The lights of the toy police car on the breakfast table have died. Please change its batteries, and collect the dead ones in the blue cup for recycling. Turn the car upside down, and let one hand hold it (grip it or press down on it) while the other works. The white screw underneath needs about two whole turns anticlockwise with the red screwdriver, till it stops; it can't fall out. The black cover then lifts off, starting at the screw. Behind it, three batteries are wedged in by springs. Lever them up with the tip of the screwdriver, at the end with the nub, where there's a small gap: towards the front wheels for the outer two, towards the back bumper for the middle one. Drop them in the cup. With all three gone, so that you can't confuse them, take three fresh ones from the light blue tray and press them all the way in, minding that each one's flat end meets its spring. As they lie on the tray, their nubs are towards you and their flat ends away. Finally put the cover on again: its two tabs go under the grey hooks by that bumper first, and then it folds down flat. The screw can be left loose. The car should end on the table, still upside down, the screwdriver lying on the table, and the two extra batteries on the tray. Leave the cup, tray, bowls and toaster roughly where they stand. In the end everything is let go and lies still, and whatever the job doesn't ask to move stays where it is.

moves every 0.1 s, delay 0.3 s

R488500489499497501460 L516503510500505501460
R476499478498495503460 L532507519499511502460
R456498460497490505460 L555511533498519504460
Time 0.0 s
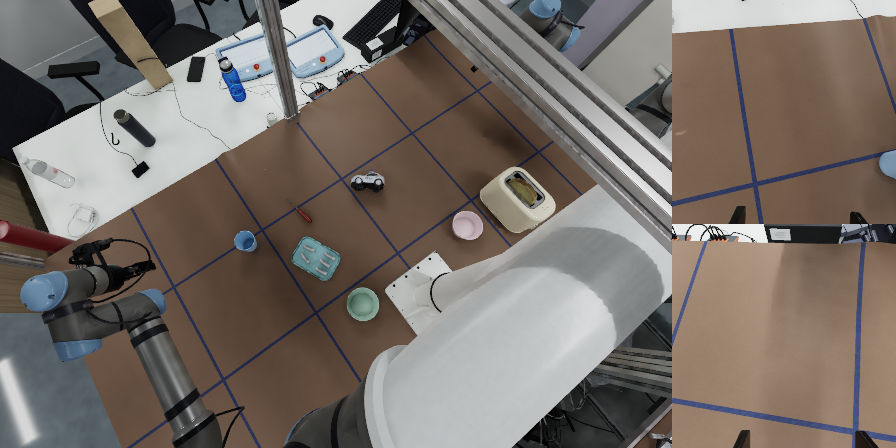C573 R643754495473595513573511568088 L348736283503596527593487535087

R439497445495486507490 L572514543498525506490
R427496433494484508473 L584517550497529507466
R420496425494482508491 L592518554497531507482
R415495421493481509500 L596518557497532507500
R412495419494480509500 L598518559498533507500
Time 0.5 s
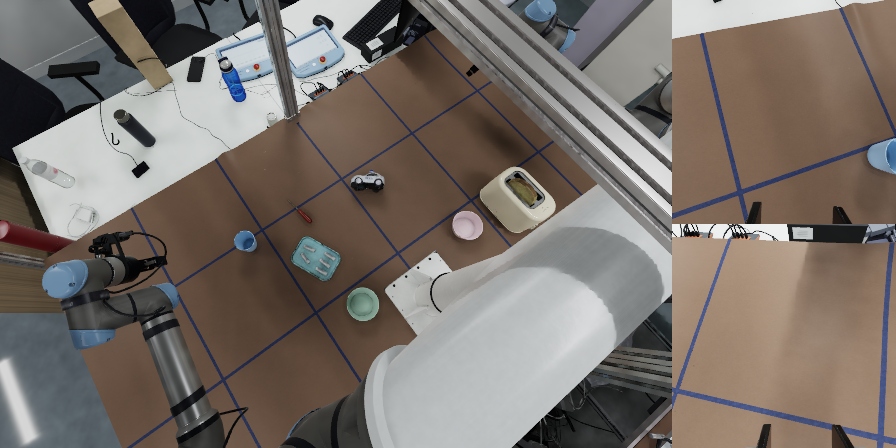C573 R631754483468594507565517574048 L363740293504597524598492517048

R411495419494480510500 L599518559498533507500
R411495418494480511500 L599518559498534507500
R411495418494481512500 L600518559497534507500
R411494418495481512500 L600518559497534508500
R412494418495481512500 L600518559497533508500
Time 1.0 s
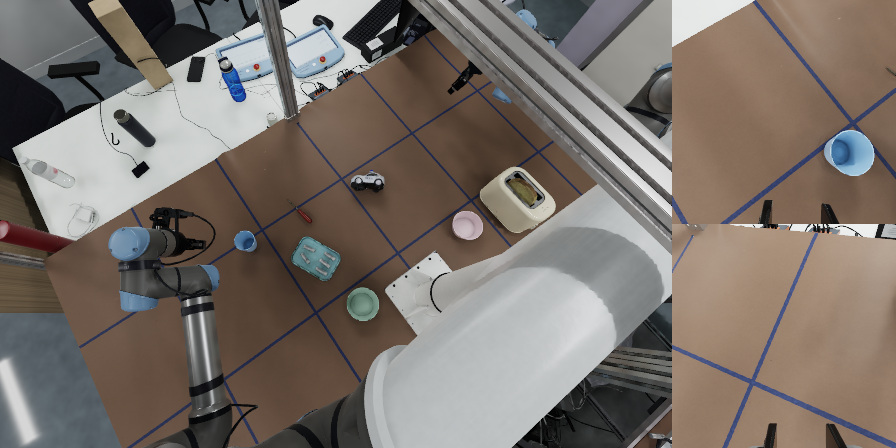C573 R608753461460591495549526583046 L389745309504598520599498487046

R413494419495481512500 L600518559497533508500
R422495427496483511500 L600519559497533507500
R431495435496485510500 L600519559497534506500
R451497453497490507500 L600519559497534505500
R468498470498493505500 L599519559497534504500
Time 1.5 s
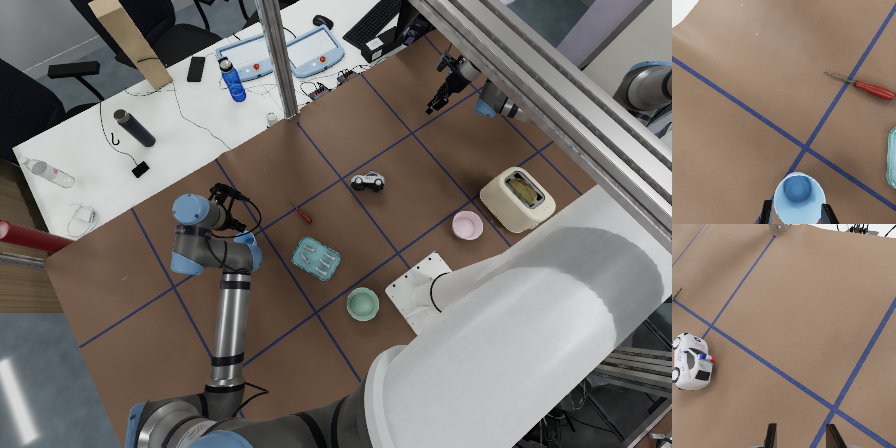C573 R582752436452585481528536589046 L417751328503599515589504454046

R482499483499496503500 L599519559497534503500
R491499491 L599519559497534503500
R495499495 L599519559497534503500
R497499497 L600519559497534503500
R498499499 L600519559496534503500
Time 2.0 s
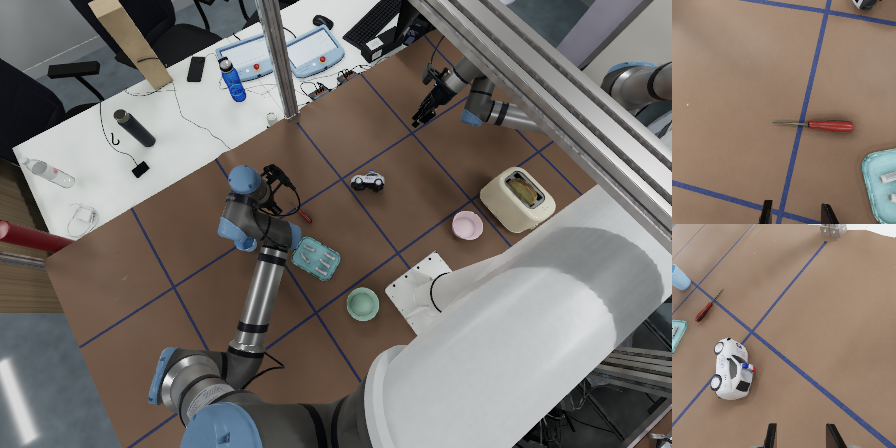C573 R571751425449582474518540590046 L446757346503599510567506426046

L600519559496534503500
L600518559496534503500
L600518559496534503500
L599518558496534503500
L599518558496534503500
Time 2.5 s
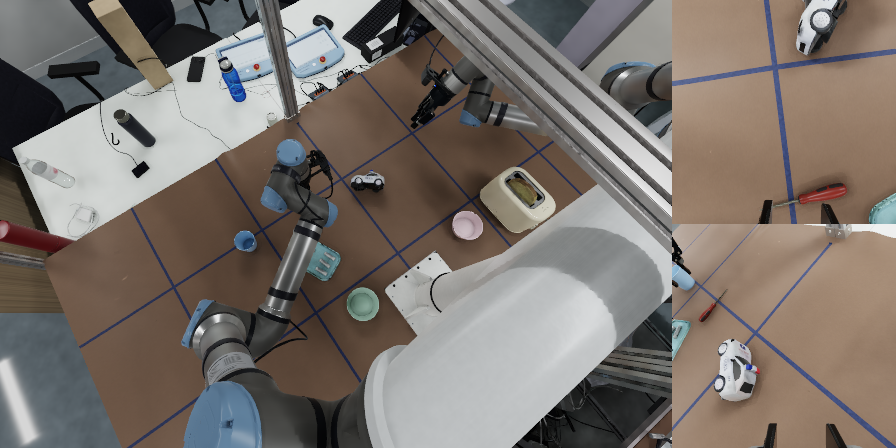C573 R570751424448582474517540590046 L475763365502600506536504407046

L592517553497531503500
L585515549497529502500
L562510536498521501500
L541506524499514501500
L524503513500508500500
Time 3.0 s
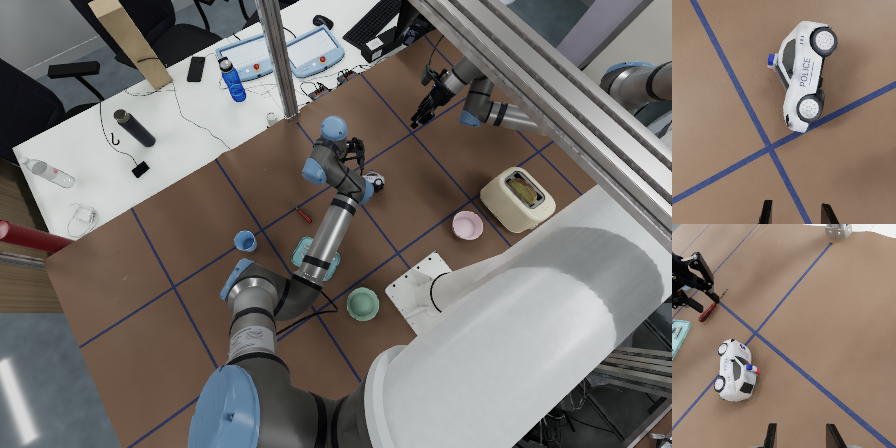C573 R570751424448582474518540590046 L503769383500600501503501400046

L512501507500504500500
L507500504
L504499502
L502499501
hold
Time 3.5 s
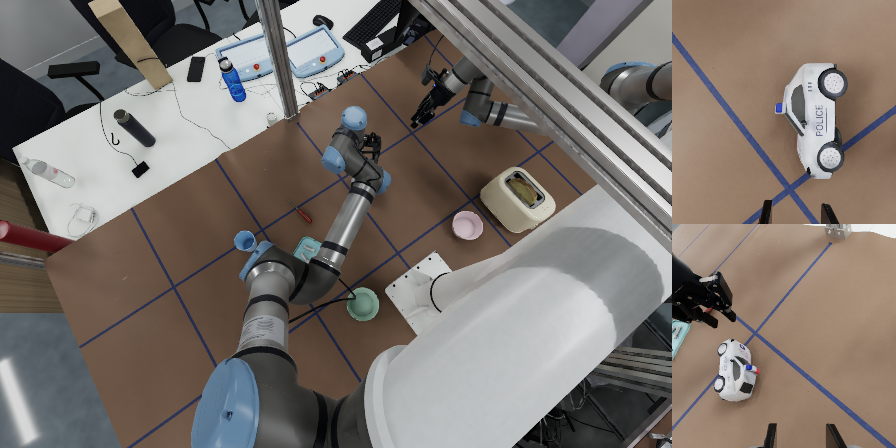C573 R570751424448582474518540590046 L513771388500600500491500400046

hold
hold
hold
L510501496501499500540
L520502493501499500540
L536504488502498500540
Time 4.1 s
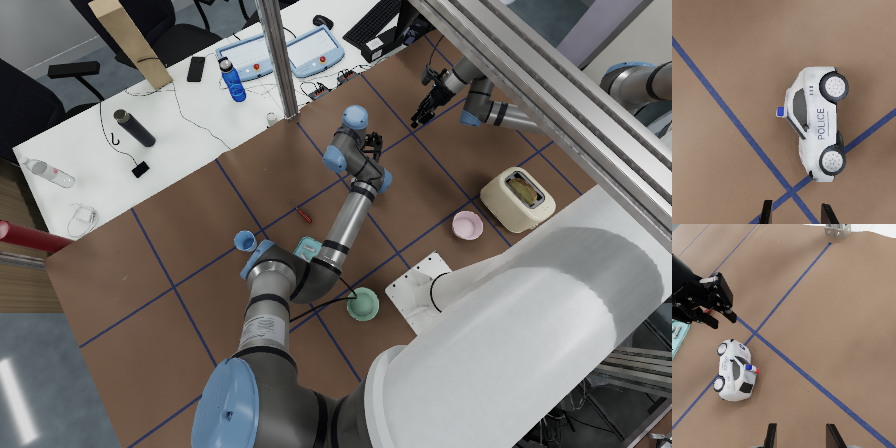C573 R571751424448582474518540590046 L513771389500600500490500400046

L548506483503498500540
L554510481503498500533
L558514480503498500518
L544520484
L531525489
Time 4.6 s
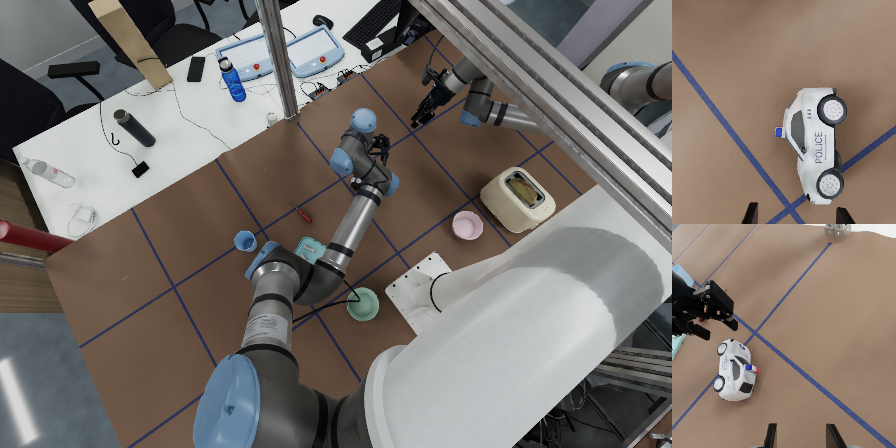C573 R571751424448582474518540590046 L523771387500600502492502400084

L518521494
L509516496
L504510498
L501506499
L500503499
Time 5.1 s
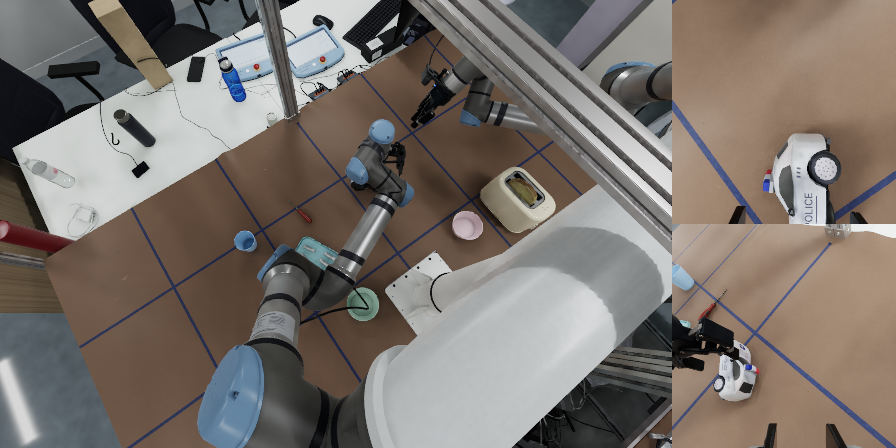C573 R571751424448582474518540590046 L534776383500600504493504400087

L499502499
hold
hold
hold
L499508500
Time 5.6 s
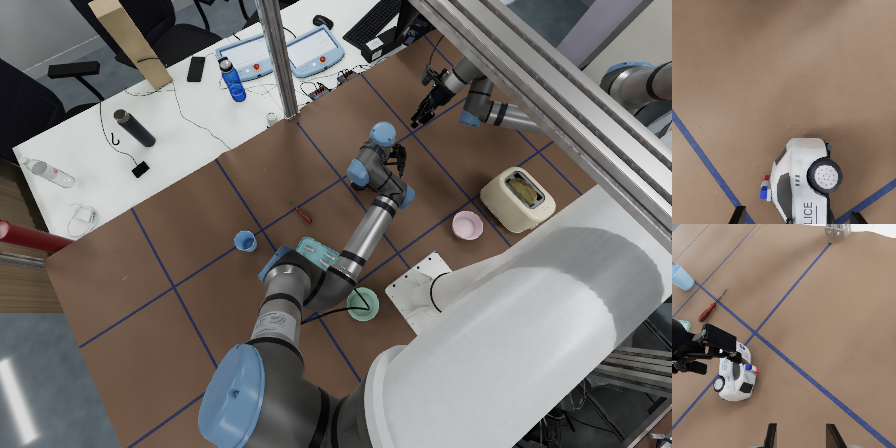C573 R571751424448582474518540590046 L534778383500600504493504400087

L499514500
L500521501
L500525501
L500527501
L501526502
L501519502
L502512502
L502505502501500499460
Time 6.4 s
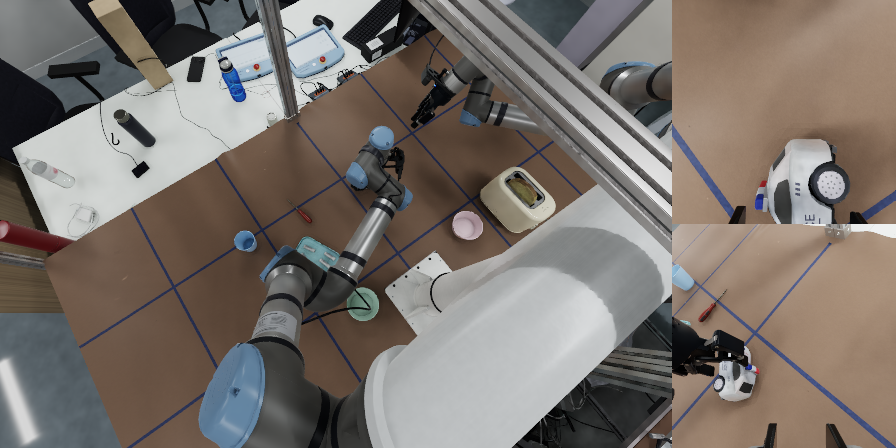C573 R571751424448582474518540590046 L534785383500600504493504400087

L502501502501500499460
L502499501501500499460
L501499501
L500499500500500500460
L500499499499500500460
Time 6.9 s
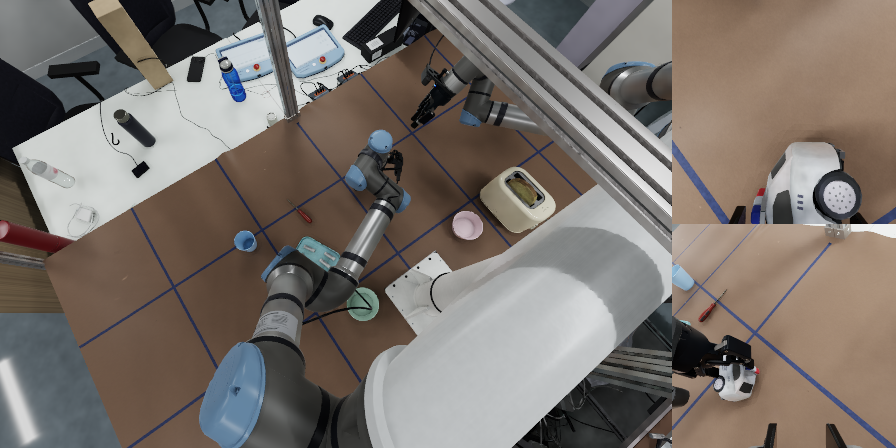C573 R571751424448582474518540590046 L534788383500600504493504400079

L500499499499500500460
L500499499499500500460
hold
hold
hold
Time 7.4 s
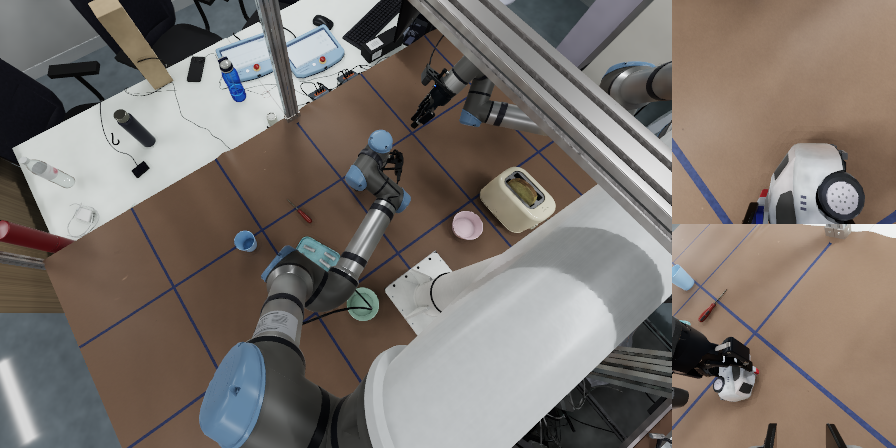C573 R571751424448582474518540590046 L535788383501600504493504400069

hold
hold
hold
L499488501
L499476501
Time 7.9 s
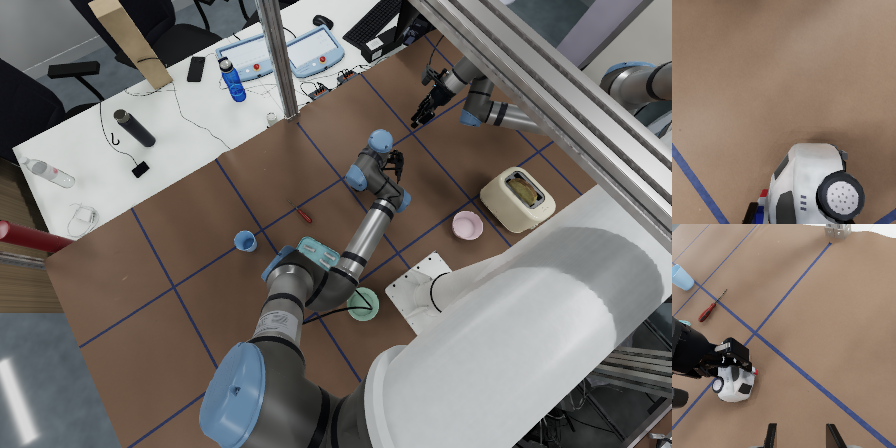C573 R571751424448582474518540590046 L534788383501600504493504400069

L499463500502505502490
L498453499504510503490
L493460495510527508490
L487469492515543512490
L483477490520558517490
L483484487524568520490
L482486487524573526490
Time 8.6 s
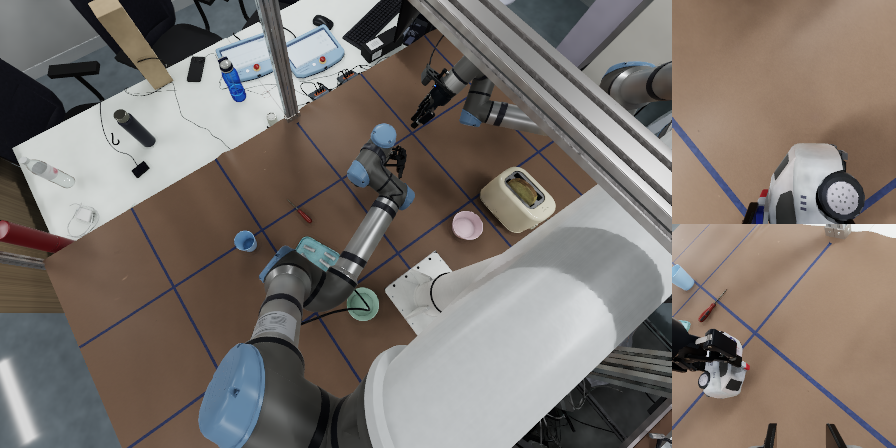C573 R571751424448582474518540590046 L533776384498600509480508402069

L481487487524575530490
R490499490499498501540 L481487486523574537490
R480498481498496502540 L481486486523573542490
R461497463497491504540 L481486486522571547490
R446495449496488506540 L481486486521568550490
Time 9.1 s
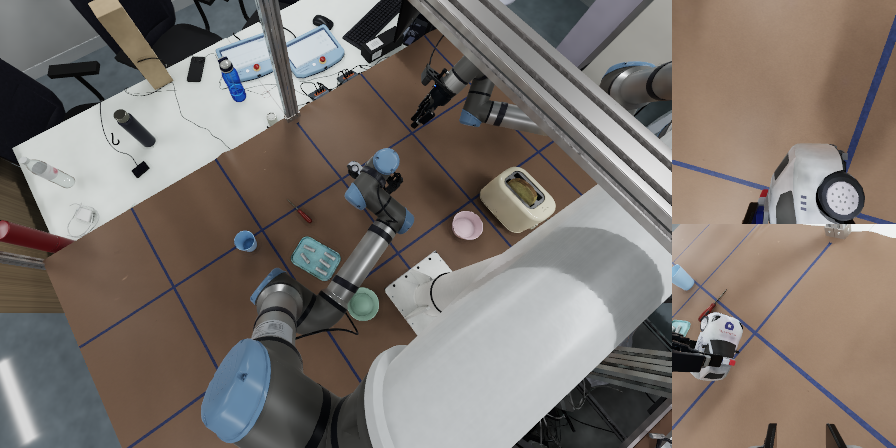C573 R570751424448582474518540590046 L528772380490592537418513445069

R432494437496485508527 L481486485520564556490
R424493429495483509509 L480486485519560560490
R420492425495482510500 L481486485518554562490
R420491424495482510500 L482486485518550562490
R429492432495484509500 L484488487515541555490
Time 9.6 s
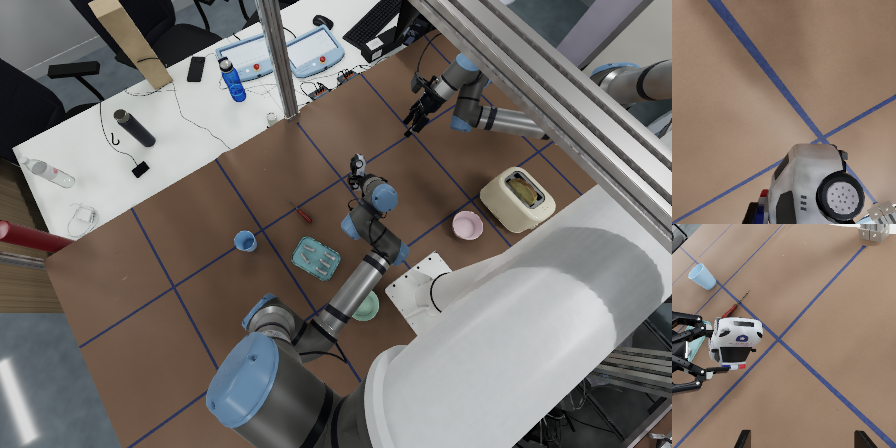C573 R557750411447578466506544590086 L522768377484574565406469512069

R438493441496486508500 L487490488513535547490
R457495458497490506500 L490495491509523533490
R472497473498494504500 L493497493506514521490
R485498485499497502500 L496499495503508512490
R493499492 L498501496502504506490
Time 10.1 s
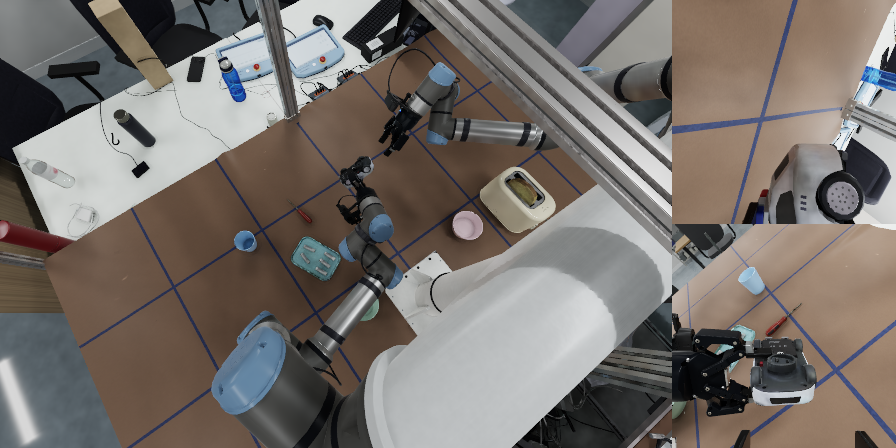C573 R536748390447571453487548587088 L517764374482552583451422539069

R497499496 L499501497501502503490
R498500498 L500502497
L500502498
L500502498
hold
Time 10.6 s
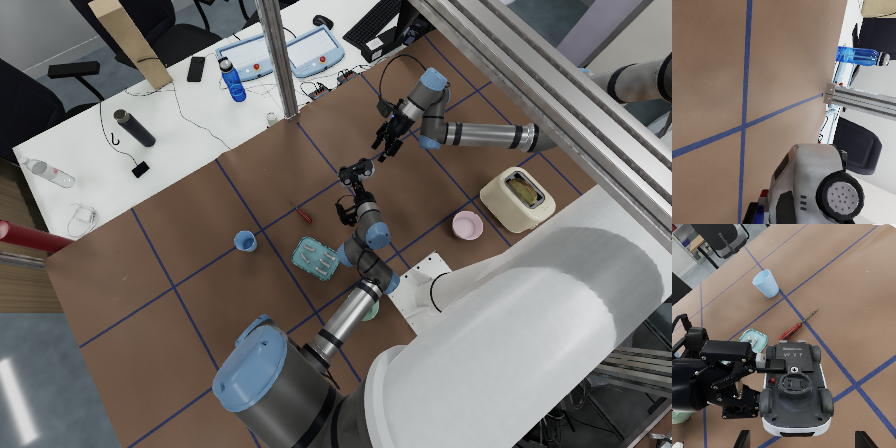C573 R532747386447569451483548586088 L517763373483548586463416539069

hold
hold
hold
hold
R494505496500500501500
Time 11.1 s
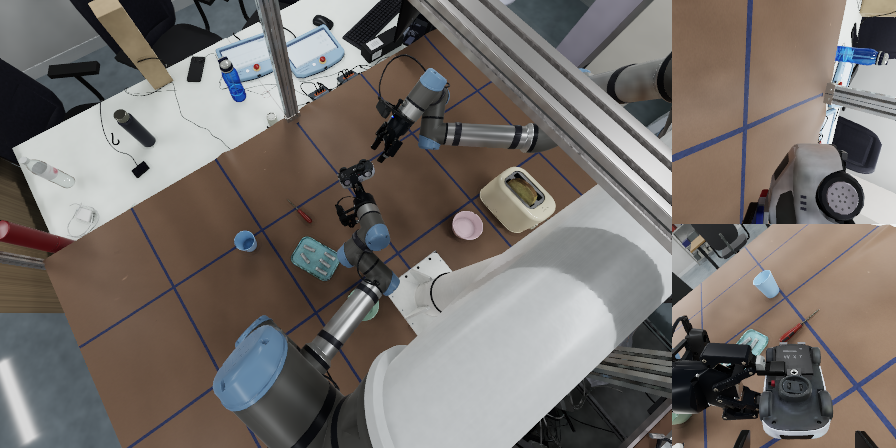C573 R532747386447569451483548586088 L517763372483548586463416539069

R487511490
R482516485500500502500
R478519481500500503500
R477522480 L500498501
R477523480 L500498501
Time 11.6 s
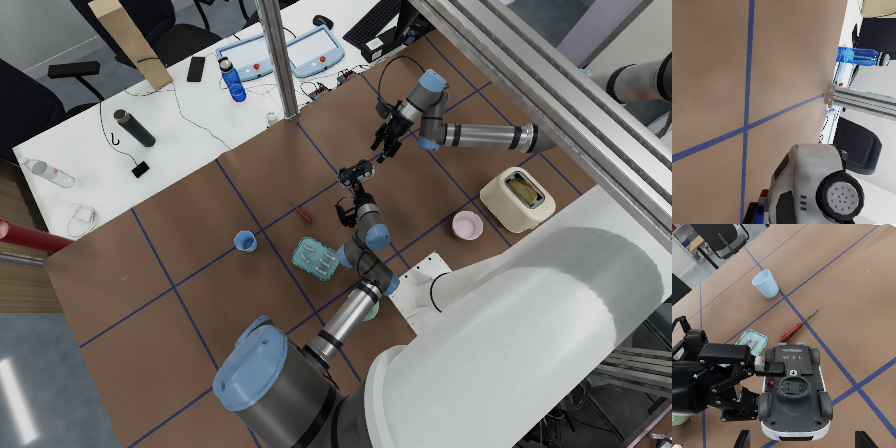C573 R530749384447569451483548586088 L516764372483548586463416539069

R478524481 L500498501
R479523482 L500498501
R484517487
R489511491
R494506494500500500460
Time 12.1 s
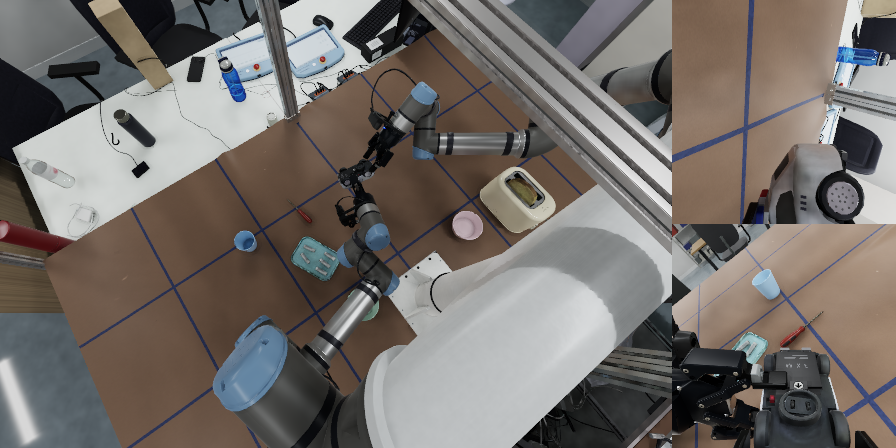C573 R524756379446568451483548586088 L516763372483548586463416539069

R497503497500500500460
R498501498500500500460
hold
R499500499500500500460
R500500499500500500460
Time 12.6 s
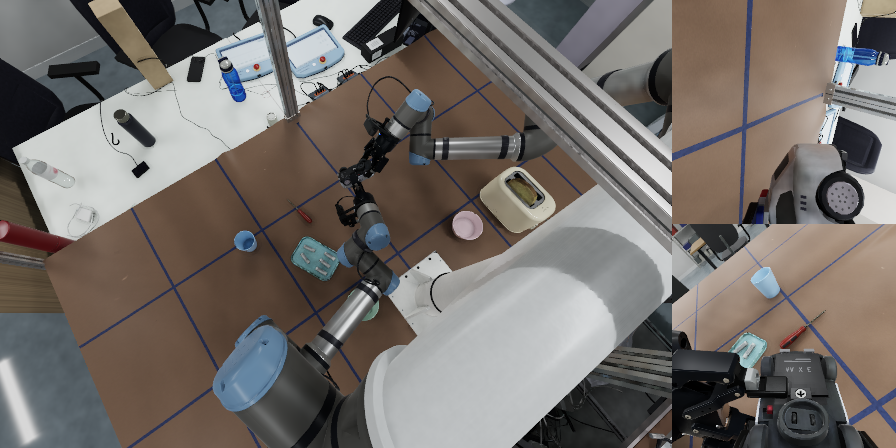C573 R521759377445568451483548586081 L516763372483548586463416539069

R500500499500500500460
hold
L501500500500500499519
L501500500500500499519
L501500500500500499519
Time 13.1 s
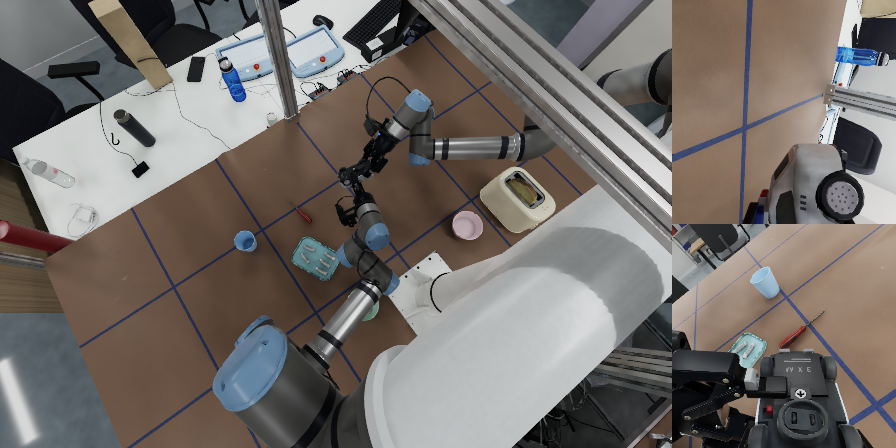C573 R521759377445568451483548586081 L516763372483548586463416539069

L501500500500500499519
L503494490500500500519
L504489480500500500506
L506480462
L508474446
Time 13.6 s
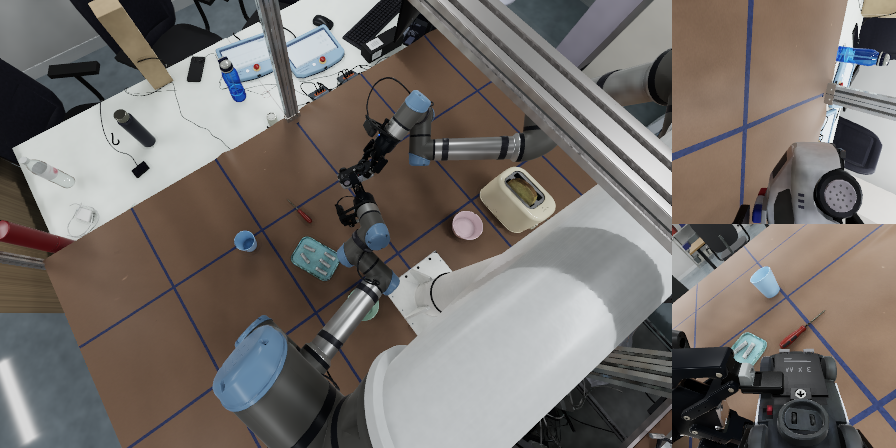C573 R521759377446568451483548586081 L517763372483548586462416539087

R502507502505494505490 L498480442495503509460
R504515504510489510490 L486489443491506517460
R508531507519478520490 L464511452483511533460
R511547510526470528490 L445529461477516547490
R513554510528467530490 L431544468471520556460
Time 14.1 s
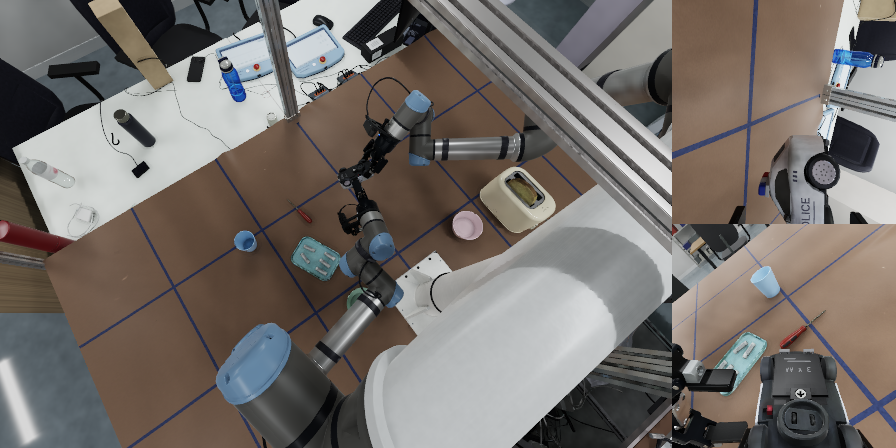C573 R521759377445568451480546586081 L518757360482549585465416541087

R512556510528468530490 L421552472467523562474
R508556506522475524490 L416557475463527562489
R504558502516482518490 L414559476459529562490
R503549501510489511490 L416558477458529557494
R502540500506494506490 L419556478457528554500
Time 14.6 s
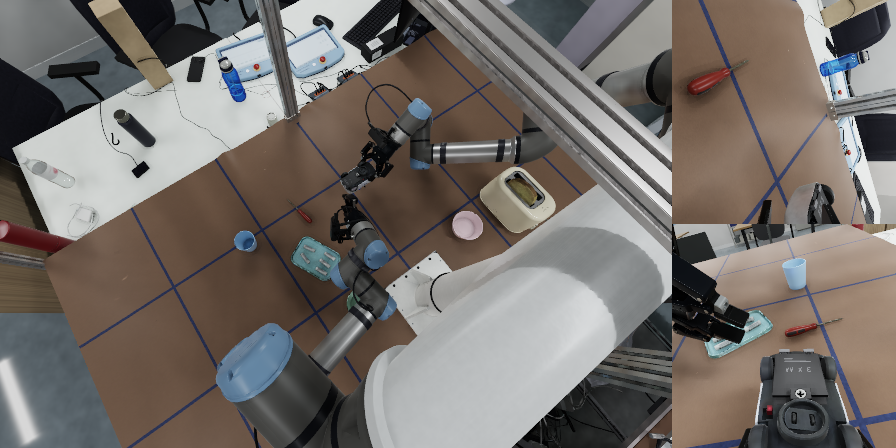C573 R524773380441564451445513583081 L501767349469559575517426565044

R504528502503497503490 L430548480463524545500
R505520503 L440541483468520538500
R504513503 L458529487477514526500
R503508502 L472519491485509517500
R502505501 L484511494492505509500
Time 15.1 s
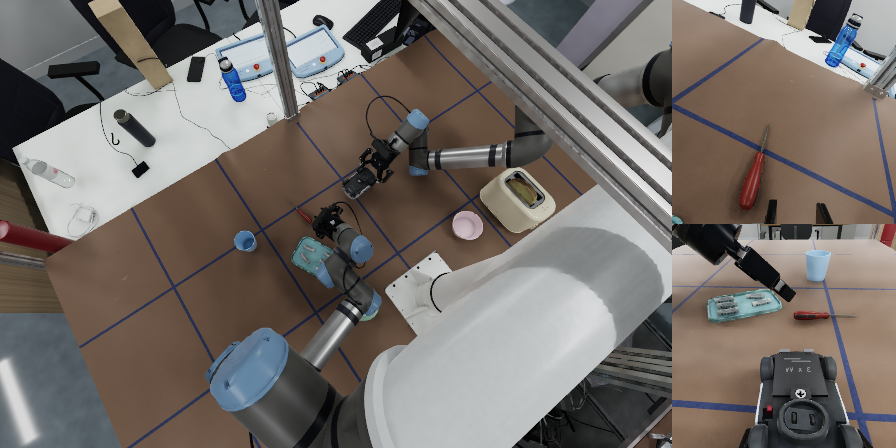C573 R525786381440562450437501578081 L477783342452567557567485573038

R501503500 L491507496496502505500
R501503500 L495504497498501502500
R501503500 L496503498
R501503500 L497502498
R501503500 L498502499
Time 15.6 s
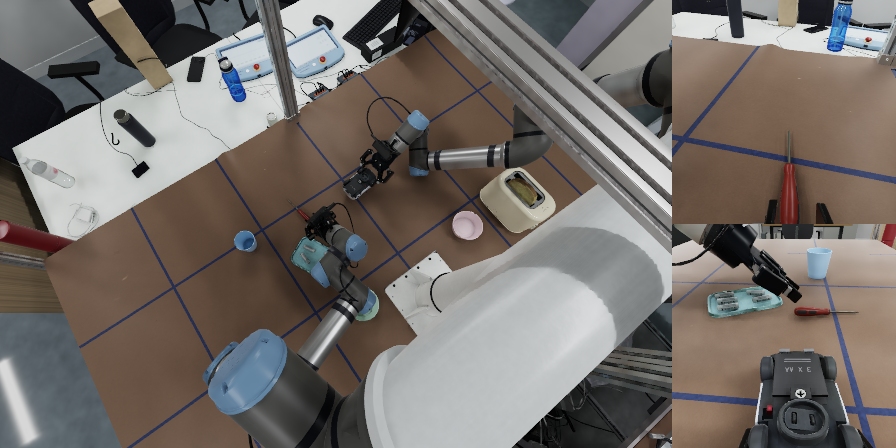C573 R525787381440562450437500577081 L472786341449567554572499570038

R501502499
hold
hold
hold
hold
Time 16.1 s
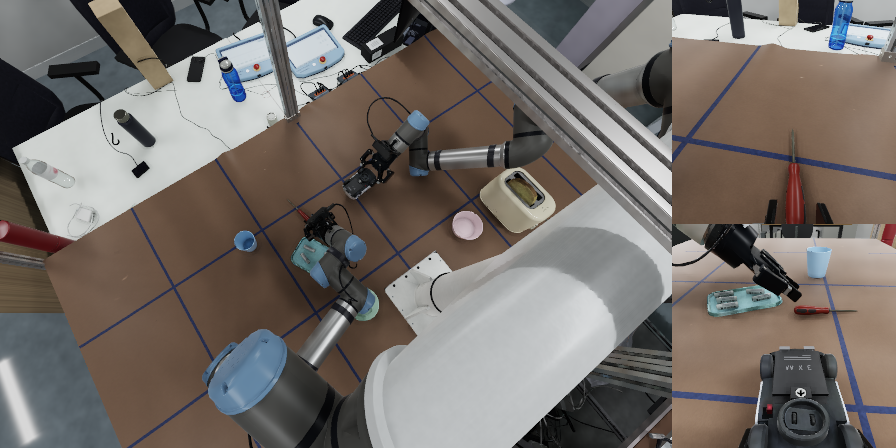C573 R526787381440562450437501578081 L471787340448567553572500570038

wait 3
L498502503504500504500
L496505506508500508500
L494508508512500512500
L493511510515500514500
L492517510513500512500
L492521511511500510500
L492524510507500507500
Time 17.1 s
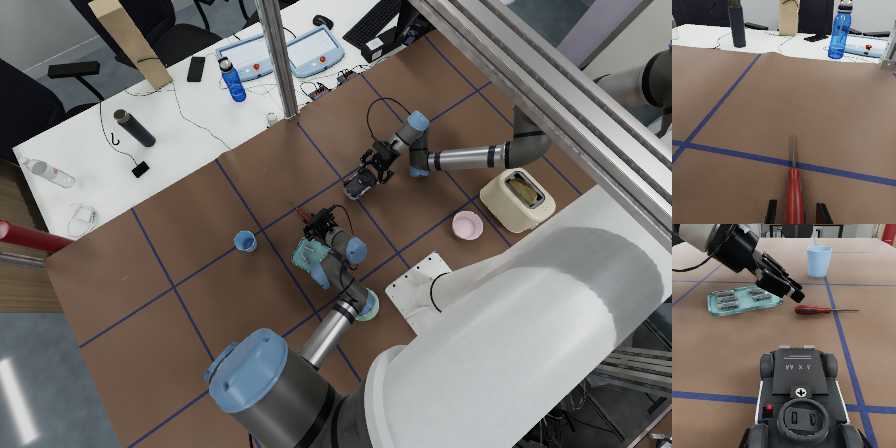C573 R526787381440562450437501578081 L470789342444559558572500570038

L493525509504500504500
L495520507502500502500
L497514504
L498508503501500501462
L499504502501500501462
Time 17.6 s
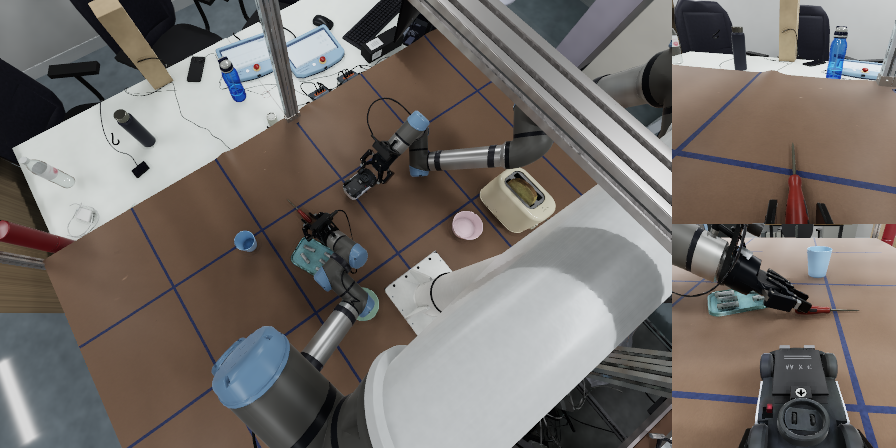C573 R526787381440562450437501578081 L467795345439549562571500570038

L499501501500500501462
hold
L501500500500500500470
L501500500500500500480
L500500500500500500480
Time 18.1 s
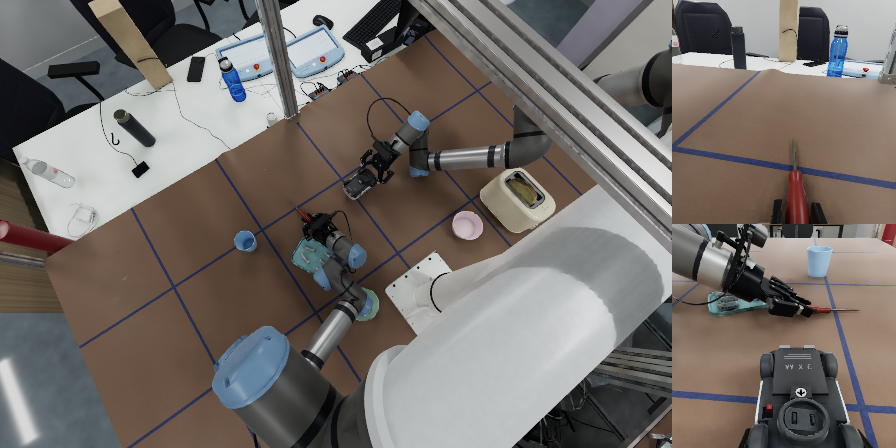C573 R526787381440562450437501577081 L467797345439548562571500570020

L500500500500500500480
L500488500
L500476500
L506457502497500497490
L509442505494500495490
L524432513485501488490
L536425520477501482490
L549424526470501476490
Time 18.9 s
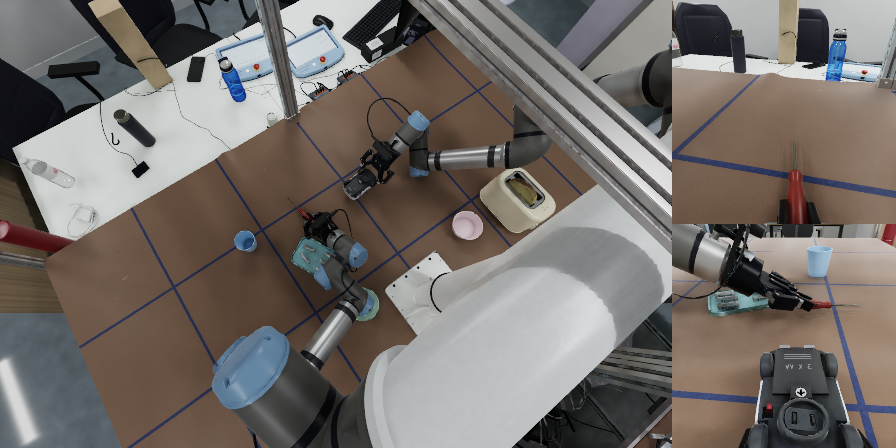C573 R526787381440562450437501577081 L468790346439550562571500570020

L558422531466502472490
L564425532463502469490
L567427533462502467490
L570432534461502466490
L571436535461502465490
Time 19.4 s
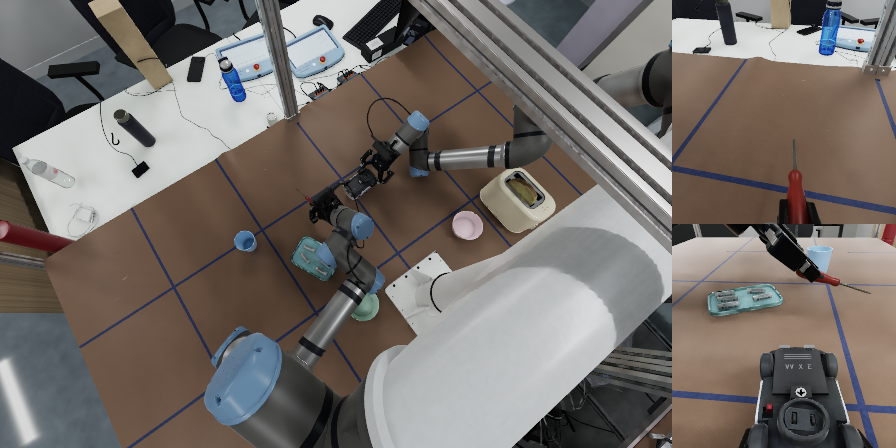C573 R526787381440562450437501577081 L480770354454576545572503569020

L571443535461503464490
L572448536461503464490
L572455537461503463490
L573461538461502463490
L565473535466502467490
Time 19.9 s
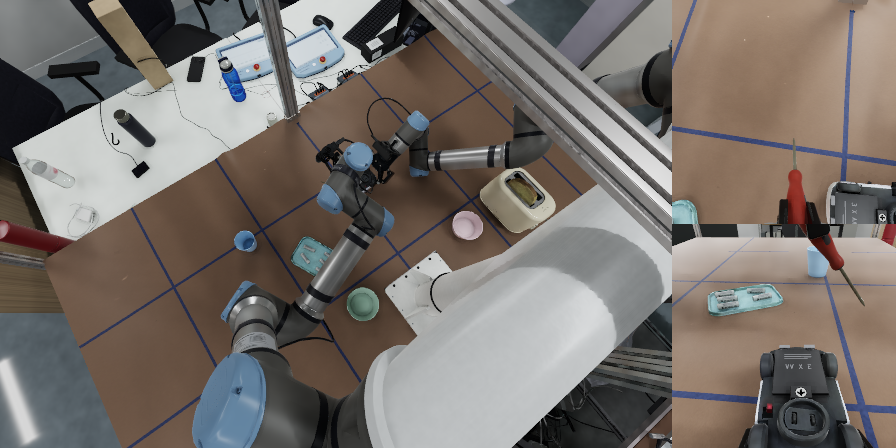C573 R526787381440562450437501578081 L500752365487599509575504565020

L557484531471501471490
L540500523480500479490
L526514516487500486490
L514516509493500492490
L507513505497500496490
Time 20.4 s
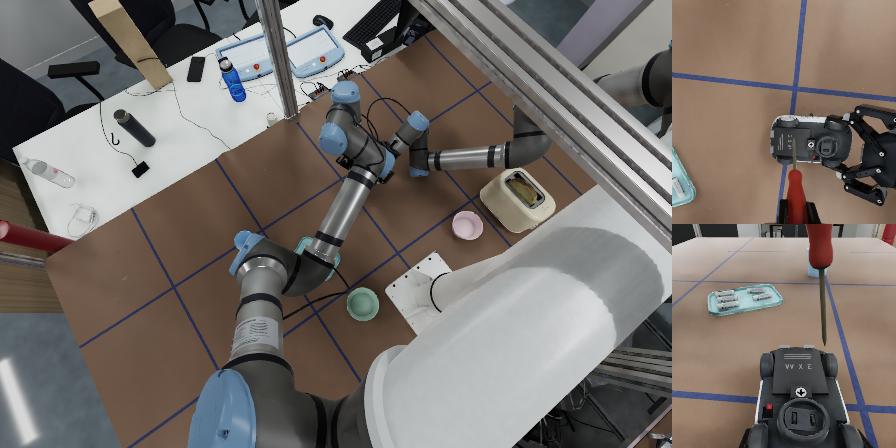C573 R526787381440562450437501578081 L519745375521594474578500563020

L504508503
L503504501
L503502501
L502500501
L502500500
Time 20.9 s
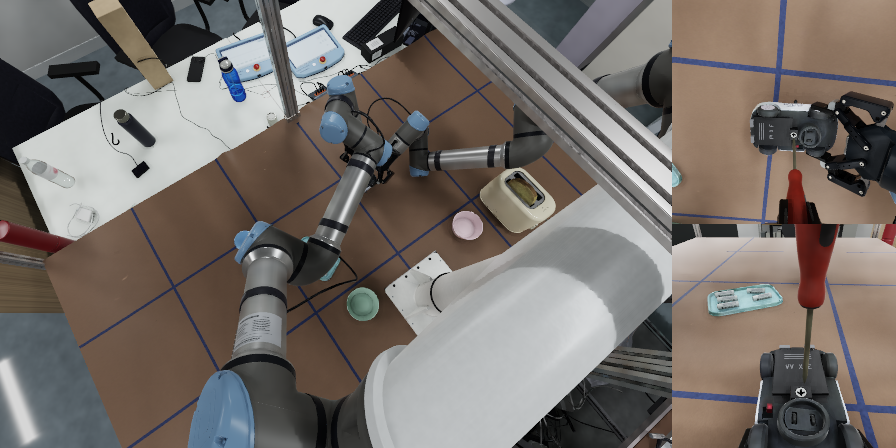C573 R526787381440562450437501578081 L522749377527591468578499563020

hold
hold
hold
hold
hold
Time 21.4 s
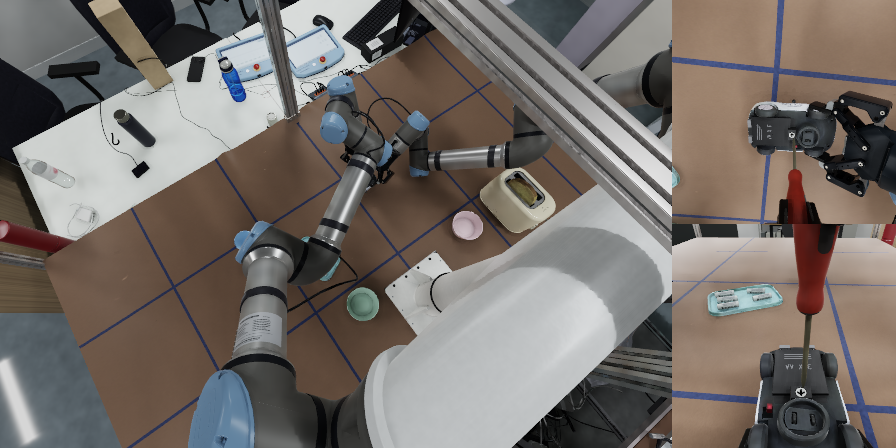C573 R526787381440562450437501578081 L523749378528591469578498563020

L499502500499501500490
L499505499499502501490
L499506499
L499505499
L499503500
L499502500
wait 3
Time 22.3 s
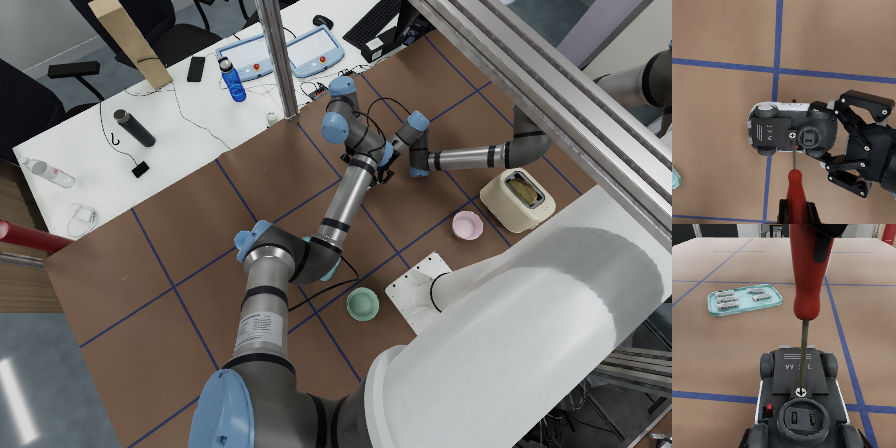C573 R526787381440562450437501578081 L523750377527591468579499562020

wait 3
L500502500
L500503500
L500505500
L500506500
L500506500
L499505500
L499504499
L499503499
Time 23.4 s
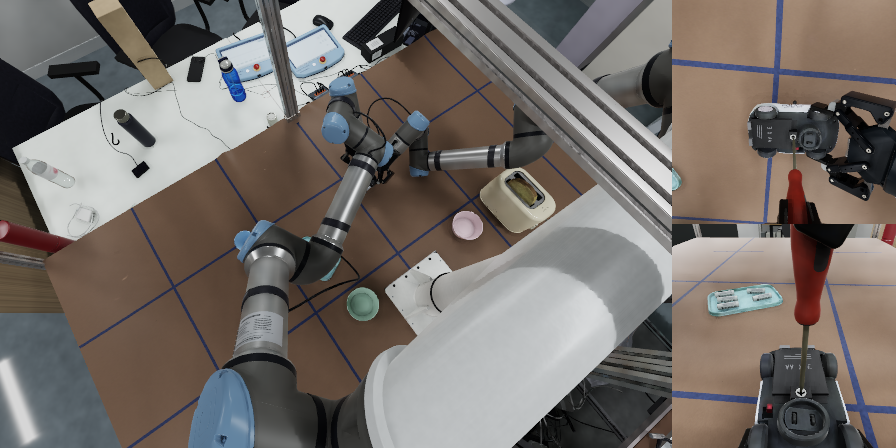C573 R526787381440562450437501577081 L523751377526591467579499561020

L499502499
L498502499
L499501499
hold
hold
hold
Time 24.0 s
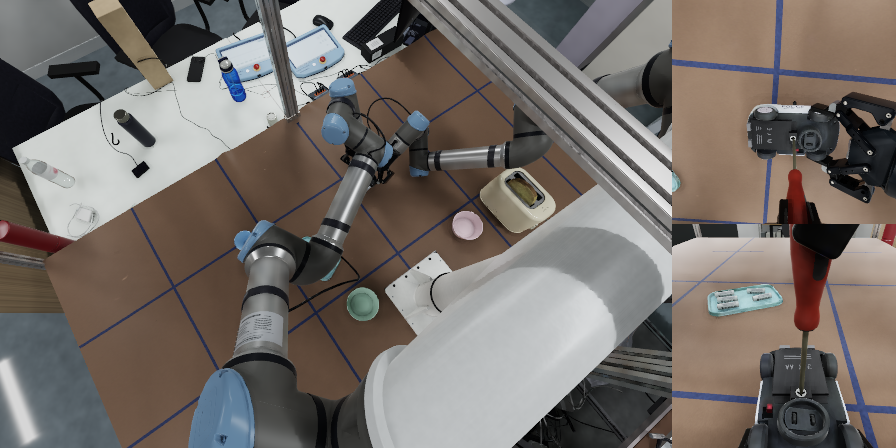C573 R526787381440562450437501578081 L523752377526591467579499561020

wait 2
L500500500499493500490
L500501500499487500490
L500502501499475500490
L499502501499465500490
L499502501499452500490
L499500501499441500490
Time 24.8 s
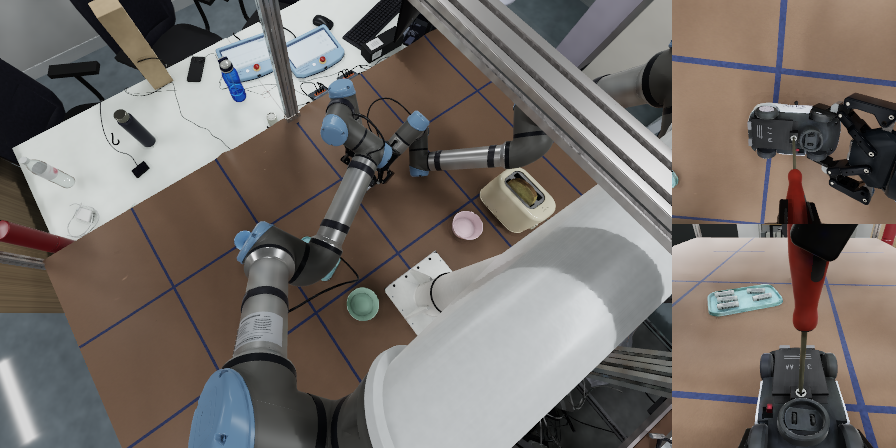C573 R526787381440562450437501578081 L523752377529591470572500569020

L498500501499434499490
L498499500498429499490
L498499499498425499490
L498499499498421499490
L499499499498417499490
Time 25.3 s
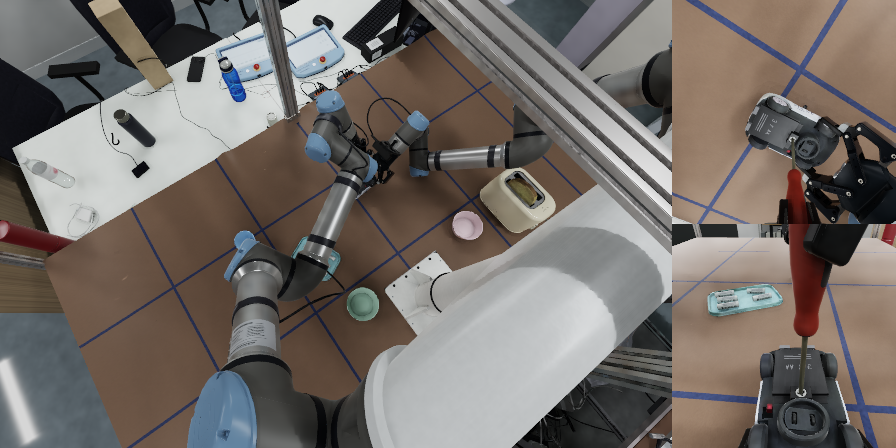C573 R526787381440562450437501578081 L523753378540591486532500595020

L500499499499414499490
L500499499499410498490
L499499499499407498490
L499499500500405498490
L499499499500405498490
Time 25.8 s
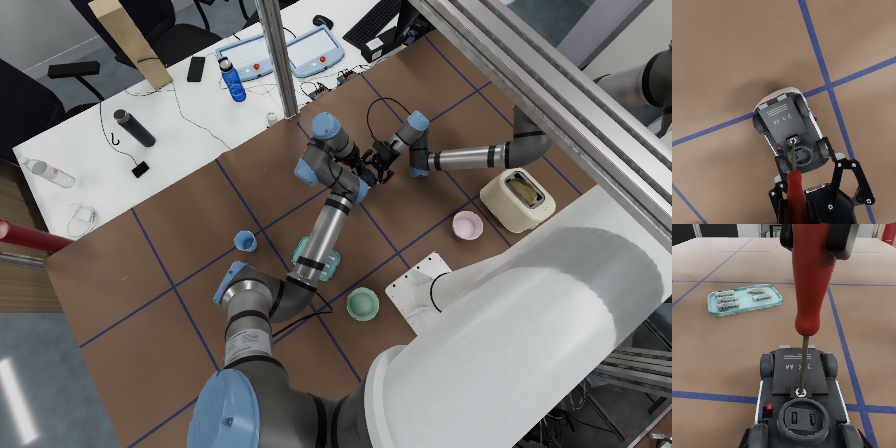C573 R526787381440562450437501578081 L523753378539591512468501595020

L499499499500405498490
L498499499500406498490
L498499498501408499490
L498500498501411499490
L499500498500414500490
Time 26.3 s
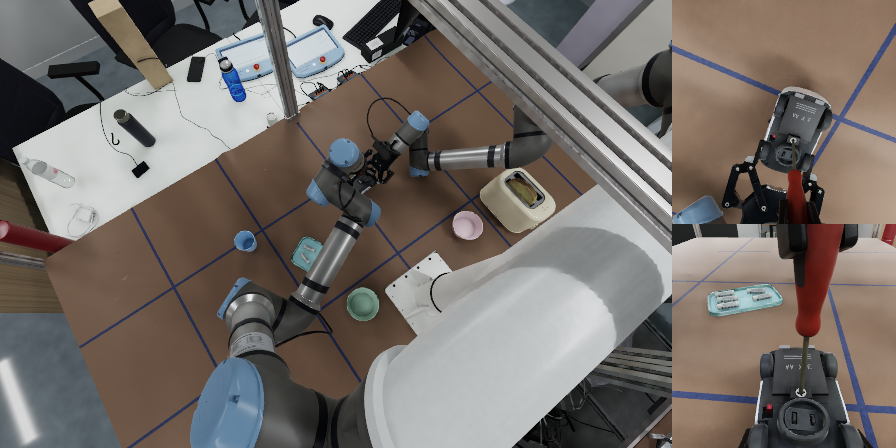C573 R526787381440562450437501578081 L523753378518592536409502541020

L499500498500418500490
L500500498500421501490
L500500498500423501490
L500500499499424501490
L500500499499425501490
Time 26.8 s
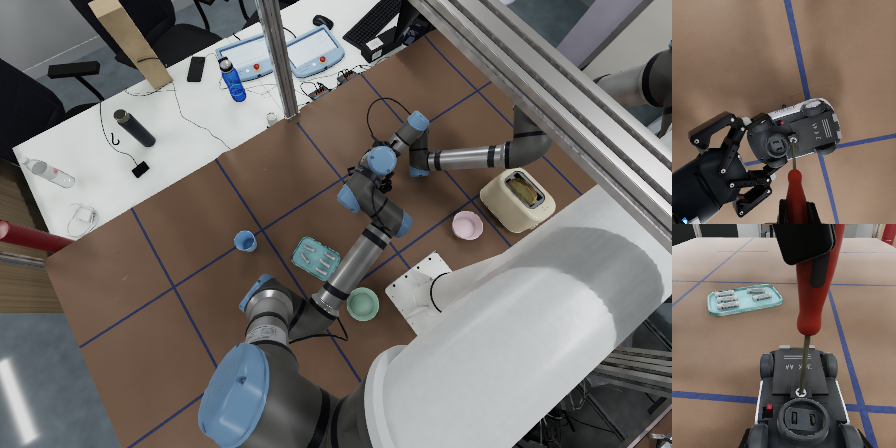C573 R526787381440562450437501578081 L522753378484592536411503454020

L500500499499425501490
L501500498499425501490
L501500498498425501490
L500500498498425501490
L500500498498425501490
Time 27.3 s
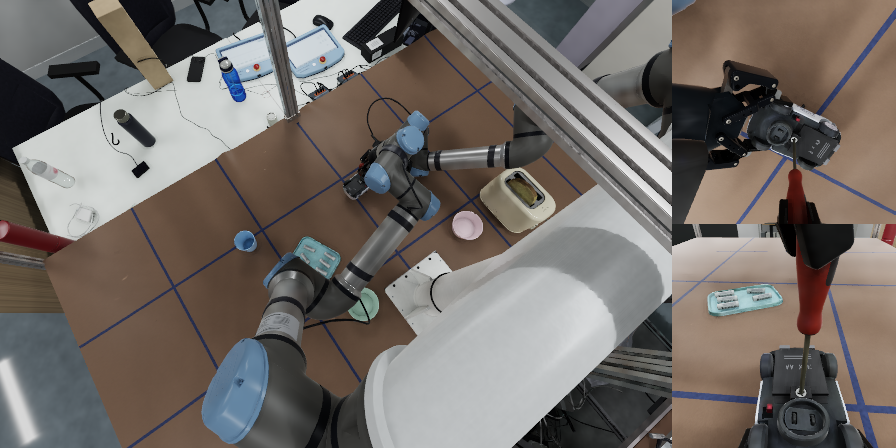C573 R526787381440562450437501578081 L522753378463592513470502404020

L500500498498425501490
L500500498498425501490
L501500498498425500490
L501500498498425500490
L501500499498425500490
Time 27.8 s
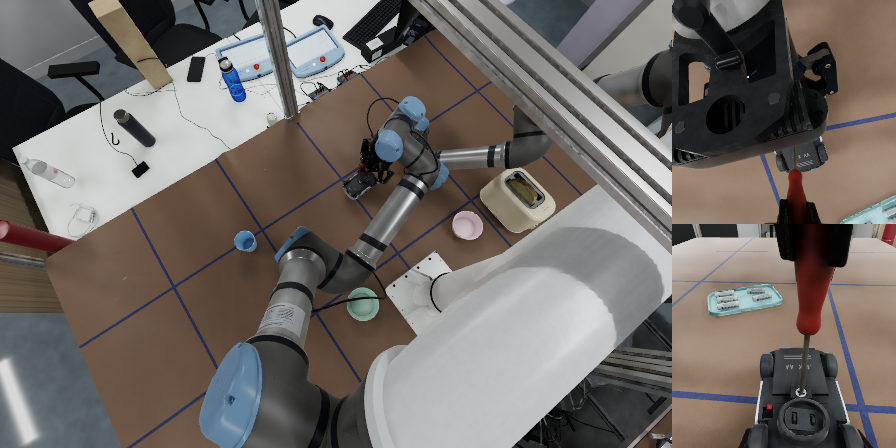C573 R526787381440562450437501578081 L522753378465592482546500411020

L501500499498425500490
L501500500497425500490
L500500500498428500490
L500500501498430500490
L499500501498436500490
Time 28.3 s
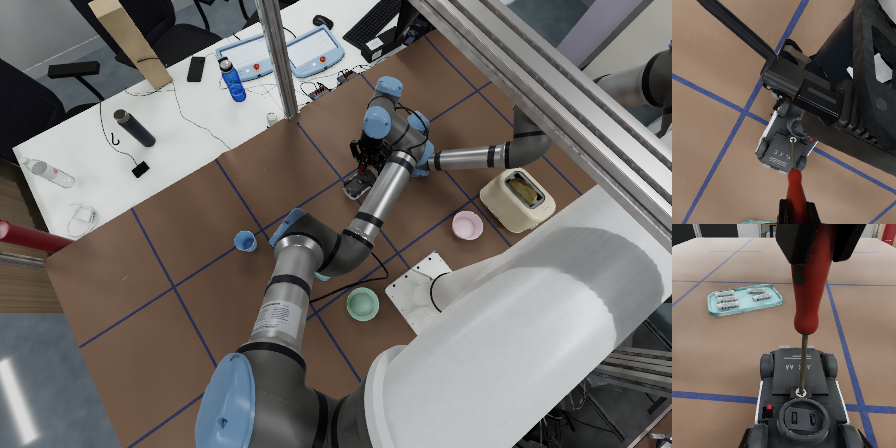C573 R526787381440562450437501577081 L522753377492592461597499477020

L499500501498442500490
L499500501498450500490
L498500501498456500490
L498500500499464500490
L498500500499470500490
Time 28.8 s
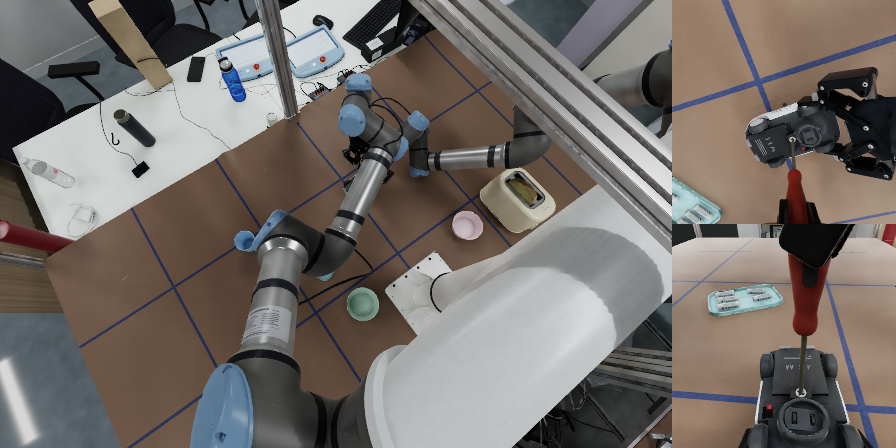C573 R526787381440562450437501577081 L523753377516591462593499537020

L498500500499477500490
L498501500499482500490
L498501500499488500490
L498501500500493500490
L498501500500496500490
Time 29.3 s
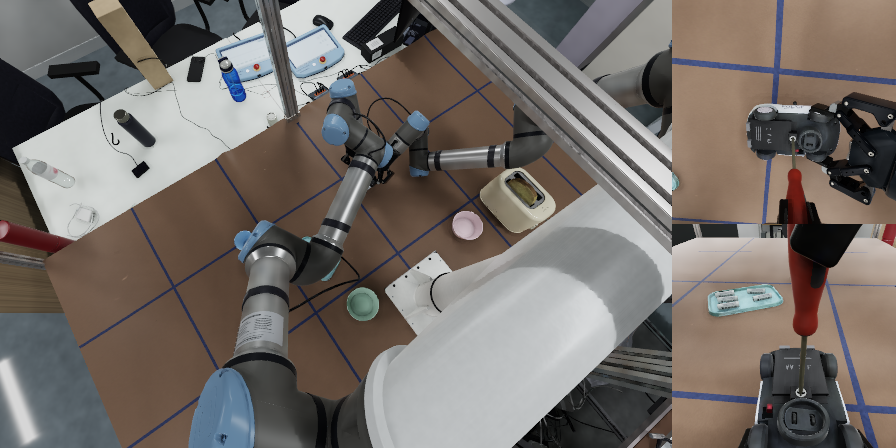C573 R526787381440562450437501577081 L523753377528591468576500565020

L498501500
L498501500
L498500500
L498500500
L498500500
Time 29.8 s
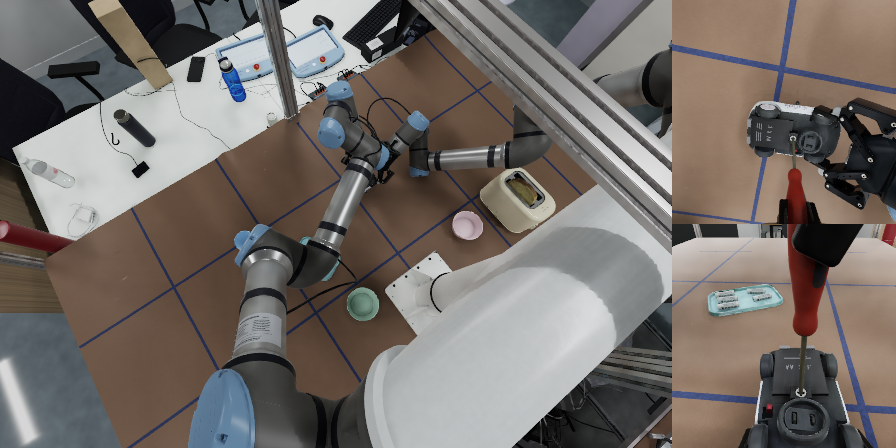C573 R526787381440562450437501577081 L523753377530591470572500569020

L498501501
L498501501
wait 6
L500500500500504500490
L500500500500508500490
L500493500500508500490
L500487499500507500490
L502485499500511500490
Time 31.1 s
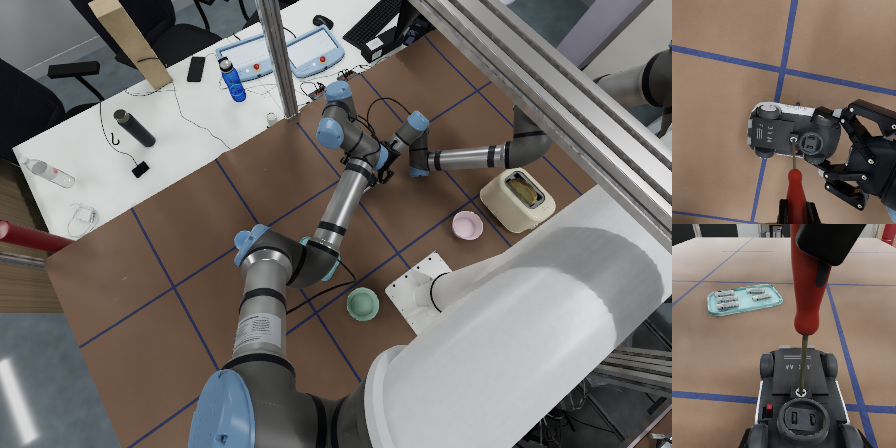C573 R526787381440562450437501578081 L522753377530590469573499569020

L502485500500516500490
L502487501501531500490
L502491502501544500490
L503495501502563500490
L504496500502577500490
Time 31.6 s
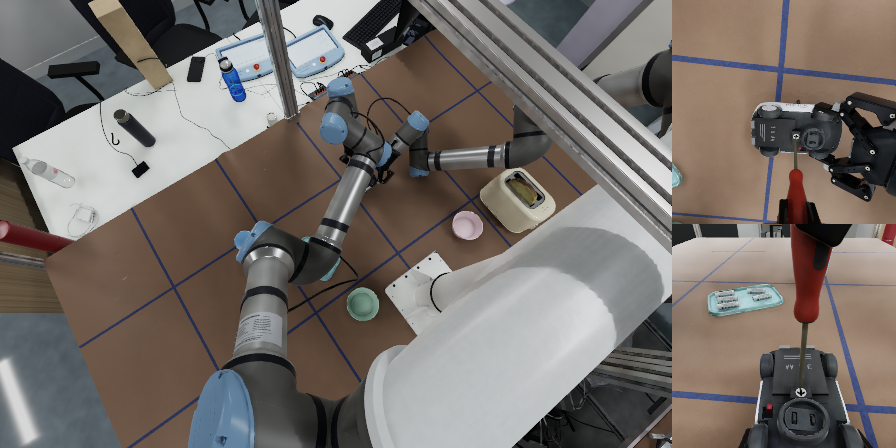C573 R526787381440562450437501577081 L521750377524591465583500556020

L504497500501588499490
L504496501501595500490
L504496501501599500490
L504496502501601500490
L504495503501602500490
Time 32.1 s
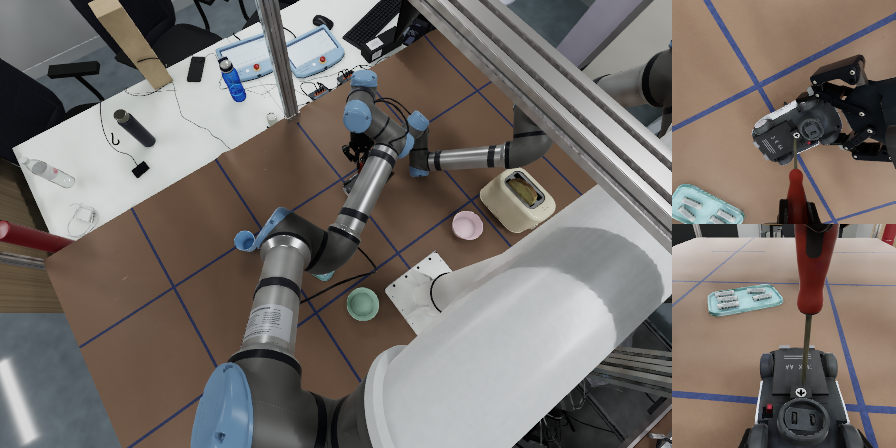C573 R526787381440562450437501577081 L521750377497591460600500491020

L503498502501602501490
L503498501502602501490
L503498501502602501490
L503497500502602501490
L504497500503602501490
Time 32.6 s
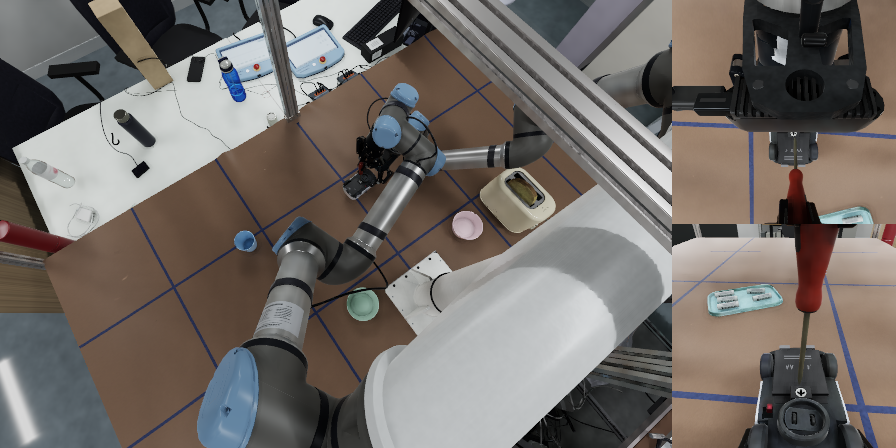C573 R526787381440562450437501578081 L521749377463592488531500405020

L504496500503602501490
L504496499503603501490
L504496499503605501490
L503496499504608500490
L502495499504611500490
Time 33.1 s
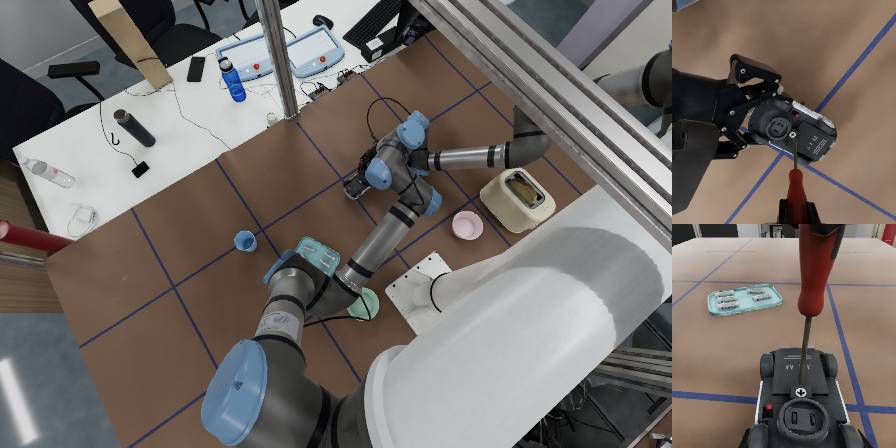C573 R526787381440562450437501578081 L521750378469592523444502417020

L502495499505615500490
L502494499505618499490
L502494498505622499490
L501495498505625498490
L500495498505628498490
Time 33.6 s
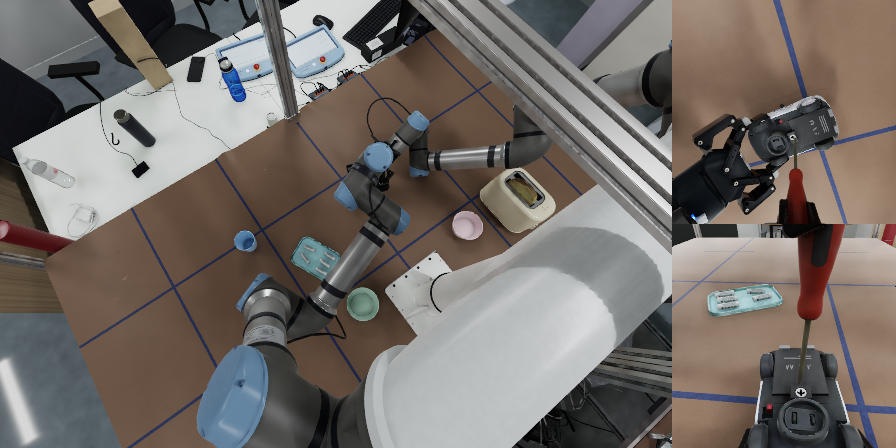C573 R526787381440562450437501577081 L522750378501592539400503494020

L500495498505626497490
L501492499505611496490
L502491500504610495490
L502490500504596494490
L502490501503596494490
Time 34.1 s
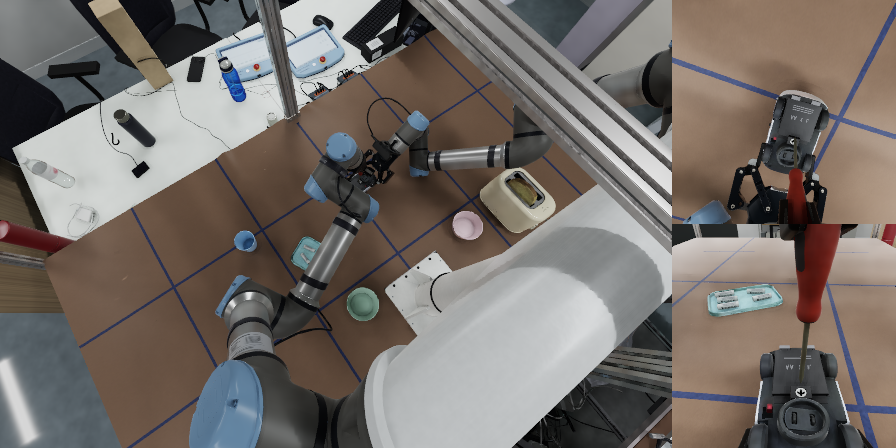C573 R526787381440562450437501577081 L522751377530593523433503574020

L503490501503584493490
L503491502502586494490
L503491502502576494490
L503491501501578495490
L503492501501581495490
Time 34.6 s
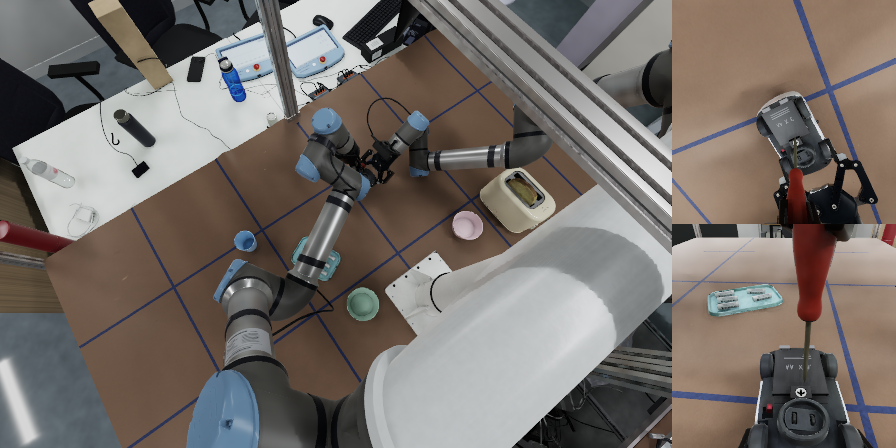C573 R526787381440562450437501577081 L521751377539592498499503600020

L503492500501575496490
L503493499500569497490
L503497499500554497490
L505501498499540498490
L505502498499525498490
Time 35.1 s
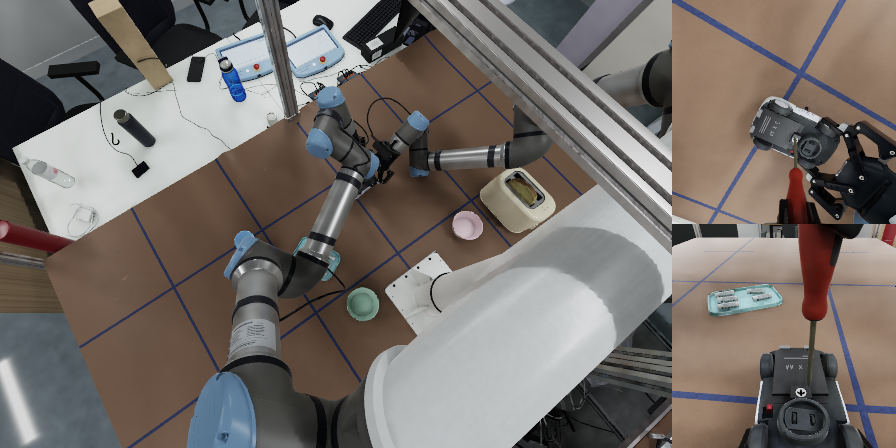C573 R526787381440562450437501577081 L521750378531591474563501578020

L505502499500514499490
L504501500500507499490
L504499500500503499490
L504499500
L504498500
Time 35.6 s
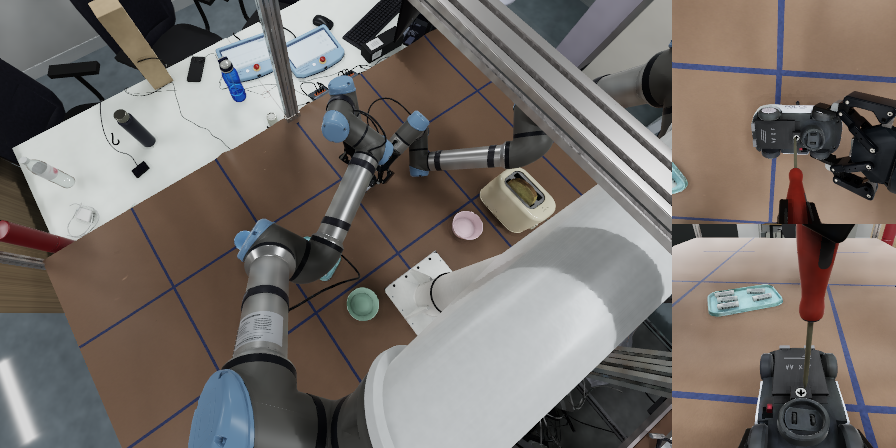C573 R526787381440562450437501577081 L521751377525591466581500558020

L504498500
L504498500
L502499500
hold
hold
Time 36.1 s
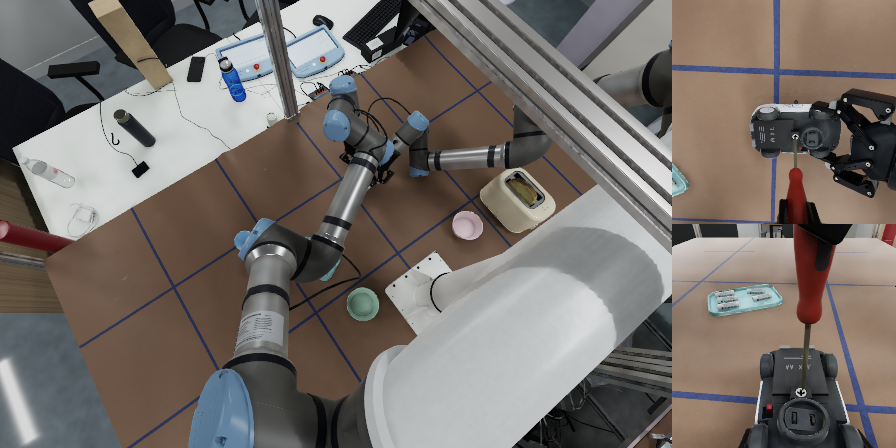C573 R526787381440562450437501577081 L522751377525590465582500557020

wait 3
L499500501500501501490
hold
hold
L499502500
L499503500
L500505500
L500506500
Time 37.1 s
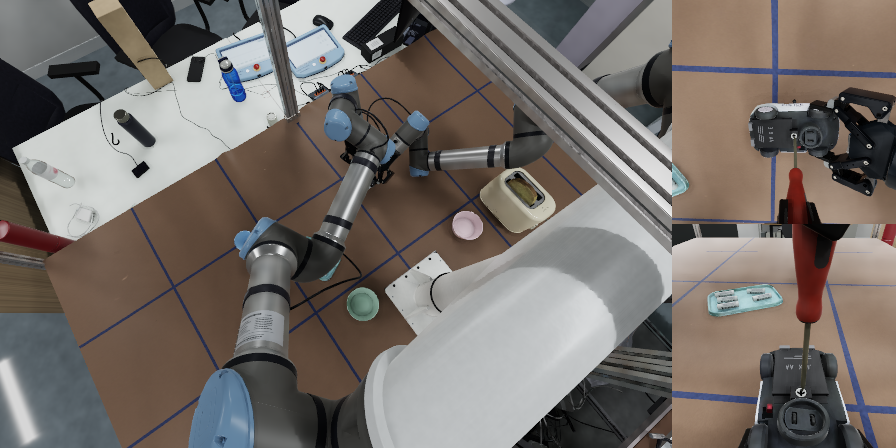C573 R526787381440562450437501578081 L522750377524591465582500557020

L501505500
L501503500
L500502500
hold
hold
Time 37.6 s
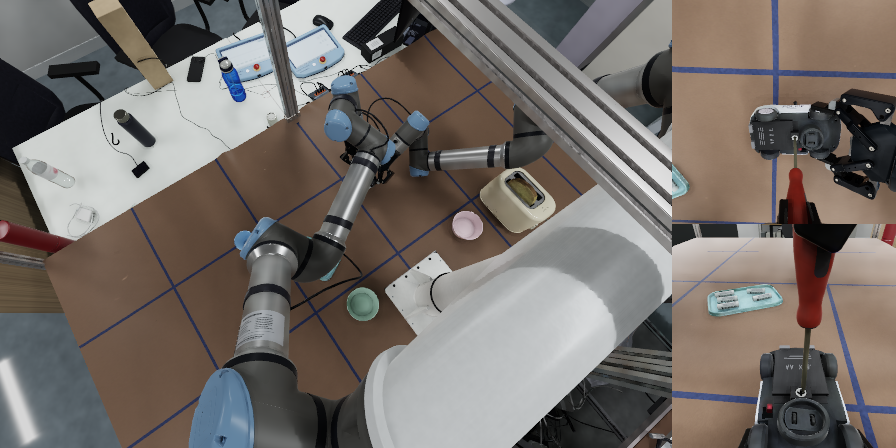C573 R526787381440562450437501578081 L522752377524591465582500557020

L500502500500493500490
L500502499499487500490
L500503499499474500490
L499502499499464500490
L499500500499451499490
L498500500499441499490
L498500500498433499490
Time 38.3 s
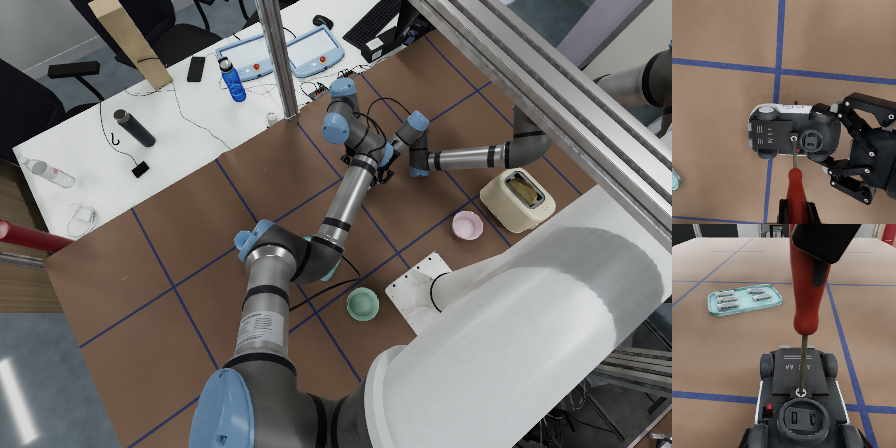C573 R526787381440562450437501577081 L523752377528591468574501567020

L498500499498429499490
L498500498498425499490
L498500498498421499490
L498500498498417498490
L498500498498413498490
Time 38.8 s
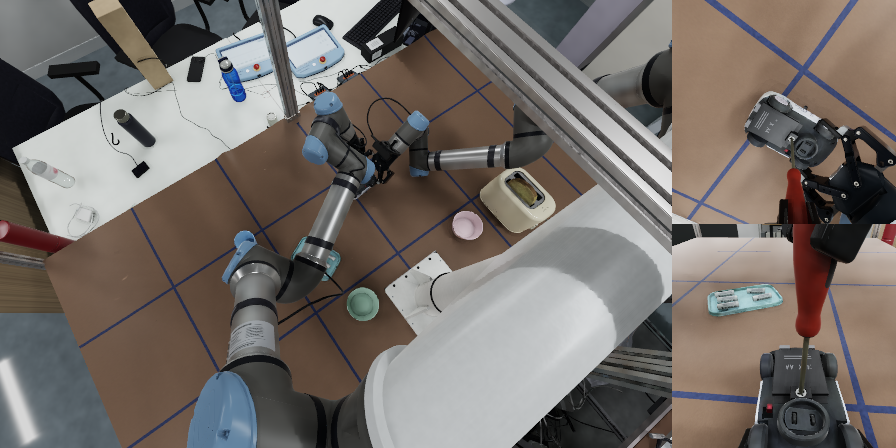C573 R526787381440562450437501578081 L523753378542590491519501598020

L498500498498408497490
L498499498498405497490
L498499498499402497490
L498499498499401497490
L498499498500400497490
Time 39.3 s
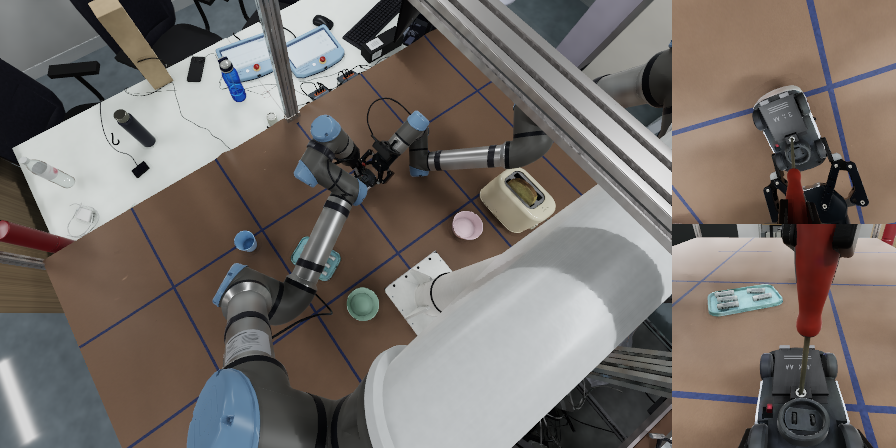C573 R526787381440562450437501578081 L523753379538591518454501589020

L497499497500401497490
L497499497500402497490
L497500496500405498490
L497500496500408499490
L498500496500411499490
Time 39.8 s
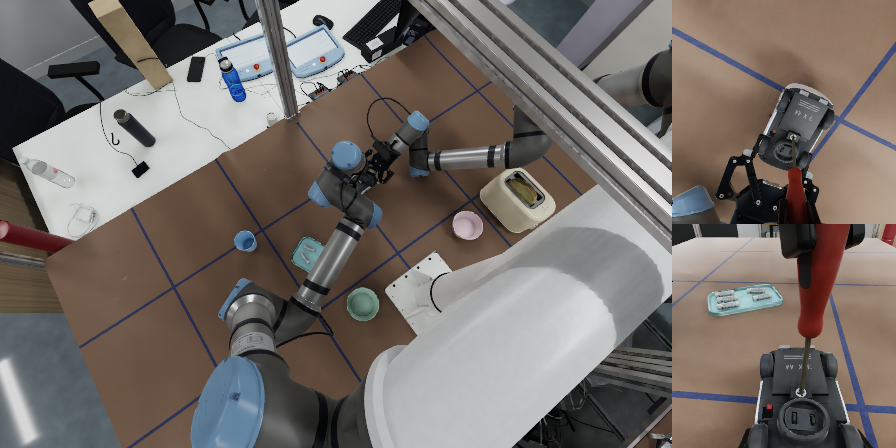C573 R526787381440562450437501577081 L523752379516591538405503532020

L498500496500414500490
L499500496500418500490
L499500497499420501490
L499500497499423501490
L500500497499424501490
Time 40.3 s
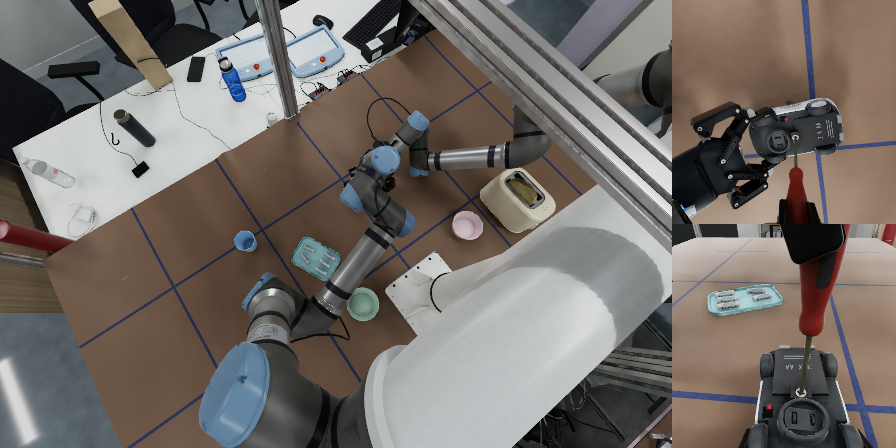C573 R526787381440562450437501577081 L522752379481591536417504444020

L500500496499424500490
L500500496498424500490
L500500496498424500490
L500500497498424500490
L500500497498424500490
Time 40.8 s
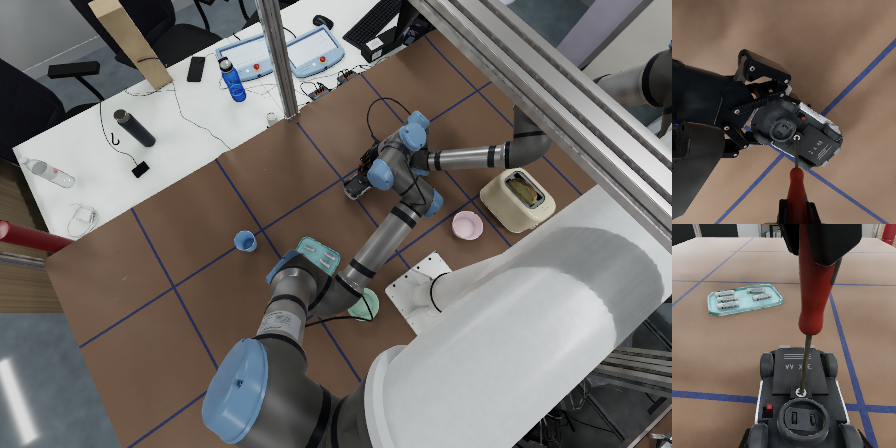C573 R526787381440562450437501578081 L522753378461592510483504402020

L500500497498424500490
L500500497498424500490
L499500498497424500490
L499500498497424500490
L499500498497424500490
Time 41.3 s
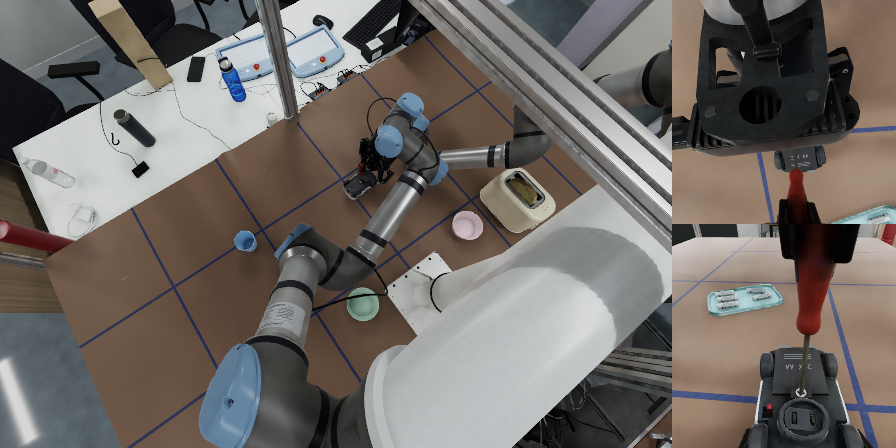C573 R526787381440562450437501578081 L522753378467592479558502419020

L500500498497425500490
L500500499497427500490
L500500499498430500490
L499500500498436500490
L498500500498441500490
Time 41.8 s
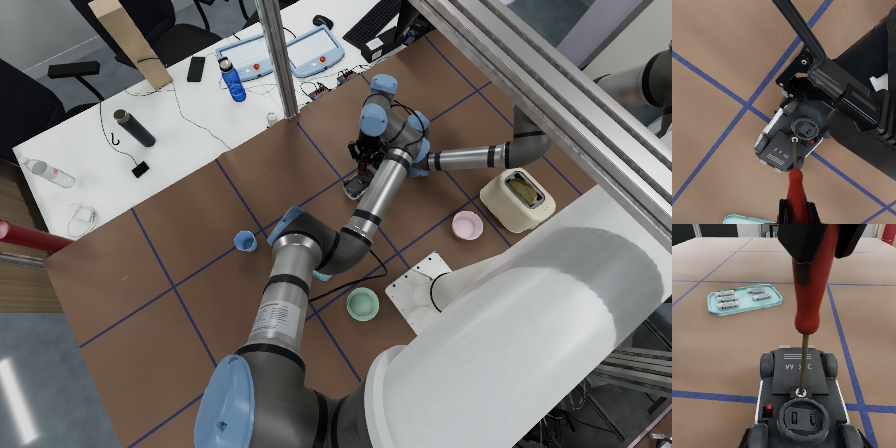C573 R526787381440562450437501578081 L522753377493591460599500484020

L498500500498449499490
L498500500498456499490
L498500499498464499490
L498500499499470500490
L498500499499477500490
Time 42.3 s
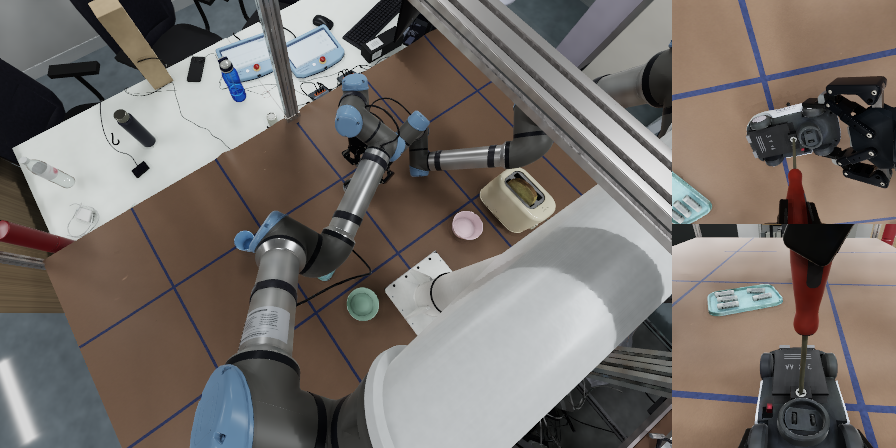C573 R526787381440562450437501578081 L523753378519591463589500545020

L498500499499482500490
L498500499499488500490
L497500499500492500490
L497500499500496500490
L497500499
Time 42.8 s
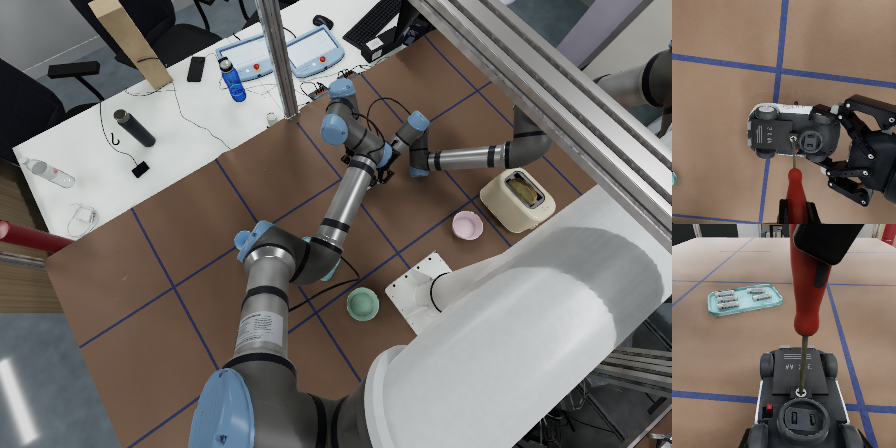C573 R526787381440562450437501577081 L523753378528590468575500567020

L497500499
L497500500
L497500500
L498500500
L498500500
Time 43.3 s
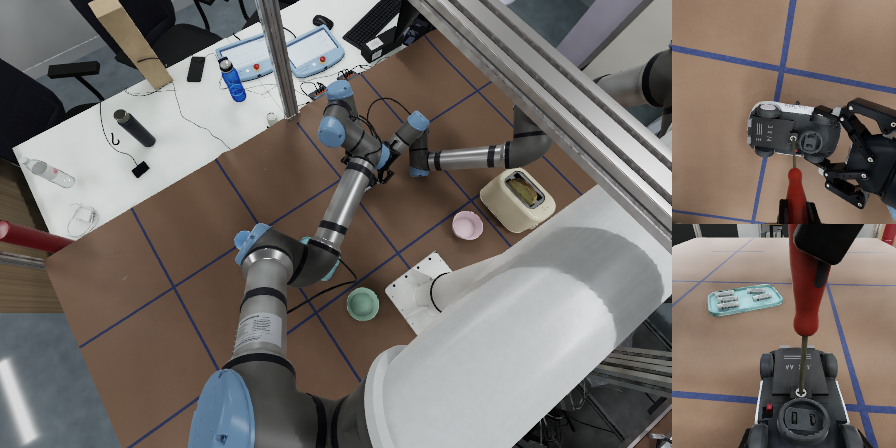C573 R526787381440562450437501578081 L522752377529590469572500569020

L498500500
L498500500
L498500500
L498500500
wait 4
L499500500500504500490
L500500500500508500490
L500500500500512500490
L501500500500514500490
L502494500500512500490
L502487500500508500490
L502478499500505500490
L502470500
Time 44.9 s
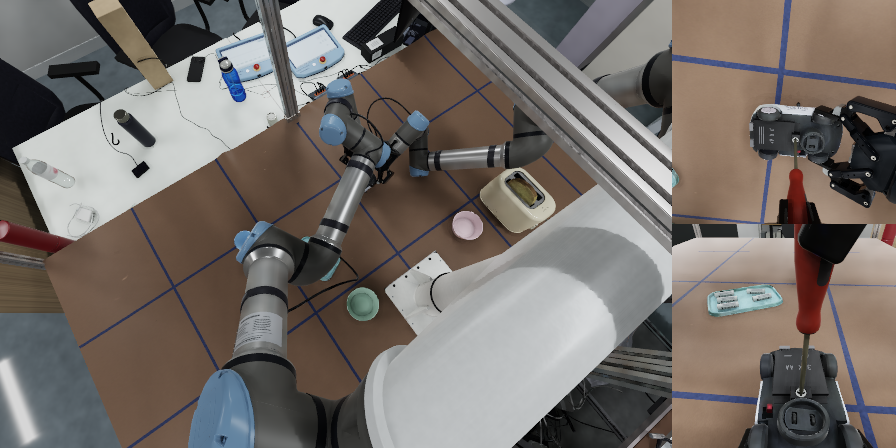C573 R526787381440562450437501578081 L522752377527590466578500562020

L494469495504500507490
L488470491508498514490
L476483484514494525490
L464498476519491534490
L458513470523489539478
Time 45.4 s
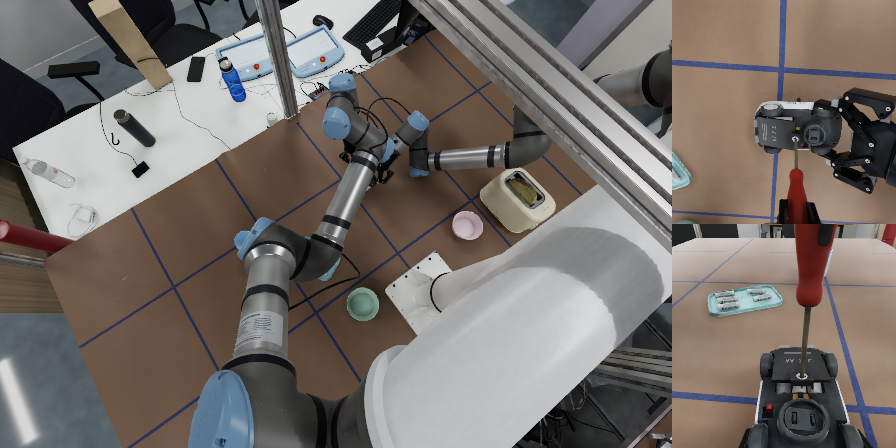C573 R526787381440562450437501577081 L521746376523591466580502559020

L453523467526488542475
L452531466529487542471
L451538466531487542467
L449547465534488541463
L500500500500500500461
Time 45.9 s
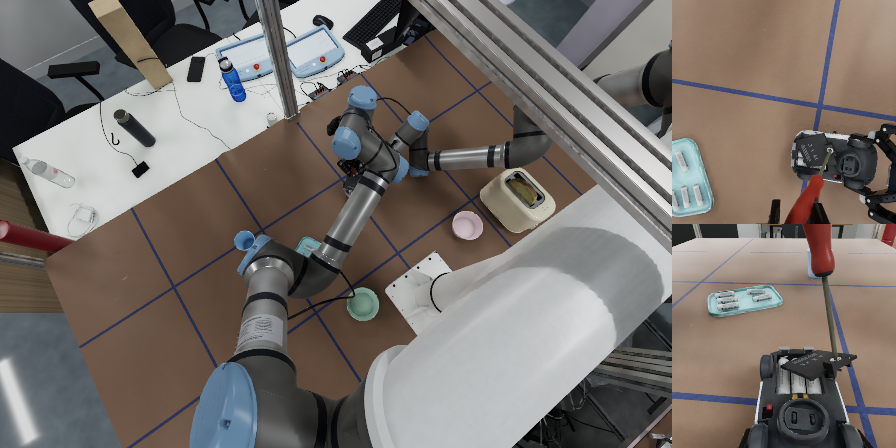C573 R526787381440562450437501577081 L510747369489598486570518569036

L500500500500500500462
L504494503498501498461
L506493503498501497490
L506493503
L506495503
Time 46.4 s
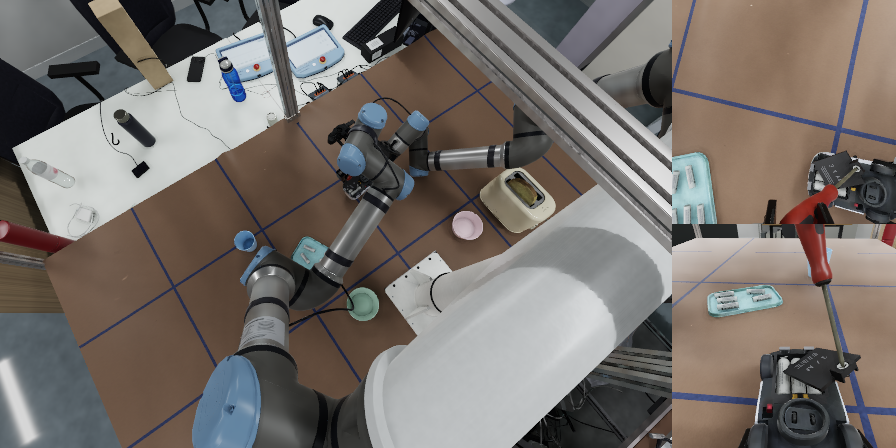C573 R525787381440562450437501577081 L508749367483598490568520571039

L505496502
L504498502
L503498501
L502499501
hold
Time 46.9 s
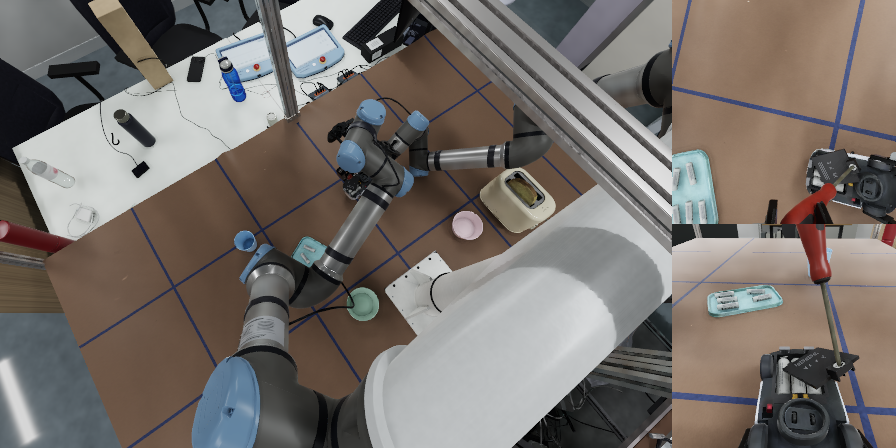C573 R526787381440562450437501577081 L508748368484598489569519570037

hold
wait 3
L502499501502501496490
L504498502505502492490
L505497503508503487490
L505497504511504485490
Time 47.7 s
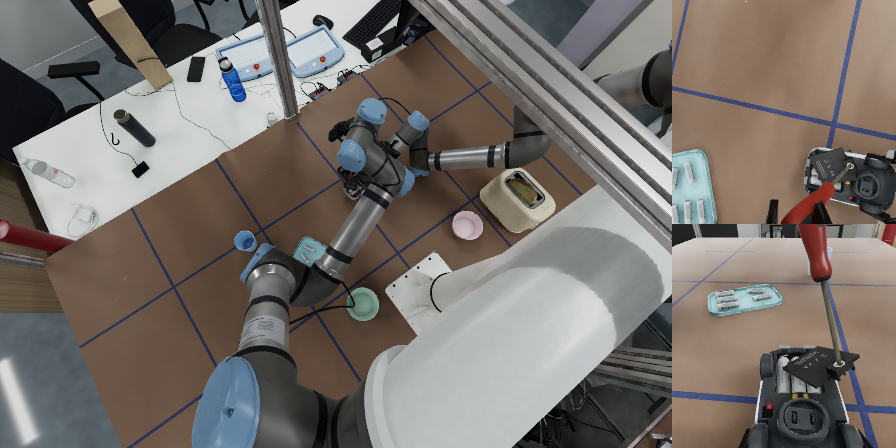C573 R526787381440562450437501577081 L509747368485598489569519570036

L504498503513505483466
L503500503514505483468
L502501502515505483470
L502501501515505483471
L502501501515504482473
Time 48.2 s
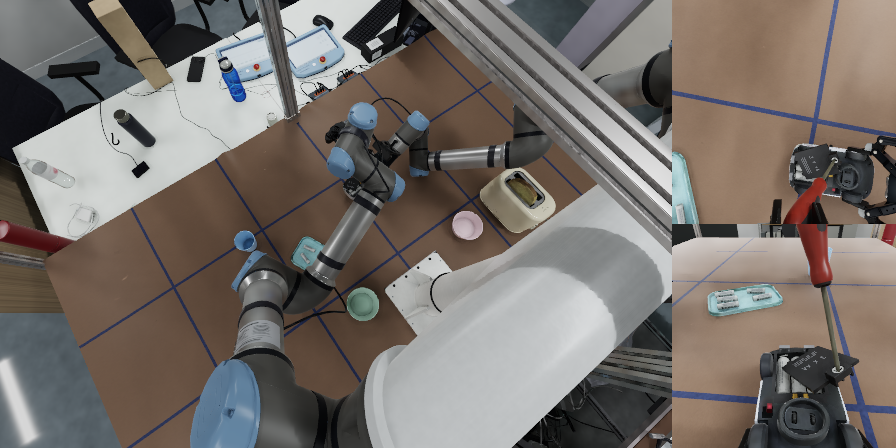C573 R526787381440562450437501577081 L511747370500600501573499568028

L502501501515504482474
L502501501515504482475
L502501500515505482476
L502501500515505483477
L502501500514505484478
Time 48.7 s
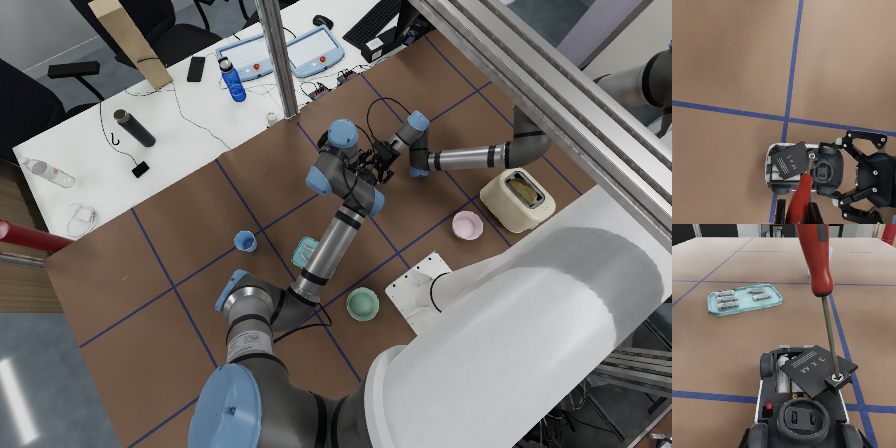C573 R526788381440562450437501578081 L512747370516597516574477563023

L501501499510503488479
L500501499507502492480
L499501499504501495480
L499501499502501498490
hold
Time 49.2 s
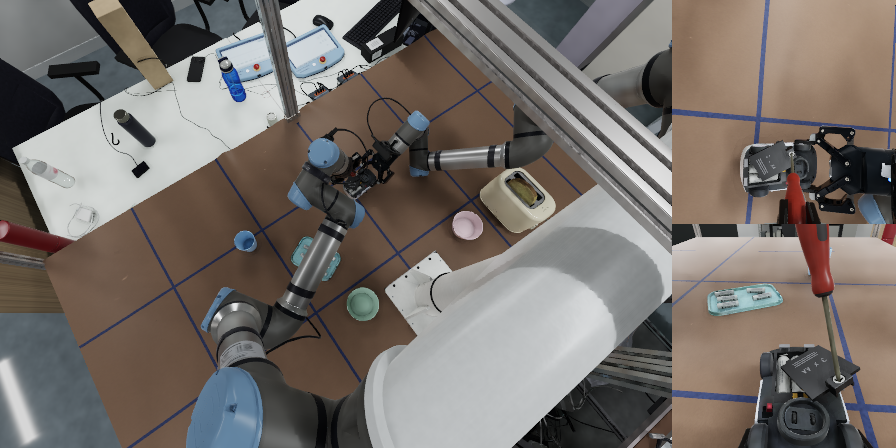C573 R526788381440563450437501578081 L513747371532590528572457555020

hold
hold
hold
hold
hold
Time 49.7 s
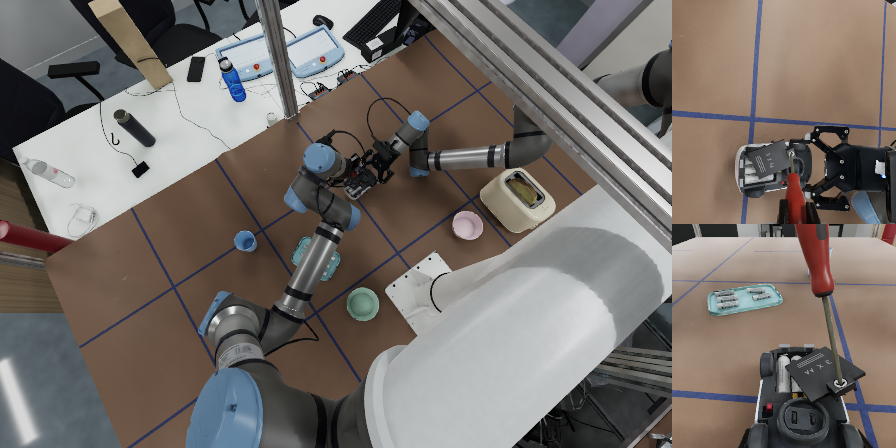C573 R526788381440562450437501578081 L512747371534589530571455554020

L500500501497502501490
L501499503495505502490
L503498504493508503490
L504496505492510504490
L505496505491512504490
L506496505491512504490
L507496505491513504490
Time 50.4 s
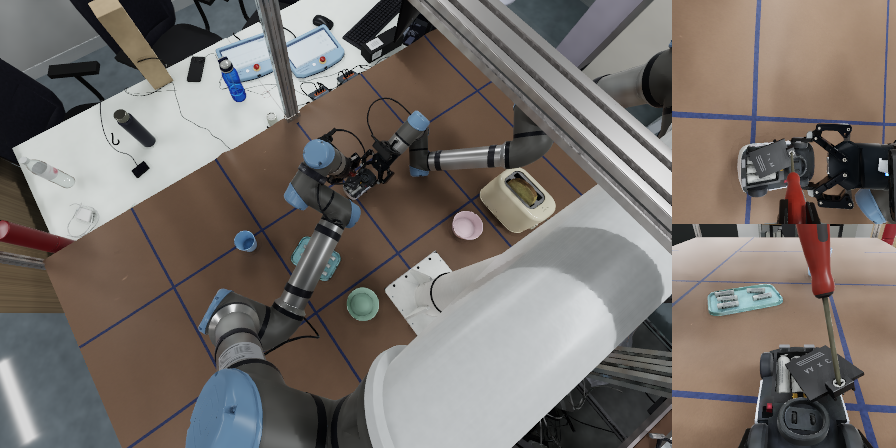C573 R526788381440562450437501578081 L512747371534591525575458552020

L507497506491513504490
L507497505492513505490
L508498505492513505490
L508499504492513505490
L508499504492513505490
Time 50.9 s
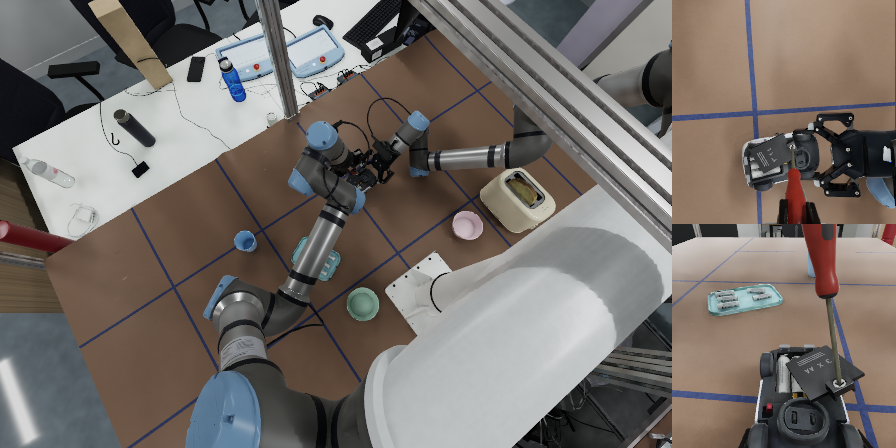C573 R526788381440562450437501578081 L514747373532594512583466545020

L509500503492513505490
L509501503493513505490
L507501502494510504490
L506501500496507503490
L505500500498504502490
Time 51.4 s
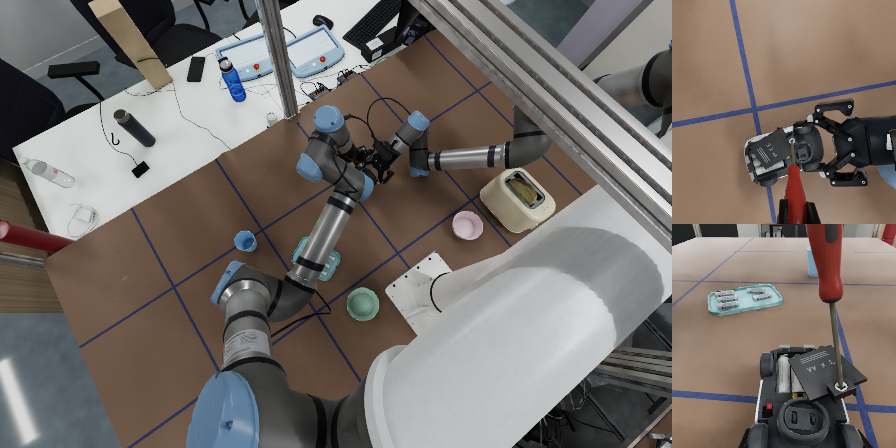C573 R526788381440562450437501578081 L515746374528596500590474536020

L504499500
L503499500
L503499500
L503499500
L502499500
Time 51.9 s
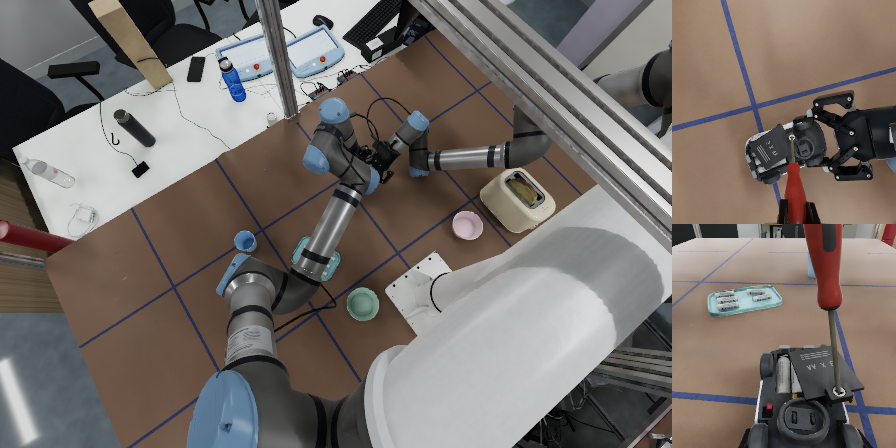C573 R526787381440562450437501577081 L516747374525597495592477531020

hold
hold
hold
hold
hold
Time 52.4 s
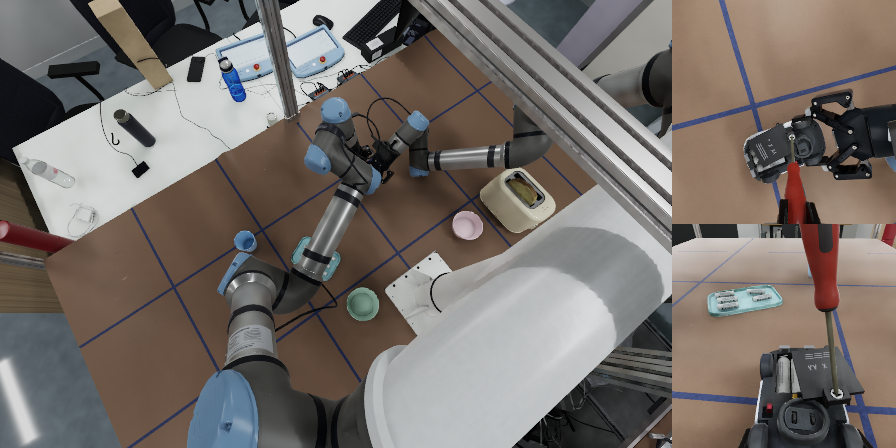C573 R526787381440562450437501577081 L517747374525597495592477531020

L501499500500496499490
L503499500500491499490
L504499499500487500490
L504501498499484500490
L505501498499483500490
L505501498499482500490
L505501498499482500490
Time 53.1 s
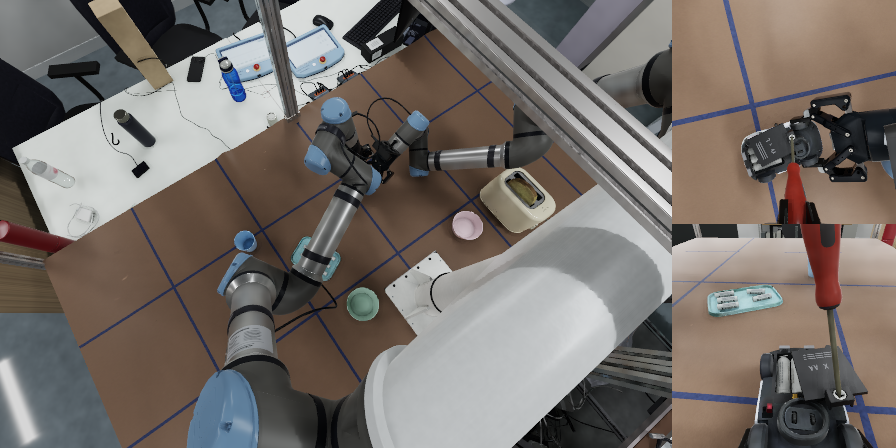C573 R526787381440562450437501577081 L518746375526597497590477538020

L505501498499481500490
L504502498499486500490
L502502498500490500490
L501502498500494500490
L500502498
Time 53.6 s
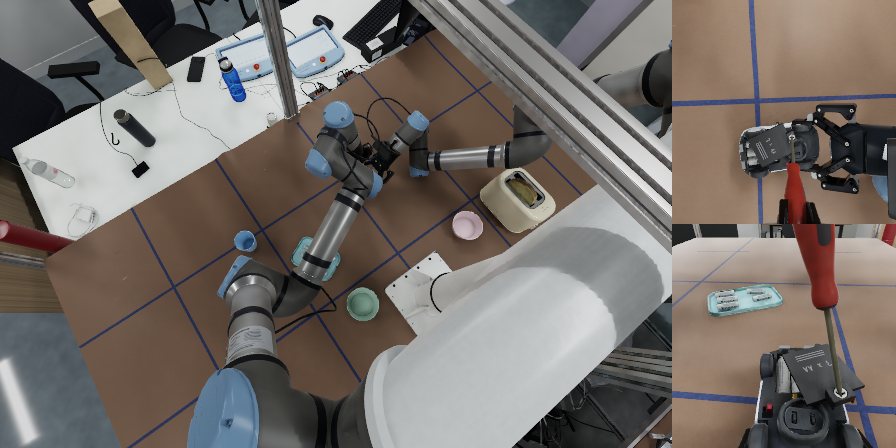C573 R526787381440562450437501577081 L520746374526596502580477555020

L500502499
L499502499
L499502499
L499502499
hold
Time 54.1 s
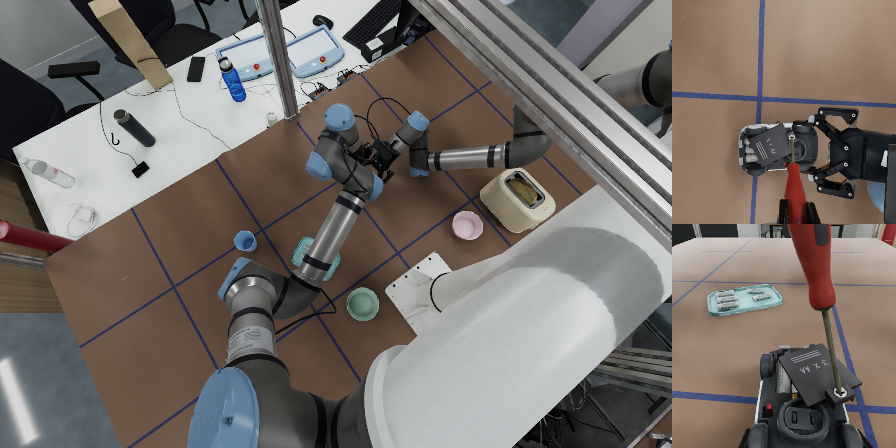C573 R526787381440562450437501577081 L520746374526596503578477558020

hold
L500492500
L500482500499501500490
R500500500500500500514 L503476500495504501490
R500500501500500500507 L507470501492508502490
R500500501500500500507 L511470502488512503490
R500500501500500500507 L514473502484515503490
R506493506500500500507 L516476502482517504490
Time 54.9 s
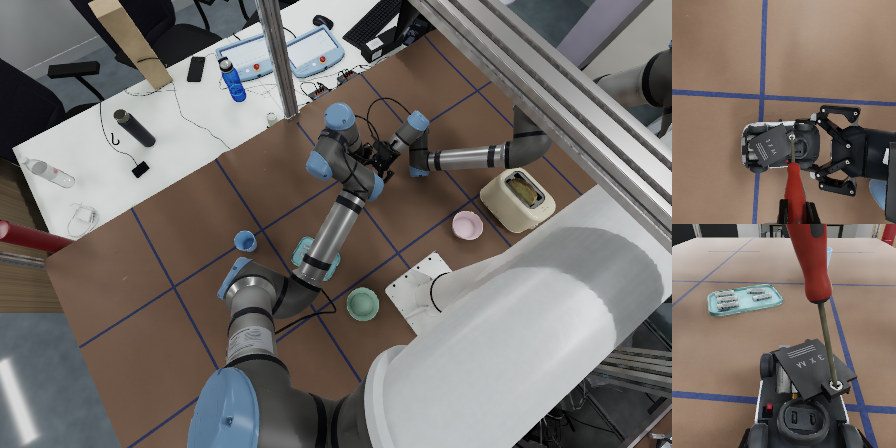C573 R526787381440562450437501577081 L520743373526597500579479557020

R513486510 L517477502480518504490
R519476515499499501500 L518477502480518504490
R524469517497499501500 L518477501480518504490
R522460512493498504500 L514482500485514503490
R518454507488497506500 L511487500490510502490
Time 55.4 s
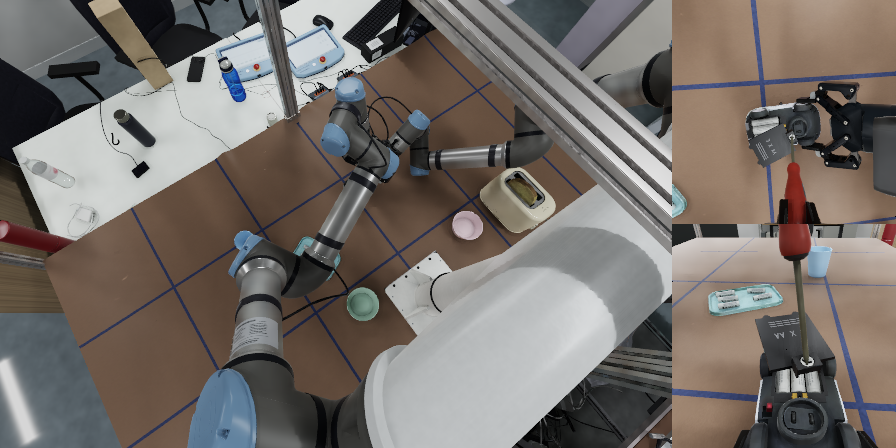C573 R528786383440562450437501577087 L524737374520596479588492546020

R513448499483495509500 L507491500494506501490
R509444493479494511500 L504494501497503500490
R505443490478493512460 L503496501
R503444488477493512460 L502496501
R503458491483495509460 L502497501
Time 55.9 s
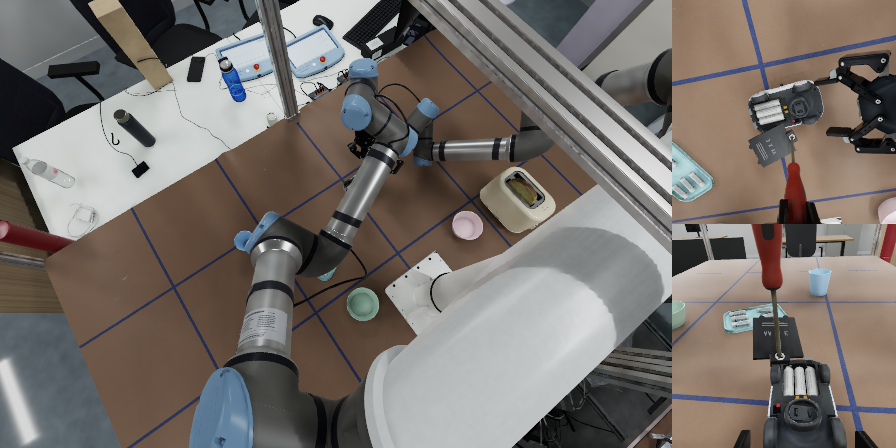C573 R533773385438553442434506575087 L527733374515592465593499536020

R502471493488496506490 L502498501
R501483496494498503463
R500491498497499501481
R499495499499499501489
R499497500499499500489
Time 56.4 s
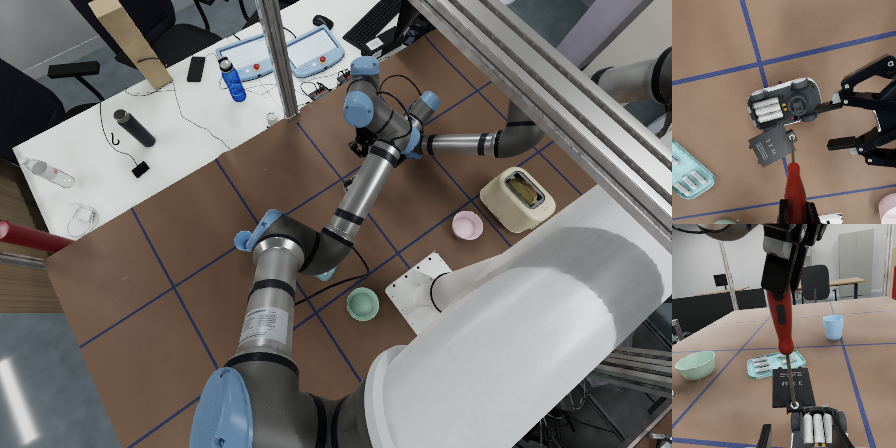C573 R534761382438535430430514570047 L528732374515592464594499535020

R499498500
hold
hold
hold
hold
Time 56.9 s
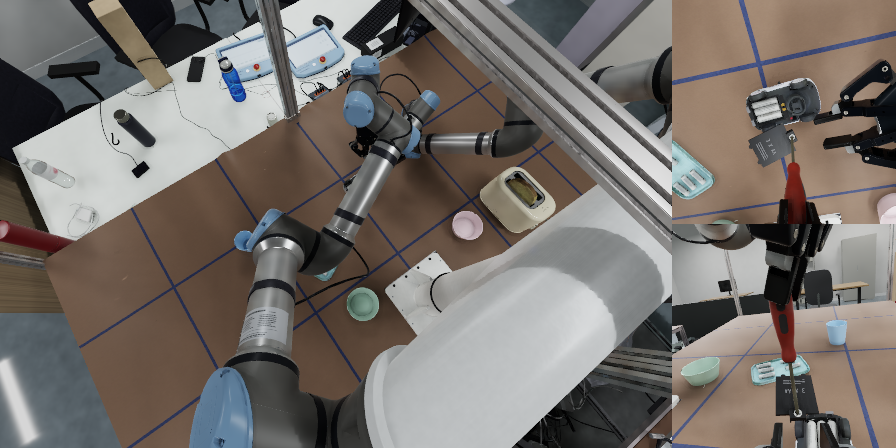C573 R534759382438534429429515569036 L528732374515592464593499536020

L498501499
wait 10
R494503494500499501500
R489506489500498501500
R484509483500497502500
R480510479500496502500
R481509479500496502500
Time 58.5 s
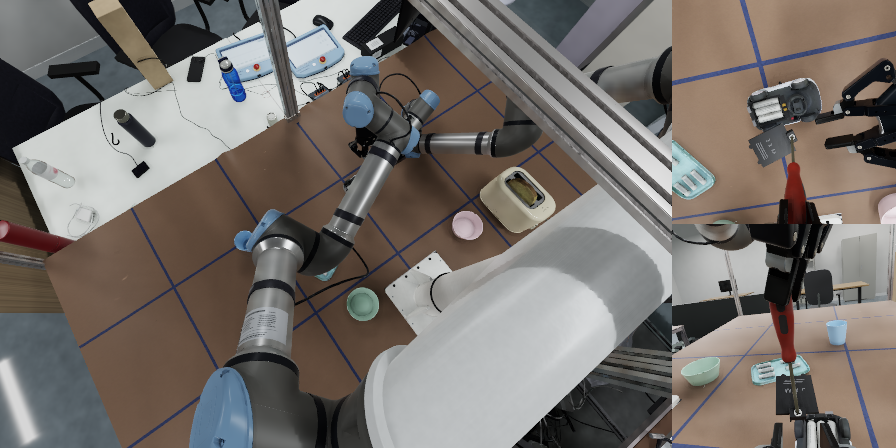C573 R534760382439534429429514568036 L528732374515592464593499536020

R482509480500497501500
R484507482
R486506483
R489504487
R492503491
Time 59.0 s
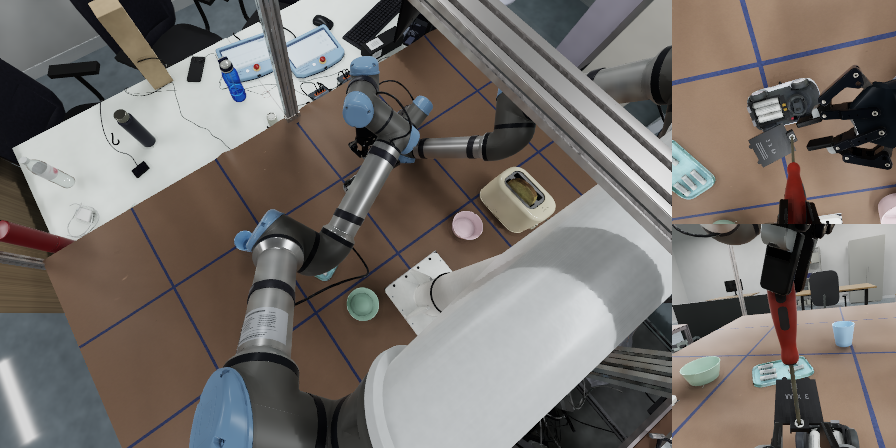C573 R529763376440533427426513566036 L528732374515592464593499536020

R495502494500499501464
R496501496500500501464
R498500497500500501464
R498499498
R498499498500500500479
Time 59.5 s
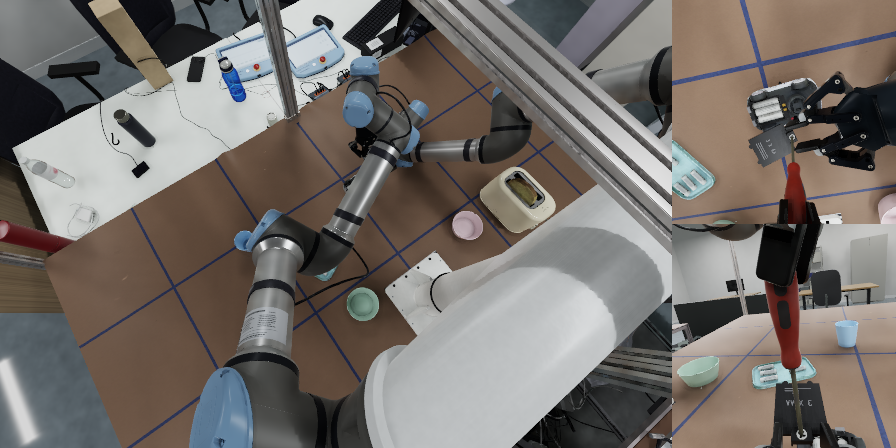C573 R527764374441533427426513566036 L528732374515592464593499536020

R499499499500500500482
R500500500500500500482
R500500500500500500482
hold
hold
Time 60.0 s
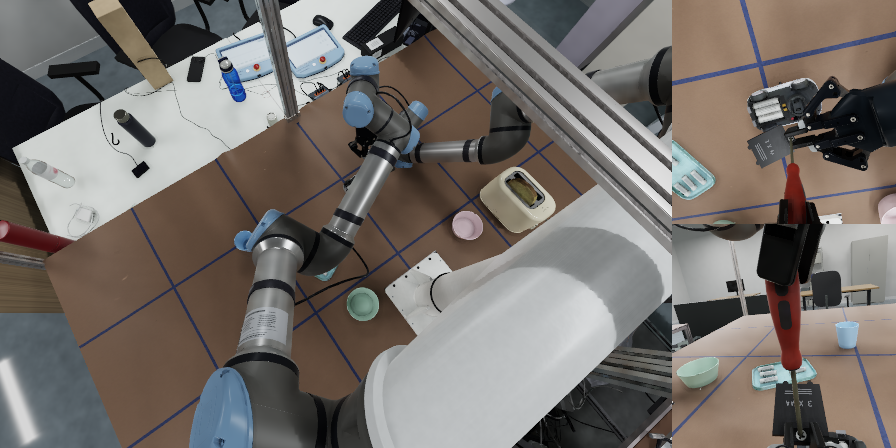C573 R526764373440533427426513566018 L528732374515592464593499536020

L500500500500500500514
L500500500500500500508
L500505501500500501508
L499510502499500501508
L499515502499500502508
L499518502
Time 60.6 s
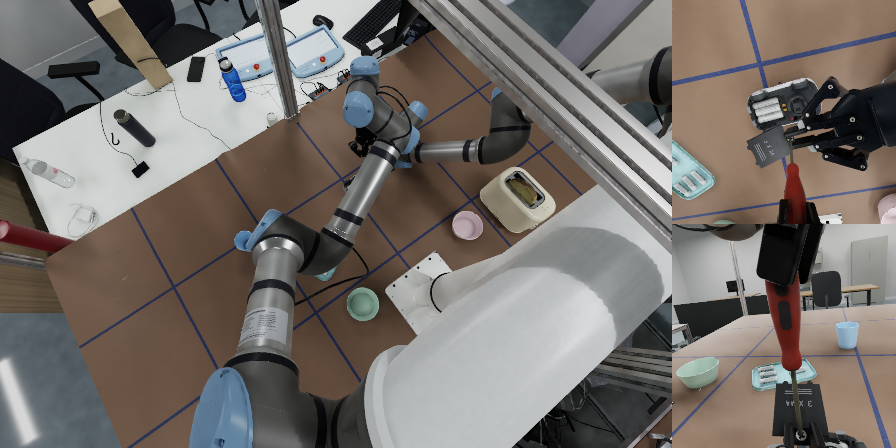C573 R526764373440533427426513566018 L528732374515592464593499536020

L499515502
L500511501
L500507501
L500504500
L500502500500500500472
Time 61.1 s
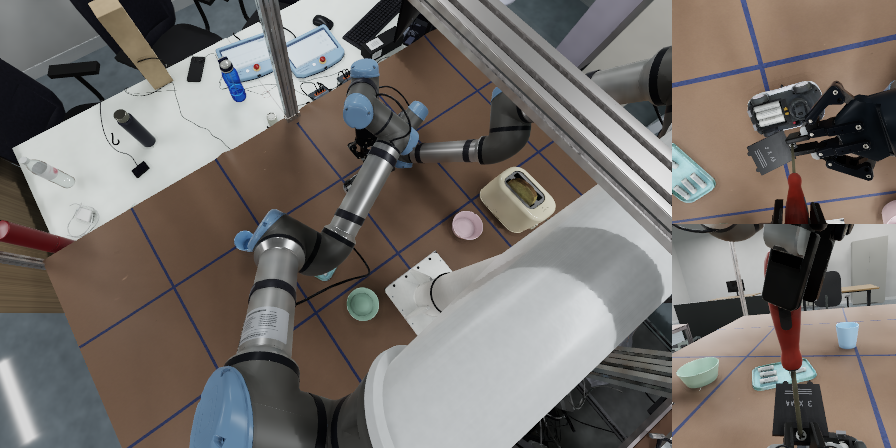C573 R526764373440533427426513566018 L527736375514592464593500536028

L500502500500500500472
L500501500500500500472
hold
L500501499500499500480
L500501499500499500480
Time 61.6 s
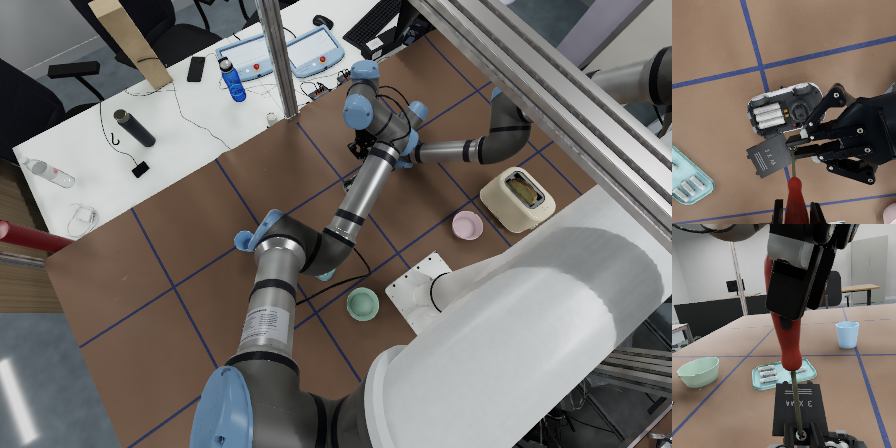C573 R526764373440533427426513566018 L527737375513592464593500536020

L500501499500500500480
hold
R500499500502500499490 L500500499
R500499501504500499490 L500499499
R500499501506500498490 L500498500
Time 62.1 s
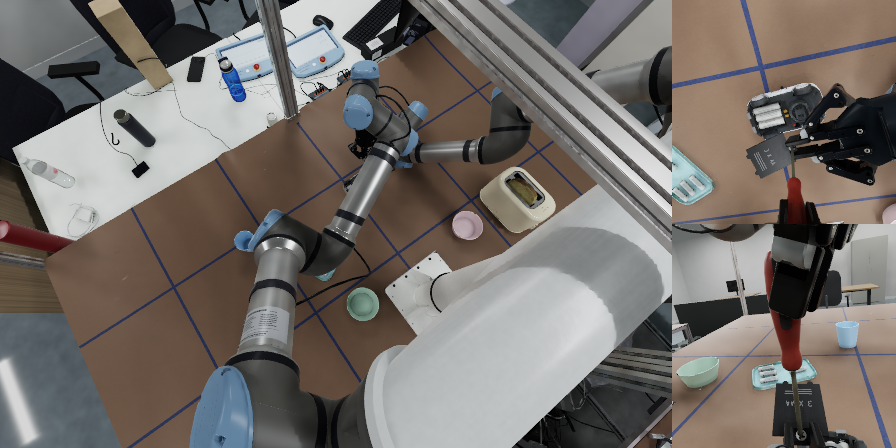C573 R526764373441533427426513566018 L527737375514592464593500536019

R500499501508500498490 L500497500
R500499501509500497490 L500496500
R500499501509500497490 L500495500
R501500501509500497490 L500494500
R501500501509500497490 L500493501
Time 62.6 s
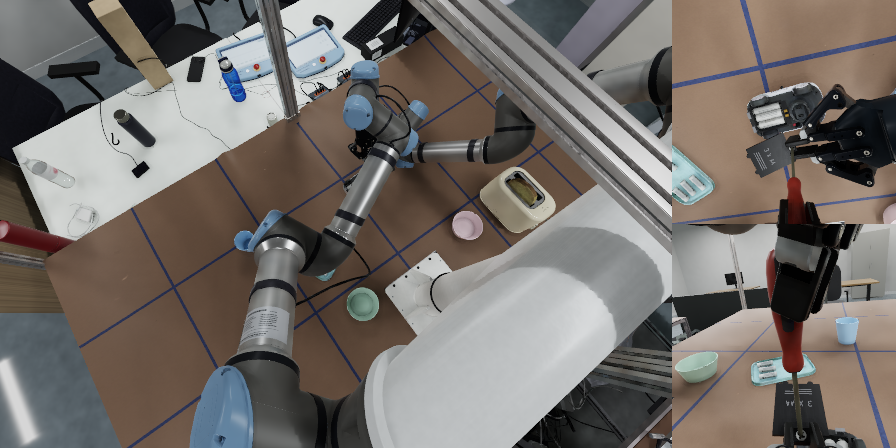C573 R526764373441538428426511566018 L527737375513592464593500536019

R501500501507500498490 L500492501
R501501502504500499490 L500491502
R501501502 L500492502
R501501502 L500493502
R501501502 L500494502
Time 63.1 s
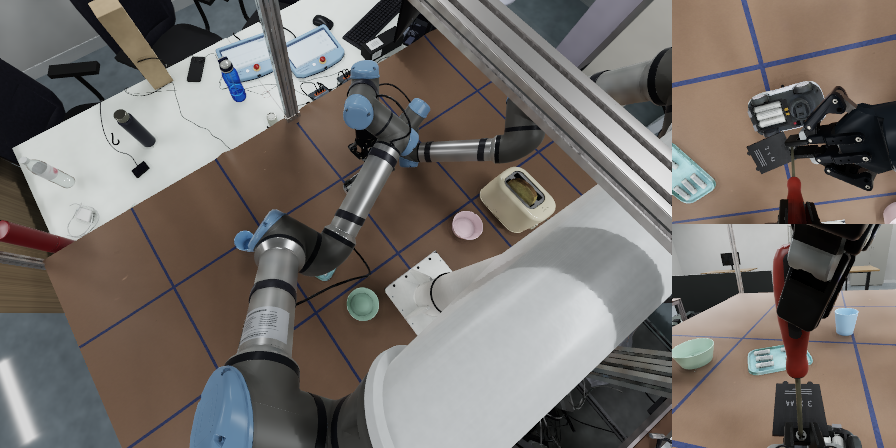C573 R526764373442545432426507567018 L527736375513592463593501536019

R501501501 L500495502
L500496502
L500497501
L500498501
hold
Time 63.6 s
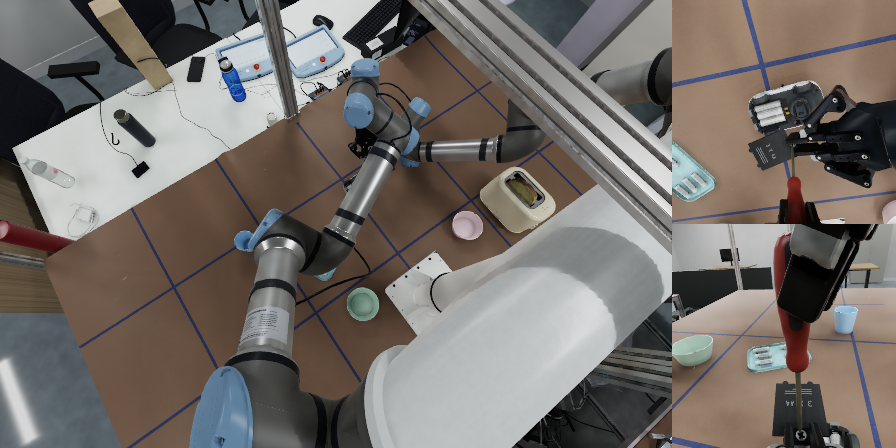C573 R526764373442546432426506567018 L527735375513592463593501536019

hold
hold
hold
hold
L500491499
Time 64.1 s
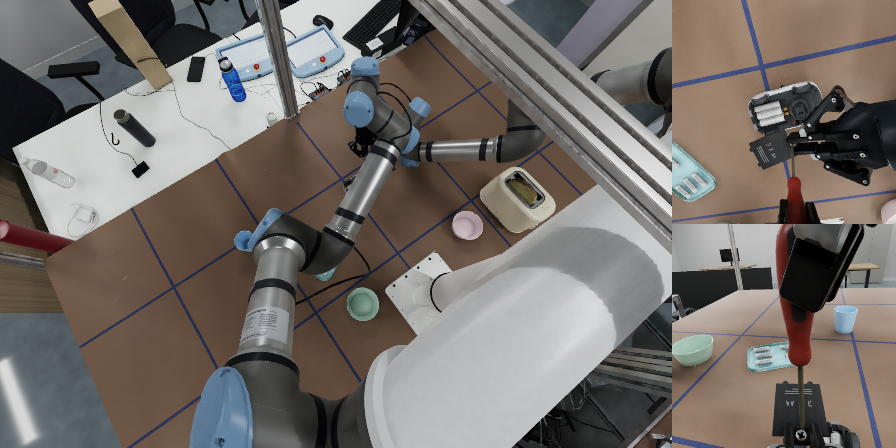C573 R527764373442546432426506567018 L527734375513592464593500536019

L500480500499499500490
L495477501500491501490
L491476503500482501490
L483484504500468502490
L476492505500457503490
L470500506500449504490
L468503507501444504490
L466505508501441504490
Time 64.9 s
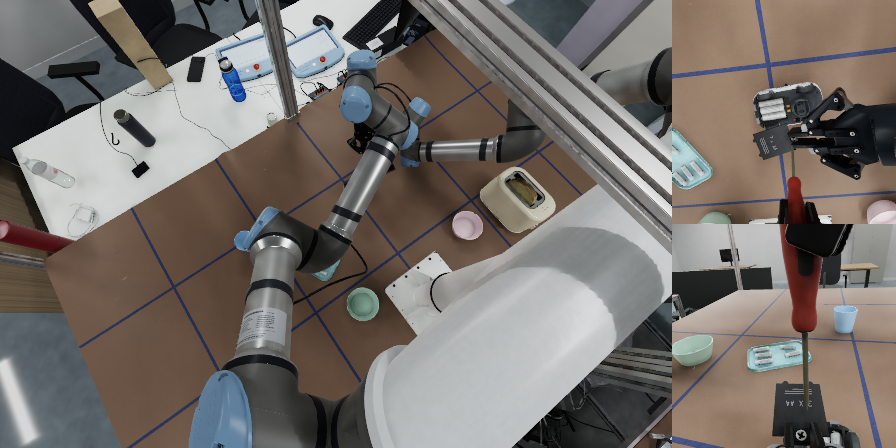C573 R526764373442546432426506567018 L525728376519592467586501551019

L466506508501440504490
L465506508501439503490
L465506507501439503490
R493498493503495499490 L465506507501439503490
R485496486506491498490 L464506507501439503490
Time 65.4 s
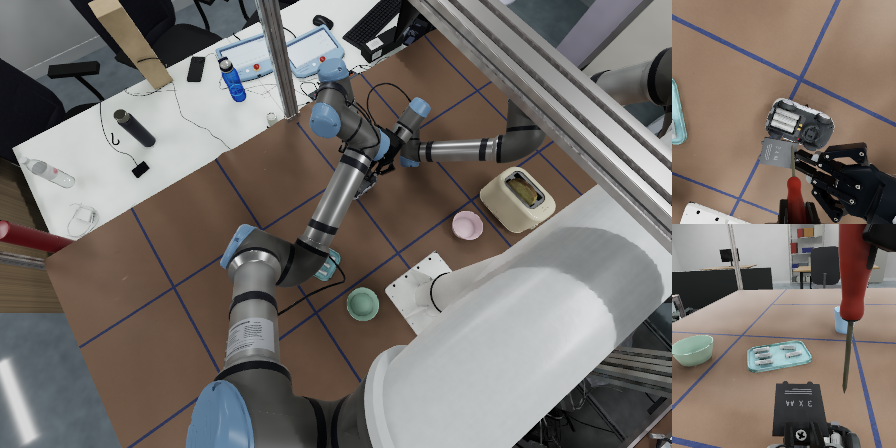C573 R526764373442546432426506567018 L516729379530594483542503591019

R476499468510482497490 L464506507501439503490
R468502453513476497490 L464507508501439503490
R470514435514472497490 L466506507501443503490
R474525421514470497490 L468506507501447503490
R483536413512471497490 L476505505501461502490
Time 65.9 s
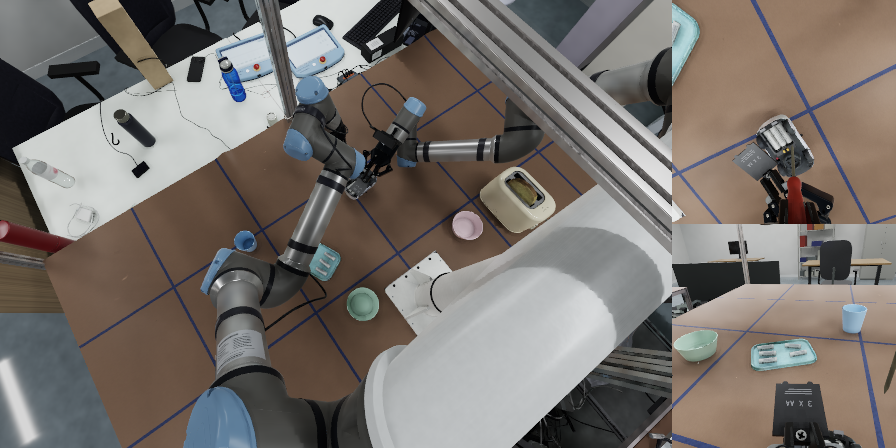C573 R522764368450551430420504560018 L505731381530595504480503598019

R490545410510472497490 L483503503500474501490
R497551411508475497490 L490503502500485501490
R502555413507477498490 L494502500500492500490
R505553427506481498490 L496502500500496500490
R505550440504485499490 L498502499
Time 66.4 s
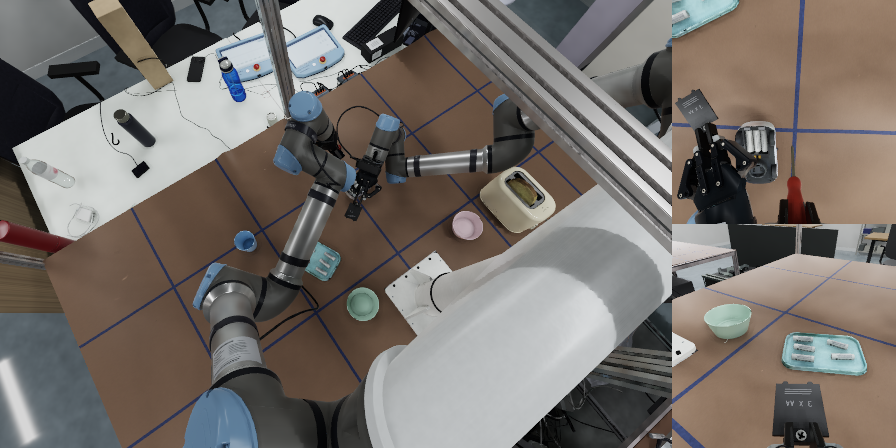C573 R517775341475562426405500532018 L498732382524596516440501580019

R504544460503490499490 L498502499
R503540476502494499490
R502534487501497500490
R501529494
R500520498
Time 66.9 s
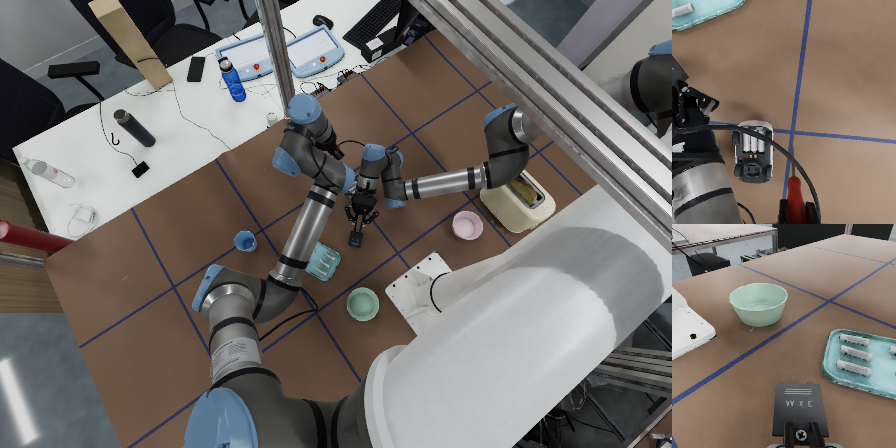C573 R518788325486565426402500518018 L497732382523596517437501578019

R500513499
R500508500500500500514
R500504500500500500514
R500502501500500500514
R500501501500500500514
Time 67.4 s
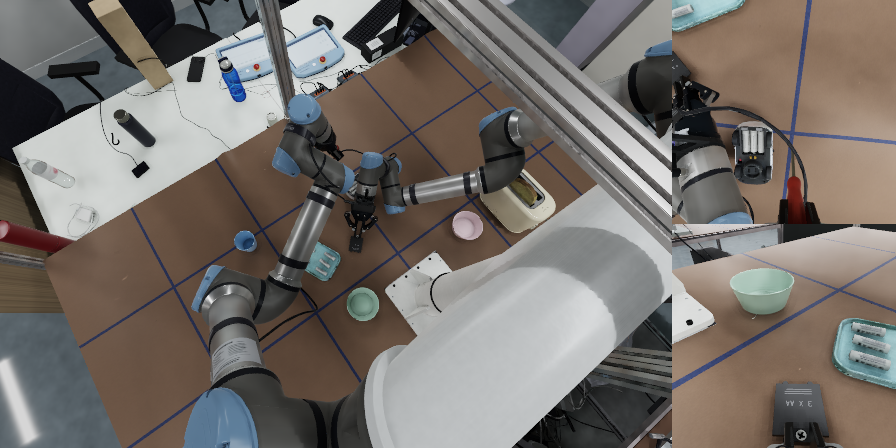C573 R519795324487566426401499517018 L497732382523596517437501578019

R500501501500500500510
hold
hold
hold
hold
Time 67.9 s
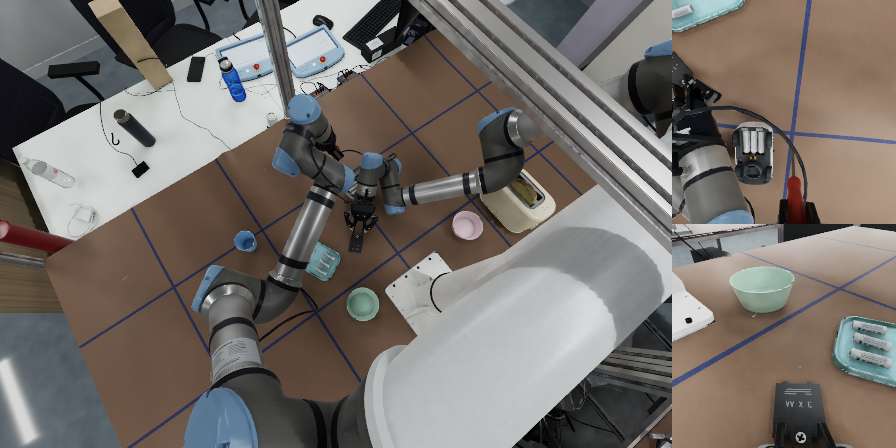C573 R519795324487565426401499517032 L497732382523596517438501578019

R501488505
R502477510
R503464522500503500540
R504456534501505499540
R504445551501510499540
R504437564501514500540
R505433577500518500540
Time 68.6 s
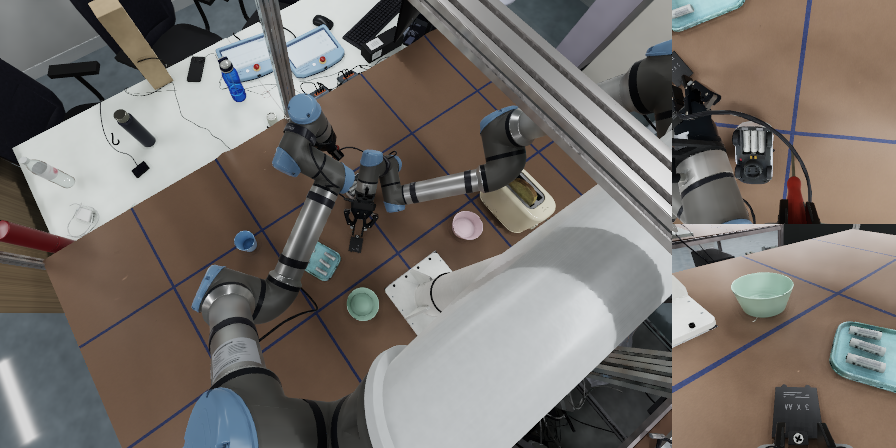C573 R519789326486565426402499518032 L497732382523596517437501578019

R507432586500521500523
R512439594499525501516
R517447600498528501516
R524469600497531502500
R530488598496533502500
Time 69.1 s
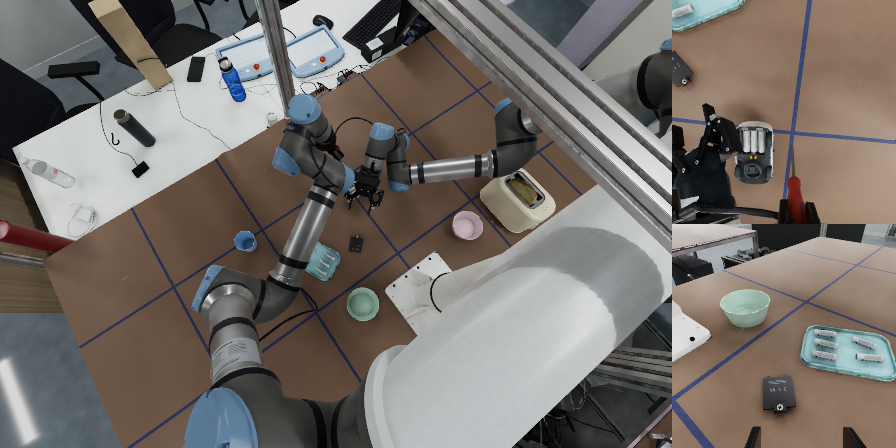C573 R519769350472566430407499536086 L497732382523596517437501578019

R537516588495533503500
R543538579494533503500
R541547564494529503500
R538549551495524503500
R528536534496517502500
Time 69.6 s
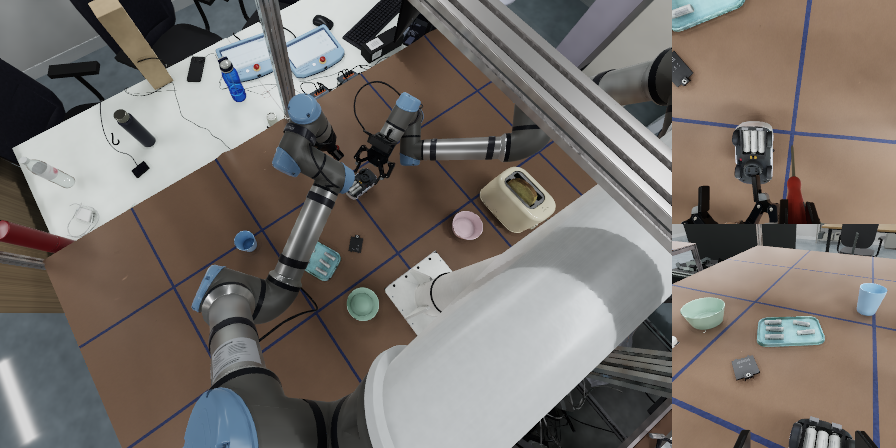C573 R527767378449562440424499565087 L497732382523596517437501578019

R519525520498510501500
R511515510499506501500
R506508505
R504505502
R503503501
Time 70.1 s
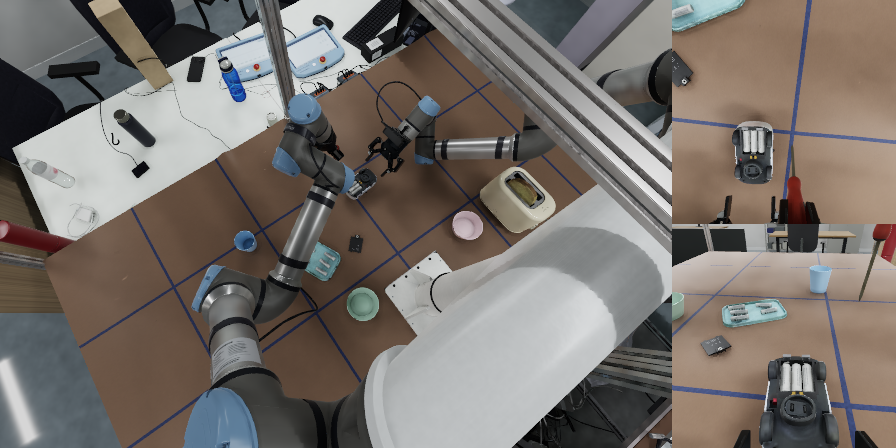C573 R534777388438559448435500576087 L497732382523596517437501578019

R502503500
hold
hold
hold
hold
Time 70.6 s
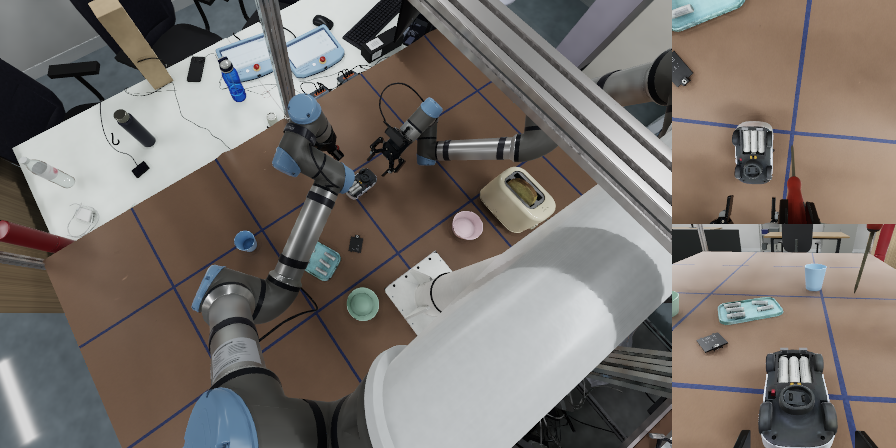C573 R535778389437559449437500577087 L497732382523596517437501578019

hold
R494506495500499499500
R488512490501499498500
R481518485
R476522481501500498500
R474523480
R474523480
R480517485
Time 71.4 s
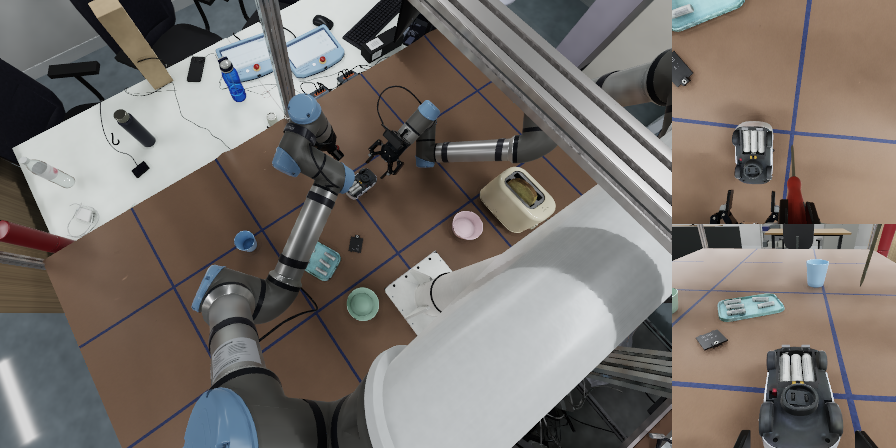C573 R532781386439560449436501577087 L497732382523596517437501578019

R486511490
R491505494501500500460
R495502497500499500460
R496500498500499500460
R497499499
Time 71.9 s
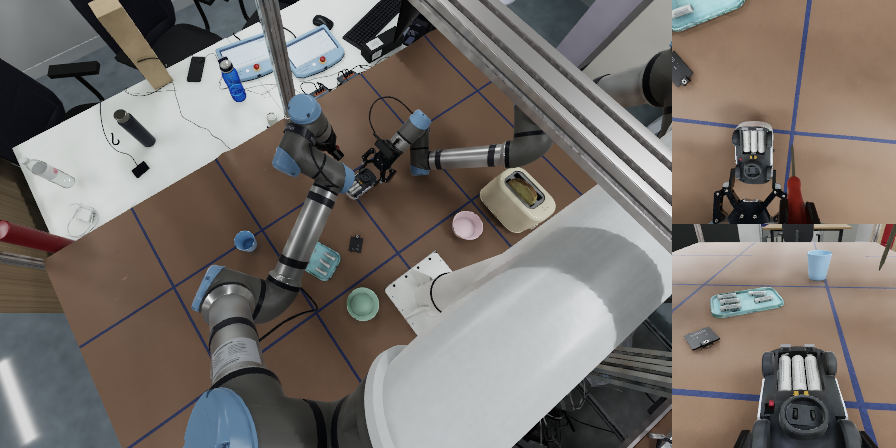C573 R527787381439561449437501577087 L497732382523596517437501578019

R498499499500500500460
R499499500500500500460
R500499500500500500460
hold
L512505500
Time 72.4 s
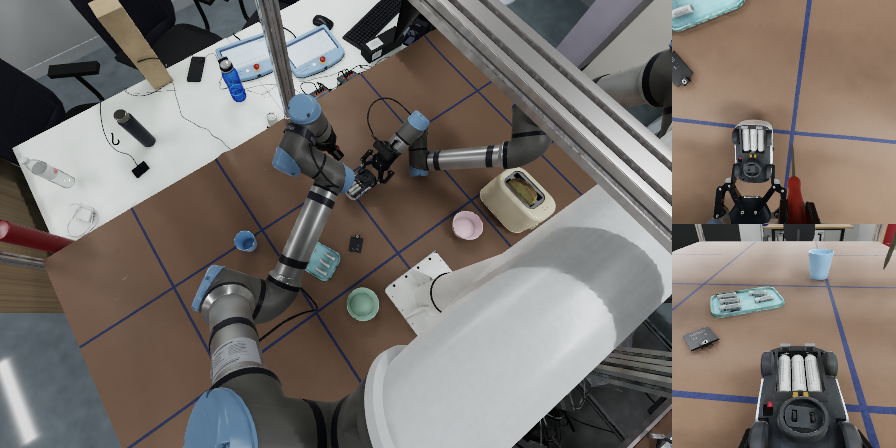C573 R526788381440561449436501577081 L497732382523596517437501578019

L525511499499500501490
L548521498498500502490
L568529498497500502490
L569535498497500502490
L565538498497500502490
L548541498
L532543498
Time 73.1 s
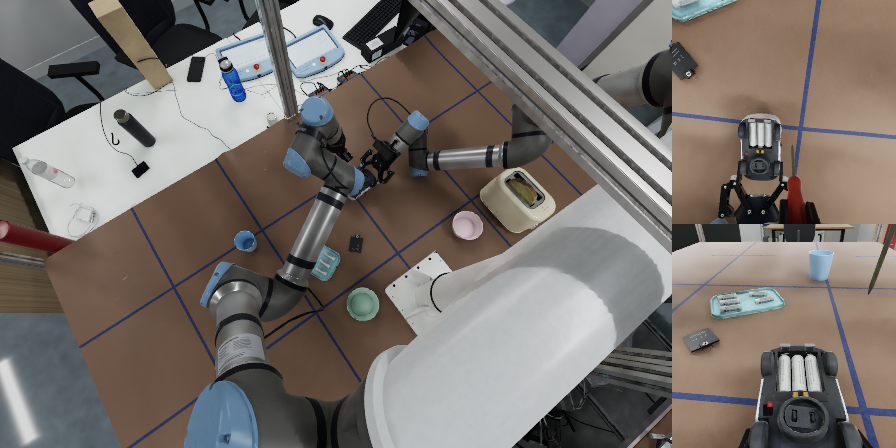C573 R526787381439561449436501577081 L510739382522596515437502578019

L519533499
L511523499
L506513499
L503508499
L501505499
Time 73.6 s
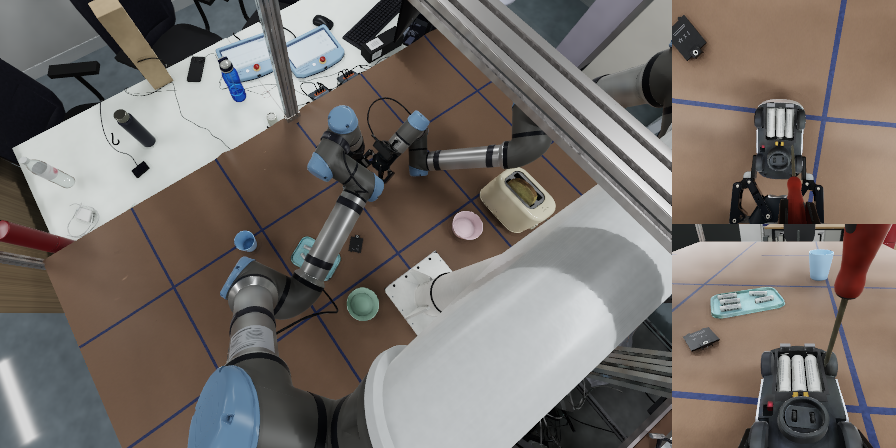C573 R526787381440561449436501577081 L520749382521597514437502578019

L501503499
hold
hold
hold
hold
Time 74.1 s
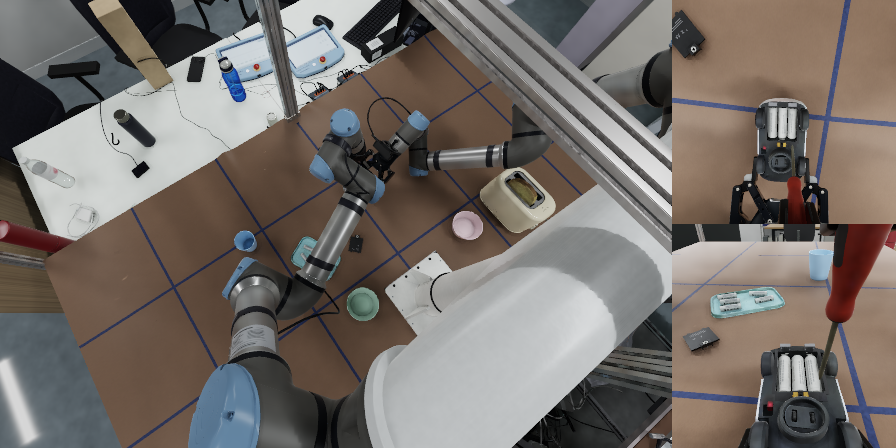C573 R526787381440561449436501577081 L521751382521597514437502578019

hold
L501503501
L502507502
L502507502
L502506502
L501505502
L501505501
L501506501
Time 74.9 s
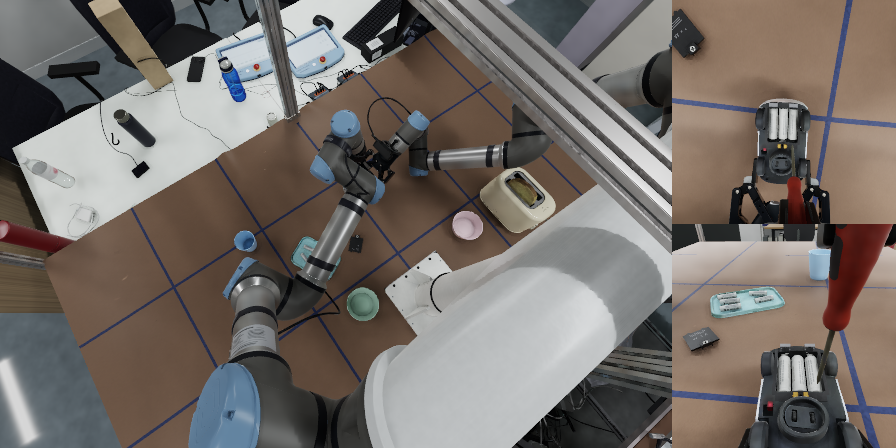C573 R526787381440561449436501577081 L521753382521597513437503578019

L501507500
L500508500
L499508499
L499509499
L499509499
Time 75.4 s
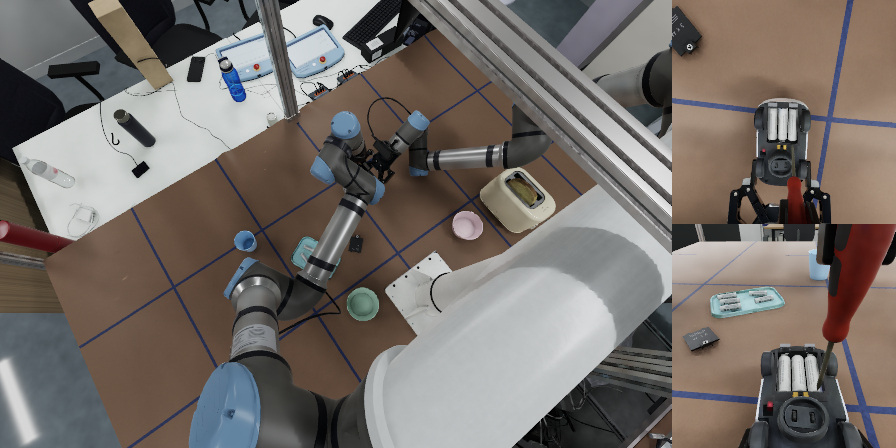C573 R526787381440561449436501577081 L521755382521597514437502578019

L502507501497500503490
L505505504495500506490
L507503505493501510490
L510500508491501512490
L511498508491501512490
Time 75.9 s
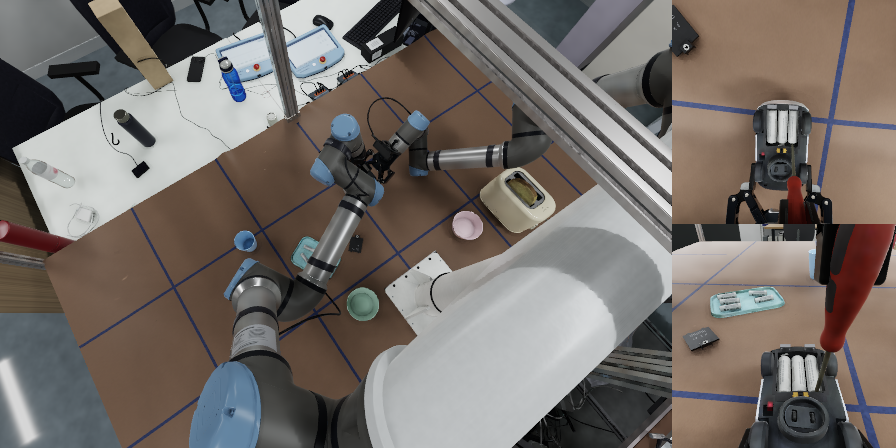C573 R526787381440561449436501577081 L521757382520597512437503578019

L511498508490501513490
L511497508491501512490
L511496508491501512490
L511495508492500511490
L510494508492500511490
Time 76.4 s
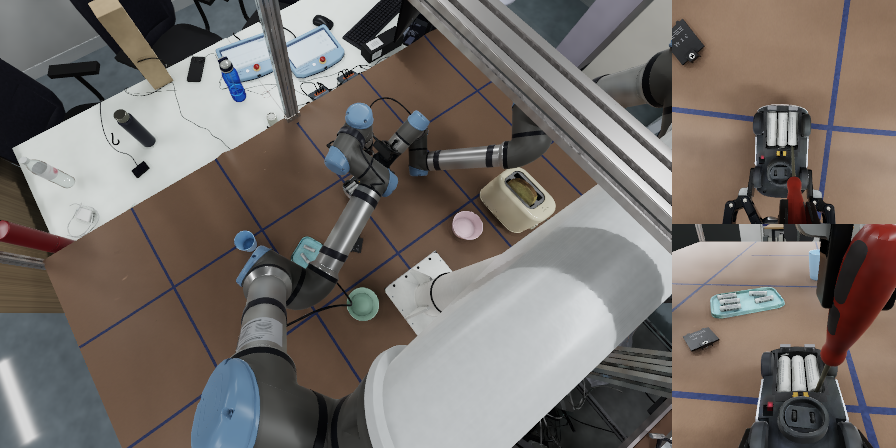C573 R526787381439561449436501577081 L524758384508600503438503578019

L507490506494500508490
L504486504497500504490
L500479499503500496490
L497474496509500488490
L497475482514500482490
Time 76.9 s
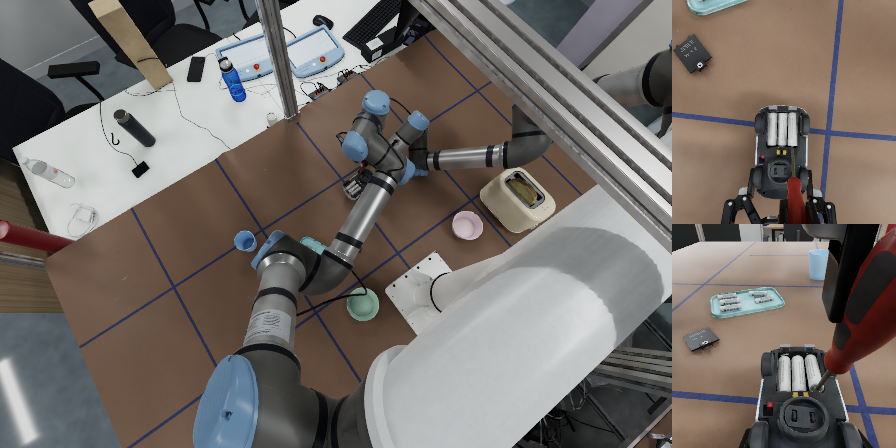C573 R526787381439561449436501577081 L526756386498600495437503578019

L496480468517499478490
L498490466515499481490
L499499468512499484490
L499502478508500490490
L500502487504500494490
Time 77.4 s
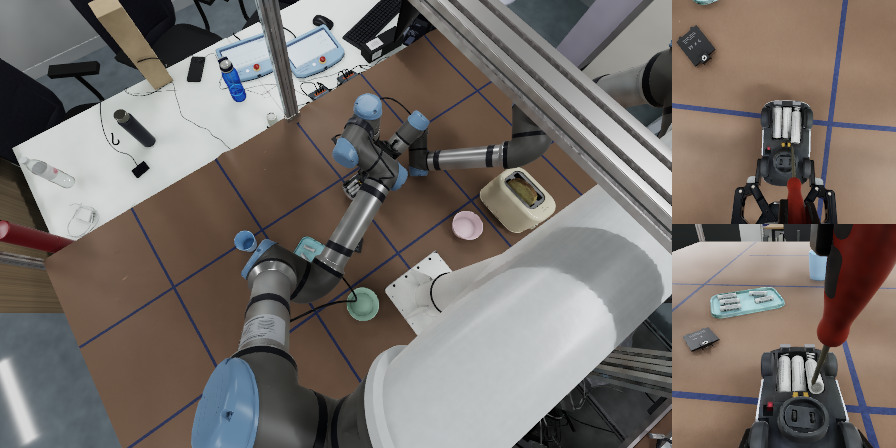C573 R526787381439561449436501577081 L526751382512599506438502578019

L501501493502500497490
L501500496
L501499498
hold
hold
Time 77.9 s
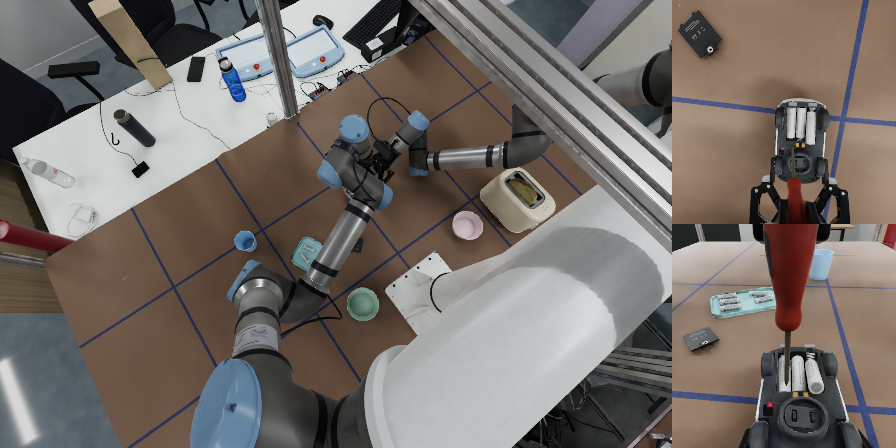C573 R526787381440561449436501577081 L526751376520597513437502578019

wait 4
L499503499
L499507498
L499506498
L499506499
L498506499
L498507500
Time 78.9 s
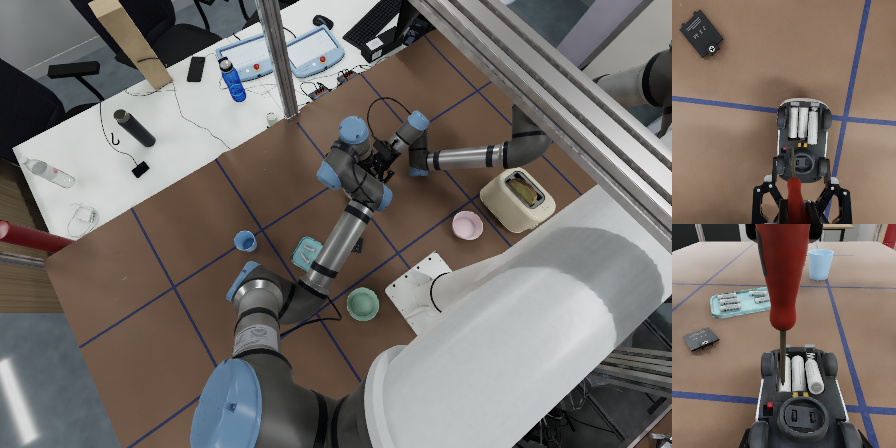C573 R526787381440561449436501577081 L526752376520597513437503578019

L498509499
L498510499
L498510499
L498510499
L498510500
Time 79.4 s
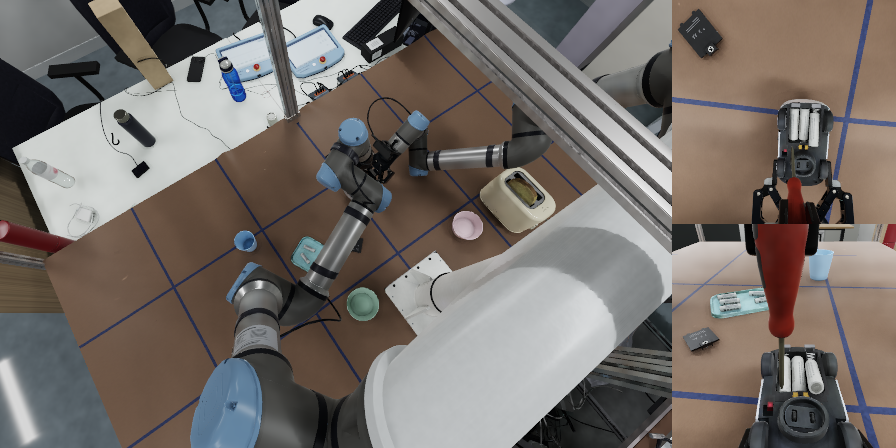C573 R526787381440561449436501577081 L526753375520597513437503578019

L498511500
L501509501498500503490
L503507503496500506490
L506504505494501509490
L508502507492501511490
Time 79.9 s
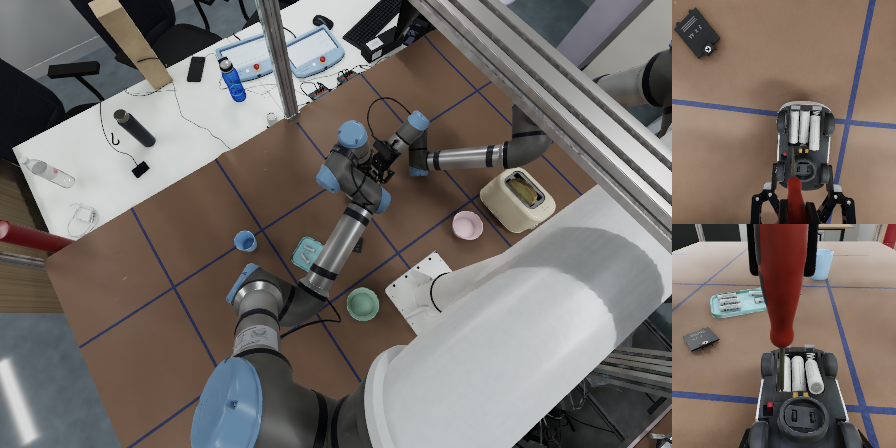C573 R526787381440561449436501577081 L526756375520597513437503578019

L509500507491501512490
L509500508491500512490
L509499508491500512490
L509498508491500512490
L509498508492500512490
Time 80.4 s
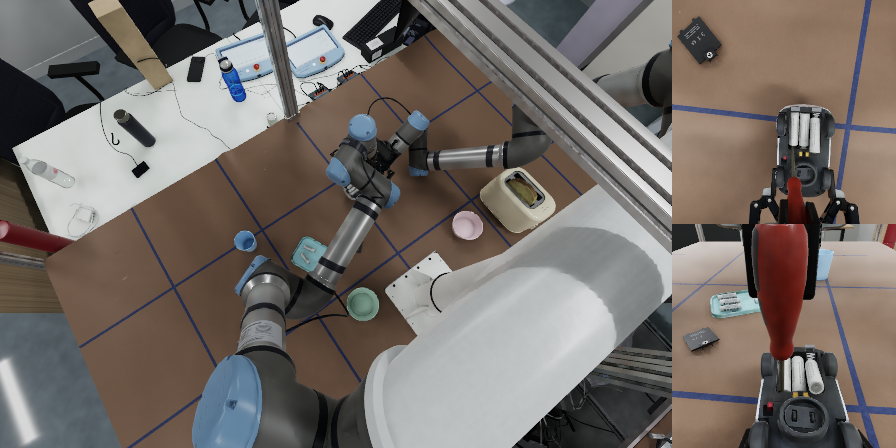C573 R526787381440561449436501577081 L528757377511599506438502578019

L509497507492501511490
L507494506494501509490
L505490504495500507490
L501485501500500500490
L498480499504500495490
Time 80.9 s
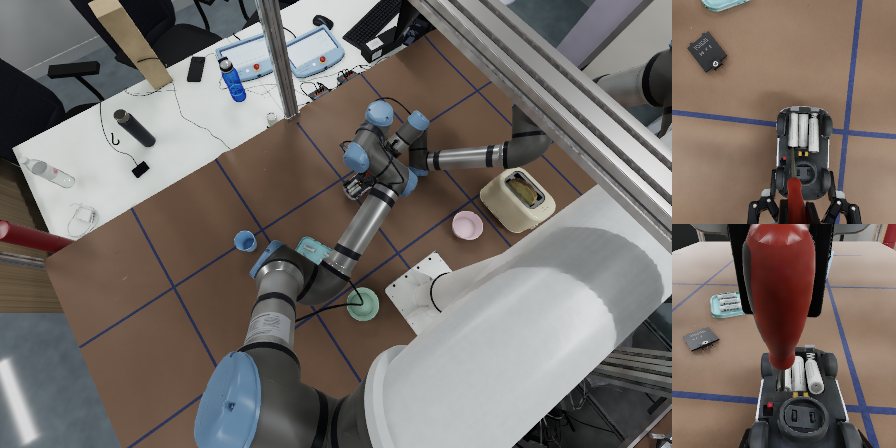C573 R526787381440561449436501577081 L531756379500600497438502578019

L491479496508505487490
L483479493511510481490
L472483486514524473490
L463485480516537467490
L460489480513554469490
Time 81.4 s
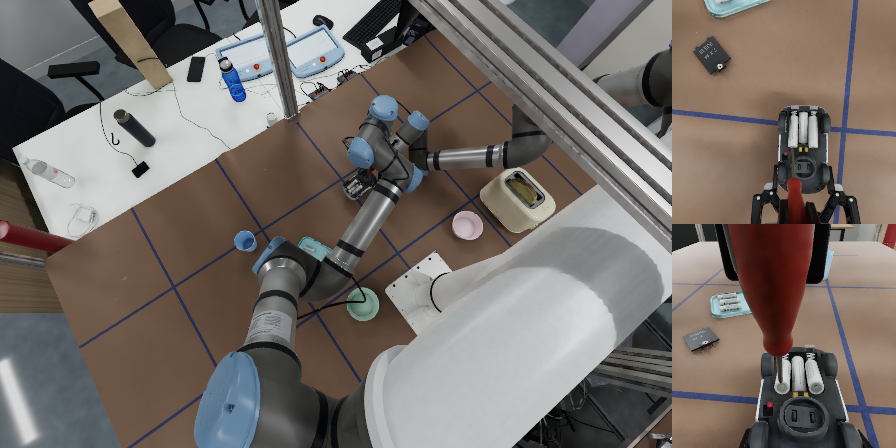C573 R526787381440561449436501577081 L531752379504600499439503580019

L461491481509568473490
L466493486506574481490
L474496491504564488490
L478498494502565492490
L485496498502554495490
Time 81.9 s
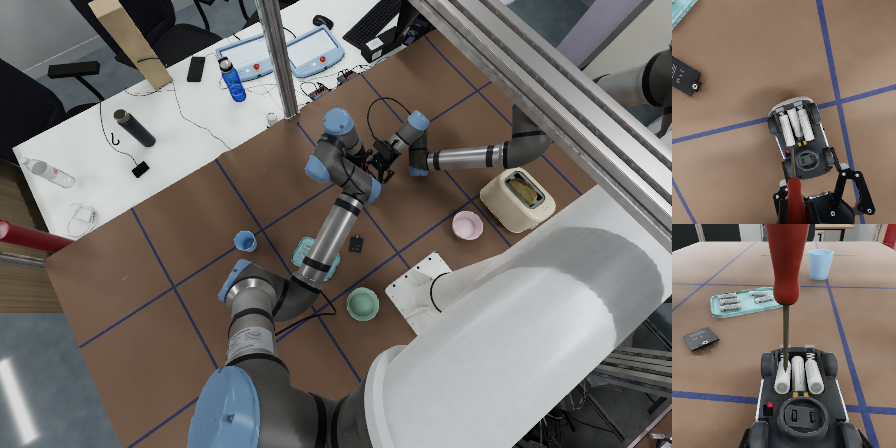C573 R526787381440561449436501577081 L521748373534594502485504599019

L486497498501559496490
L489497499501548497490
L488497498501558498490
L484498495504563496490
L480500493507570495490
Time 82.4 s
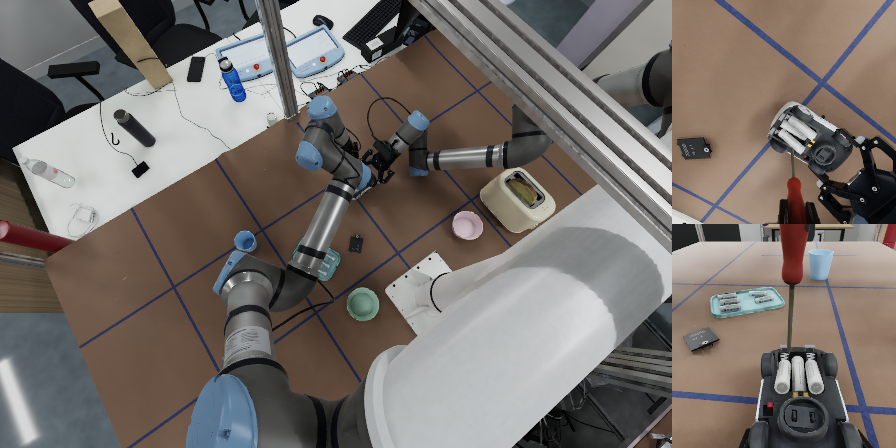C573 R526787381440561449436501577081 L516748371535592482545501589019

L479501490510567493490
L478503488511562491490
L483507490509547492490
L487511492507534493490
L491512494504520496490
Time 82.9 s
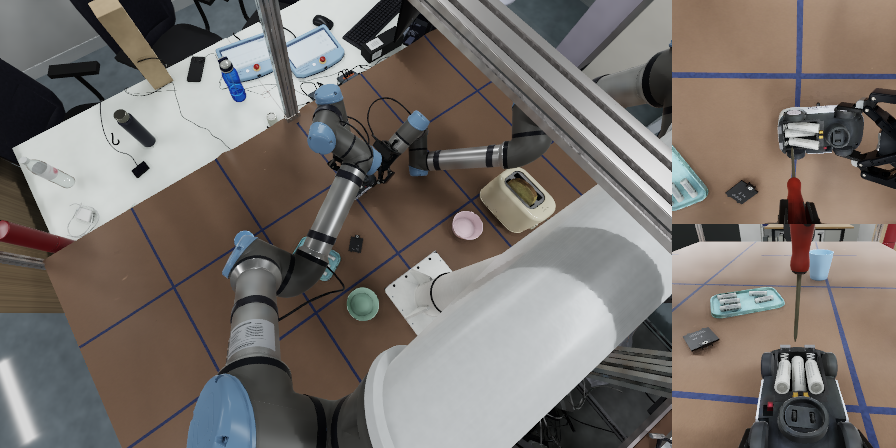C573 R526787381440561449436501577081 L510748369521593469592492538019

L495510496503511498490
L497506498502506499490
L498504499501503500490
L499502500
hold
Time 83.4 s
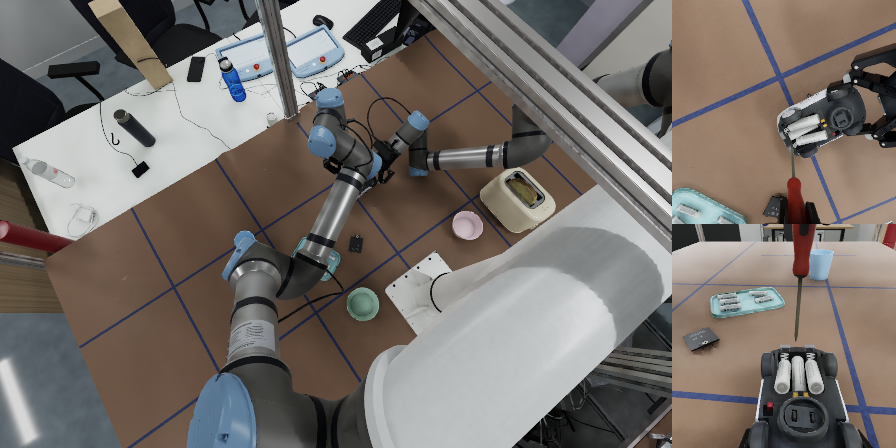C573 R526787381440561449436501577081 L508751367518593469598486516019

hold
hold
L499503499501500501490
L499506498502499501490
L500506498
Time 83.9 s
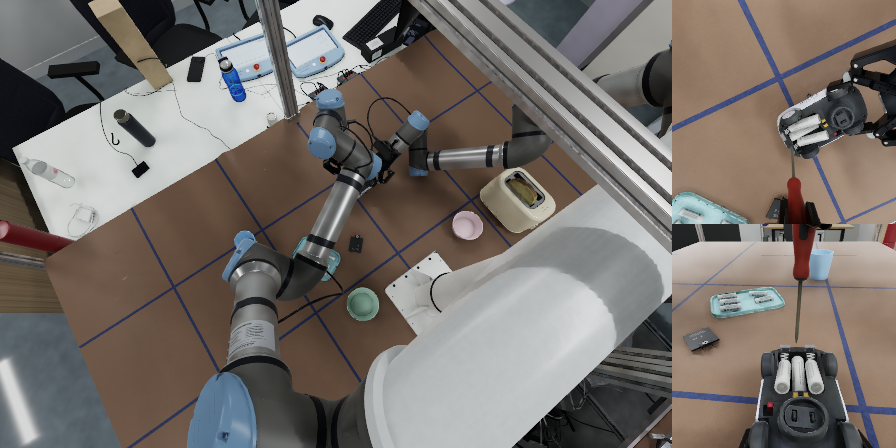C573 R526787381440561449436501577081 L507751367518593469598486514019

L500504498
L501504499
L501505500
L501506500
L501507500
L500509500
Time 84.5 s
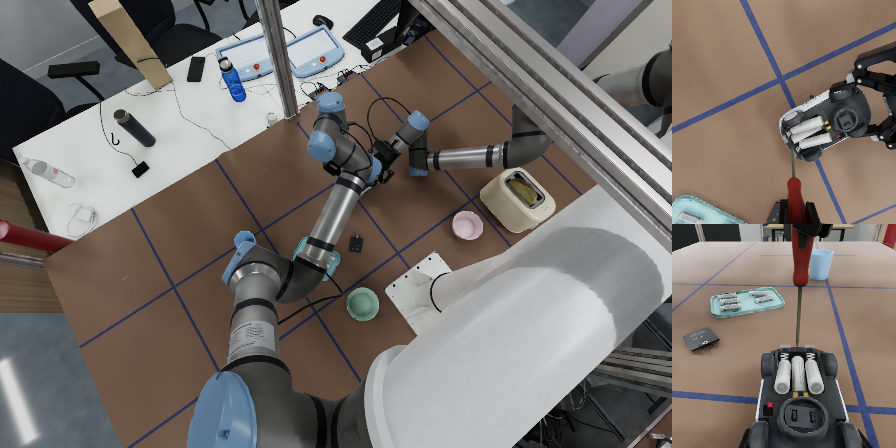C573 R526787381440561449436501577081 L507753367517594471598487515019

L500509500
L501509500
L501509500
L498507498502500497490
L495505496504500494490
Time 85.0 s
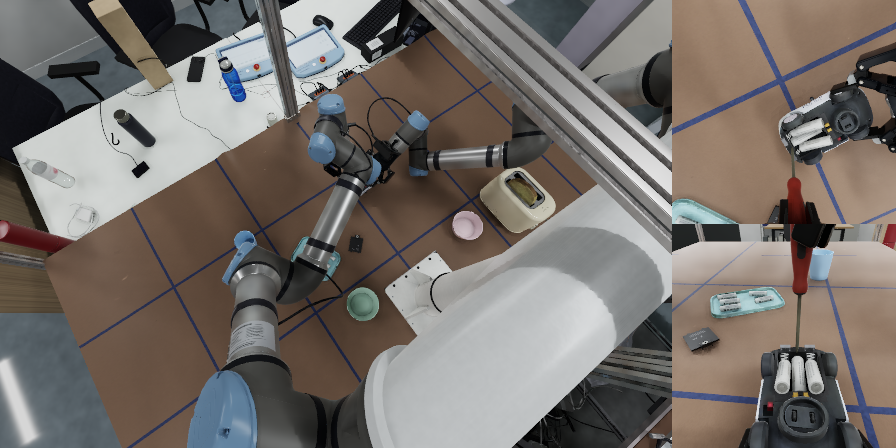C573 R526787381440561449436501577081 L507755367517594471598487515019

L492503494507500491490
L491501493509499488490
L489499493509499487490
L489497493510499487490
L489496493509499487490
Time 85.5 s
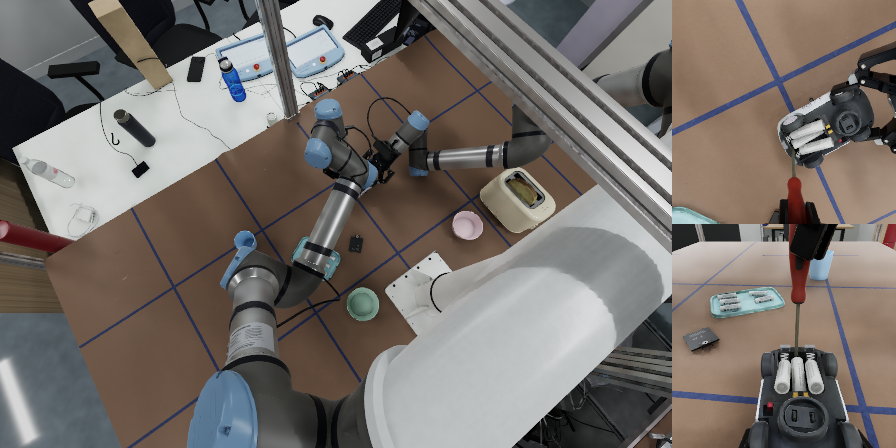C573 R526787381440561449436501577081 L507758366522594475597481514019

L489495493509500488490
L490494493509500489490
L491493493508500489490
L494488496505500493490
L497484498503500496490
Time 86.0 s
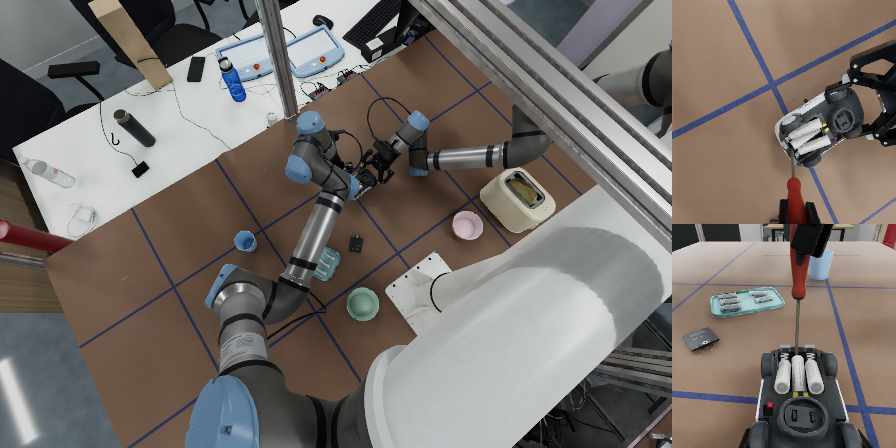C573 R526787381440561449436501577081 L503758364534593484594468512019

L500478501497500504490
L503473504492500511490
L504477504492500511490
L504481504494500509490
L503488502496500505490
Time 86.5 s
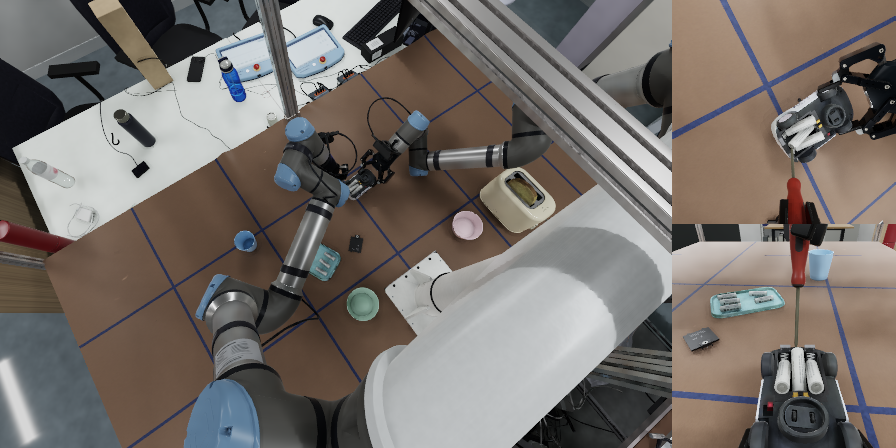C573 R526787381440561449436501577081 L502754363537592486593465511019

L502494501498500502490
L502496501
L501498501
L501498501
hold
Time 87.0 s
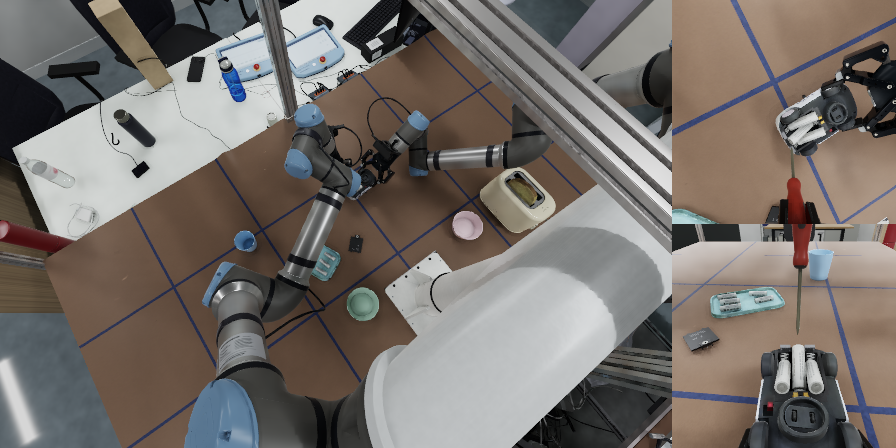C573 R526787381440561449436501577081 L503750363530594481595472513019

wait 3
L499489500500499501490
L498478500
L489478499504492511490
L481482498508485521490
L470495496514477533490
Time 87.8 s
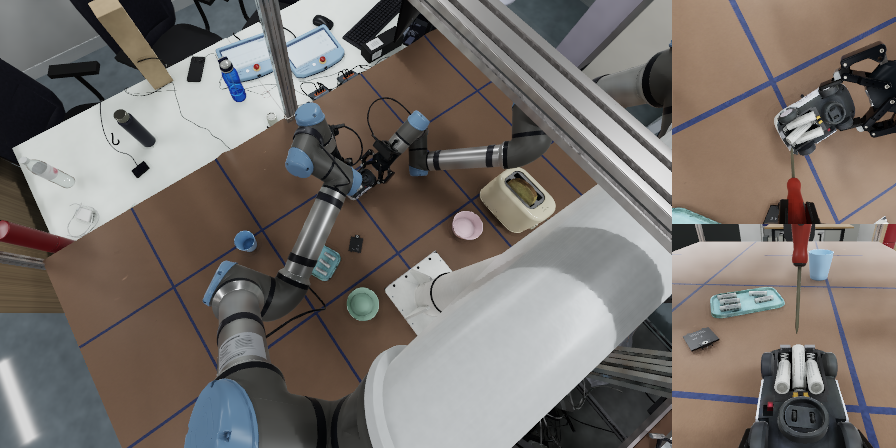C573 R526787381440561449436501577081 L503748364530594481595472513019

L462509493518471541490
L457522492523467544490
L454529492527465545490
L453538493532464544490
L453544493536465543490
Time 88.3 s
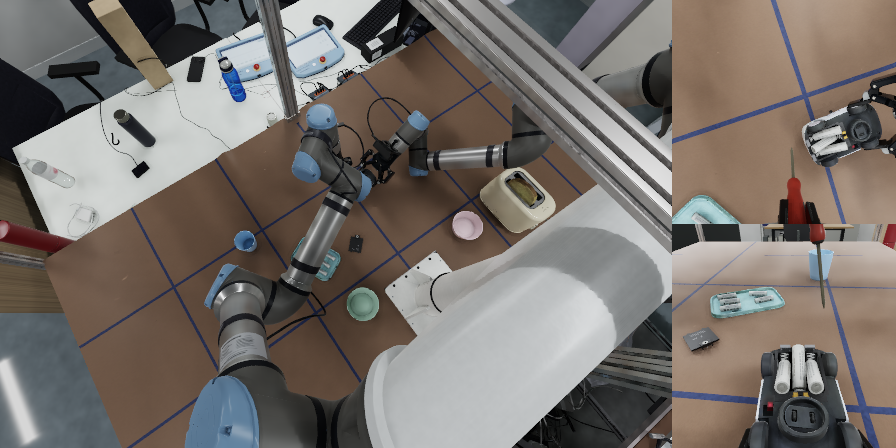C573 R526787381440561449436501577081 L494748362499600497594502534019

L454552493540466541490
L455558492544468540490
L455567492548471538490
L456575491550474537490
L461577491547479532490
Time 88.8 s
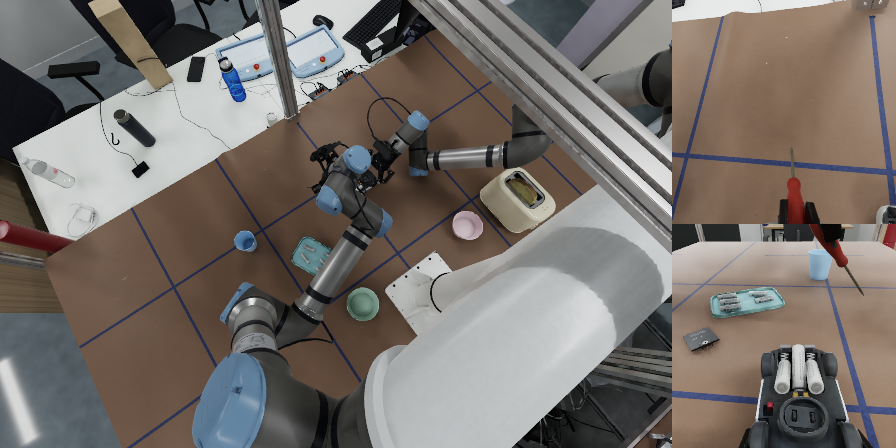C573 R526787381440561449436501577081 L481760360455588519571522567019

L466576491542483528490
L477568492531489520490
L485561494520493513490
L492551496512497508490
L497542498506499504490
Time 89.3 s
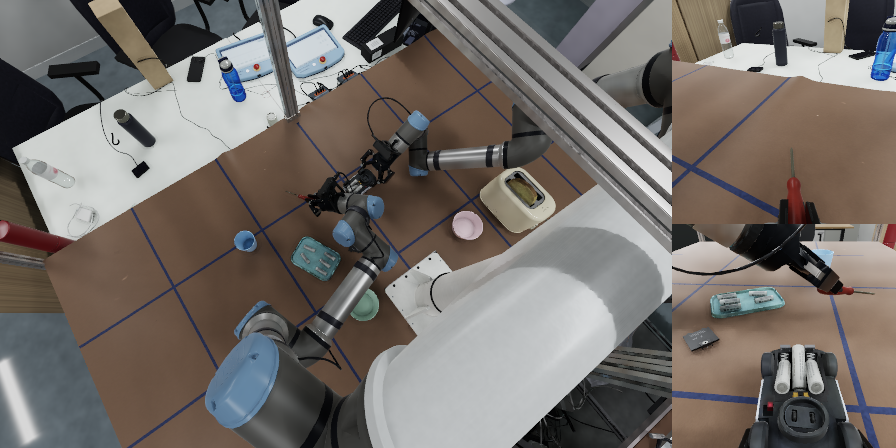C573 R526787381440561449436501577081 L469782358422552536545506589019

L500529499503500502519
L501519499501500501519
L501510499501500500519
L501505499500500500519
L501504498500500500518
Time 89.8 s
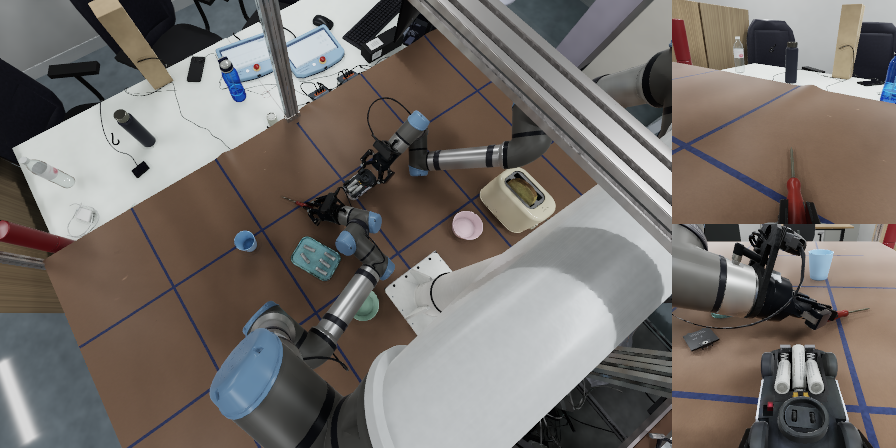C573 R526787381440561449436501577081 L466795357418543538542501591019

L501502499
hold
hold
hold
hold
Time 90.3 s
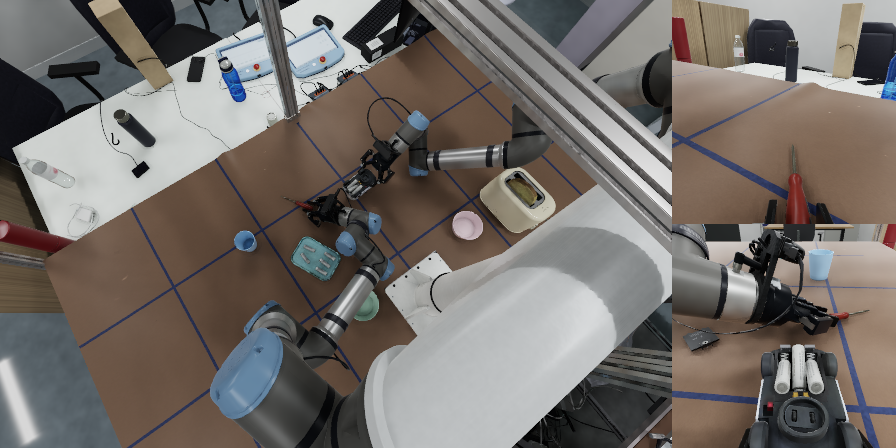C573 R526787381440561449436501577081 L466797357418543538542500591038

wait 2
L502487499
L504475498
L513456500501497494484
L521443502502495487484
L537437510505487472484
L551435518508481459490
L564441525509473449491
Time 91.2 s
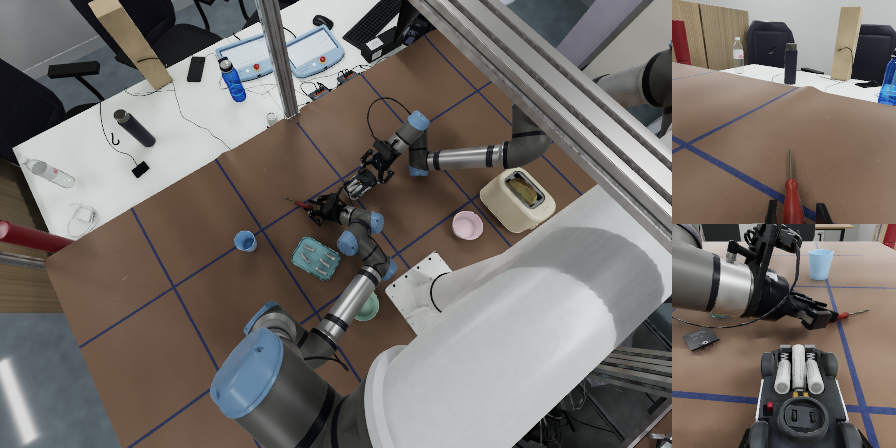C573 R526787381440561449436501577081 L469790357419544538542499591037

L573447529509467443500
L578458531507461441500
L581467533504458441500
L583480533499454443500
L583491534495452445500
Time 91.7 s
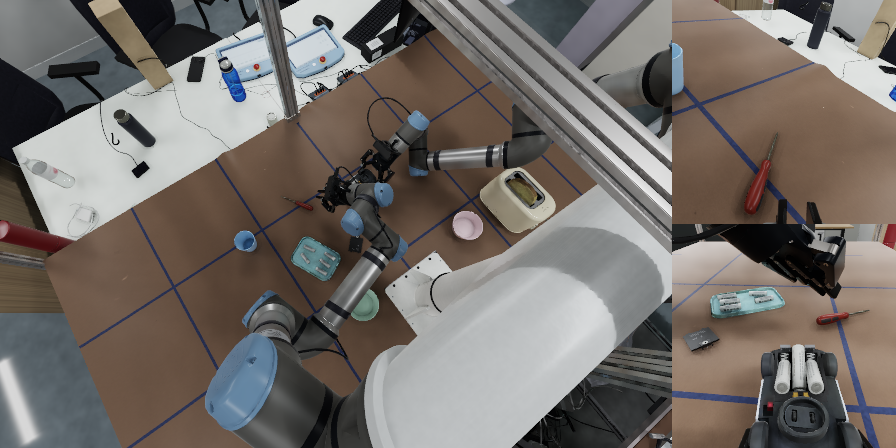C573 R526787381440561449436501577081 L488772365443579523506475597022

L576504531492454451500
L569513529490457456500
L550523521491468468500
L534530514493478479500
L519525508496488488500
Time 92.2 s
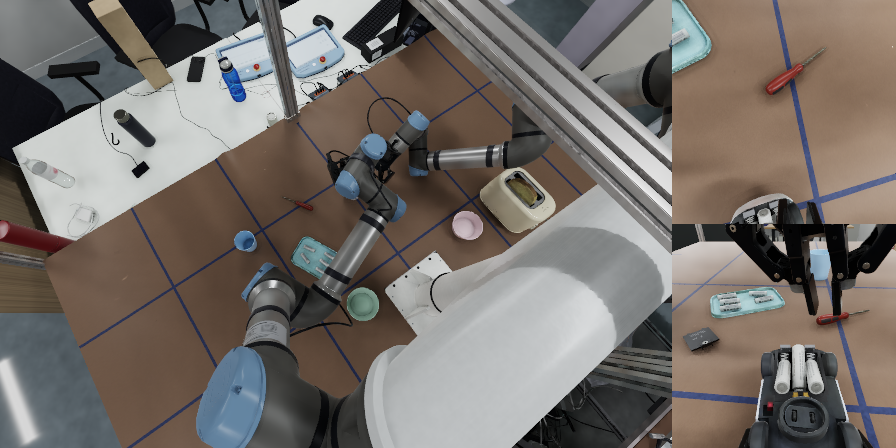C573 R526787381440561449436501577081 L510771374483598505454487588022

L509518504498494494500
L504510503499497497500
L501504502
L501502501
hold
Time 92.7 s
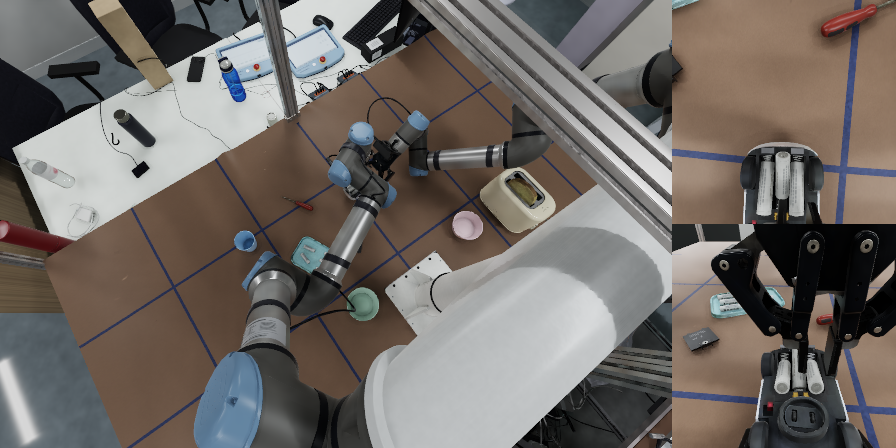C573 R526787381440561449436501577081 L518778377500600499438501579022

hold
hold
L499498500
hold
hold
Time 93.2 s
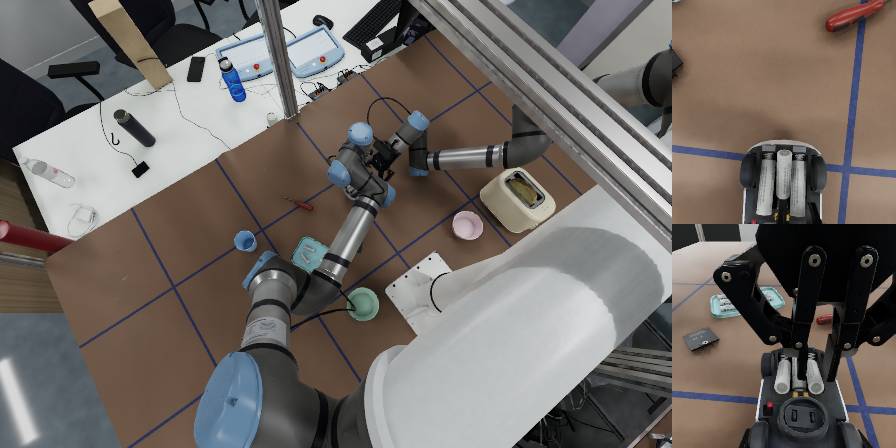C573 R526787381440561449436501577081 L518779378501600498437502578022

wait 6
L499506500
L499511501
L499516501
L500518500499500499500
L501515499
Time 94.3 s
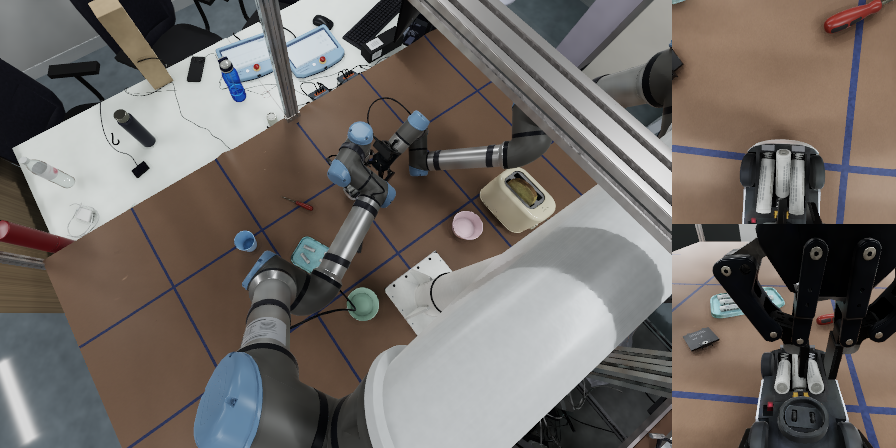C573 R526787381440561449436501577081 L518778378501600499438502578022

L502511499
L503506499500500499478
L503504500500500499478
L503502500500500500478
L502502499
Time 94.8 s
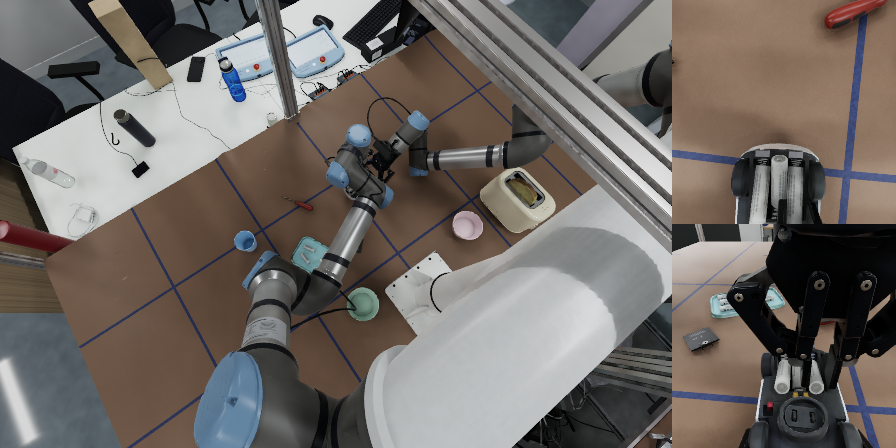C573 R526787381440561449436501577081 L517783378501600498438502578022

L502502499500500500486
L502502499500500500487
L502501499500500500487
L502501499500500500487
L502501499
L502501499
L501501499
L501501499
L501501499
L501501499
L502501499
L502501499
L501501499
L501493499
L501484499
L497469497500501499490
L492456496
L468457484500506496490
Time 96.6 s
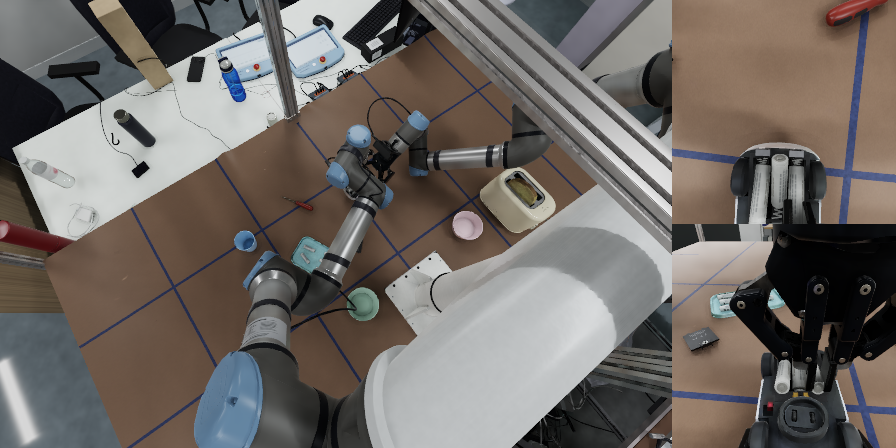C573 R526787381440561449436501577081 L518782378502600499437502578013

L447463471501509493490
L427472459501513490490
L414478451501516488490
L406483446502517486490
L403485443503518486490
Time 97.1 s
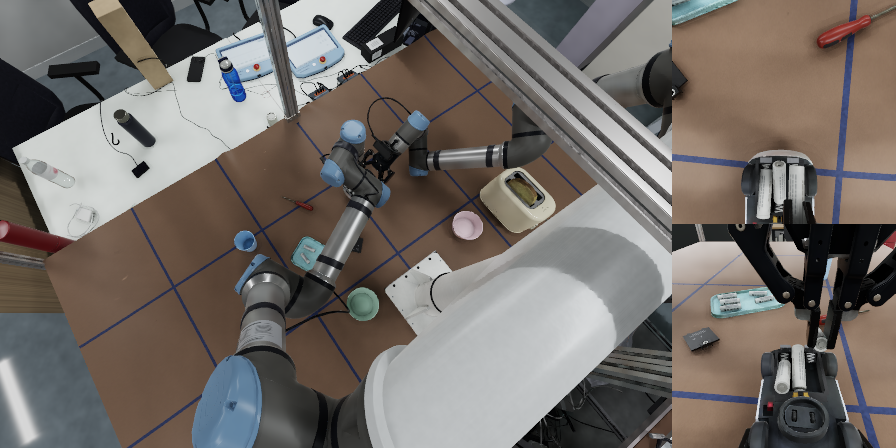C573 R526787381440561449436501577081 L510772373506600499442504581013

L401487442504518485490
L400488441504518485490
L400489441505518485490
L400490441505518486490
L400491441506518486490
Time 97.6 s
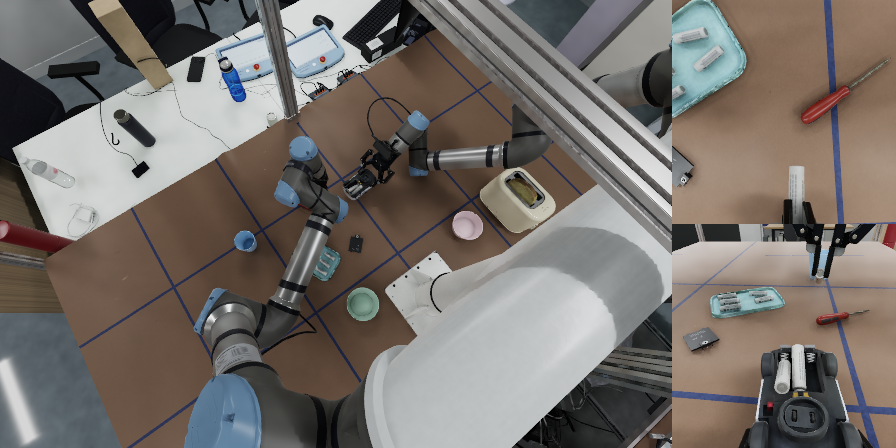C573 R526787381440561449436501577081 L482768356520598499458510590013

L400492441506518486490
L400494441507518486490
L400495441507518485490
L400497442508517485490
L401498443508516486490
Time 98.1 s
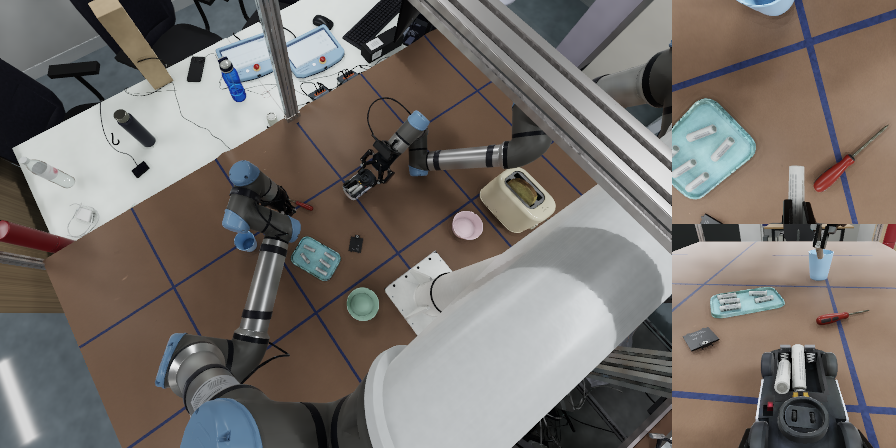C573 R526787381440561449436501577081 L453765338534594499478509597013

L413498450507514487490
L424499456507512489490
L447499469505508492490
L466499480503505495490
L481499489502502497490
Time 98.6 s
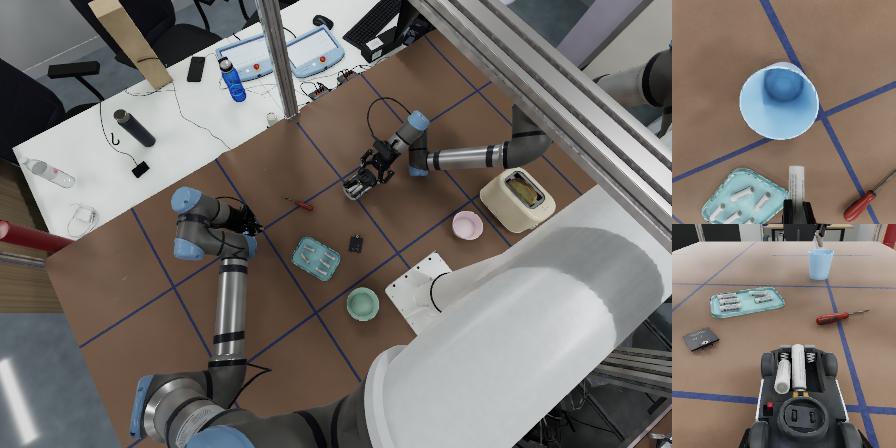C573 R526787381440561449436501577081 L425765320547588499496503600013

L490499494
L495499497
L497499498
hold
hold
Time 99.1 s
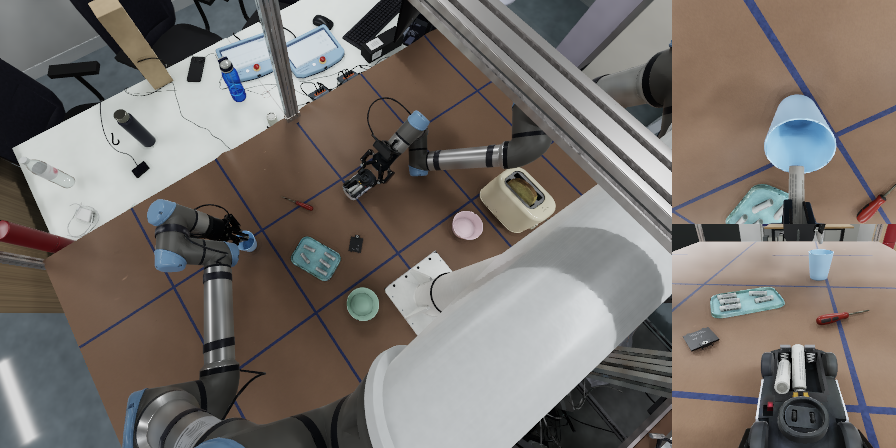C573 R526787381440561449436501577081 L417765315550586500500501600013

hold
hold
hold
hold
hold
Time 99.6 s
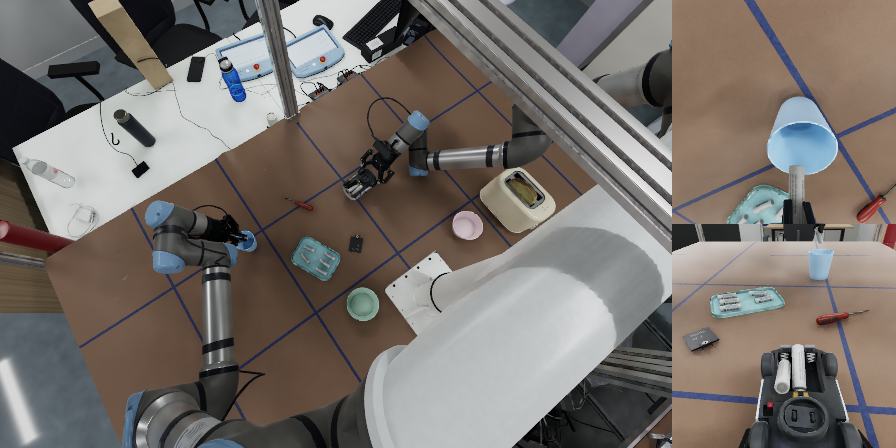C573 R526787381439561449436501577081 L416765315551586500499500600013

hold
L497506503
L492512505
L490522506
L490530506
L492533505
L495535503
L497527502500501500514
L499518501500501500509
L500511501500501500509
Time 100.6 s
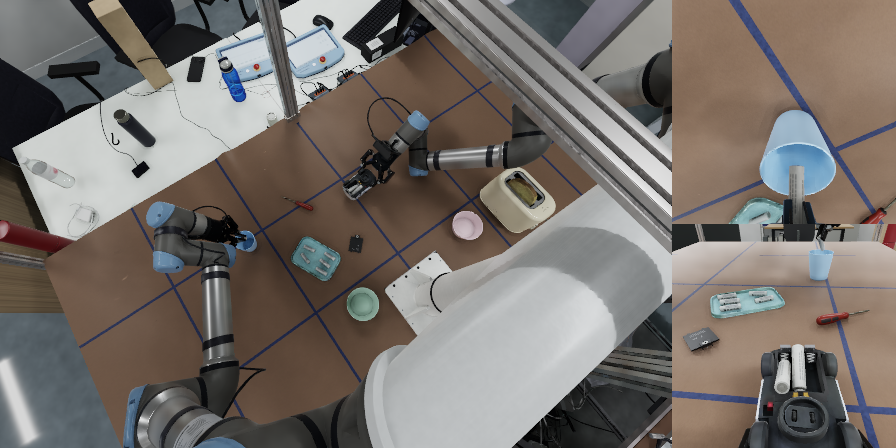C573 R526787381439561449436501577081 L413772316550586500499500600013

L501505501500500500509
L501503501500500500508
hold
hold
hold
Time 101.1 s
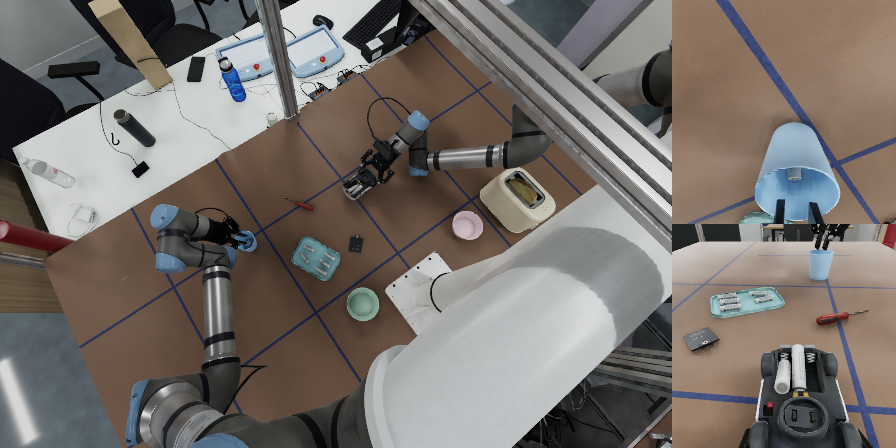C573 R526787381439561449436501577081 L413776317550586500500500600022

hold
hold
hold
L500488500
L500477500
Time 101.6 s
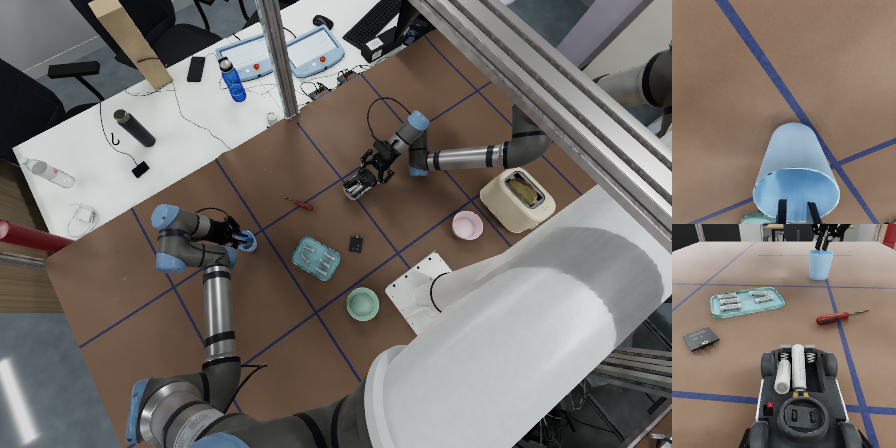C573 R526787381439561449436501577081 L413777317550586500500500600022

L513469506499498502500
L525465512498495504500
L548474522496492507500
L567483531495489509500
L583493538494487511500
L593497543494485512500
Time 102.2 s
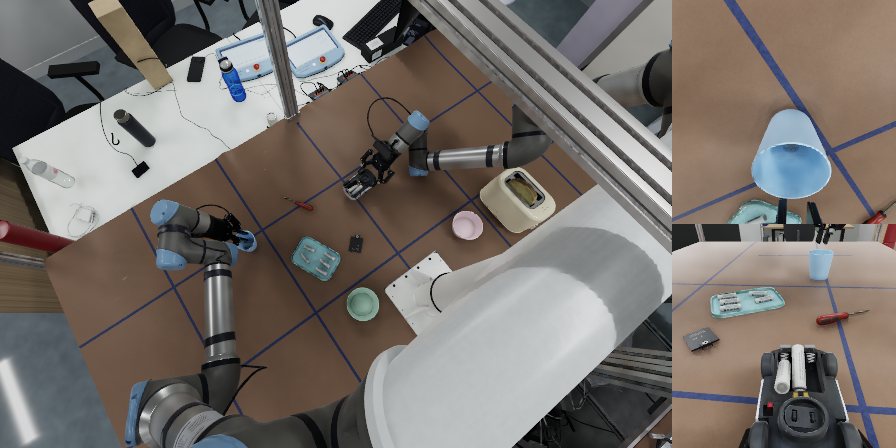C573 R526787381439561449436501577081 L417770319549587500498501600022

L598500546494485513500
L600501547494484513500
L601502547495484513500
L601503547495484513500
L601503547495484513500
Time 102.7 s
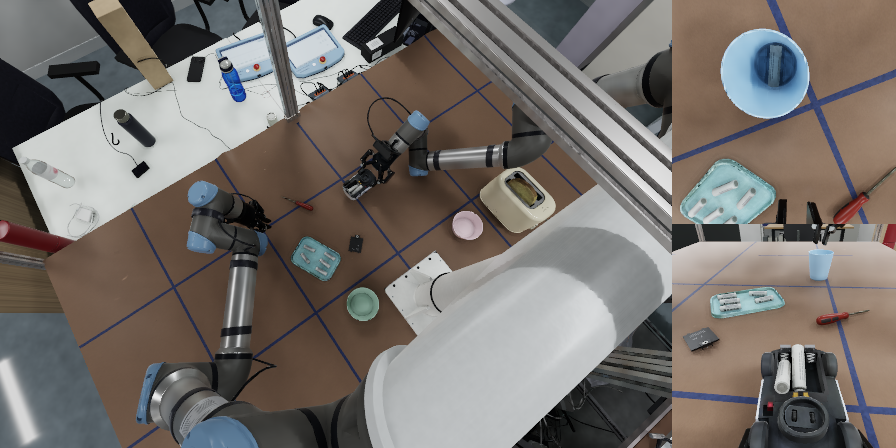C573 R526787381439561449436501577081 L442768332538593499483507598022

L601503547496483513500
L601502547496483513500
L601502546497483513500
L601502546498483513500
L601503546498483513500
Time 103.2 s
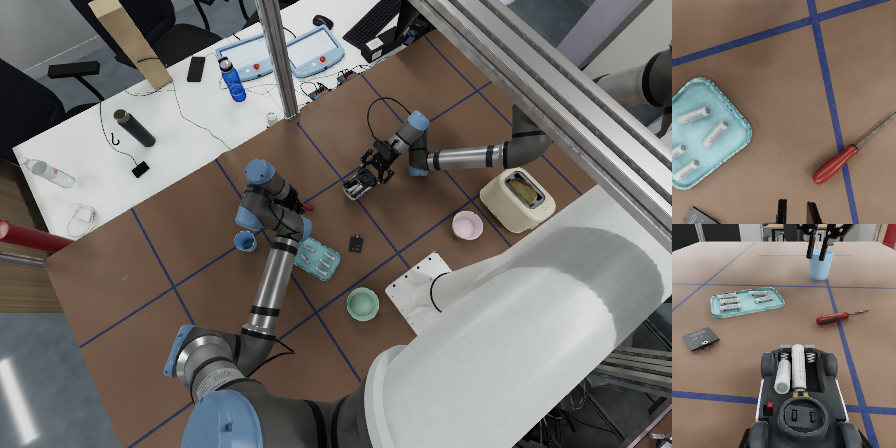C573 R526787381439561449436501577081 L472770347525597499466510593022

L601503546498483513500
L601503547498482514500
L592507542498484512500
L583511538498486511500
L561519527498490508500
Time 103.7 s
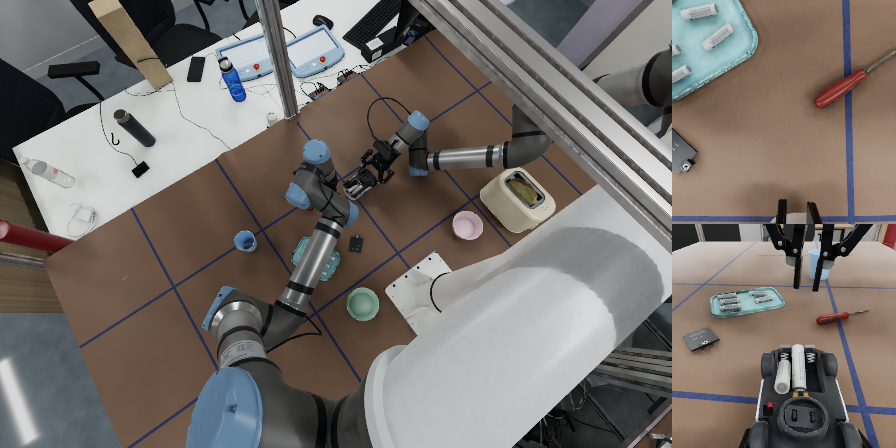C573 R526787381439561449436501577081 L502771362512599500449506586022

L541526517499493505500
L524523509499496503500
L512517505
L506510502
L503505501
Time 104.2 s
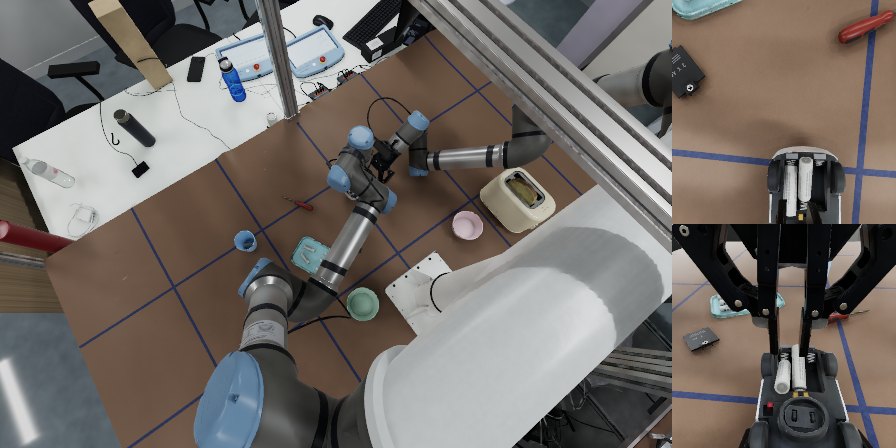C573 R526787381439561449436501577081 L521776372503600498438503579022

L501502501
hold
hold
hold
hold
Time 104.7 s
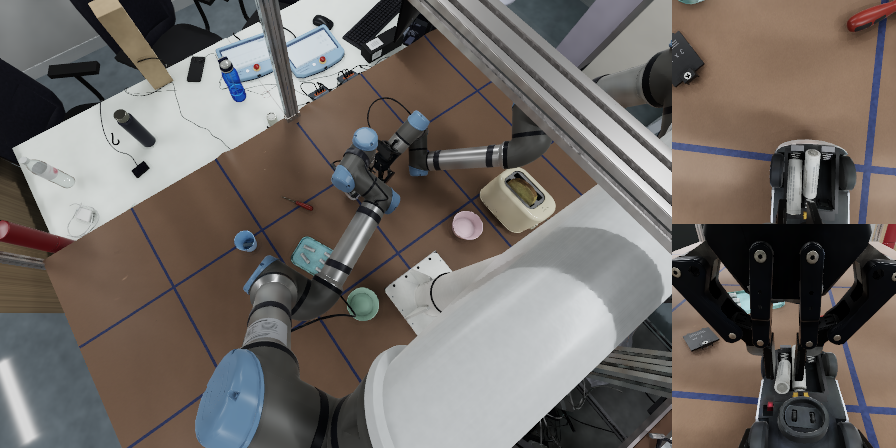C573 R526787381440561449436501577081 L523778372502600498438503578022

L500504499
L501509498
L501513498
L500517497
L499515497
L498511497
L498508498500500501478
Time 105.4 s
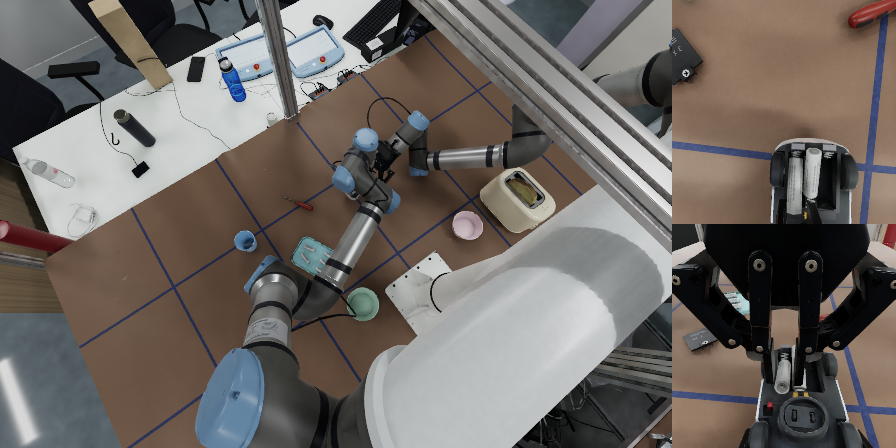C573 R526787381440561449436501577081 L523780373502600498438503578022

L498505498500500501478
L498504498500500501478
L498503498
L499502498500500500486
L499502498500500500487
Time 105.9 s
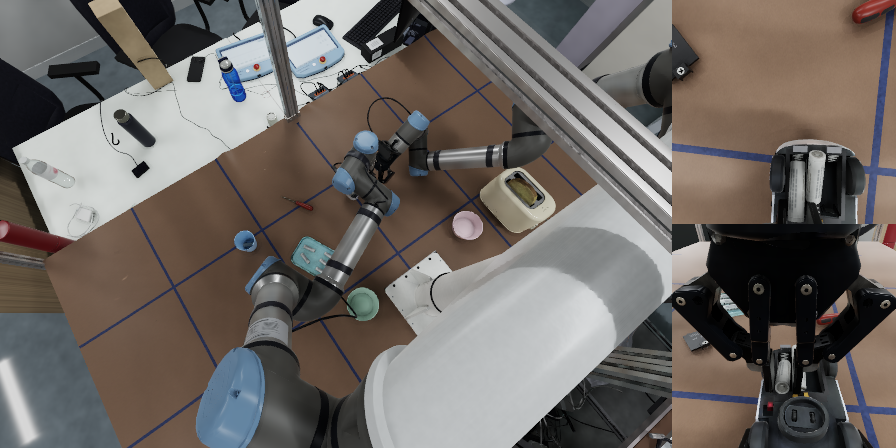C573 R526787381440561449436501577081 L523782372502600499438502578014

L499502498500500500487
L499502498500500500487
L499502498
L499502498
L499502498
L499502498
L499502498
L499502498
L499502498
L499502498
L499502498
L498494498
L498486498
L496472498
L494459498
L475459489500504497490
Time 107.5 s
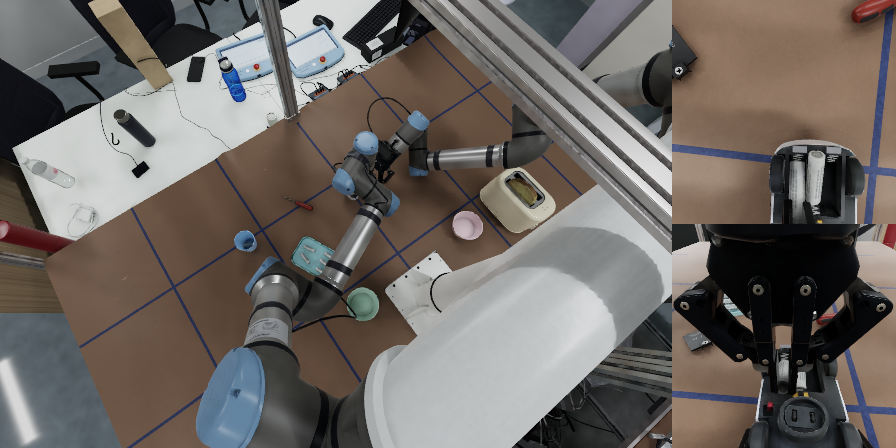C573 R526787381439561449436501577081 L523782372502600499438502578013

L456463480500507494490
L435471470501511491490
L421478463501513489490
L412482458501515488490
L407484455502516487490
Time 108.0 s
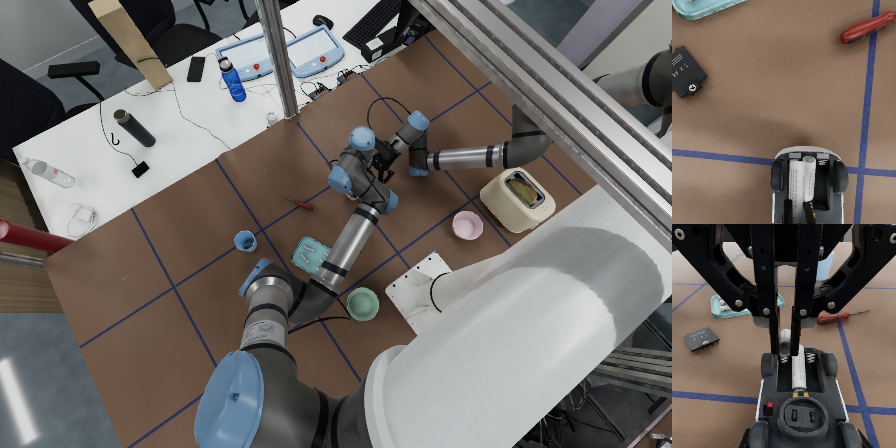C573 R526787381439561449436501577081 L517772369504600499441504581013

L405486454503517487490
L404487453503517487490
L404489453504517487490
L404489453504517487490
L404491453505516486490
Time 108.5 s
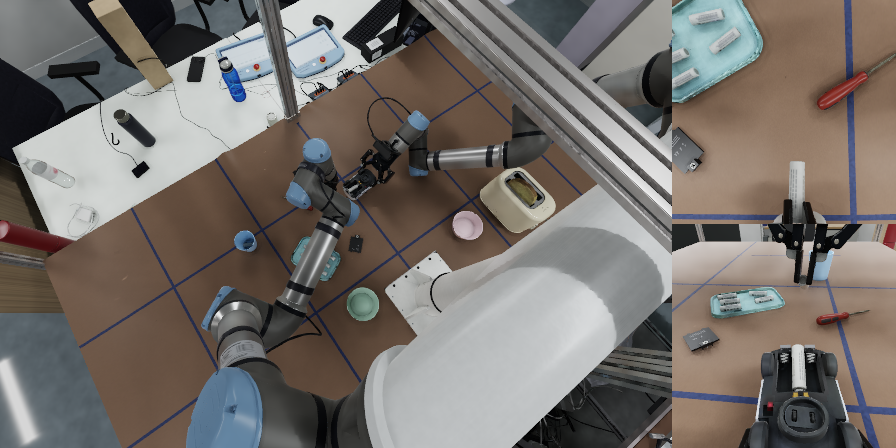C573 R526787381439561449436501577081 L490768355517599499455509589013

L403492453505516486490
L403493453506516486490
L403493453506516486490
L402495452506516487490
L403496452507516487490
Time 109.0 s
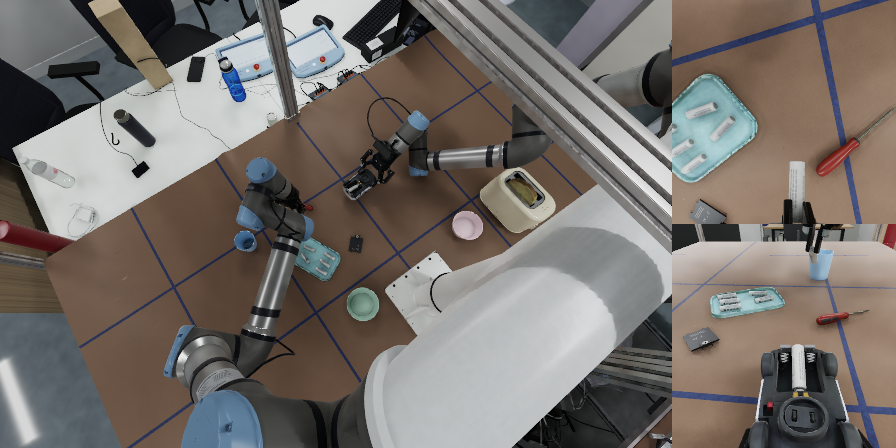C573 R526787381440561449436501577081 L459766339532595499475509596013

L405497453507515487490
L407498454507515487490
L418498460507513488490
L429498465506511490490
L450498476504507493490
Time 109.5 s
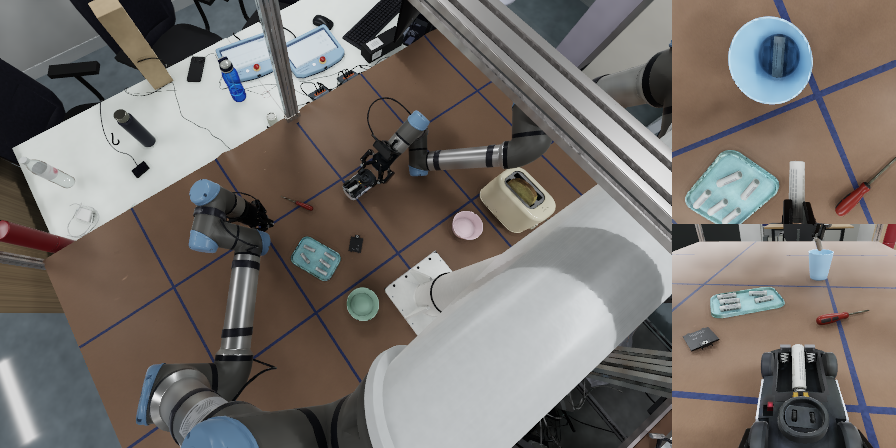C573 R526787381440561449436501577081 L433765325543590499491505599013

L468498485503504495490
L482499492502502497490
L491499496
L495499498
L497499499
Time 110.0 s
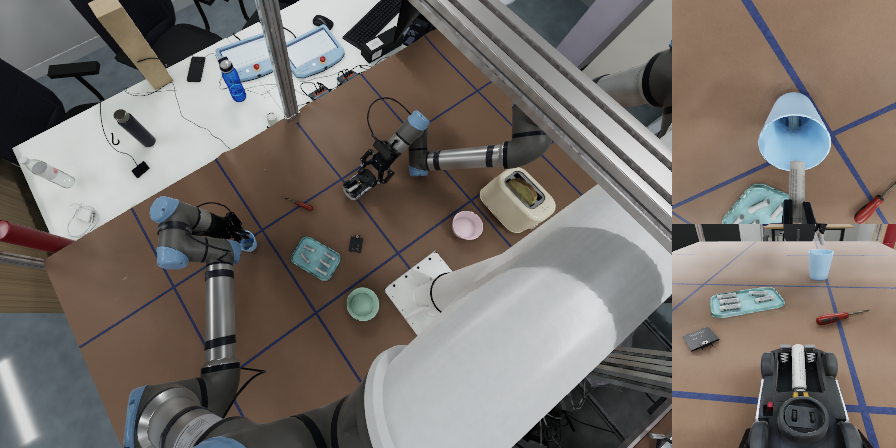C573 R526787381440561449436501577081 L417765317550587499500501600013

L498498500
hold
hold
hold
hold
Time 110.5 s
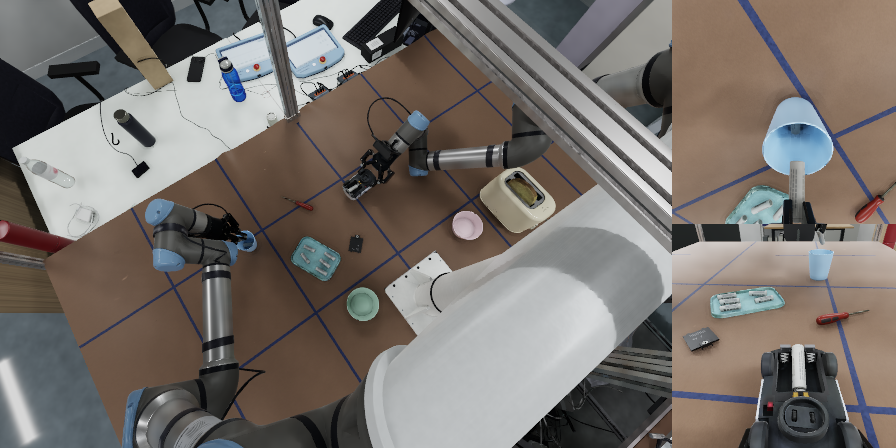C573 R526787381440561449436501577081 L416765316551586500500500600013

hold
L500507501
L499514501
L499524501
L499532501
L500534501
L500534501
L501526501500500500514
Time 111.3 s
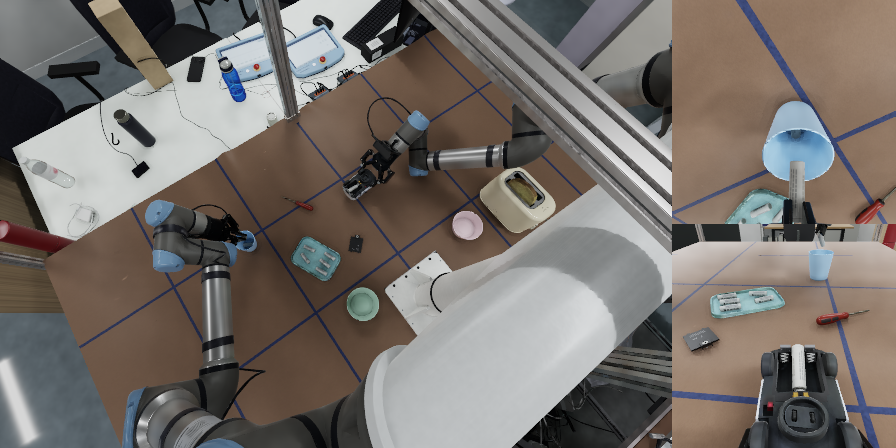C573 R526787381439561449436501577081 L415768316551586500500500600013

L501518501500500500509
L501510501500500500509
L501506501500500500509
L501503501500501500508
L501502501
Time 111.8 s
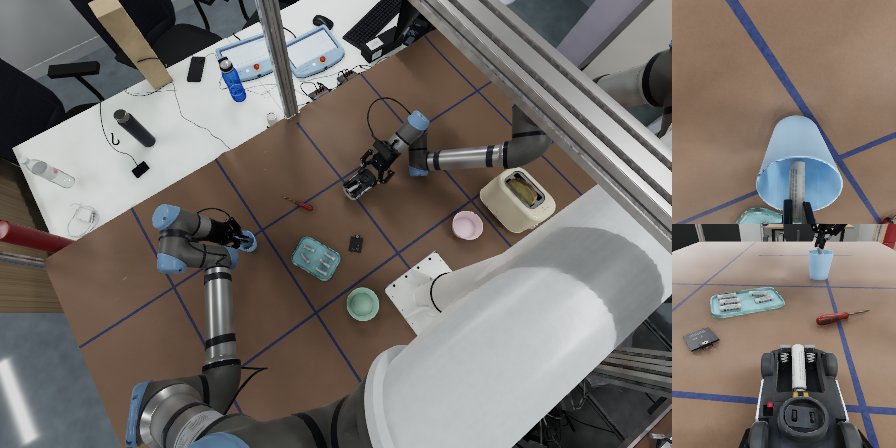C573 R526787381439561449436501577081 L415776316551586500499500600013

hold
hold
hold
hold
hold
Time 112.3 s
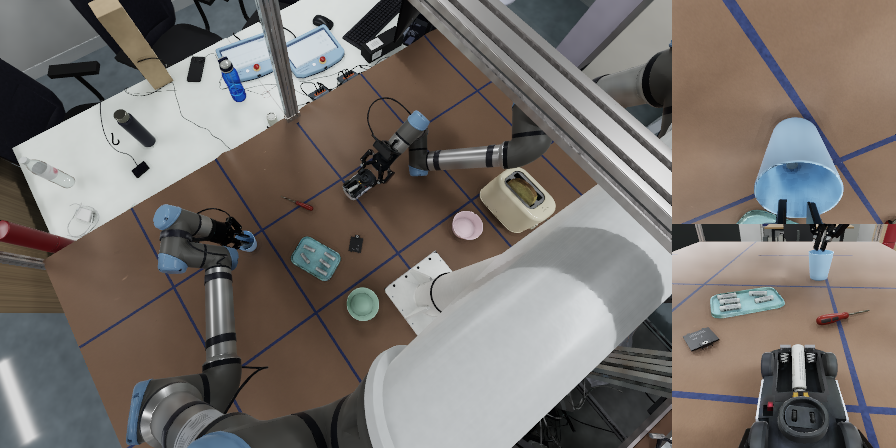C573 R526787381439561449436501577081 L415777316551586500500500600022

hold
L500488500
L500476500
L514469507499497503500
L527465513498494505500
L550475525496490508500
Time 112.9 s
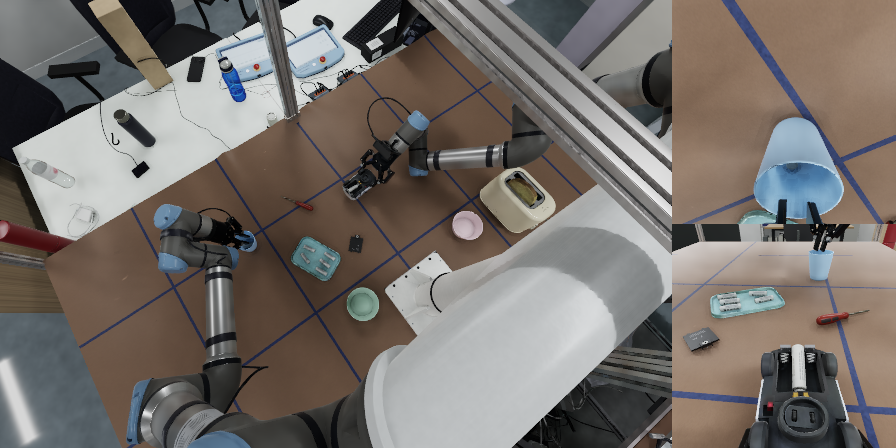C573 R526787381439561449436501577081 L415776317551586499501501600022

L569484534495487511500
L584494542494485512500
L594498548494484513500
L598501550494483514500
L601502550494482514500
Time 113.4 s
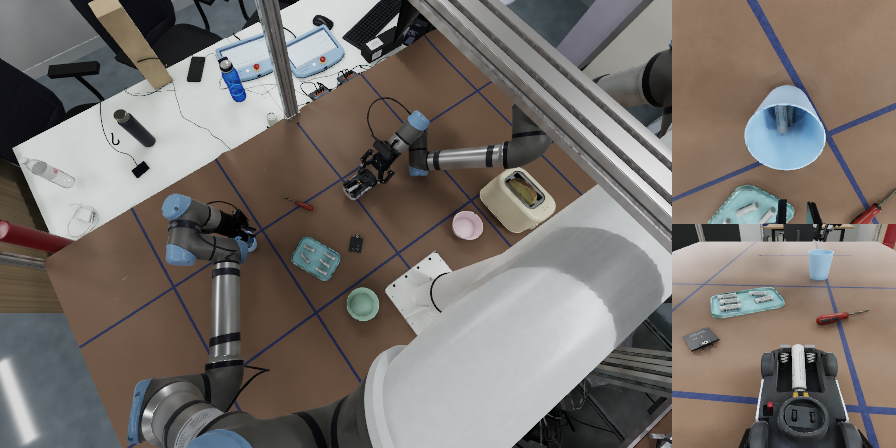C573 R526787381439561449436501577081 L427768323544590500492504600022

L601503550494482515500
L602503550494481515500
L602503551495481515500
L602503551496481515500
L602503551497481514500
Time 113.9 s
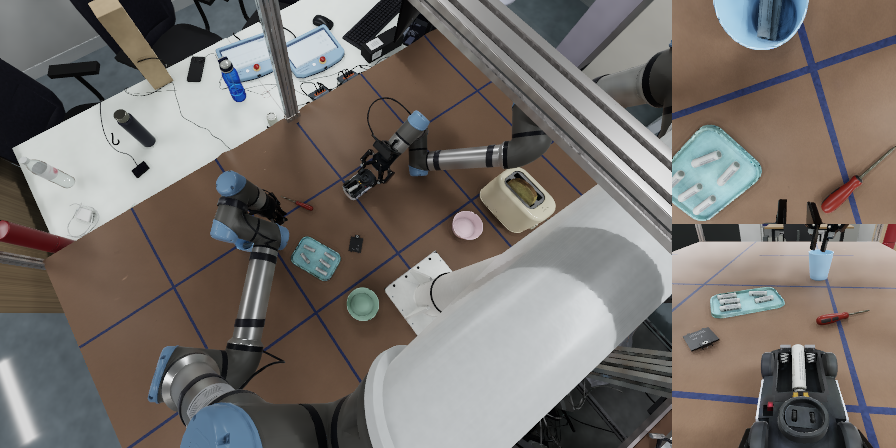C573 R526787381439561449436501577081 L456769339530595499473509596022

L602503550498481514500
L601504550498481514500
L601504550498481515500
L593507546498482514500
L585511542498484512500
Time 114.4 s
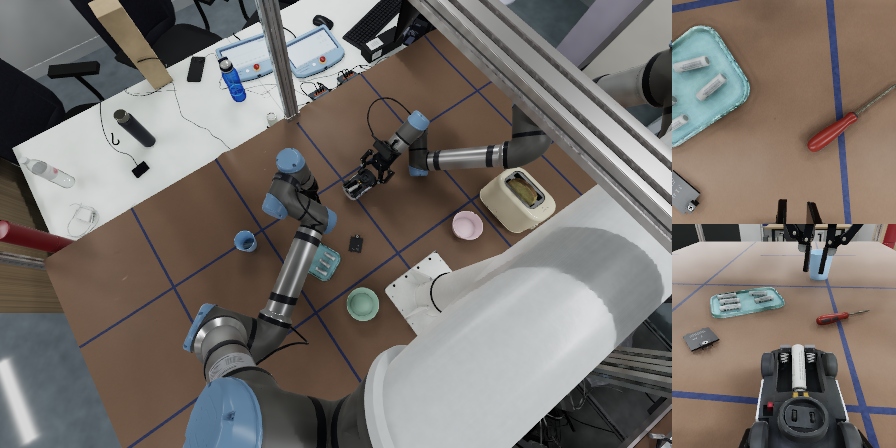C573 R526787381439561449436501577081 L486771356516599500454508588022

L562519530499488509500
L543527520499492506500
L525523511499495503500
L513517506
L507510503
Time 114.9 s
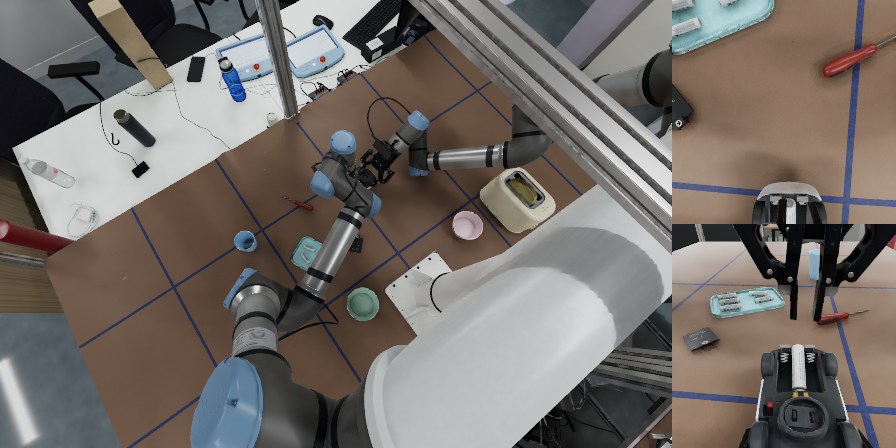C573 R526787381439561449436501577081 L511775369503600499439503579022

L503505501
L502502501
hold
hold
hold
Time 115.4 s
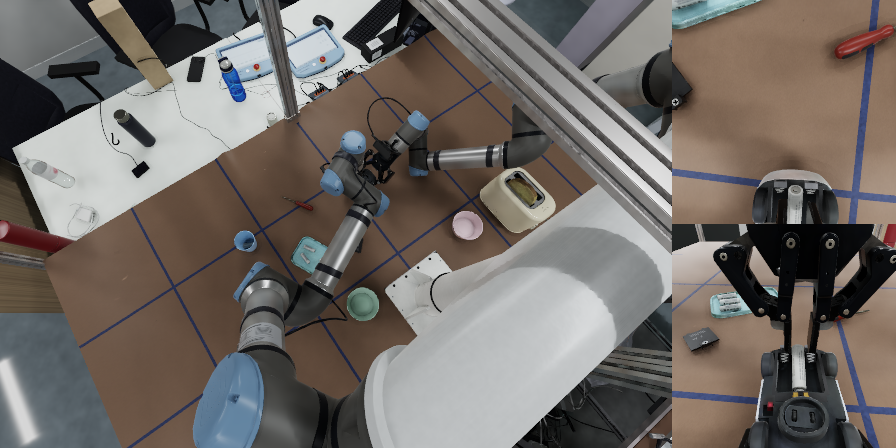C573 R526787381439561449436501577081 L513779370502600498437503578022

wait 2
L499505499
L499510499
L499514499
L499519498
L498516498
L498512498
L498508498500500500478
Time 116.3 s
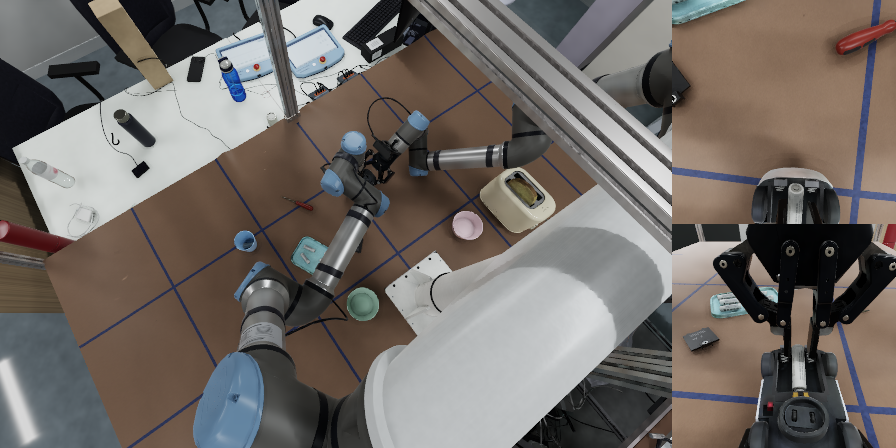C573 R526787381440561449436501577081 L514780370502600499438503578022

L498505498500500500478
L498504498500500500478
L499502499
L499501499500500500486
L499500499500500500487
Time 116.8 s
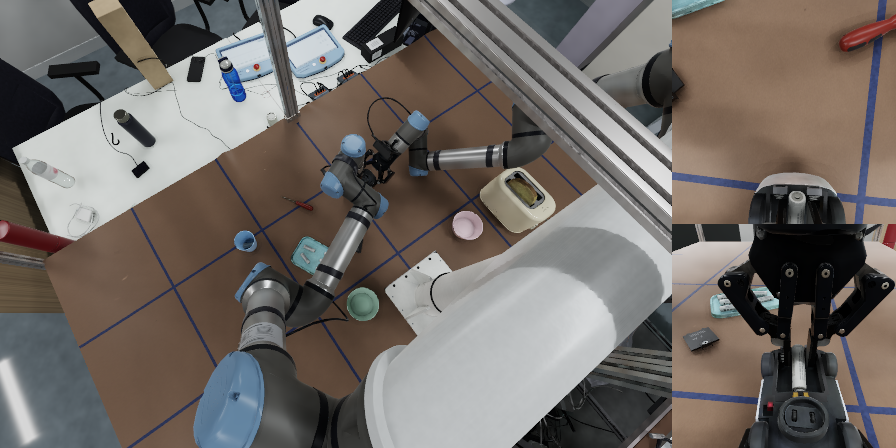C573 R526787381440561449436501577081 L514783370502600499438503578014

L499500499500500500487
L499500499500500500487
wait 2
L499492499
L499484499
L496470498
L494457498
L475457490502500499490
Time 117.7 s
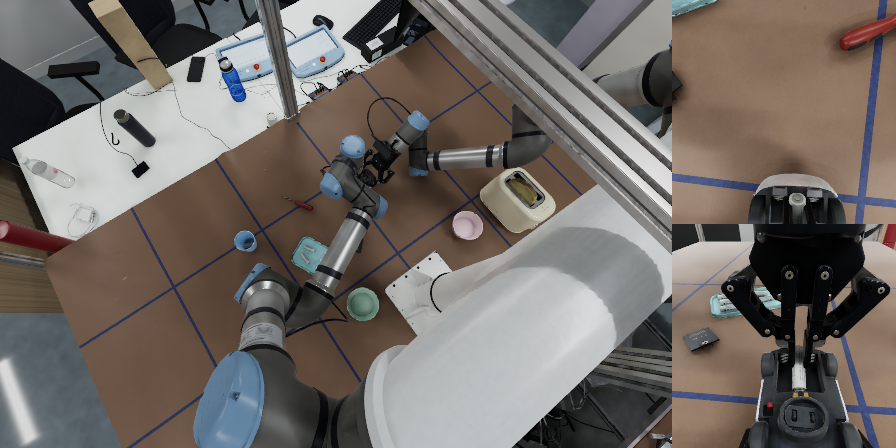C573 R526787381440561449436501577081 L514783370503600499438502578013

L455461481503500497490
L435470470504500496490
L420476463505499495490
L411481458505499494490
L407484456506499494490
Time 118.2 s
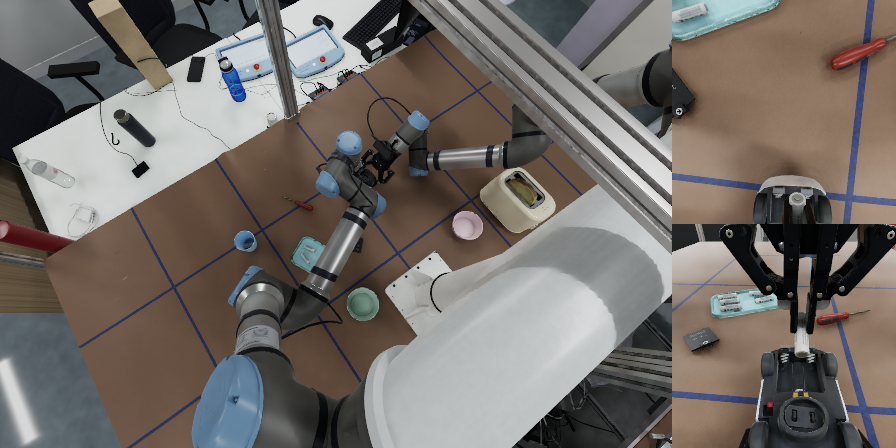C573 R526787381440561449436501577081 L507773366504600500438502578013

L405486454506499493490
L404487454506499493490
L404489453506500493490
L403490453506500493490
L403491453506500493490
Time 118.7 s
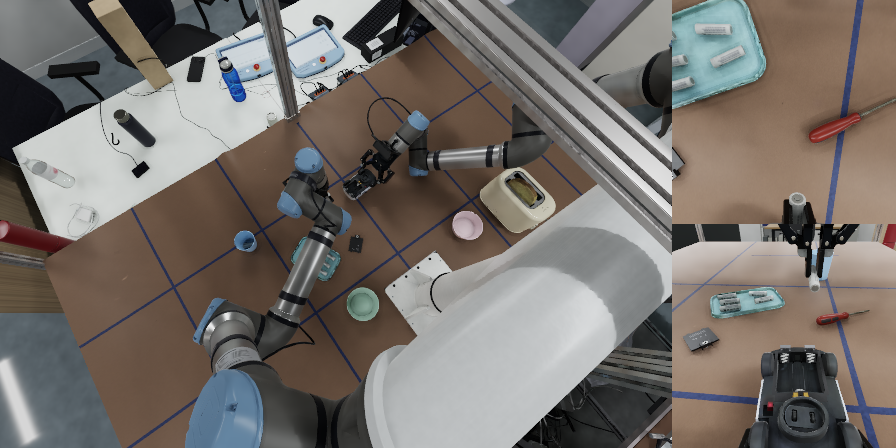C573 R526787381439561449436501577081 L477769351510599506437502577013

L403492453506499493490
L403494453506499494490
L403495453506499494490
L405497454506499494490
L406498454506499494490
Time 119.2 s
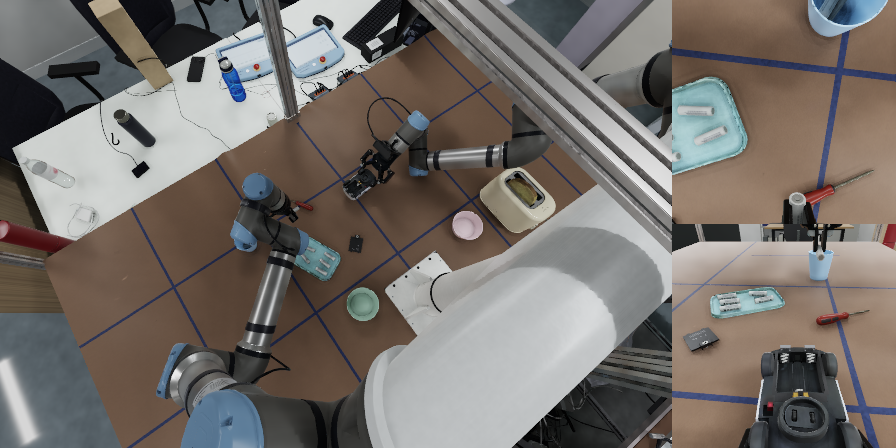C573 R526787381439561449436501577081 L451768338517598512436502577013

L418499460505499494490
L430499466505500495490
L451498476503500496490
L469498485502500498490
L483497492
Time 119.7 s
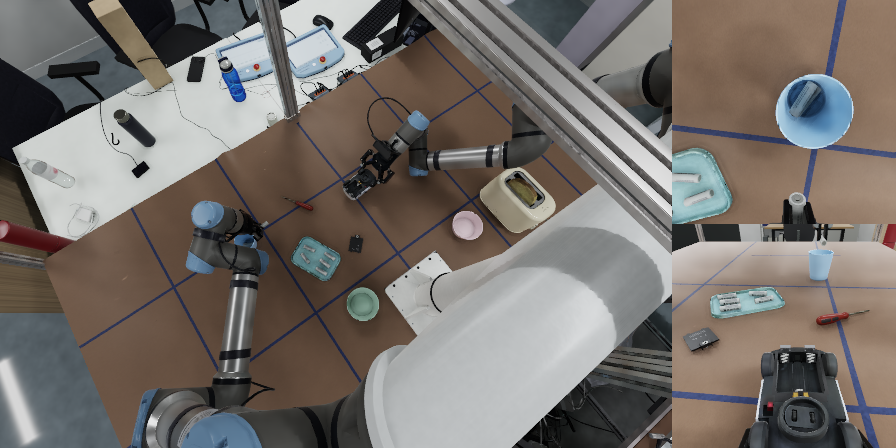C573 R526787381439561449436501577081 L424768324522596518436501577013

L492497497
L496497500
L499497501
L500498501
L500498501
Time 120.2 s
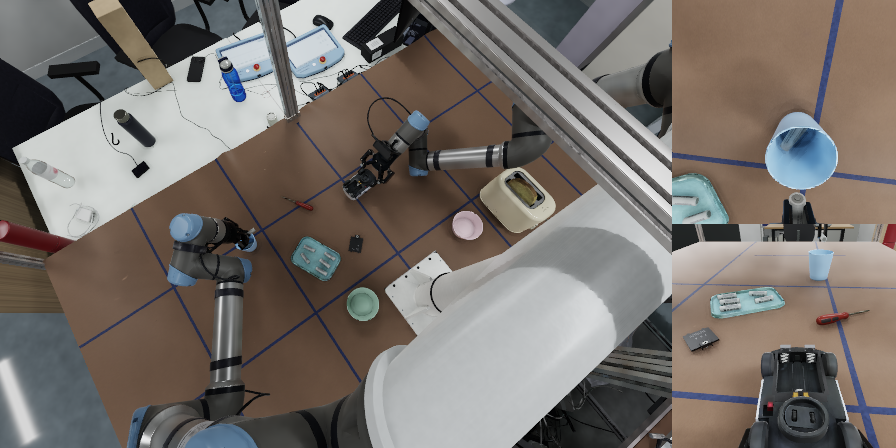C573 R526787381439561449436501577081 L417768319524595519436501577013

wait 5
L494504497496500505490
L488508493492500510490
L481516489488500515490
L478523486486501518490
L482529488488501514490
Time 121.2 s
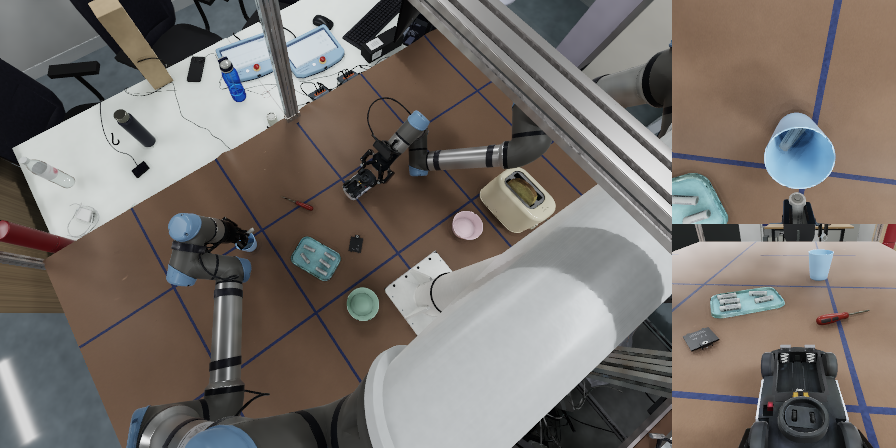C573 R526787381439561449436501577081 L415768319521596517435501576013

L488533490492501510490
L493527494495500506514
L496520496497500503509
L498512497498500502509
L499507499499500501509
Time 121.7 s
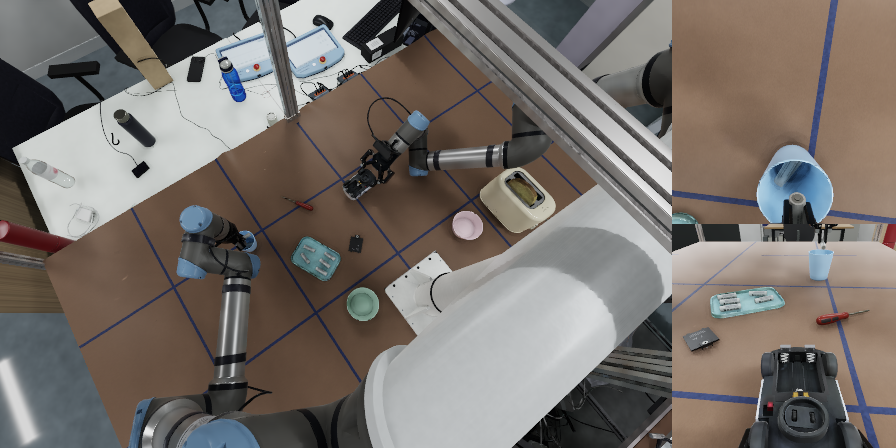C573 R526787381439561449436501577081 L411775316508599506436500577013

L499504499500500500508
L499503499
L500502499
hold
hold
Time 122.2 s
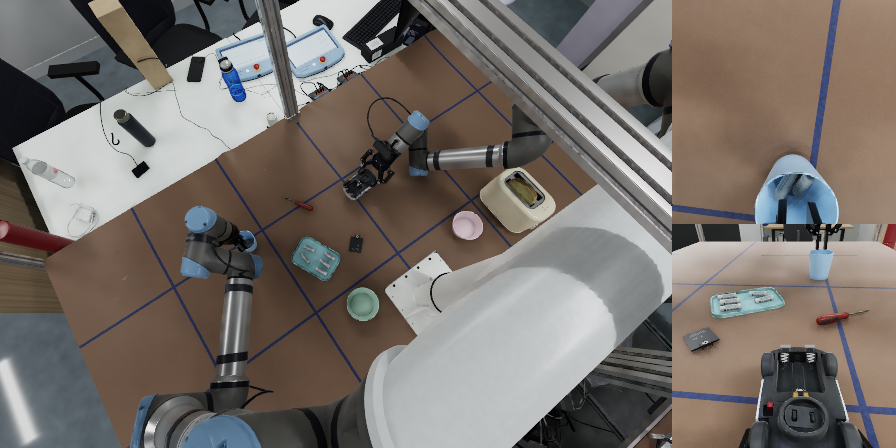C573 R526787381440561449436501577081 L410777316507600505436501577022

hold
hold
hold
hold
hold
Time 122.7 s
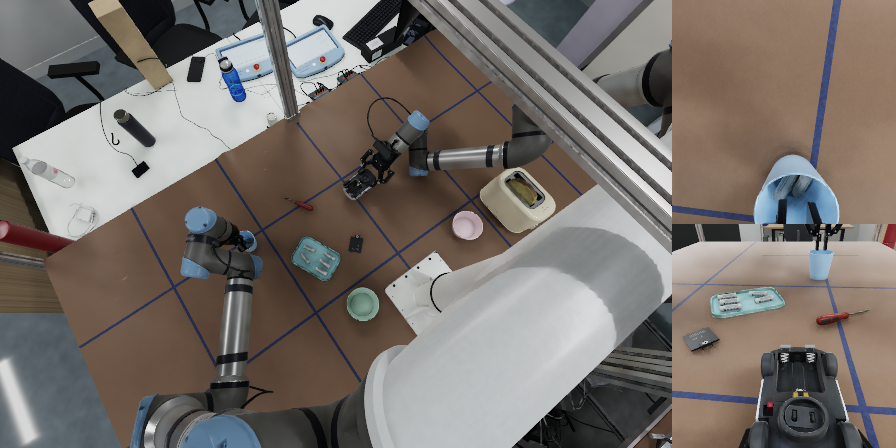C573 R526787381440561449436501577081 L410777315507600505436501577022

hold
L500488501
L500476501
L514472497500507503500
L528471492501515505500
L553483485502527508500
L574497479503537510500
L589508475504544512500
L598515473504548513500
L603518472503550514500
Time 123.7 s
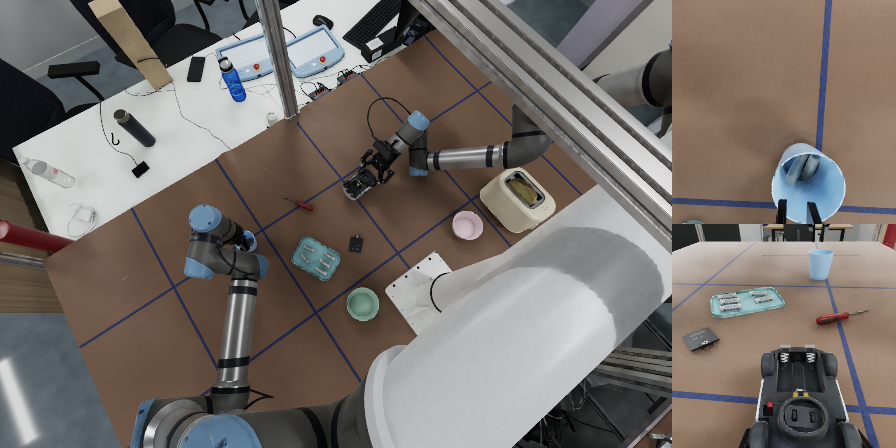C573 R526787381440561449436501577081 L419771313504600505448497585022

L605519472502551515500
L606520471501552515500
L606520471500552516500
L605520471499551516500
L604519471498550516500
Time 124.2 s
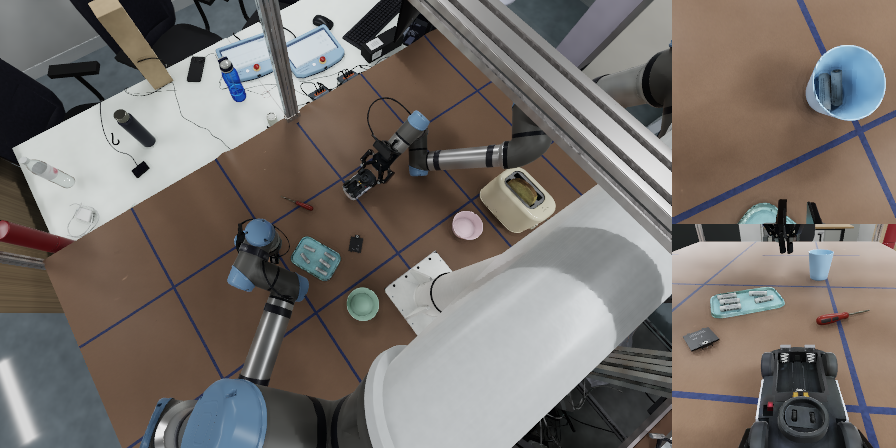C573 R526787381440561449436501577081 L452777306492599509503491600022

L592517474498545515500
L582514478498539513500
L558510485499528509500
L538506491499518506500
L521503496500510503500
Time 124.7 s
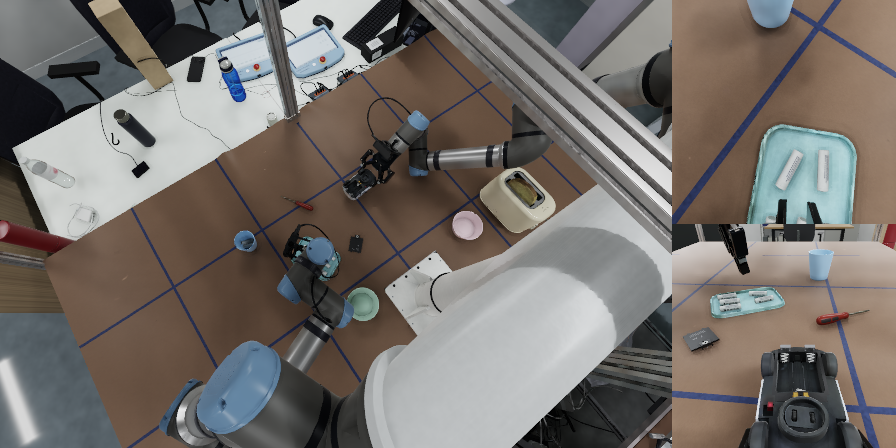C573 R526787381440561449436501577081 L481783298482597513550498587022

L511501499500505501500
L505500500
L503499501
L502499501
hold
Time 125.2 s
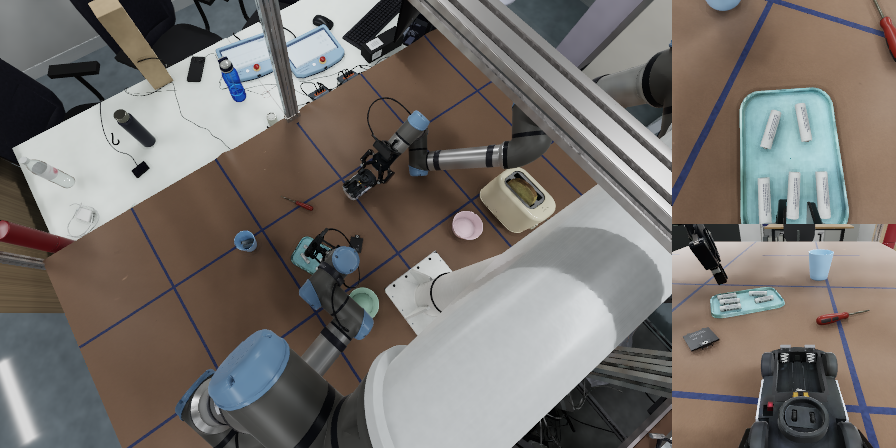C573 R526787381440561449436501577081 L488784296480597515560500580022

hold
hold
hold
hold
L508508505501497501500
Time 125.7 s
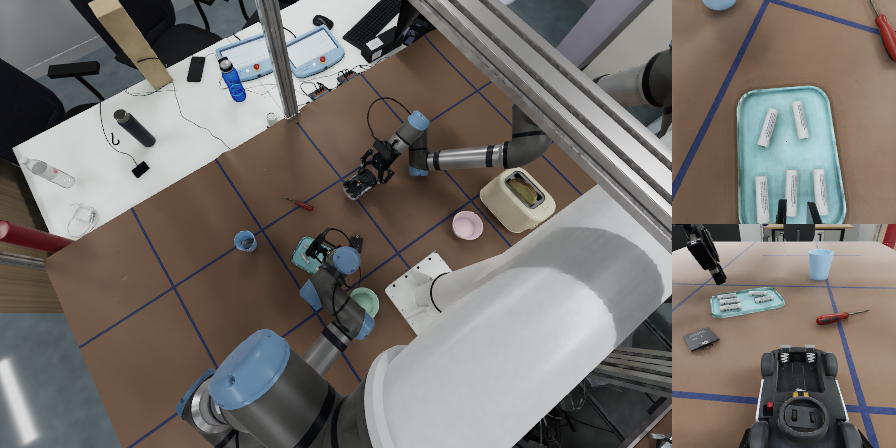C573 R526787381440561449436501577081 L489784297480597515561500580022

L517515510501495501500
L521523513501494502500
L523529514501493502500
L516532513500495502500
L509534510500497501500
L503529507
L500524505
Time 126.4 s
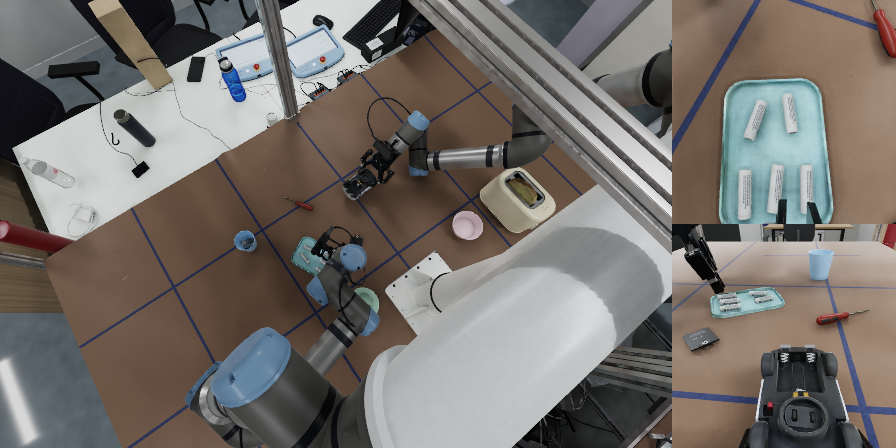C573 R526787381440561449436501577081 L494789300478596515556500583022

L499516502
L499510501
L499506500500500500478
L499504500500500500478
L499503499500500500478
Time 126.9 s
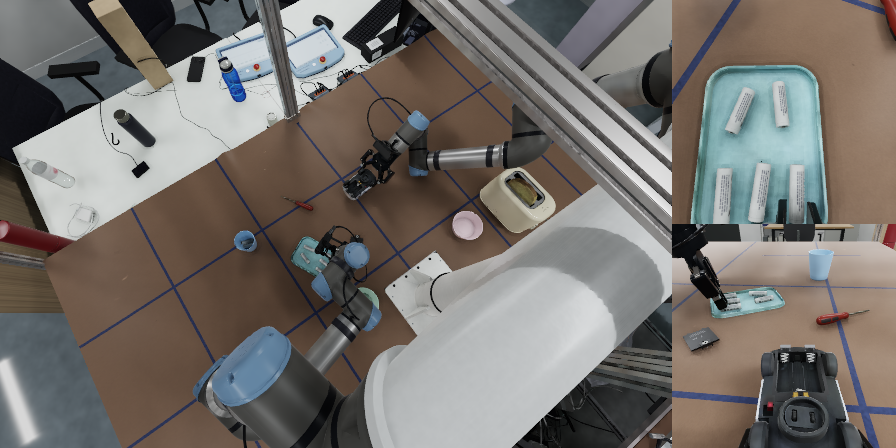C573 R526787381440561449436501577081 L495796302478596515555500583022

L499502499
L499501499500500501486
L499501499499500501487
L499501499499500501487
L499501499499500500487
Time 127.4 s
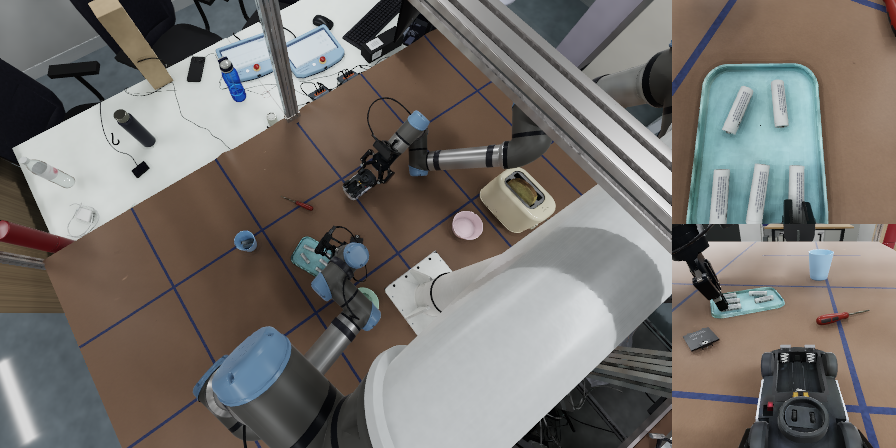C573 R526787381440561449436501577081 L495797303478596515555499583013

hold
hold
hold
hold
hold
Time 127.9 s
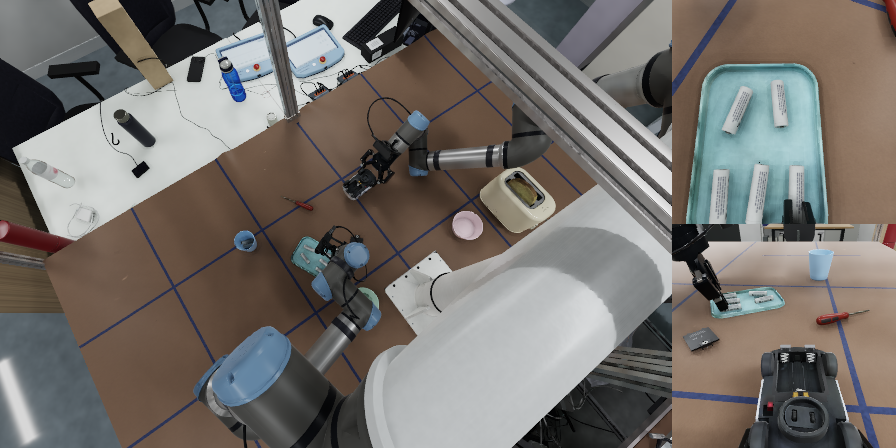C573 R526787381440561449436501577081 L495797303478596515555500583013

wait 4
L499488498
L499476499
L503461510500494499490
L507449523501489497490
L515444545502479493490
L522442564502471490490
L527444580502464488490
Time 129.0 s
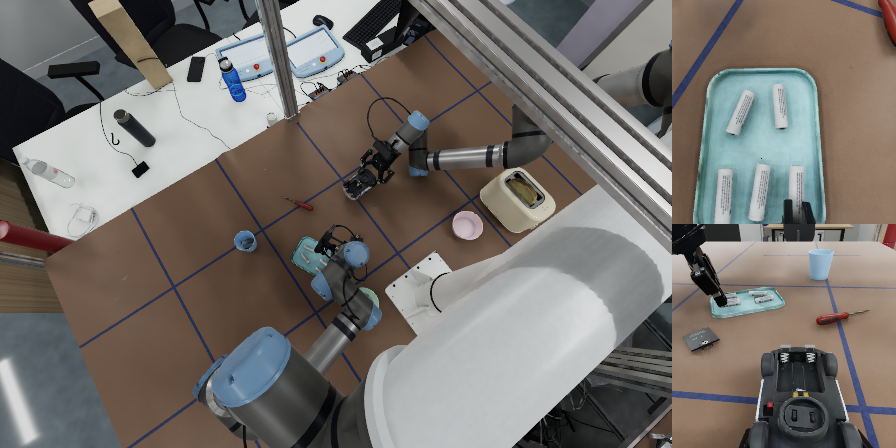C573 R526787381440561449436501577081 L495791304478596514553500585013

L530448590502459487490
L531454596501455486490
L533460600500453486490
L534468603499452486490
L535475605498451486490
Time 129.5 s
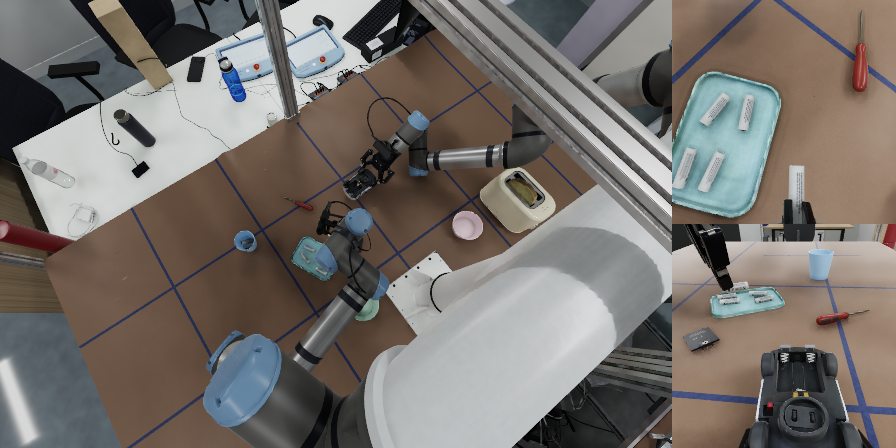C573 R526787381440561449436501577081 L502776325485598510522493597013

L536485607497450487490
L536492608496450487490
L533502599496454489490
L529509588496459490490
L521519564497470493490
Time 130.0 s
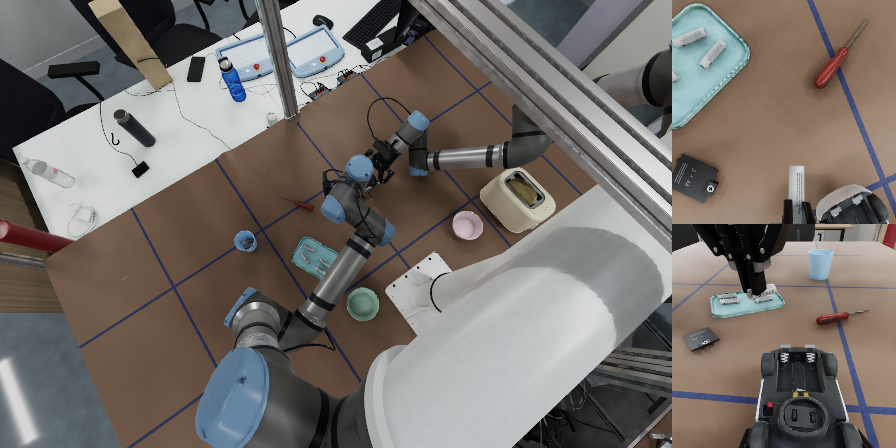C573 R526787381440561449436501577081 L511769356495600504470495595013

L513526542498480495490
L507522524498488497490
L503516512499494499490
L501508506499497499490
L501503503
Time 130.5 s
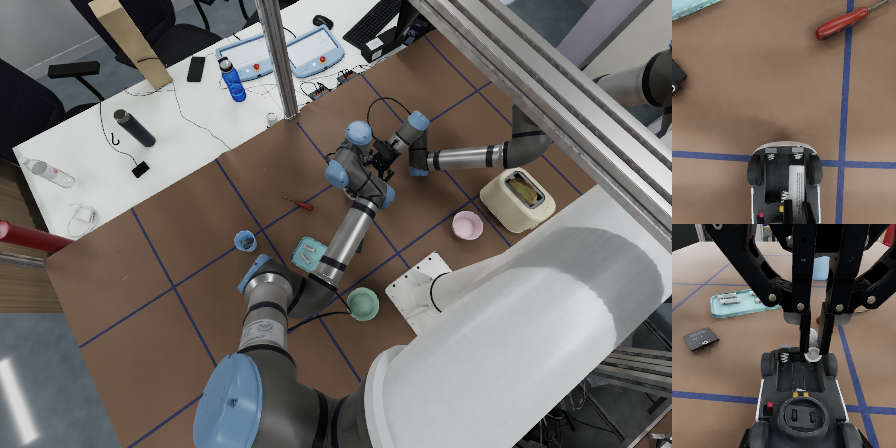C573 R526787381440561449436501577081 L518774377503600500440502580013

L501500502
hold
hold
hold
hold
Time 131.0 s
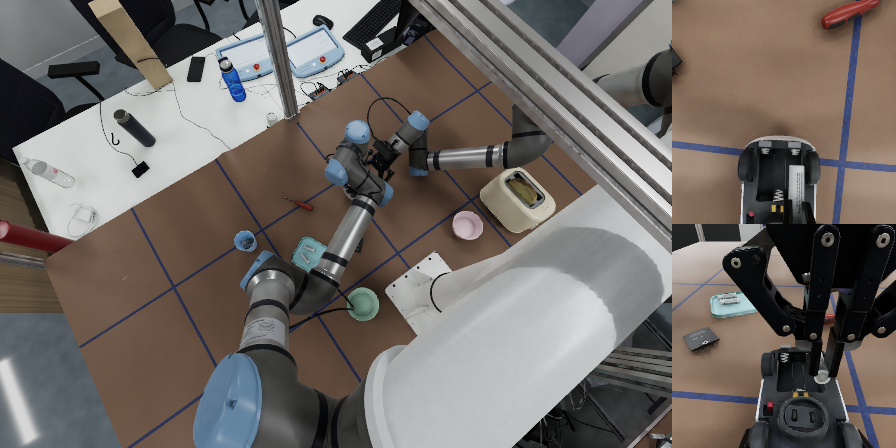C573 R526787381440561449436501577081 L518777379504600499438503578013

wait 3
L500504498503499497490
L500509497505498492490
L499512496506498491490
L498515495505498492490
L498515496504499494490
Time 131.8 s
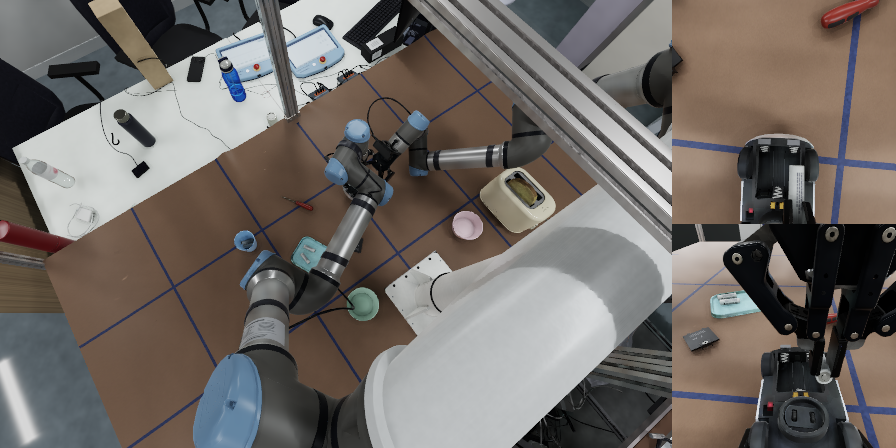C573 R526787381440561449436501577081 L518776379505600501438503578013

L498515496502499497490
L498512497
L498509497
L497508496
L496507495
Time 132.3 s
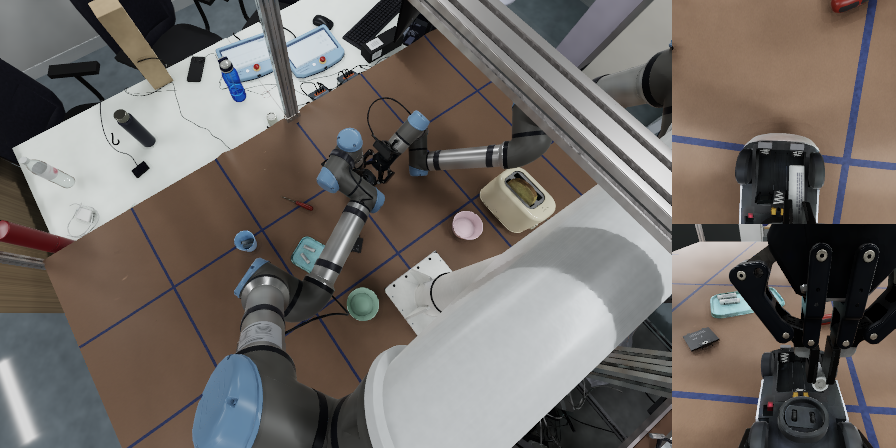C573 R526787381440561449436501577081 L518780379512599506437503577013

L495506495499500501490
L495506494
L496505495
L497504496
L498505497497500503490
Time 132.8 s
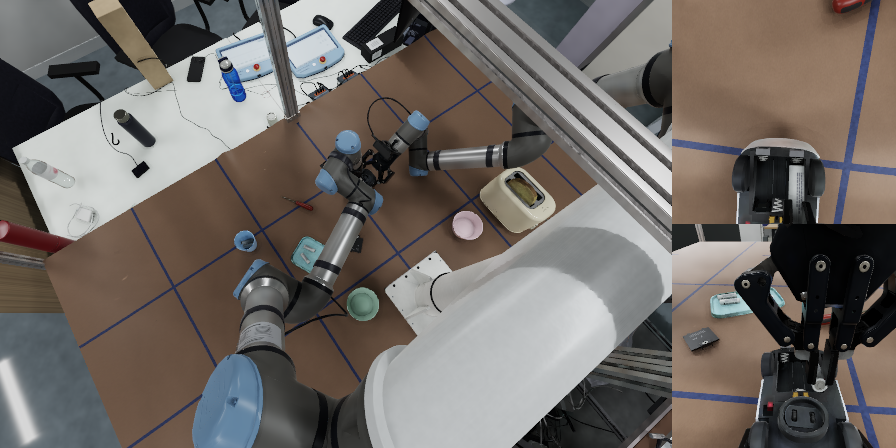C573 R526787381440561449436501577081 L517781378512599506436503577013

L499506497496500505490
L500507498495500507490
L502506500494500508490
L501505500495500506490
L501504500496500504490
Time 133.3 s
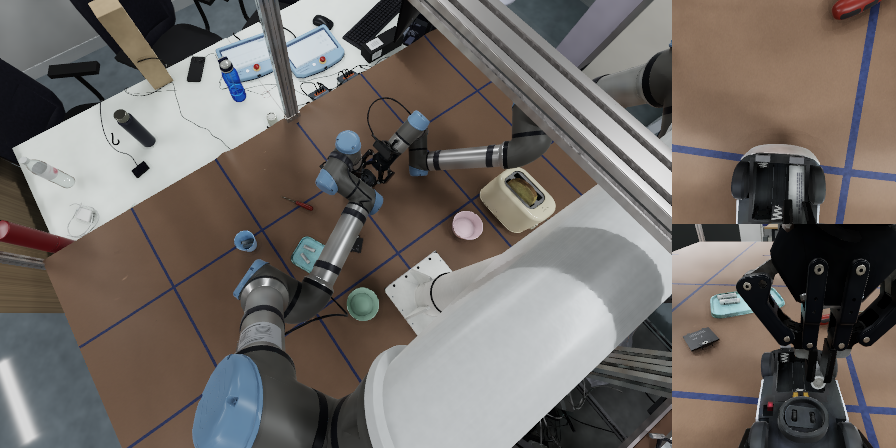C573 R526787381440561449436501577081 L516782377509600504436503577013

L501503499498500503490
L500503499
L501503500
L502502500
L502502500
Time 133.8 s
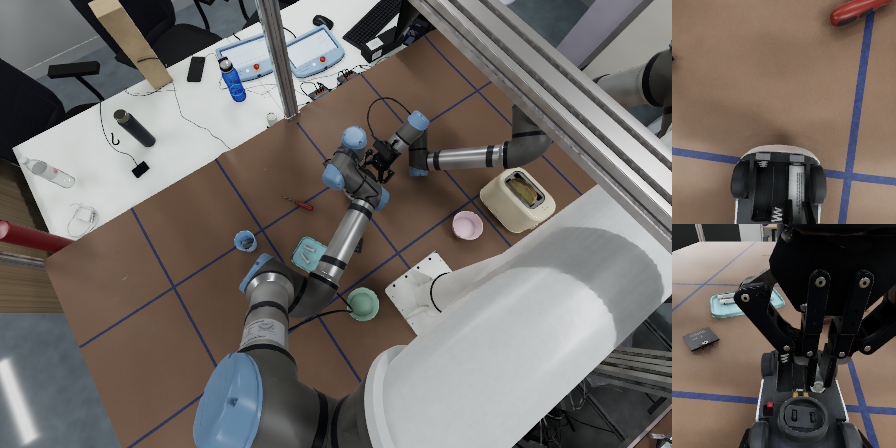C573 R526787381440561449436501577081 L517783378504600500436503577013

L502502500
L502502500
L502502500
L502501500
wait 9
L502499500
L502499500
L502499500
L502499500500501499514
hold
hold
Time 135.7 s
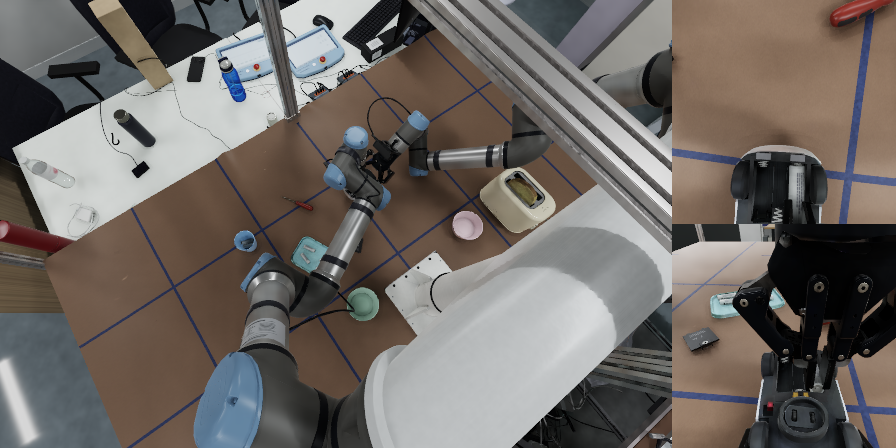C573 R526787381439561449436501577081 L517783378503600499436503577013

hold
hold
L499500500500500500490
L499500500500500500490
L499500500500499500490
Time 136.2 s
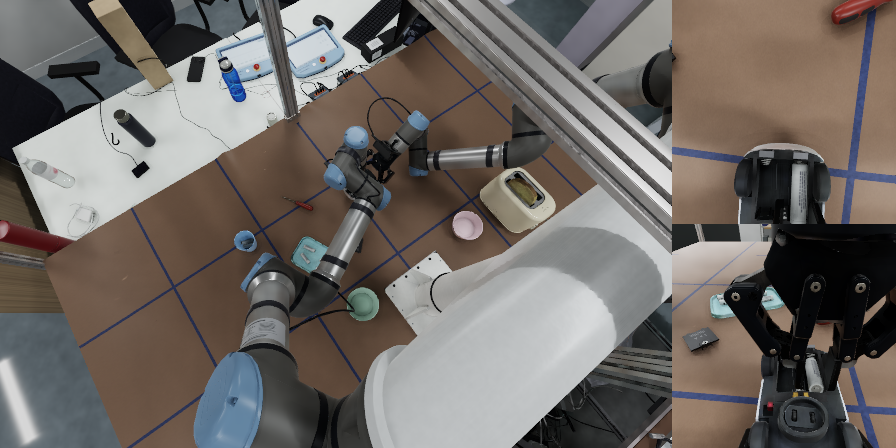C573 R526787381439561449436501577081 L518783377504600499437503577026

hold
L499500500500499500495
hold
hold
hold
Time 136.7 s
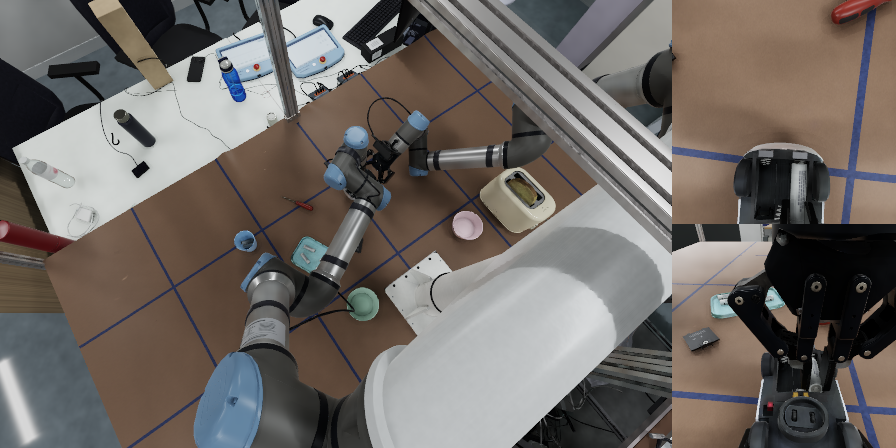C573 R526787381440561449436501577081 L518783377504600499437503577016

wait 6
L500496500
L500491500
L498489498500501501500
L497487496500502502500
L497490496
L497493497
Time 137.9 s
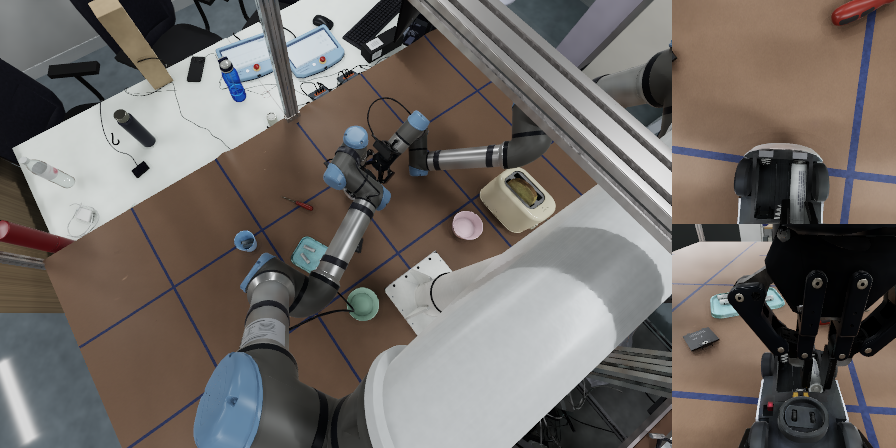C573 R526787381440561449436501577081 L517782377504600499436503577016

L498496498
L498498499
hold
hold
hold
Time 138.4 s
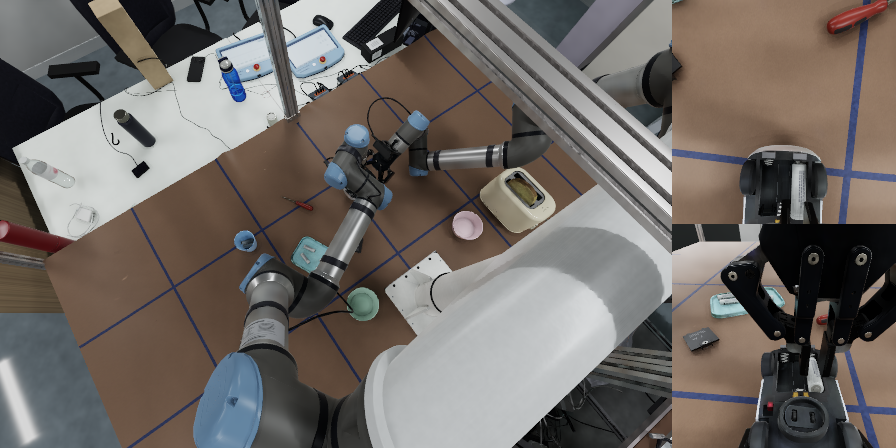C573 R526787381440561449436501577081 L517779376503600499438502578016

hold
hold
L501503501500500500483
L501505501500500500483
L500508500500500500483
L500509499
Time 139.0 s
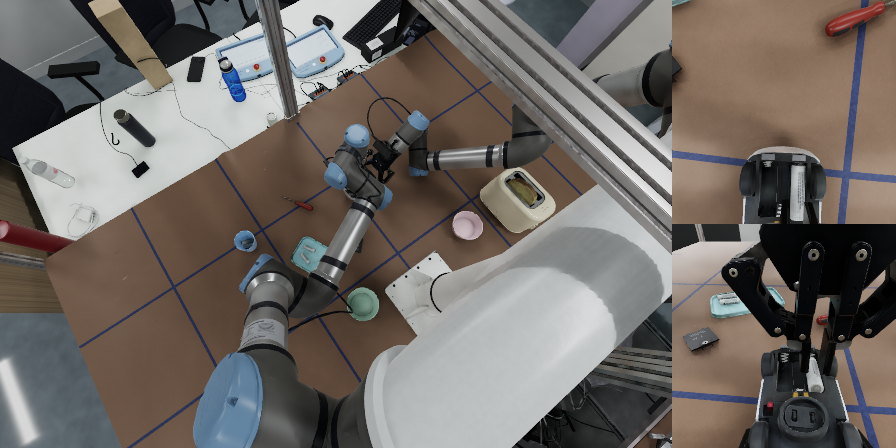C573 R526787381440561449436501577081 L516779376502600499438502578016

L500510498500500500490
L499510497
L498510496
L497508495
L497508495
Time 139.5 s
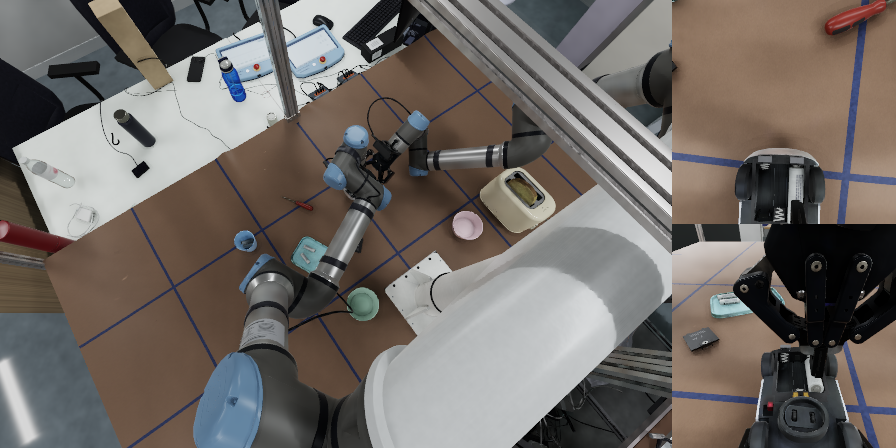C573 R526787381440561449436501577081 L516781376502600499437502578000

L496509494
L497509494
L498508495
L499507496
L500505497
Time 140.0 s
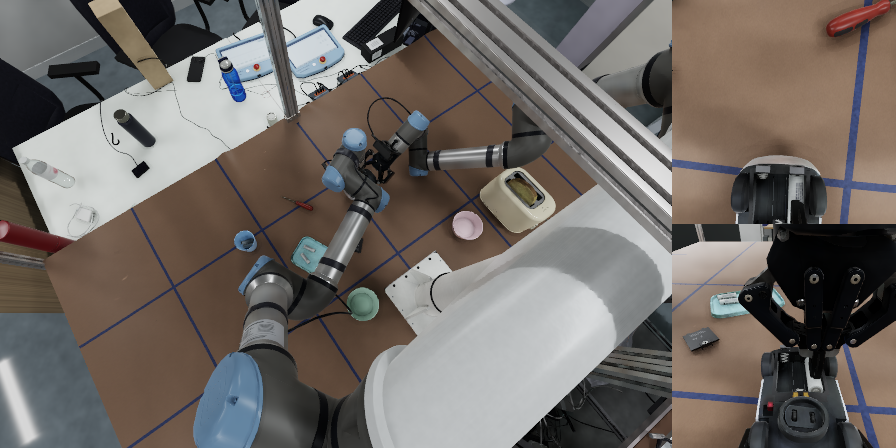C573 R526787381440561449436501577081 L514783375502600499437502578000

L501503498
L501503498
L501503498
L501503498
L501503498
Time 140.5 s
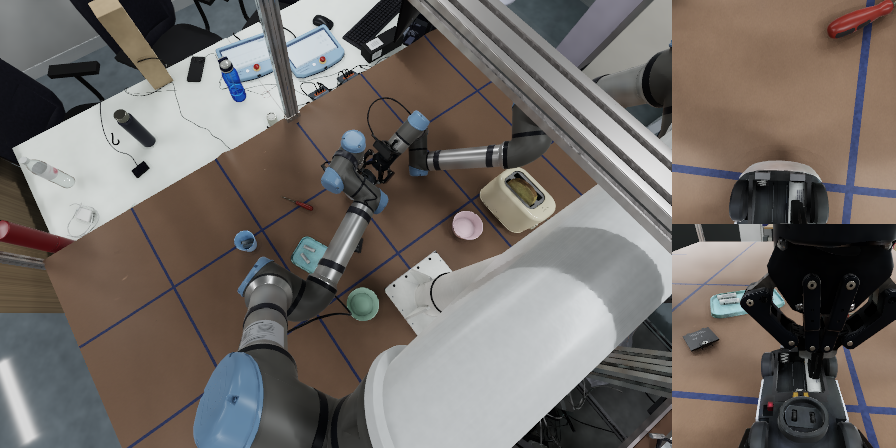C573 R526787381439561449436501577081 L514784375502600499437502578000

L501503498
L501503498
L501503498
L501503498
L501503498
L501503498
L501503498
L501503498
L501491498
L500479498
L495467488500505502522
L490456480501510503522
L477459457502521505522
L467465437503531508522
L459476420503538510514
L454486409503543511500
L453498403502546512500
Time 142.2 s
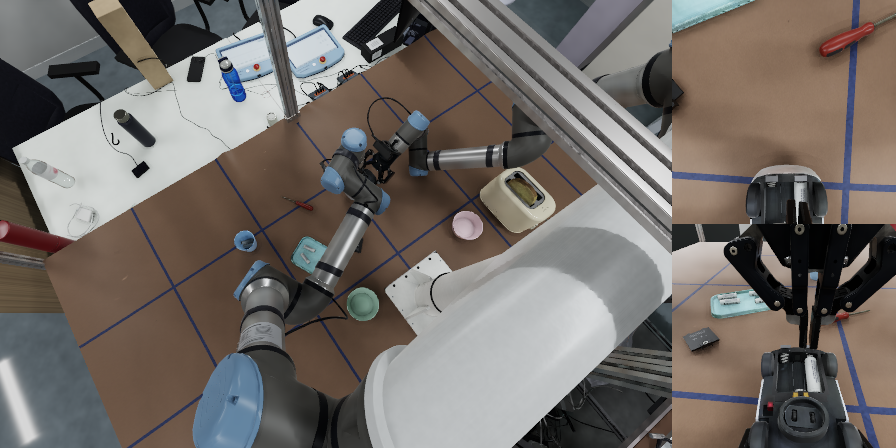C573 R526787381439561449436501577081 L511774368499600500446499584022

L451506401501547513500
L452517402499547513500
L452525403499546514500
L454534407498544514500
L457539412497542514500
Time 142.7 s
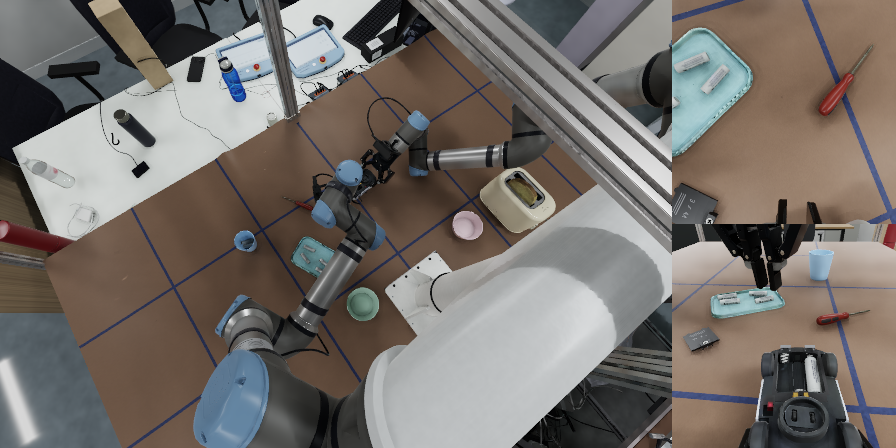C573 R526787381439561449436501577081 L497773341488599505490493599022

L463538424497536512500
L469534436497530510500
L479524456498521507500
L488515472499513504500
L494508485500507502500
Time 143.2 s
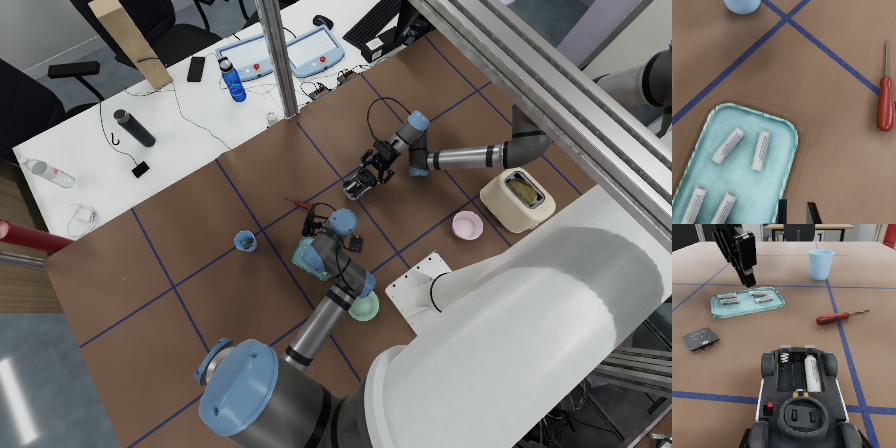C573 R526787381440561449436501577081 L484783314478597510532498595022

L499504492500504501500
L501501496
L502500498
hold
hold
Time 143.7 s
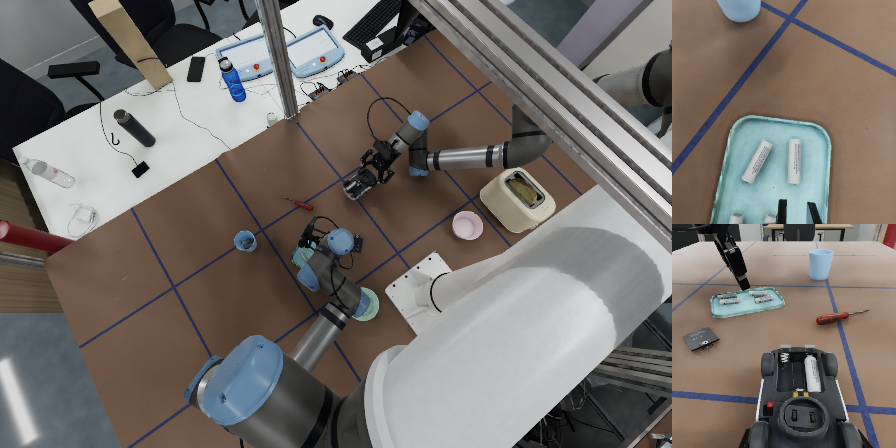C573 R526787381440561449436501577081 L481787307475596511542500591022

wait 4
L492505505
L485509509
L480516511
L478522512
L481525510
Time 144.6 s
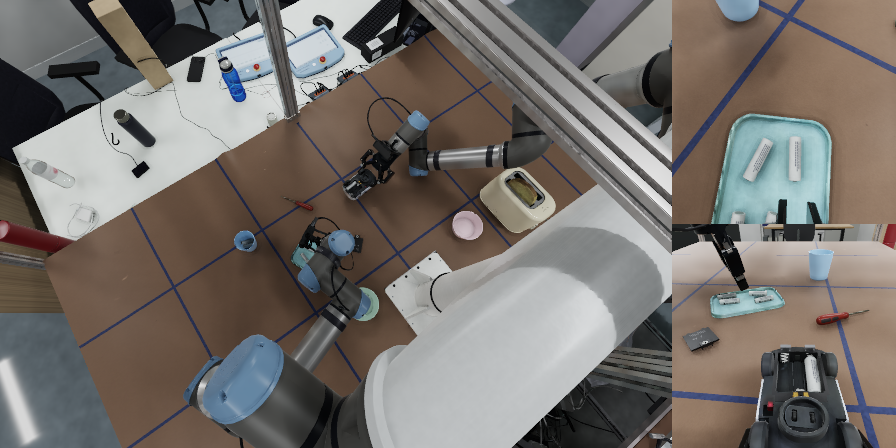C573 R526787381440561449436501577081 L481787307475596512543500590022

L485527508
L489523506
L492518504
L495512503
L497507502
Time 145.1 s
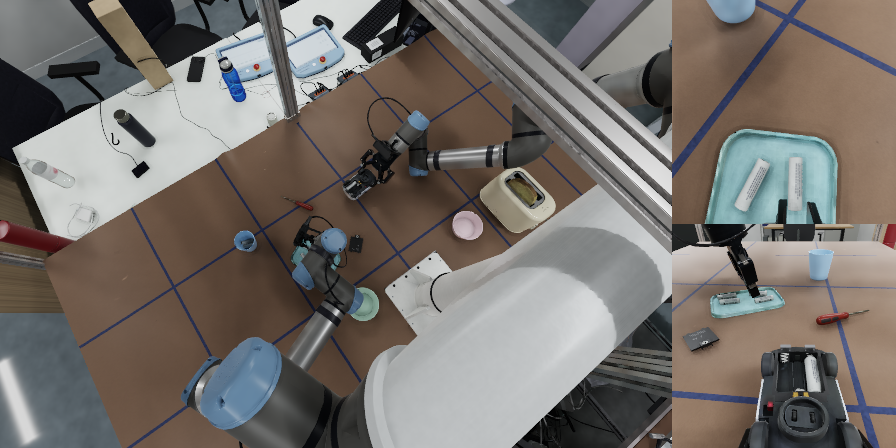C573 R526787381440561449436501577081 L476794310475596512543500590022

L498504501500500500478
L498502501500500500478
L498501501500500500478
L499501501
L499501500500500500486
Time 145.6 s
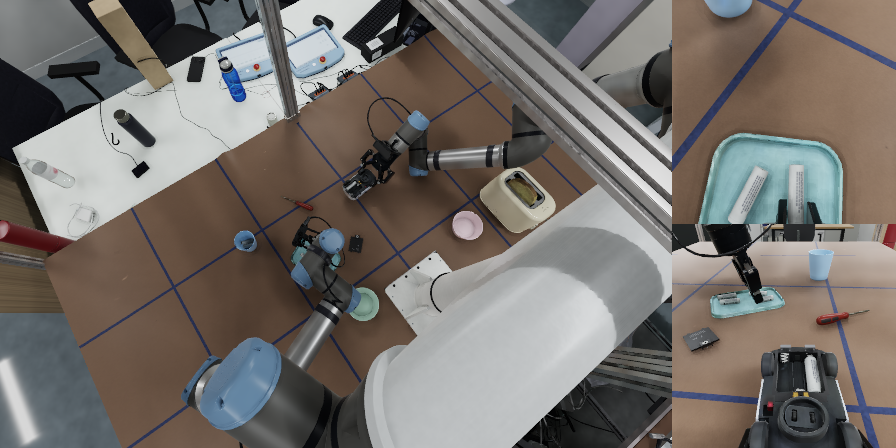C573 R526787381439561449436501577081 L475797311475596511543500590022

L500500500500500500487
L500500499500500500487
hold
L500488499
L500476500
L507461509500495498490
L514450518501491497490
L529445536502482493490
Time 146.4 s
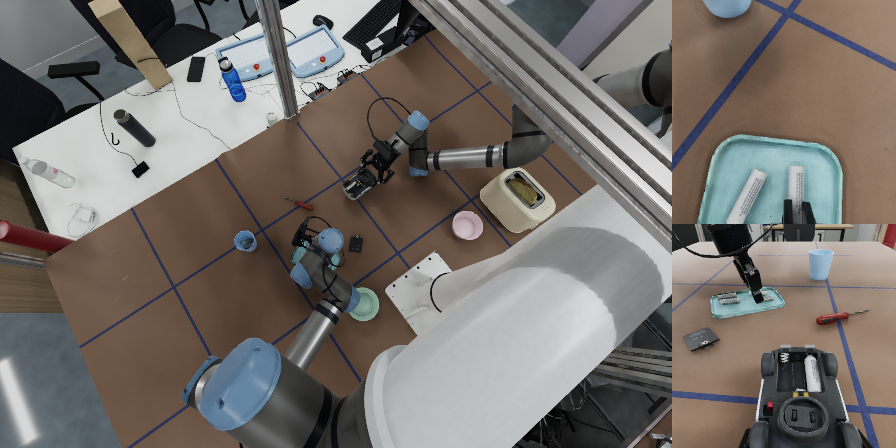C573 R526787381439561449436501577081 L474796311475596512543500590013

L543442551503474491490
L553445563503468488490
L560447572503463487490
L564455577502460487490
L567460580501458486490
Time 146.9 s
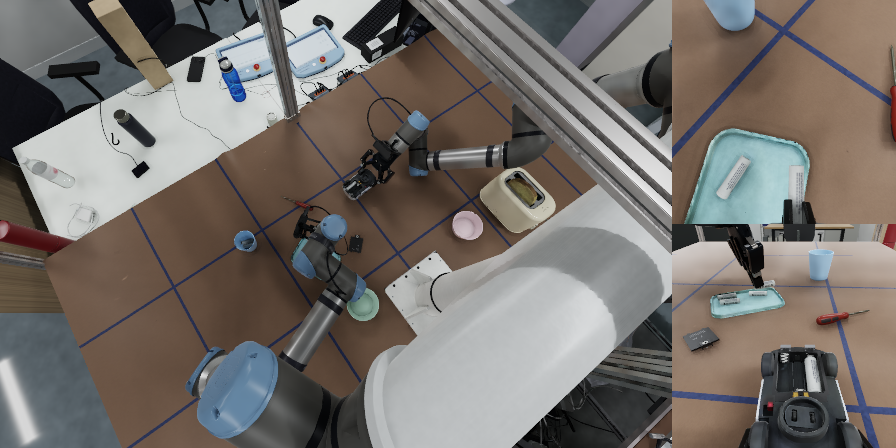C573 R526787381439561449436501577081 L482781320479597510528496596013

L569469583500457487490
L570476584499456487490
L572486586498455487490
L572493587497455487490
L566503579497459488490
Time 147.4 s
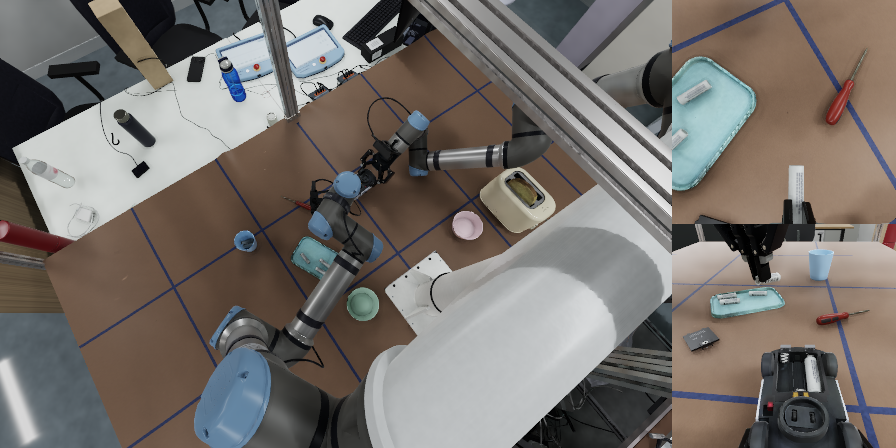C573 R526787381439561449436501577081 L502770347491600505481494598013

L559510570497463490490
L542520550498473493490
L528527533498482495490
L516523519499490497490
L510517509499495499490
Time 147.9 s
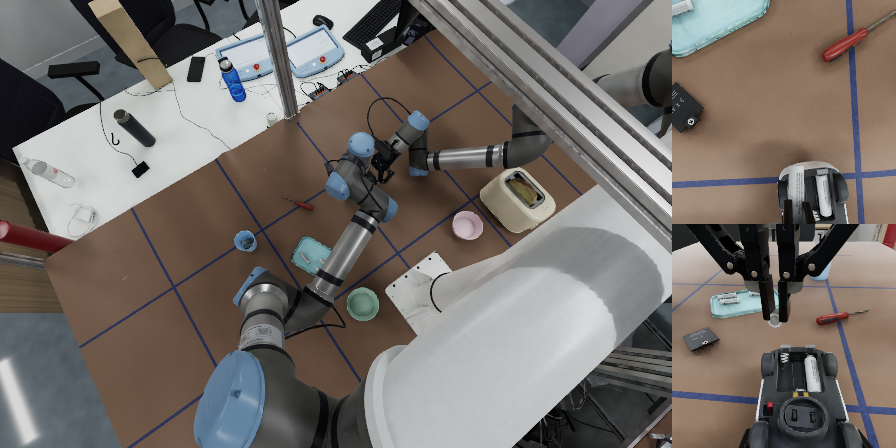C573 R526787381439561449436501577081 L519771369501600501445500584013

L507510504
L504505501
L503502500
L503500500
L502500500
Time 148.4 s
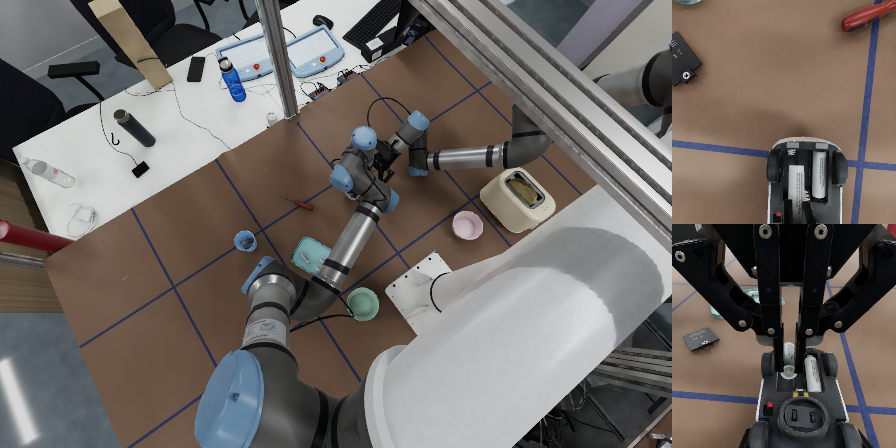C573 R526787381439561449436501577081 L522776373503600500438502578013

hold
hold
hold
hold
hold
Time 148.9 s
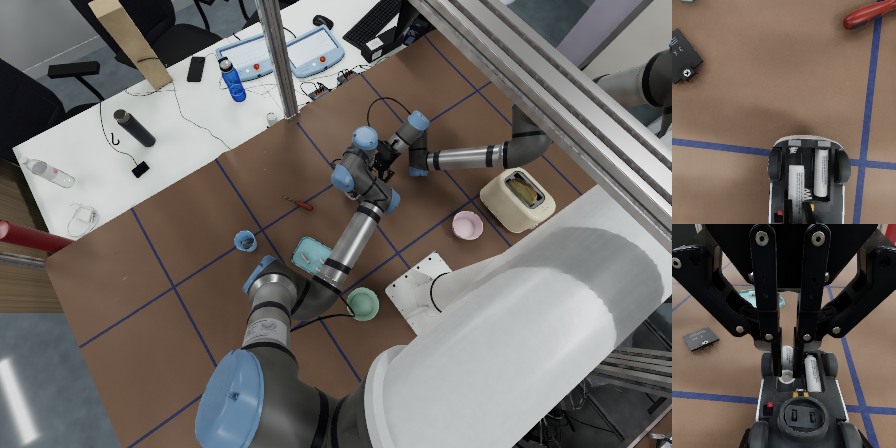C573 R526787381439561449436501577081 L523776373503600500438502578013

L500504498503499496490
L499508497505499493490
L499511496505499492490
L497513495504499493490
L497513496503499495490
L496512497502499497490
L497510498
L497507498
L496506497499500500490
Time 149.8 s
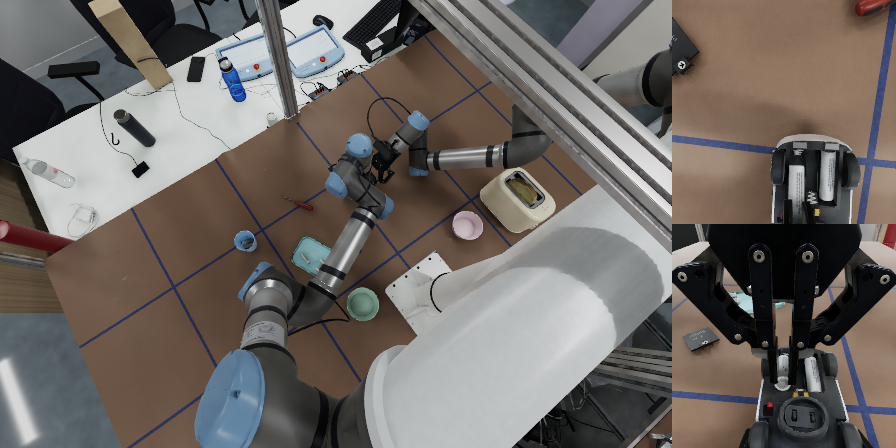C573 R526787381440561449436501577081 L523780373510599505437502578013

L495505496
L494505495498500502490
L493505494
L494504495
L495503496
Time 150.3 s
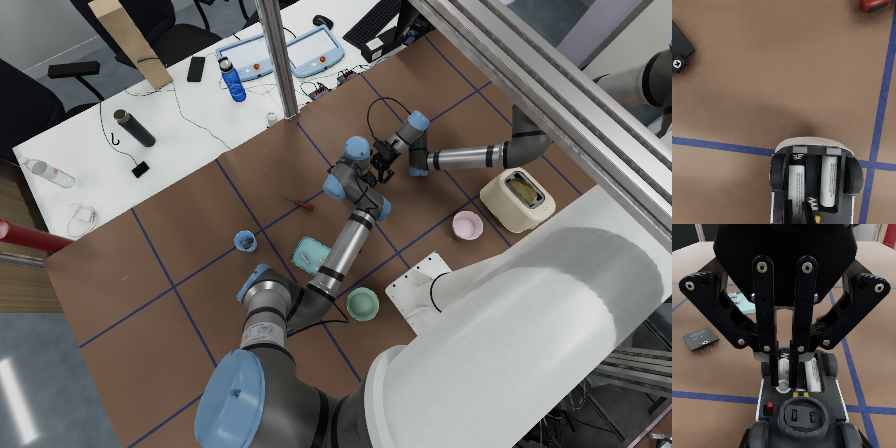C573 R526787381440561449436501577081 L523781372510599505437503578013

L497505498497500504490
L498506499495500507490
L499506499495500507490
L501504501496500505490
L501503500498500503490
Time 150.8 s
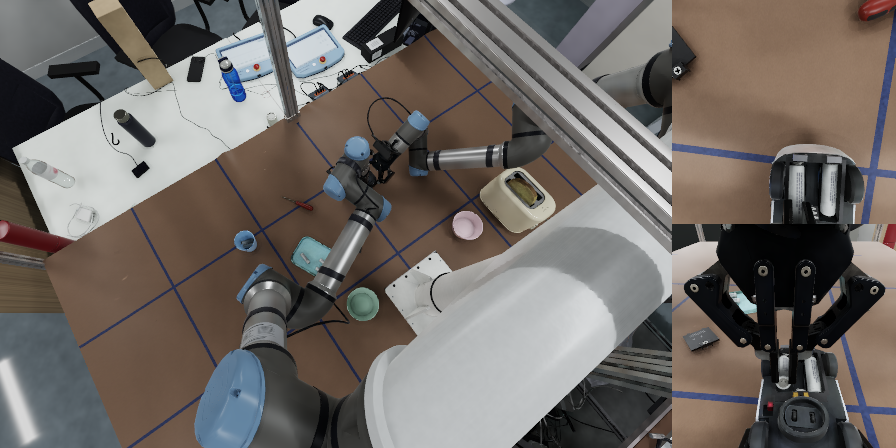C573 R526787381440561449436501577081 L521782371507600502437503578013

hold
L501501501
L502501501
L502501501
L502501501
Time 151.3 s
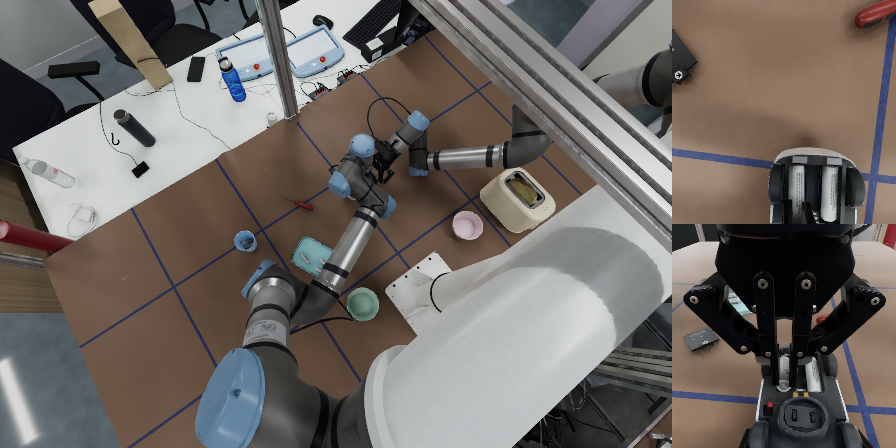C573 R526787381440561449436501577081 L521783371503600500437502578013

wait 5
L500499501
L500498501
hold
hold
L500498501500500500514
hold
hold
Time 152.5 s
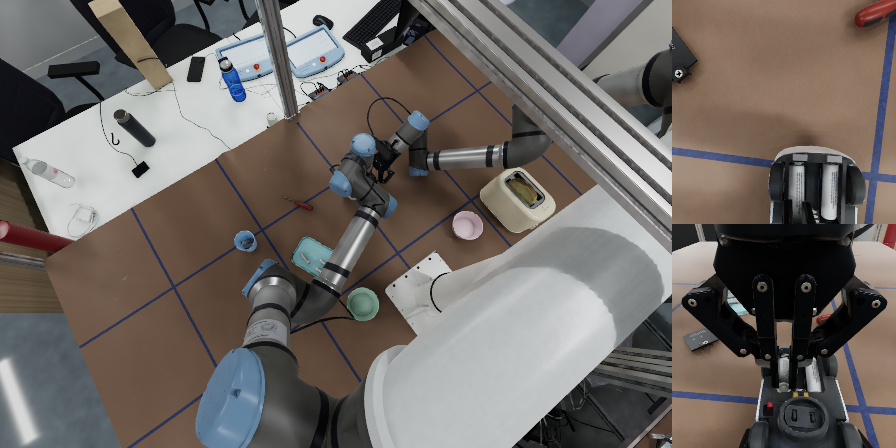C573 R526787381440561449436501577081 L522783371503600500437502578013

hold
hold
L500500500500500500490
L500500500500500500490
L500500500500500500490
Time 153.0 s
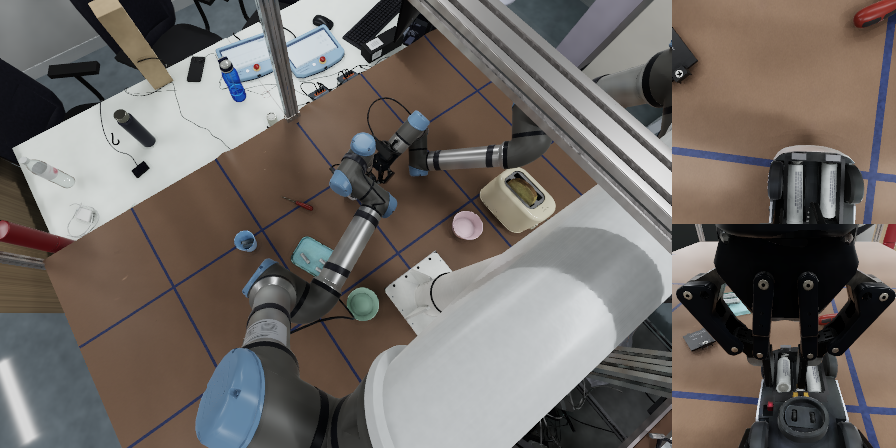C573 R526787381439561449436501577081 L522782372503600500437502578026

hold
L500500500500500500495
hold
hold
hold
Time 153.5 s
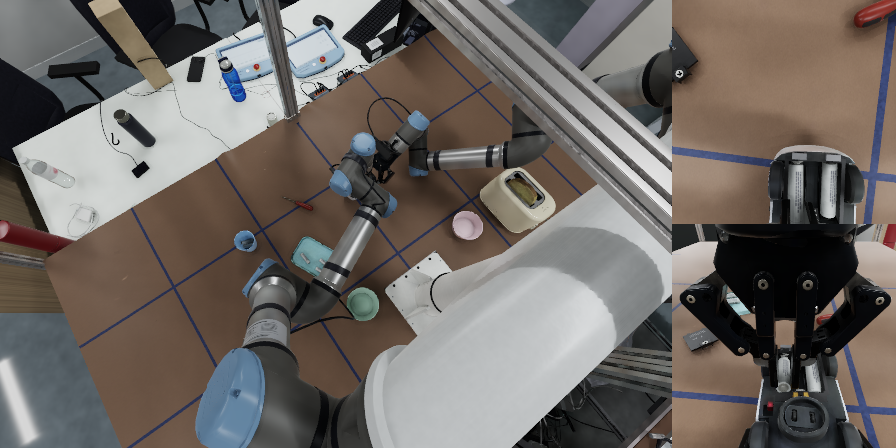C573 R526787381439561449436501577081 L522782372503600499437502578016

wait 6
L500496500
L500491500
L498489499
L495487499500501501500
L495490499
L496494499
L496497499
L497500499
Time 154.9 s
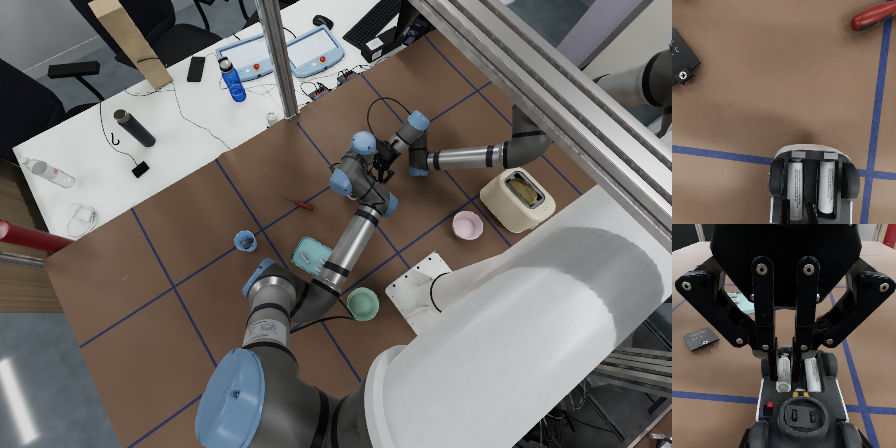C573 R526787381440561449436501577081 L522779372503600500437502578016

L498501499
L498501499
L498501499
L498501499
hold
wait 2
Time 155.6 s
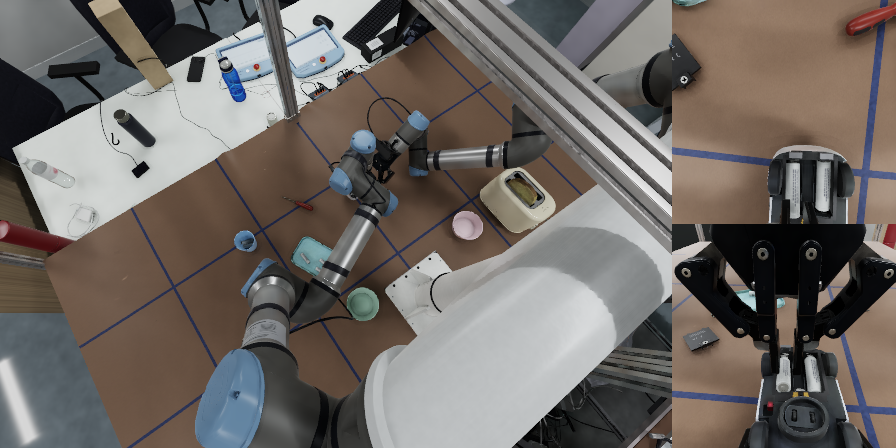C573 R526787381440561449436501577081 L521779371502600499438502578016

hold
hold
L501502500499500500483
L501503500499501500483
L501506500499501500483
L501508499
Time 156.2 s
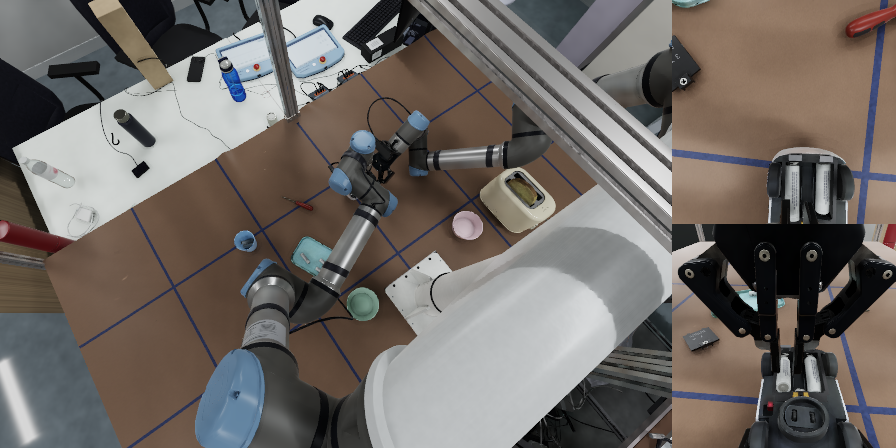C573 R526787381440561449436501577081 L520779371502600499438502578016

L500508499500500500490
L500509498
L499508497
L497509495
L496508495
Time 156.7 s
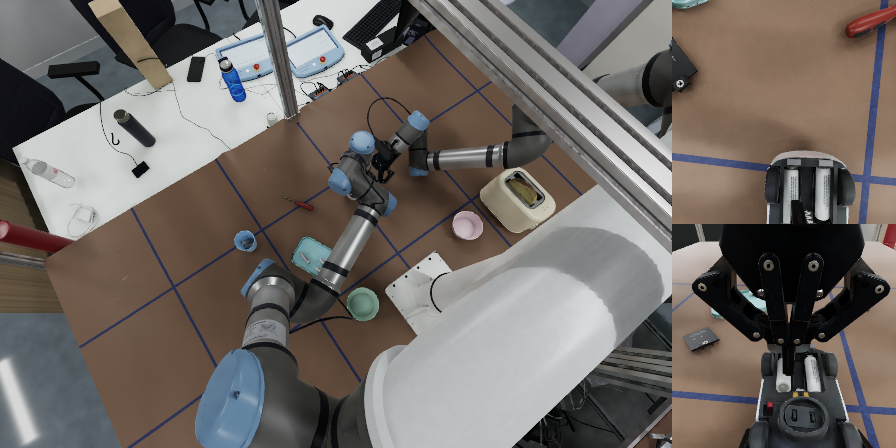C573 R526787381440561449436501577081 L520780371502600499438502578000

L497508495
L497508495
L498509496
L499507496
L500506497
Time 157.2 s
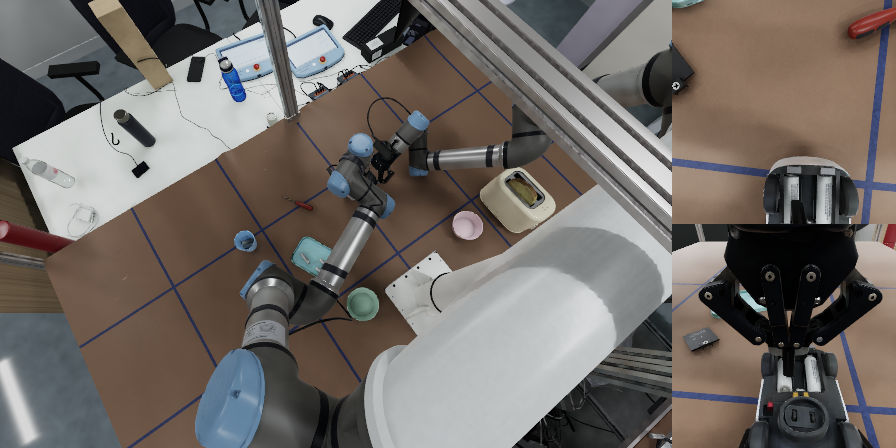C573 R526787381440561449436501577081 L519782370502600499438502578000

L500505497
L500504498
L500504498
L501503498
L501502499
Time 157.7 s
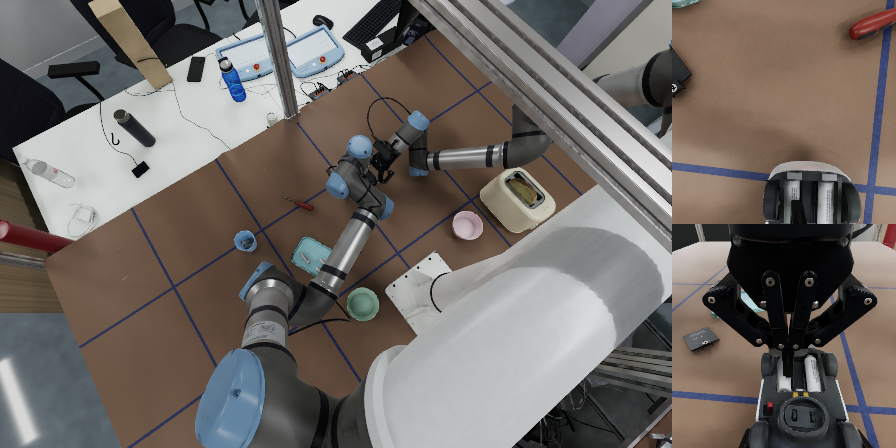C573 R526787381439561449436501577081 L518784370502600499438502578000

L501501499
L501501499
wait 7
L501489499
L501478499
L495466490500506500522
L489456483502511501522
L474458462504524503522
L462464443505535505522
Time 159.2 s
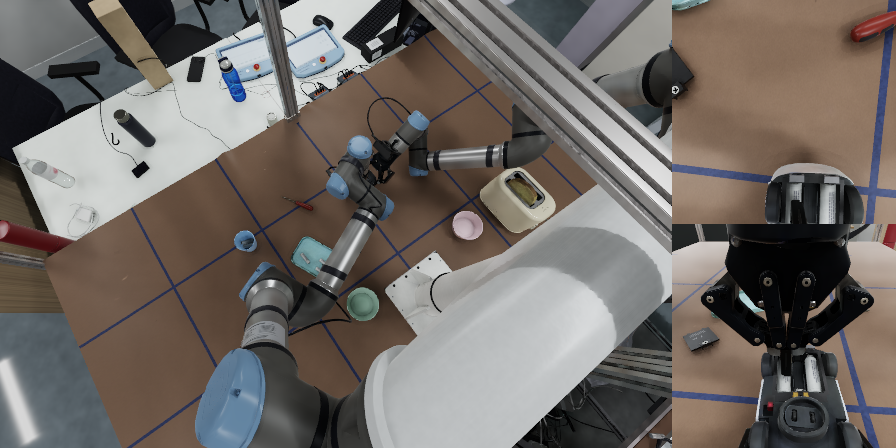C573 R526787381439561449436501577081 L519782369502600499438502578000

L452474427506544507514
L447481416506550508500
L445491410506554509500
L444497407505555510500
L444505407505556511500
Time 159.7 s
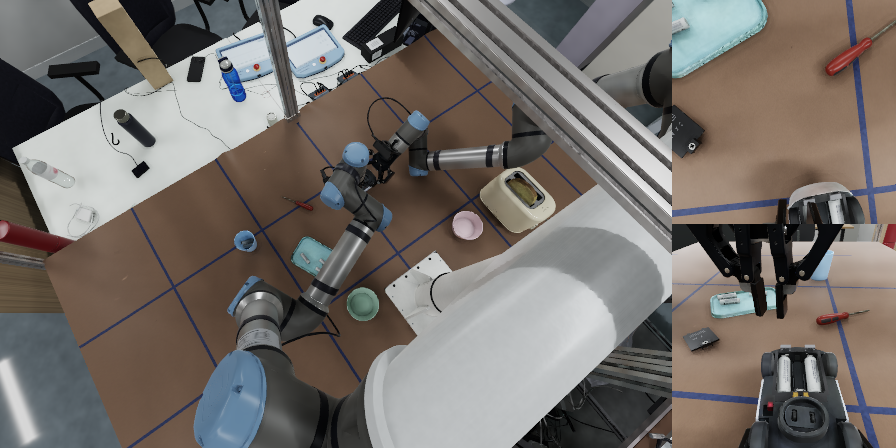C573 R526787381439561449436501577081 L509772354498600503465496594022

L445511408504555512500
L445519409503554513500
L446525410502554513500
L448530414502551514500
L450535417501550514500
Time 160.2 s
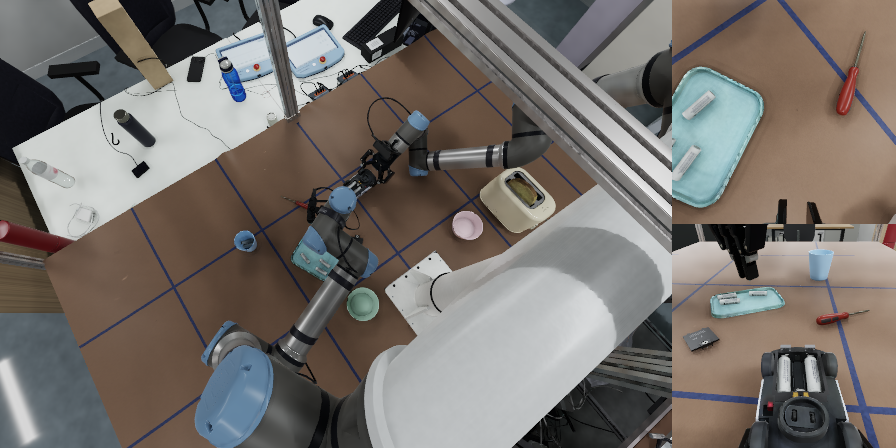C573 R526787381439561449436501577081 L491775323489599512528492596022

L457532429501543512500
L464529439501536511500
L475520458500525507500
L485512474500516505500
L492505486500509502500
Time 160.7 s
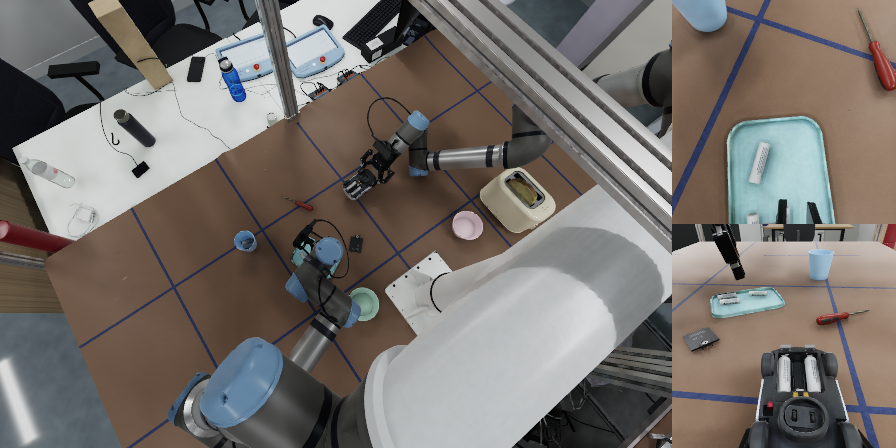C573 R526787381440561449436501577081 L478784300484597518568497574022

L497501494500504501500
L499499498
hold
hold
hold
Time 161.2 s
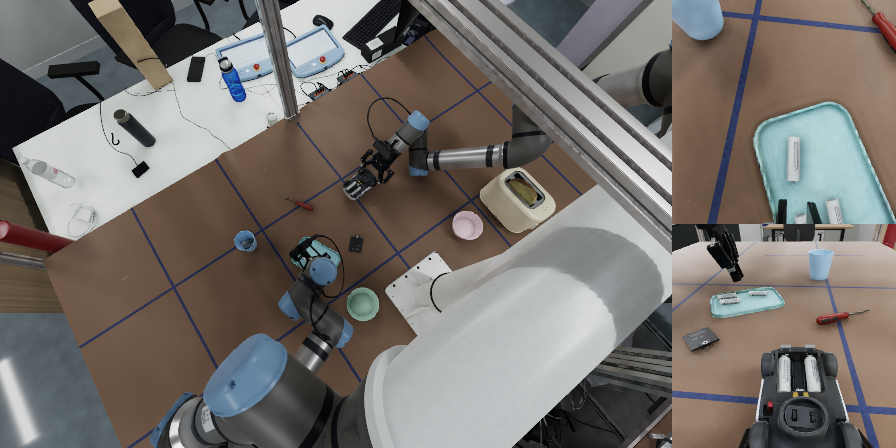C573 R526787381440561449436501577081 L475787294483596520577500564022

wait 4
L495505507502500501500
L490510513504500503500
L486518517504500503500
L484524518504500503500
L486527516503500503500
L489527513
L492523509
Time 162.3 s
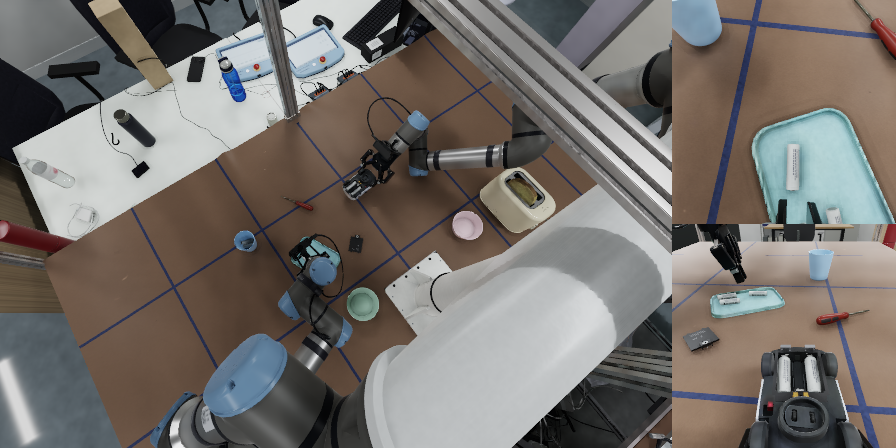C573 R526787381440561449436501577081 L473789297481595523577500564022

L494518506
L496512504
L497508502
L498505501500500500478
L499503501500500500478
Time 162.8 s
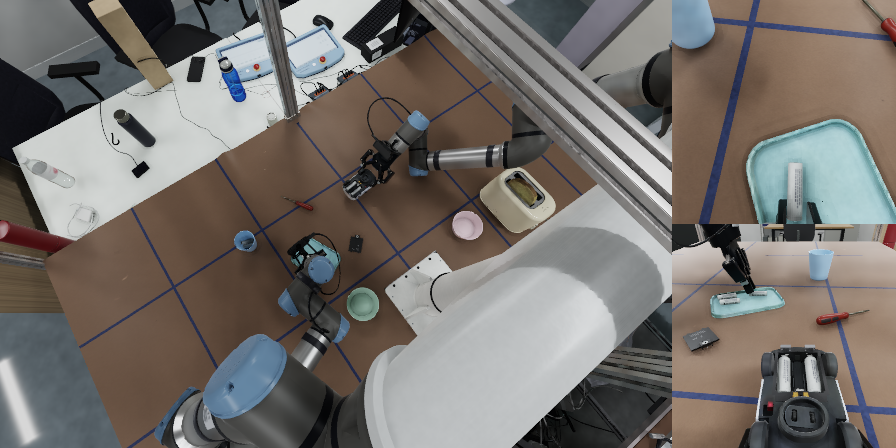C573 R526787381440561449436501577081 L470796300479595525577500564022

L499502501500500500478
hold
L499501500500500500486
L500501499500500500487
L500501499500500500487
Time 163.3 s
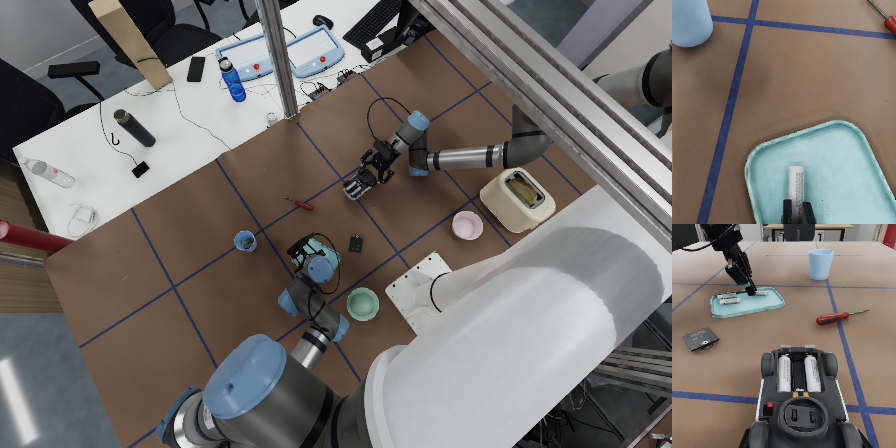C573 R526787381440561449436501577081 L470797300479595525577500564013

hold
L500488499
L500476499
L506461509497507500490
L512450520495514501490
L525445539491526502490
L536442556488537502490
L545445570486546502490
L551447578485552502490
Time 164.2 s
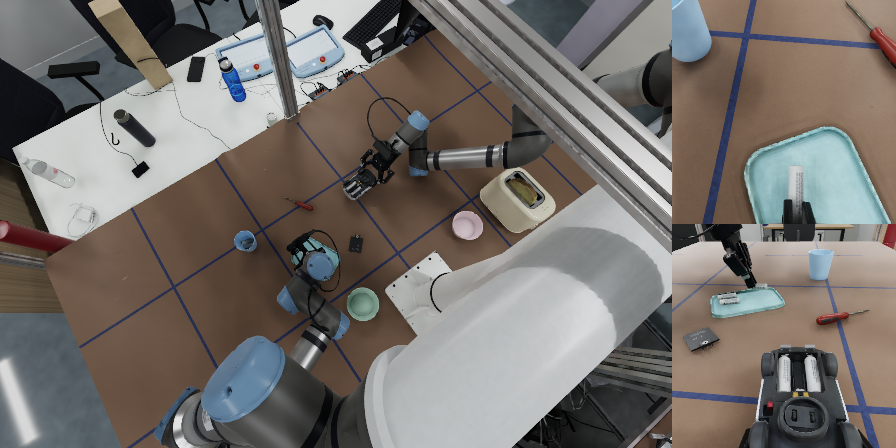C573 R526787381440561449436501577081 L471788303481595523581502558013

L555454584485556501490
L556460588485559501490
L558468591486561499490
L559475593487562498490
L561485594488564497490
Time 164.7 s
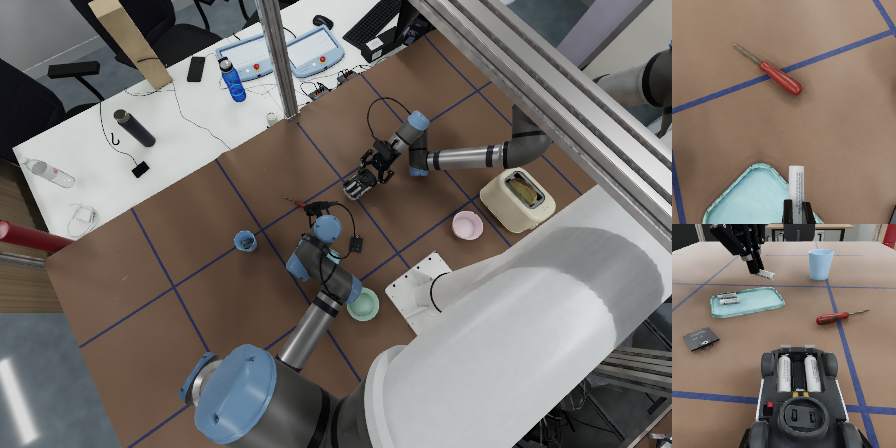C573 R526787381440561449436501577081 L485773325489598516599509510013

L561493595489564496490
L556503586491559495490
L551511577492553495490
L538520557495538496490
L527527539497526497490
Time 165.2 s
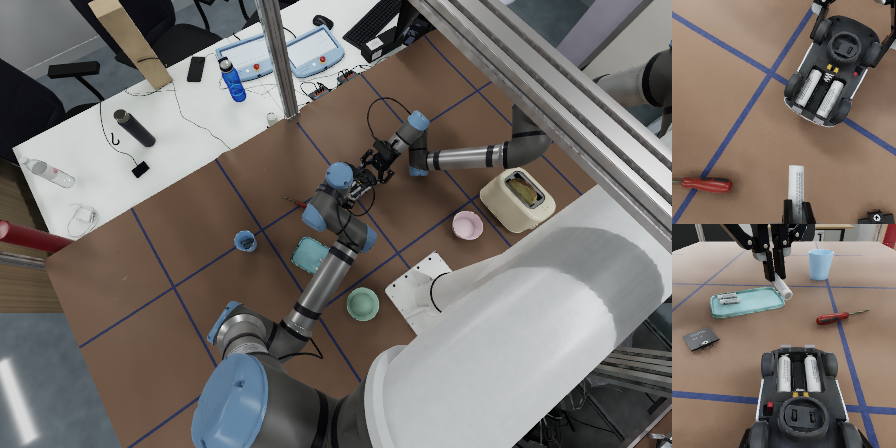C573 R526787381440561449436501577081 L502769354500600506585504447013

L516522523498515498490
L510516512499508499490
L507510505500504499490
L505505502
L503502500
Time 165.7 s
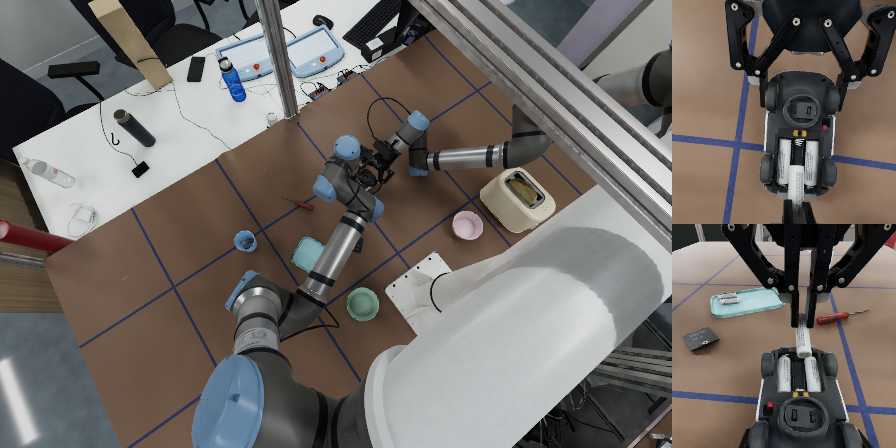C573 R526787381440561449436501577081 L510775368505600501563498423013

L503501500
L502500499
hold
hold
hold
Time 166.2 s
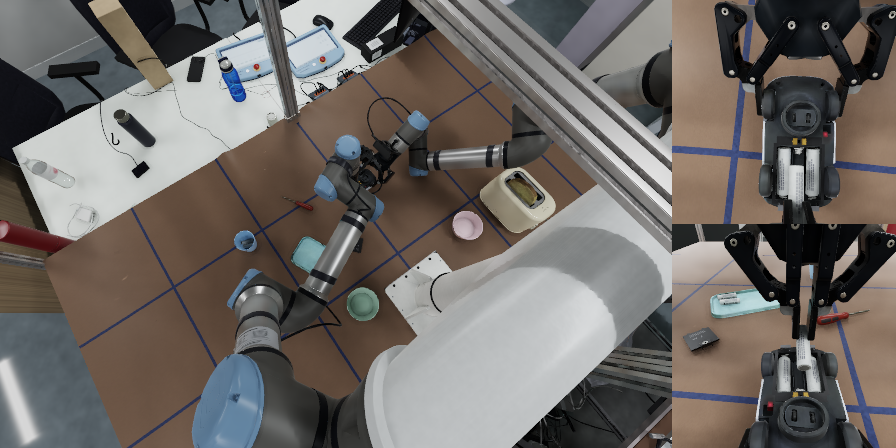C573 R526787381440561449436501577081 L511776369505600501562498422013

hold
hold
hold
L498501499
hold
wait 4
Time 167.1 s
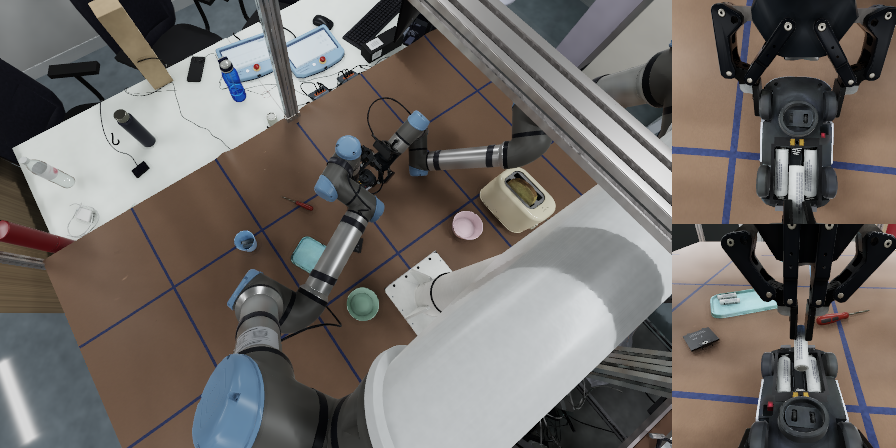C573 R526787381439561449436501577081 L511776369505600501562498421013

L501504501497499504490
L502508501494499508490
L503511501493499509490
L506512502493499509490
L505512502495499506490
L505512502497500504490
L505509501
L504506501
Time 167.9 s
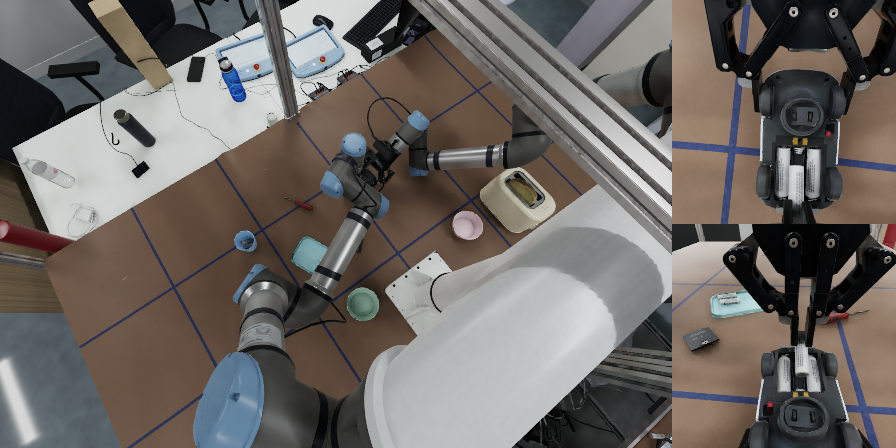C573 R526787381440561449436501577081 L511779369498600495563498423013

L504504502
L505503503500500499490
L506502505
L507502505501500498490
L506501504
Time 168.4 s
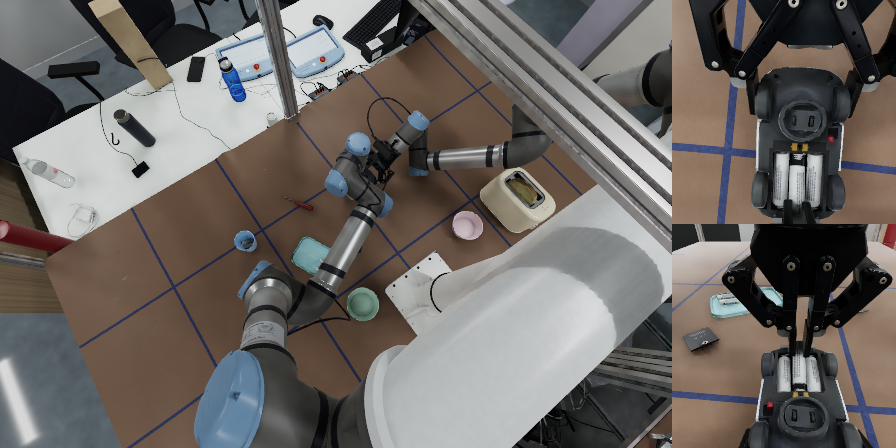C573 R526787381439561449436501577081 L512782369496600494563498423013

L505501503
L503501502503500496490
L502503501505500494490
L501504500507500491490
L499505499508500489490
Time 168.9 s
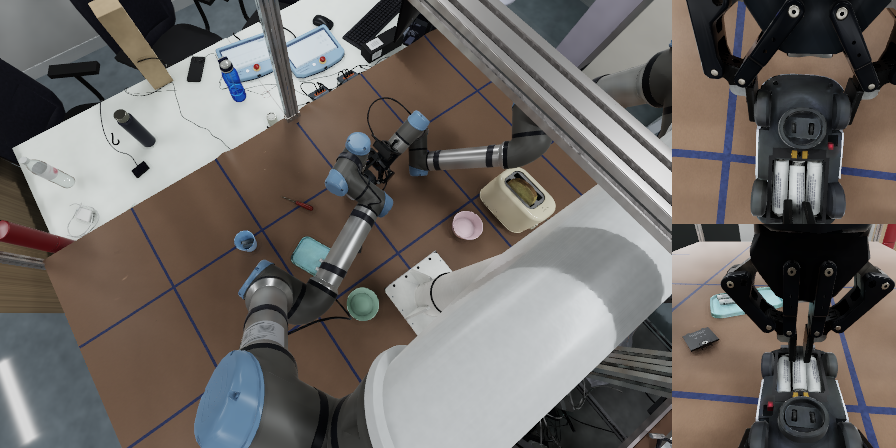C573 R526787381439561449436501577081 L513782370498600494563497423013

L499504499507500491490
L499503499505500494490
L499501499503500497490
hold
L499500499
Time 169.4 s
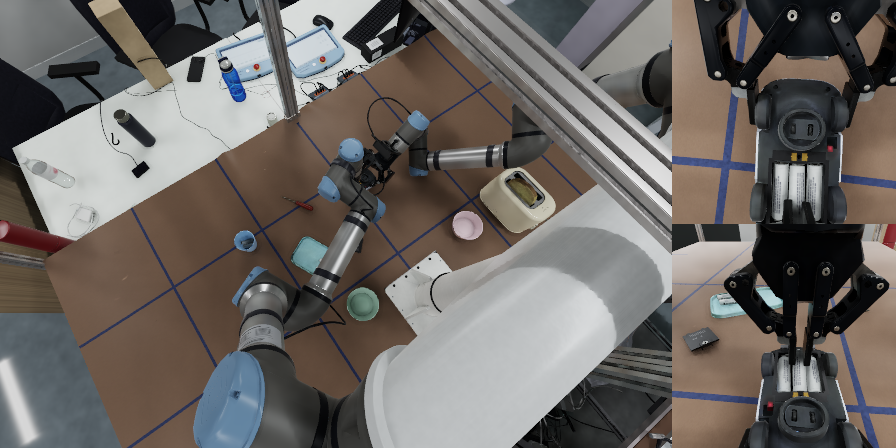C573 R526787381439561449436501577081 L513783370507600502563497422013

L498500499
L498500499
hold
hold
hold
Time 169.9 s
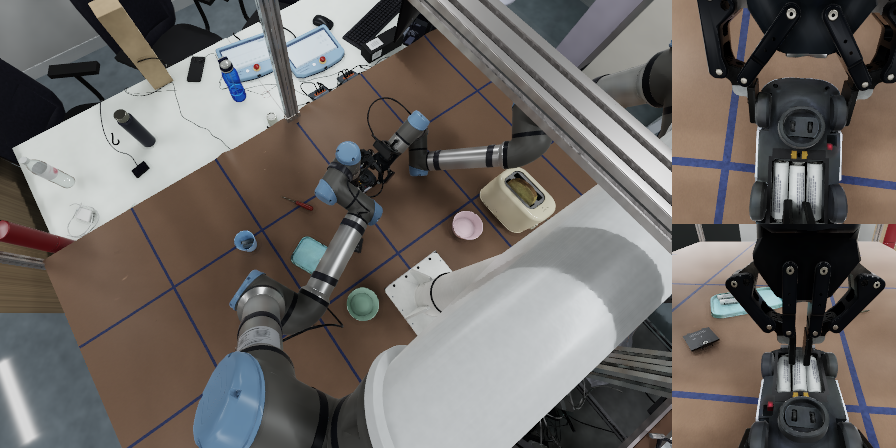C573 R526787381440561449436501577081 L513784370507600503563498422013

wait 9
L499500500499499500514
hold
hold
hold
L499494500
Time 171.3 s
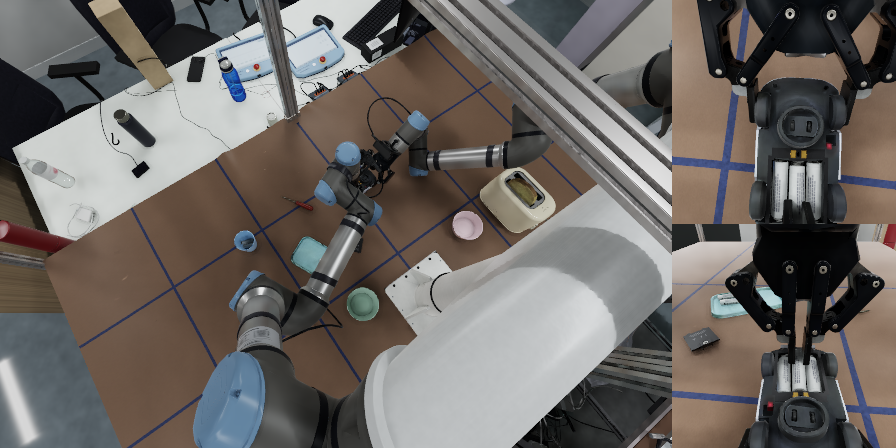C573 R526787381440561449436501577081 L513783369508600503563498422013

L499488501499500501490
L501486503497501504490
L503484505494502507490
L504487505495502507490
L505491505496501505495
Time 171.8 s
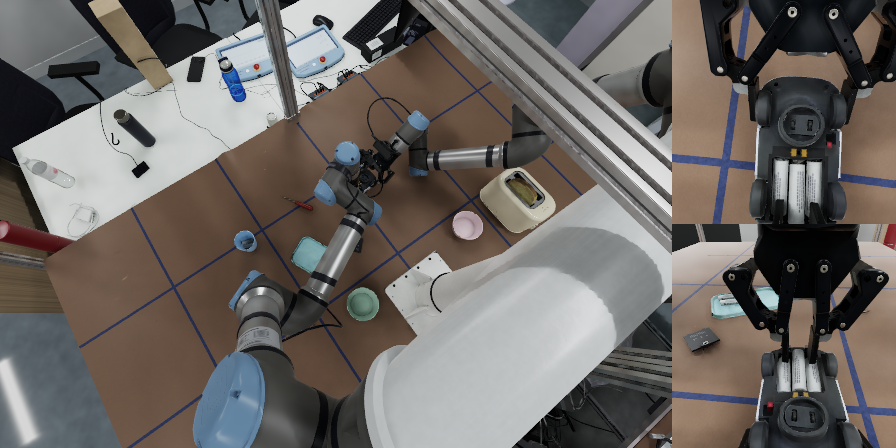C573 R526787381439561449436501577081 L513782369507600502563497423027

L504494503498501504500
L504497501
L504498501
L504499501
L503499501
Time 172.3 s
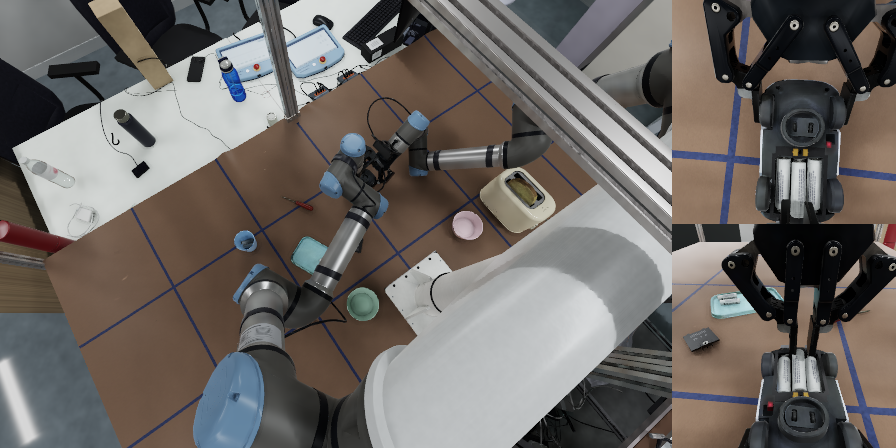C573 R526787381440561449436501577081 L513779370502600498563497422017

L503499501
hold
hold
hold
hold
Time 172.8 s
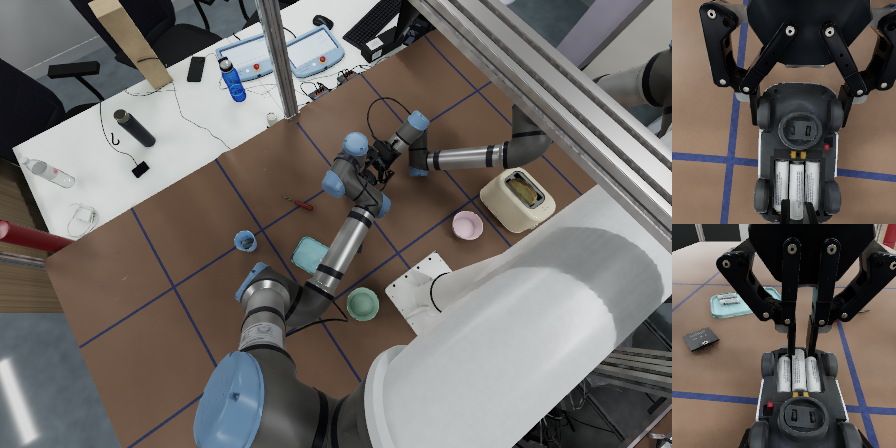C573 R526787381439561449436501577081 L514779370501600498562498422017

hold
L499502499501500497483
L498504499503500494483
L499507499503500494483
L498509500503500495490
L500509501502500497490
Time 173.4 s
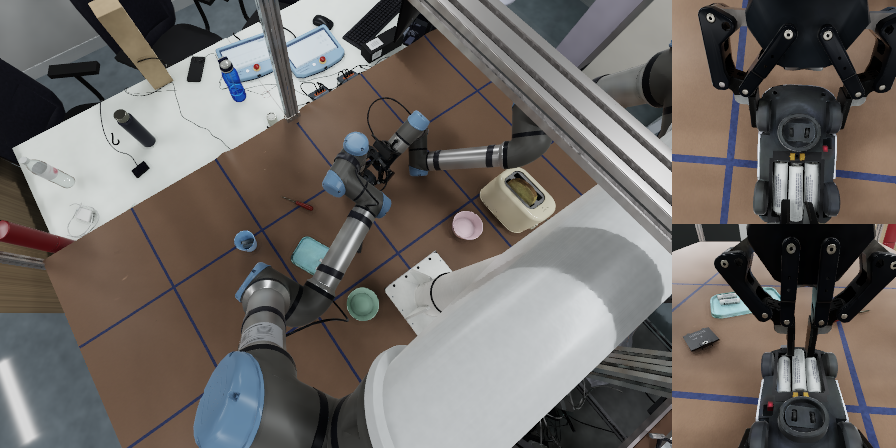C573 R526787381439561449436501577081 L514779370502600498562497422017

L501509502
L501509502
L503508503
L504507503
L505507503
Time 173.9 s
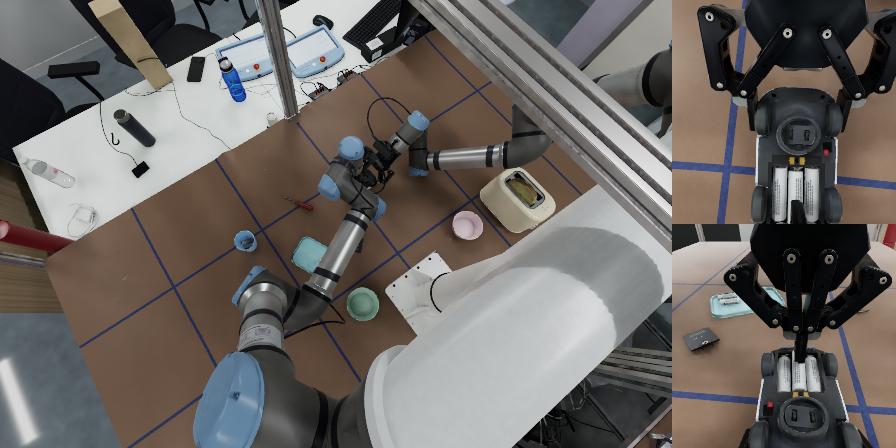C573 R526787381439561449436501577081 L514781371506600501562497422000

L505507503
L505507503
L504506502
L502504501
L501503500
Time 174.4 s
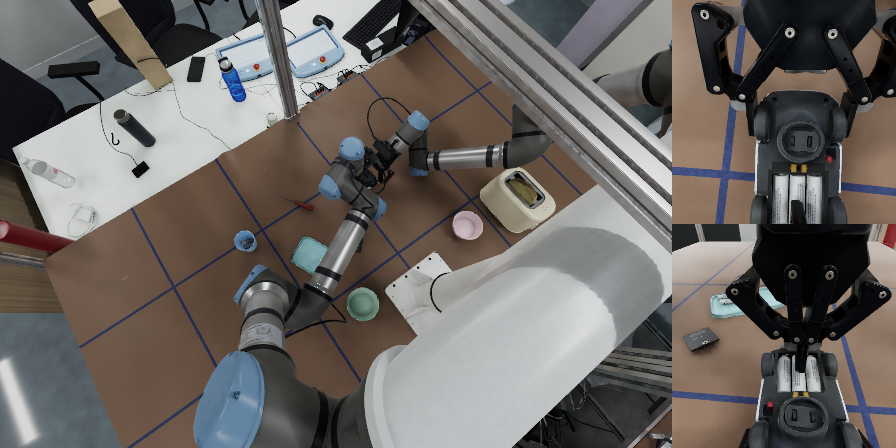C573 R526787381440561449436501577081 L515784372506600501562497422000

L501503499
L501503499
L500502499
L500502499
L500502498
L500502498
L500502498
L500502498
L500502498
L500502498
L500502498
L500502498
L496491496
L491480493
L487468486500505500532
L483457482500510500532
L487459472502530501532
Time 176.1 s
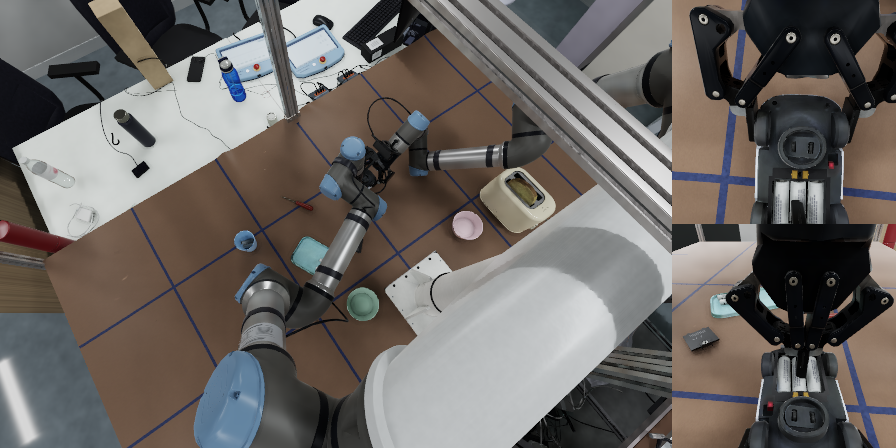C573 R526787381439561449436501577081 L516783372506600501562497422000

L493464463503548502532
L499472455505565502524
L503479450506576503509
L506489446506583503500
L507495444506587504500
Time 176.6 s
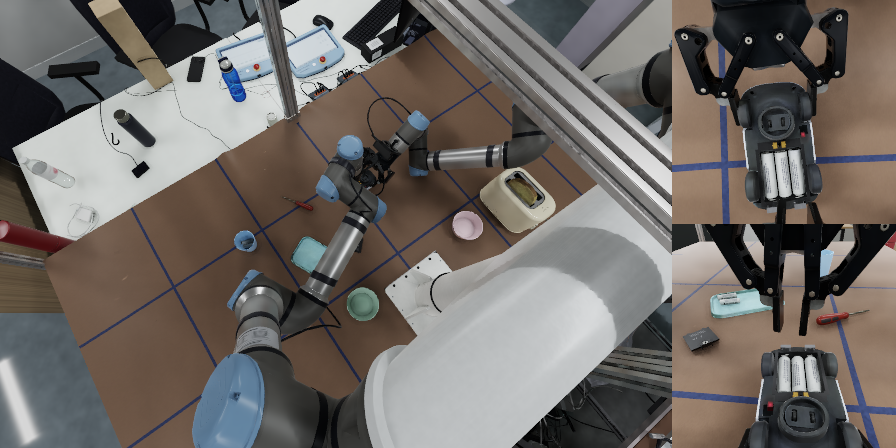C573 R526787381439561449436501577081 L513772365506600501538499408032

L508504443505588504500
L508511443505589505500
L508520443505589505500
L508527443505589505500
L508533445504586505500
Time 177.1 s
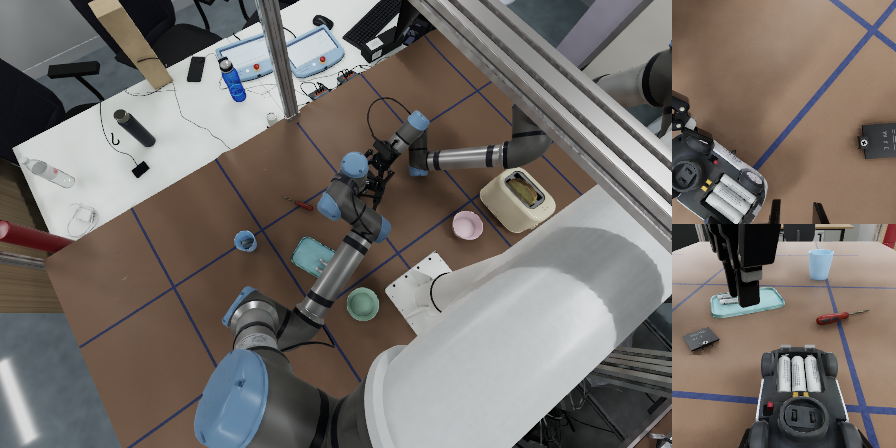C573 R526787381439561449436501577081 L516770349504600503453504412032

L508538447504582505500
L506535455503570505500
L505532462503559504500
L503522474502541503500
L502514483501526502500
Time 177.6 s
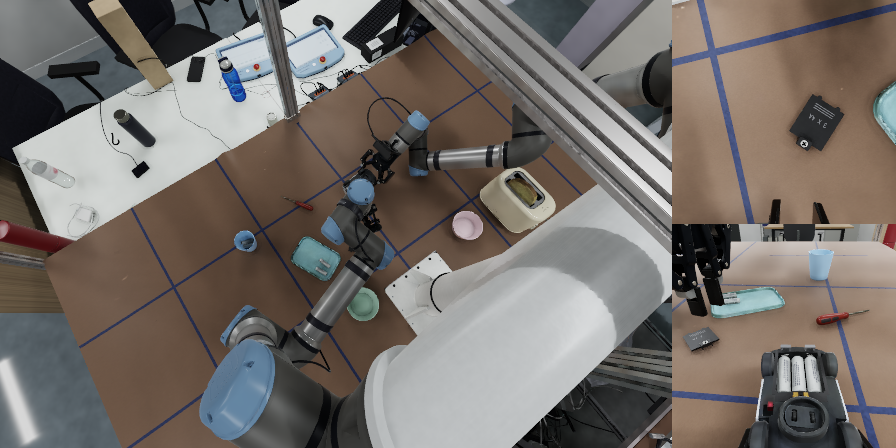C573 R526787381440561449436501577081 L519779332502600505402503482032

L501507491500514501500
L500503495500507500500
L500501498
L499501499
hold
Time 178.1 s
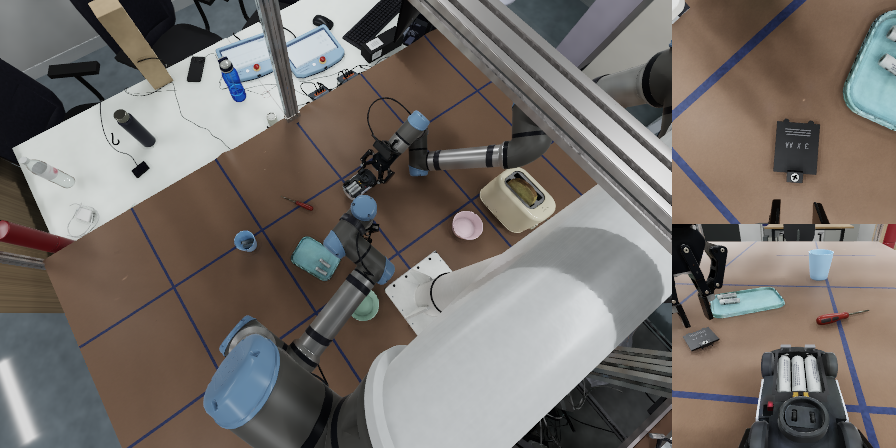C573 R526787381440561449436501577081 L520784326501600505401500516032

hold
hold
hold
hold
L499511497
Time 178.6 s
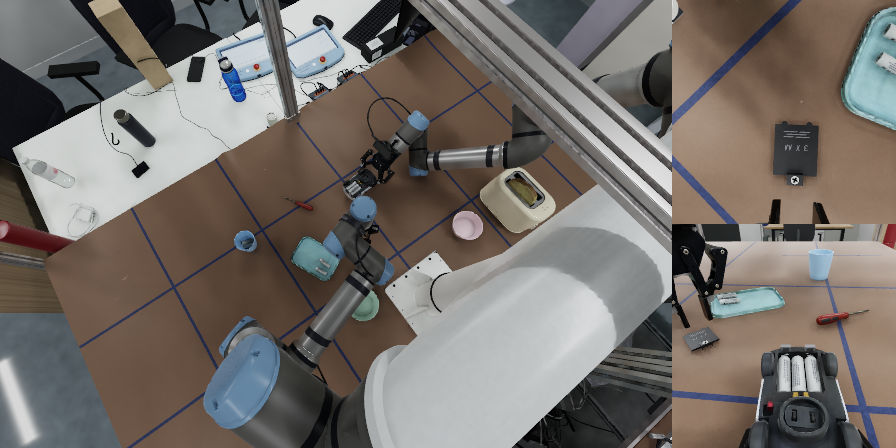C573 R526787381440561449436501577081 L520785326502600505402501518032

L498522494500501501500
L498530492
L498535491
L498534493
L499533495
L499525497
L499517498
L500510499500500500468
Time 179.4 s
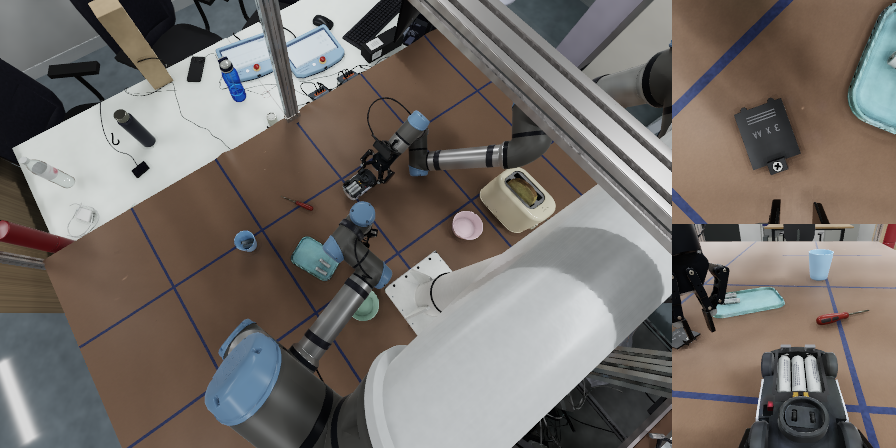C573 R526787381440561449436501577081 L520793324501600505402500519032

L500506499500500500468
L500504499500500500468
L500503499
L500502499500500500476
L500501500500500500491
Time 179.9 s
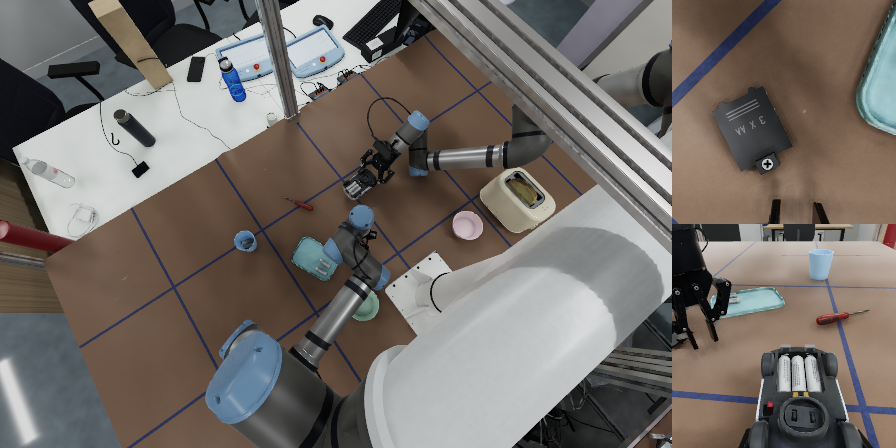C573 R526787381440561449436501577081 L520797324501600505402500519016

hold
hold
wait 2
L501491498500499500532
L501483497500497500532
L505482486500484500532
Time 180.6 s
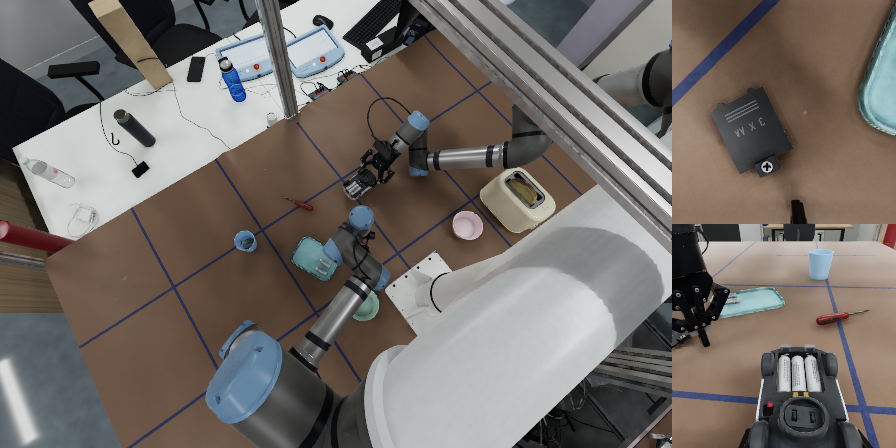C573 R526787381440561449436501577081 L520798323501600505402500519000

L508484475500471500532
L511488467500461500524
L513492462500456500509
L511499468500463500500
L509505475500471500500
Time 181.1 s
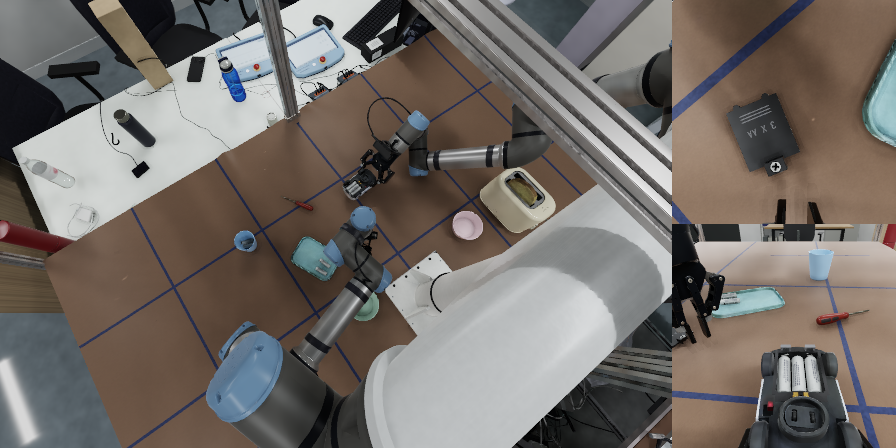C573 R526787381440561449436501577081 L521794320500600506400500504032

L506511484500482500500
L503516491500489500500
L502513495500495500500
L501511497
L500507498500499500468
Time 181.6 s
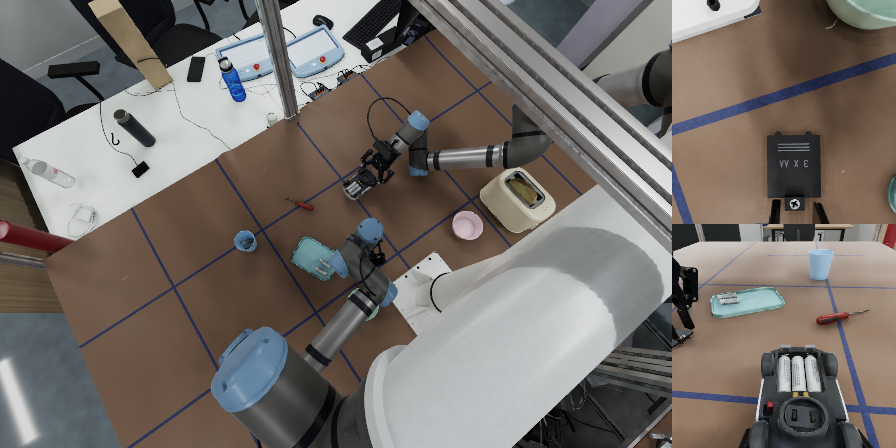C573 R526787381440561449436501577081 L524795312499600505404500472032

L500504499500499500468
L500502500500500500468
hold
L500501500500500500476
L500500500500500500481
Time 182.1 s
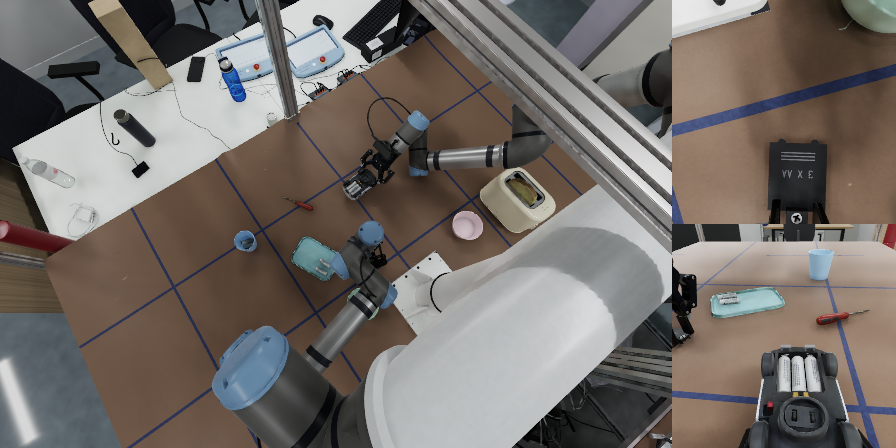C573 R526787381440561449436501577081 L524797311498600505405500470024

L500500500500500500481
L500500500500500500481
L500489500
L500477500
L500462510501505499490
L500449521501510498490
L500442543502522497490
L501437562503532496490
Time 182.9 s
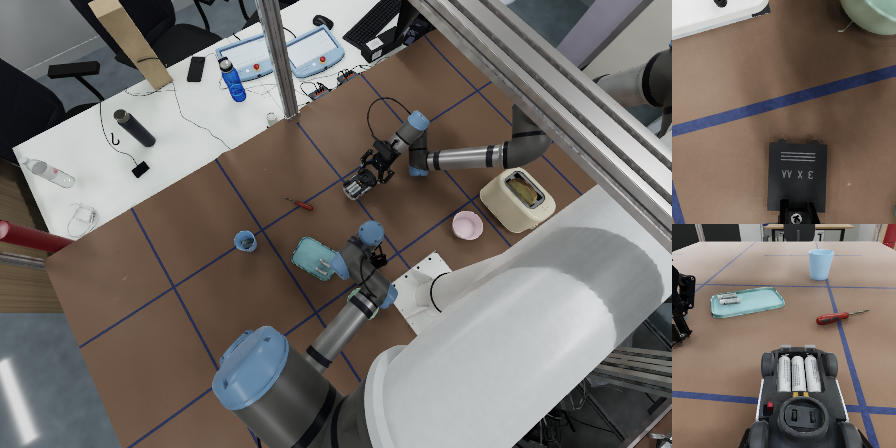C573 R526787381440561449436501577081 L524795311498600505405500470018

L502440579504540495490
L502443589505545494490
L502453597507549494490
L502459601508551494490
L502470606510553494490
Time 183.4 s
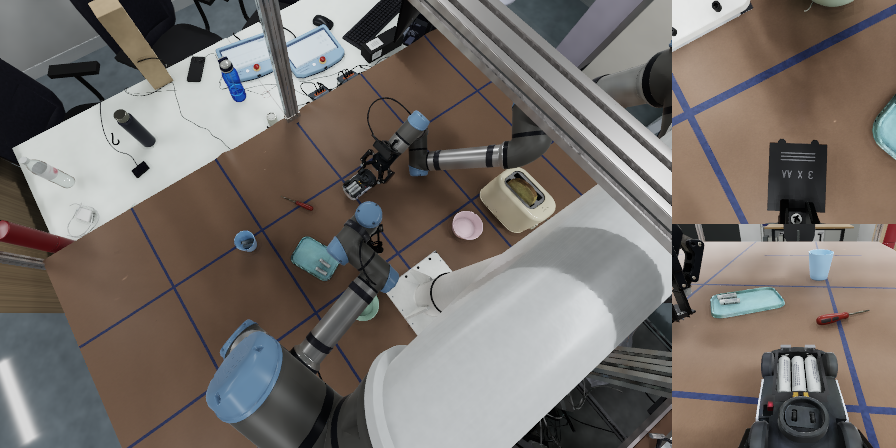C573 R526787381440561449436501577081 L524778327504600507400504498018

L502479608511555495490
L501491601511551496490
L501499593511547496490
L500508575510538497490
L499514558508530497490
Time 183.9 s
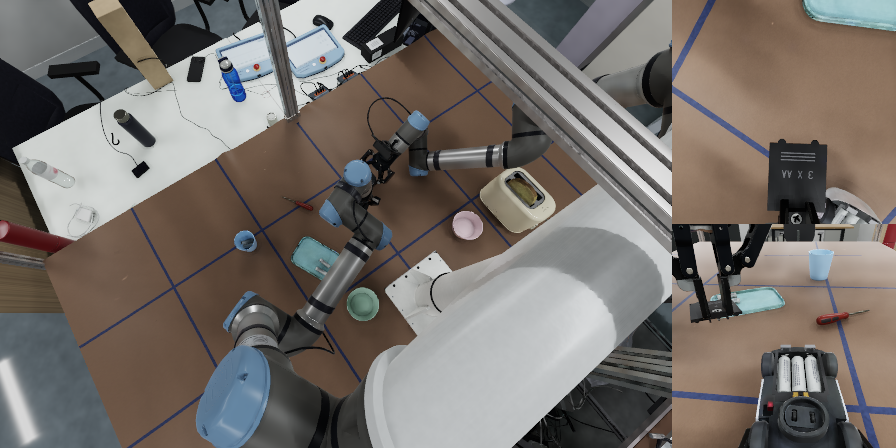C573 R526787381440561449436501577081 L524770358515598511414507550018

L498521538506520498490
L497526522504512499490
L498520511502506499490
L498514506501503500490
L500507503
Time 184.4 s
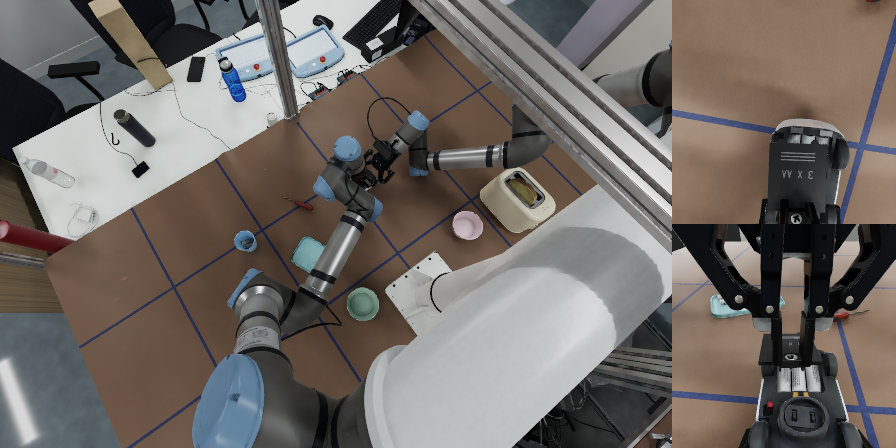C573 R526787381440561449436501577081 L523774376521597513436504576018

L502503501
L502500501
L502499501
L502498501
L501498501
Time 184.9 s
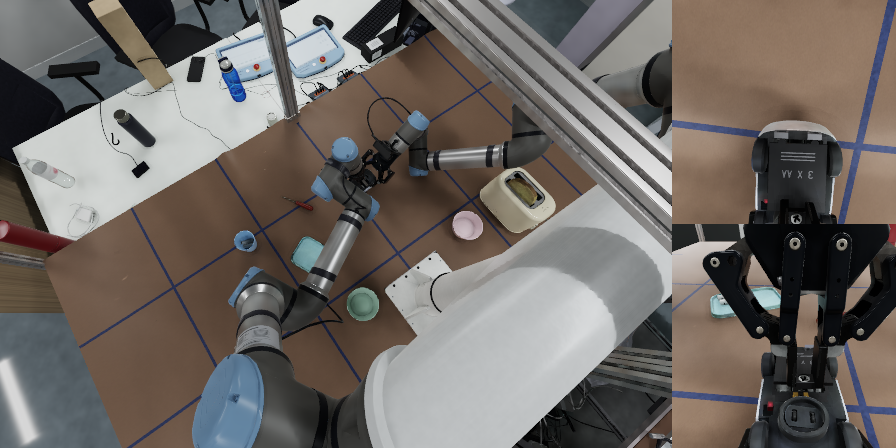C573 R526787381440561449436501577081 L522778377522597513437503578018

hold
hold
hold
hold
hold
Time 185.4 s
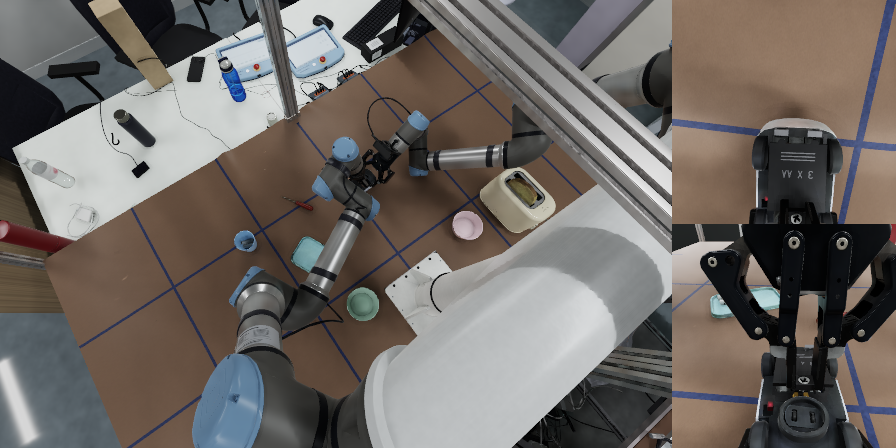C573 R526787381440561449436501577081 L523778378522597513438503578018

L500500500501499499490
L500501500
L499503499
L498504498
L498504498
L497503498
L497503497499500501490
L497504497497500504490
L498505498495500507490
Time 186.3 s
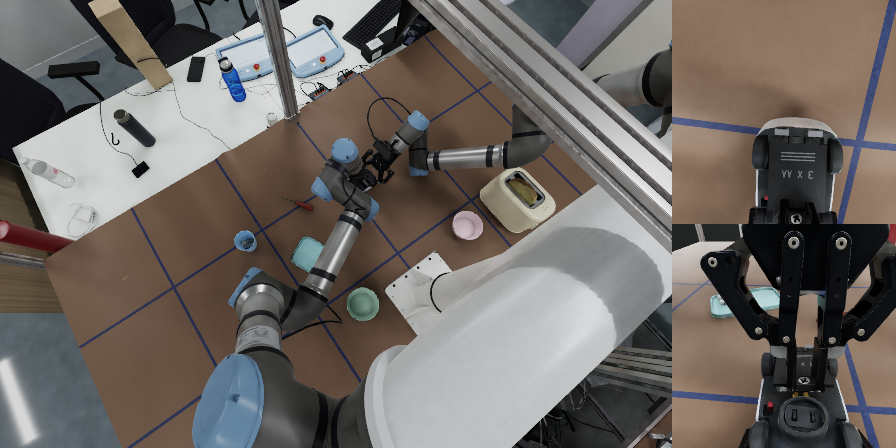C573 R526787381440561449436501577081 L523778378523596515437503578018

L499507498493500509490
L501507499492501510490
L500507499492501511490
L498507498493501510490
L498505498494501508490
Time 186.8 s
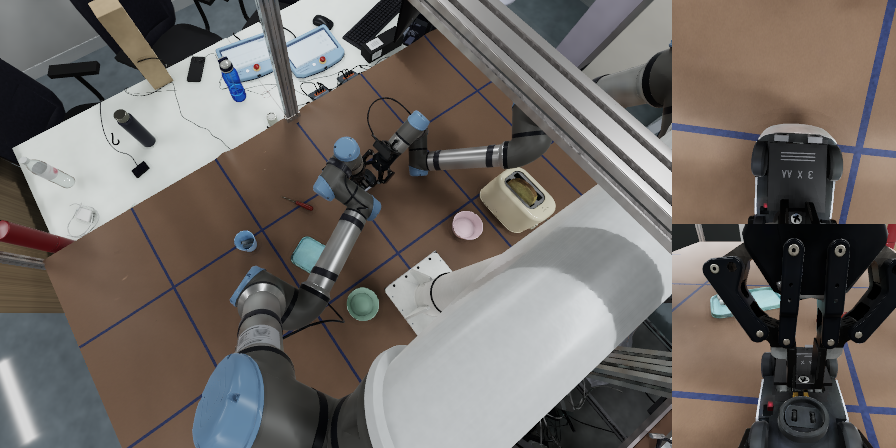C573 R526787381440561449436501577081 L522779377517598511437503577018

L498504498496500505490
L498503498497500503490
L498503498
L498502499
L499502499
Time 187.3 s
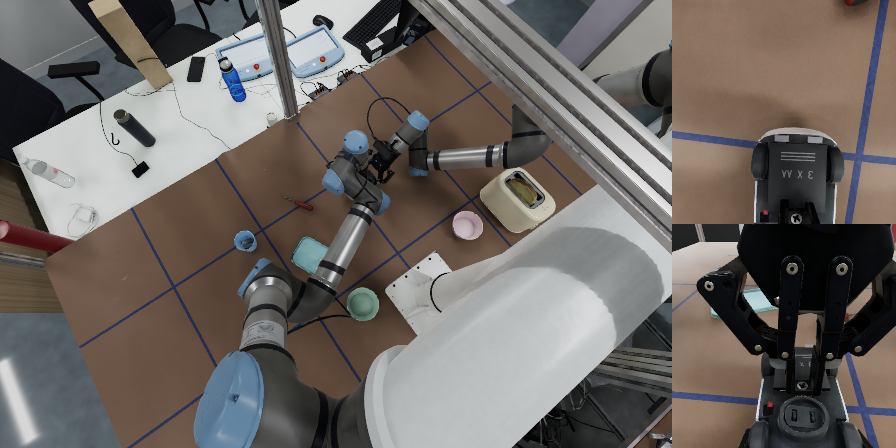C573 R526787381439561449436501577081 L522780377510599505437503578018

L499502499
L499502499
L499502499
L499502499
L499502499
L499502499
L499502499
L499502499
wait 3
L499502499498500502490
L499503499496500504490
L499505499494500506490
L499505499493500507490
L499506499493500508490
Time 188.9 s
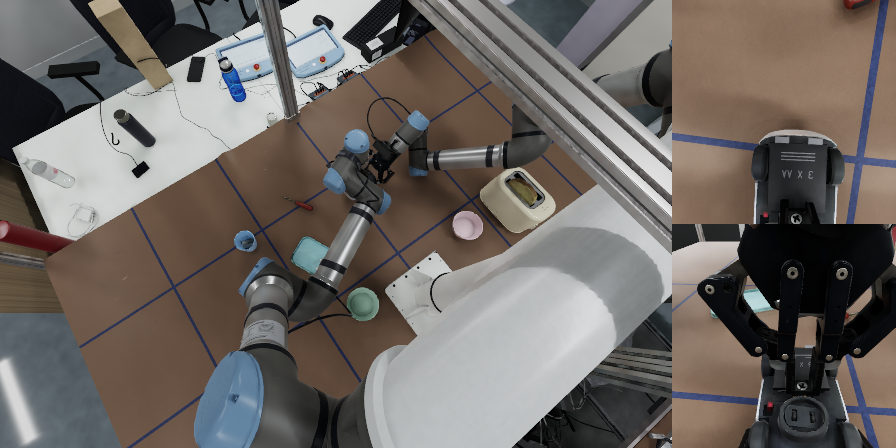C573 R526787381439561449436501577081 L522781377509600503437503578018

L499506499494500508490
L499505499495500506490
L499504500497500504490
L499503500498500502490
L499502499
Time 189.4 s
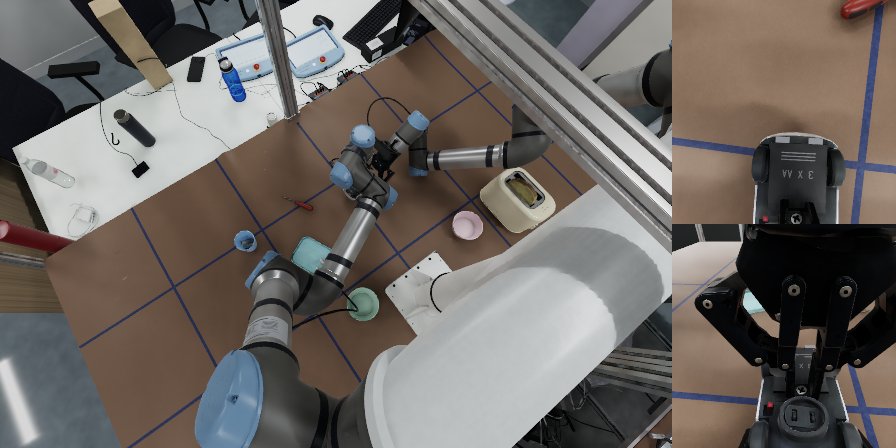C573 R526787381439561449436501577081 L522782377502600496437504577018

L499502499499500501514
L499502499500500501511
L498497499501501500511
L498492499502501499511
L497487498503501498511
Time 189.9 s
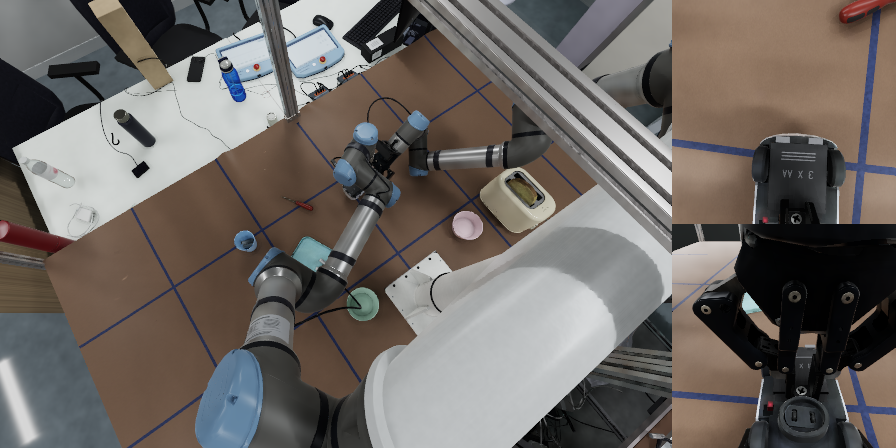C573 R526787381439561449436501577081 L522782377500600495437504577018

L498483499504501497500
L498485499503501497500
L498489500502501498500
L498494500
L499497500
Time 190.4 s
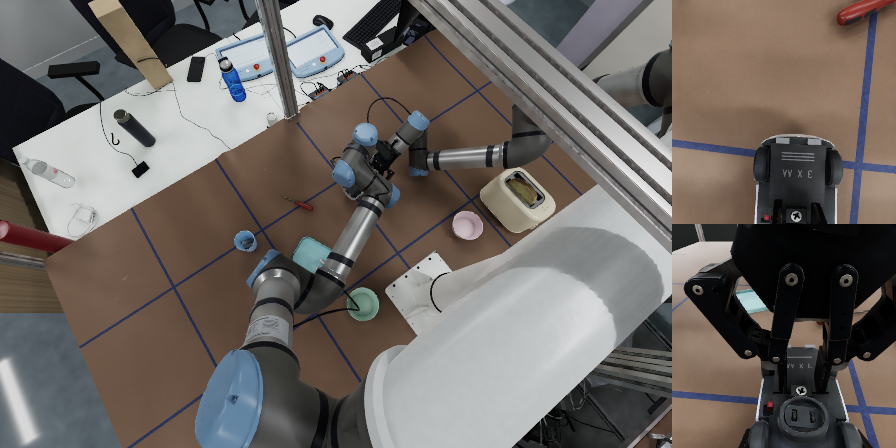C573 R526787381439561449436501577081 L522779376501600497438503578029

L499498500
hold
hold
hold
hold
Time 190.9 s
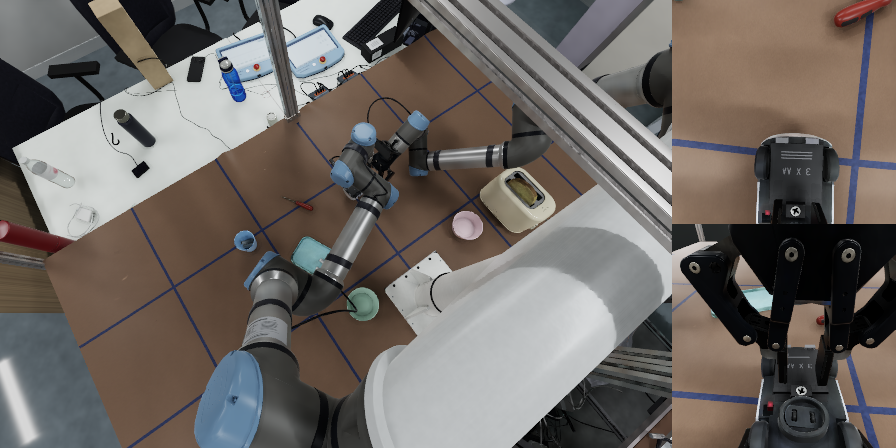C573 R526787381439561449436501577081 L521777376502600498438503579029

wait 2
R500500500500500500514 L496492497
R500500500500500500507 L492483495
R500500500500500500507 L486470491
R500500500500500500507 L481459488
R500500500500500500507 L477451485
L475447484
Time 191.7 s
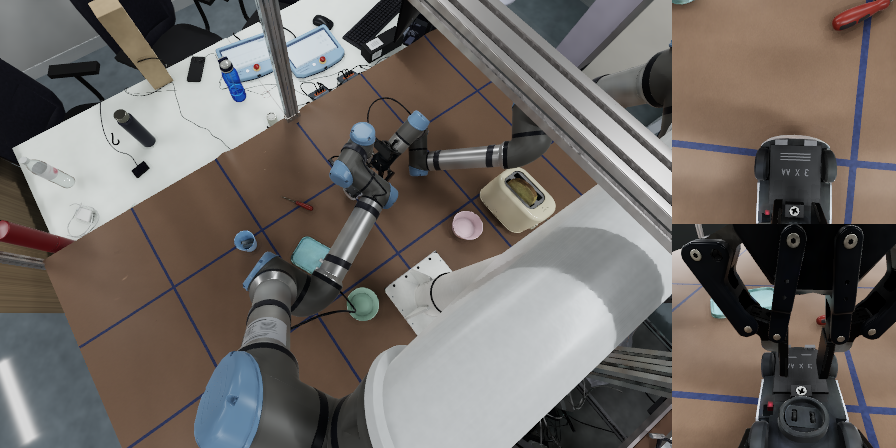C573 R526787381439561449436501577084 L520774375502600498438503579029

R505495504 L476450484
R510490508 L478454485
R516484513 L484467489
R520480517 L490478493
R525474521 L495488496
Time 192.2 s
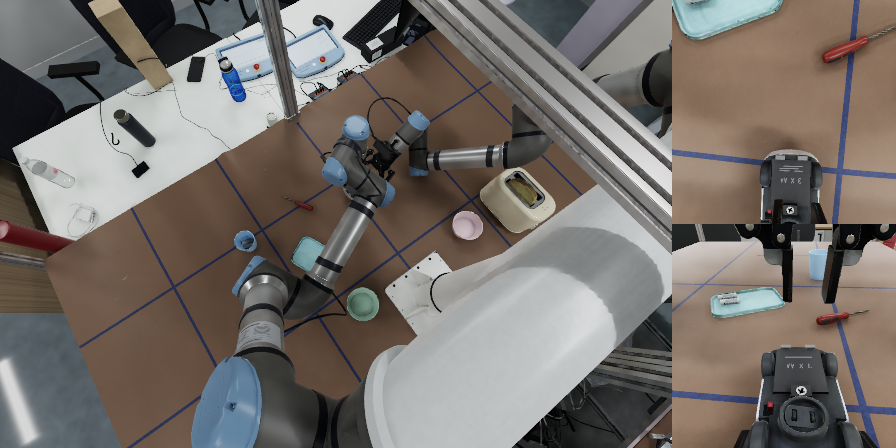C573 R527787381440561449436501577087 L513761371502600498438503579029

R530470524 L498494498
R530469525 L499497499
R530470524
R522478518
R515485512
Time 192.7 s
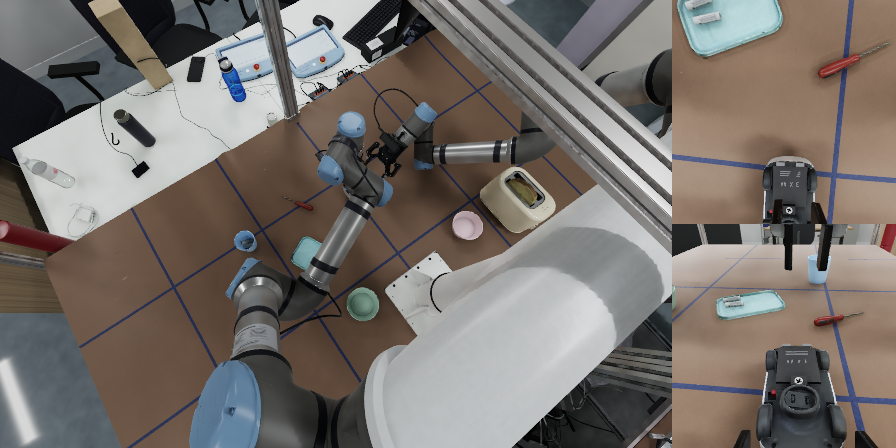C573 R533780387440561449436501577087 L511755369502600498438503579029

R509491507
R504495504
R502497502
R501499502
hold
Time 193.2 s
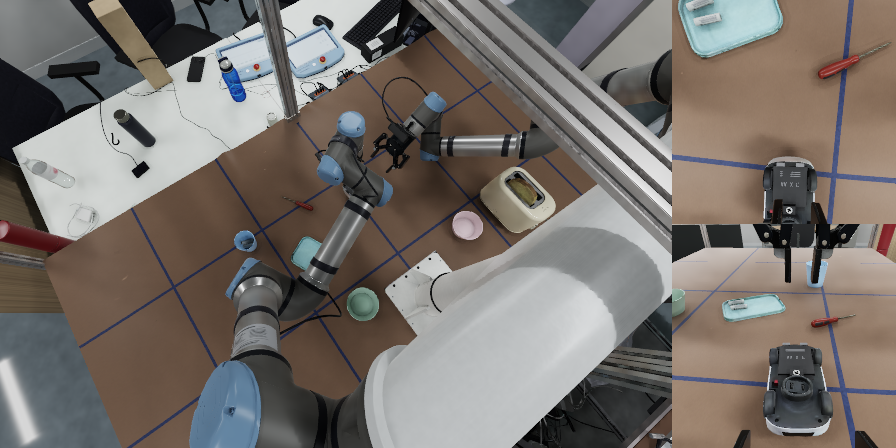C573 R539775391440561449436501577087 L511755369502600498438503579029

hold
hold
hold
hold
hold
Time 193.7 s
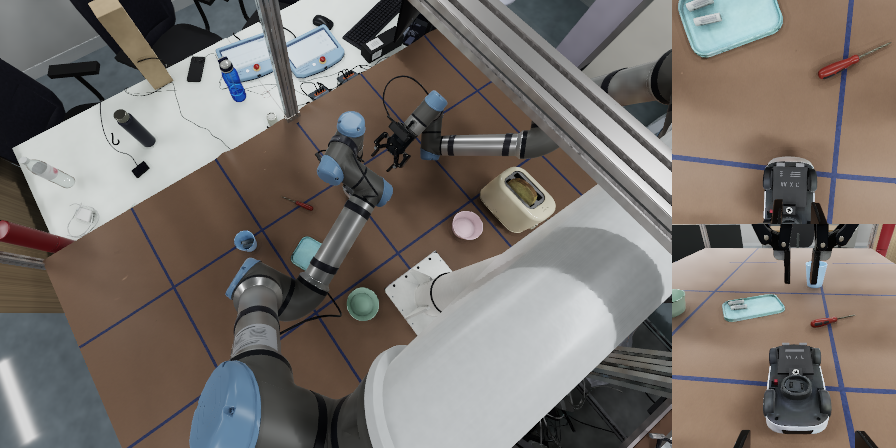C573 R539774392439561449436501577087 L511755369502600498438503579029

hold
hold
hold
hold
hold
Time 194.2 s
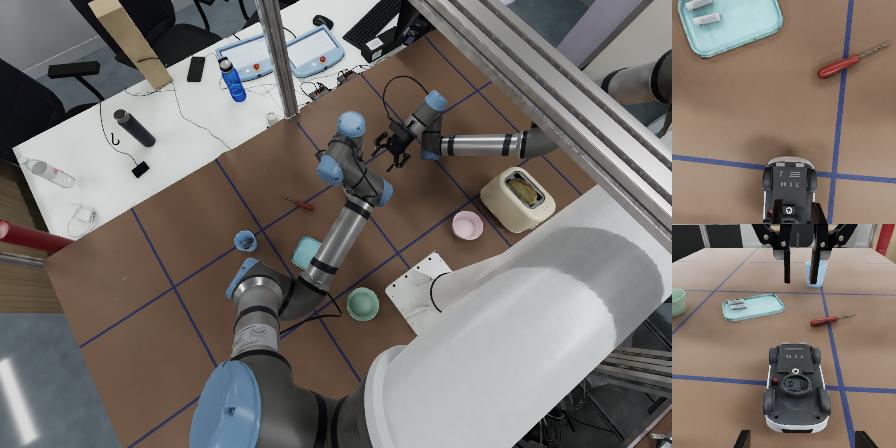C573 R539774392440561449436501577087 L511755369502600498438503579029

hold
hold
hold
hold
hold
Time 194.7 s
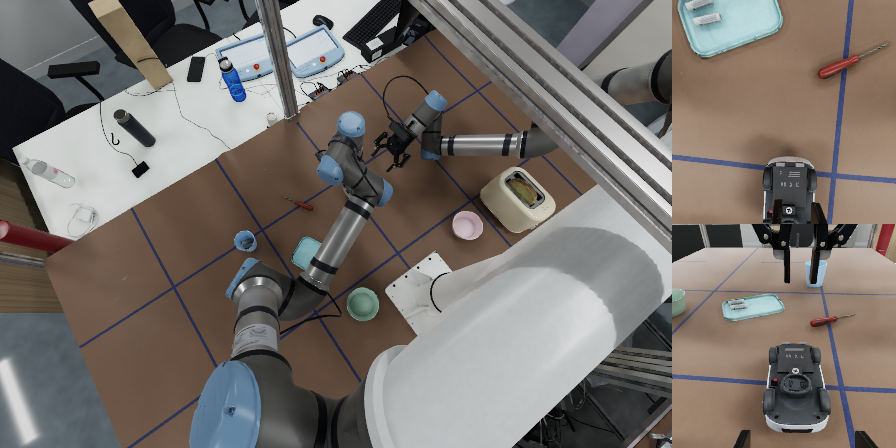C573 R539775392440561449436501577087 L511755369502600498438503579029

done
